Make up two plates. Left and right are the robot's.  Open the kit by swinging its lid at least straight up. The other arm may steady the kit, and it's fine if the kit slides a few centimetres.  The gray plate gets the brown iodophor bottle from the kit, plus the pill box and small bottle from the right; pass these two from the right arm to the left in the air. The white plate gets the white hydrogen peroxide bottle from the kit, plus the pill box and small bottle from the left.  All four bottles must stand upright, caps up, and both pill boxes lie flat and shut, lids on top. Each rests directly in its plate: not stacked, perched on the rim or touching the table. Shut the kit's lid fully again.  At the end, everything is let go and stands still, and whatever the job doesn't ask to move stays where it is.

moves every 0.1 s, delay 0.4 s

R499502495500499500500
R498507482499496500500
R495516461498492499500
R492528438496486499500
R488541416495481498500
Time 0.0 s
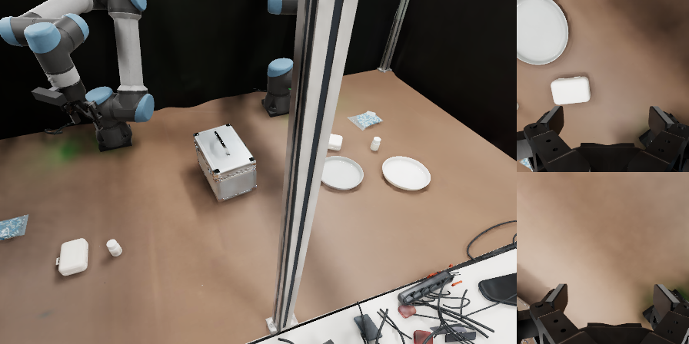C545 R362650451500600502407500538085 L549650515499600503409498541085

R484556399494476498500
R481571387492473498500
R484559411494478499500
R482569410493476499500
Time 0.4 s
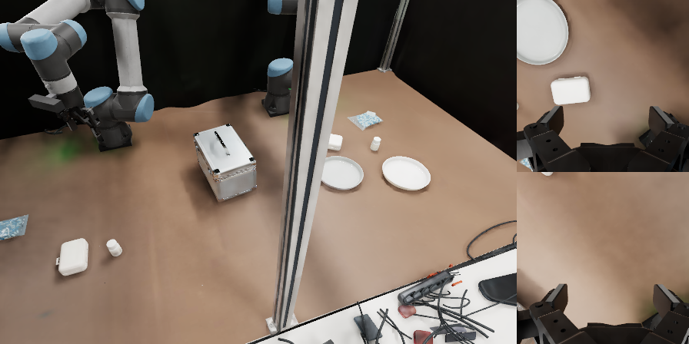C545 R361655437501600499404501528085 L549650515499600503409498541085

R479579411493475500500
R476591408492472501500
R481575429494478501500
R480580434493478501500
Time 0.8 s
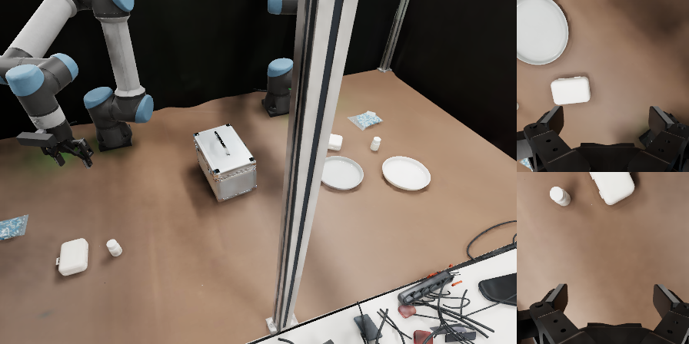C545 R357669416503600495401503510085 L549650515499600503409498541085

R481580442493479501500
R481581447493479501500
R483574455494481501500
R487559467496485501500
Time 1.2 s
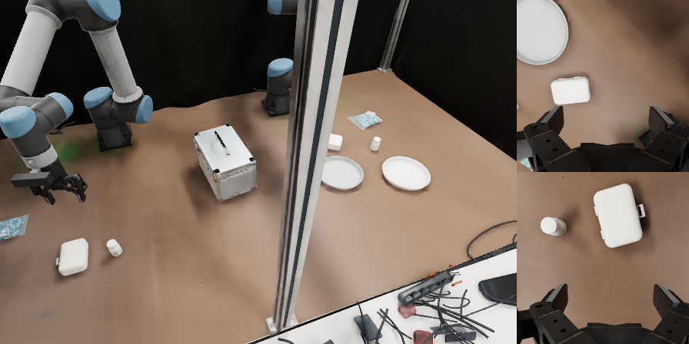C545 R352690394504599489401503487085 L549650515499600502409498541085

R491540479497490501500
R495524489499494501500
R497513495499497501500
R499507498
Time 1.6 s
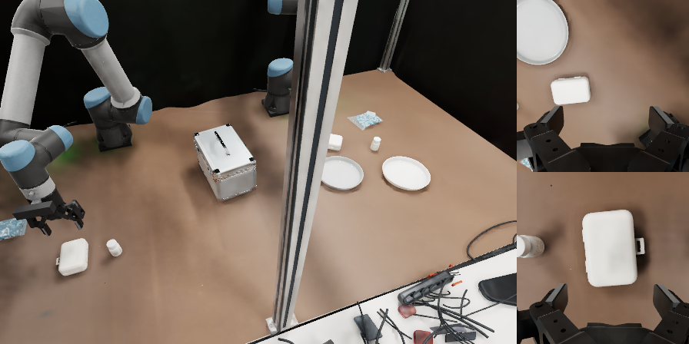C545 R348706383505599484404501473085 L549650515499600502409498541085

R499504500
R500503500
R500502501
R500502502
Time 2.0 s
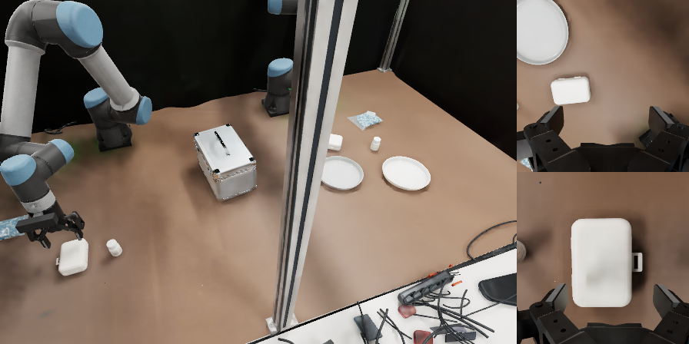C545 R347711380505598483405500468085 L549650515499600502409498541085

R500501502
hold
hold
hold
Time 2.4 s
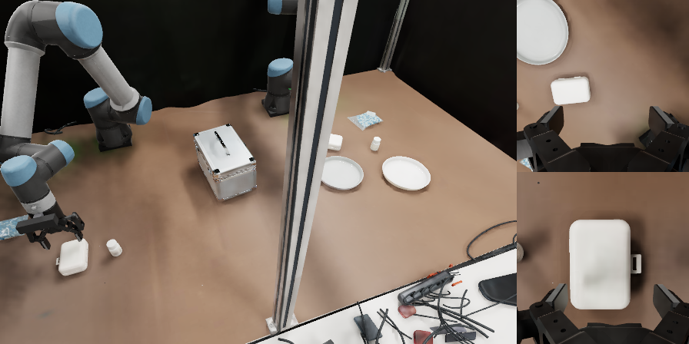C545 R347712380505598483405499468085 L549650515499600502409498541085

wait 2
L501502499500499500500
L502507497500495500500
L504514495500489500500
L507525492500482500500
L511535489500475499500
L514545488500468499500
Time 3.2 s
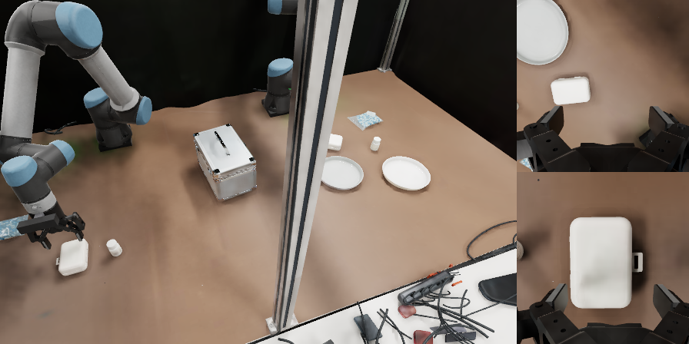C545 R347712381505598483405499468085 L549650514499600502409498540085

L518554488500462499500
L521562489500456499500
L523568492500452499500
L525572496500448499500
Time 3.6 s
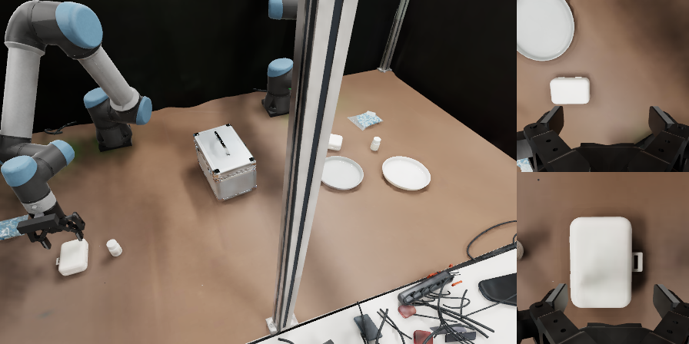C545 R347712381505598483405499468085 L551656512499600502403498525085

L527575501500446499500
L528576506500445500500
L528575511500444500500
L527573516500445500500
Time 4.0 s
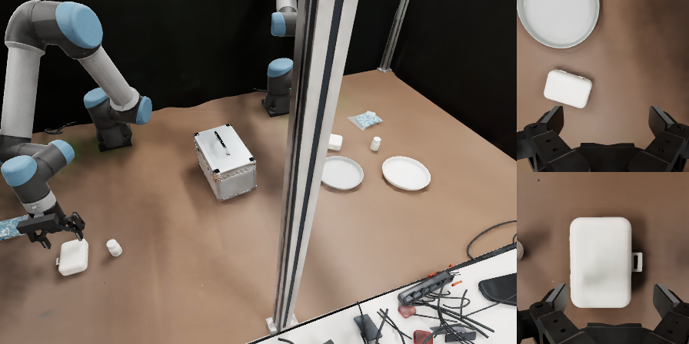C545 R347712381505598483405499468085 L556671509499600501401499489085

L525569520500447500500
L523564523501450500500
L520557525501453500500
L517550525501458500500
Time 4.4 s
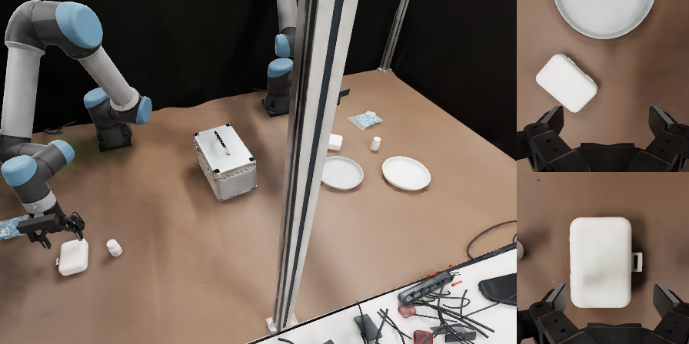C545 R347712381505598483405499468085 L562689510499600500416499446085

L514542524500464500500
L511534521500471499500
L508525516500479499500
L505517511500486500500
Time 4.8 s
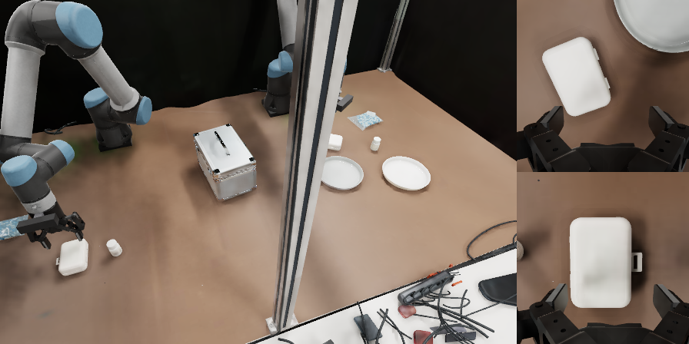C545 R347712381505598483405499468085 L568703515499600500445499416085

L503510507501492500500
L502506505501496500500
L501504504
L501503503
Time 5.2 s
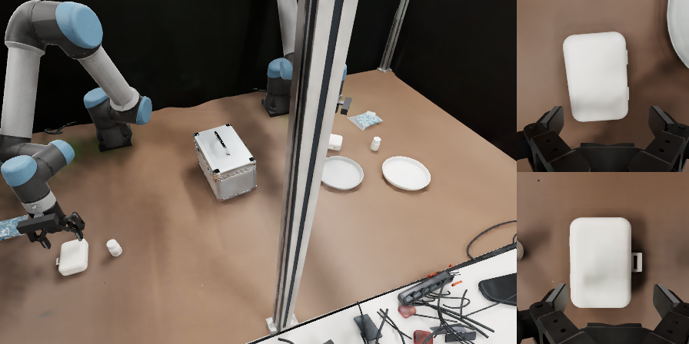C545 R347712381505598483405499468085 L570711519500600499465499406085

L500502502
hold
hold
hold
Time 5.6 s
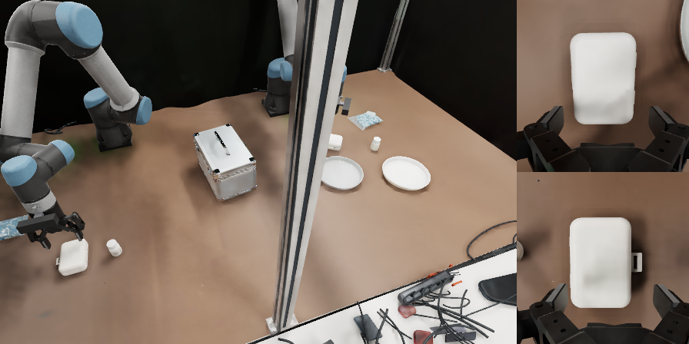C545 R347712381505598483405499468085 L571712520500600500469500405085

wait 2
R501501500 L500500500
R502501500 L500501500
R503502500 L500502500
R504503501 L500503500
R504503501 L500504500
R504504502 L500504500
R504504502 L500504500
R504504502 L500503499
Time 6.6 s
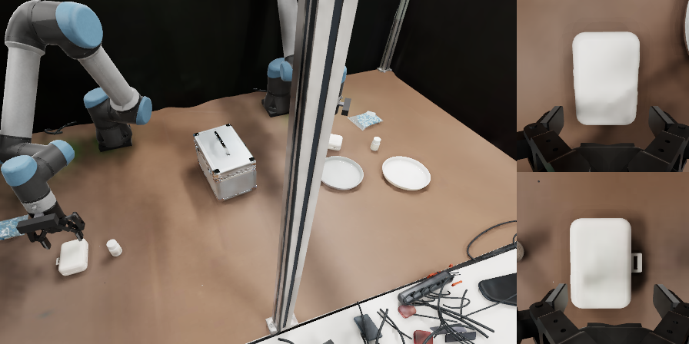C545 R347712381505598483405499468085 L571712521500600500469500405085

R504505502 L500503499
R504505503 L500504499
R504506503 L500504500
R504506503 L500504500
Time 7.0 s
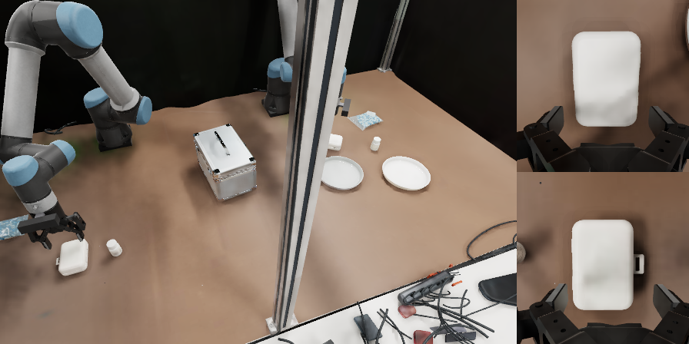C545 R348712380505598482405499468085 L571713521500600500469500405085

R504506503 L500504500
R504506503 L500504500
R504506503 L500504500
R503506503 L500504500
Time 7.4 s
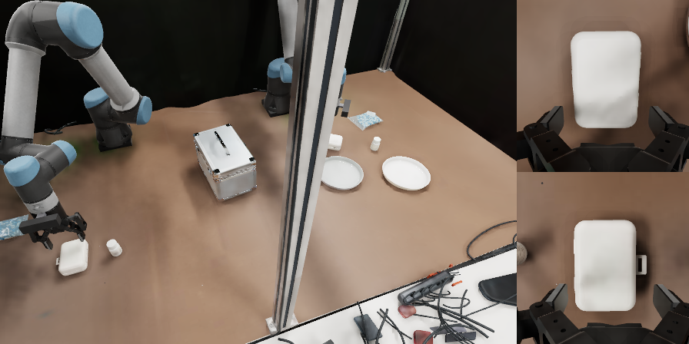C545 R348712381505598482405499468085 L571714521500600500469500405085

R502507503 L500504500
R501507503 L500503500
R501507502 L500503500
R501507502 L500503499
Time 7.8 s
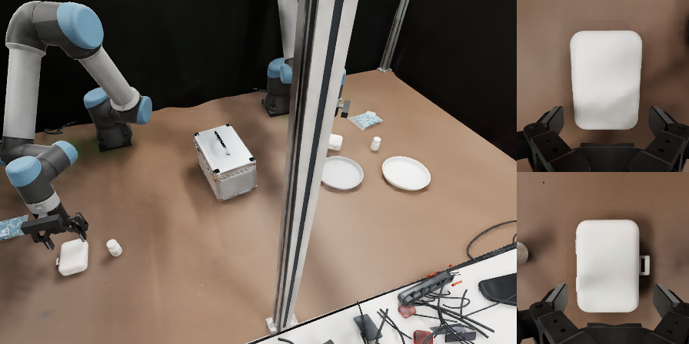C545 R349713381505598482405499468085 L571715521500600500469500405085

R501507502 L500503499
R501507502 L500503499
R501507503 L500503500
R501507503 L500503500
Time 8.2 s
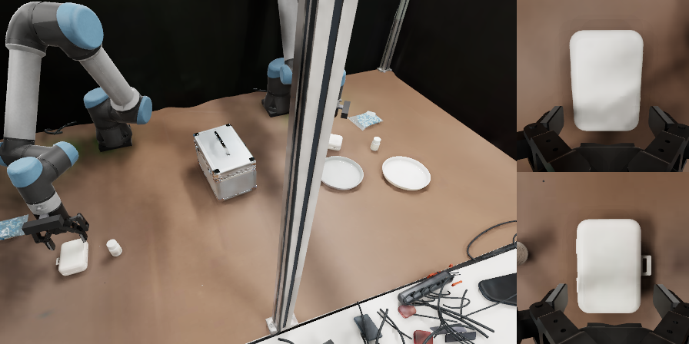C545 R349714381505598482405499468085 L571716521500600500469500405085

R501507503 L500503500
R501507502 L500503500
R501508502 L501504500
R501507502 L501503500
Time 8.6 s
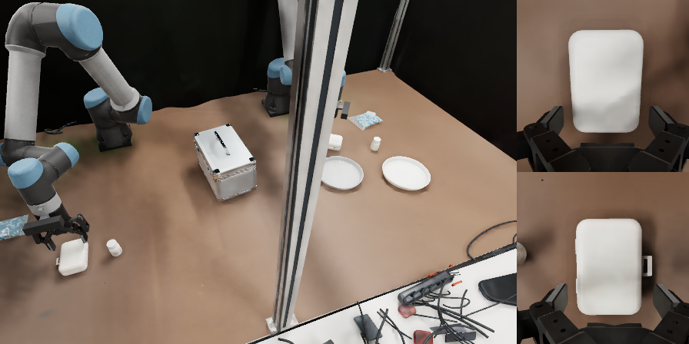C545 R349715381505598482405499468085 L571717521500600500469500405085

R501507502 L500504500
R501507502 L500504500
R501507503 L500504500
R501507503 L500504500
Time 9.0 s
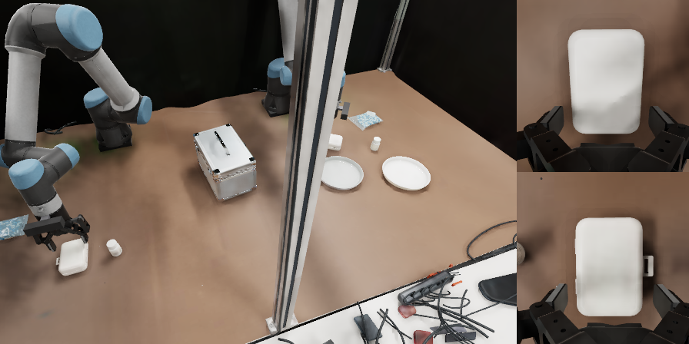C545 R349716381505598482405499468085 L571717521500600500469500405085

R501507503 L500503499
R501507502 L501503499
R501507502 L501503500
R501507502 L500504500
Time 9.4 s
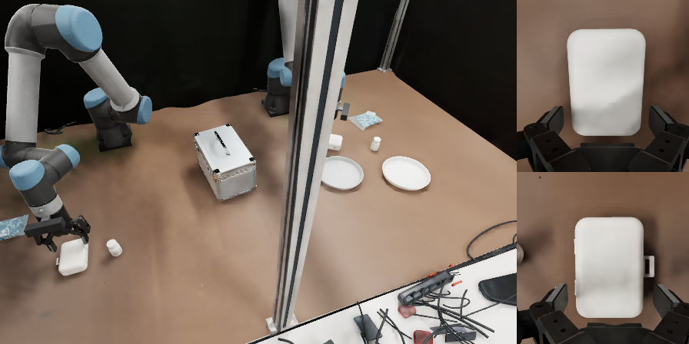C545 R349716381505598482405499468085 L571718521500600500469500405085

R501507502 L500504500
R501507503 L500503500
R501507503 L500503500
R501507503 L500503500
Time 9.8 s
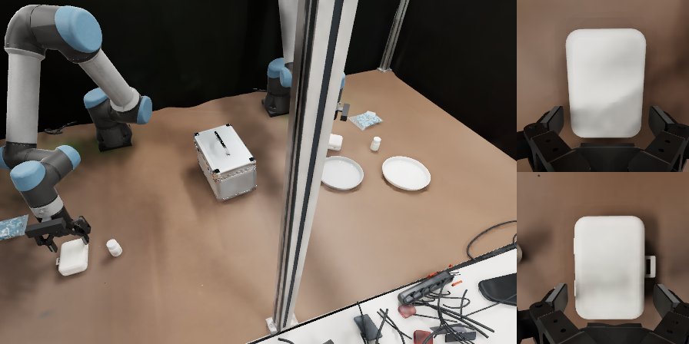C545 R349717381505598482405499468085 L571719521500600500469500405085

R501507502 L501503500
R501507502 L501503500
R501507502 L501503500
R501507502 L500503500
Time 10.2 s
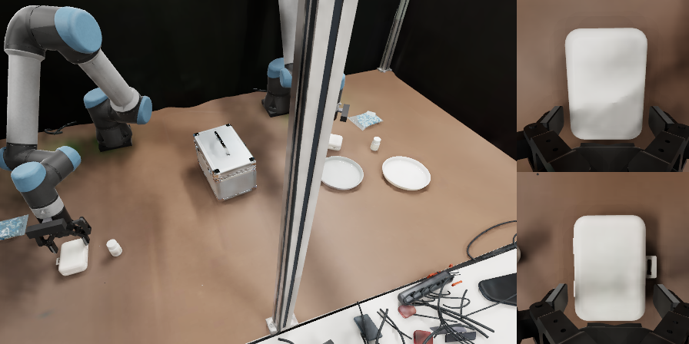C545 R349718381505598482405499468085 L571720521500600500469500405085

R501507503 L500503500
R501507503 L500504500
R501507503 L500504500
R501506503 L500503500
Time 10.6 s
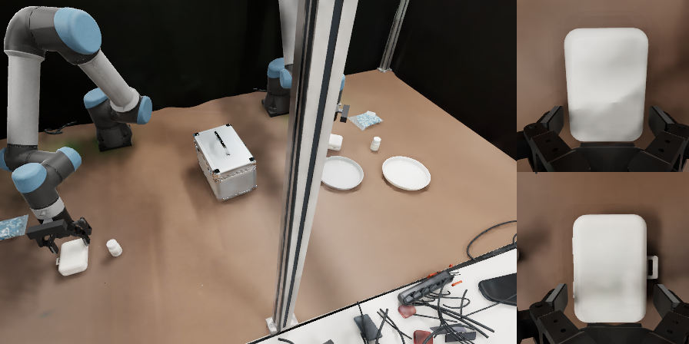C545 R349719381505598482405499468085 L571720521500600500469500405085

R501506502 L500503500
R501507502 L500503500
R501507502 L500503499
R501507502 L500503499
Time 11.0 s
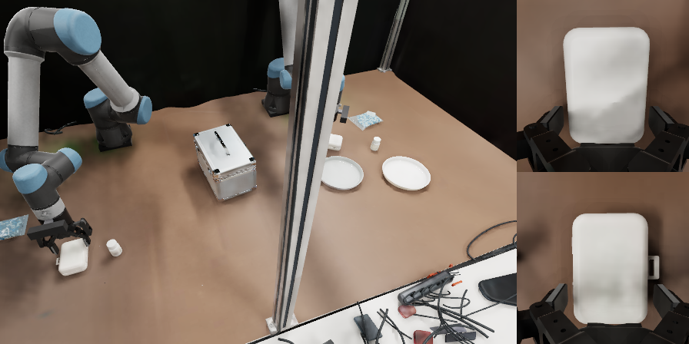C545 R349720381505598482405499468085 L571721521500600500469500405085

R501507502 L500503499
R501507503 L500503500
R500507503 L500503500
R500507503 L500503500
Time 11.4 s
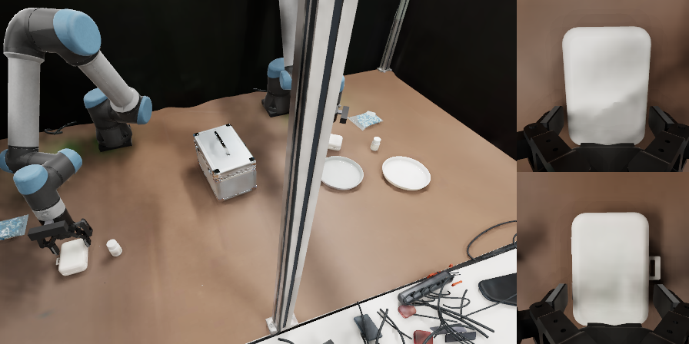C545 R349721381505598482405499468085 L571722521500600500469500405085

R500507503 L500503500
R501506502 L500503500
R501505502 L500502500
R501505502
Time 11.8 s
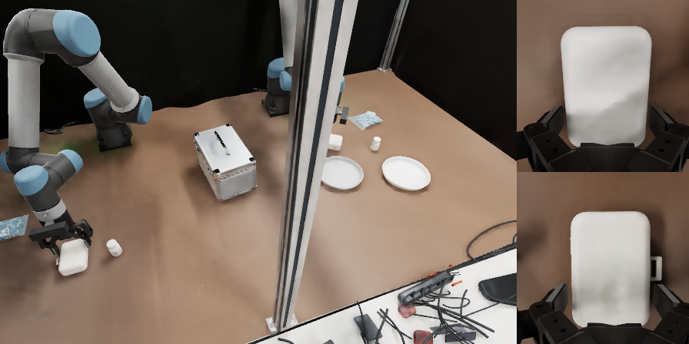C545 R349722381505598482405499468085 L571723521500600500469500405085

R500504502
R500504502
R500503502
R500502502
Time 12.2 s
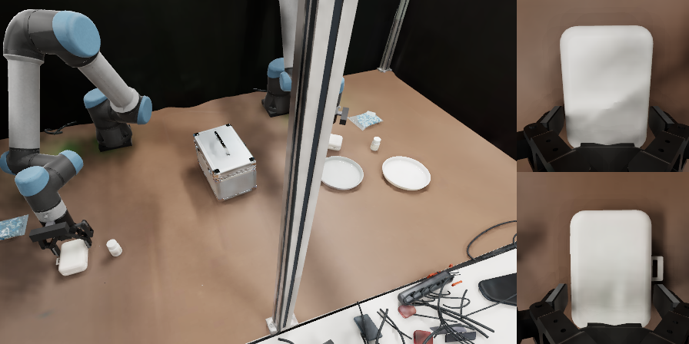C545 R349722381505598482405499468085 L571723521500600500469500405085

hold
hold
hold
hold
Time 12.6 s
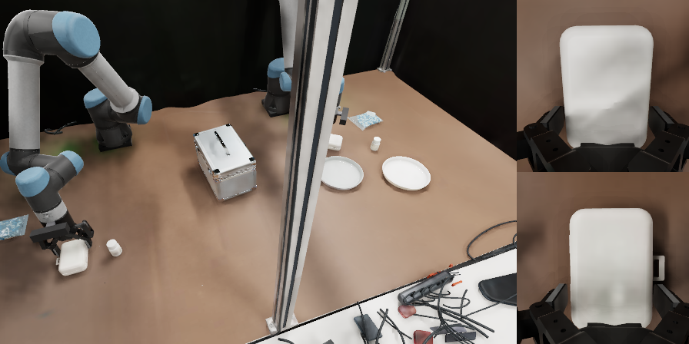C545 R349723381505598483405499468085 L571724521500600500469500405085

hold
R500499500500499500460 L500500500500499500460
R500499500500499500460 L500499500500499500460
R500499500500499500460 L500499500500499500460
hold
R500498499500500499460 L500499500500500500460
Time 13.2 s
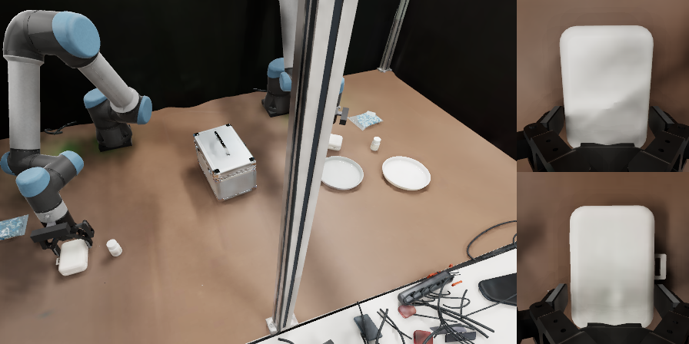C545 R349723381505598483405499468085 L571724521500600500469500405085

R500498499500500499460 L500498499500500500460
R501497499500500499460 L500498499499500500460
R500497499500500500460 L500498499499500500460
R500474499 L501475499
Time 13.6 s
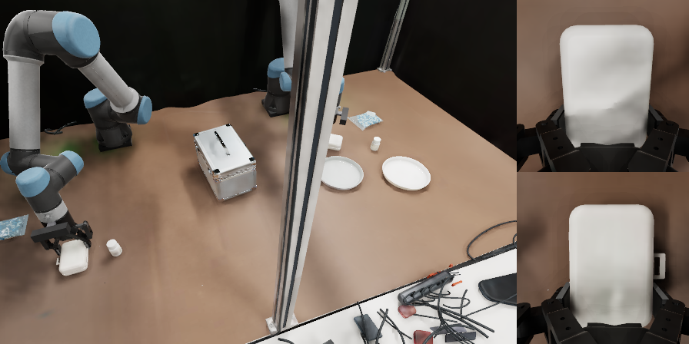C545 R349723382505598483406499467071 L571724521500600500470500405071

R500452499 L501453499
R500453499 L500455499
R500462499 L500464500
R500476499 L500478500
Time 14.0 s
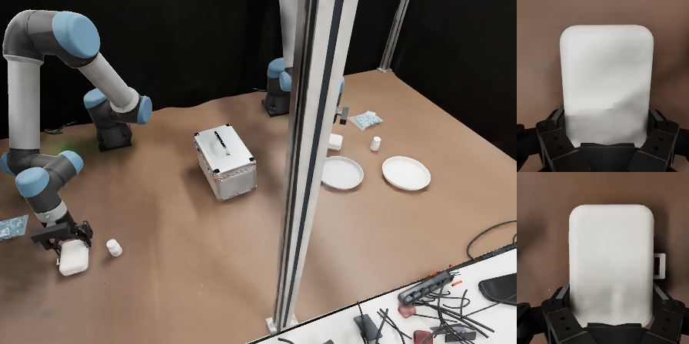C545 R349722382506599484406500467071 L571722521500600500470500405071

R500486499 L500488500
R500492498 L500494499
R500495498 L500497499
R500498498
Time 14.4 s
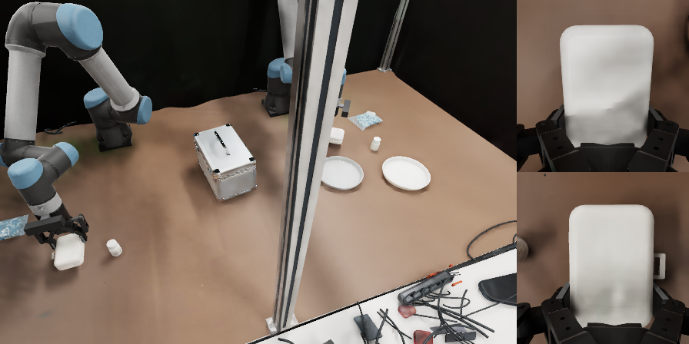C545 R349713382506599484406500467071 L571713521500600500470499405071

hold
hold
R500502500
R500502500
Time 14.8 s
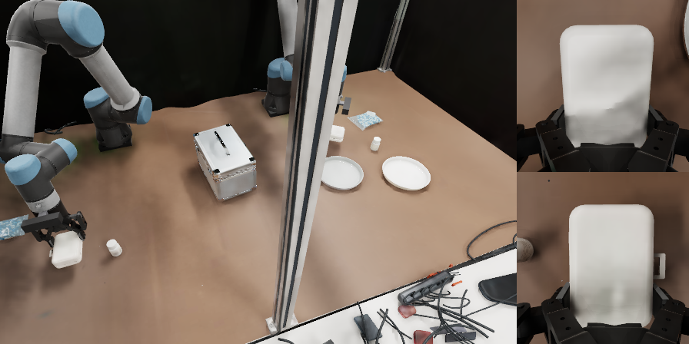C545 R349711381505598484406500467071 L571711521500600499470499405071

R500502501
R500503501
R500503501
R500503501
R500502501
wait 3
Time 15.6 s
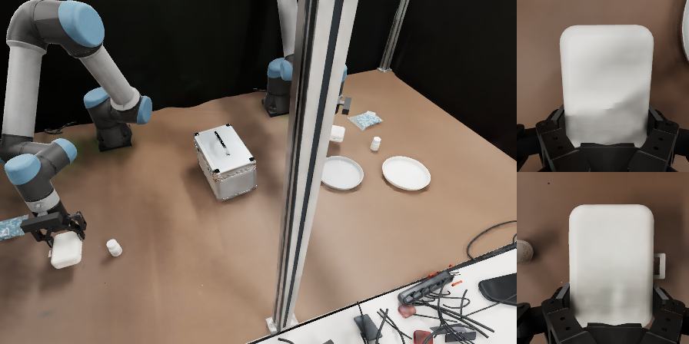C545 R349711381505598483406499467071 L571711520500600499470499405071

hold
L503499496501501500490
L513495484501503500490
L528490466500506500490
L547486446500510500490
L569484429500513500490
L591486417500516500490
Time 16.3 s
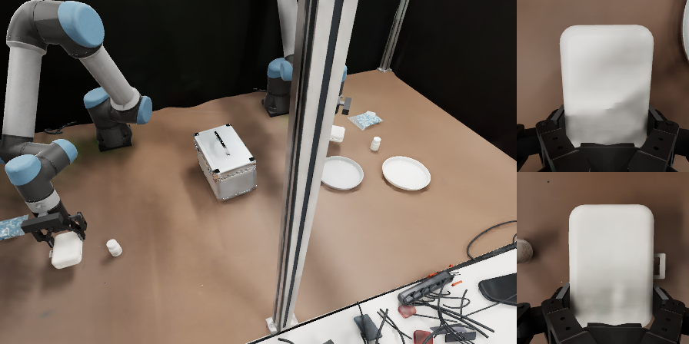C545 R349711381505598483406499467071 L571711520500600500469500405071

L577490433500513500490
L592496432500515500490
L605503436500516500490
L621510438500517500490
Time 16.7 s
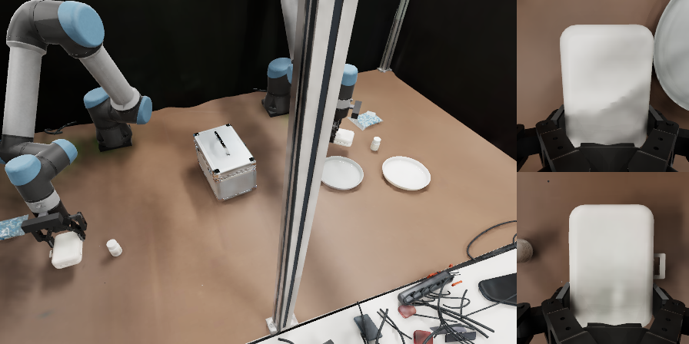C545 R349711381505598484406500467071 L583708506500600500461500408071

L599510453500514500490
L603516461500514500490
L599519470500513500490
L593520477500512500490
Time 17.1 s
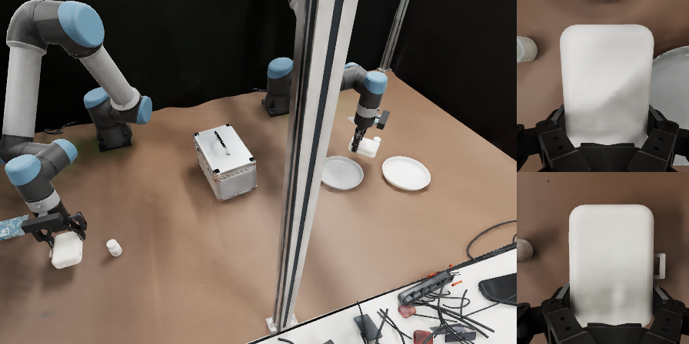C545 R349711381505598484406500467071 L606707490500600500450500414071

L577518484500509500490
L553513491500506500490
L532508495500504500490
L517504498
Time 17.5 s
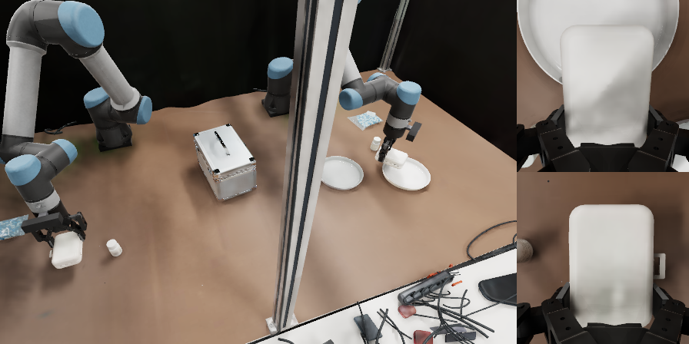C545 R349711381505598484406500467071 L633712480500600500439500421071

L508502499
L504501499
L502500499
hold
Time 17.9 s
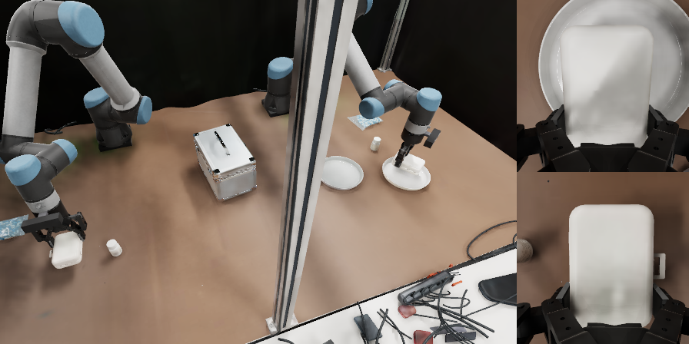C545 R349711381505598484406500467071 L643714478500600500436500423071

hold
hold
hold
hold
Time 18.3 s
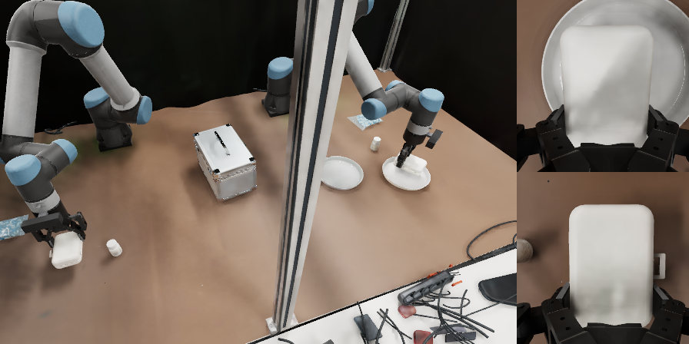C545 R349711381505598483406500467071 L644715478500600500435500424071

L502503501
L504506501
L504512501
L503517500
L502521500
L501519500
L500517501
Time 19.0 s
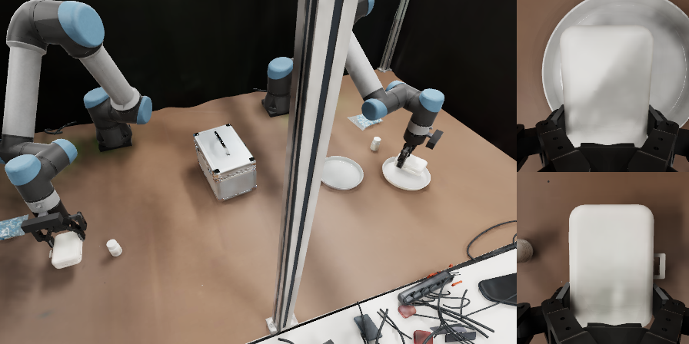C545 R349711381505598483406500467071 L644715478499600500436500424071

L500515501
L500511501
L499509501
L499506502
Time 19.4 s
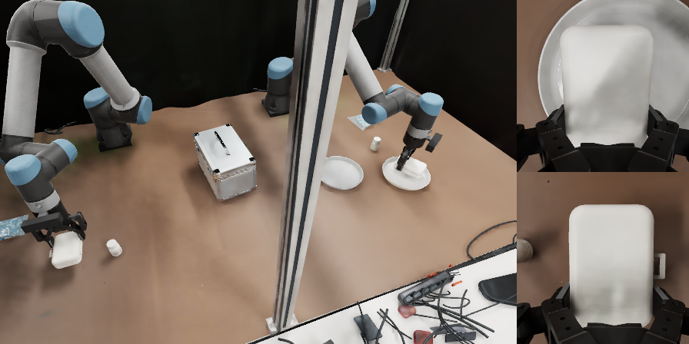C545 R349711381505598483406500467071 L645720478500600500436500424071

L499504502
L499503502500500500514
L499502502500500500514
L499502501500500500514
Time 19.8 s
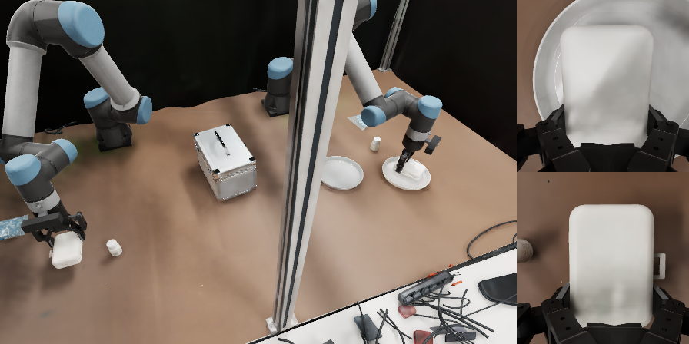C545 R349711381505598483406500467071 L645722478500600500436500424071

L499501501500500500514
L500500501500500500514
hold
L500478500
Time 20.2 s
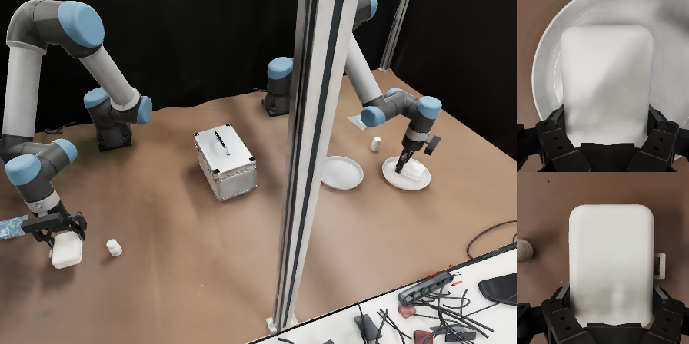C545 R349711381505598483406500467071 L645722478500600500436500424071

L500456500
L500456499
L501462498
L501474498
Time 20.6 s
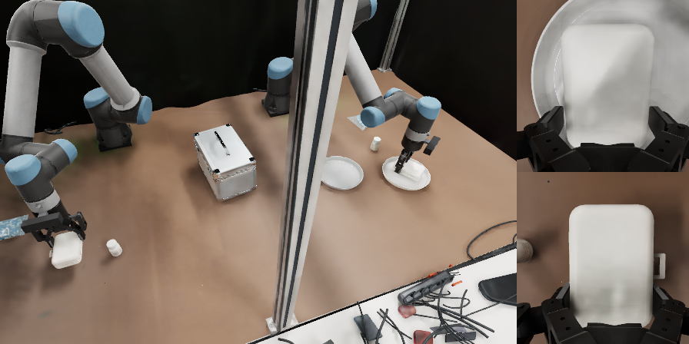C545 R349711381505598483406500467071 L645722478499600500436500424085

L501484498
L501489498
L501492498
L501493498
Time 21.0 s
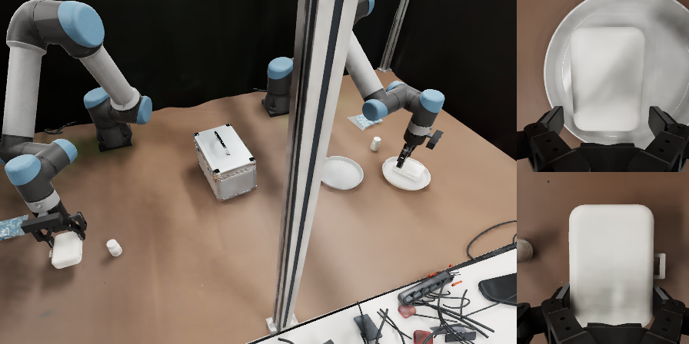C545 R349711381505598483406500467071 L644714479499600500436500424085

L501495498
L501497498
hold
hold
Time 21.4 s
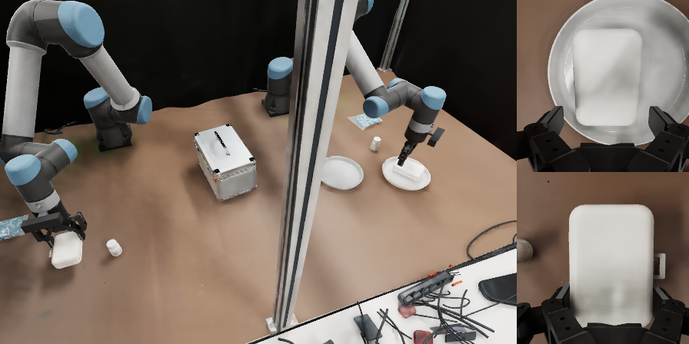C545 R349711381505598483406500467071 L645712479499600500436500424085

hold
L499502500
L499502501
L499502501
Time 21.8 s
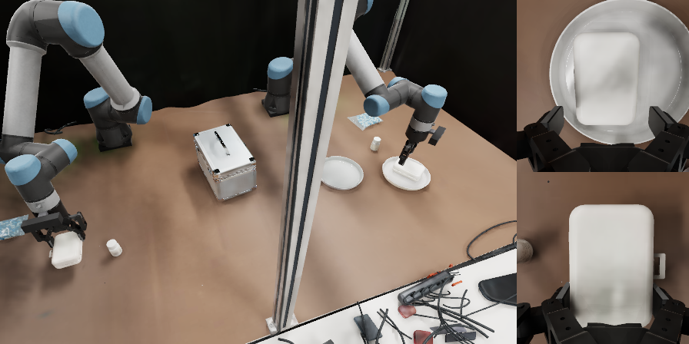C545 R349711381505598483406500467071 L645711478500600500436499424085

L499502501
L499502501
L499502501
L500502501
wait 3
R505498500500498500490
R518492498501491500490
R539482496501481500490
R565469496501469500490
R591456499501457501490
R615444506501447501490
R595453507501456501490
R608445517501450501490
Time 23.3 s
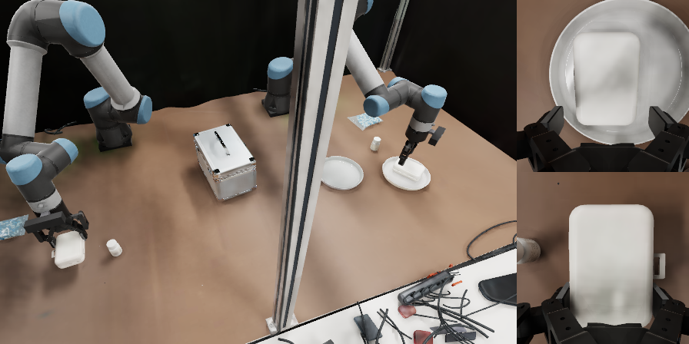C545 R355709381507599484409500458071 L645711478500600500436500424085

R618438529501445500490
R595449526501456500490
R606440539501450500490
R611434551500446499490
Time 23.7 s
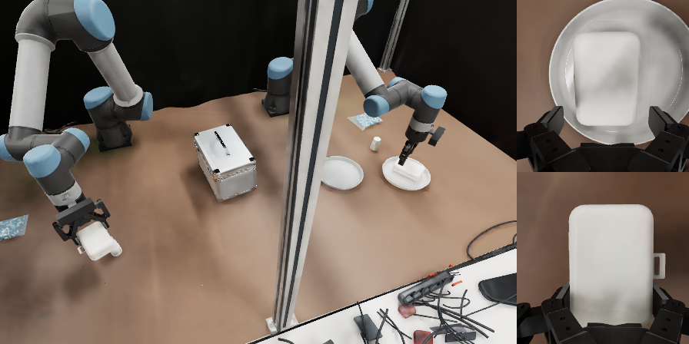C545 R379697381511599489432499427071 L645712478500600500436500424085

R588447544500457499490
R592442554500453499490
R589441561500453499490
R586440566500453499490
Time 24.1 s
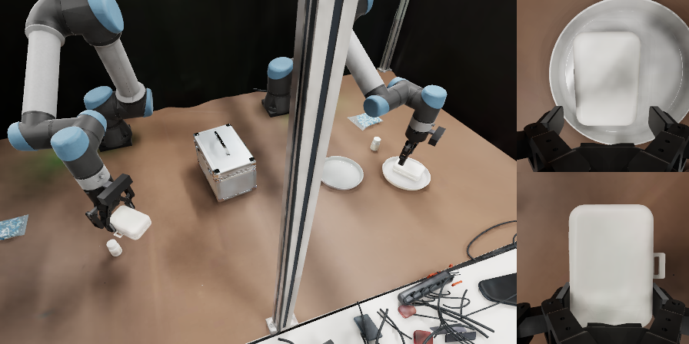C545 R404683388514599495467500406071 L645712478500600500436500424085

R576445564500457498490
R558456553500467499490
R538470537500478499490
R522482523500487499490
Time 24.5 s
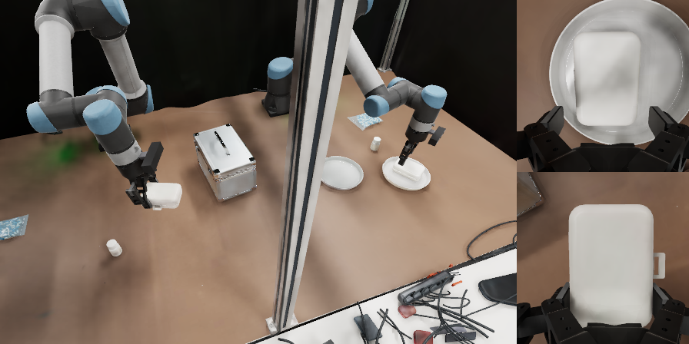C545 R426669401516599501506500400071 L645712478500600500436500424085

R511491513500493500490
R505496507500497500490
R503498504
R502499502
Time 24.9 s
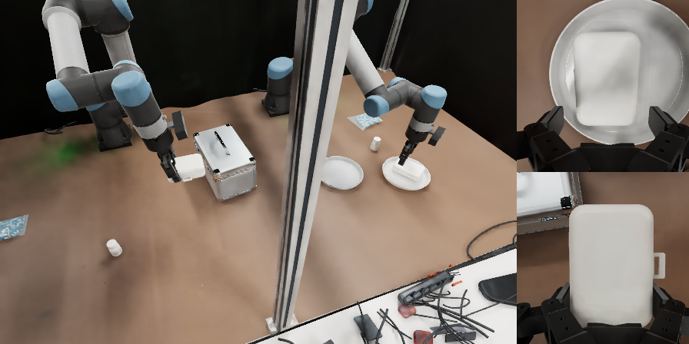C545 R439659413516599505532500405071 L645712478500600500436500424085

hold
hold
hold
hold
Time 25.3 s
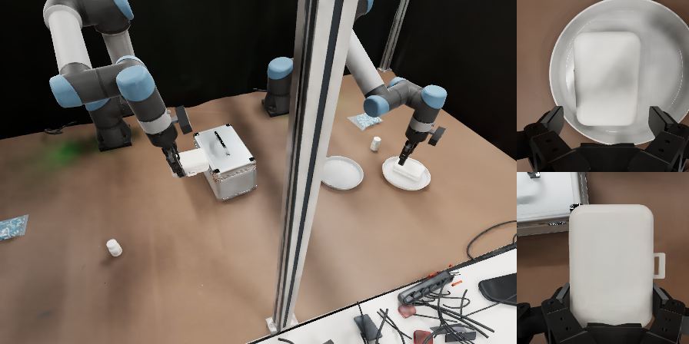C545 R441658414516599506534500406071 L645712478500600500436500424085

hold
L493497491499502500500
L475491468496510501500
L445481434491523502500
L406467396484538503500
L415469408486534502500
L379457387481545503500
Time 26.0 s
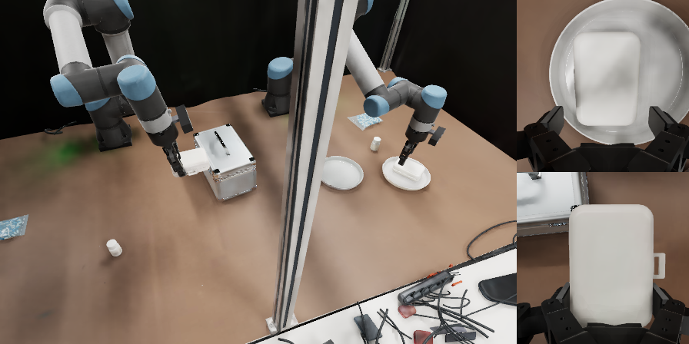C545 R441658414516599506535500406071 L644711477499600500435499424085

L404465415485535502500
L361452397480547503500
L388461422484537502500
L414469443487528502500
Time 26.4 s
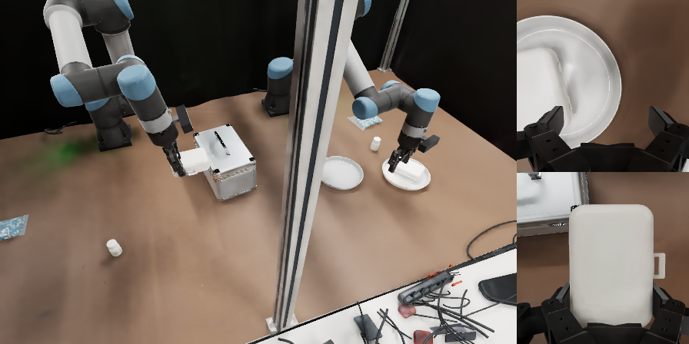C545 R441658414516599506534500406071 L625706456496599490417491445085

L372455432482540503500
L397463448486531502500
L336444434478548504500
L366454450482539503500
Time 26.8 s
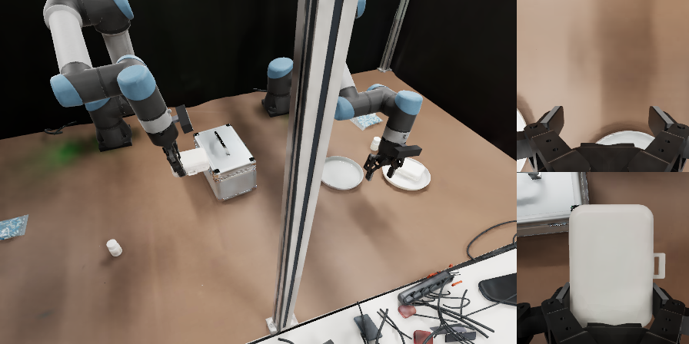C545 R441658414516599506534500406071 L595696433487597478404482479085

L396463464486530503500
L355450466481541504500
L385459476485532503500
L330441479478547505500
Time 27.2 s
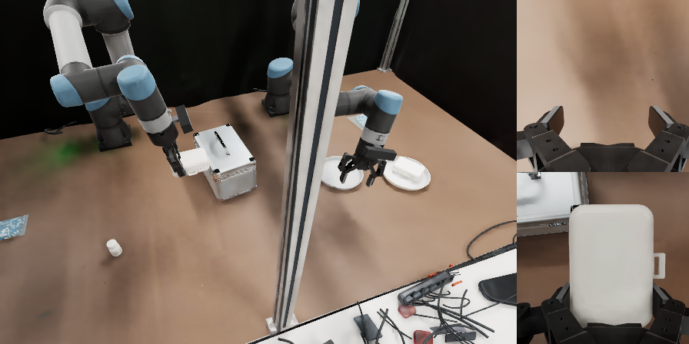C545 R441658414516599505534500406071 L568687420478593471403479509085

L363452487482538504500
L396462493486529503500
L366451503482537505500
L396461504486528504500
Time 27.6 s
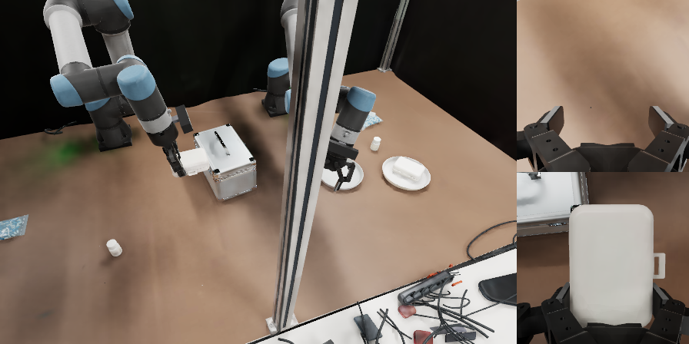C545 R441658414516599505534500406071 L534676412464587468413480545085

L359447515480538506500
L390457515484530505500
L373451525482535506500
L406462521486526505500
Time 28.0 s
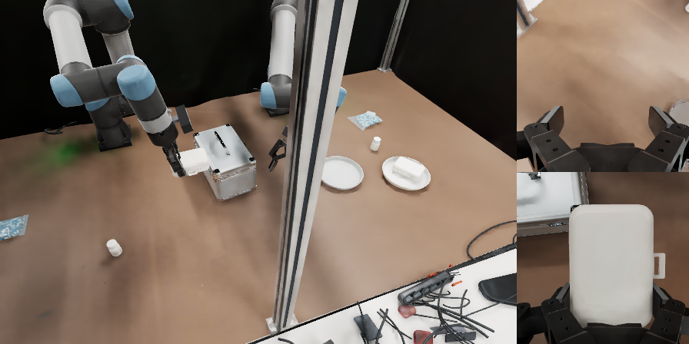C545 R441658414516599505534500406071 L508668411453583468427484567085

L404461526486527505500
L421467524488522505500
L442474519491516504500
L462482513494511502500
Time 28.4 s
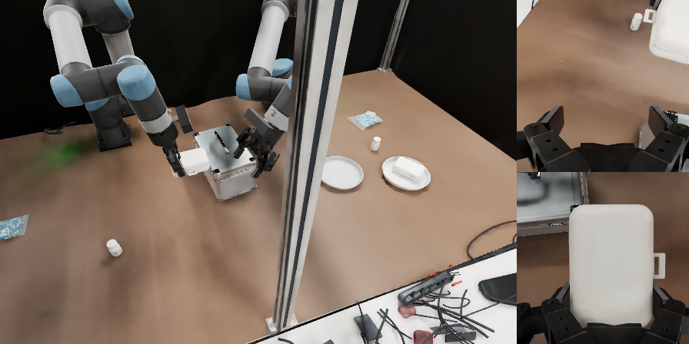C545 R441658414516599506534500406071 L480658415442576472448492585085

L479488508496506501500
L489492505498503501500
L494494503
L496495502
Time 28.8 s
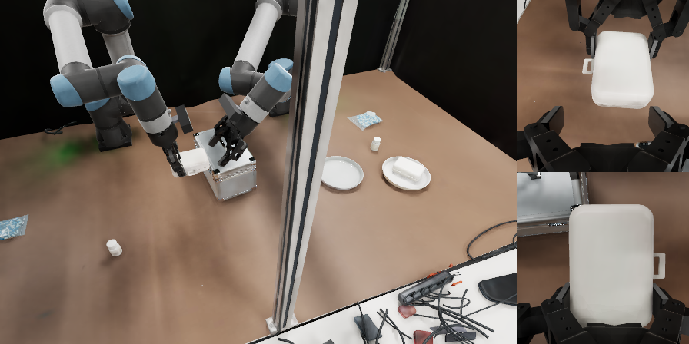C545 R441658414516599506534500406071 L463652420435572476463498593085

L497496501
L498497501
hold
hold
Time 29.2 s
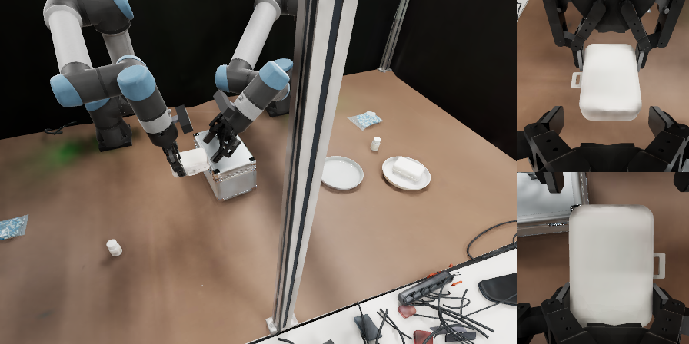C545 R441658414516599506534500406071 L460650421434571476465499594085

hold
hold
hold
hold
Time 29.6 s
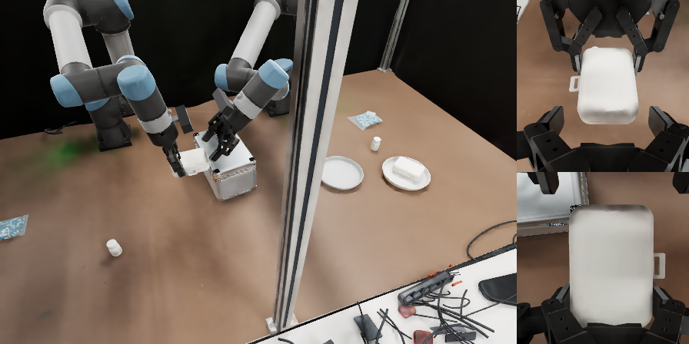C545 R441658414516599506534500406071 L460649421433571476466499594085

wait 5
L498505500
L494508500
L492511500499501500500
L491512501
L491514500
L490514499
L490514499
L490514498
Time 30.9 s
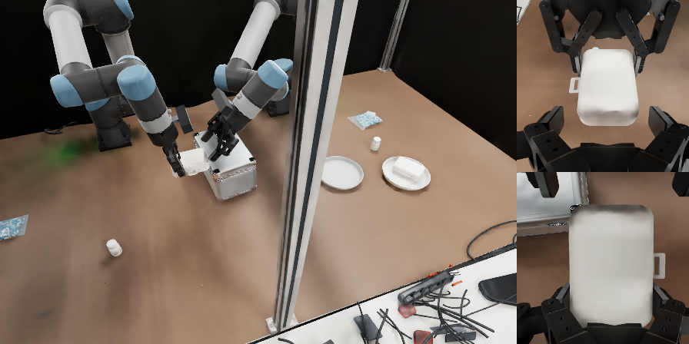C545 R441658414516599506534500406071 L459650421433571476466500594085

L491513498
L491513498
L492512498
L493511499
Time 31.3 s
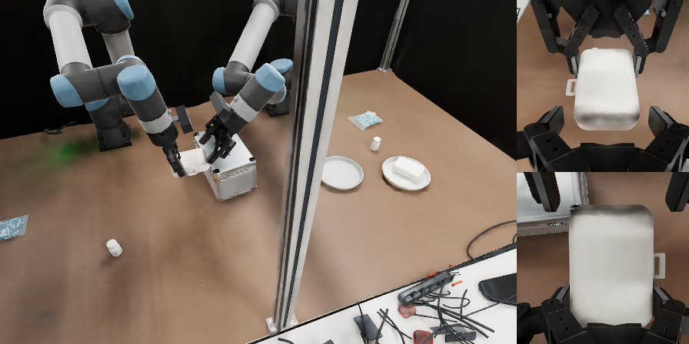C545 R441658414516599506534500406071 L457652420433570476466501594085

L493510499
L494509499
L494509499
L494508499
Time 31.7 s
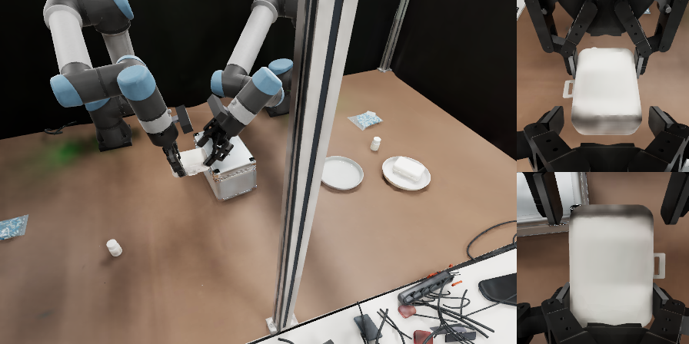C545 R441658414516599506534500406071 L455654420433570476466501594085

L495508499
L495507499
L495507499
L495506499
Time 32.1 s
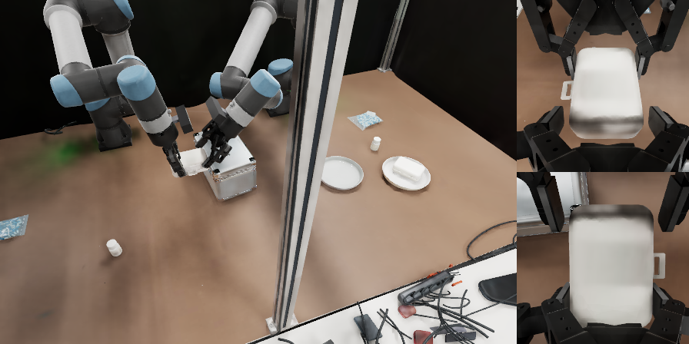C545 R441658414516599506534500406071 L454655420433570476466501594085

L495506499
L495506499
L496506499
L496506499
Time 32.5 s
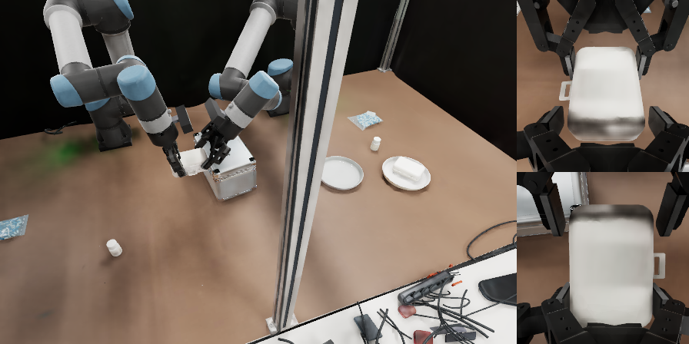C545 R441658414516599506534500406071 L453657419433571476466500594085

L496505499
L496505499
L496505499
L496504499
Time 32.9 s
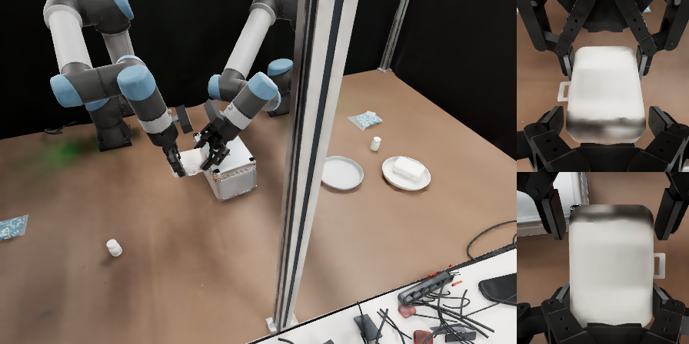C545 R441658414516599506534500406071 L453657419433571476466500594085

L497504499
L497503499
L498503499
L498502500500500500460
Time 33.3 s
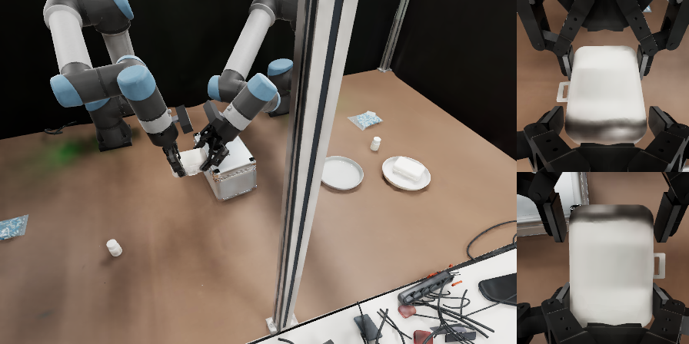C545 R441658414516599506534500406071 L452658419433571476466500594085

L498502500500500500460
L499501500500500500460
hold
L500501500500500500460
L500500501500500500460
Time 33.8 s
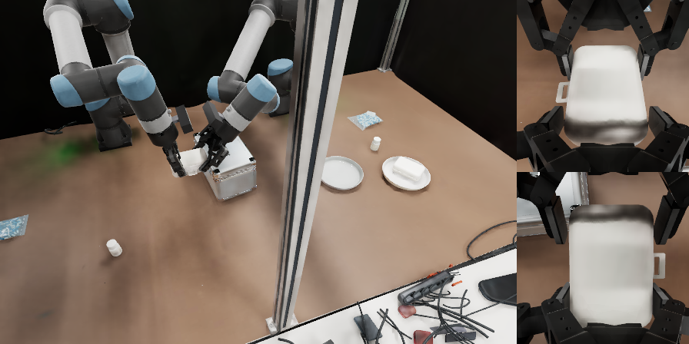C545 R441658414516599506534500406071 L452658419433571476466500594081

L500500501501500500460
L500500501501500500460
R500499500500500500514
R500499500500500500514
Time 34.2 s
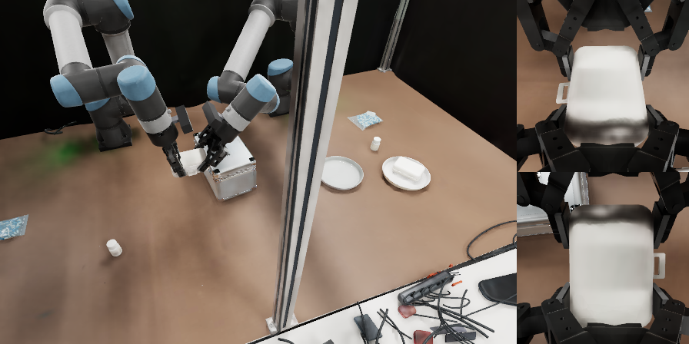C545 R441658414516599506534500406071 L452658419433571476466500594071

R500499500500500500514
R500499500500500500514
R500499500500500500514
hold
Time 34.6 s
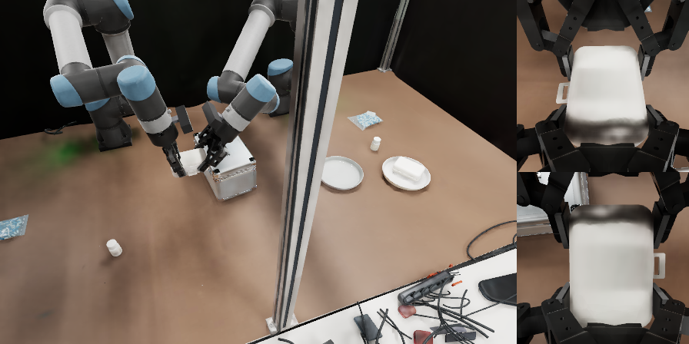C545 R441658414516599506534500406071 L452658419433571476466500594071

R497475499 L515484505
R494452498 L530468510
R494454498 L530468510
R494462498 L525473508
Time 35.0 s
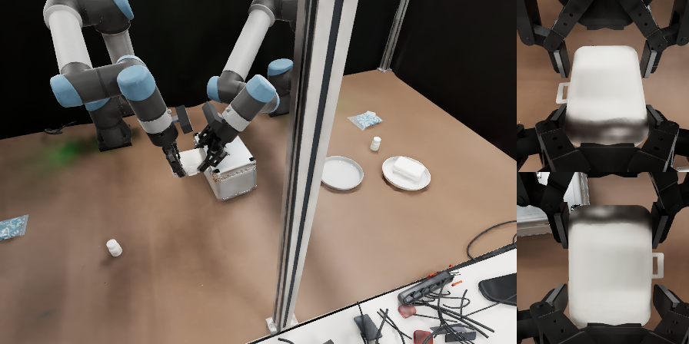C545 R441658414516599506534500406085 L451659419433571477466499594071

R496476499 L517483505
R497487499 L510490503
R498493500 L506494502
R499496500 L504496501
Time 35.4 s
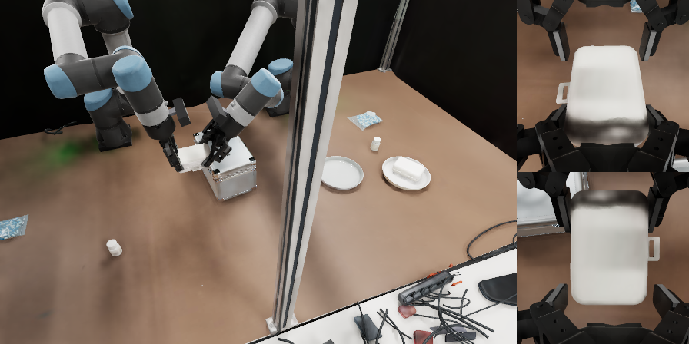C545 R440650414516599506534500406085 L457653421433571477466499594071

R499498500 L503497501
L502498501
hold
hold
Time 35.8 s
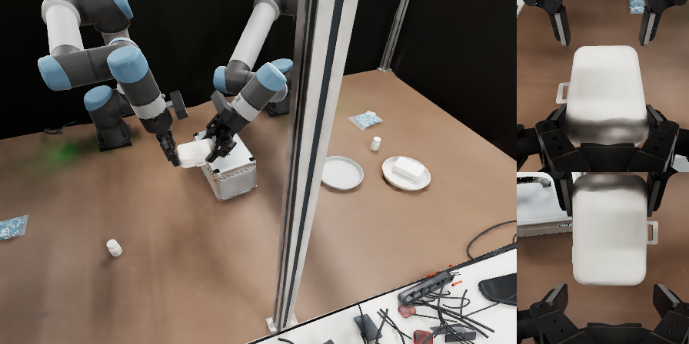C545 R439647414516599506534500406085 L458651422433571477466499594071

hold
hold
hold
L508505497
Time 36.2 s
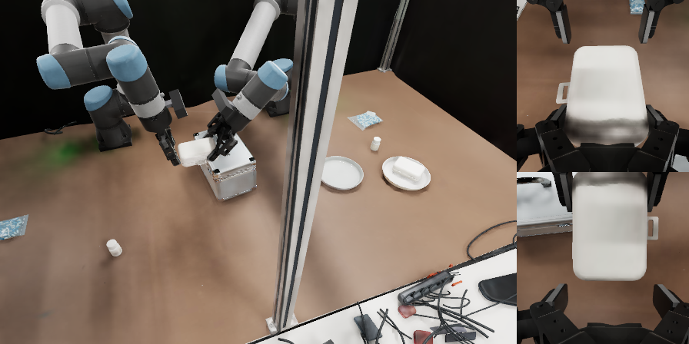C545 R439646414516599506534500406085 L459650422433571476466500594071

L530516494500497499490
L564533490500494499490
L605553489500490499490
L593549491500491499490
L623563497501488499490
L595549500501491499490
L626564510501488499490
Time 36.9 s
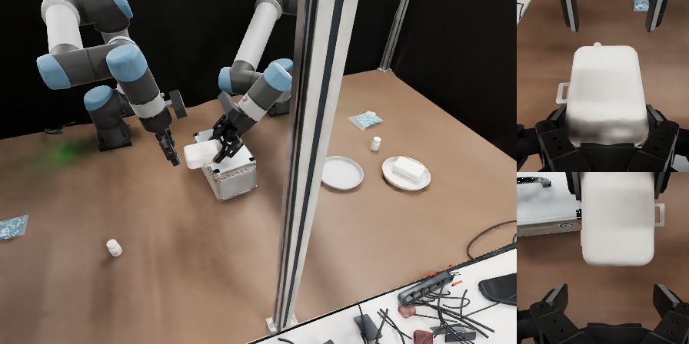C545 R439646414516599506534500406085 L469654420434571474463500593071

L598550511501491499490
L630565525501487500490
L601551523501490500490
L629565541501486500490
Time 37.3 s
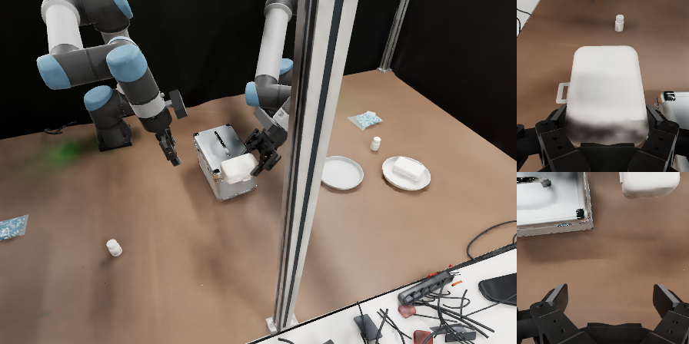C545 R439646414516599506534500406085 L495667419438572468455501589071

L599550535501489500490
L623562555501486500490
L593548545501489501490
L610557565501487501490
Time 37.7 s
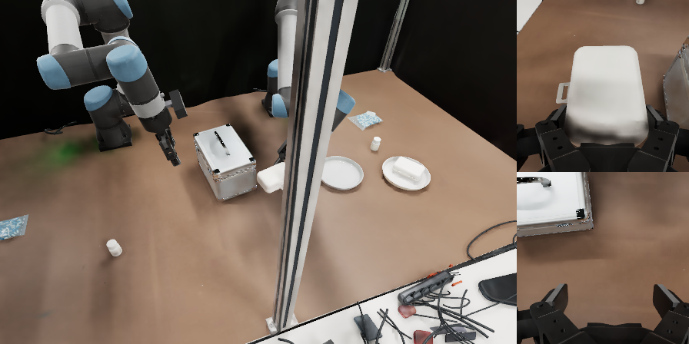C545 R439646414516599506534500406085 L523680424441572463447501585071

L582544553501490501490
L593550571500487501490
L595552584500486501490
L575543570500488501490
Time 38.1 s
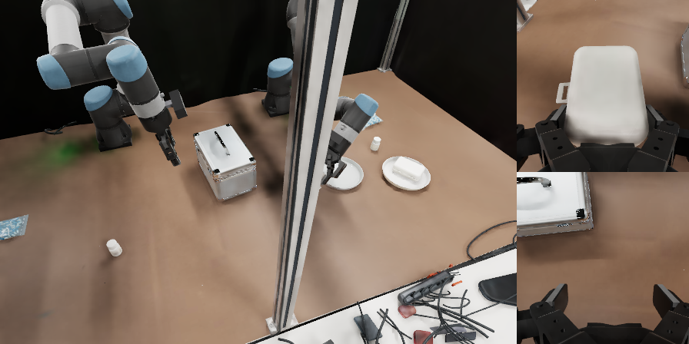C545 R439646414516599506534500406085 L553694437446572456437500578071

L571542575500488501490
L558536569500489501490
L545529558500491501490
L530521541500494501490
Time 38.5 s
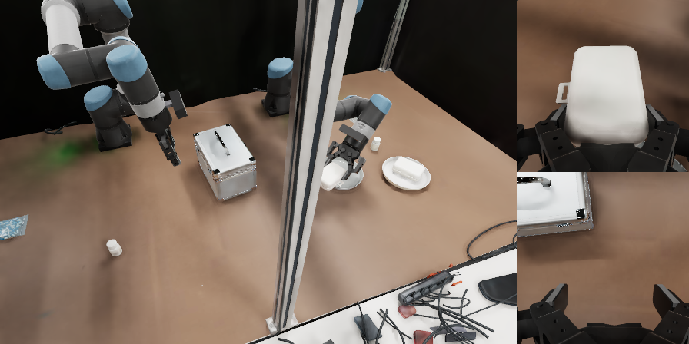C545 R439646414516599506534500406085 L572704452450572451430500572071

L518514525500497501490
L509509514
L504506507
L501504503
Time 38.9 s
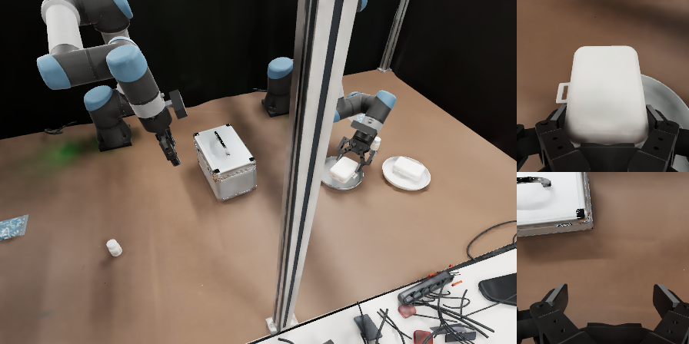C545 R439646414516599506534500406085 L586711467454571447424500565071

L500504502
L499503501
L499502500
hold
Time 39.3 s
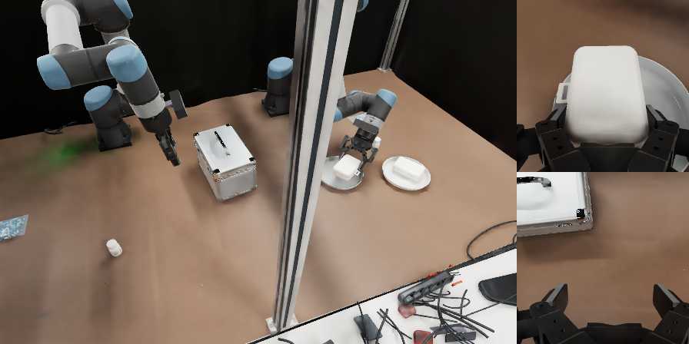C545 R439646414516599506534500406085 L588713470455571446424500565071

hold
hold
hold
hold
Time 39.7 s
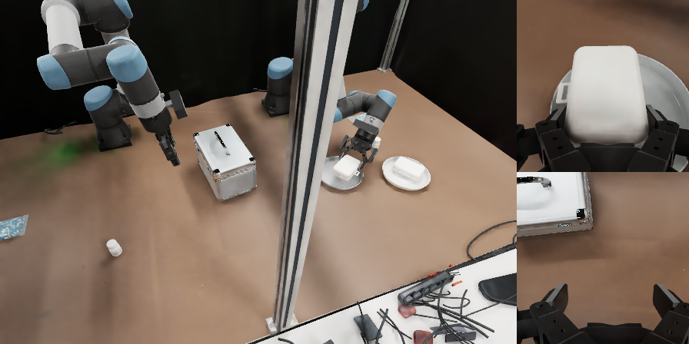C545 R439646414516599506534500406085 L588713471454571446424500565071

R497505496502500499500
R487521487505499496500
R472543474511500491500
R452568460516500485500
R432589448520502477500
R442574457517502480500
R428582454517505474500
R416586452515509468500
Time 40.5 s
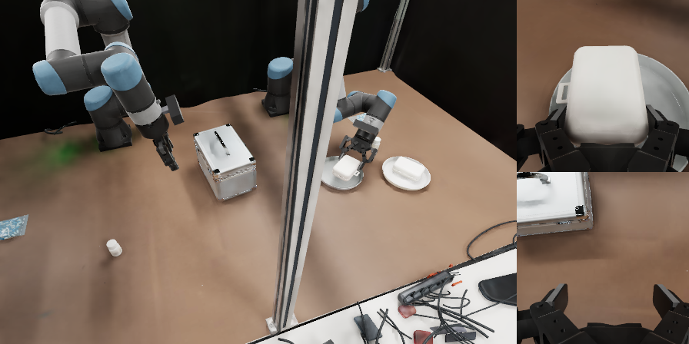C545 R435653410520597512535504406085 L588714471454571446424499565071

R430569462511508473500
R418572461509512467500
R409571462505516464500
R400570463501520461500
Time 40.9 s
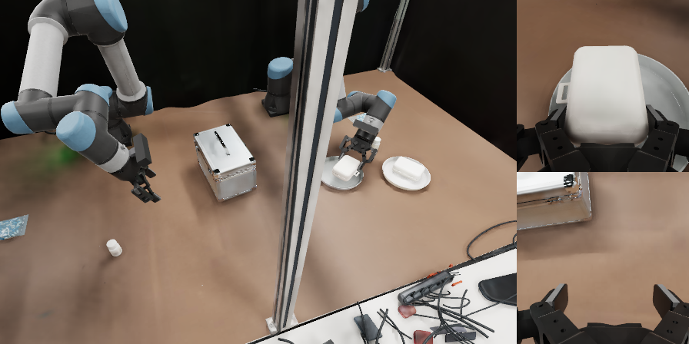C545 R419673398538589526534512407085 L588714471454571447424499565071

R420554471499517469500
R422547475496518471500
R431538480495517476500
R443530485495515481500
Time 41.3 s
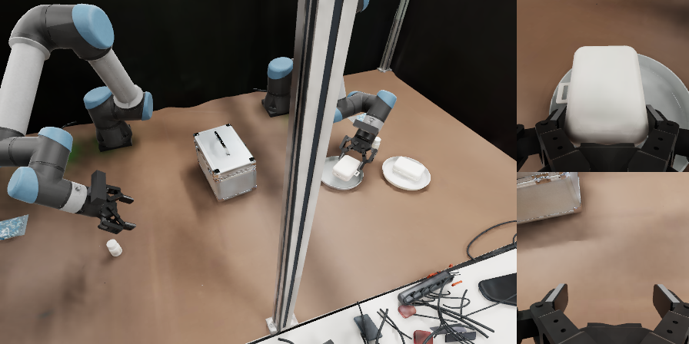C545 R399690389564572527528510405085 L588713471454571446424500565071

R460521490496511487500
R475513495498507492500
R487507498499504496500
R493504499
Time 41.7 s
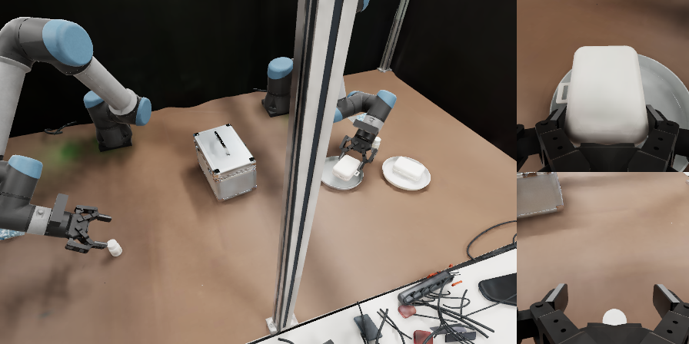C545 R381701383582555514515503401085 L588713471454571446424500565071

R497502500
R498501500
hold
hold
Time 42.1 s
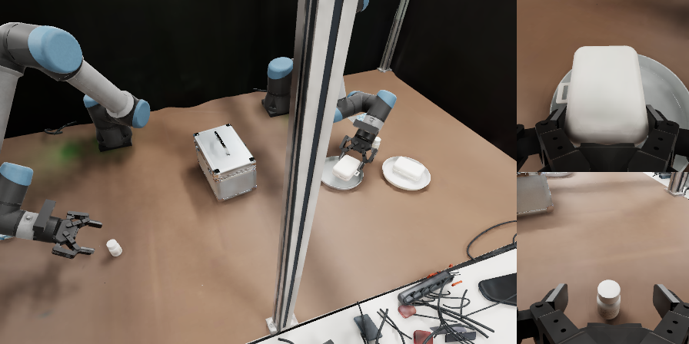C545 R375704381586550508510500400085 L588713471454571446424500565071

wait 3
R501501500500500500465 L500501500
R501502500500500500465
R502503500500500500465
R502503500 L500502500
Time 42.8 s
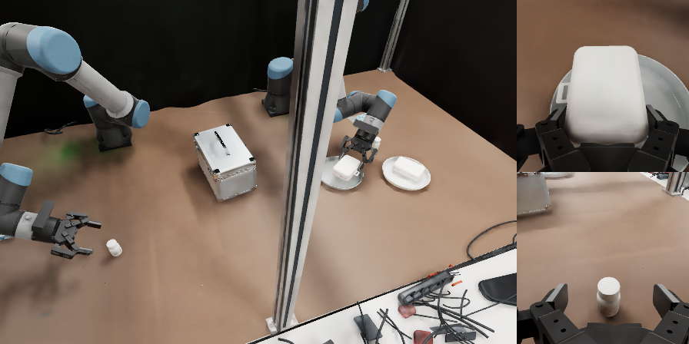C545 R375704381586550508509500400085 L588713471454571446424500565071

R502504500500500500476 L500502500
R502504500500500500489 L500503500
R503504501 L500503500
R503504501 L500503500
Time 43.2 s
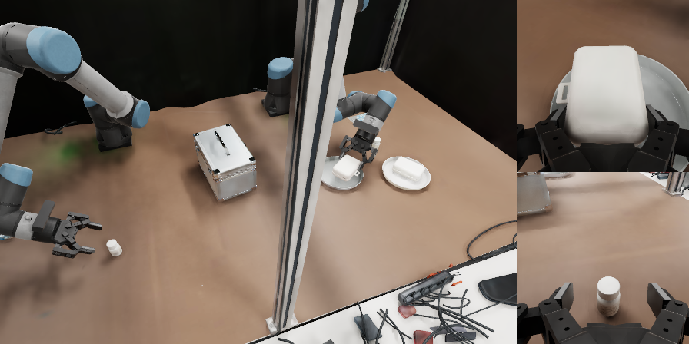C545 R375705381586550507509500400061 L588713471454571446424500565071

R503503501 L500503500
R503503501 L499503500
R503504500 L499503500
R503504500 L499502500
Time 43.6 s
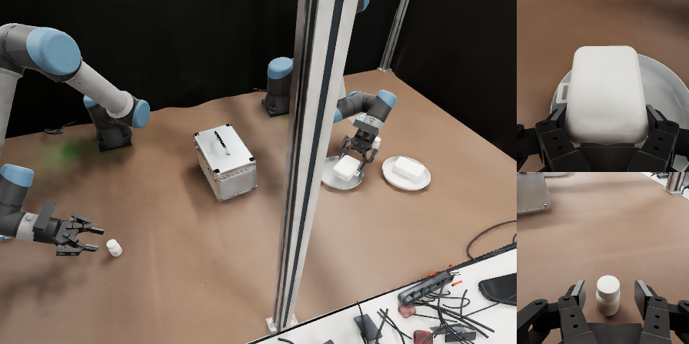C545 R375706381586550507509500400050 L588714470454571446424500565071

R503504500 L499502500
R503504500 L499502500
R503504501 L499502500
R503504501 L499502500
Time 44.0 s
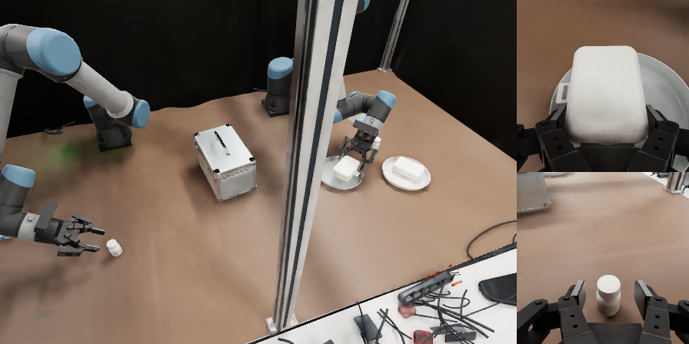C545 R375707381586550507509500400050 L588714470454571446424500565071

R503504501 L499502500
R503504501
R503504500
R503503500 L500502500
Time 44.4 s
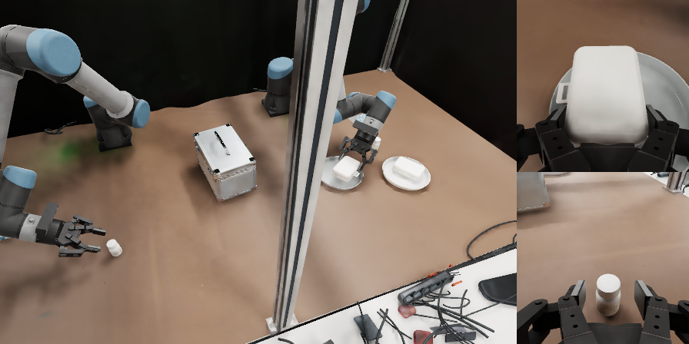C545 R376708381586550507509500400050 L588715470454571446424500565071

R503503500
R502503500
R502504501 L500501500
R502504501 L500501500
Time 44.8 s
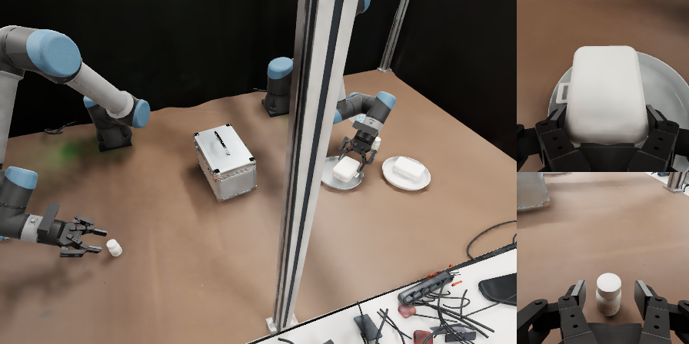C545 R376709381586550507509500400050 L587715470454571446424500565071

R503504501
R503504501 L500501500
R503504500 L500502500
R503504500
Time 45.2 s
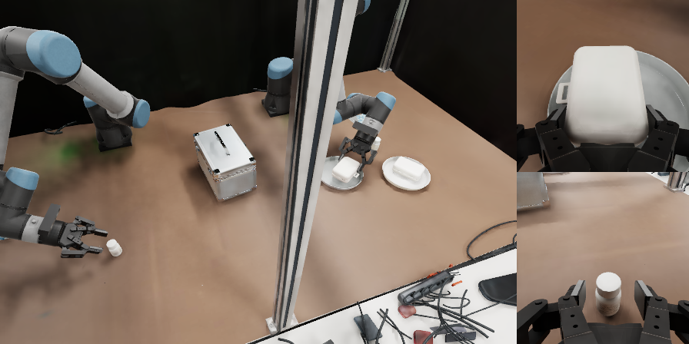C545 R377709381586550507509500400050 L587715470454571446424500565071

R503504500
R503504501
R503504501 L500501500
R503503501 L500501500
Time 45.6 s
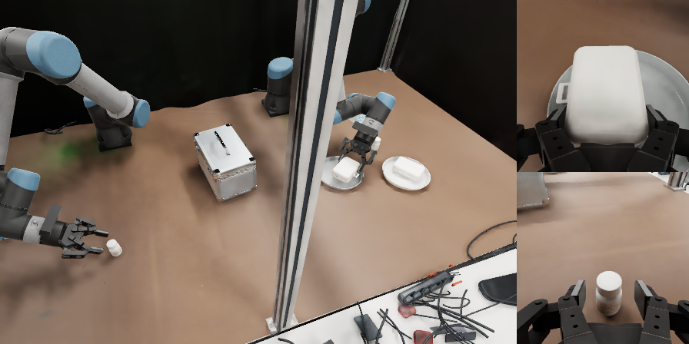C545 R377710382586550507509500400050 L587716470454571446424500565071

R503503501 L500502500
R503503500
R503504500 L500502500
R503504500
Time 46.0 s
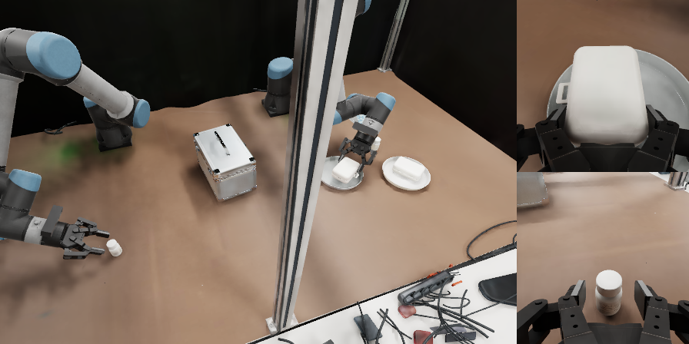C545 R377711382586550507509500400050 L587716470454571446424500565071

R503504501 L500502500
R502503501
R502503501
R502503501 L500501501
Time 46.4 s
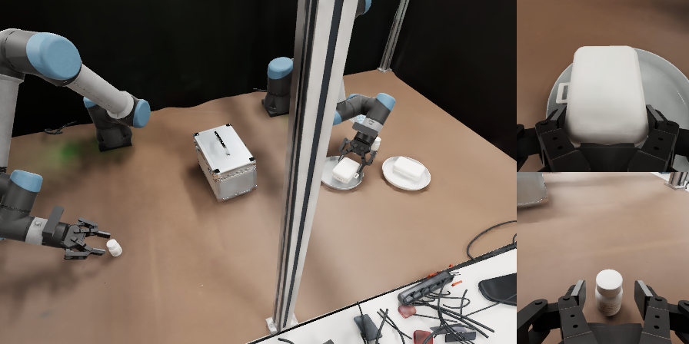C545 R378712382586550507509500400050 L587716470454571446424500565071

R503504500 L500501501
R503504500 L500501500
R503504500 L500501500
R503504501 L500502500
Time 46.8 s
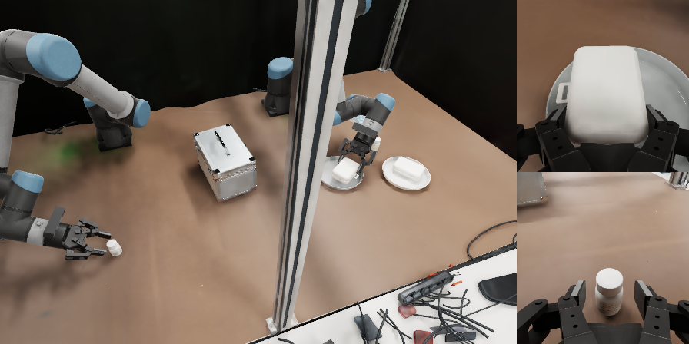C545 R378713382586550507509500400050 L587717470454571446424500565071

R503504501
R503504501
R503504501
R503504500 L500501500
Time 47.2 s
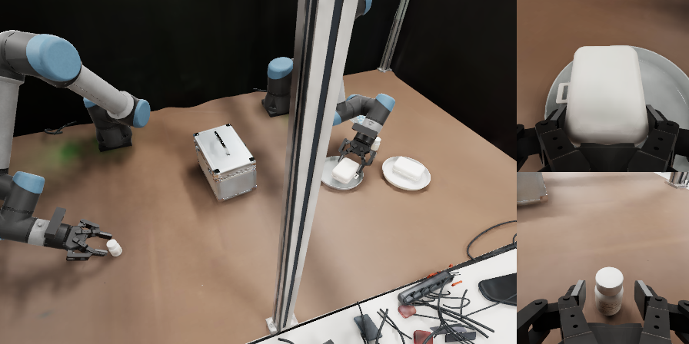C545 R379714382586550507509500400050 L587717470454571446424500565071

R503503500
R503503500
R503503500 L500501500
R503503501
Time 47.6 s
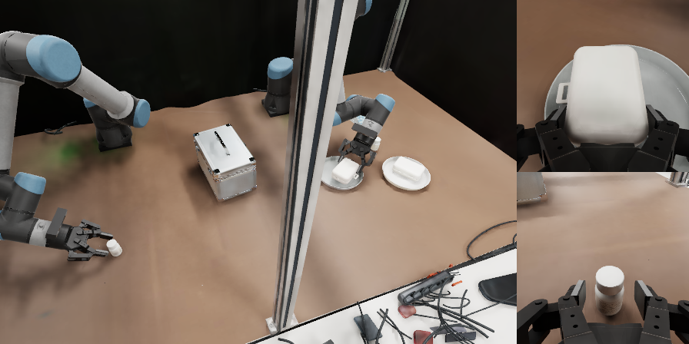C545 R379715382586550507509500400050 L587717470454571446424500565071

R503504501 L500502500
R503504501
R503504501
R502504500
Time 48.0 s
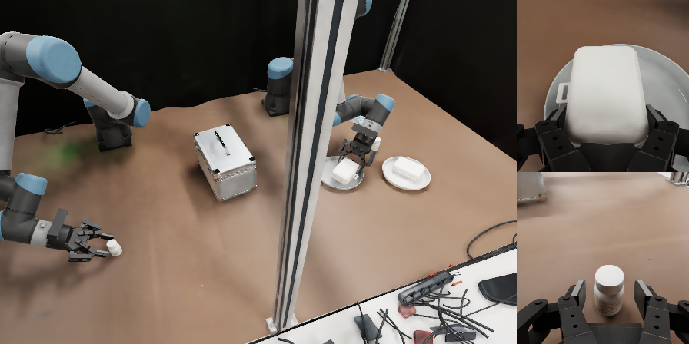C545 R379715382586550507509500400050 L587718470454571446424500565071

R502504500 L500501500
R502504500
R503504500 L500501500
R503504501 L500502500
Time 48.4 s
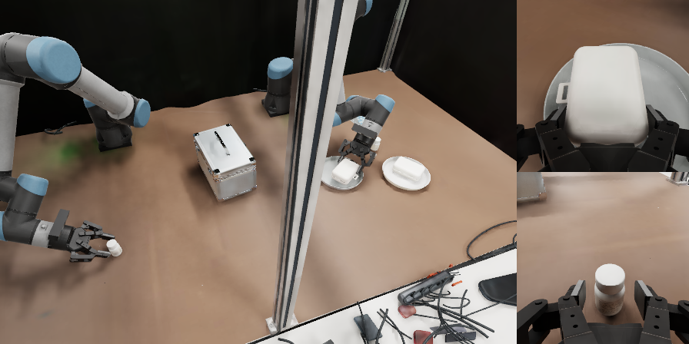C545 R380716382586550507509500400050 L587718470454571446424500565071

R503504501
R503503501
R503503501
R503503500 L500501500
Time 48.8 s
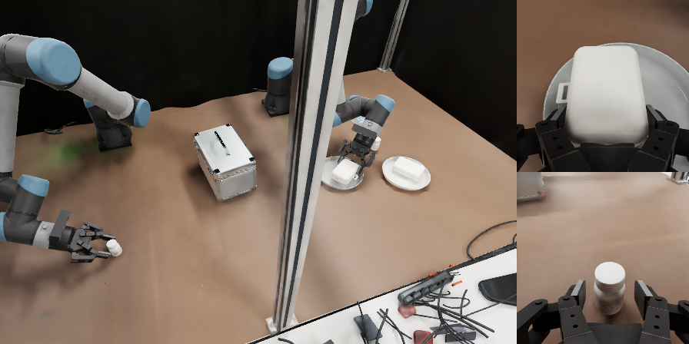C545 R380717382586550507509500400050 L587718470454571446424500565071

R503504500
R503504500 L500501500
R503504500 L500501500
R503504501 L500501500
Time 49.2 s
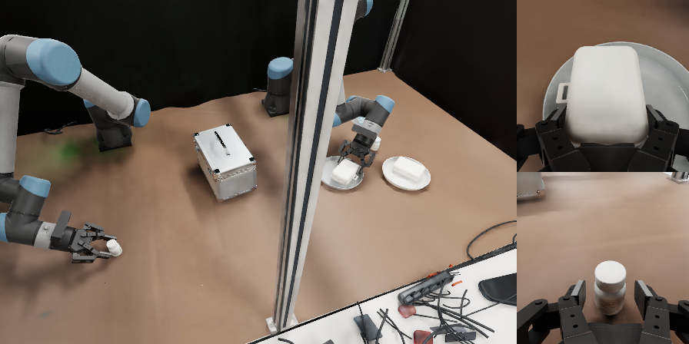C545 R381718382586550507509500400050 L587719470454571446424500565071

R503504501 L500502500
R502503501
R502503501
R502503500
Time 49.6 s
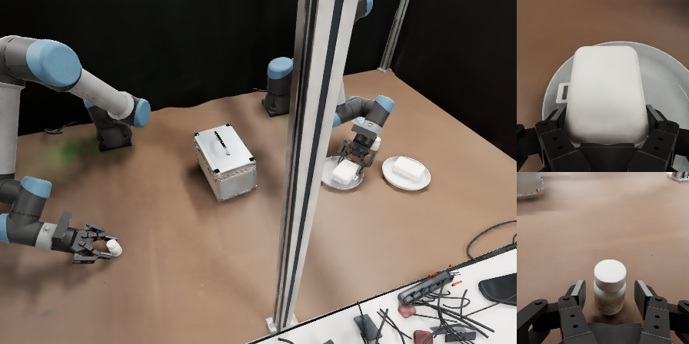C545 R381719382586550507509500400050 L587719470454571446424500565071

R503503500
R503504500 L500501500
R503504500
R503503501
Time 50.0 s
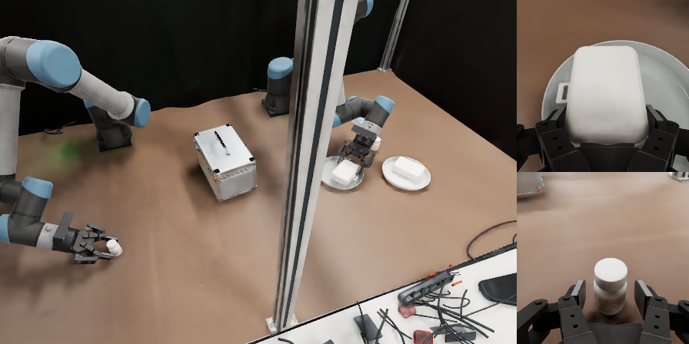C545 R381720382586550507509500400050 L587719470454571446424500565071

R502502501
R502501501
hold
hold
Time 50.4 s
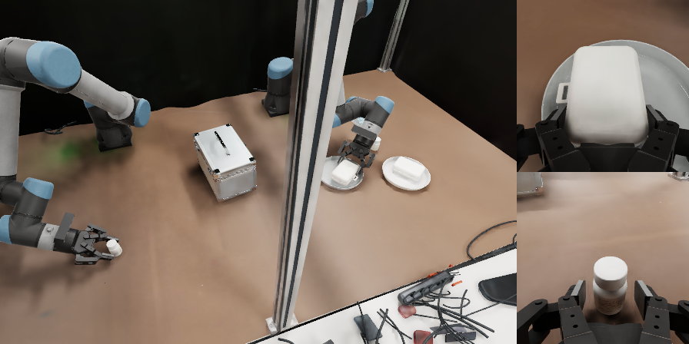C545 R382721382586550507509500400050 L587720470454571446424500565071

L500503500
L500505500
L500505500
L500505500
L500503500
L500502500
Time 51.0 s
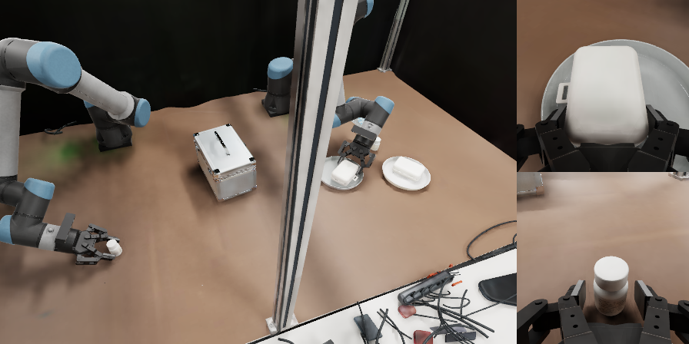C545 R382721382586550507509500400050 L587720470454571446424500565071

R499500500500500500460 L500501500500500500514
R499499500500500500460 L500500500500500500514
R499499500500500500460 L500500500500500500514
L500499500500500500514
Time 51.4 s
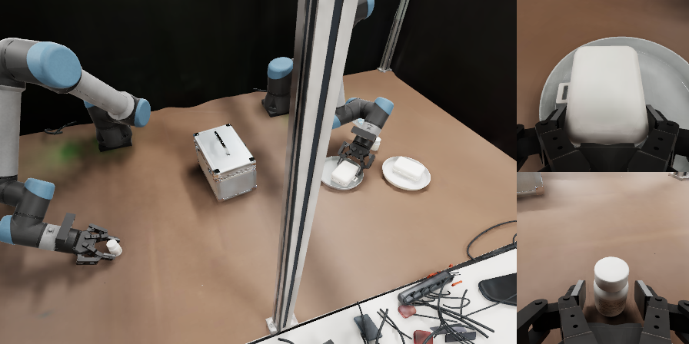C545 R382721382586550508509500400050 L587721470454571446424500565071

R500499499500500500461 L500499500500500500514
R499499499500500500469
R499499499500500500469
R499499499500500500470
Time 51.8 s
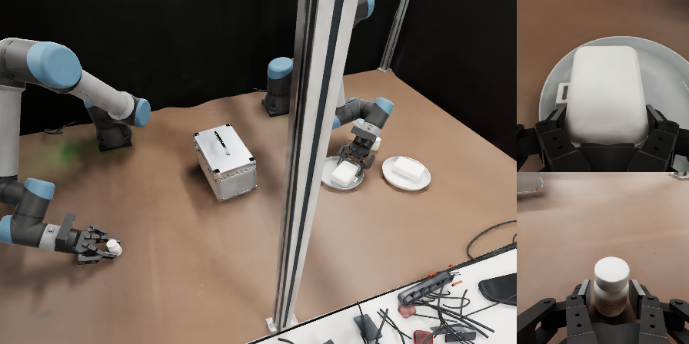C545 R382721382586550508509500400031 L587721470454571446424500565083

R500476499 L505478505
R500452499 L509456511
R500454499 L509457510
R500462500 L508465509
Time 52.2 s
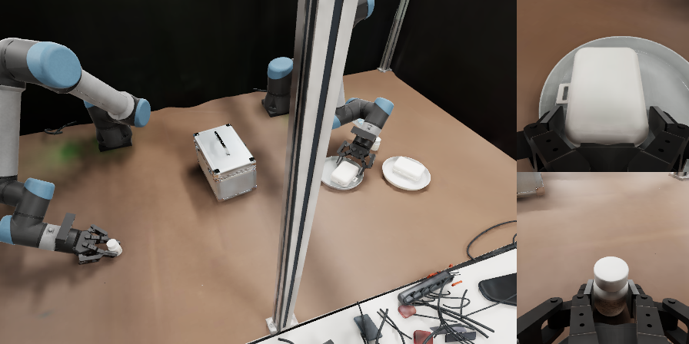C545 R382721382586550508509500400030 L587721470454571446424500565085

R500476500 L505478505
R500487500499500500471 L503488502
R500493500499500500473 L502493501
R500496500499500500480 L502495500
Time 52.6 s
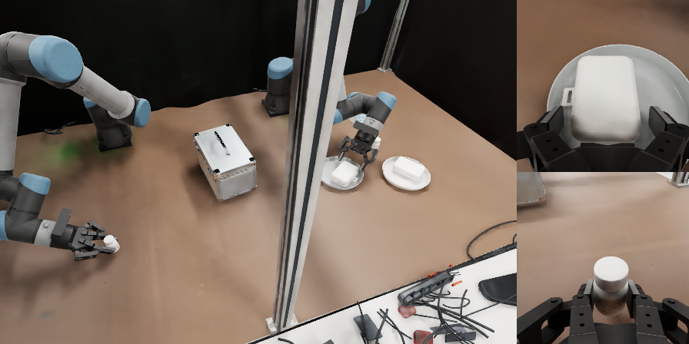C545 R382711382587550508509500400028 L589713473454571447424499565085

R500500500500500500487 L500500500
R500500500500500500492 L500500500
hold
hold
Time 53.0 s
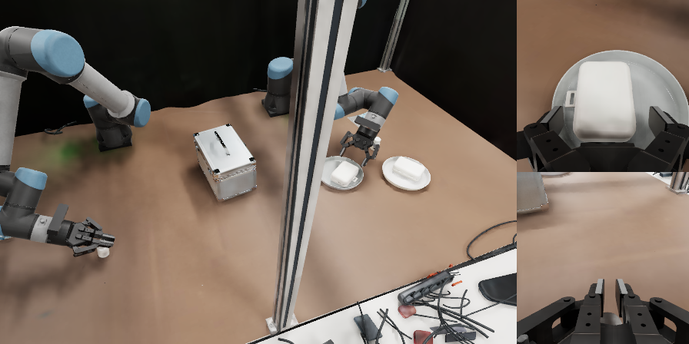C545 R382709382586550508509500400008 L589711473454571447424499565085

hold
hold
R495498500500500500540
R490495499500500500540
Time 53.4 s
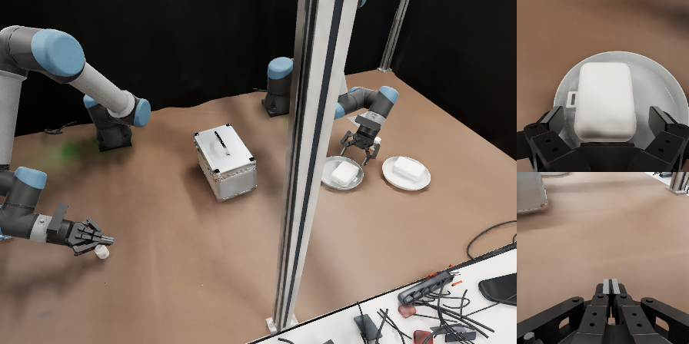C545 R382709382586550508509500400002 L589710473454571446424500565085

R485492499500500500540
R481490498500500500540
R480488498500500500540
R480488498500500500540
R481488498500500500540
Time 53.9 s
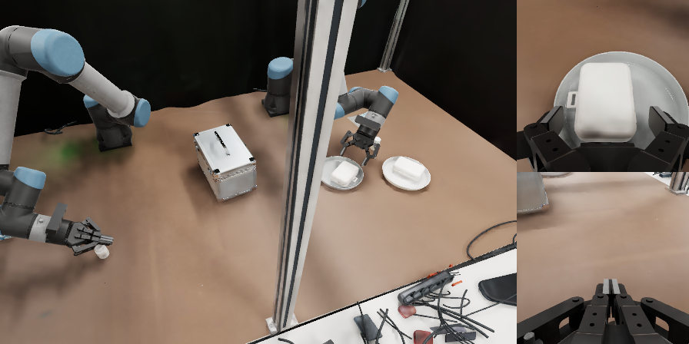C545 R381708382587550508509500400012 L589710473454571446424500565085

R485491498500500500540
R486492498500500500536
R487492498500500500524
R487492499500500500510
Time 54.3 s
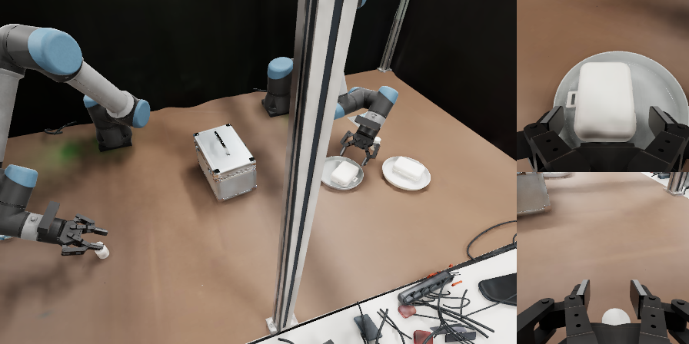C545 R376706382587549508509500400049 L589711473454571446424500565085

R488492499
R489493499
R490494499
R490494499
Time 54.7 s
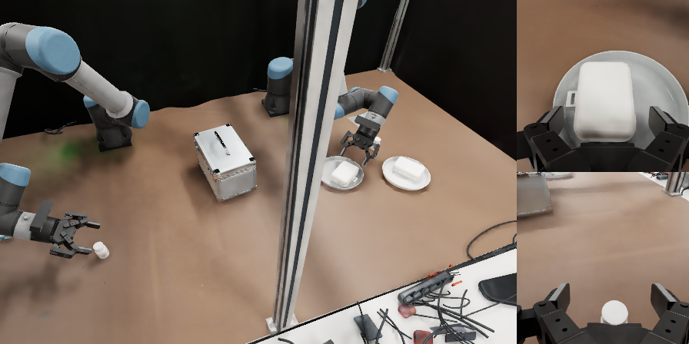C545 R373704381587549508509500400084 L589711473454571446424500565085

R491495499
R492495499
R493495499
R493495499
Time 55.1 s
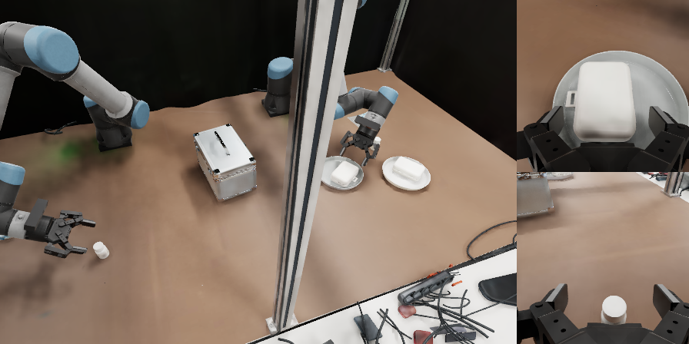C545 R370702381587549508509500400085 L589711473454571446424500565085

R494496499
R495496499
R495497499
R496497499
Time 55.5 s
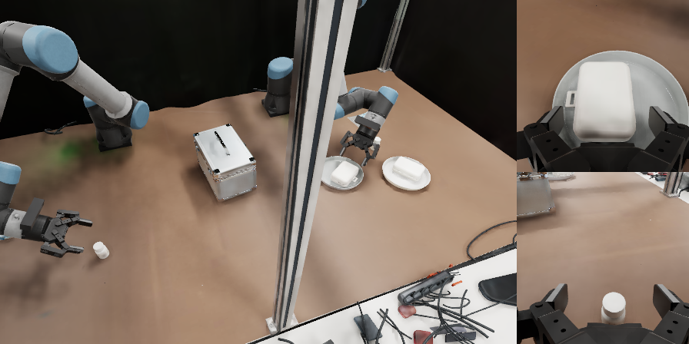C545 R368701381587549508509500400085 L589711473454571446424500565085

R496497499
R496497499
R496497500
R496497500
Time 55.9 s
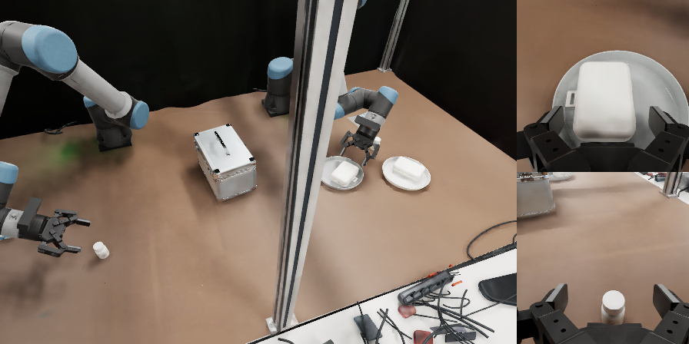C545 R367701381587549508509500400085 L589711473454571446424500565085

R496497500
R496497499
R496497499
R496497499
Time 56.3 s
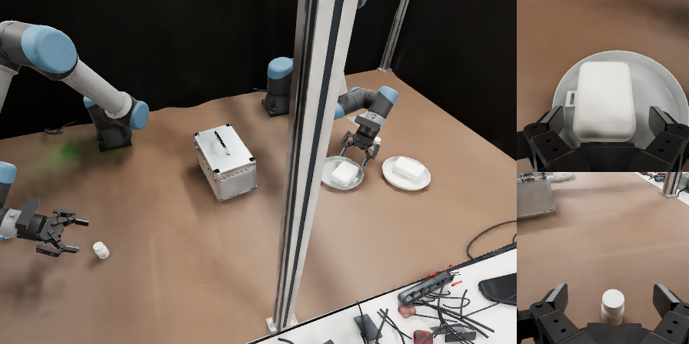C545 R366700381587549508509500400085 L589711473454571446424500565085

R496498499
R497498500
R498499500
hold
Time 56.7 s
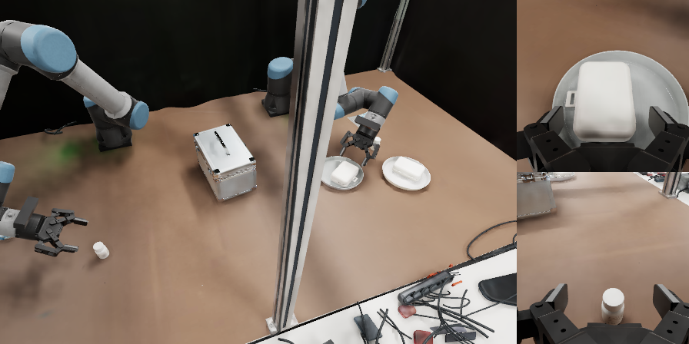C545 R365700381587549508509500400085 L589711473454571446424500565085

hold
hold
R500500499499500500465
R500501499499500500465
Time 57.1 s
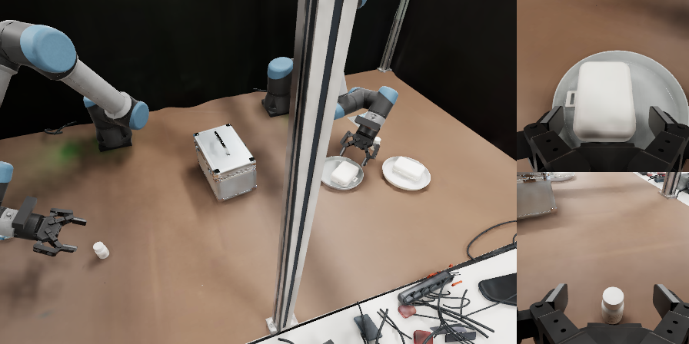C545 R365699381587549508509500400085 L589711473454571446424500565085

R501502499500500500465
R501503499
R501504500500500500475
R502505500500500500489
R502506500
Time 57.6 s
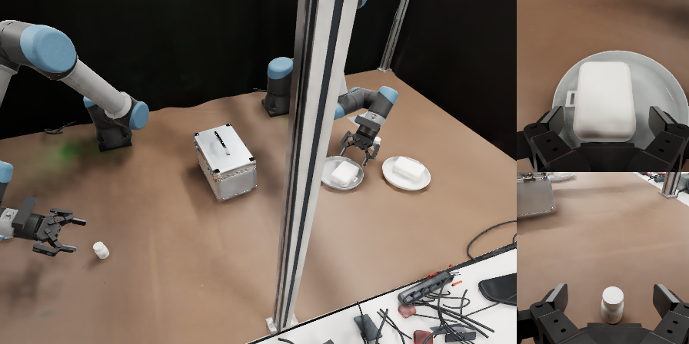C545 R365699381587549508509500400074 L589711473454571446424500565085

R502506500
R502507500
R503507500
R503508501
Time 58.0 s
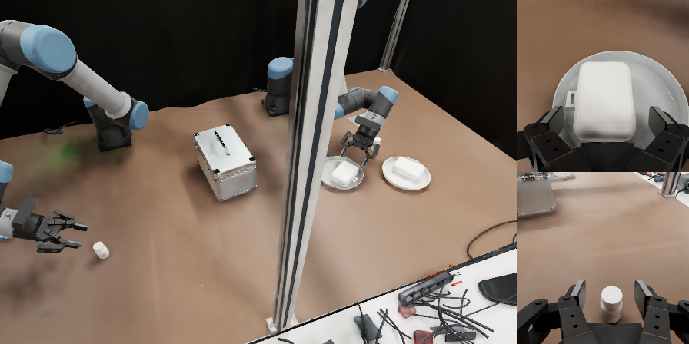C545 R365700380586550507509499400050 L589711473454571446424500565085

R503508501
R503508501
R503508501
R503508501
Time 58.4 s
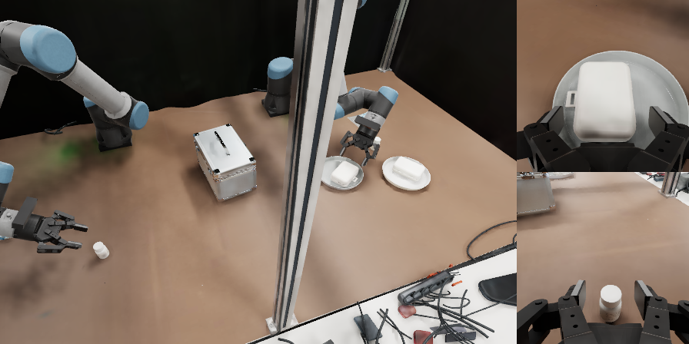C545 R365700380586550507509499400050 L589711473454571446424500565085

R503508501
R503508501
R503508501
R503508501
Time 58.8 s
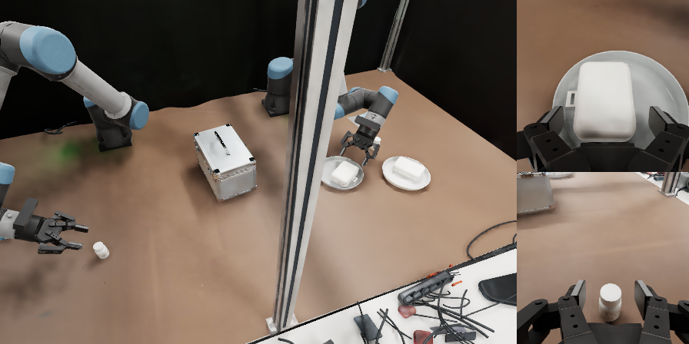C545 R365701380586550507509499400050 L589711473454571446424500565085

R504508501
R504508501
R504508501
R503508501
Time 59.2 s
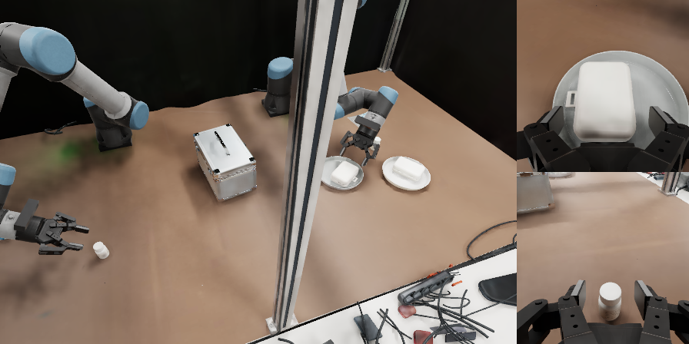C545 R365702380586550507509499400050 L589711473454571446424500565085

R503508501
R503508501
R503508501
R503508501
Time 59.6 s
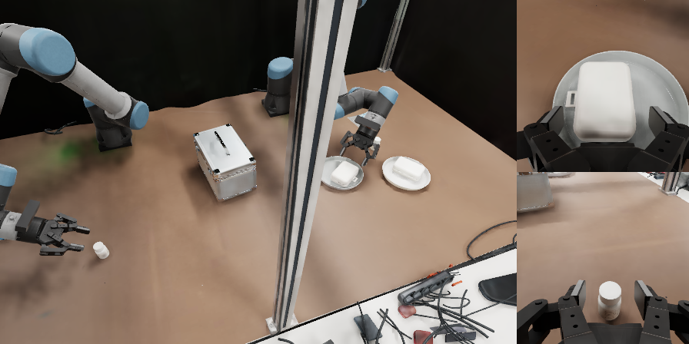C545 R365703380586550507509499400050 L589711473454571446424500565085

R503508501
R503508501
R503508501
R503508501
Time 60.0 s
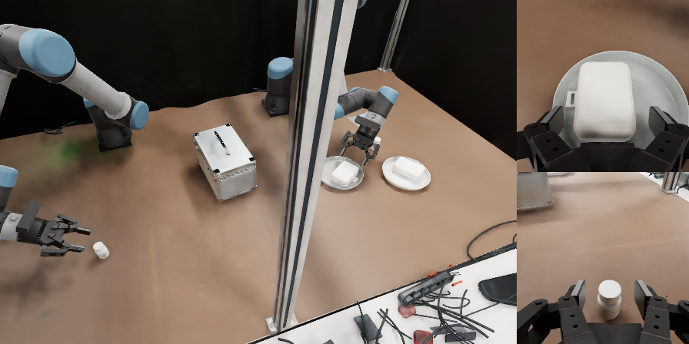C545 R366704380586550507509499400050 L589711473454571446424500565085

R503508501
R504508501
R504508501
R504508501
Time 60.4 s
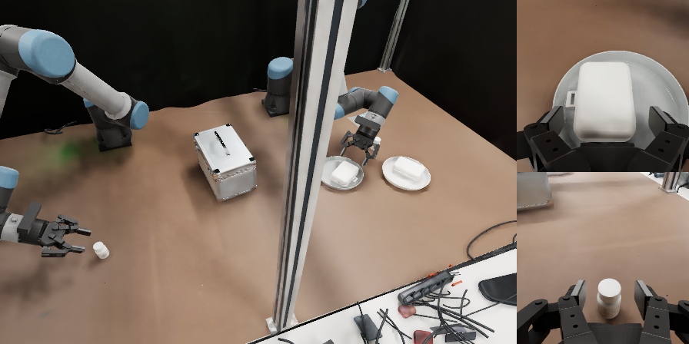C545 R366705380586550507509499400050 L589711473454571446424500565085

R503508501
R503508501
R503508501
R503508501
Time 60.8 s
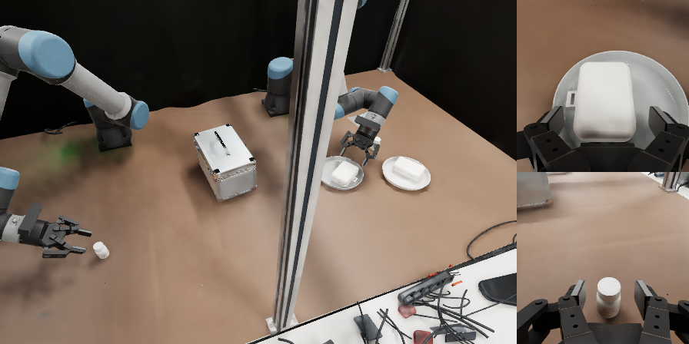C545 R366706379586550507509499400050 L589711473454571446424500565085

R503507501
R503507502
R504508502
R504508502
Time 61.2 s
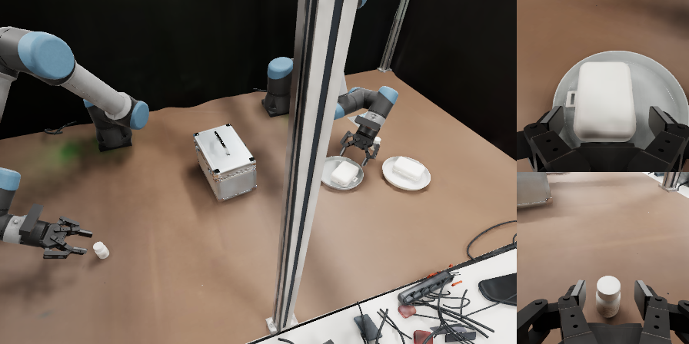C545 R366707379586550507509499400050 L589711473454571446424500565085

R504508501
R504508501
R504508501
R503508501
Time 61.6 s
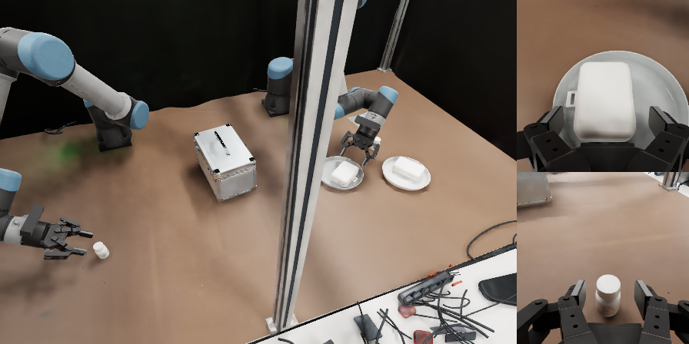C545 R366708379586550507509499400050 L589711473454571446424500565085

R503508501
R503508502
R504508502
R504508502
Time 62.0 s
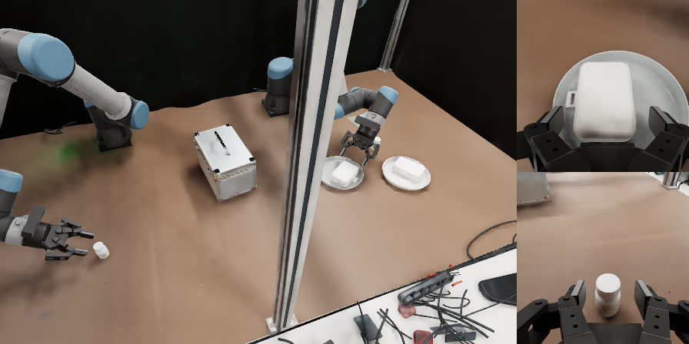C545 R367709379586550507509499400050 L589711473454571446424500565085

R504508502
R504508502
R504507502
R504507502
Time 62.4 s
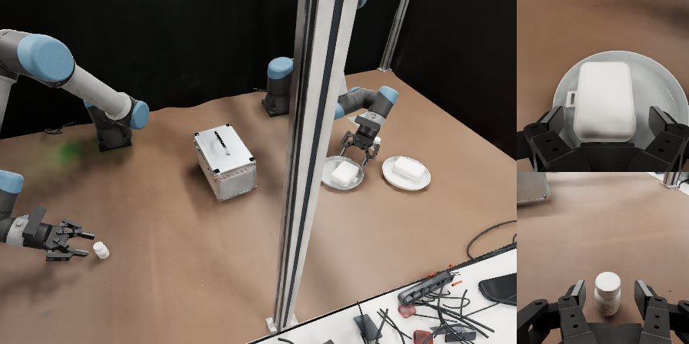C545 R367710379586550507509499400050 L589711473454571446424500565085

R504507502
R504507502
R504508502
R504508502
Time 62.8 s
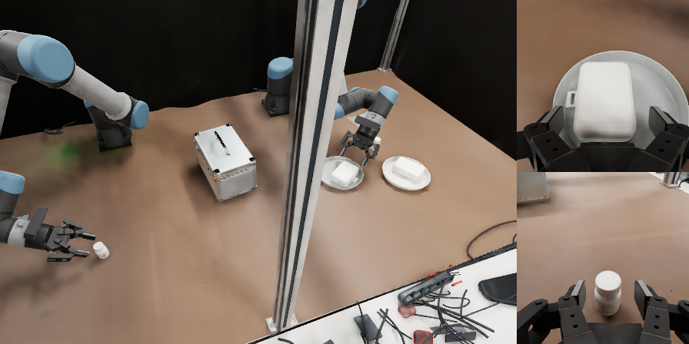C545 R367710379586550507509499400050 L589711473454571446424500565085

R504508502
R504508502
R504508502
R504508502
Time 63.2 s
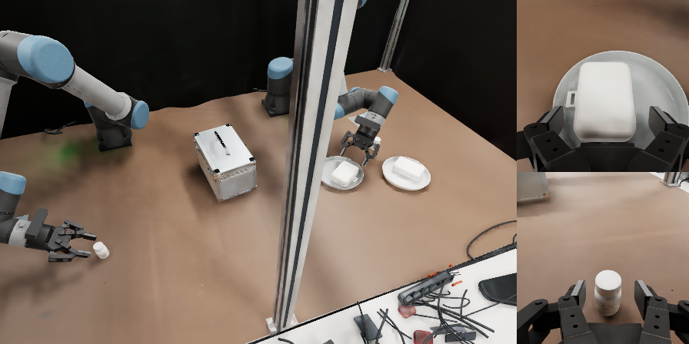C545 R368711379586550507509499400050 L589711473454571446424500565085

R504508502
R504507502
R504507502
R504507502
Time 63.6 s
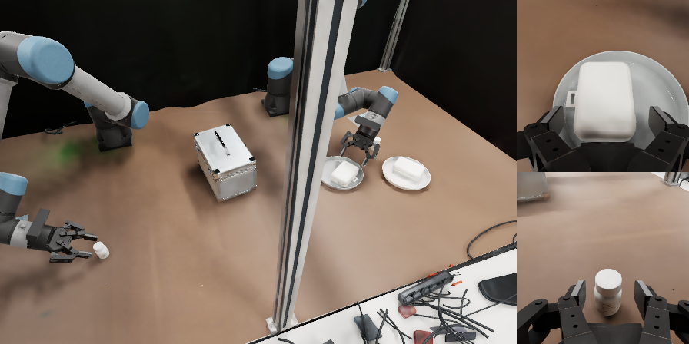C545 R368712379586550507509499400050 L589711473454571446424500565085

R504508502
R504508502
R504508502
R504508502
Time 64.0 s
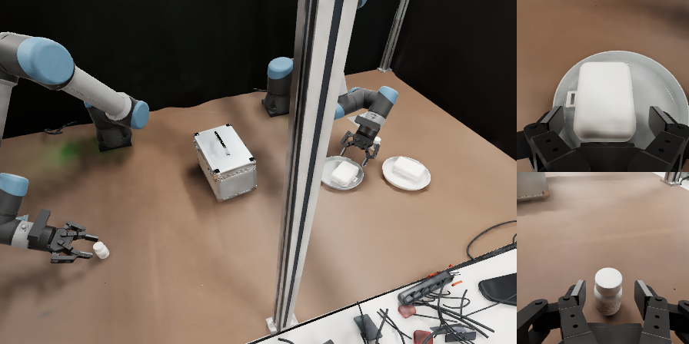C545 R368713379586550507509499400050 L589711473454571446424500565085

R504507502
R504507502
R504507502
R504507502
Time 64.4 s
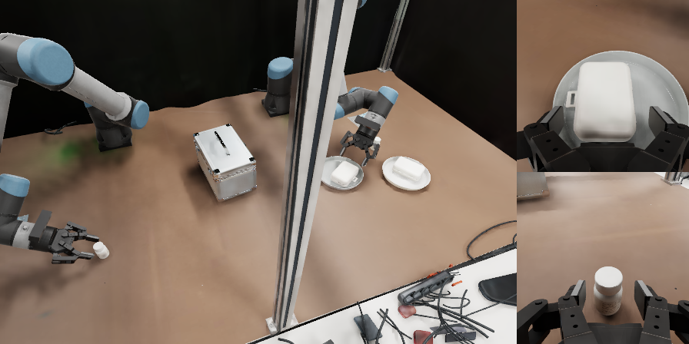C545 R369714379586550507509499400050 L589711473454571446424500565085

R504508502
R504508502
R504508502
R504508502
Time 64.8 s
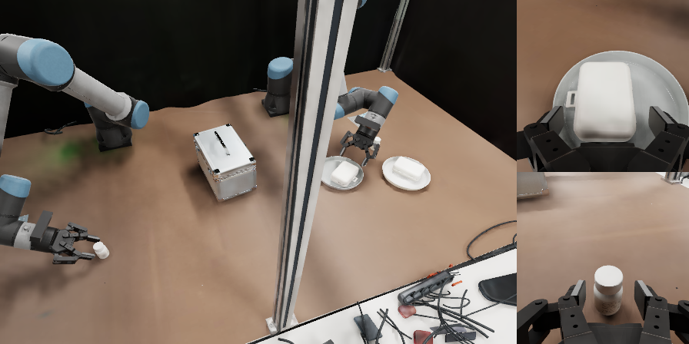C545 R369715379586550507509499400050 L589711473454571446424500565085

R504508502
R505508502
R505507502
R504507502
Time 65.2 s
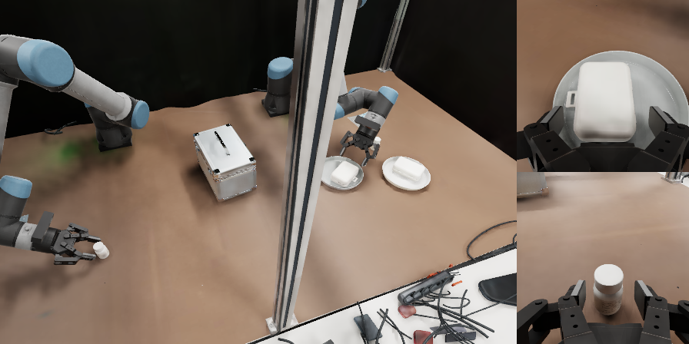C545 R370716379586550507509499400050 L589711473454571446424500565085

R504507502
R504507502
R504508502
R504508502
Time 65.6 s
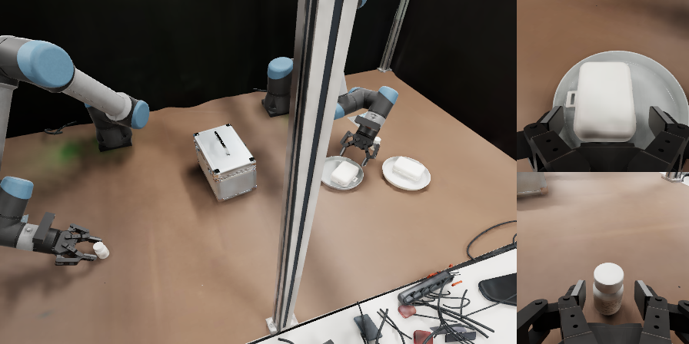C545 R370717379586550507509499400050 L589711473454571446424500565085

R504508502
R504508502
R504508502
R504508502
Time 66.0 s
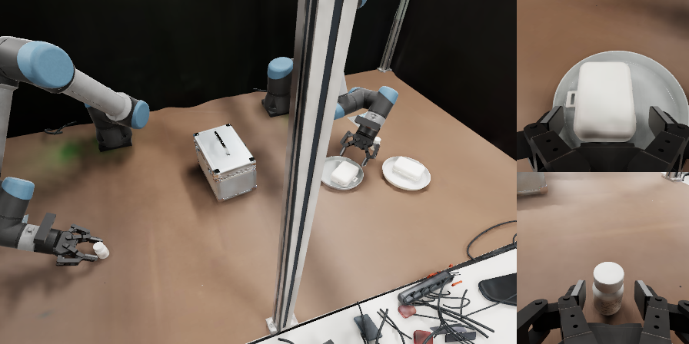C545 R371718379586550507509499400050 L589711473454571446424500565085

R504507503
R504507503
R504507503
R504508502
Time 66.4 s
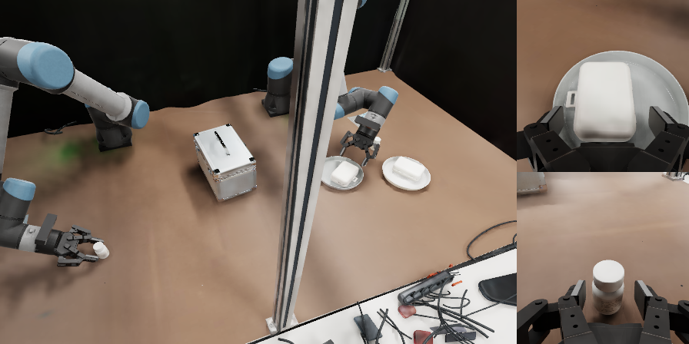C545 R371718379586550507509499400050 L589711473454571446424500565085

R505508502
R505508502
R504507502
R503506502
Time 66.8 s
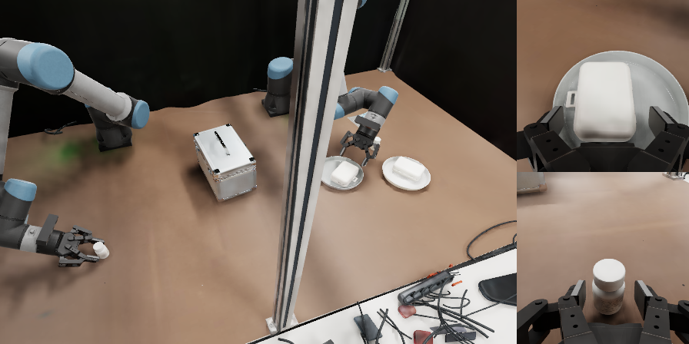C545 R371719379586550507509499400050 L589711473454571446424500565085

R503505502
R503504502
R503504502
R502504502
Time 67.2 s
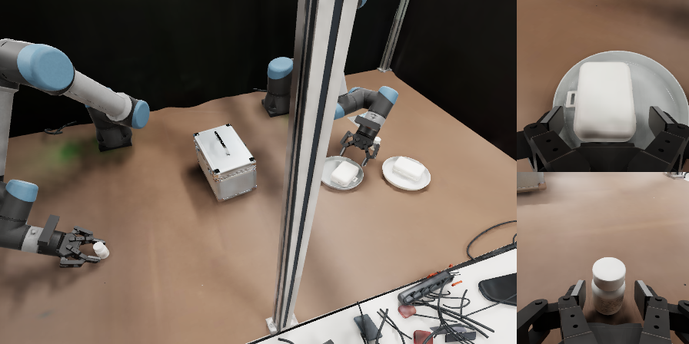C545 R372720379586550507509499400050 L589711473454571446424500565085

R502503502
R501502501
hold
hold
hold
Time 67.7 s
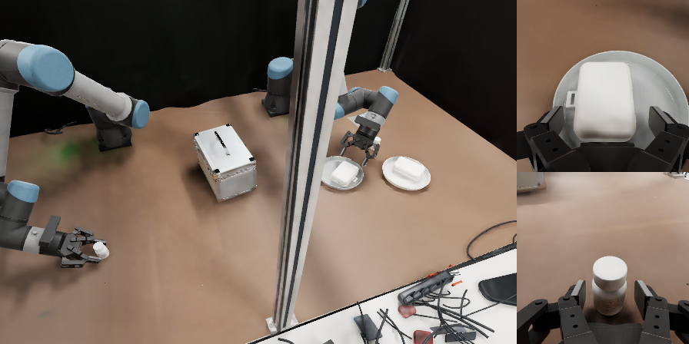C545 R372721380587549507509500400050 L589711473454571446424500565085

hold
R499499500500500501460
R499498500500500501460
R499498500500500501460
R500498500
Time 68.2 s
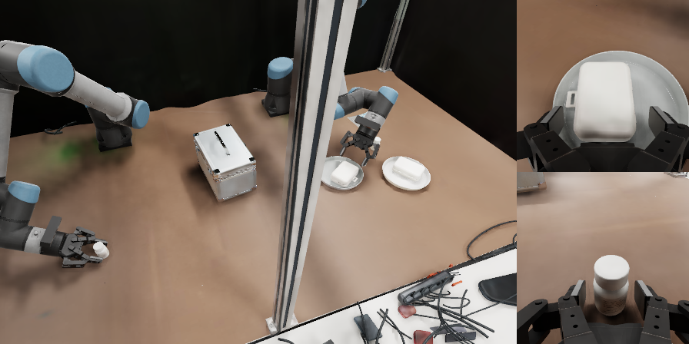C545 R373721380587549508509500400050 L589711473454571446424500565085

R500498499500500500461
R500498499500500500469
R500498499500500500469
R500498499500500500470
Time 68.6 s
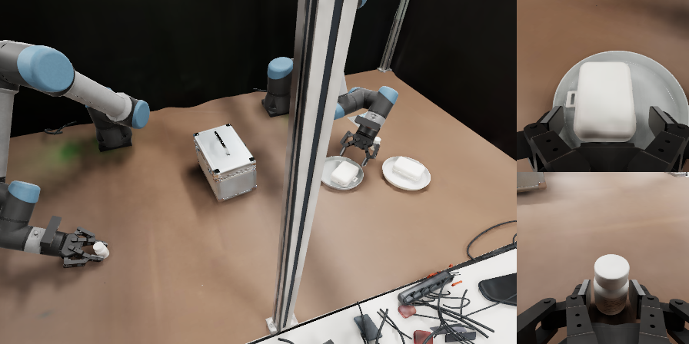C545 R372721380586550508509500400031 L589711473454571446424500565085

R500475499
R500452500
R500455500
R500464500
R500478500
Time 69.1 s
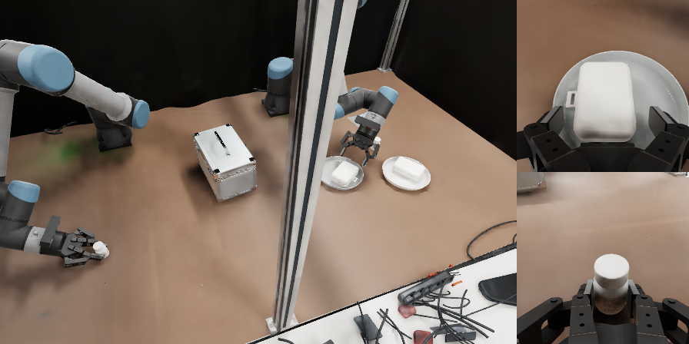C545 R372719380586550508509500400030 L589711473454571446424500565085

R500489500
R500495500
hold
hold
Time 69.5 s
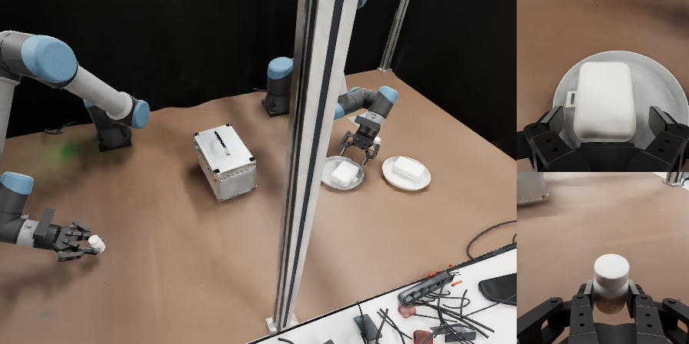C545 R372710380586550508509500400030 L589711473454571446424500565085

hold
R500502500
R500502500
hold
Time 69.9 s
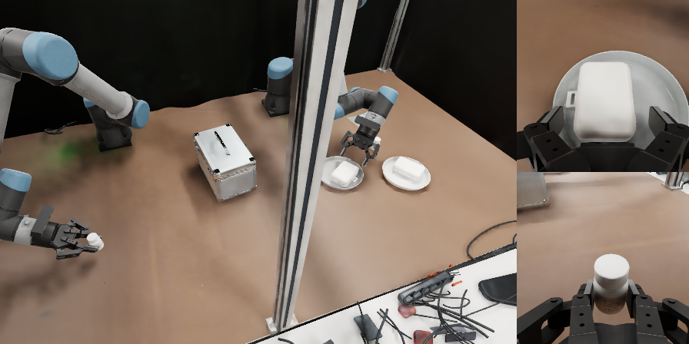C545 R372709380586550508509500400030 L589711473454571446424500565085

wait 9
R507498500500498500490
R529492499500494500490
R561482500500488500490
R600470505499480500490
R638458515499473500490
R618464515499477500490
R641456530500473500490
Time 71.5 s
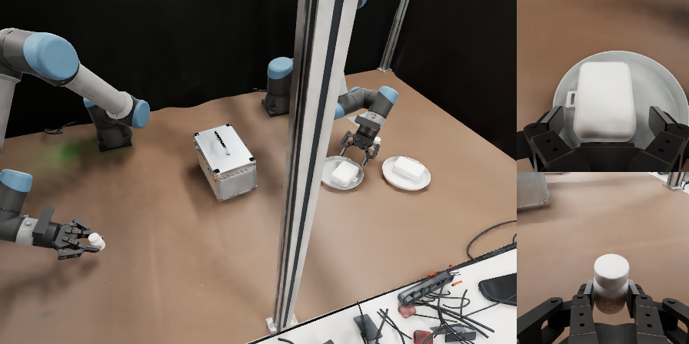C545 R376708380586550510511500401030 L589711473454571446424500565085

R605467526500480500490
R630458544500475500490
R599467536500481500490
R625457557500476500490
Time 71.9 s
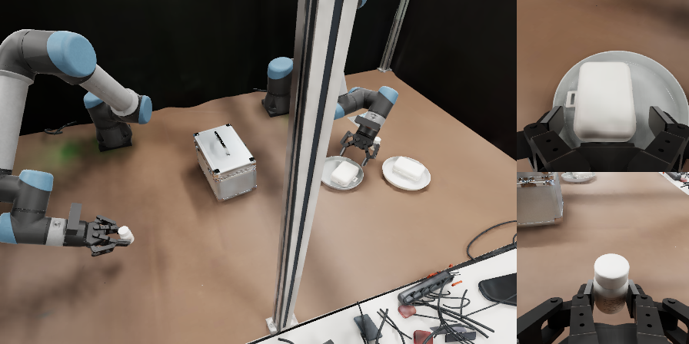C545 R405700383582550527531500405030 L589711473454571446424500565085

R596466547500482500490
R617458569500477500490
R589467555500483500490
R603460574500479500490
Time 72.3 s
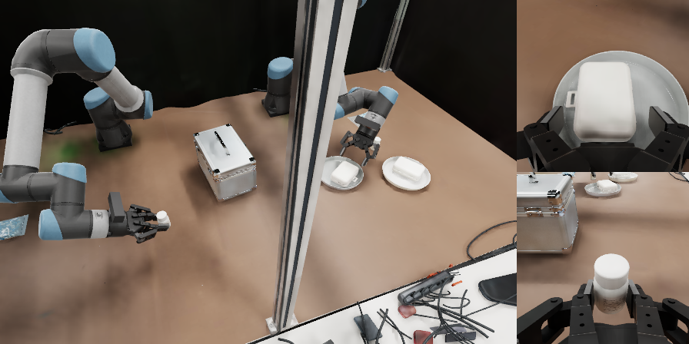C545 R433691392576550541548500412030 L589711473454571446424500565085

R576470558500484500490
R583465571500482500490
R578466574500483500490
R567470566500485500490
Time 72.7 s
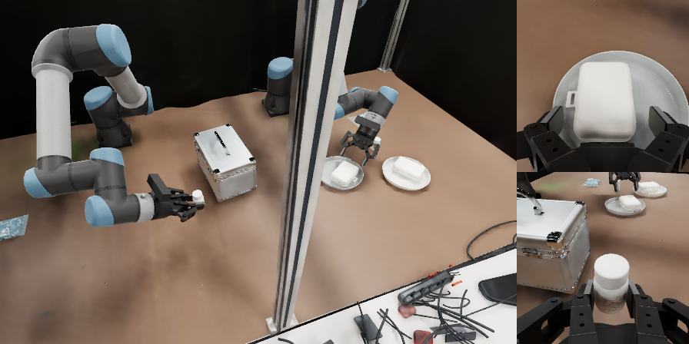C545 R458682406568550554562500422030 L589711473454571446424500565085

R548478549500489500490
R529486531500493500490
R516492516500496500490
R508495508
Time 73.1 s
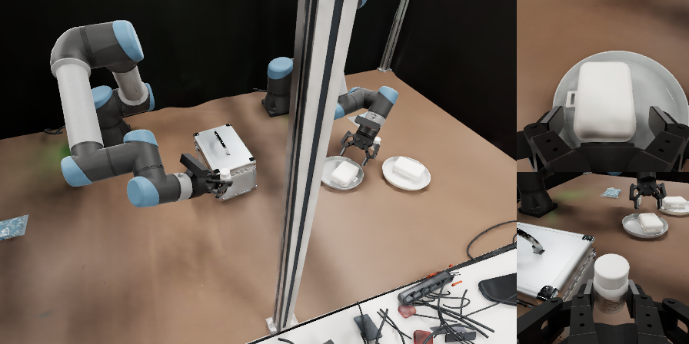C545 R477675423559550563573500431030 L589711473454571446424500565085

R504497503
R502498501
hold
hold
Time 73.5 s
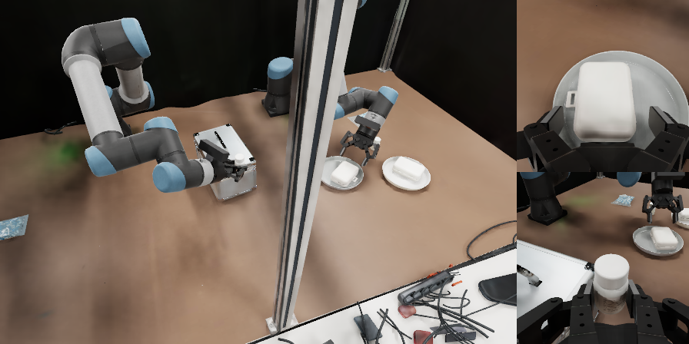C545 R484671430556550567577500436030 L589711473454571446424500565085

hold
hold
hold
L497498496501500500500
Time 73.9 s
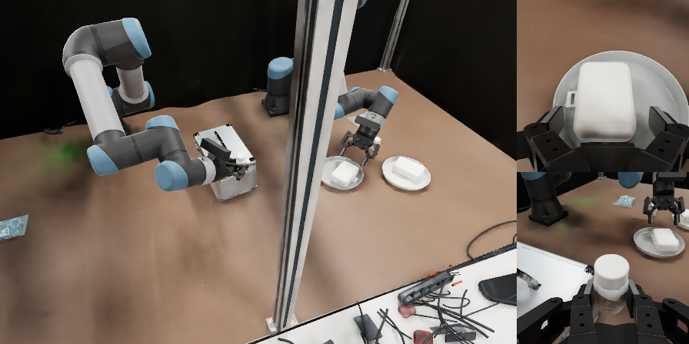C545 R485671430555550567577500436030 L589711473454571446424500565085

L487493484503501500500
L471485467506502499500
L450474447509503497500
L426462430512503495500
L401449418513503493500
L417456433510502494500
L399446432509501493500
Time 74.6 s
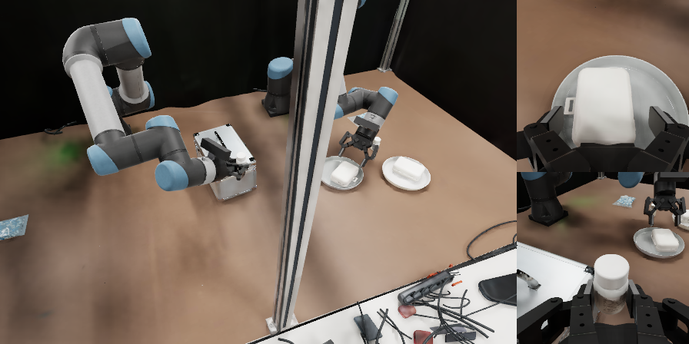C545 R485671430555550567577500436030 L585709469454573449424498565085

L423458452506501495500
L401446450506500494500
L380434451506500493500
L399444461504500494500
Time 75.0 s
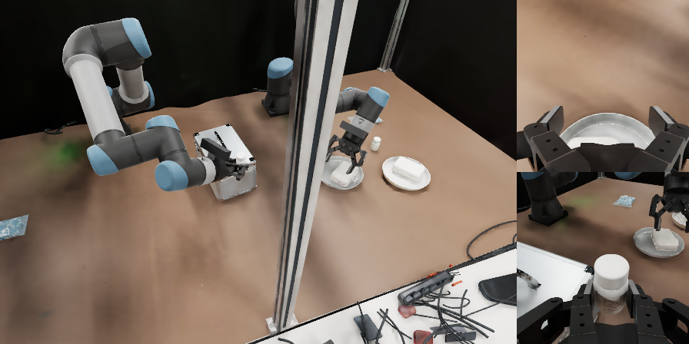C545 R485671430555550567577500436030 L565699451457580458426494567085

L381434466503499494500
L412450478501499495500
L397441482501499495500
L390434489500498496500
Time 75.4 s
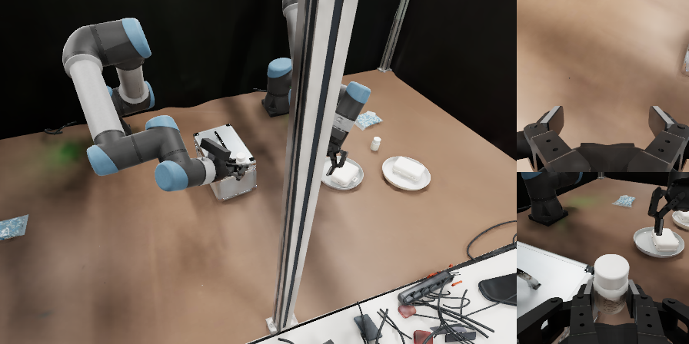C545 R485671430555550567577500436030 L541686439461584463426494567085

L410446493499498497500
L409444498498498497500
L419449503498498498500
L434457504
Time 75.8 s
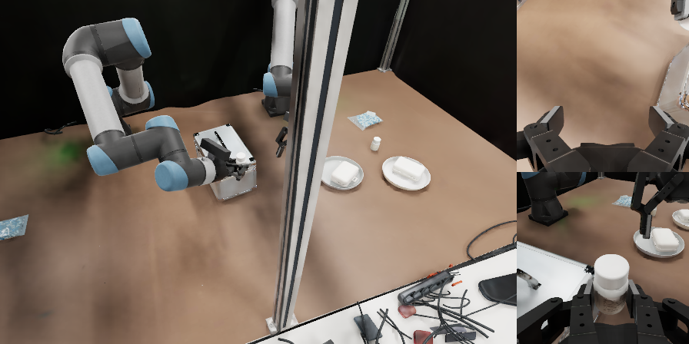C545 R485671430555550567577500436030 L517673434465587464425496566085

L453468504
L471479502
L484488501
L492493500
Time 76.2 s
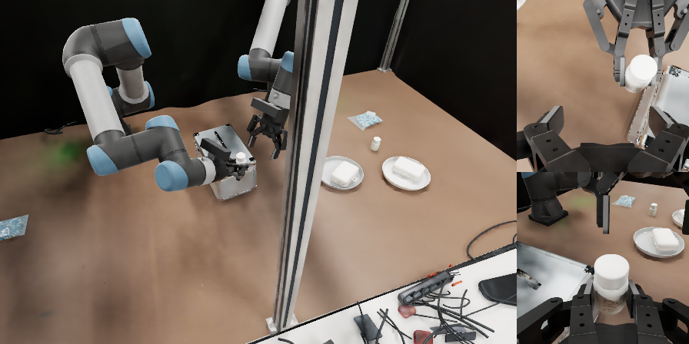C545 R485671430555550567577500436030 L494660433468587463424499564085

L496495500
L498496499
L499497499
L499498499
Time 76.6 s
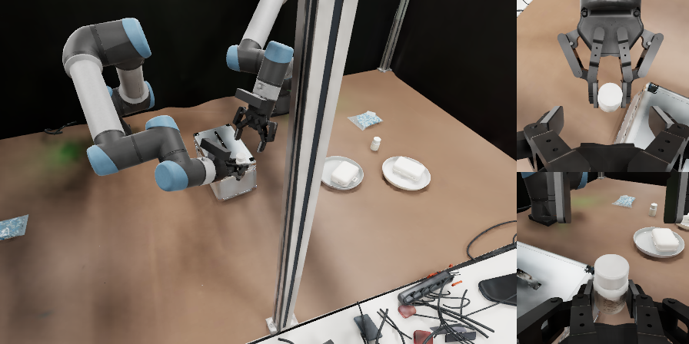C545 R485671430555550567577500436030 L489657434468587463423499564085

hold
hold
hold
hold
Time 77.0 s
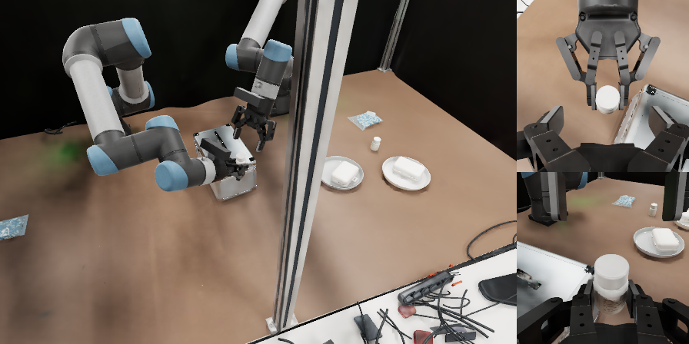C545 R485671430555550567577500436030 L488656434468587462423499564085

L499504499500500500463
L497506498500500500463
L496509497500500500463
L495512497
L495513497501500500471
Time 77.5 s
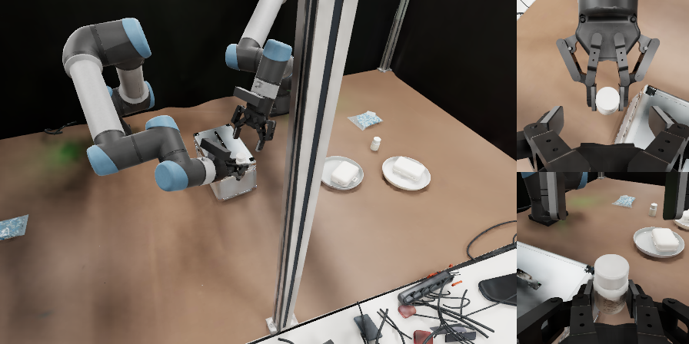C545 R485671430555550567577500436030 L488656434468587462423499564085

L495514497501500500485
L497512498
L497512498
L498512499
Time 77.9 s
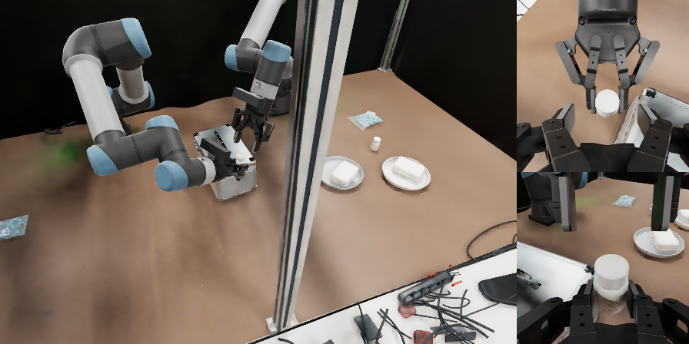C545 R485671430555550567577500436030 L487656433468586462423500564049

L498512499
L498512499
L498512498
L498512498
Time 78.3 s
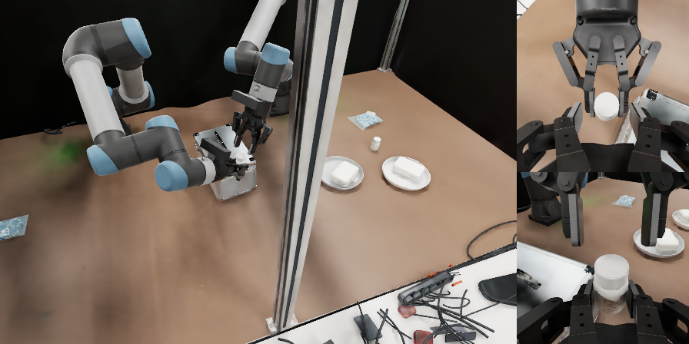C545 R485671430555550567577500436030 L486658432467586462423500564048

L498512499
L498511499
L499511499
L499510499
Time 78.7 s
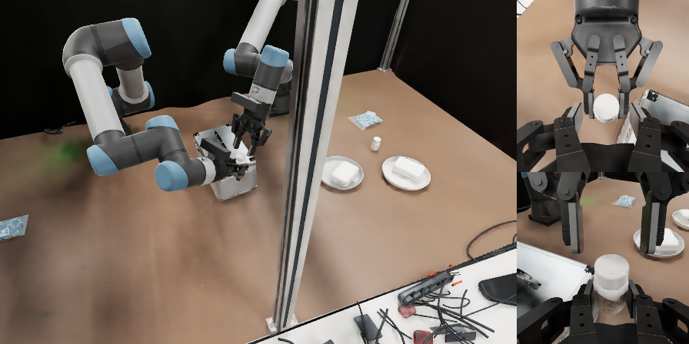C545 R485671430555550567577500436030 L486659432467586462423499564048

L499510499
L499510499
L499510499
L499510499
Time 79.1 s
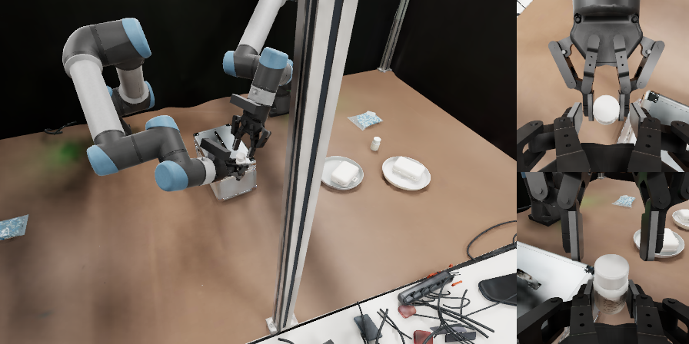C545 R485671430555550567577500436030 L485660431467586462423499564048

L499510500
L499509500
L499509500
L499508500
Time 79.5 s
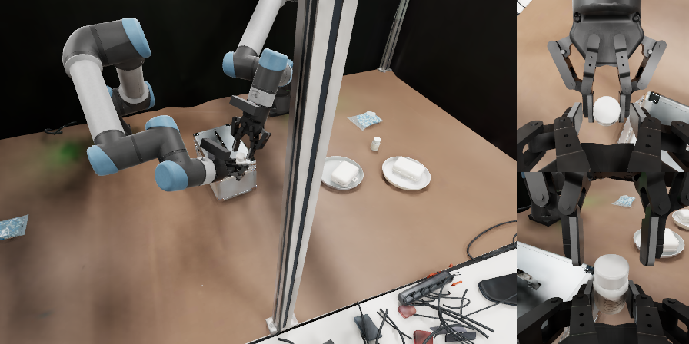C545 R485671430555550567577500436030 L485661431467586462423499564048

L500508500
L500507501
L500507501
L500506501501500500460
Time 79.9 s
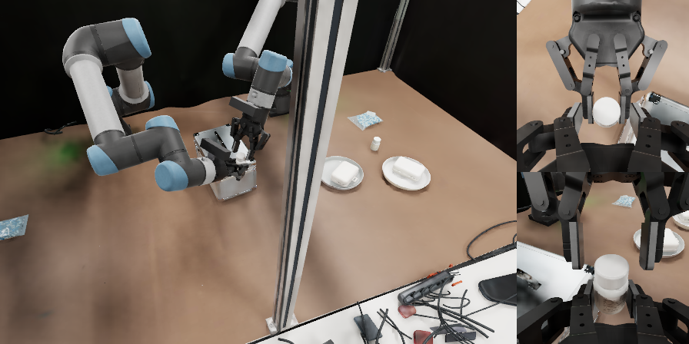C545 R485671430555550567577500436030 L485662431467586462423499564048

L500504501501500500460
L500503501500500500460
L500501500
L501500500500500500460
L500499500500500500473
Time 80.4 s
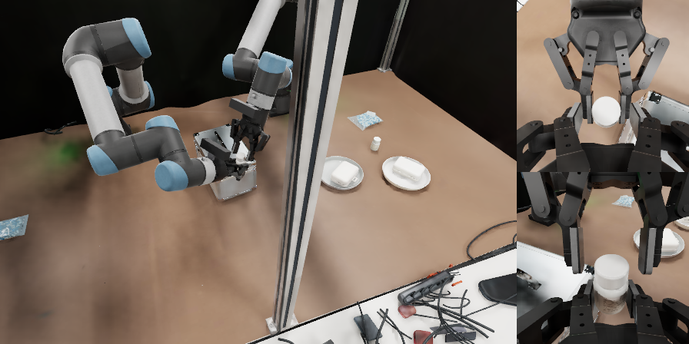C545 R485671430555550567577500436030 L485663431467587462423499564048

L500499500500500500473
L500499500500500500473
R500500500500500500525
R500499500500500500525
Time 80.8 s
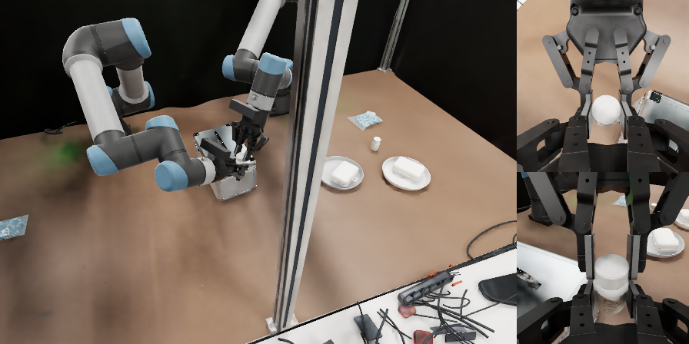C545 R485671430555550567577500436030 L485664431467587462423499564027

R500499500500500500525
R500499500500500500525
R500499500500500500522
R500500500500500500507
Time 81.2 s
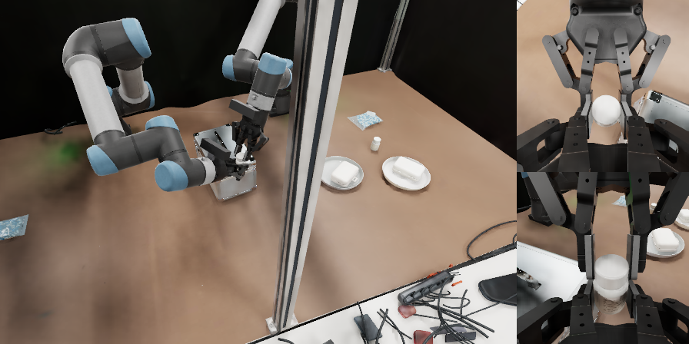C545 R485671430555550567577500436030 L485664431467587462423499564027

R497496496 L501497501
R494492493 L502495501
R491489490 L502494502
R490488488 L502492502
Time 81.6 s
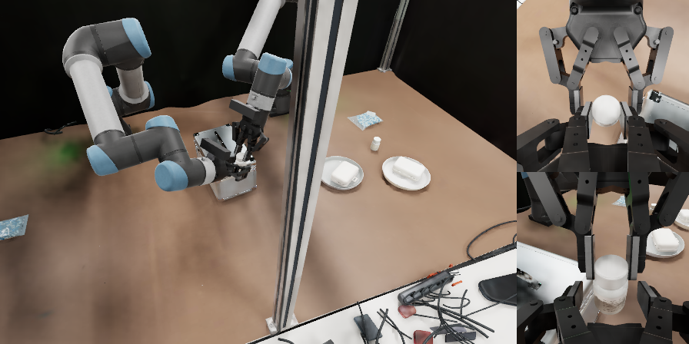C545 R485671430555550567577500436055 L485664431468587462423499564027

R490488488 L503491502
R490488489 L503491502
R491489490 L503491502
R491491490 L503491501
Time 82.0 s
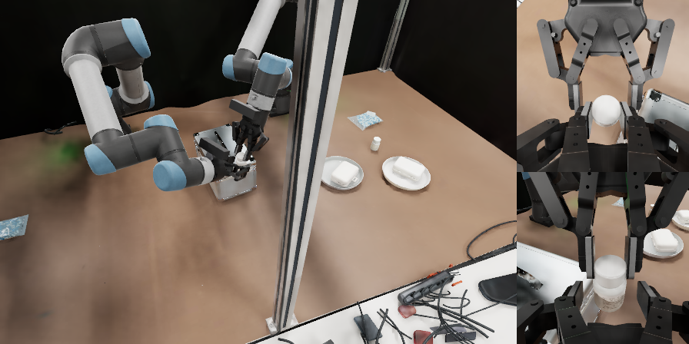C545 R483669429555550567577500436055 L485664431468587463423499564027

R492492491 L503491501
R493492492 L503492501
R493493493 L503492501
R494494493 L502492500
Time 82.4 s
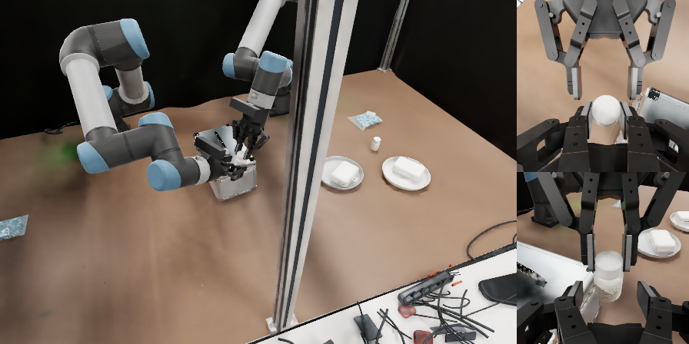C545 R481666426555550567577500436055 L485663432468587463423499564027

R495495494 L502492500
R496497495 L502493500
R497495496500500500530 L505487503
R498493497500500500530 L507480506
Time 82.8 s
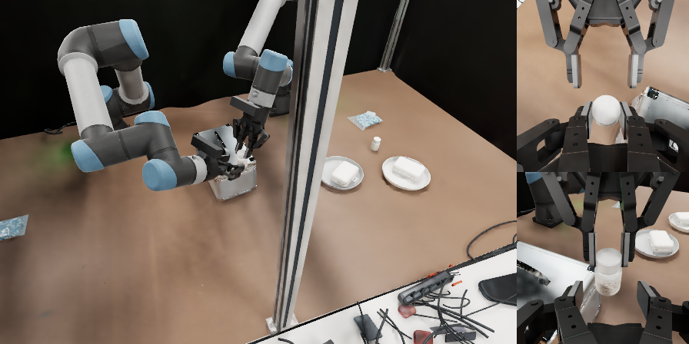C545 R480664425555550567577500436055 L486662432468587463423499564027

R498494498500500500530 L507481505
R498496499500500500530 L506484504
R499497499500500500520 L504488502
R499498499499500500506 L503492501
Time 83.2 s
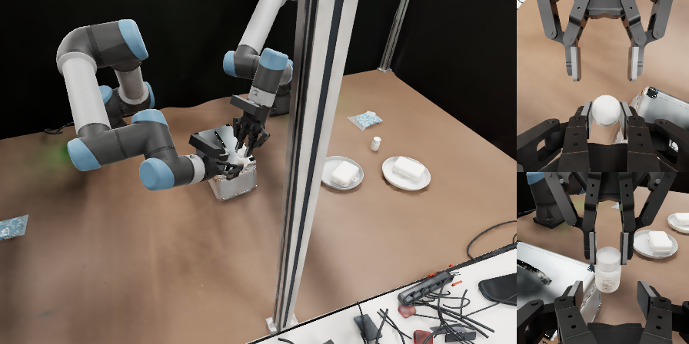C545 R479662424555550567577500436055 L486661433468587463423499564027

L502493500
L502494499
L501495499
L501496499
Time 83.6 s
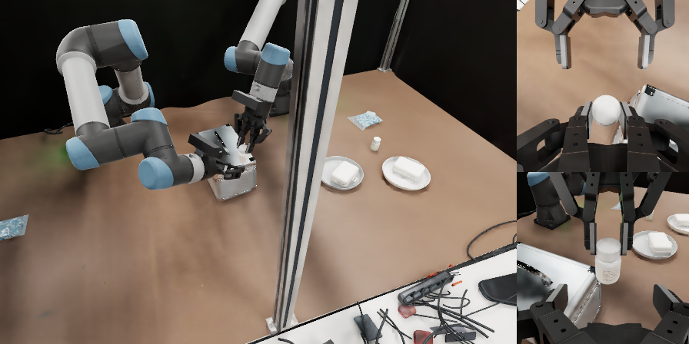C545 R479661424555549567577500436085 L487658434468587463423499564027

L500498499
hold
hold
hold
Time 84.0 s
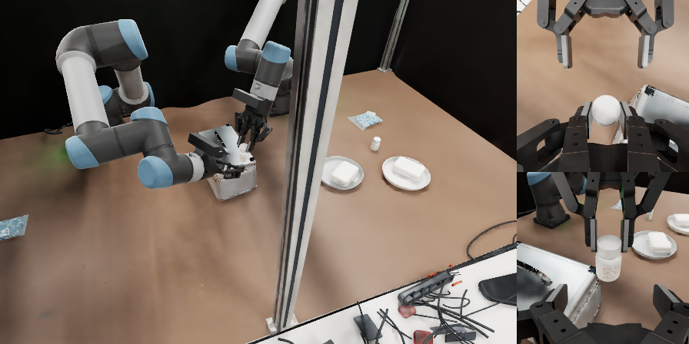C545 R479661423555550566577499436085 L487657434467587462423499564027

hold
L512507501500498500490
L546523504500494500490
L595546513500487500490
L646570531500480499490
L628561530500482499490
L596546526500487500490
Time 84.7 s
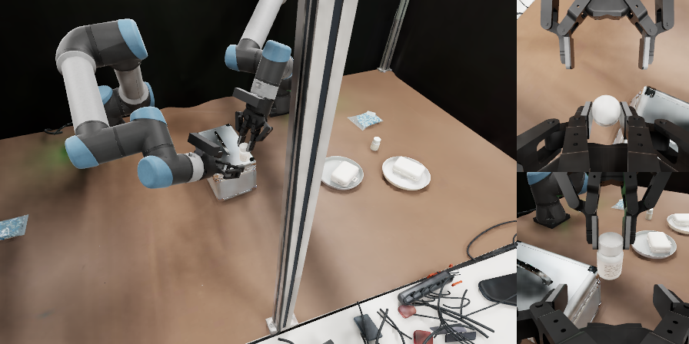C545 R479661423555550566577499436085 L489657434468587462423499563027

L615555546500483500490
L586542539501487500490
L620559567501481500490
L593546557501485500490
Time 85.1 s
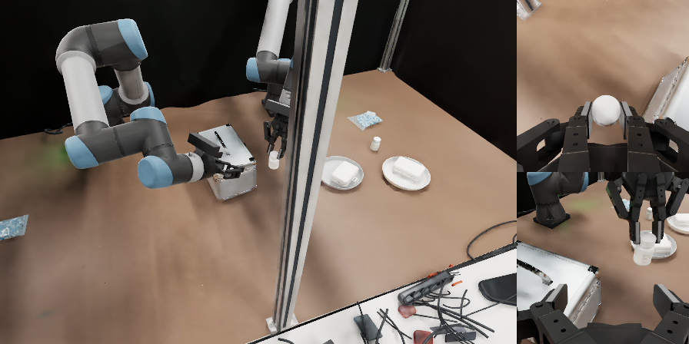C545 R479661423555550566577499436085 L518671439474587457415500552027

L612557584500480500490
L583543568500485500490
L590548587500482500490
L564536568500487500490
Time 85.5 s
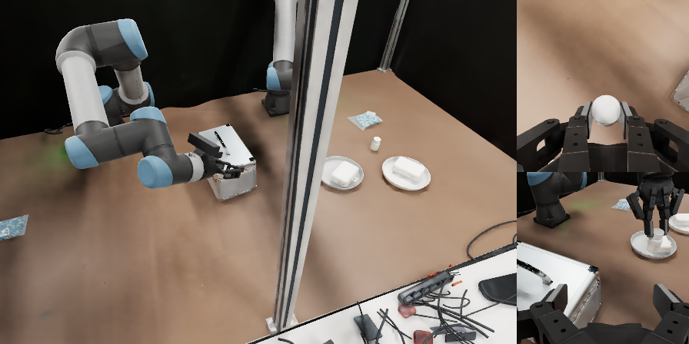C545 R479661423555550566577500436085 L546684451480587455408499539027

L562536576500486500490
L549530567500488500490
L534522551500491500490
L521514534500494500490
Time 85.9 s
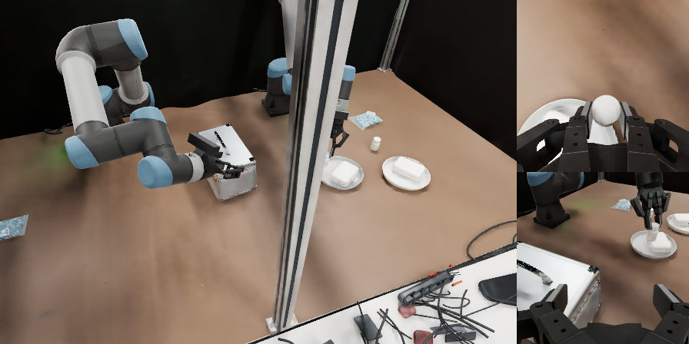C545 R479661423555550566577500436085 L567694469487587452403500526027

L511508520
L505505510
L502503506
L500502504
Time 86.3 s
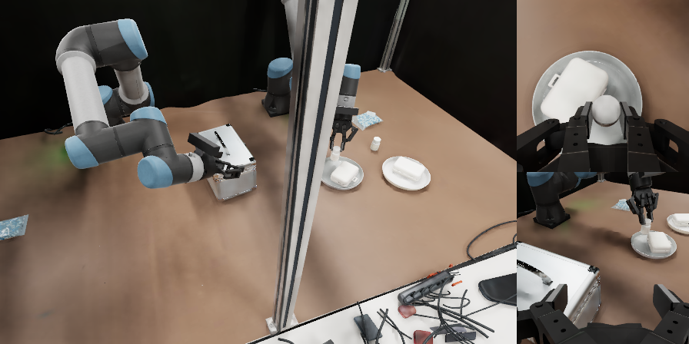C545 R479661423555550566577500436085 L576699481490587451402500518027

L500502503
L499501502
hold
hold
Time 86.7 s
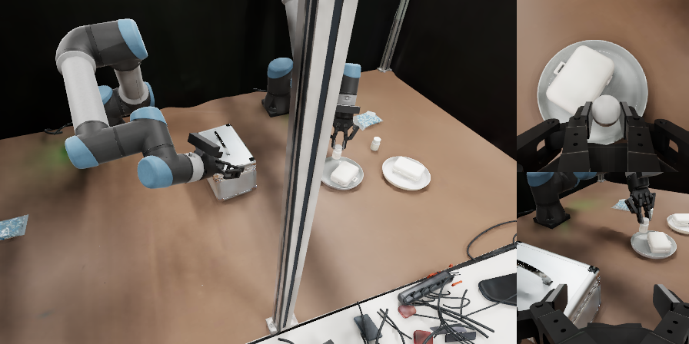C545 R479661423555550566577500436085 L577700484491587451401500517027

hold
hold
hold
R499501505498498499500
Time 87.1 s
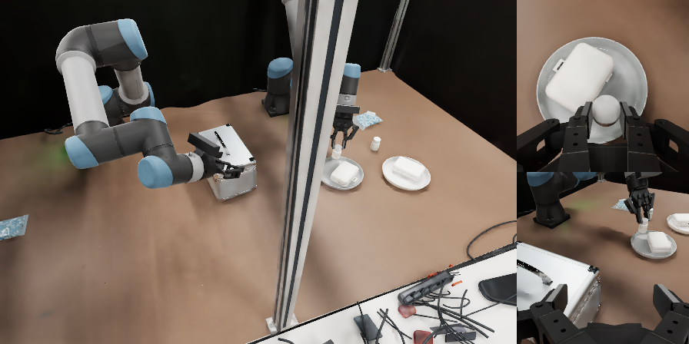C545 R479661423555550566577499436085 L577701484491587451401500517027

R497500518491493498500
R492500537480484496500
R486500557467474494500
R479501574456465491500
R472502583447458490500
R466502586441453489500
R461502582439451490500
R459501573440453491500
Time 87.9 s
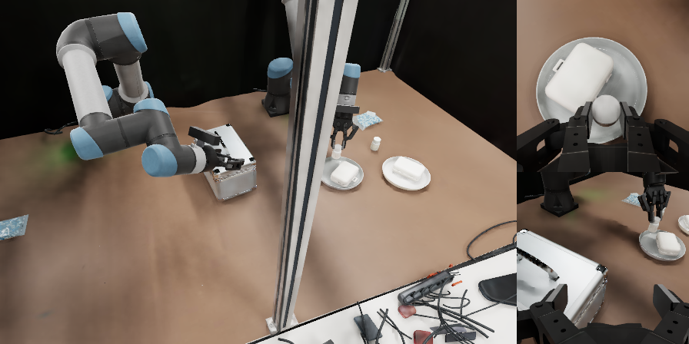C545 R477662433548560564585486449085 L577701484491587451401500517027

R459499562444457493500
R463498549452464494500
R471497535464473496500
R480497522476483497500
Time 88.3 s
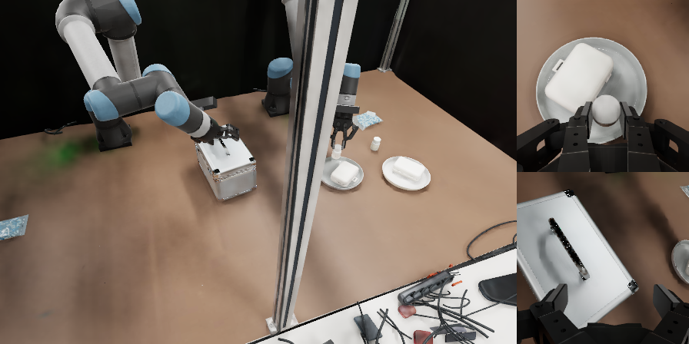C545 R469663453533584544593465498085 L577701484491587451401500517027

R488498513486490499500
R494498507493495499500
R497499504497498500500
R499499502
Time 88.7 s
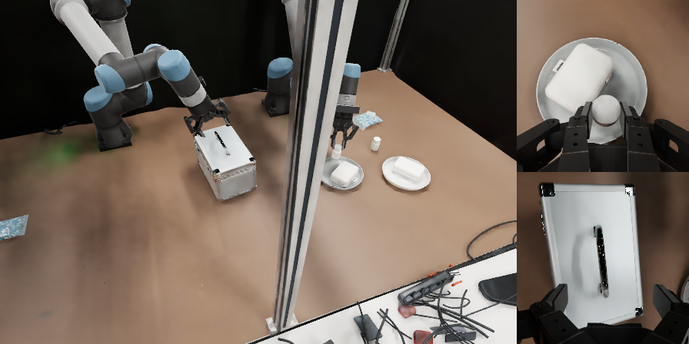C545 R461662464528594519587467537085 L577700484491587451401500517027

hold
hold
hold
hold
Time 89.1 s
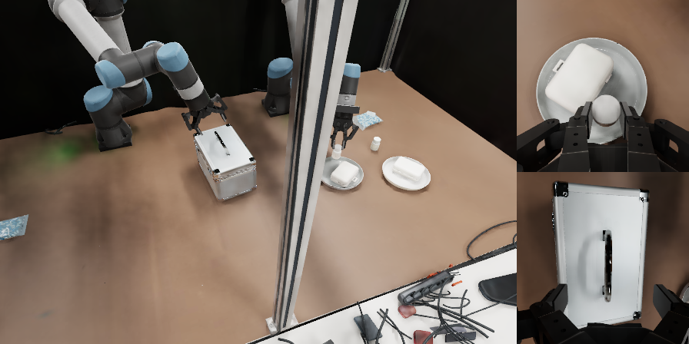C545 R459662466527595515585469543085 L577700484491587451401500517027

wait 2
R500501500500500500460 L500501500
R500502500500500500460 L500502500
R500503501500500500460 L500503500
R500504501 L500504500
R501504501500500500470 L500504500
R501504501500500500484 L500505500
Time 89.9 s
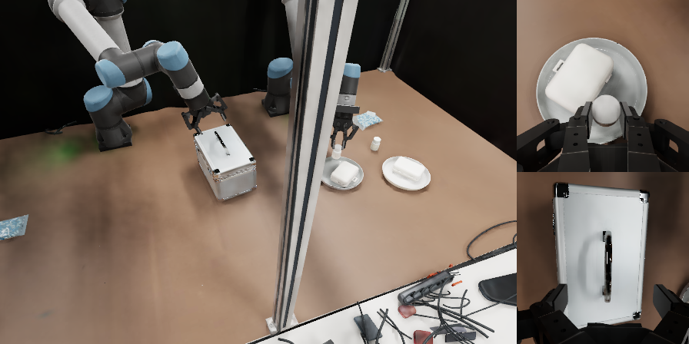C545 R459662466527595514585469543085 L577700484491587451401500517027

R501504501 L500505501
R501505501 L500506501
R501506501 L500506501
R501506501 L500506502
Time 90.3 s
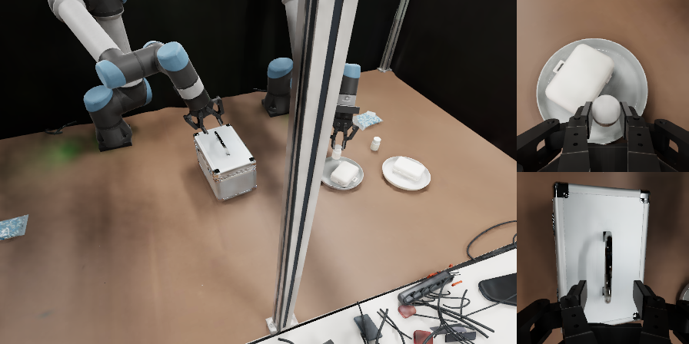C545 R459663466527595514585469543045 L577701484491586451401500517027

R501506501 L500506502
R501506501 L500506502
R501506501 L500506502
R501506501 L500506502
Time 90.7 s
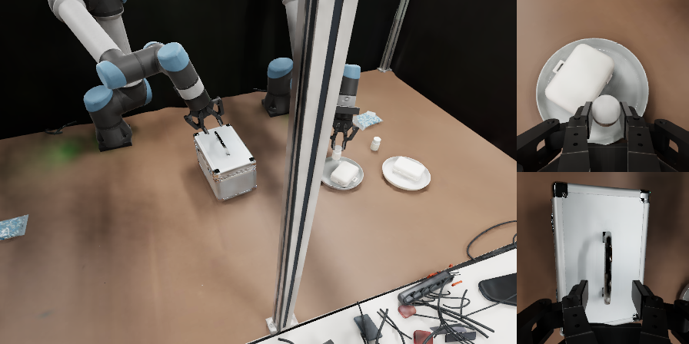C545 R459663466528595514585469543045 L577702483491586450401500517027

R501506501 L500506502
R501507501 L500506502
R500507501 L500506502
R500506501 L500506502
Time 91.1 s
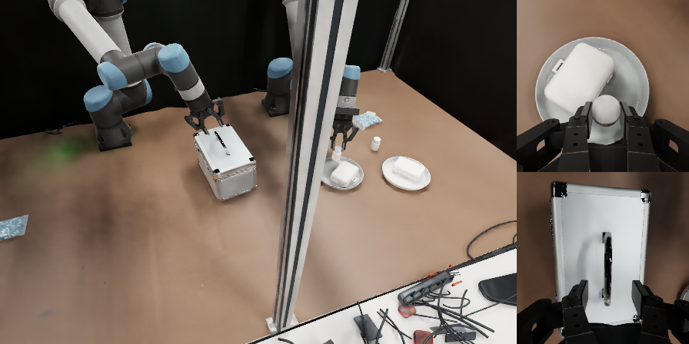C545 R460664467528595514585469543045 L577702483491586450401500517027

R500506501 L500506502
R501506500 L500506502
R501506500 L500505502
R501506500 L500505502
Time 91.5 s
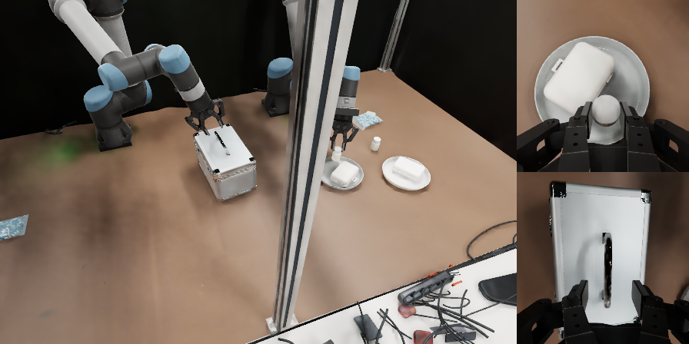C545 R460665467528595514585469543045 L577703483491586450401500517027

R501506501 L500505502
R501507501 L500505502
R501507501 L500505502
R501507501 L500504502
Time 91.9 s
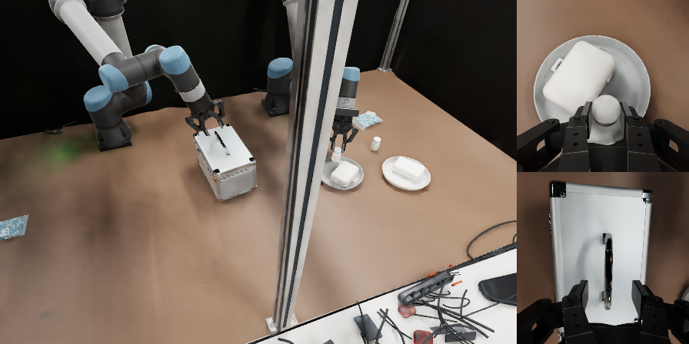C545 R460666467528595514585469543045 L577704483491586450401500517027

R501506500 L500504502
R501506500 L500503501
R501506500 L500503501
R501506501500501500500 L500503501
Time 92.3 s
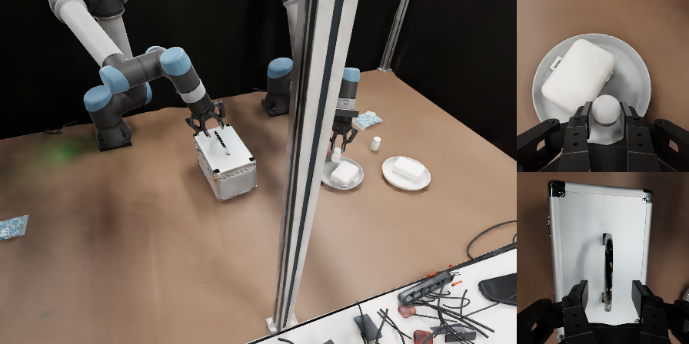C545 R460667467528595514585469543045 L577705484491587451401500517027

R501507501 L500503501
R501507501 L500503501
R501507501 L500503501
R501506500 L500503501
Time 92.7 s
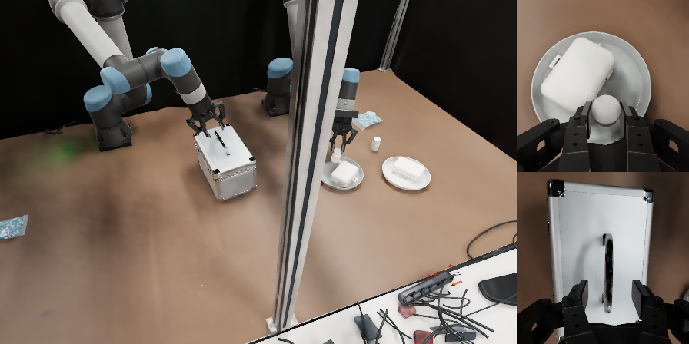C545 R460668468528595514585469543045 L577705484491587451401500517027

R501506500 L500503500
R502506500 L501504500
R502506500 L501504500
R502507501 L501504501
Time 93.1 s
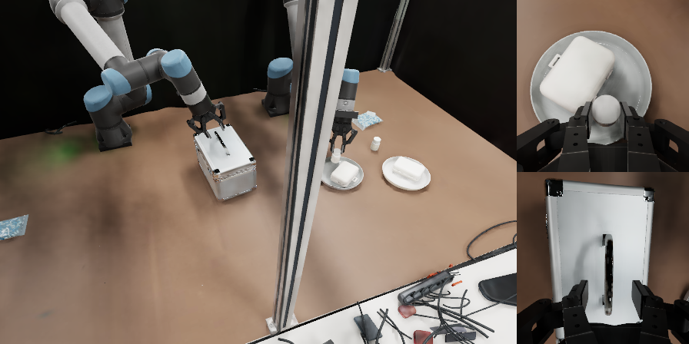C545 R460669468528595513585469542045 L577706484491587451401500517027

R501507501 L500504501
R501507501 L500504501
R501506501 L500504501
R501506500 L500504500
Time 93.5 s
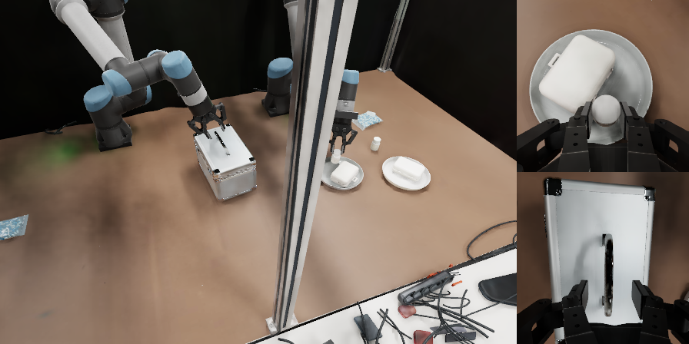C545 R461670468528595513585469542045 L577707484491587451401500517027

R501506500 L500504500
R501506500 L500504500
R501506500 L500504501
R501506500 L500504501
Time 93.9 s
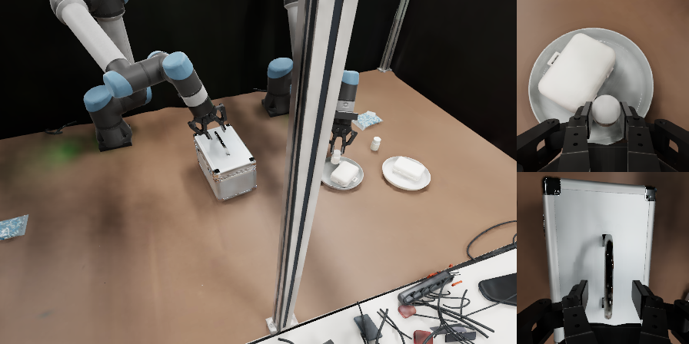C545 R461671468528595513585469542045 L577708484491587451401500517027

R501506500 L500504501
R501506501 L500505501
R501506501 L500505500
R501507501 L500505500
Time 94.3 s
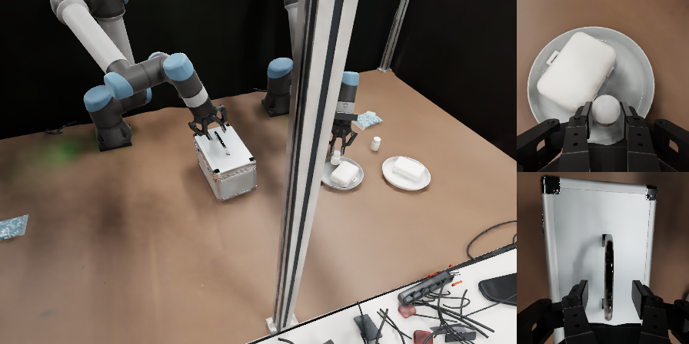C545 R461671468528595513585469542045 L577709484491587451401500517027

R501506500 L500504500
R501505500 L500503501
R501504500
R500503500
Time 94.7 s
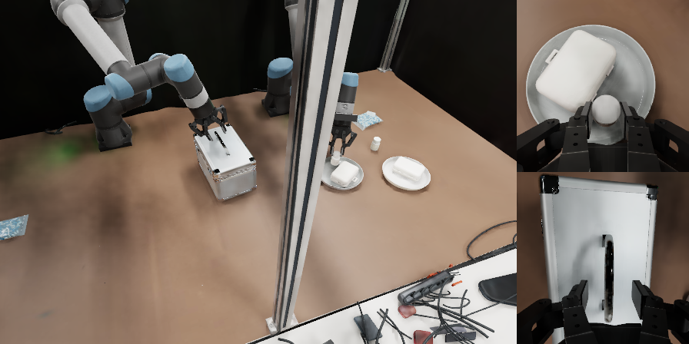C545 R462672468528595513585469542045 L577710484491587451401500517027

R500503500
R500503500
hold
hold
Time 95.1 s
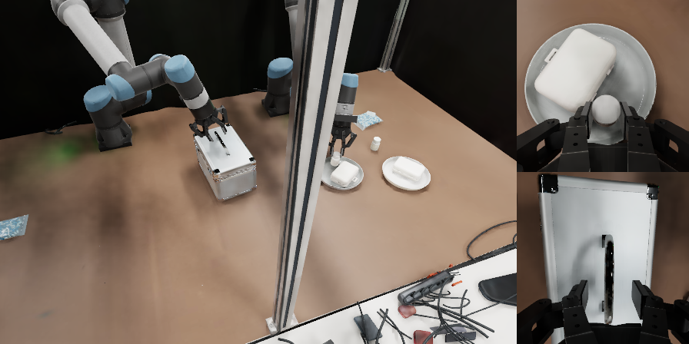C545 R462673468528595513585469542045 L577710484491587451401500517027

hold
hold
hold
hold
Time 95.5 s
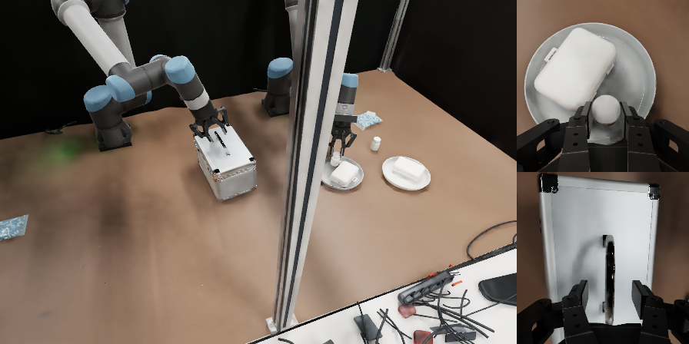C545 R462674468528595514585469542045 L577710484491587451401500517027

L500502499
L500504500
L500505500
L500505500
L500503500
L500502500
R500499500500500500460 L500501499500500500521
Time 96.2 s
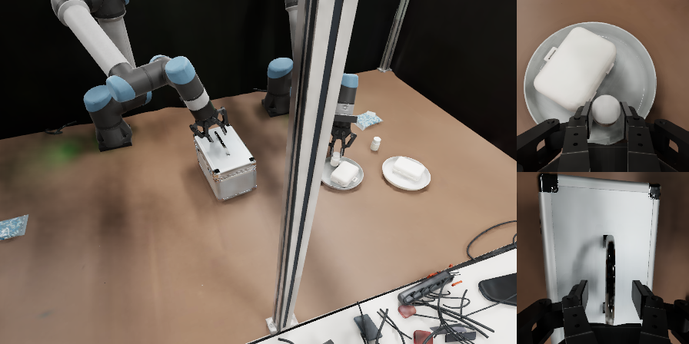C545 R462674468528595514585469542045 L577711484491587451401500517027

R500498500500500500460 L500500500500500500521
R500498500500500500460 L500499500500500500521
L500499499500500500521
R500498500500500500466 L500499499500500500521
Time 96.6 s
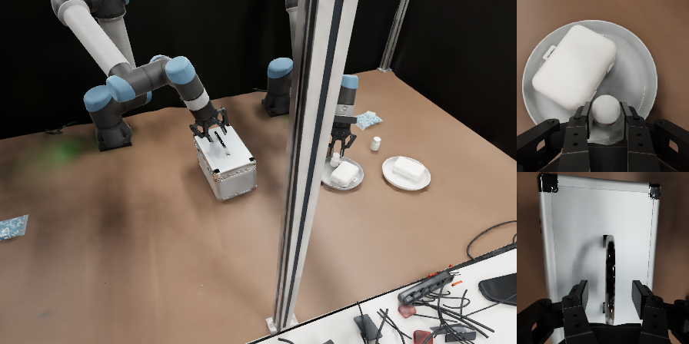C545 R462674468528595514585469542045 L577712484491587451401500517027

R500498500500500500479 L500499500500500500507
R500499500500500500490
R500499500500500500490
R500499500500500500490 L500494500
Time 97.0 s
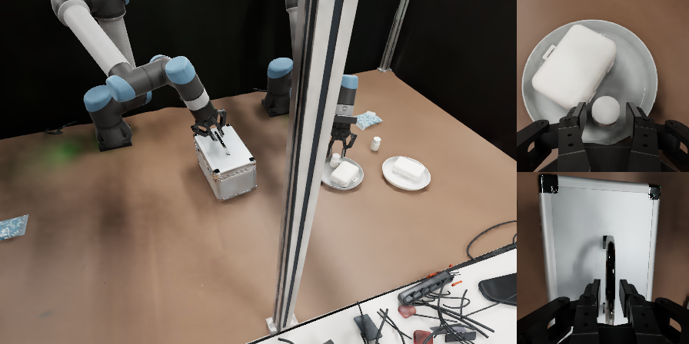C545 R462674468528595514585469542010 L577712484491587451401500517048

L501489501
L501485502
L501484503
L501483503
L501484503
L501485502
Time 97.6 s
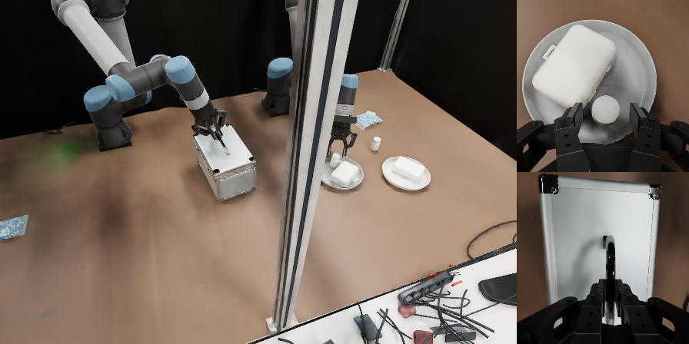C545 R462673468527595514585469542011 L577711484491587451401499517048

L501486502
L501488501
L501489501
L501490501
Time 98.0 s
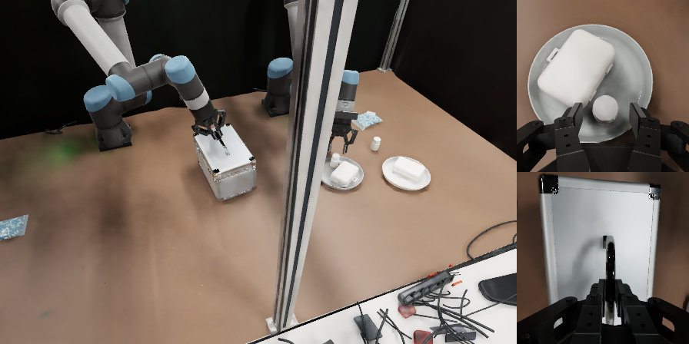C545 R462673468527595514585469542011 L577707485491587451401499517048

L501491501
L501491501
L501492501
L501492501
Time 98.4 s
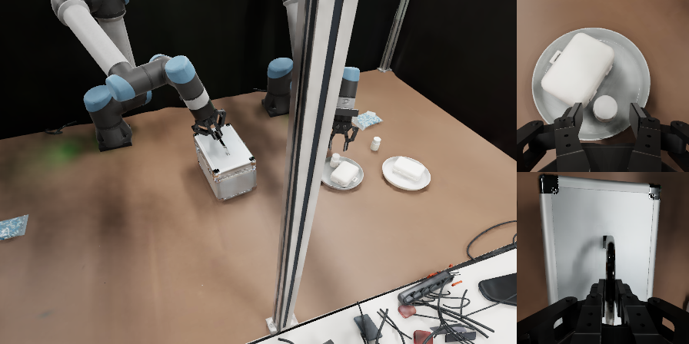C545 R462673468527595514585469542011 L577704486491587451401499517048

L501493500
L501494500
L501494500
L501495500500500500537
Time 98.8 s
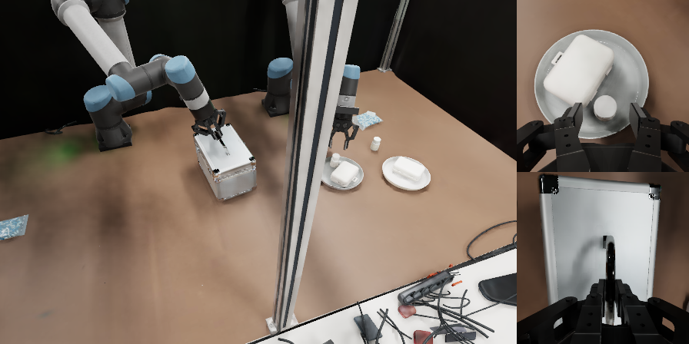C545 R462673468527595514585469542011 L578702486491587451401499517048

L501495500500500500537
L501495499500500500537
L501495499500500500537
L500494499499500500530
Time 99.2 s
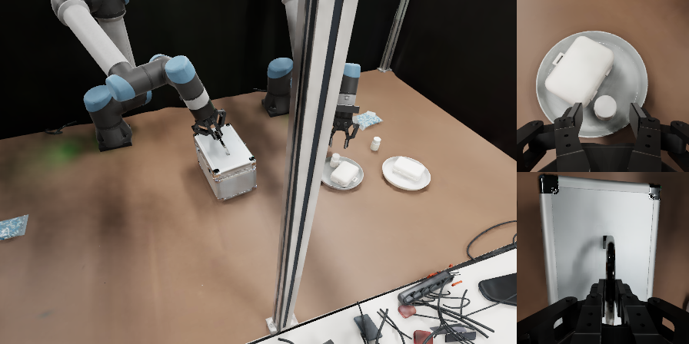C545 R462673468527595514585469542011 L578701487491587451401499517048

L500494499499500500516
L500494499
L500494499
L501496499
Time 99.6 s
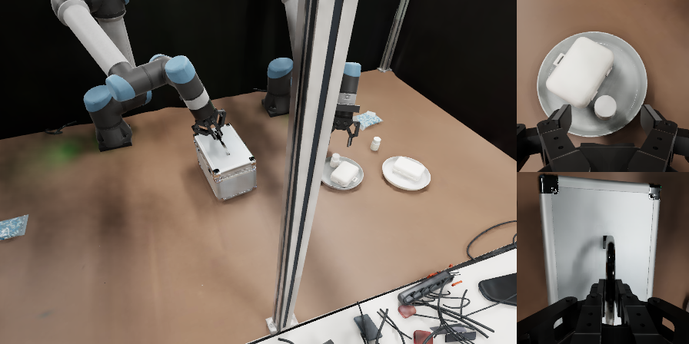C545 R462673468527595514585469542011 L578700487491587451401499517084

L501497499
L501498499
L501498499
hold
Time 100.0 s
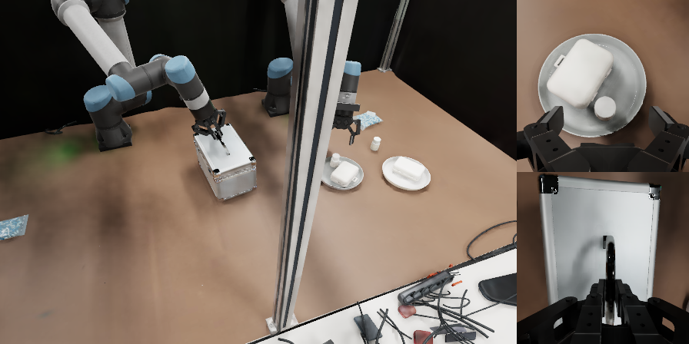C545 R462673468528595514585469542011 L578699487491587451401499517085

hold
hold
hold
hold
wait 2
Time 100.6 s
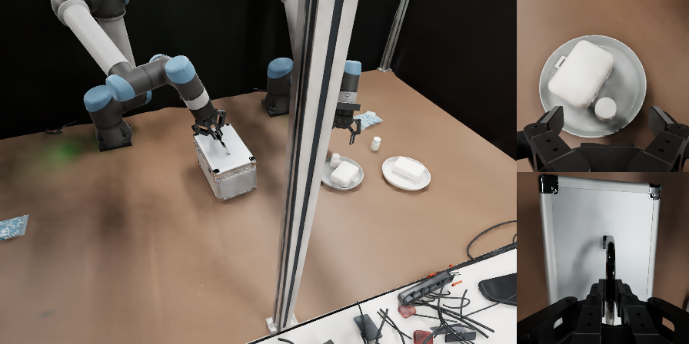C545 R462673468528595514585469542011 L578699486491587451401499517085

L511502504501499499500
L540504513503494499500
L578508528505489499500
L615513549506483499500
L600512544506485499500
L611514560506483500500
L606515567506483501500
L591514564505485501500
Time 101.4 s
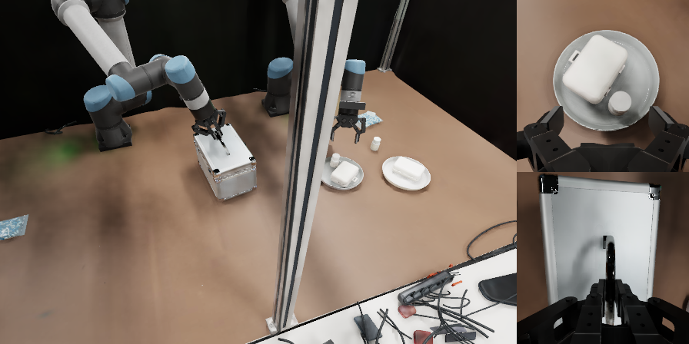C545 R462673468528595514585469542011 L593700492496588453400500509085

L566511549504489501500
L540508532502493501500
L521506518501497501500
L510504509
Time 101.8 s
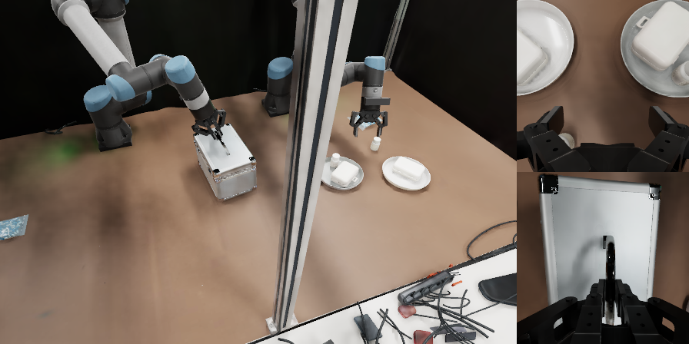C545 R462673468528595514585469542011 L616702504501590456400500497085

L504504504
L502503502
L500503501
L499502500
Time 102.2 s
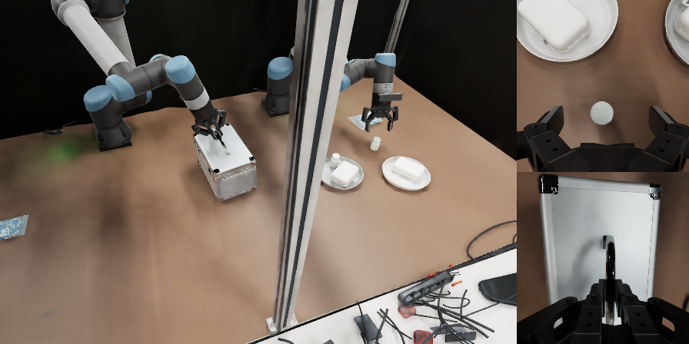C545 R462673468528595514585469542011 L626703512503590458400500492085

hold
hold
hold
hold
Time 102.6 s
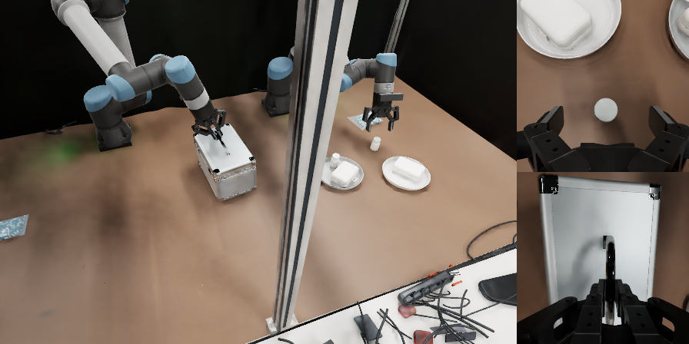C545 R462673468528595514585469542011 L627704512503591458400499492085

L499501499500500500465
L500502499500500500465
L500503500500500500465
L500504500
L500504500500500500472
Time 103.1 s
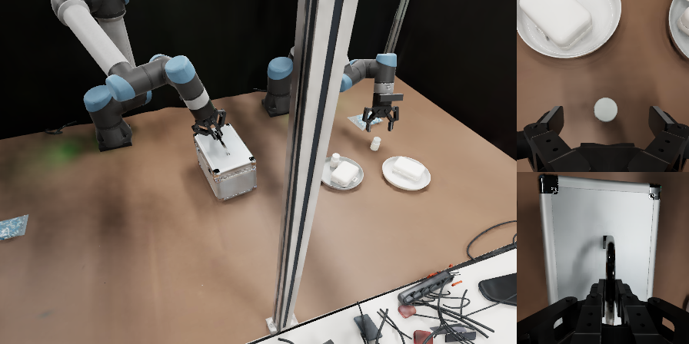C545 R462673468528595514585469542011 L626704512503591458400499492085

L500504500500500500487
L500505500
L500505500
L500505500
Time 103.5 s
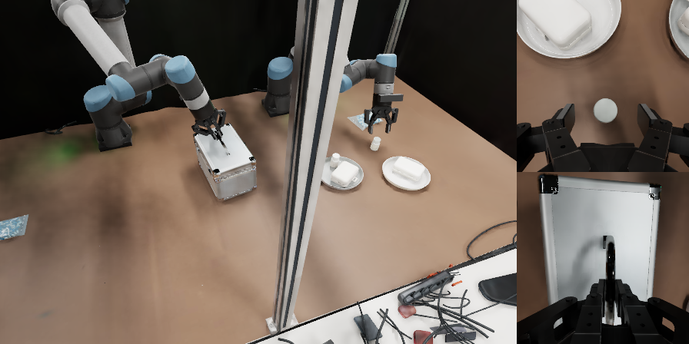C545 R462673468528595514585469542011 L626705512503591458400499492050

L500505500
L500505500
L499505500
L499505500
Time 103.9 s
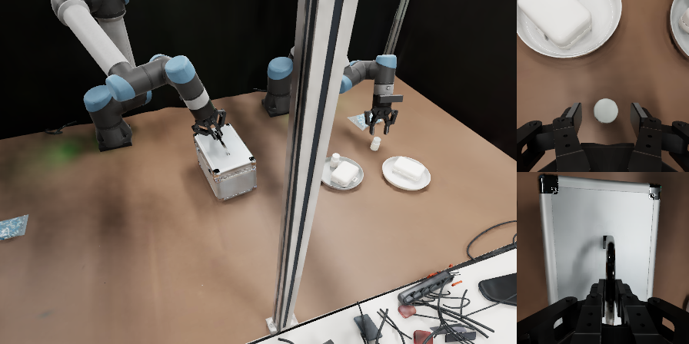C545 R462673468528595514585469542011 L627706512503591458400499492050

L499505500
L500505500
L500505500
L500504500
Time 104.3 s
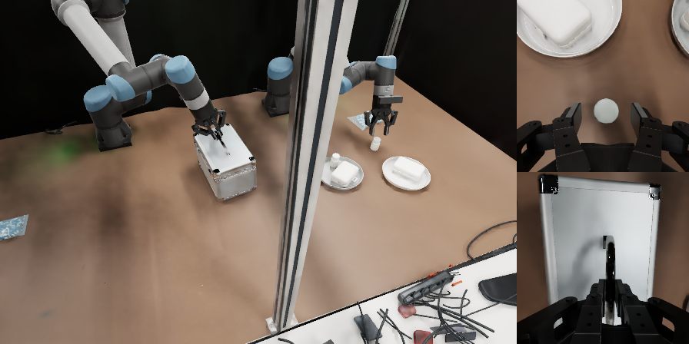C545 R462673468528595514585469542011 L627707512503591458400499492050

L500504500
L500504500
L500504500
L500505500
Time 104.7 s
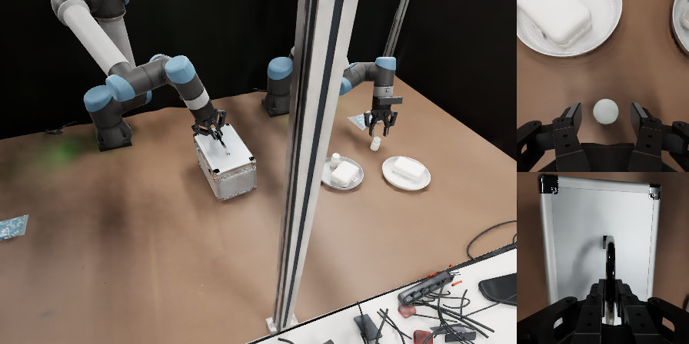C545 R462673468528595514585469542011 L627708511503591458400499492050

L499505501
L499505501
L499505501
L500505501
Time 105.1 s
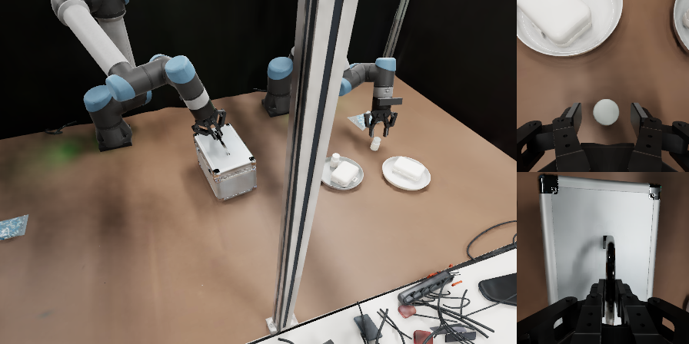C545 R462673468528595514585469542011 L627708511503591458400499492050

L500505500
L500505500
L500505500
L500505501
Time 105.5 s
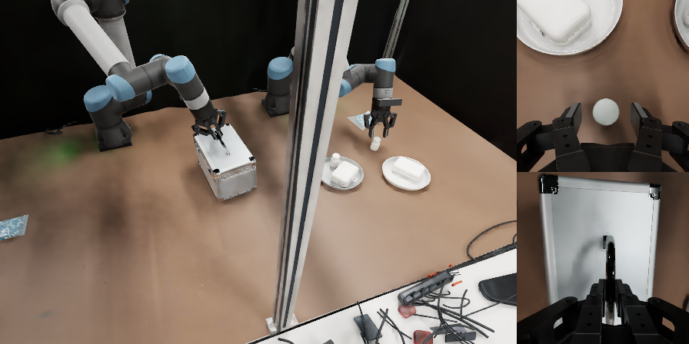C545 R462673468528595514585469542011 L627709511503591458400499492050

L499505501
L499505501
L499505501
L500505501
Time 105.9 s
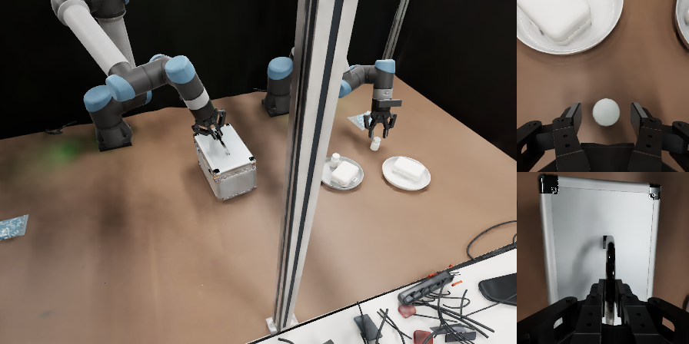C545 R462673468528595514585469542011 L627710511503591458400499492050

L500505501
L500505501
L500505501
L500505501
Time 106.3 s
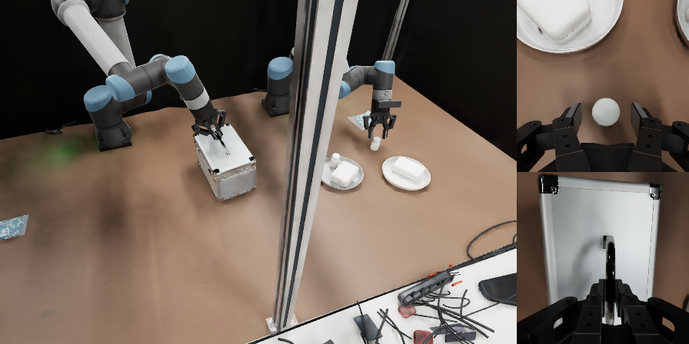C545 R462673468528595514585469542011 L627711511503591458400499492050

L500505501
L500505501
L500504501
L500503501
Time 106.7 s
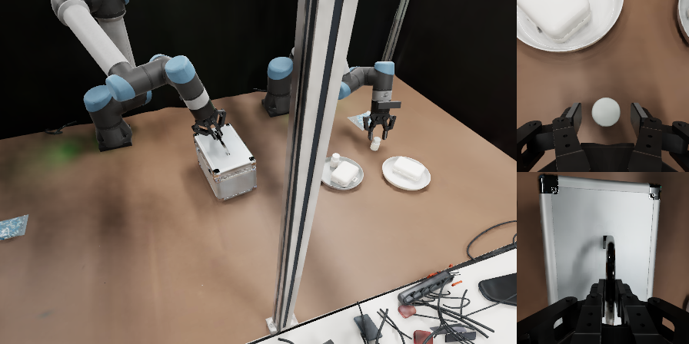C545 R462673468528595514585469542011 L627712511503591458400499492050

L500502501
L500502501
hold
hold
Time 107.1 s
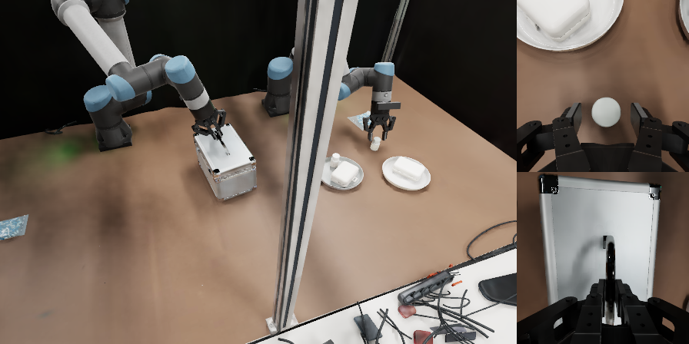C545 R462673468528595514585469542011 L627713511503591458400499492050

hold
hold
hold
hold
R499498499501500498490 L500499500500499500460
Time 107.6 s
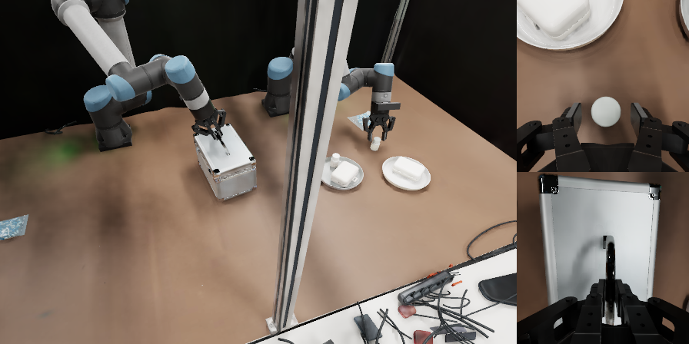C545 R462673468528595514585469542011 L626714511503591458400499492050

R497496498502500497490 L500499500500499500460
R493492496503500494490 L500499500500500500460
R490488494504500492490
R489488495503500492490 L500498499500500499460
R487487494504500491490 L500498499500500499472
R486487493504500491490 L500498499500500500473
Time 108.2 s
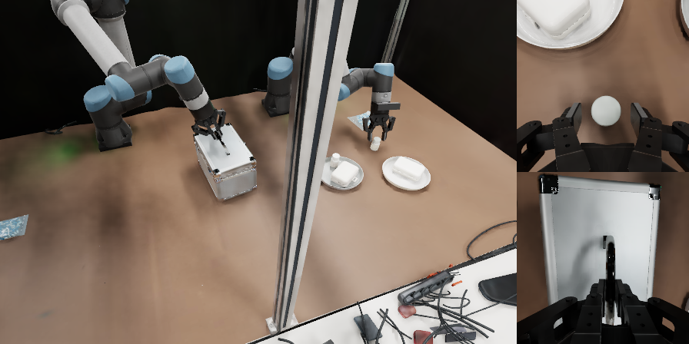C545 R461673468529595515585467542011 L627714512503591458400499491043

R484486492505500490490 L500498499500500500473
R485488493504500491490 L500499499500500500473
R483488492505500491490
R482489492505500491490 L500499499
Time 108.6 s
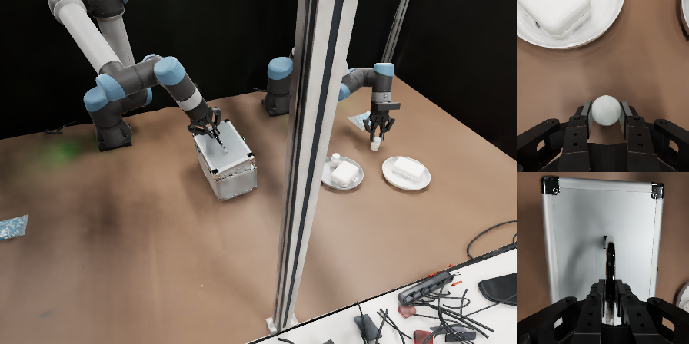C545 R459670467536592518582460541011 L627714512503591458400500491027

R481489491505500490490
R482491492505500491490
R481492491504500490490 L500498500
R481493491504500490490 L500496500
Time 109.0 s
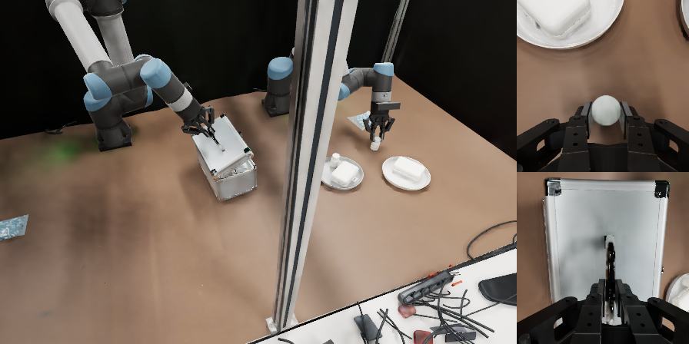C545 R455667465542588521579453539011 L626714512503591458400500491027

R480494490505500490490 L500494500
R480494491505501490490 L500494500
R480496491505501490490 L501493500
R479497491505501490490 L501493500
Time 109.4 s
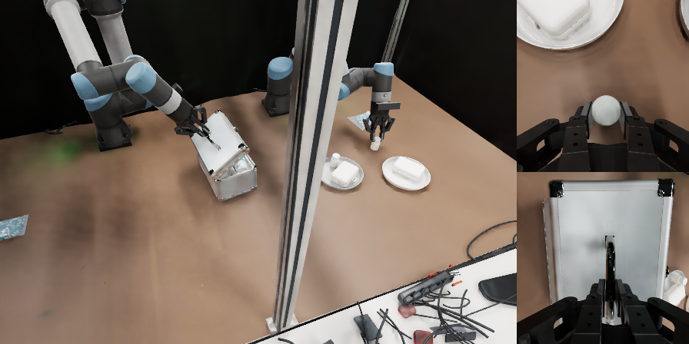C545 R451665463549583525575445537011 L626713512503591458400500491027

R479498490505500490490 L501493500
R479499490505500491490 L501493500
R479500490505500491490 L500493500
R479502490504500490490 L500493500
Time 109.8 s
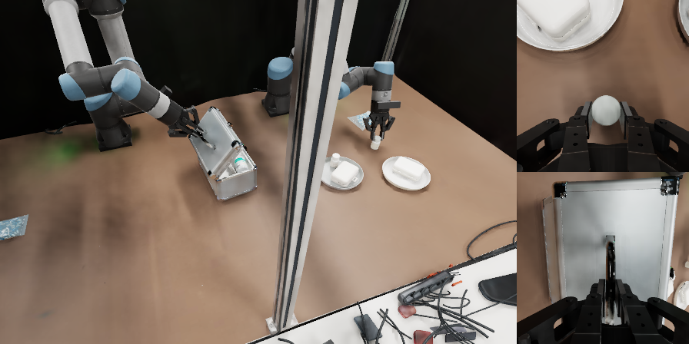C545 R446664461556578528570437535011 L626712512503591458400499491027

R479503490505500490490 L500493500
R479503490504500490490 L501493500
R480505490505500490490 L501493500
R480506490505501490490 L501493500
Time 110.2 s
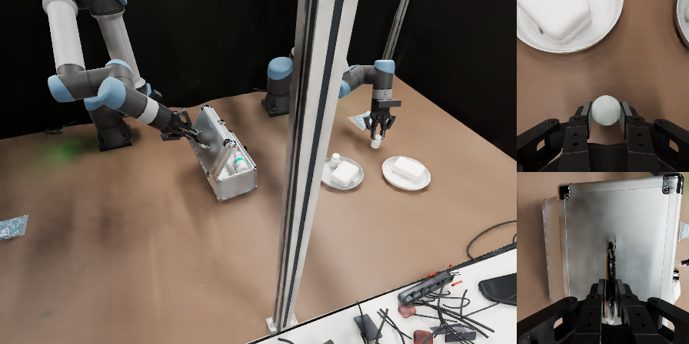C545 R441664458562572531565431532011 L626710511503591458400499491027

R481507491504501491490 L501493500
R482507491504501491490 L501494500
R485507492504500493490 L501495500
R486507493504500493490 L500495500
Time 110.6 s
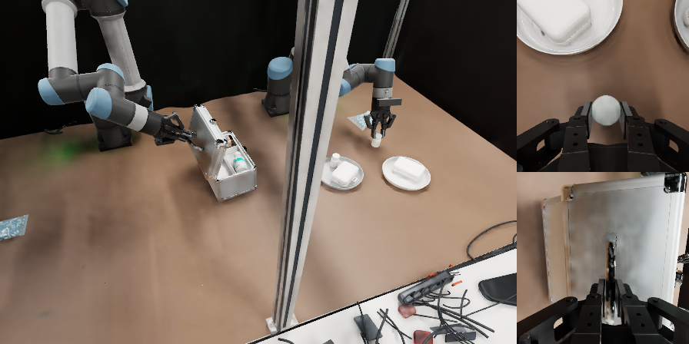C545 R436665456568565534558424529011 L626708511503591458400499491027

R488508494503500494490 L500496500
R489508495503500494490 L500496500
R490508495503500495490 L501496500
R490509496503500495490 L501496500
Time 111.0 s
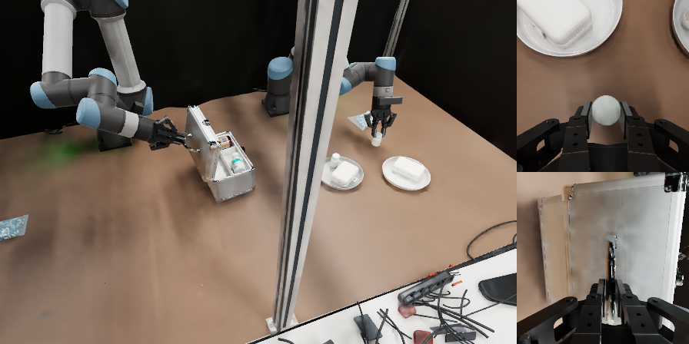C545 R432666454572560535554420527011 L626707511503591458400499491027

R491508496503500496490 L501496500
R492508496503500496490 L501497500
R493508497502500497490 L501497501
R493507497502500497490 L501498501
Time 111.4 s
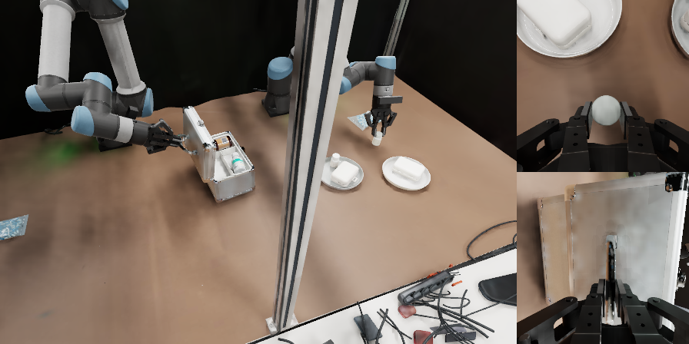C545 R430667453575556537549417525011 L626706511503591458400499491027

R494507498502500497490 L500498501
R495507498502500498490 L500497500
R495506498502500498490 L501496500
R496506499 L501496500
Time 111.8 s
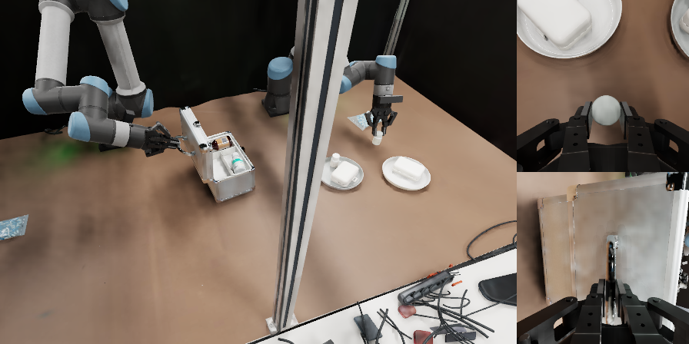C545 R428669452576553538547415524011 L626705511503591458400499491027

R496506499502500498490 L501496500
R496506499 L501496500
R496506499 L501496501
R497505499 L500496501
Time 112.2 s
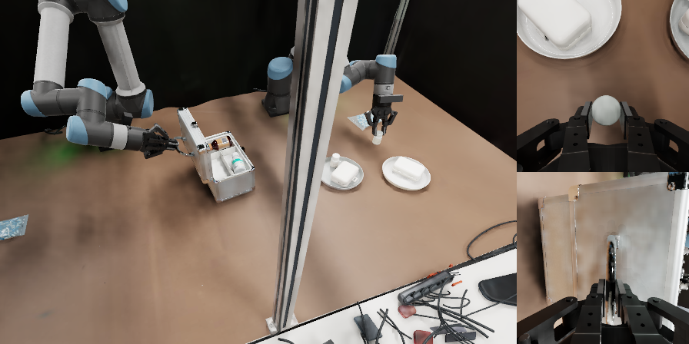C545 R427669451577551538545414523011 L626705511503591458400499491027

R497505500501500499490 L500496501
R498505500 L501496500
R498504500 L501496500
R498504500501500499490 L501496500
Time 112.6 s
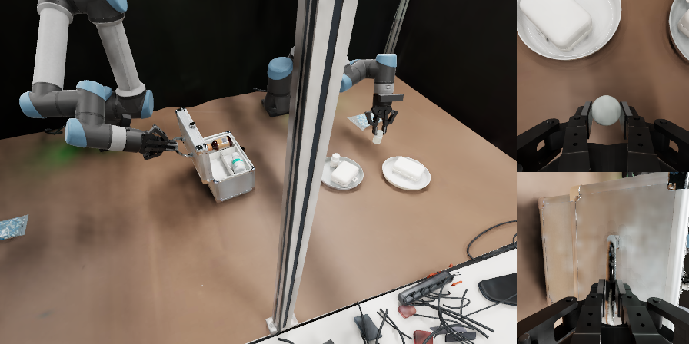C545 R426670451578549539544413523011 L626704511503591458400499491027

R498504500 L501496500
R498504500 L501496500
R498504500 L501496501
R499504500 L501497501
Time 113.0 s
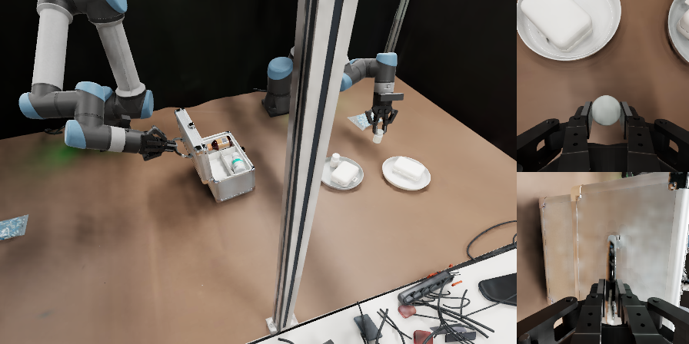C545 R426670451578549539543413522011 L626703511503591458400499491027

R499504501 L501498501
R499503501
R499503501
R499503501
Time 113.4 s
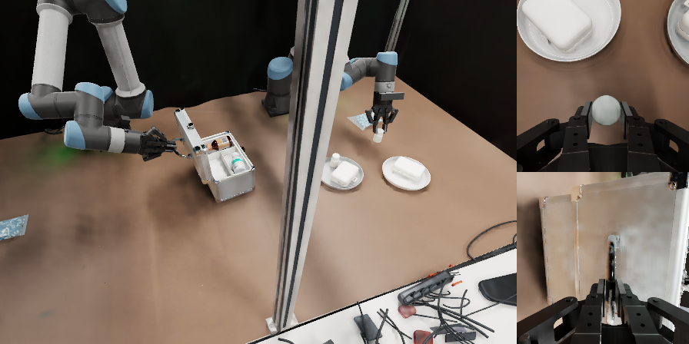C545 R426671450579548539543412522011 L626702511503591458400499491027

R499503501
R499503501
R499503501
R499503501
R499503501
R499503501 L503499492
R500503501 L514496473501496500490
R500503501 L527492445501493500490
R499503501 L539489414502488500490
R499503501 L546487387501485500490
R499503501 L537490405501487500490
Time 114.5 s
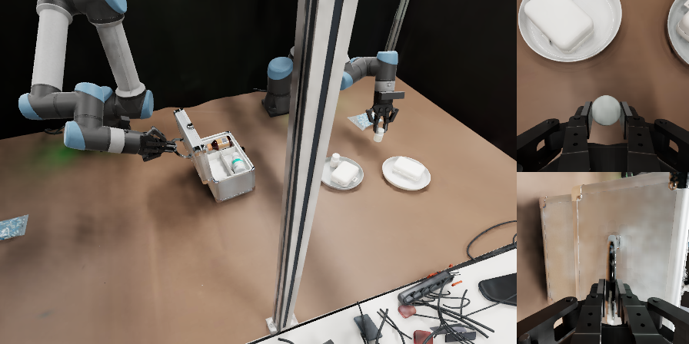C545 R426671450579548539543412522011 L627701511504591458400500491027

R499503501 L534491394500486500490
R500503501 L529492392500486500490
R500503501 L524493394500486501490
R500503501 L517495410500488501490
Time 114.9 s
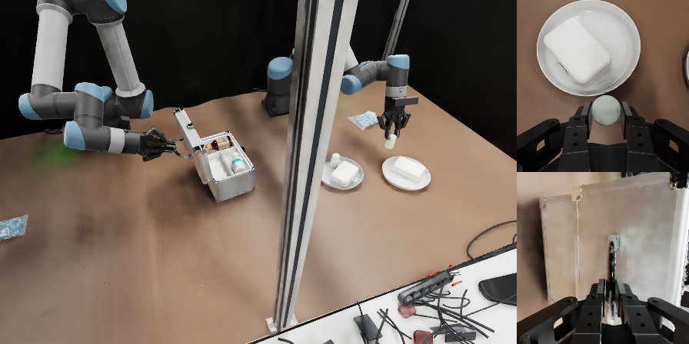C545 R426671450579548539543412522011 L637698490508591459402500481027

R499503501 L510498437500492501490
R499503501 L504501461500495500490
R499503501 L501503479
R500503501 L499504490
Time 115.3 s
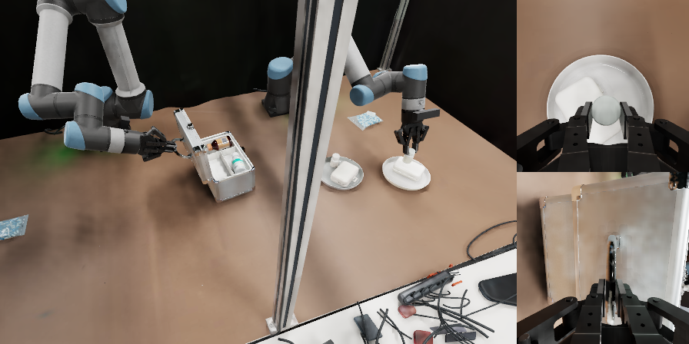C545 R426671450579548539543412522011 L644695466513591460405500470027

R500503501 L498504495
R500503501 L498504497
R500503501 L498504498
R500503501 L499503499
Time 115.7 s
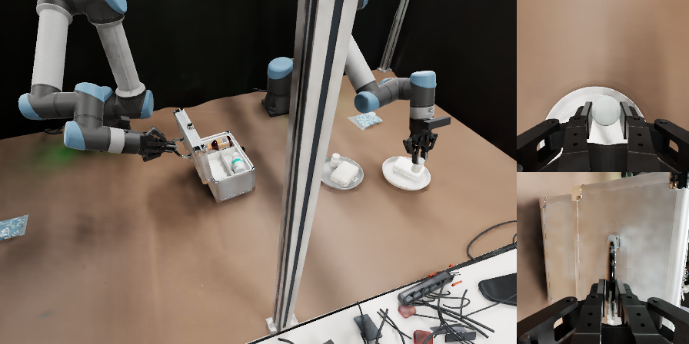C545 R426671450579548539543412522011 L646694457514591460406500466027

R500503501
R500503501
R500503501
R500503501
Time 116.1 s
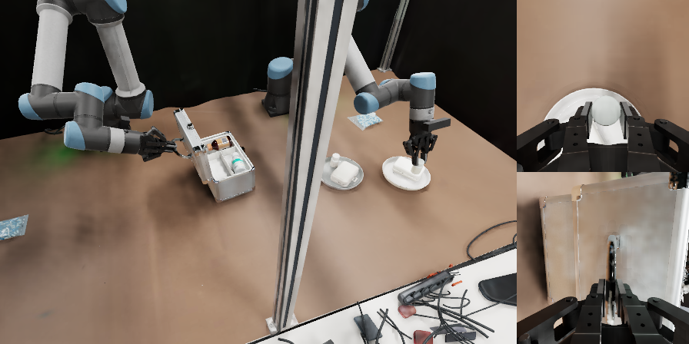C545 R426671450579548539543412522011 L645695456514591461406500466027

R500503501
R500503501 L500505500
R500503501 L500511500
R500503501 L500517500
R500503501 L500522501
R500503501 L500525501
R500503501 L500522501
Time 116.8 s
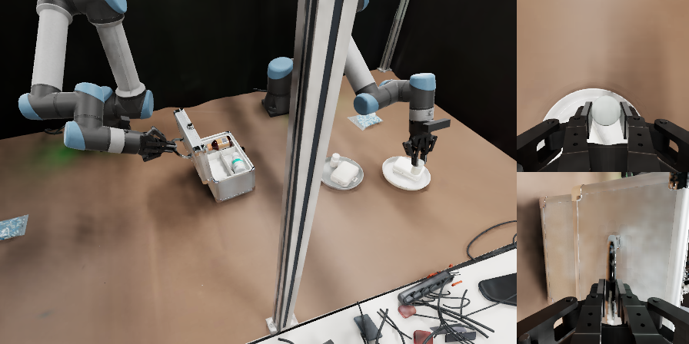C545 R426671450579548539543412522011 L646696456515591460406500466027

R500503501 L500523501
R500503501 L499523502
R500503501 L499525502
R499503501 L499526502
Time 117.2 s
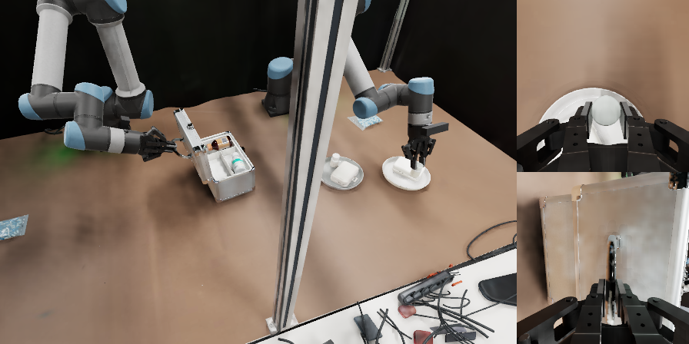C545 R426671450579548539543412522011 L646701456515591460406500466027

R500503501 L499526502
R500503501 L500523502
R500503501 L500519502
R500503501 L500516502
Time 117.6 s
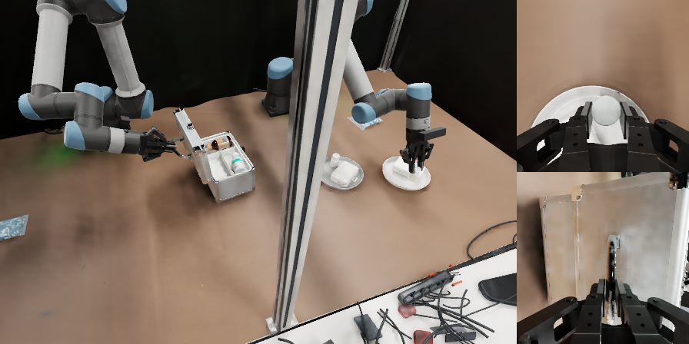C545 R426671450579548539543412522011 L646705456515591460406500466027

R500503501 L499512502
R500503501 L499509502
R500503501 L499507502
R500503501 L499505502
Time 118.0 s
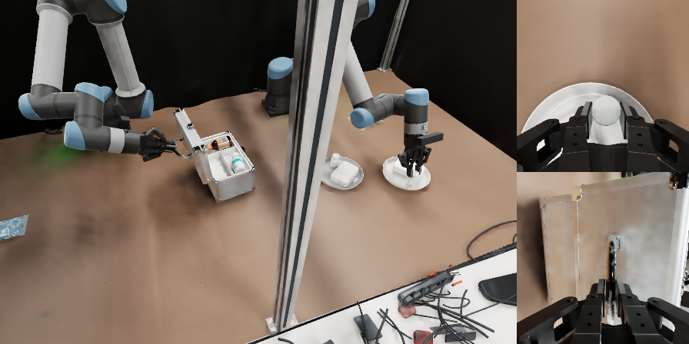C545 R426671450579548539543412522011 L646710456515591460406500466027

R500503501 L500503502500500501521
R500503501 L500502501500500501521
R500503501 L500502501500500501521
R500503501 L500501501500500500521
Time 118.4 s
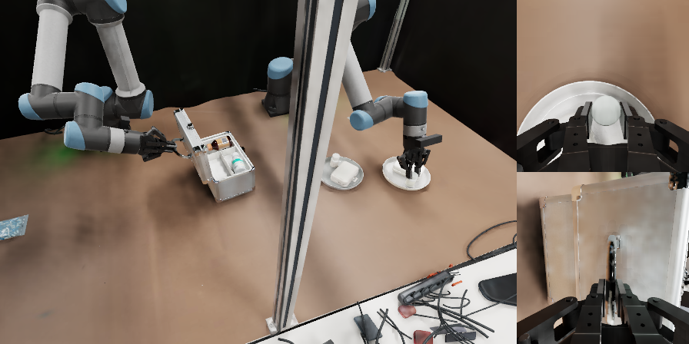C545 R426671450579548539543412522011 L646712456515591460406500466027

R500503501 L500501502500500500521
R500503501 L500501502500500500507
R500503501 L499479505
R499503501 L498457509
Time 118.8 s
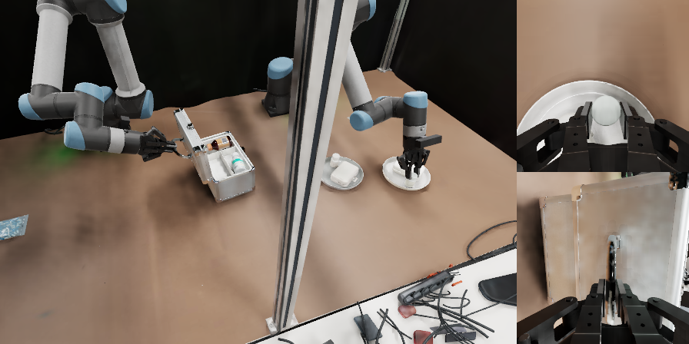C545 R426671450579548539543412522011 L645712456514591460406500466041

R500503501 L498453508500500500490
R500503501 L498456507500500500490
R500503501 L499468504500500500490
R500503501 L499479502
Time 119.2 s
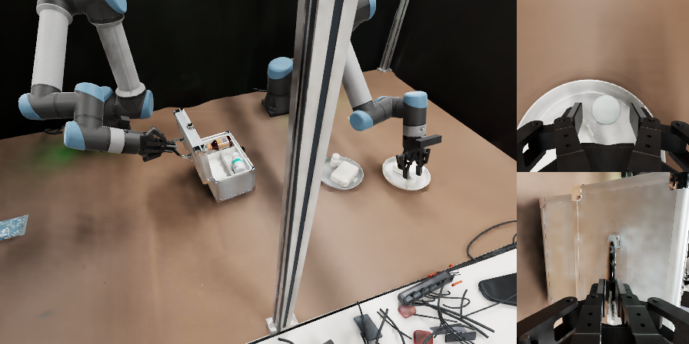C545 R426671450579548539543412522011 L645709457514591460406499466048

R500503501 L500486500500500500494
R499503501 L501490500
R500503501 L501492499
R500503501 L501493499
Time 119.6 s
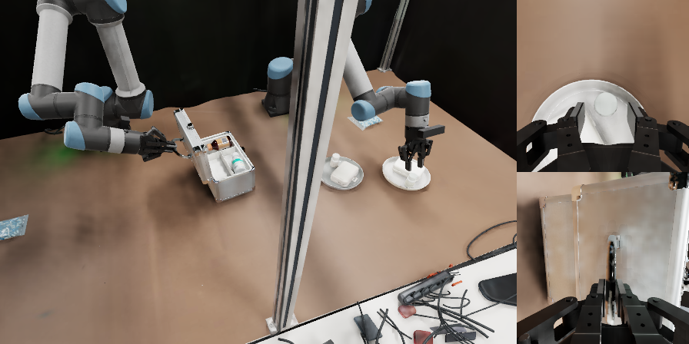C545 R426671450579548539543412522011 L645702458514591461406499466038

R500503501 L501494499
R500503501 L501495499
R499503501 L500497499
R499503501
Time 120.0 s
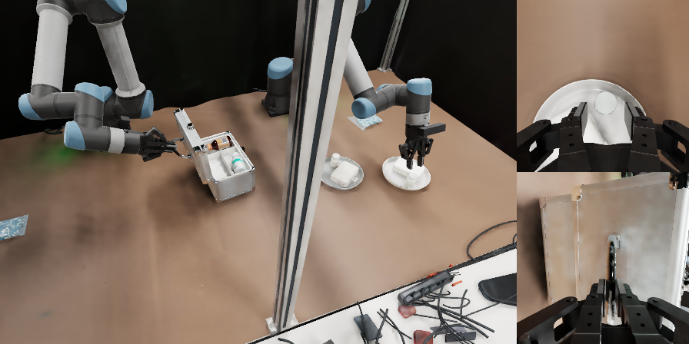C545 R426671450579548539543412522011 L645701458513591461406499466038

R500503501
R500503501
R500503501
R500503501
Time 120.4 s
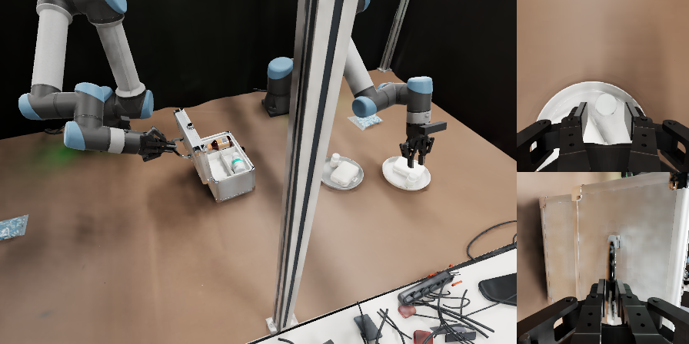C545 R426671450579548539543412522011 L645699458514591461406499466038

R500503501
R500503501
R500503501
R500503501
R500503501
R500503501
R499503501
R500503501
R500503501
R500503501
R500503501
R500503501 L495501498
R500503501 L482498489501500501500
R499503501 L460493476501500503500
R499503501 L432487462502499505500
R500503501 L402480450503499507500
R500503501 L372474443505499509500
R500503501 L393477455504499507500
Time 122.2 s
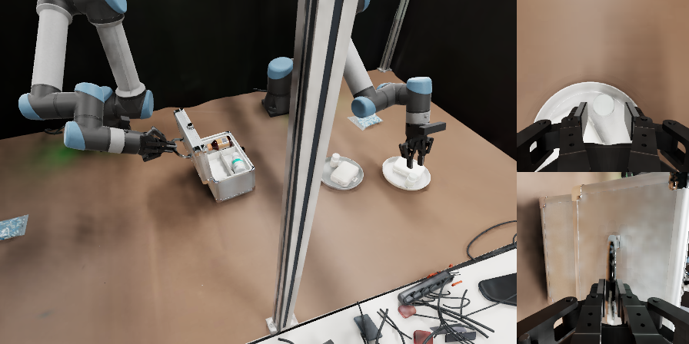C545 R426671450579548539543412522011 L642700457513591461406499466038

R500503501 L372473456506499508500
R500503501 L405479470504499506500
R500503501 L378475471506499506500
R500503501 L351470475507498506500
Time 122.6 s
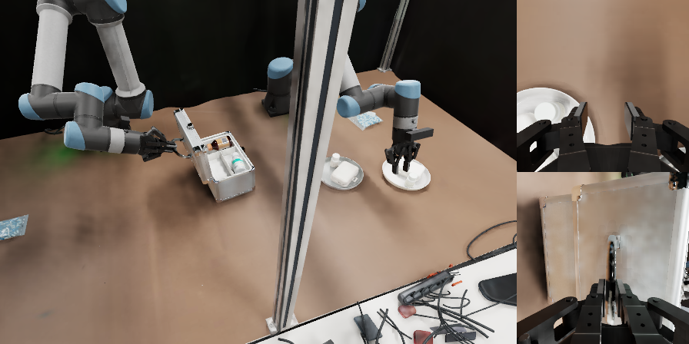C545 R426671450579548539543412522011 L618696444508593464406494465038

R500503501 L375474482506499505500
R500503501 L350470490507498505500
R500503501 L389477496505499504500
R500503501 L365473506507498503500
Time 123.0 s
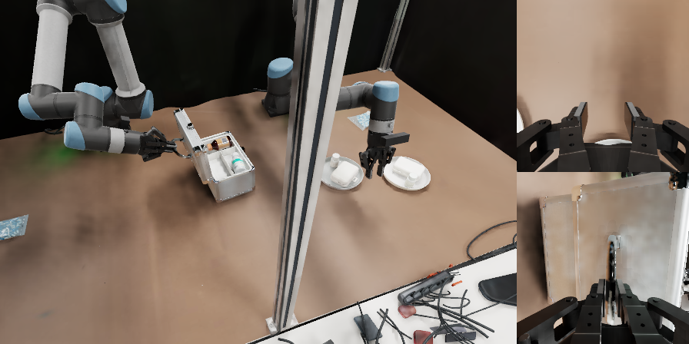C545 R426671450579548539543412522011 L591691436503595468407491464038

R500503501 L398478508505499502500
R500503501 L372474519507498502500
R500503501 L402479517505499501500
R500503501 L379474530506498500500
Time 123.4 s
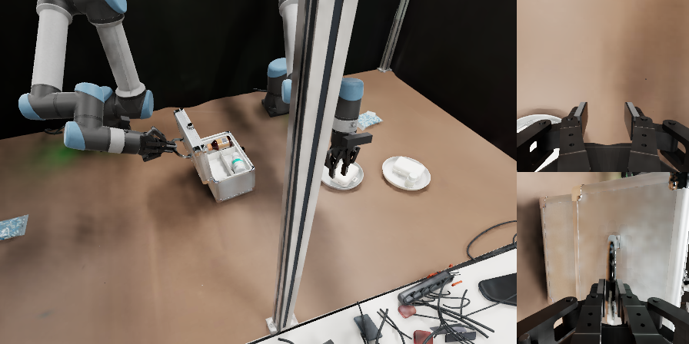C545 R426671450579548539543412522011 L559685433499597474408489462038

R500503501 L364471545506498499500
R500503501 L388475540505498499500
R500503501 L380473554505498498500
R500503501 L381472564505498498500
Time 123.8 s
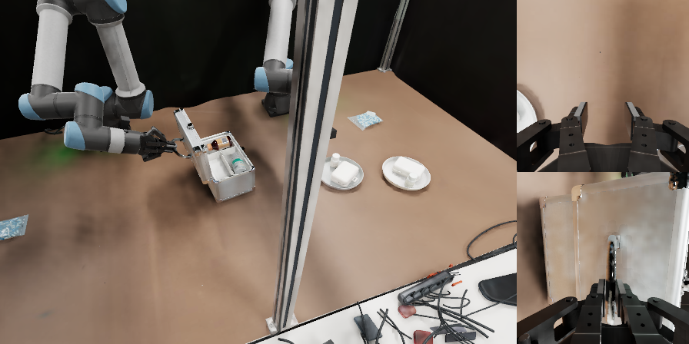C545 R426671450579548539543412522011 L527680437498598480409490460038

R500503501 L408477554504498498500
R500503501 L408476562503498497500
R500503501 L414477566503498497500
R500503501 L418477570502498496500
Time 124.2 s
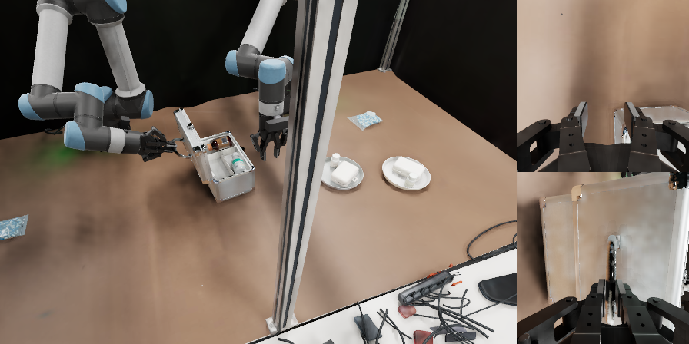C545 R426671450579548539543412522011 L497674449500599484409493458038

R500503501 L427478569501499496500
R500503501 L441481561501499497500
R500503501 L458485546
R500503501 L474489531
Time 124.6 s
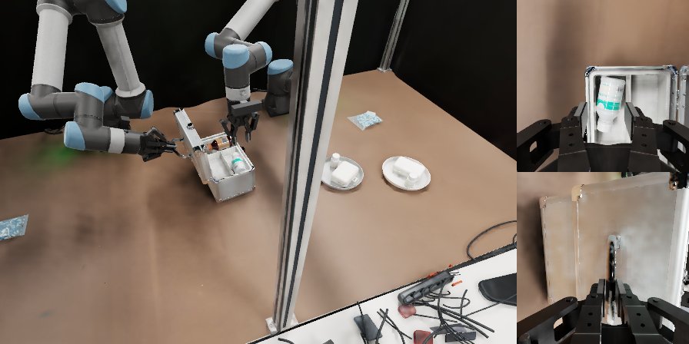C545 R426671450579548539543412522011 L478670462503599487410497457038

R500503501 L486493518
R500503501 L494495510
R500503501 L498496505
R500503501 L500497502
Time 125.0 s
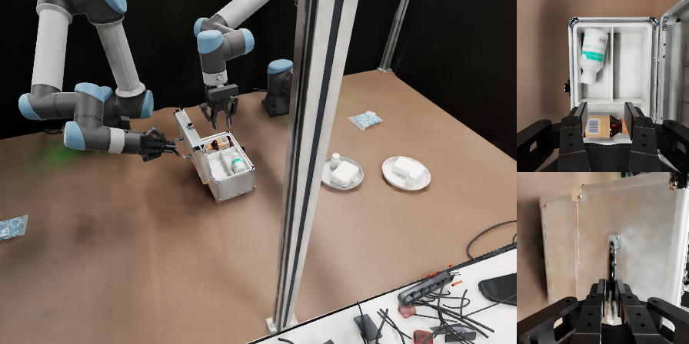C545 R426671450579548539543412522011 L464666476505599488410499456038

R500503501 L501497501
R499503501 L501498501
R500503501 L501498501
R500503501
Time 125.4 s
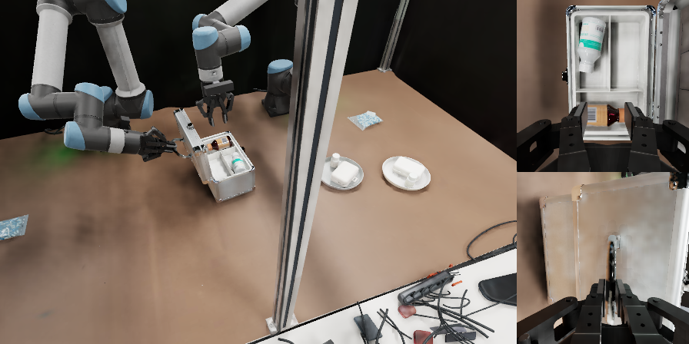C545 R426671450579548539543412522011 L463665478505599488410500456038

R500503501
R499503501
R499503501
R500503501
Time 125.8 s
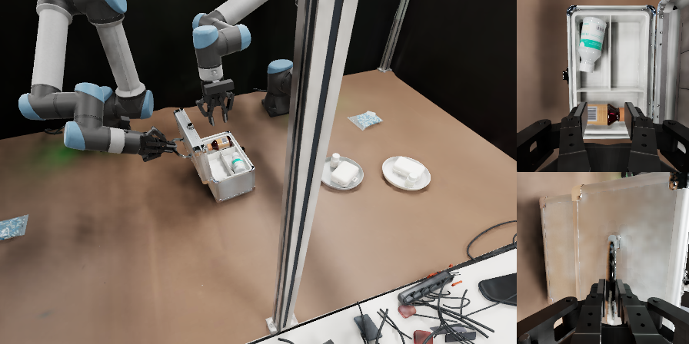C545 R426671450579548539543412522011 L463665478505599488410499456038

R500503501 L499501499500499500500
R500503501 L498503500500496500500
R500503501 L497506500501491501500
R500503501 L495509500503485501500
R500503501 L492513501504479502500
R500503501 L490516501505473503500
R499503501 L489518501506467503500
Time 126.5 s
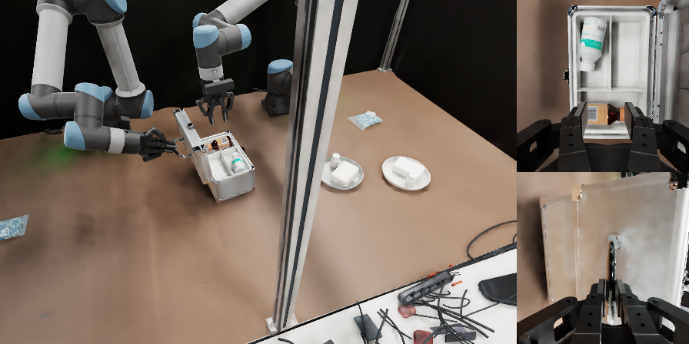C545 R426671450579548539543412522011 L463665478505599488411499454038

R500503501 L488521501507463503500
R500503501 L487523501508458502500
R500503501 L486524501508455502500
R500503501 L485525502509453501500
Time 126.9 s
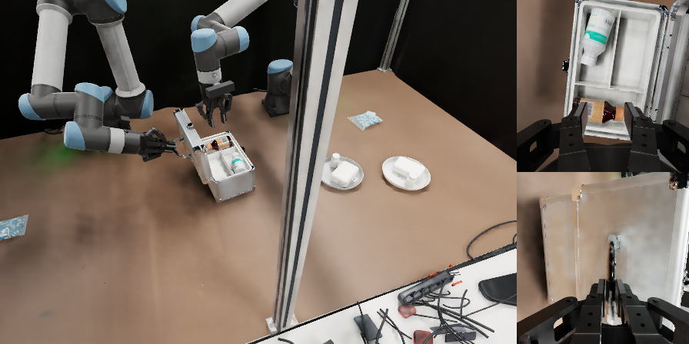C545 R426671450579548539543412522011 L461668479505600492421499439038

R499503501 L485526502509451500500
R500503501 L485526502509450498500
R500503501 L486526502509450497500
R500503501 L486526502509451496500
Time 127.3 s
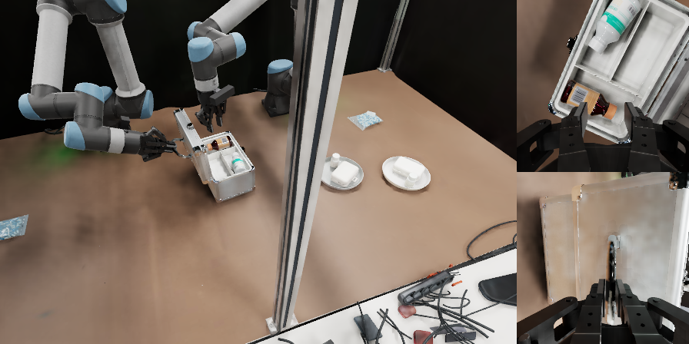C545 R426671450579548539543412522011 L458673480505600500447503416038

R500503501 L487525502509453496500
R500503501 L488524501509456495500
R500503501 L489521501508459495500
R500503501 L490519501508463495500
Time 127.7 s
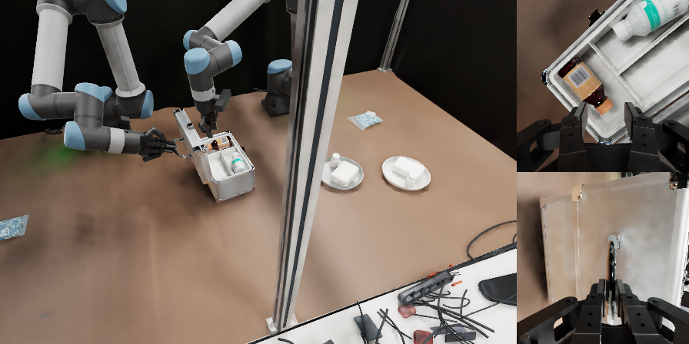C545 R426671450579548539543412522011 L454680481504599511490511401038

R500503501 L491516500507469495500
R499503501 L493513500505475496500
R500503501 L495510499504482497500
R500503501 L496506499502488498500
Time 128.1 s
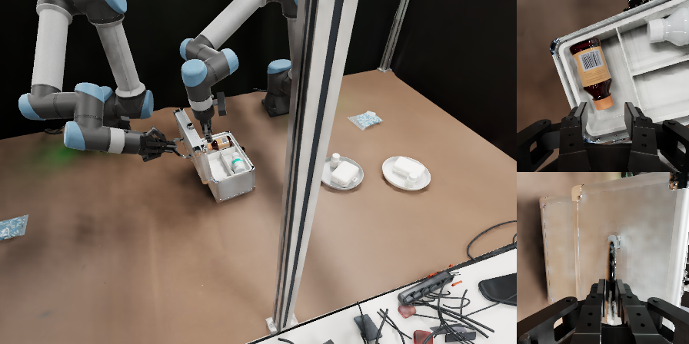C545 R426671450579548539543412522011 L451685482503598518521517404038

R500503501 L498504498502493499500
R500503501 L499502498501496500500
R499503501 L499501498
R500503501 L499501498
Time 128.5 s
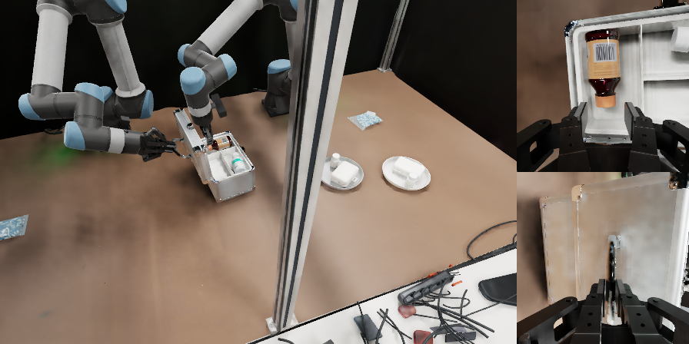C545 R426671450579548539543412522011 L450688482502597523541520411038

R500503501 L499500498
R500503501 L499500498
R500503501
R500503501
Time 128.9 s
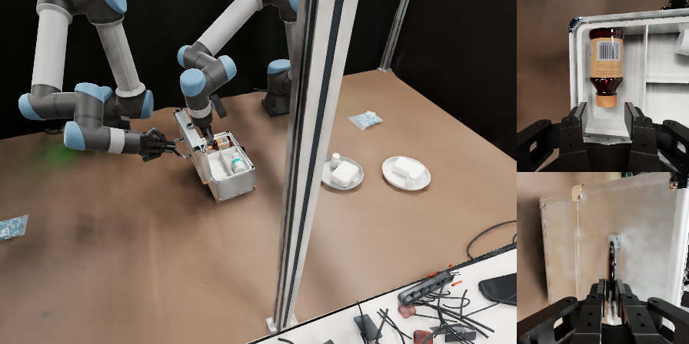C545 R426671450579548539543412522011 L450689482502597524543520412038

R500503501
R500503501
R500503501
R499503501 L501504502
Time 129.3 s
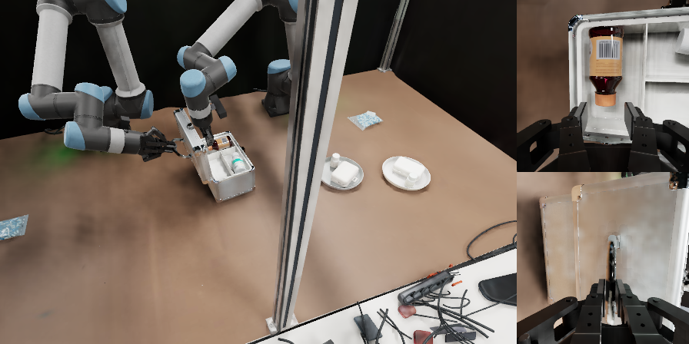C545 R426671450579548539543412522011 L449689481501597524544521412038

R500503501 L502507503
R500503501 L502508504
R500503501 L503510505
R500503501 L503510505500499499500
R500503501 L503511505
R500503501 L502511505
R500503501 L502511505
R499503501 L501510505
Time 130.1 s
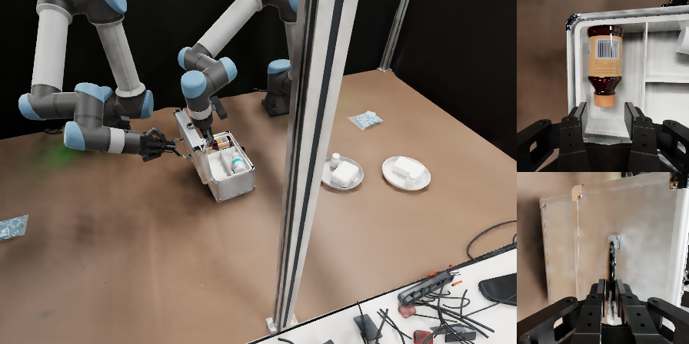C545 R426671450579548539543412522011 L450690482501597523544521412038

R499503501 L501510505
R500503501 L501508505
R500503501 L501508504
R500503501 L501507504
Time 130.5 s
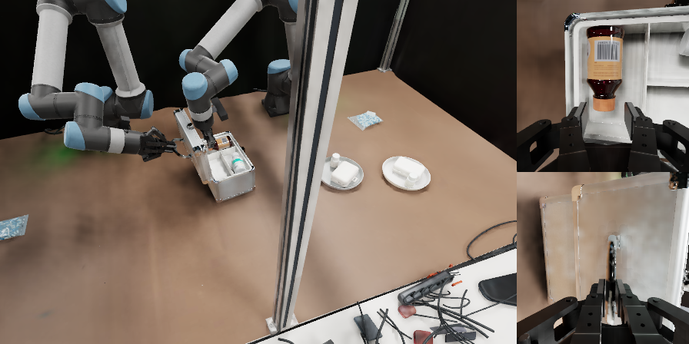C545 R426671450579548539543412522011 L450692482501597523544520413038

R500503501 L501507504
R500503501 L501507504
R499503501 L500506504
R500503501 L500506504
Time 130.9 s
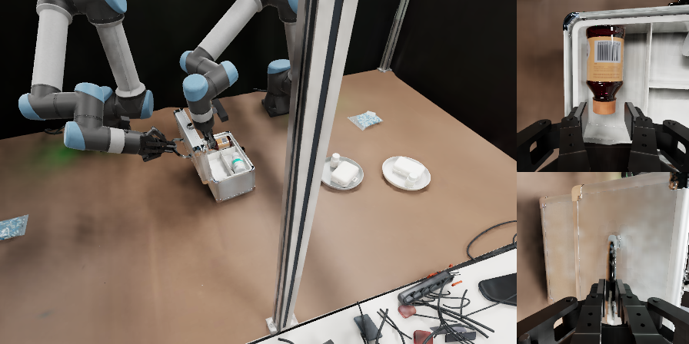C545 R426671450579548539543412522011 L450694483501597523544520413038

R500503501 L500506504
R500503501 L500506504
R500503501 L501507504
R500503501 L501506504
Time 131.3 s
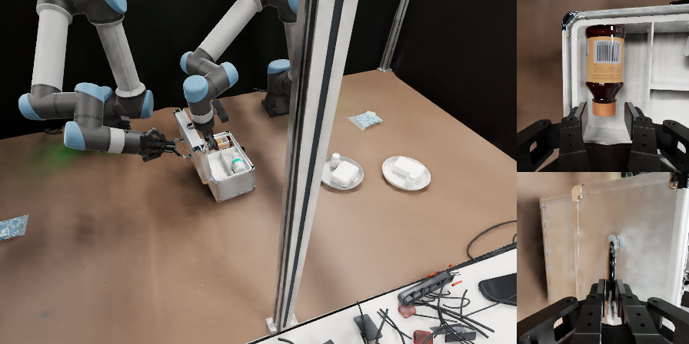C545 R426671450579548539543412522011 L450695483501597523544520413038

R499503501 L501506504
R499503501 L501506504
R500503501 L500506504
R500503501 L500506504
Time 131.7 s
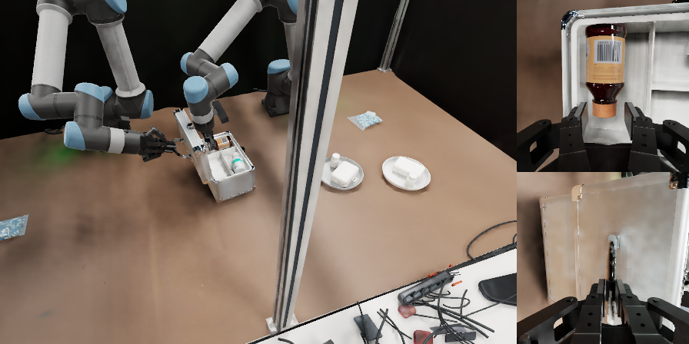C545 R426671450579548539543412522011 L450696483501597523544520413038

R500503501 L500506503
R500503501 L500505503
R500503501 L501504503
R499503501 L501503503
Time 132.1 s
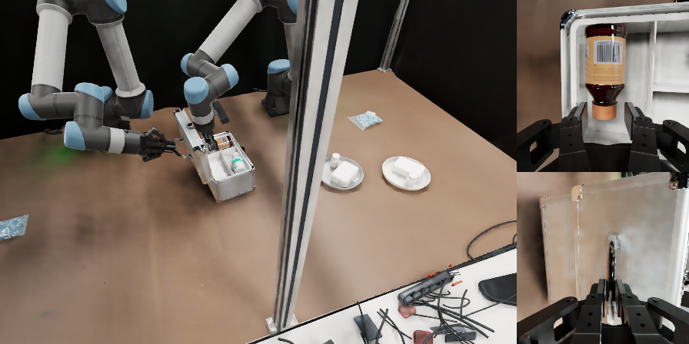C545 R426671450579548539543412522011 L450697484501597523544520413038

R500503501 L501503503
R500503501 L500502503
R500503501 L500502502
R500503501
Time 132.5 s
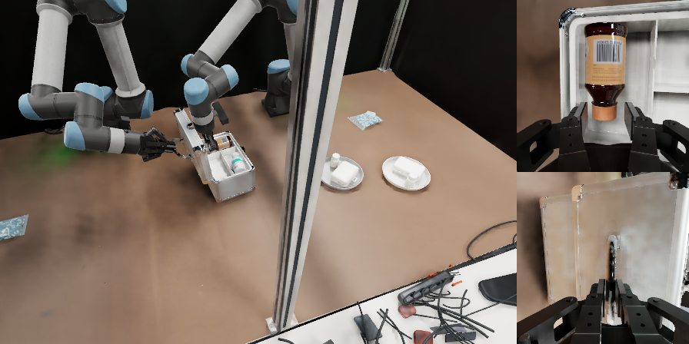C545 R426671450579548539543412522011 L450697484501597523544520413038

R499503501
R499503501
R500503501
R500503501
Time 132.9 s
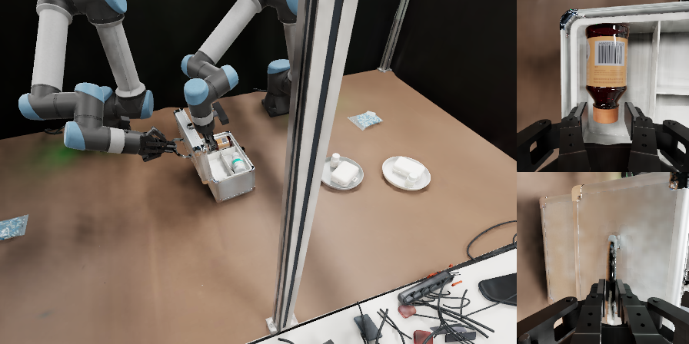C545 R426671450579548539543412522011 L450698484502597523544520413038

R500503501 L500502500
R500503501 L500504501
R500503501 L500504501
R499503501 L500504501
R500503501 L500503501
R500503501 L500502500
R500503501
R499503501
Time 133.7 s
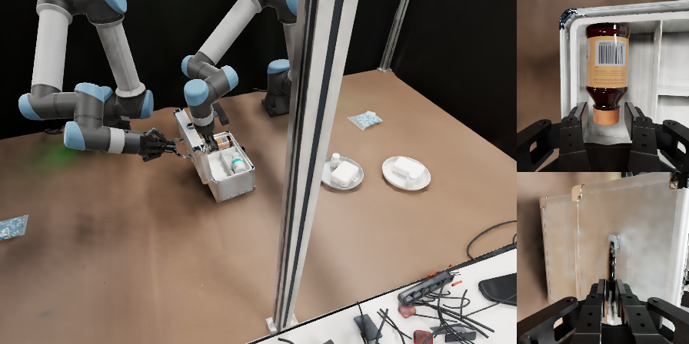C545 R426671450579548539543412522011 L450699485502597523544520413038

R499503501 L500501500500500500462
R500503501 L500501500500500500462
R500503501 L500501500500500500462
R500503501
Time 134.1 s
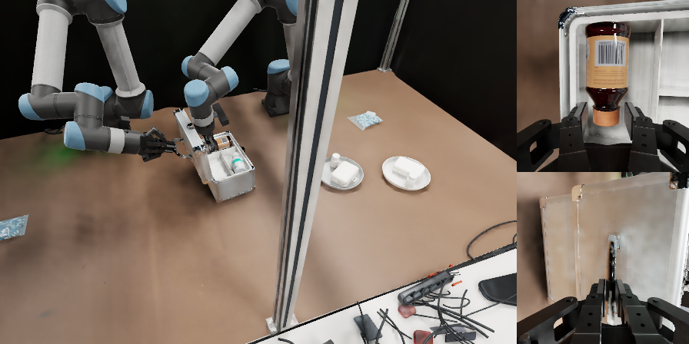C545 R426671450579548539543412522011 L450699485502597523544520413038

R500503501 L501497501500500500468
R500502501 L501496501500500500473
R500502501 L500492501500500500473
R500503501 L499488500500500500473
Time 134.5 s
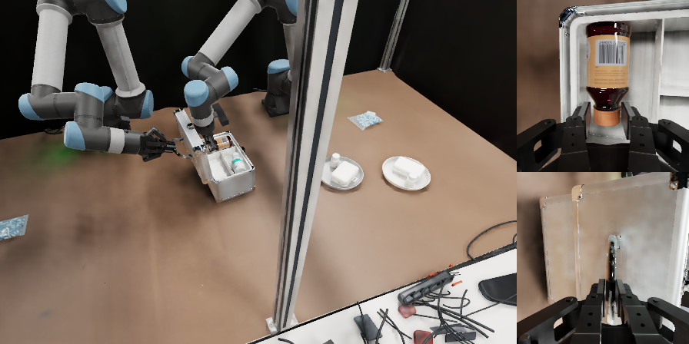C545 R426671450579548539543412522011 L450699485502597523544520413027

R499503501 L498465499
R500503501 L497442498
R500503501 L497423498
R500502501 L498411498
R500502501 L498427499
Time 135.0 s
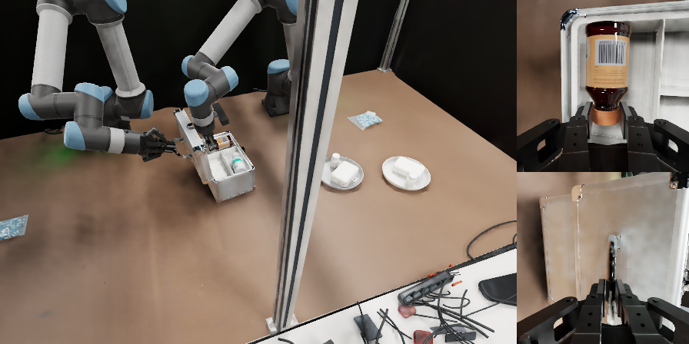C545 R426671450579548539543412522011 L450698485502597524544520413026

R500503501 L499425500
R500503501 L499422500
R500503501 L499437500
R500502501 L500453500
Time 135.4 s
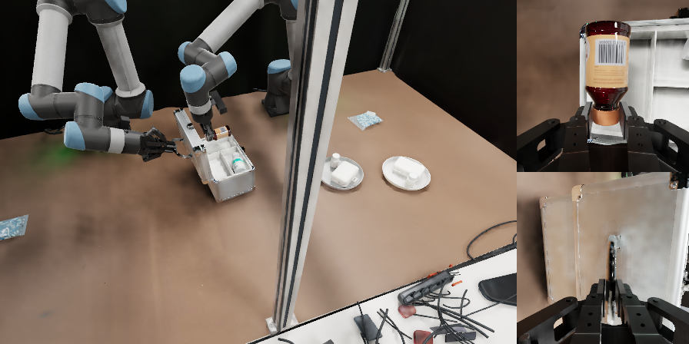C545 R426671450579548539543412522011 L450681485502597524545521413026

R500502501 L500470500
R499502501 L500482500
R499503501 L500489500
R500503501 L500492500
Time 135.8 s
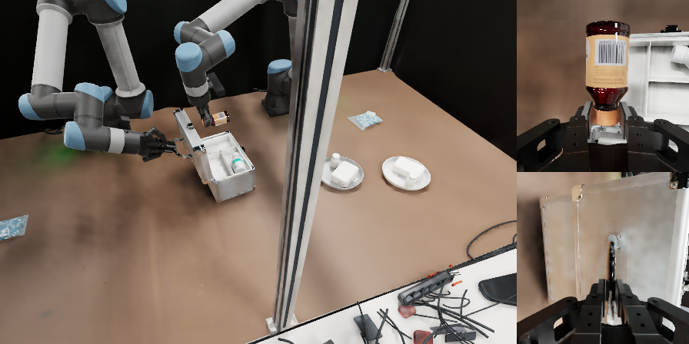C545 R426671450579548539543412522011 L450666485502597524545521413026

R500503501 L500494500
R500502501 L500496500
R500502501 L500498500
R499502501
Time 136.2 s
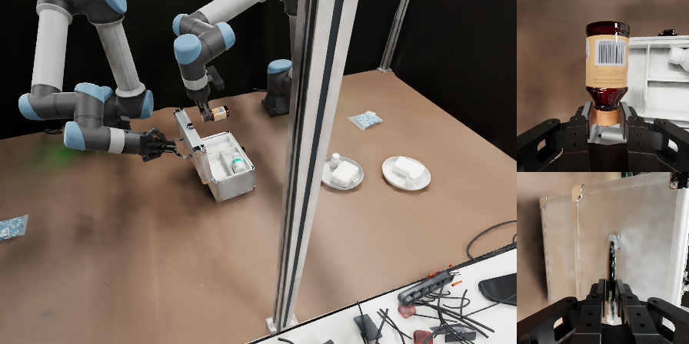C545 R426671450579548539543412522011 L450663485502597524545520413026

R499503501
R500503501
R500503501
R500502501
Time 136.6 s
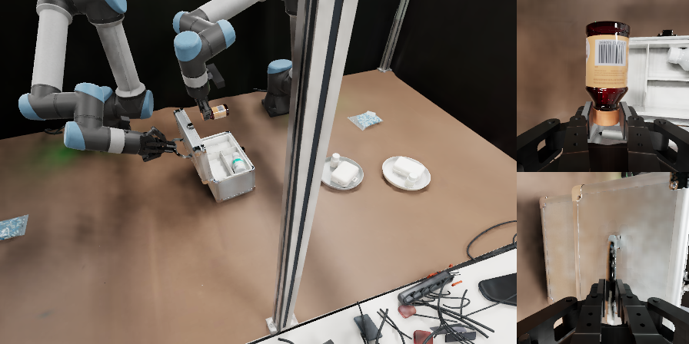C545 R426671450579548539543412522011 L450662485501597523544520413026

R500502501
R499502501
R499503501
R500502501
R500502501 L501502500
R500502501 L504504499502500501490
R499502501 L509506498504501501490
R499503501 L515509496506502503490
R500503501 L522512494508504504490
R500502501 L529516493510505506490
R500502501 L536519492512505508490
R499502501 L542521492514506510490
R499502501 L547523492515506512490
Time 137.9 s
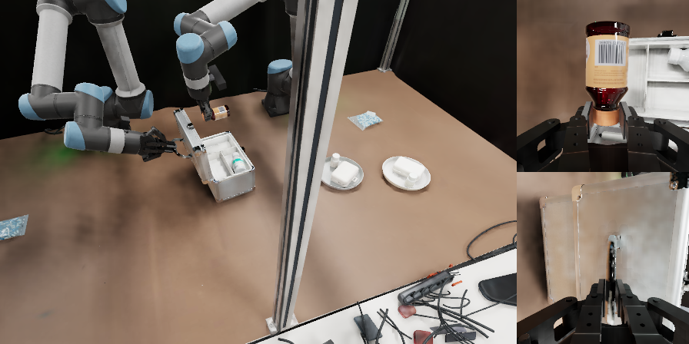C545 R426671450579548539543412522011 L452663484500596527542525413026

R500502501 L551524492516506515490
R500503501 L555524492516506518490
R500502501 L558524492515505522490
R500502501 L561524492514504525490
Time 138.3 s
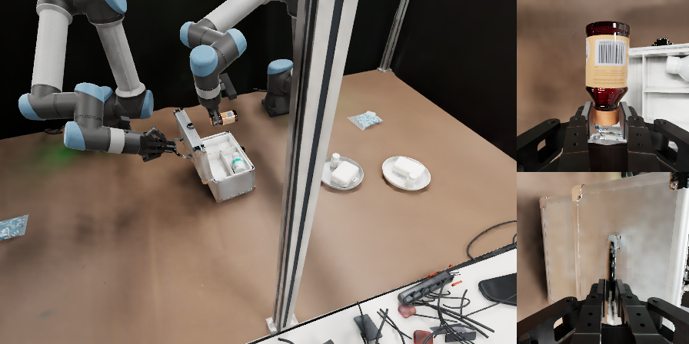C545 R426671450579548539543412522011 L462668482494593537535537414026

R499502501 L564523492513502528490
R500502501 L566522493511501531490
R500502501 L567521493509499534490
R500502501 L568520493506497536490
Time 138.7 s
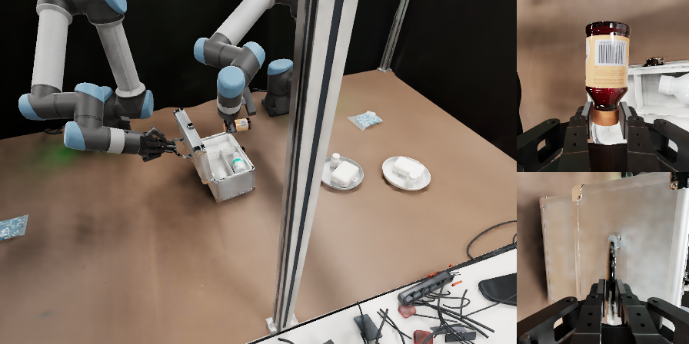C545 R426671450579548539543412522011 L473673480483586548525551418026

R500502501 L569519493502494538490
R500502501 L571518492498492539490
R500502501 L572516492495489539490
R499502501 L573515492491487539490
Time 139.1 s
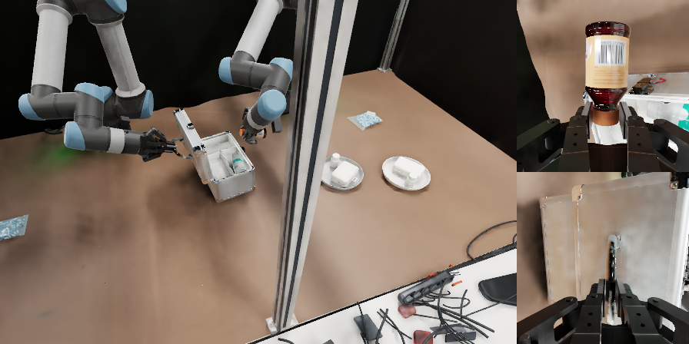C545 R426671450579548539543412522011 L489678478462574556509563423026

R500502501 L574514492488484537490
R500502501 L575513492484482536490
R500502501 L577513492481480533490
R500502501 L577513493479478531490
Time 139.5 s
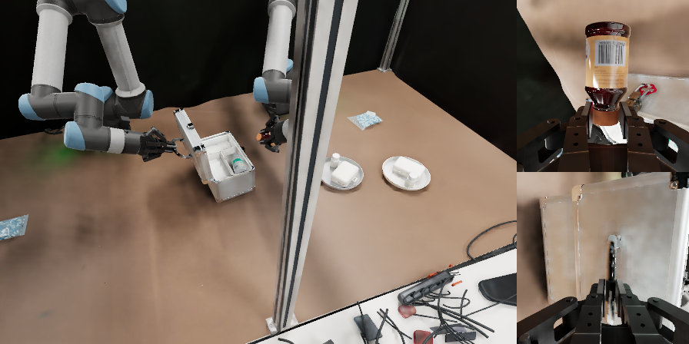C545 R426671450579548539543412522011 L507682476434556550493561421026

R499502501 L578513494477477528490
R499502501 L577513496476476524490
R500502501 L576512497476475521490
R500502501 L574512499476475517490
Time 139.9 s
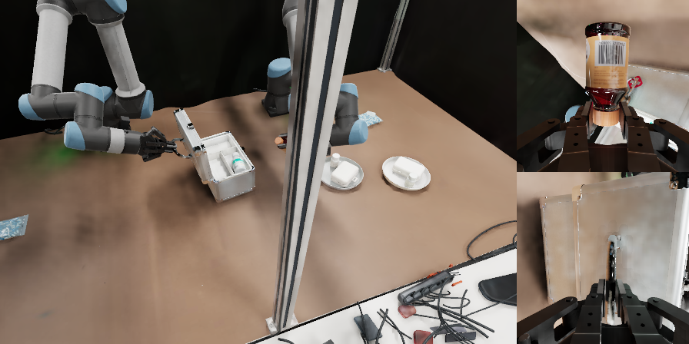C545 R426671450579548539543412522011 L523685474416542534489548413026

R500502501 L572512501477475514490
R500502501 L568512503478476512490
R500502501 L564512504480477509490
R500502501 L558511505482479507490
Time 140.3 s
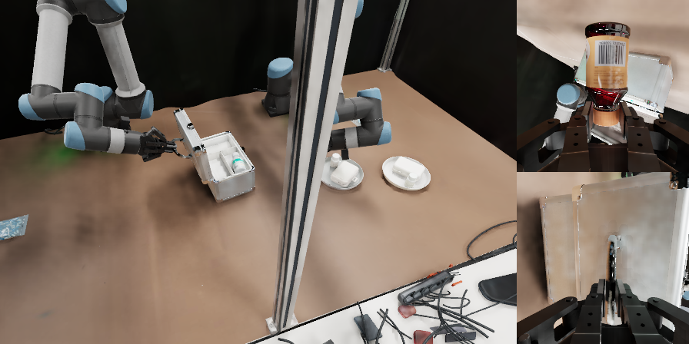C545 R426671450579548539543412522011 L541688473404528509500529404026

R500502501 L551510506484482505490
R500502501 L543509506487484503490
R500502501 L535507505490487502490
R500502501 L525506504493491502490
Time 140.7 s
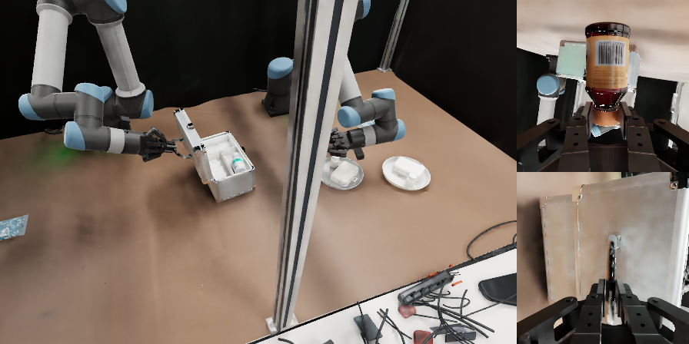C545 R426671450579548539543412522011 L557690473403518486517512402026

R500502501 L516504503496494501490
R500502501 L510503502498497501490
R500502501 L506502501
R500502501 L503501501
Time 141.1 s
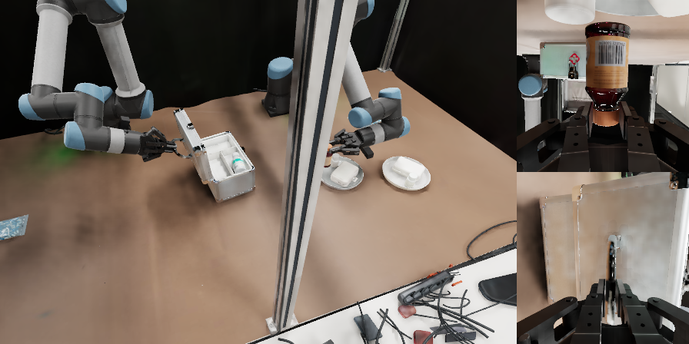C545 R426671450579548539543412522011 L567692475405513471529501404026

R500502501 L502500500
R500502501 L502500500
R500502501 L502500500
R500502501
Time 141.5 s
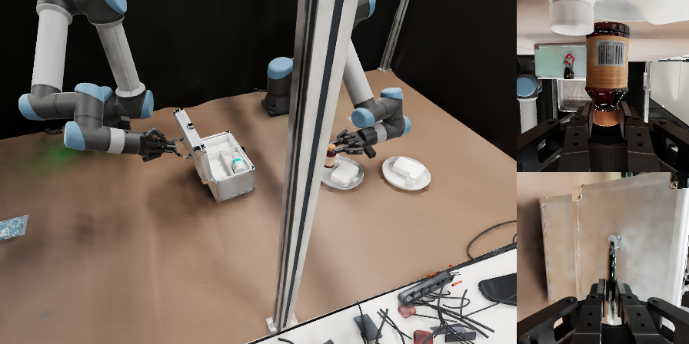C545 R426671450579548539543412522011 L569693475406512469531500405026

R500502501
R500502501
R500502501
R500502501
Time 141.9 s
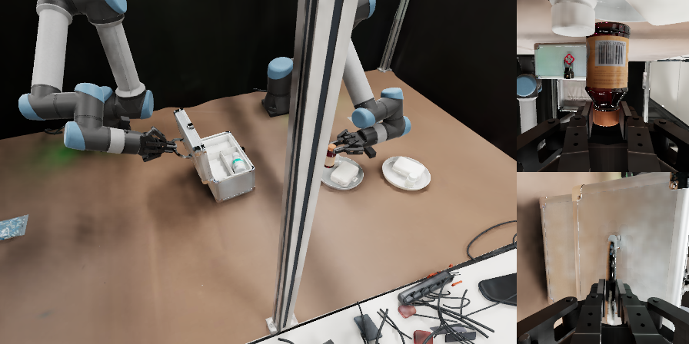C545 R426671450579548539543412522011 L569693475406512469531500405026

R500502501
R500502501 L500506500
R500502501 L500512500
R500502501 L500518500
R500502501 L499521500
R500502501 L499524500500500501490
R500502501 L499525501
R500502501 L499521501
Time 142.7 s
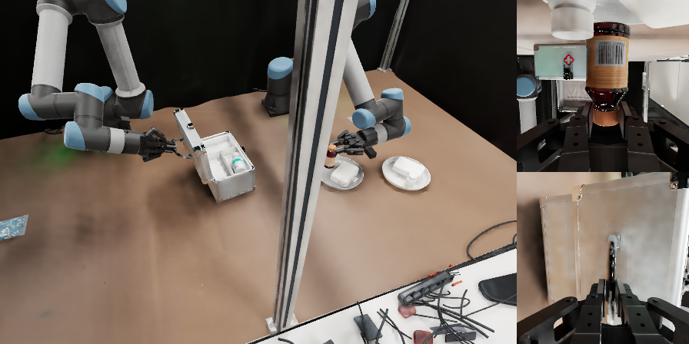C545 R426671450579548539543412522011 L569694475406512469531500405026

R500502501 L499518501
R500502501 L499514501
R500502501 L499510501
R500502501 L499508501
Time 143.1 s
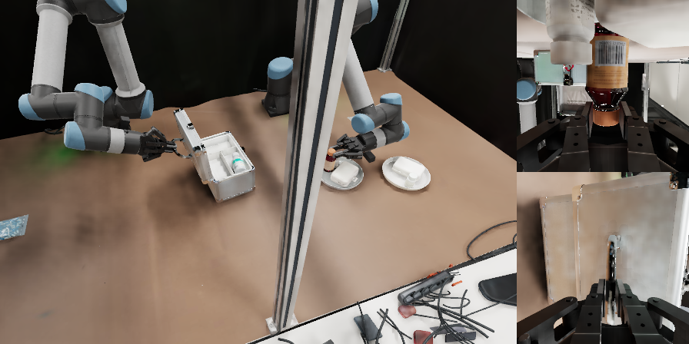C545 R426671450579548539543412522011 L569700475406511469531500405026

R500502501 L499505501
R500502501 L499504501
R500502501 L499502501501500501521
R500502501 L499501501501500501521
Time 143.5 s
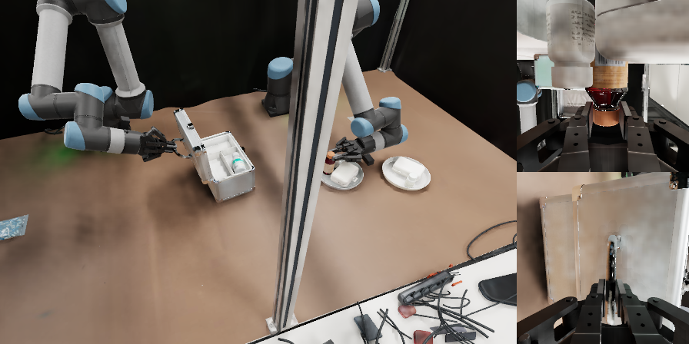C545 R426671450579548539543412522011 L569703475406511469531500405026

R500502501 L499501501501500501521
R500502501 L499500500500500500521
R500502501 L500500500500500500521
R500502501 L500499500500500500508
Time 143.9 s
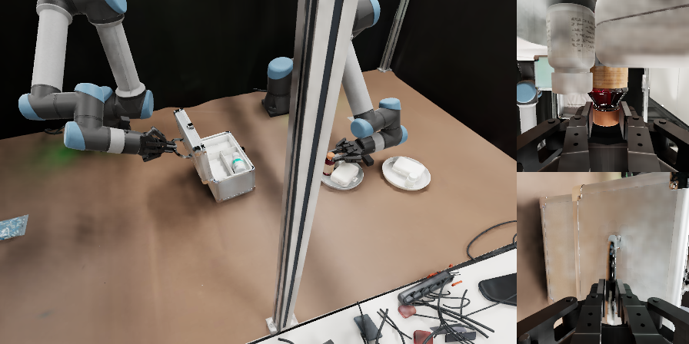C545 R426671450579548539543412522011 L569704475406511469531501405026

R500502501 L509478503
R500502501 L518456506
R500502501 L518453506500500500487
R500502501 L515456504499500499487
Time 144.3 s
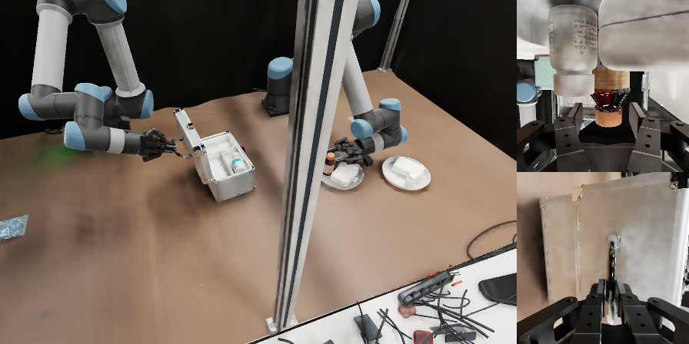C545 R426671450579548539543412522011 L569704475406511469531501405047

R500502501 L510468502499500499487
R500502501 L506479501
R500502501 L504487500499500499493
R500502501 L502492500
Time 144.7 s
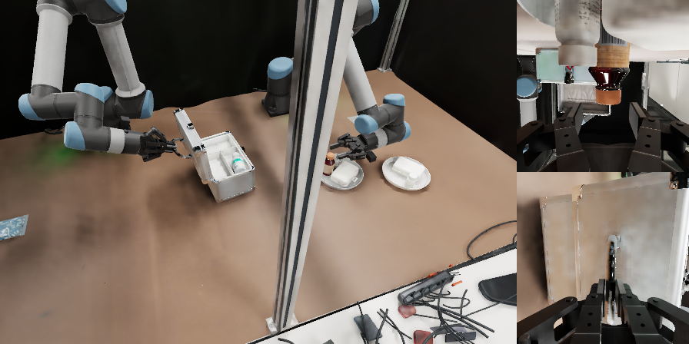C545 R426671450579548539543412522011 L572696476405510469531502405048

R500502501 L502494500
R500502501 L501496499
R500502501 L501497499
R500502501
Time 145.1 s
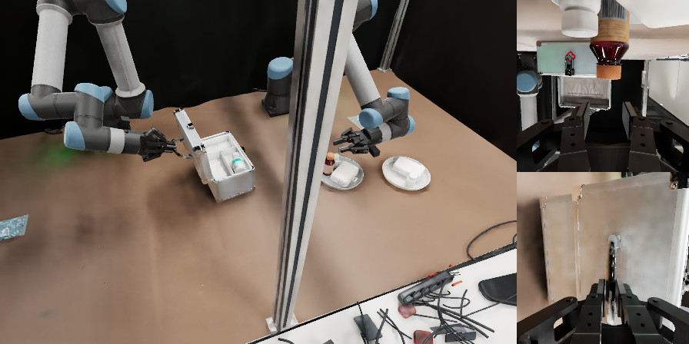C545 R426671450579548539543412522011 L574692477406511469531502405035

R500502501
R500502501
R500502501
R500502501
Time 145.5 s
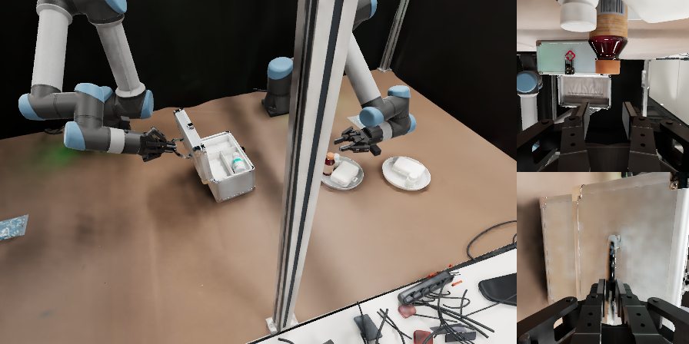C545 R426671450579548539543412522011 L574691476406511469531501405035

R500502501 L495501500500502500500
R500502501 L481500501501508498500
R500502501 L461498502502518495500
R500502501 L437497505503529491500
R500502501 L416497509504541486500
R500502501 L401498515504551480500
R500502501 L393500521504559474500
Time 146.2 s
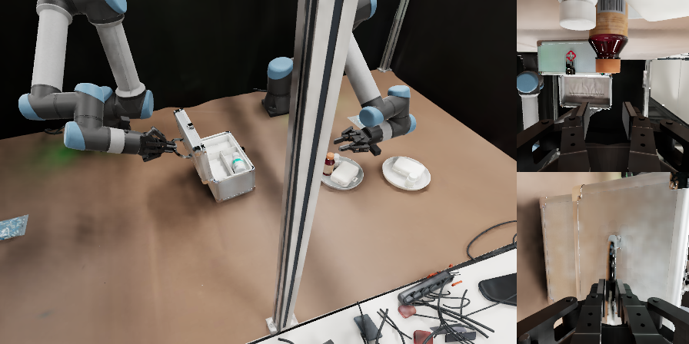C545 R426671450579548539543412522011 L570690477404513475525501403035

R500502501 L392503526502565468500
R500502501 L397505527499568462500
R500502501 L405505523495568457500
R500502501 L413504516489567454500
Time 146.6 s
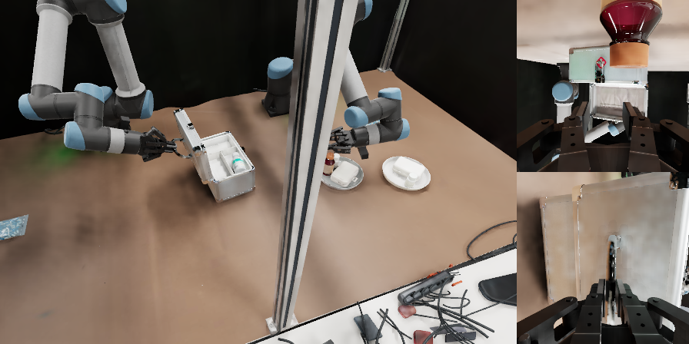C545 R426671450579548539543412522011 L551690479403524507493503400035

R500502501 L421501505483563453500
R500502501 L425496494477559454500
R500502501 L428490484472553457500
R500502501 L429484478468547461500
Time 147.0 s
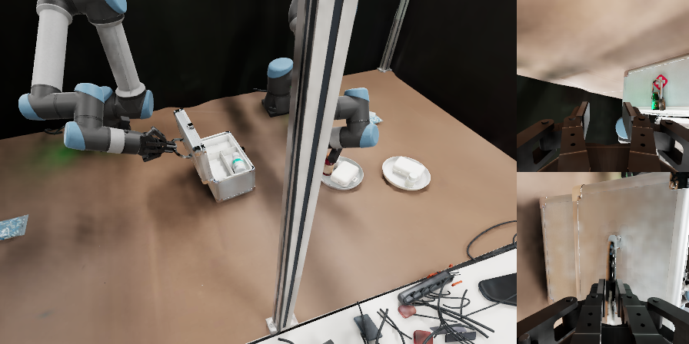C545 R426671450579548539543412522011 L524691485441555559437515423035

R500502501 L431480474467541467500
R500502501 L435477474469534474500
R500502501 L443478478473527480500
R500502501 L456482484480519487500
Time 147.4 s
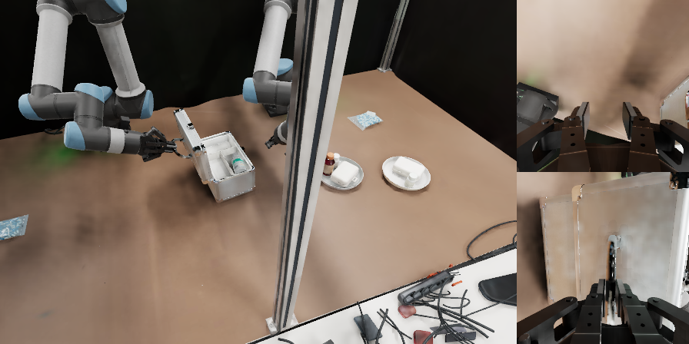C545 R426671450579548539543412522011 L509690484490578562418528451035

R500502501 L470488490486512492500
R500502501 L482493495492507496500
R500502501 L490496498496504498500
R500502501 L495499500
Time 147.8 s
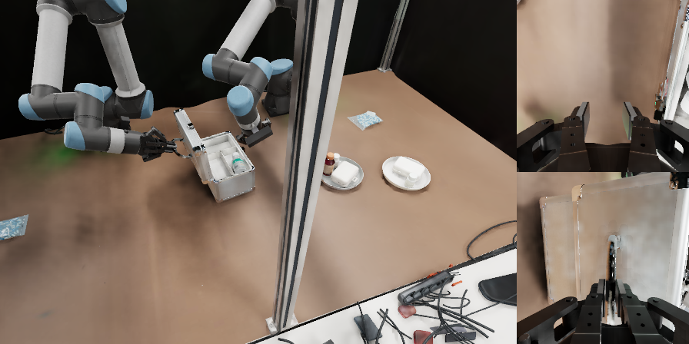C545 R426671450579548539543412522011 L495685478522589539413536466035

R500502501 L497500501
R500502501
R500502501
R500502501
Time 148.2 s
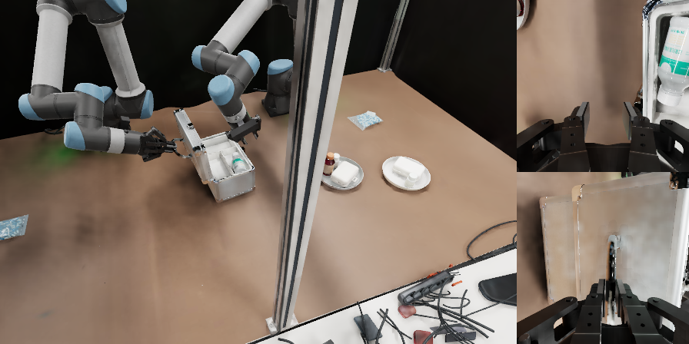C545 R426671450579548539543412522011 L491683476527591532413537469035

R500502501
R500502501
R500502501
R500502501 L490505496495503498500
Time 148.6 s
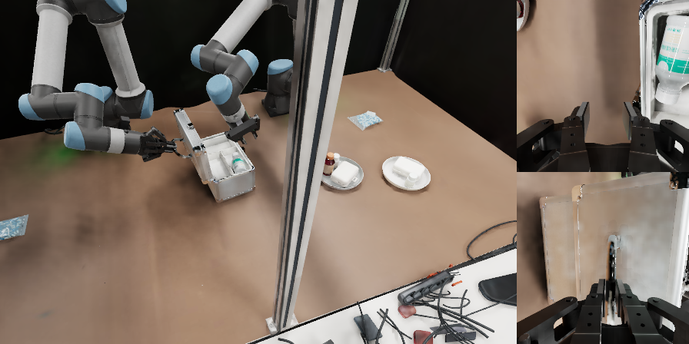C545 R426671450579548539543412522011 L490683476528591531412537469035

R500502501 L465512488484511494500
R500502501 L438517482473518491500
R500502501 L430516481470519491500
R500502501 L442512485475515493500
R500502501 L460507491483510496500
R500502501 L478503495490506498500
R500502501 L489501498495503499500
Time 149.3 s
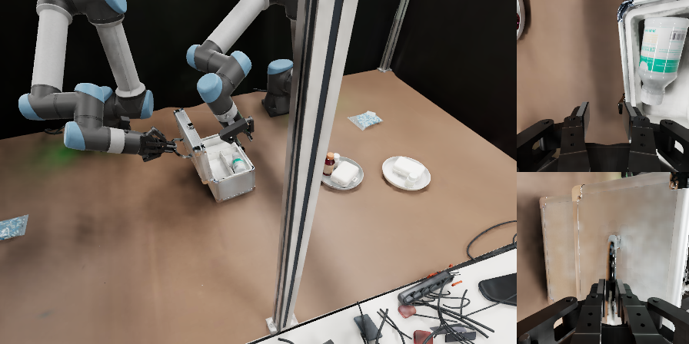C545 R426671450579548539543412522011 L481686473535592515412538473035

R500502501 L495500499
R500502501 L498500499
R500502501
R500502501
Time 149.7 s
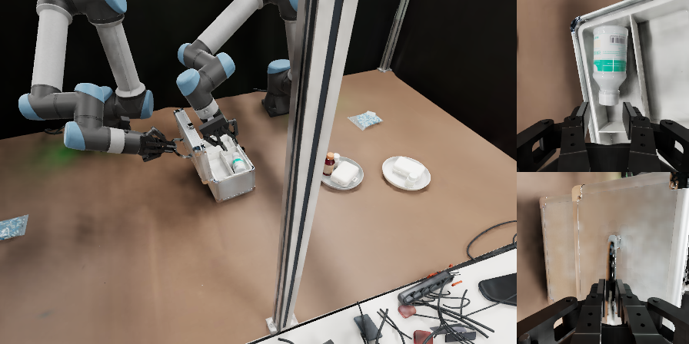C545 R426671450579548539543412522011 L472688471539592499411537475035

R500502501
R500502501
R500502501 L503503500
R500502501 L504506499501501500500
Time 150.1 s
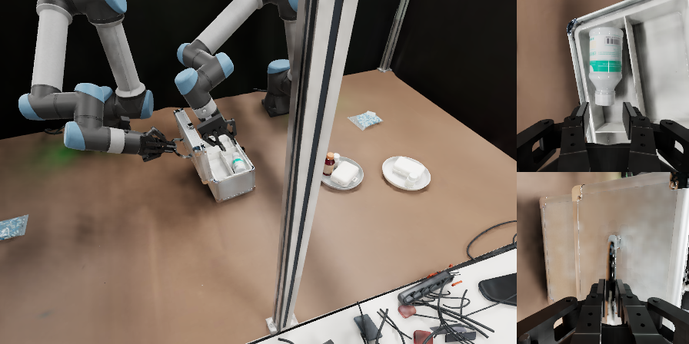C545 R426671450579548539543412522011 L472688471539592498411537475035

R500502501 L504507499
R500502501 L505509499
R500502501 L505510499501501499500
R500502501 L506511499
R500502501 L506511499
R500502501 L506511499
R500502501 L505511499501501498500
R500502501 L505510499
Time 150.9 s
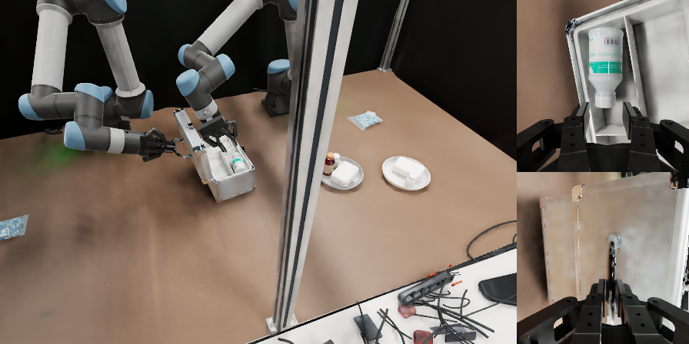C545 R426671450579548539543412522011 L472689471539592498410537476035

R500502501 L504508499
R500502501 L504508499
R500502501 L504508499
R500502501 L504508499
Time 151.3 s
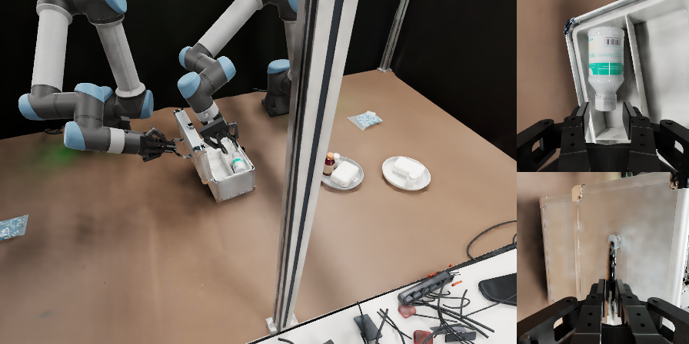C545 R426671450579548539543412522011 L473691471540592498410538477035

R500502501 L504508500
R500502501 L503506500
R500502501 L503506500
R500502501 L503506500
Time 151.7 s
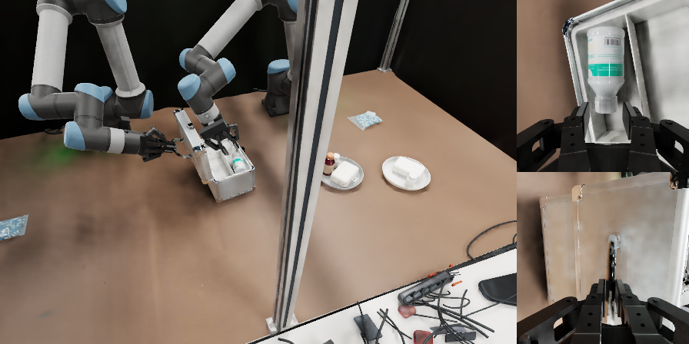C545 R426671450579548539543412522011 L474693470540592498411539477035

R500502501 L503506499
R500502501 L503507499
R500502501 L503507499
R500502501 L504507500
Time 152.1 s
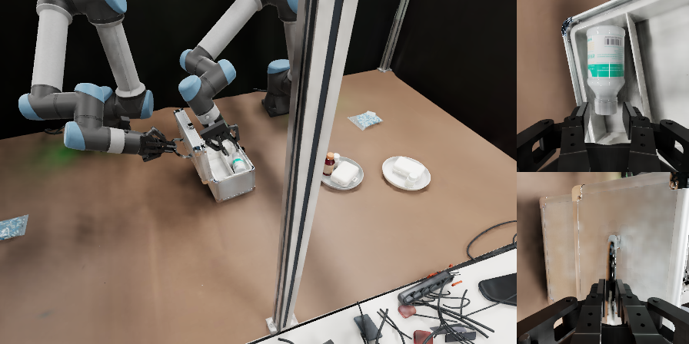C545 R426671450579548539543412522011 L474693470540592498411539477035

R500502501 L504507500
R500502501 L504507500
R500502501 L504507500
R500502501 L503506500
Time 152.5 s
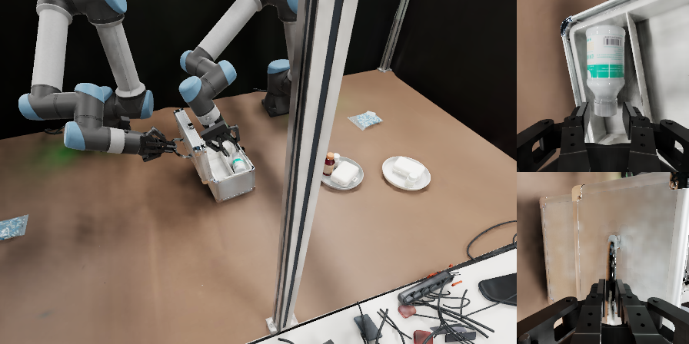C545 R426671450579548539543412522011 L474694470540592498411539477035

R500502501 L503505500
R500502501 L502504500
R500502501 L502504499
R500502501 L502503499
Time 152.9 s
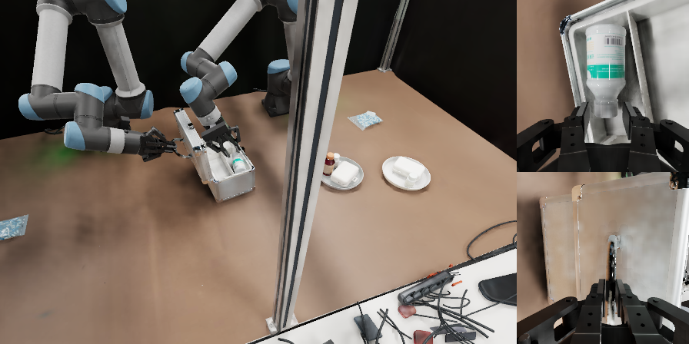C545 R426671450579548539543412522011 L475695470540592498411539477035

R500502501 L501502499
R500502501 L501501500
R500502501
R500502501
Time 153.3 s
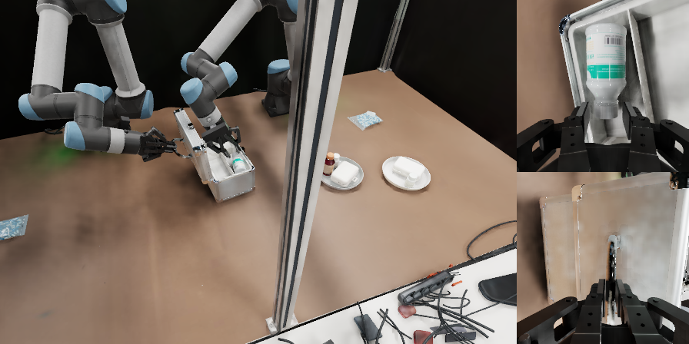C545 R426671450579548539543412522011 L475696470540591498411539477035

R500502501
R500502501 L500502500
R500502501 L501504500
R500502501 L502504500
R500502501 L502504500
R500502501 L502503500
R500502501 L501502500
R500502501
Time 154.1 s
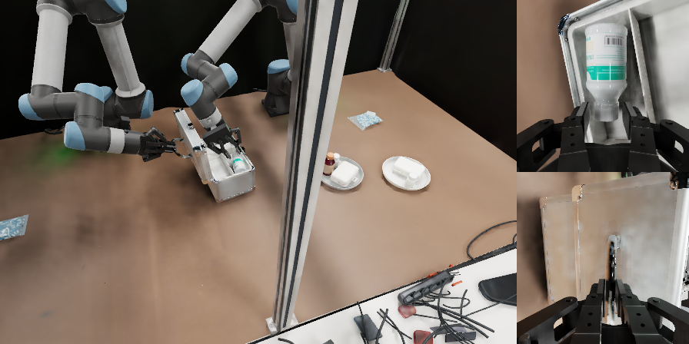C545 R426671450579548539543412522011 L476697470541591498411539478035

R500502501
R500502501 L500501500500500500466
R500502501 L500501500500500500466
R500502501 L500501500500500500466
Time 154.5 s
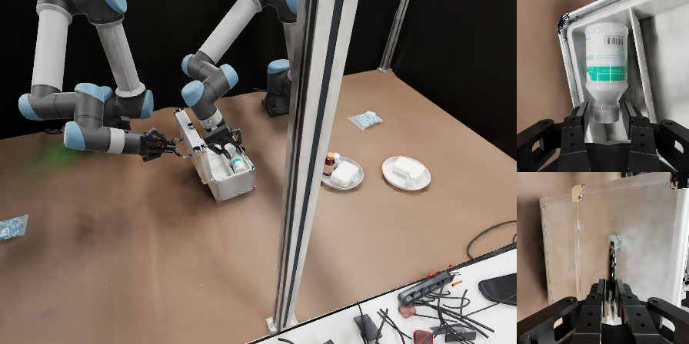C545 R426671450579548539543412522011 L476698470541591498411539478035

R499502501
R500502501 L500499500500500500472
R500502501 L500495501500500501475
R500502501 L499491503500500501475
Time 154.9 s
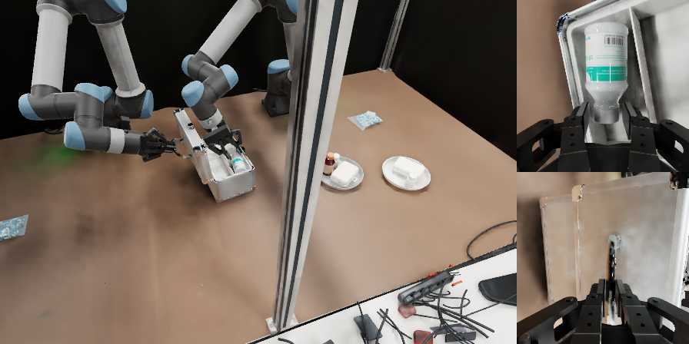C545 R426671450579548539543412522011 L476698470541591498411539477026

R500502501 L499487504500500501475
R500502501 L499464504
R500502501 L499442504
R499502501 L498423503
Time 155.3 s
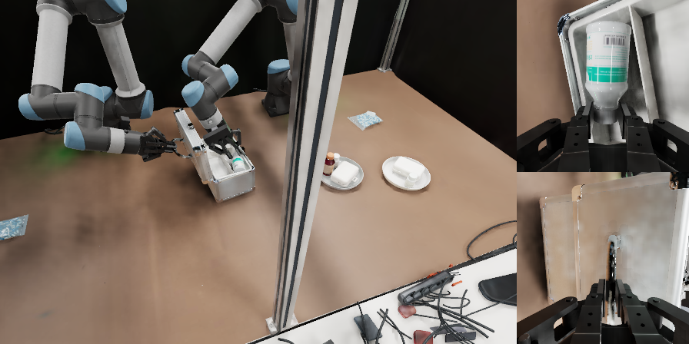C545 R426671450579548539543412522011 L476697470541591498411539478025

R500502501 L497411502
R500502501 L497428501
R500502501 L498448501
R500502501 L498468501
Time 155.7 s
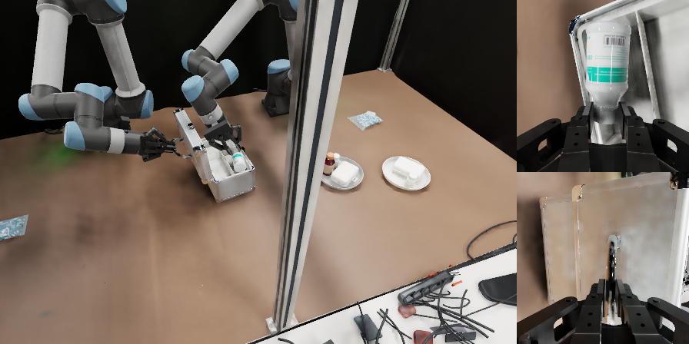C545 R426671450579548539543412522011 L477689471541591499411539478025

R500502501 L498482501
R500502501 L498489501
R499502501 L497492501
R500502501 L497494500
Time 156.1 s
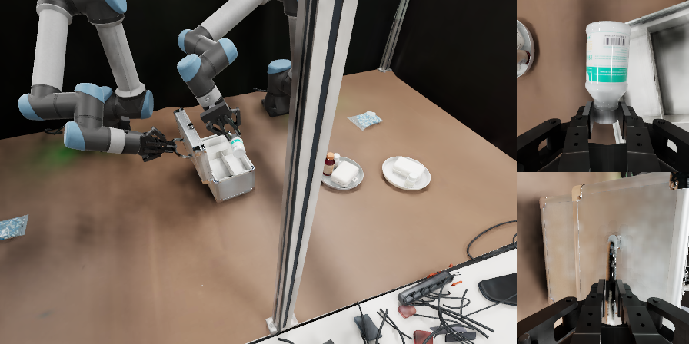C545 R426671450579548539543412522011 L477674471541591499411539478025

R500502501 L498496500
R500502501 L499498500
R500502501
R500502501
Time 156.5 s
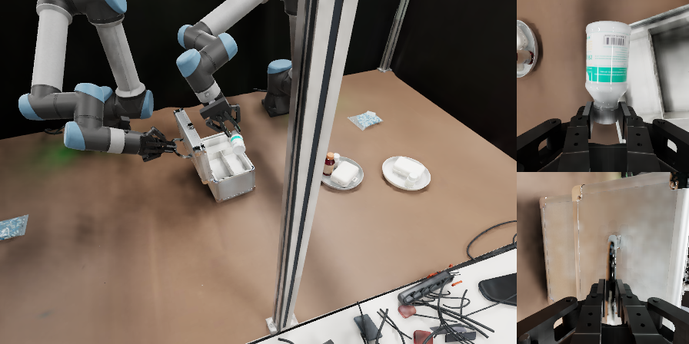C545 R426671450579548539543412522011 L476671471540592498411539478025

R500502501
R500502501
R500502501
R500502501
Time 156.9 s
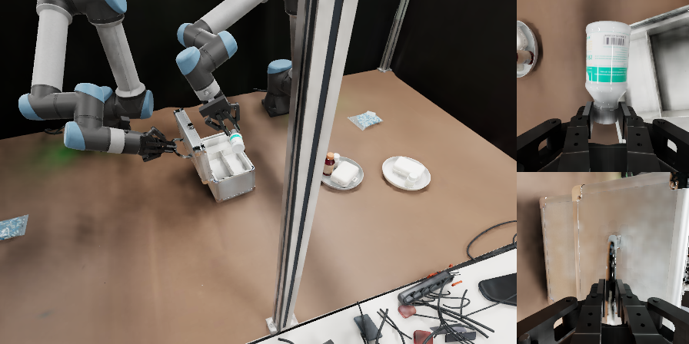C545 R426671450579548539543412522011 L476671471540592498410538478025

R499502501
R500502501
R500502501
R500502501
R500502501
R500502501 L504502497501500498490
R500502501 L516503489503501495490
R499502501 L536505478507502491490
R500502501 L560507465512504486490
R500502501 L587509453519506481490
R500502501 L613511445526507477490
R499502501 L595509456522506482490
R500502501 L613510456529507481490
R500502501 L633512458536507482490
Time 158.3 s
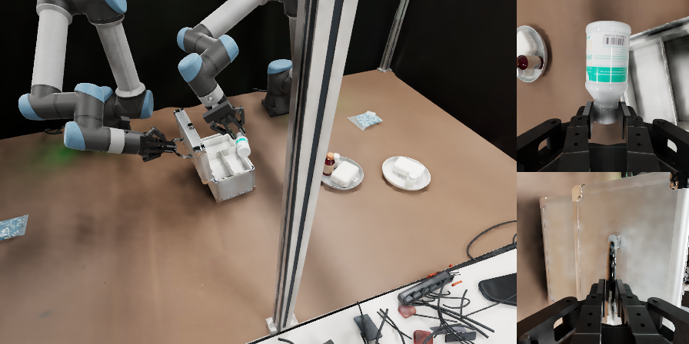C545 R426671450579548539543412522011 L489673464550587505415550484025

R500502501 L609509467530506486490
R500502501 L632512469538506487490
R500502501 L599509479529504491490
R500502501 L624512482537504492490
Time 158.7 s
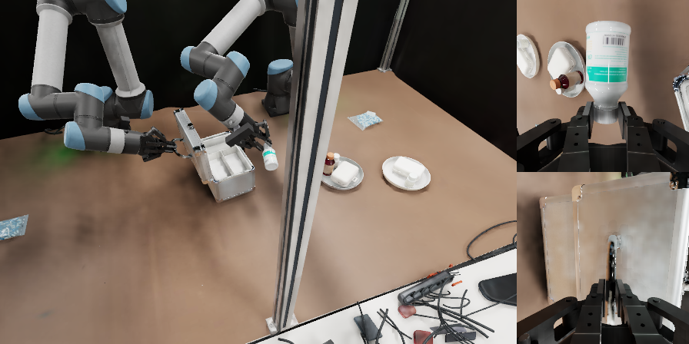C545 R426671450579548539543412522011 L512675454563576518423564499025

R500502501 L647515489546504495490
R500502501 L622513493538503496490
R500502501 L641516500545503500490
R500502501 L604512502534502501490
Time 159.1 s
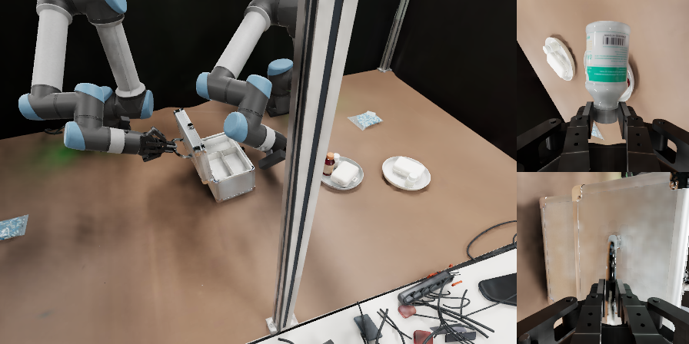C545 R426671450579548539543412522011 L540678448571561534430568522025

R500502501 L622516510540501504490
R500502501 L635520519545500508490
R500502501 L610517517537499507490
R500502501 L618520525540499510490
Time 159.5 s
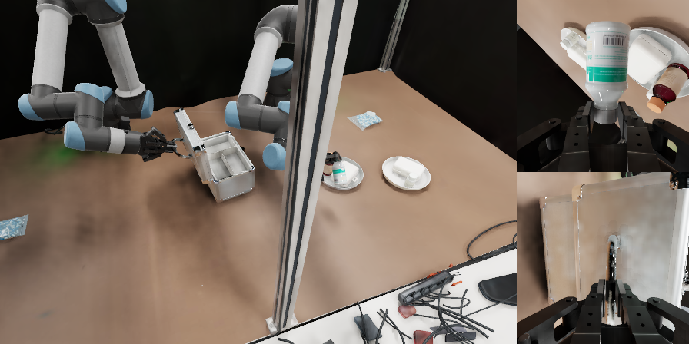C545 R426671450579548539543412522011 L572682446574544551433558546025

R499502501 L616522530539498512490
R500502501 L614523534538498514490
R500502501 L602522534534497514490
R500502501 L579518528527497512490
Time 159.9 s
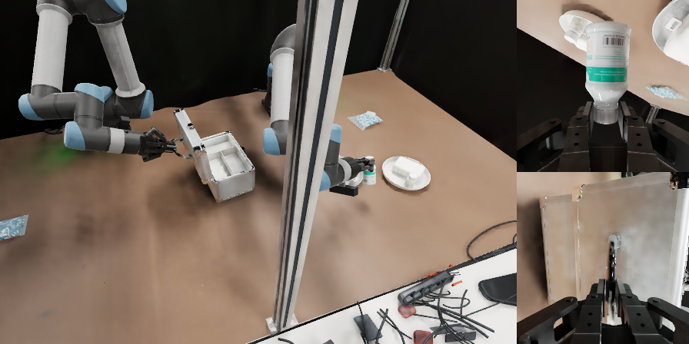C545 R426671450579548539543412522011 L604686450572527564431534564025

R500502501 L552512520518498508490
R499502501 L530507512510499505490
R500502501 L516504506505499502490
R500502501 L508502503
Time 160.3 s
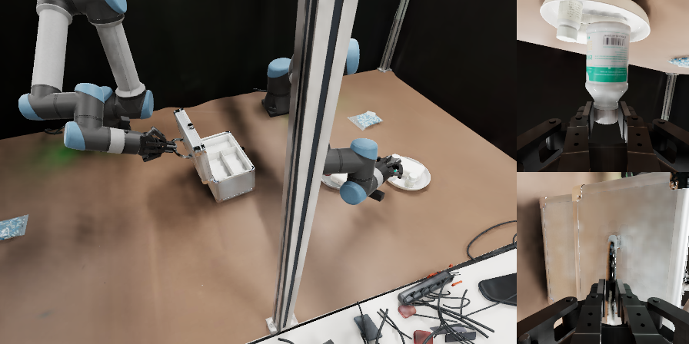C545 R426671450579548539543412522011 L626691457569516571427509568025

R500502501 L504501501
R500502501 L502500500
R499502501
R500502501
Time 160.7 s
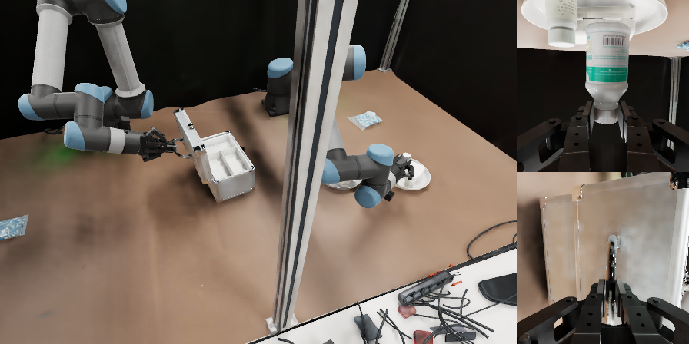C545 R426671450579548539543412522011 L633693460567512573426500568025

R500502501
R500502501
R500502501
R500502501
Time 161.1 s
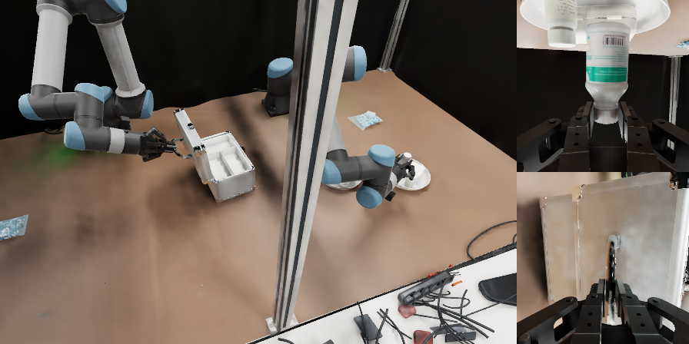C545 R426671450579548539543412522011 L634693460567512573426500568025

R504499503500500502490
R508495505499500504490 L500500501
R511491507498500507490 L500500501501500499490
R514489508497500508490
R516488509496500509490
R517488510495500510490 L500501500501500498490
R518488510495500510490
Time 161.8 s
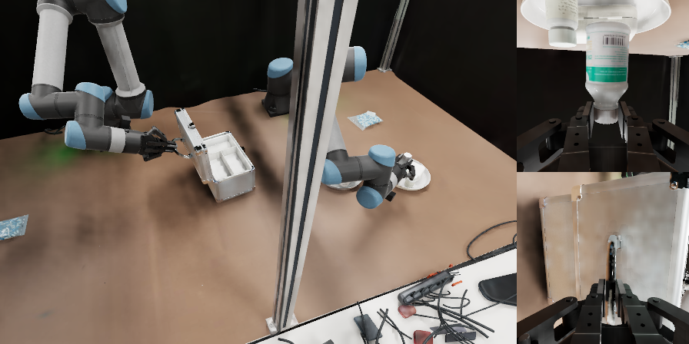C545 R427670451578550538544413522011 L634693460567512573426500567025

R518489509495500510490
R519490509495500510490 L500501500
R519490509495500510490 L500501500501500498490
R520491509495500510490
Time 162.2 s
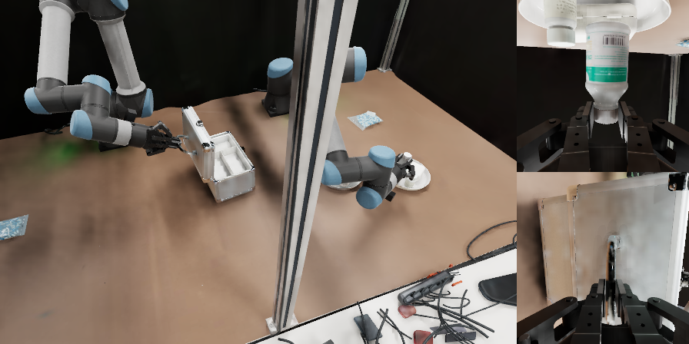C545 R430668453574557537551418525011 L634693461567510573426501567025

R520491509495500509490
R520492509495500509490 L500502500
R521493509494500509490 L500504500
R521494509494500509490 L500505500
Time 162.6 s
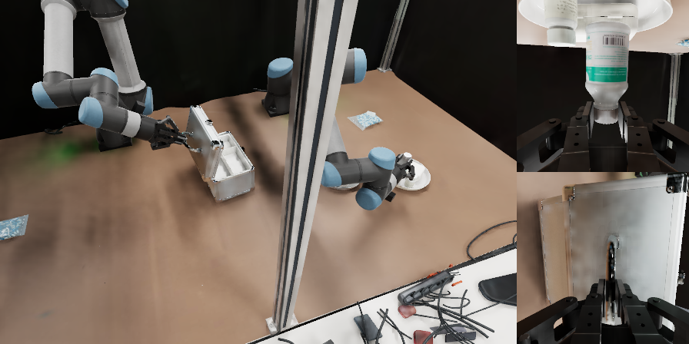C545 R435666455568564535558423528011 L634693461567509574426501567025

R521495509494500509490 L500506500
R521497509494500509490 L500508500
R521498509495501510490 L500510500
R522500509495501510490 L500511501
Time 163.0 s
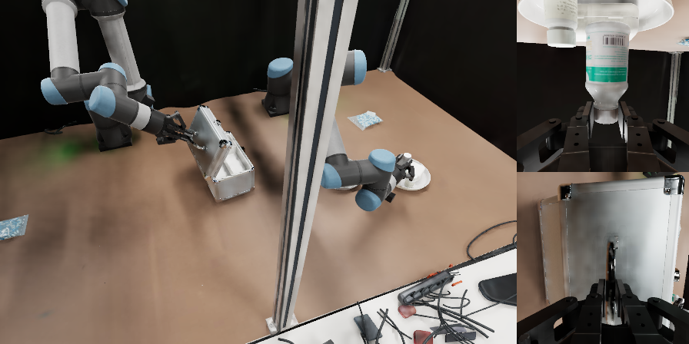C545 R440664458562572532564430532011 L634694461567508574426502567025

R521501509495501509490 L500511501
R521502509495500509490 L500512501
R521504509495500510490 L500512501
R521505509495500510490 L500513501
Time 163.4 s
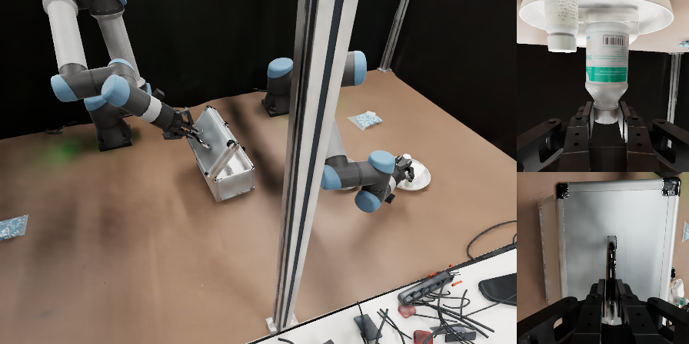C545 R445664460557577529569436534011 L634695461567508574426502567025

R519506508495500509490 L500512501
R519507508495500509490 L500512501
R519509508495500510490 L500511501
R519510508495500510490 L499511501
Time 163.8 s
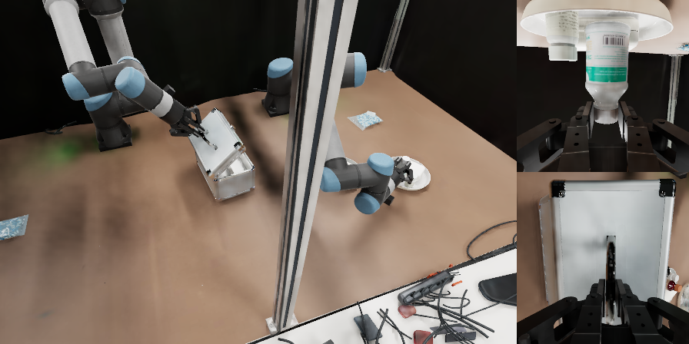C545 R449665463551582526574443536011 L634698460567508574426502567025

R518509508495500509490 L499509501
R517511507495500509490 L499508502
R517512507495500510490 L500506502
R517514507494500510490 L500505501
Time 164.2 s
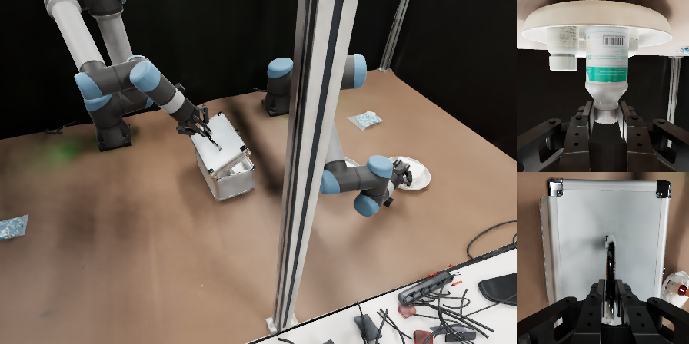C545 R454667465544587522578451538011 L634700460567508574426502567025

R515513506495500509490 L500504501
R513511505495500508490 L500503501
R511510504496500507490 L500503501
R509508503497500505490 L500503501
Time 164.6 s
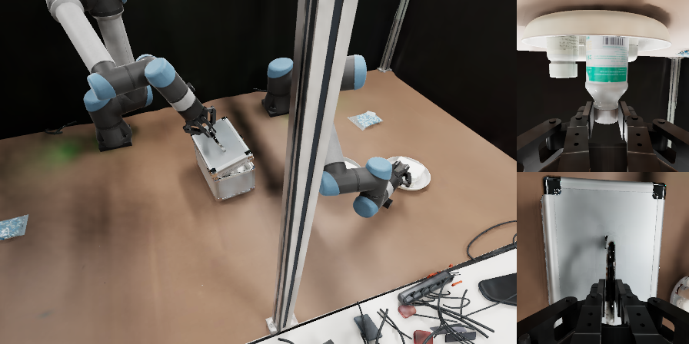C545 R458670467535592518582460541011 L634702461567508574426502567025

R507506502498500504490 L500504501
R505504501499500503490 L499504501
R504502501 L499503501
R503501500 L500502501
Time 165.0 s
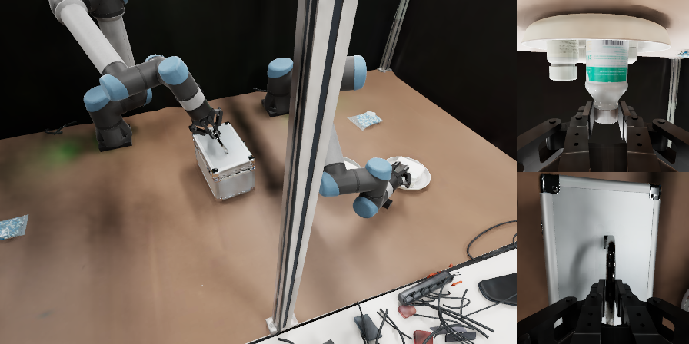C545 R460673468530594515584467542011 L634702461567508574426502567025

R502501500 L500501500
R501501500500500500534 L500501500500500499523
R500501500500500500534 L500500500500500499523
R500501500500500500534 L500500500500500499523
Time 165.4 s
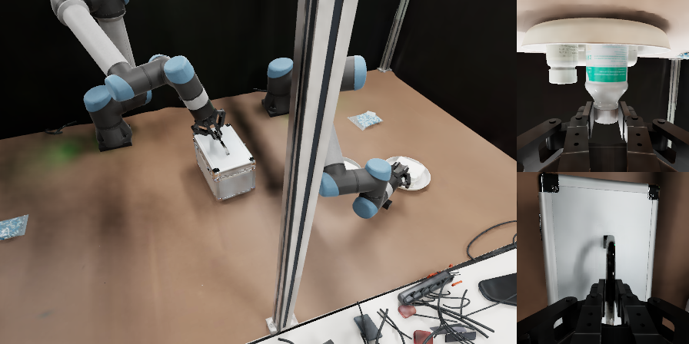C545 R462673468528595514585469542011 L634703461567508573426502567025

R500501500500500500534 L500500500500500500523
R500501500500500500527 L500499500500500500523
R500501500500500500513 L500499499500500500509
R494480497 L493477492
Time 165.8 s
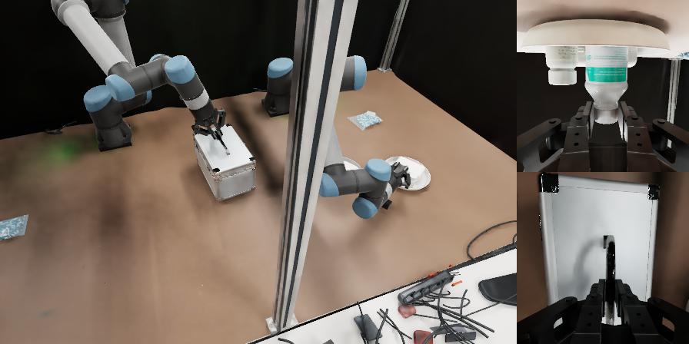C545 R462673468528595514585469542018 L634704461567508574426502567025

R488459494 L486456485
R487437493 L487435485
R488421494 L489418488
R490412495500500500540 L493409492499500500537
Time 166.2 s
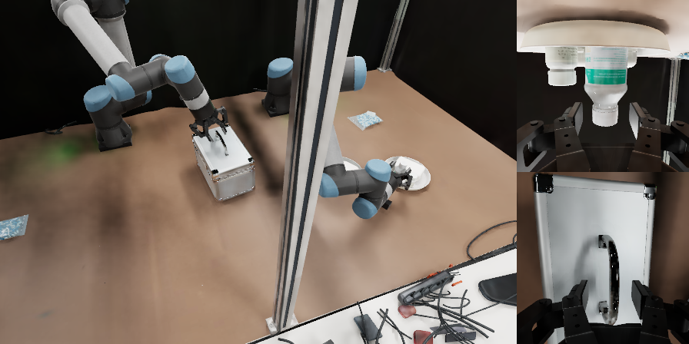C545 R462673468528595514585469542045 L634703461567507574426502567048

R493430497500500500540 L496427496499500500537
R494428498499500500540 L497425498499500500537
R496448499499500500540 L498445499499500500537
R497463499499500500530 L499459500499500500530
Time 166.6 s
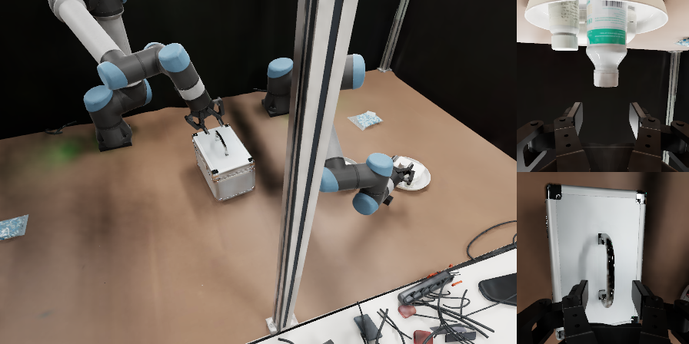C545 R459659467527595514585469542045 L631689458567507574426501567048

R498477499500500500516 L499473500499500500516
R498487499 L499483500
R499492499 L499489500
R499495499 L499492500
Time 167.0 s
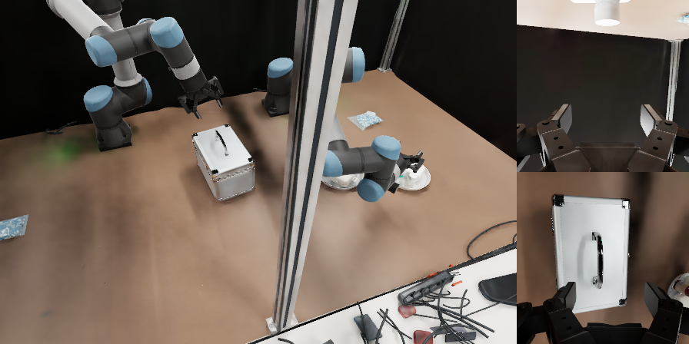C545 R458644467527595514585469542082 L631674457567507574426501567084

R499497499 L499494500
R500499500 L499496500
L499498499
L500499499
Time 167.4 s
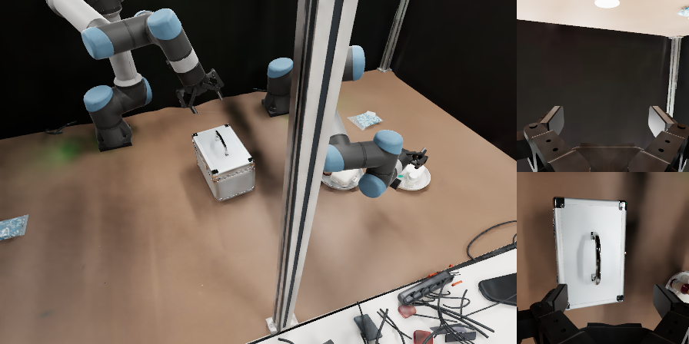C545 R458641466527595514585469542085 L631671457567507574426501567085

R500502500 L500501500
R500502500
R500502500
hold
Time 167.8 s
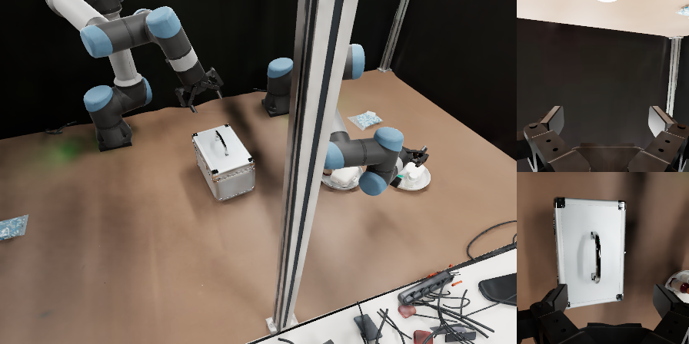C545 R458640466527595514585469542085 L631670457567508574426502567085

hold
hold
hold
hold
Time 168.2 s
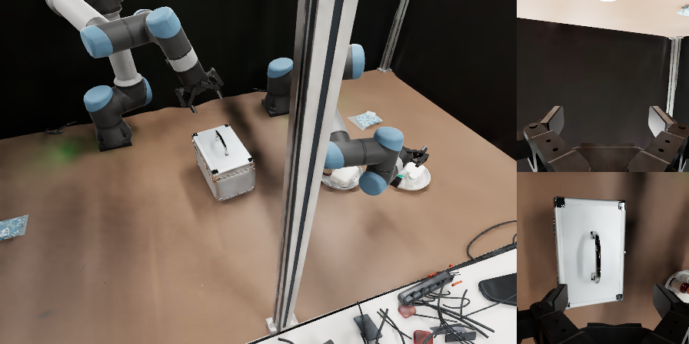C545 R458640466527595514585469542085 L631670457567508574426502567085

hold
hold
hold
hold
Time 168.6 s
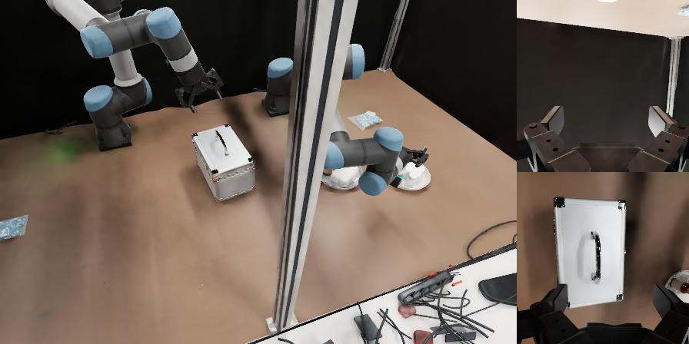C545 R458640466527595514585469542085 L631670457567507574426502567085

hold
hold
hold
hold
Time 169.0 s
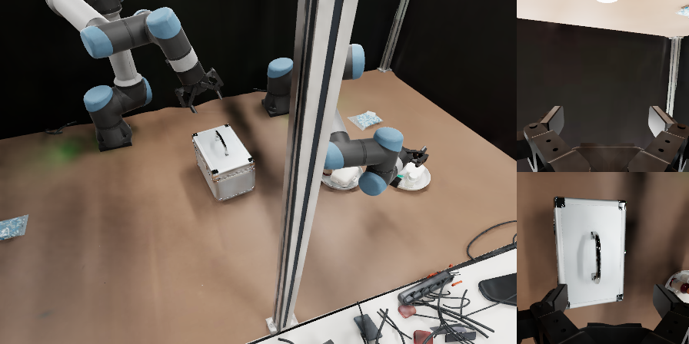C545 R458640466527595514585469542085 L631670457567507574426502567085

done
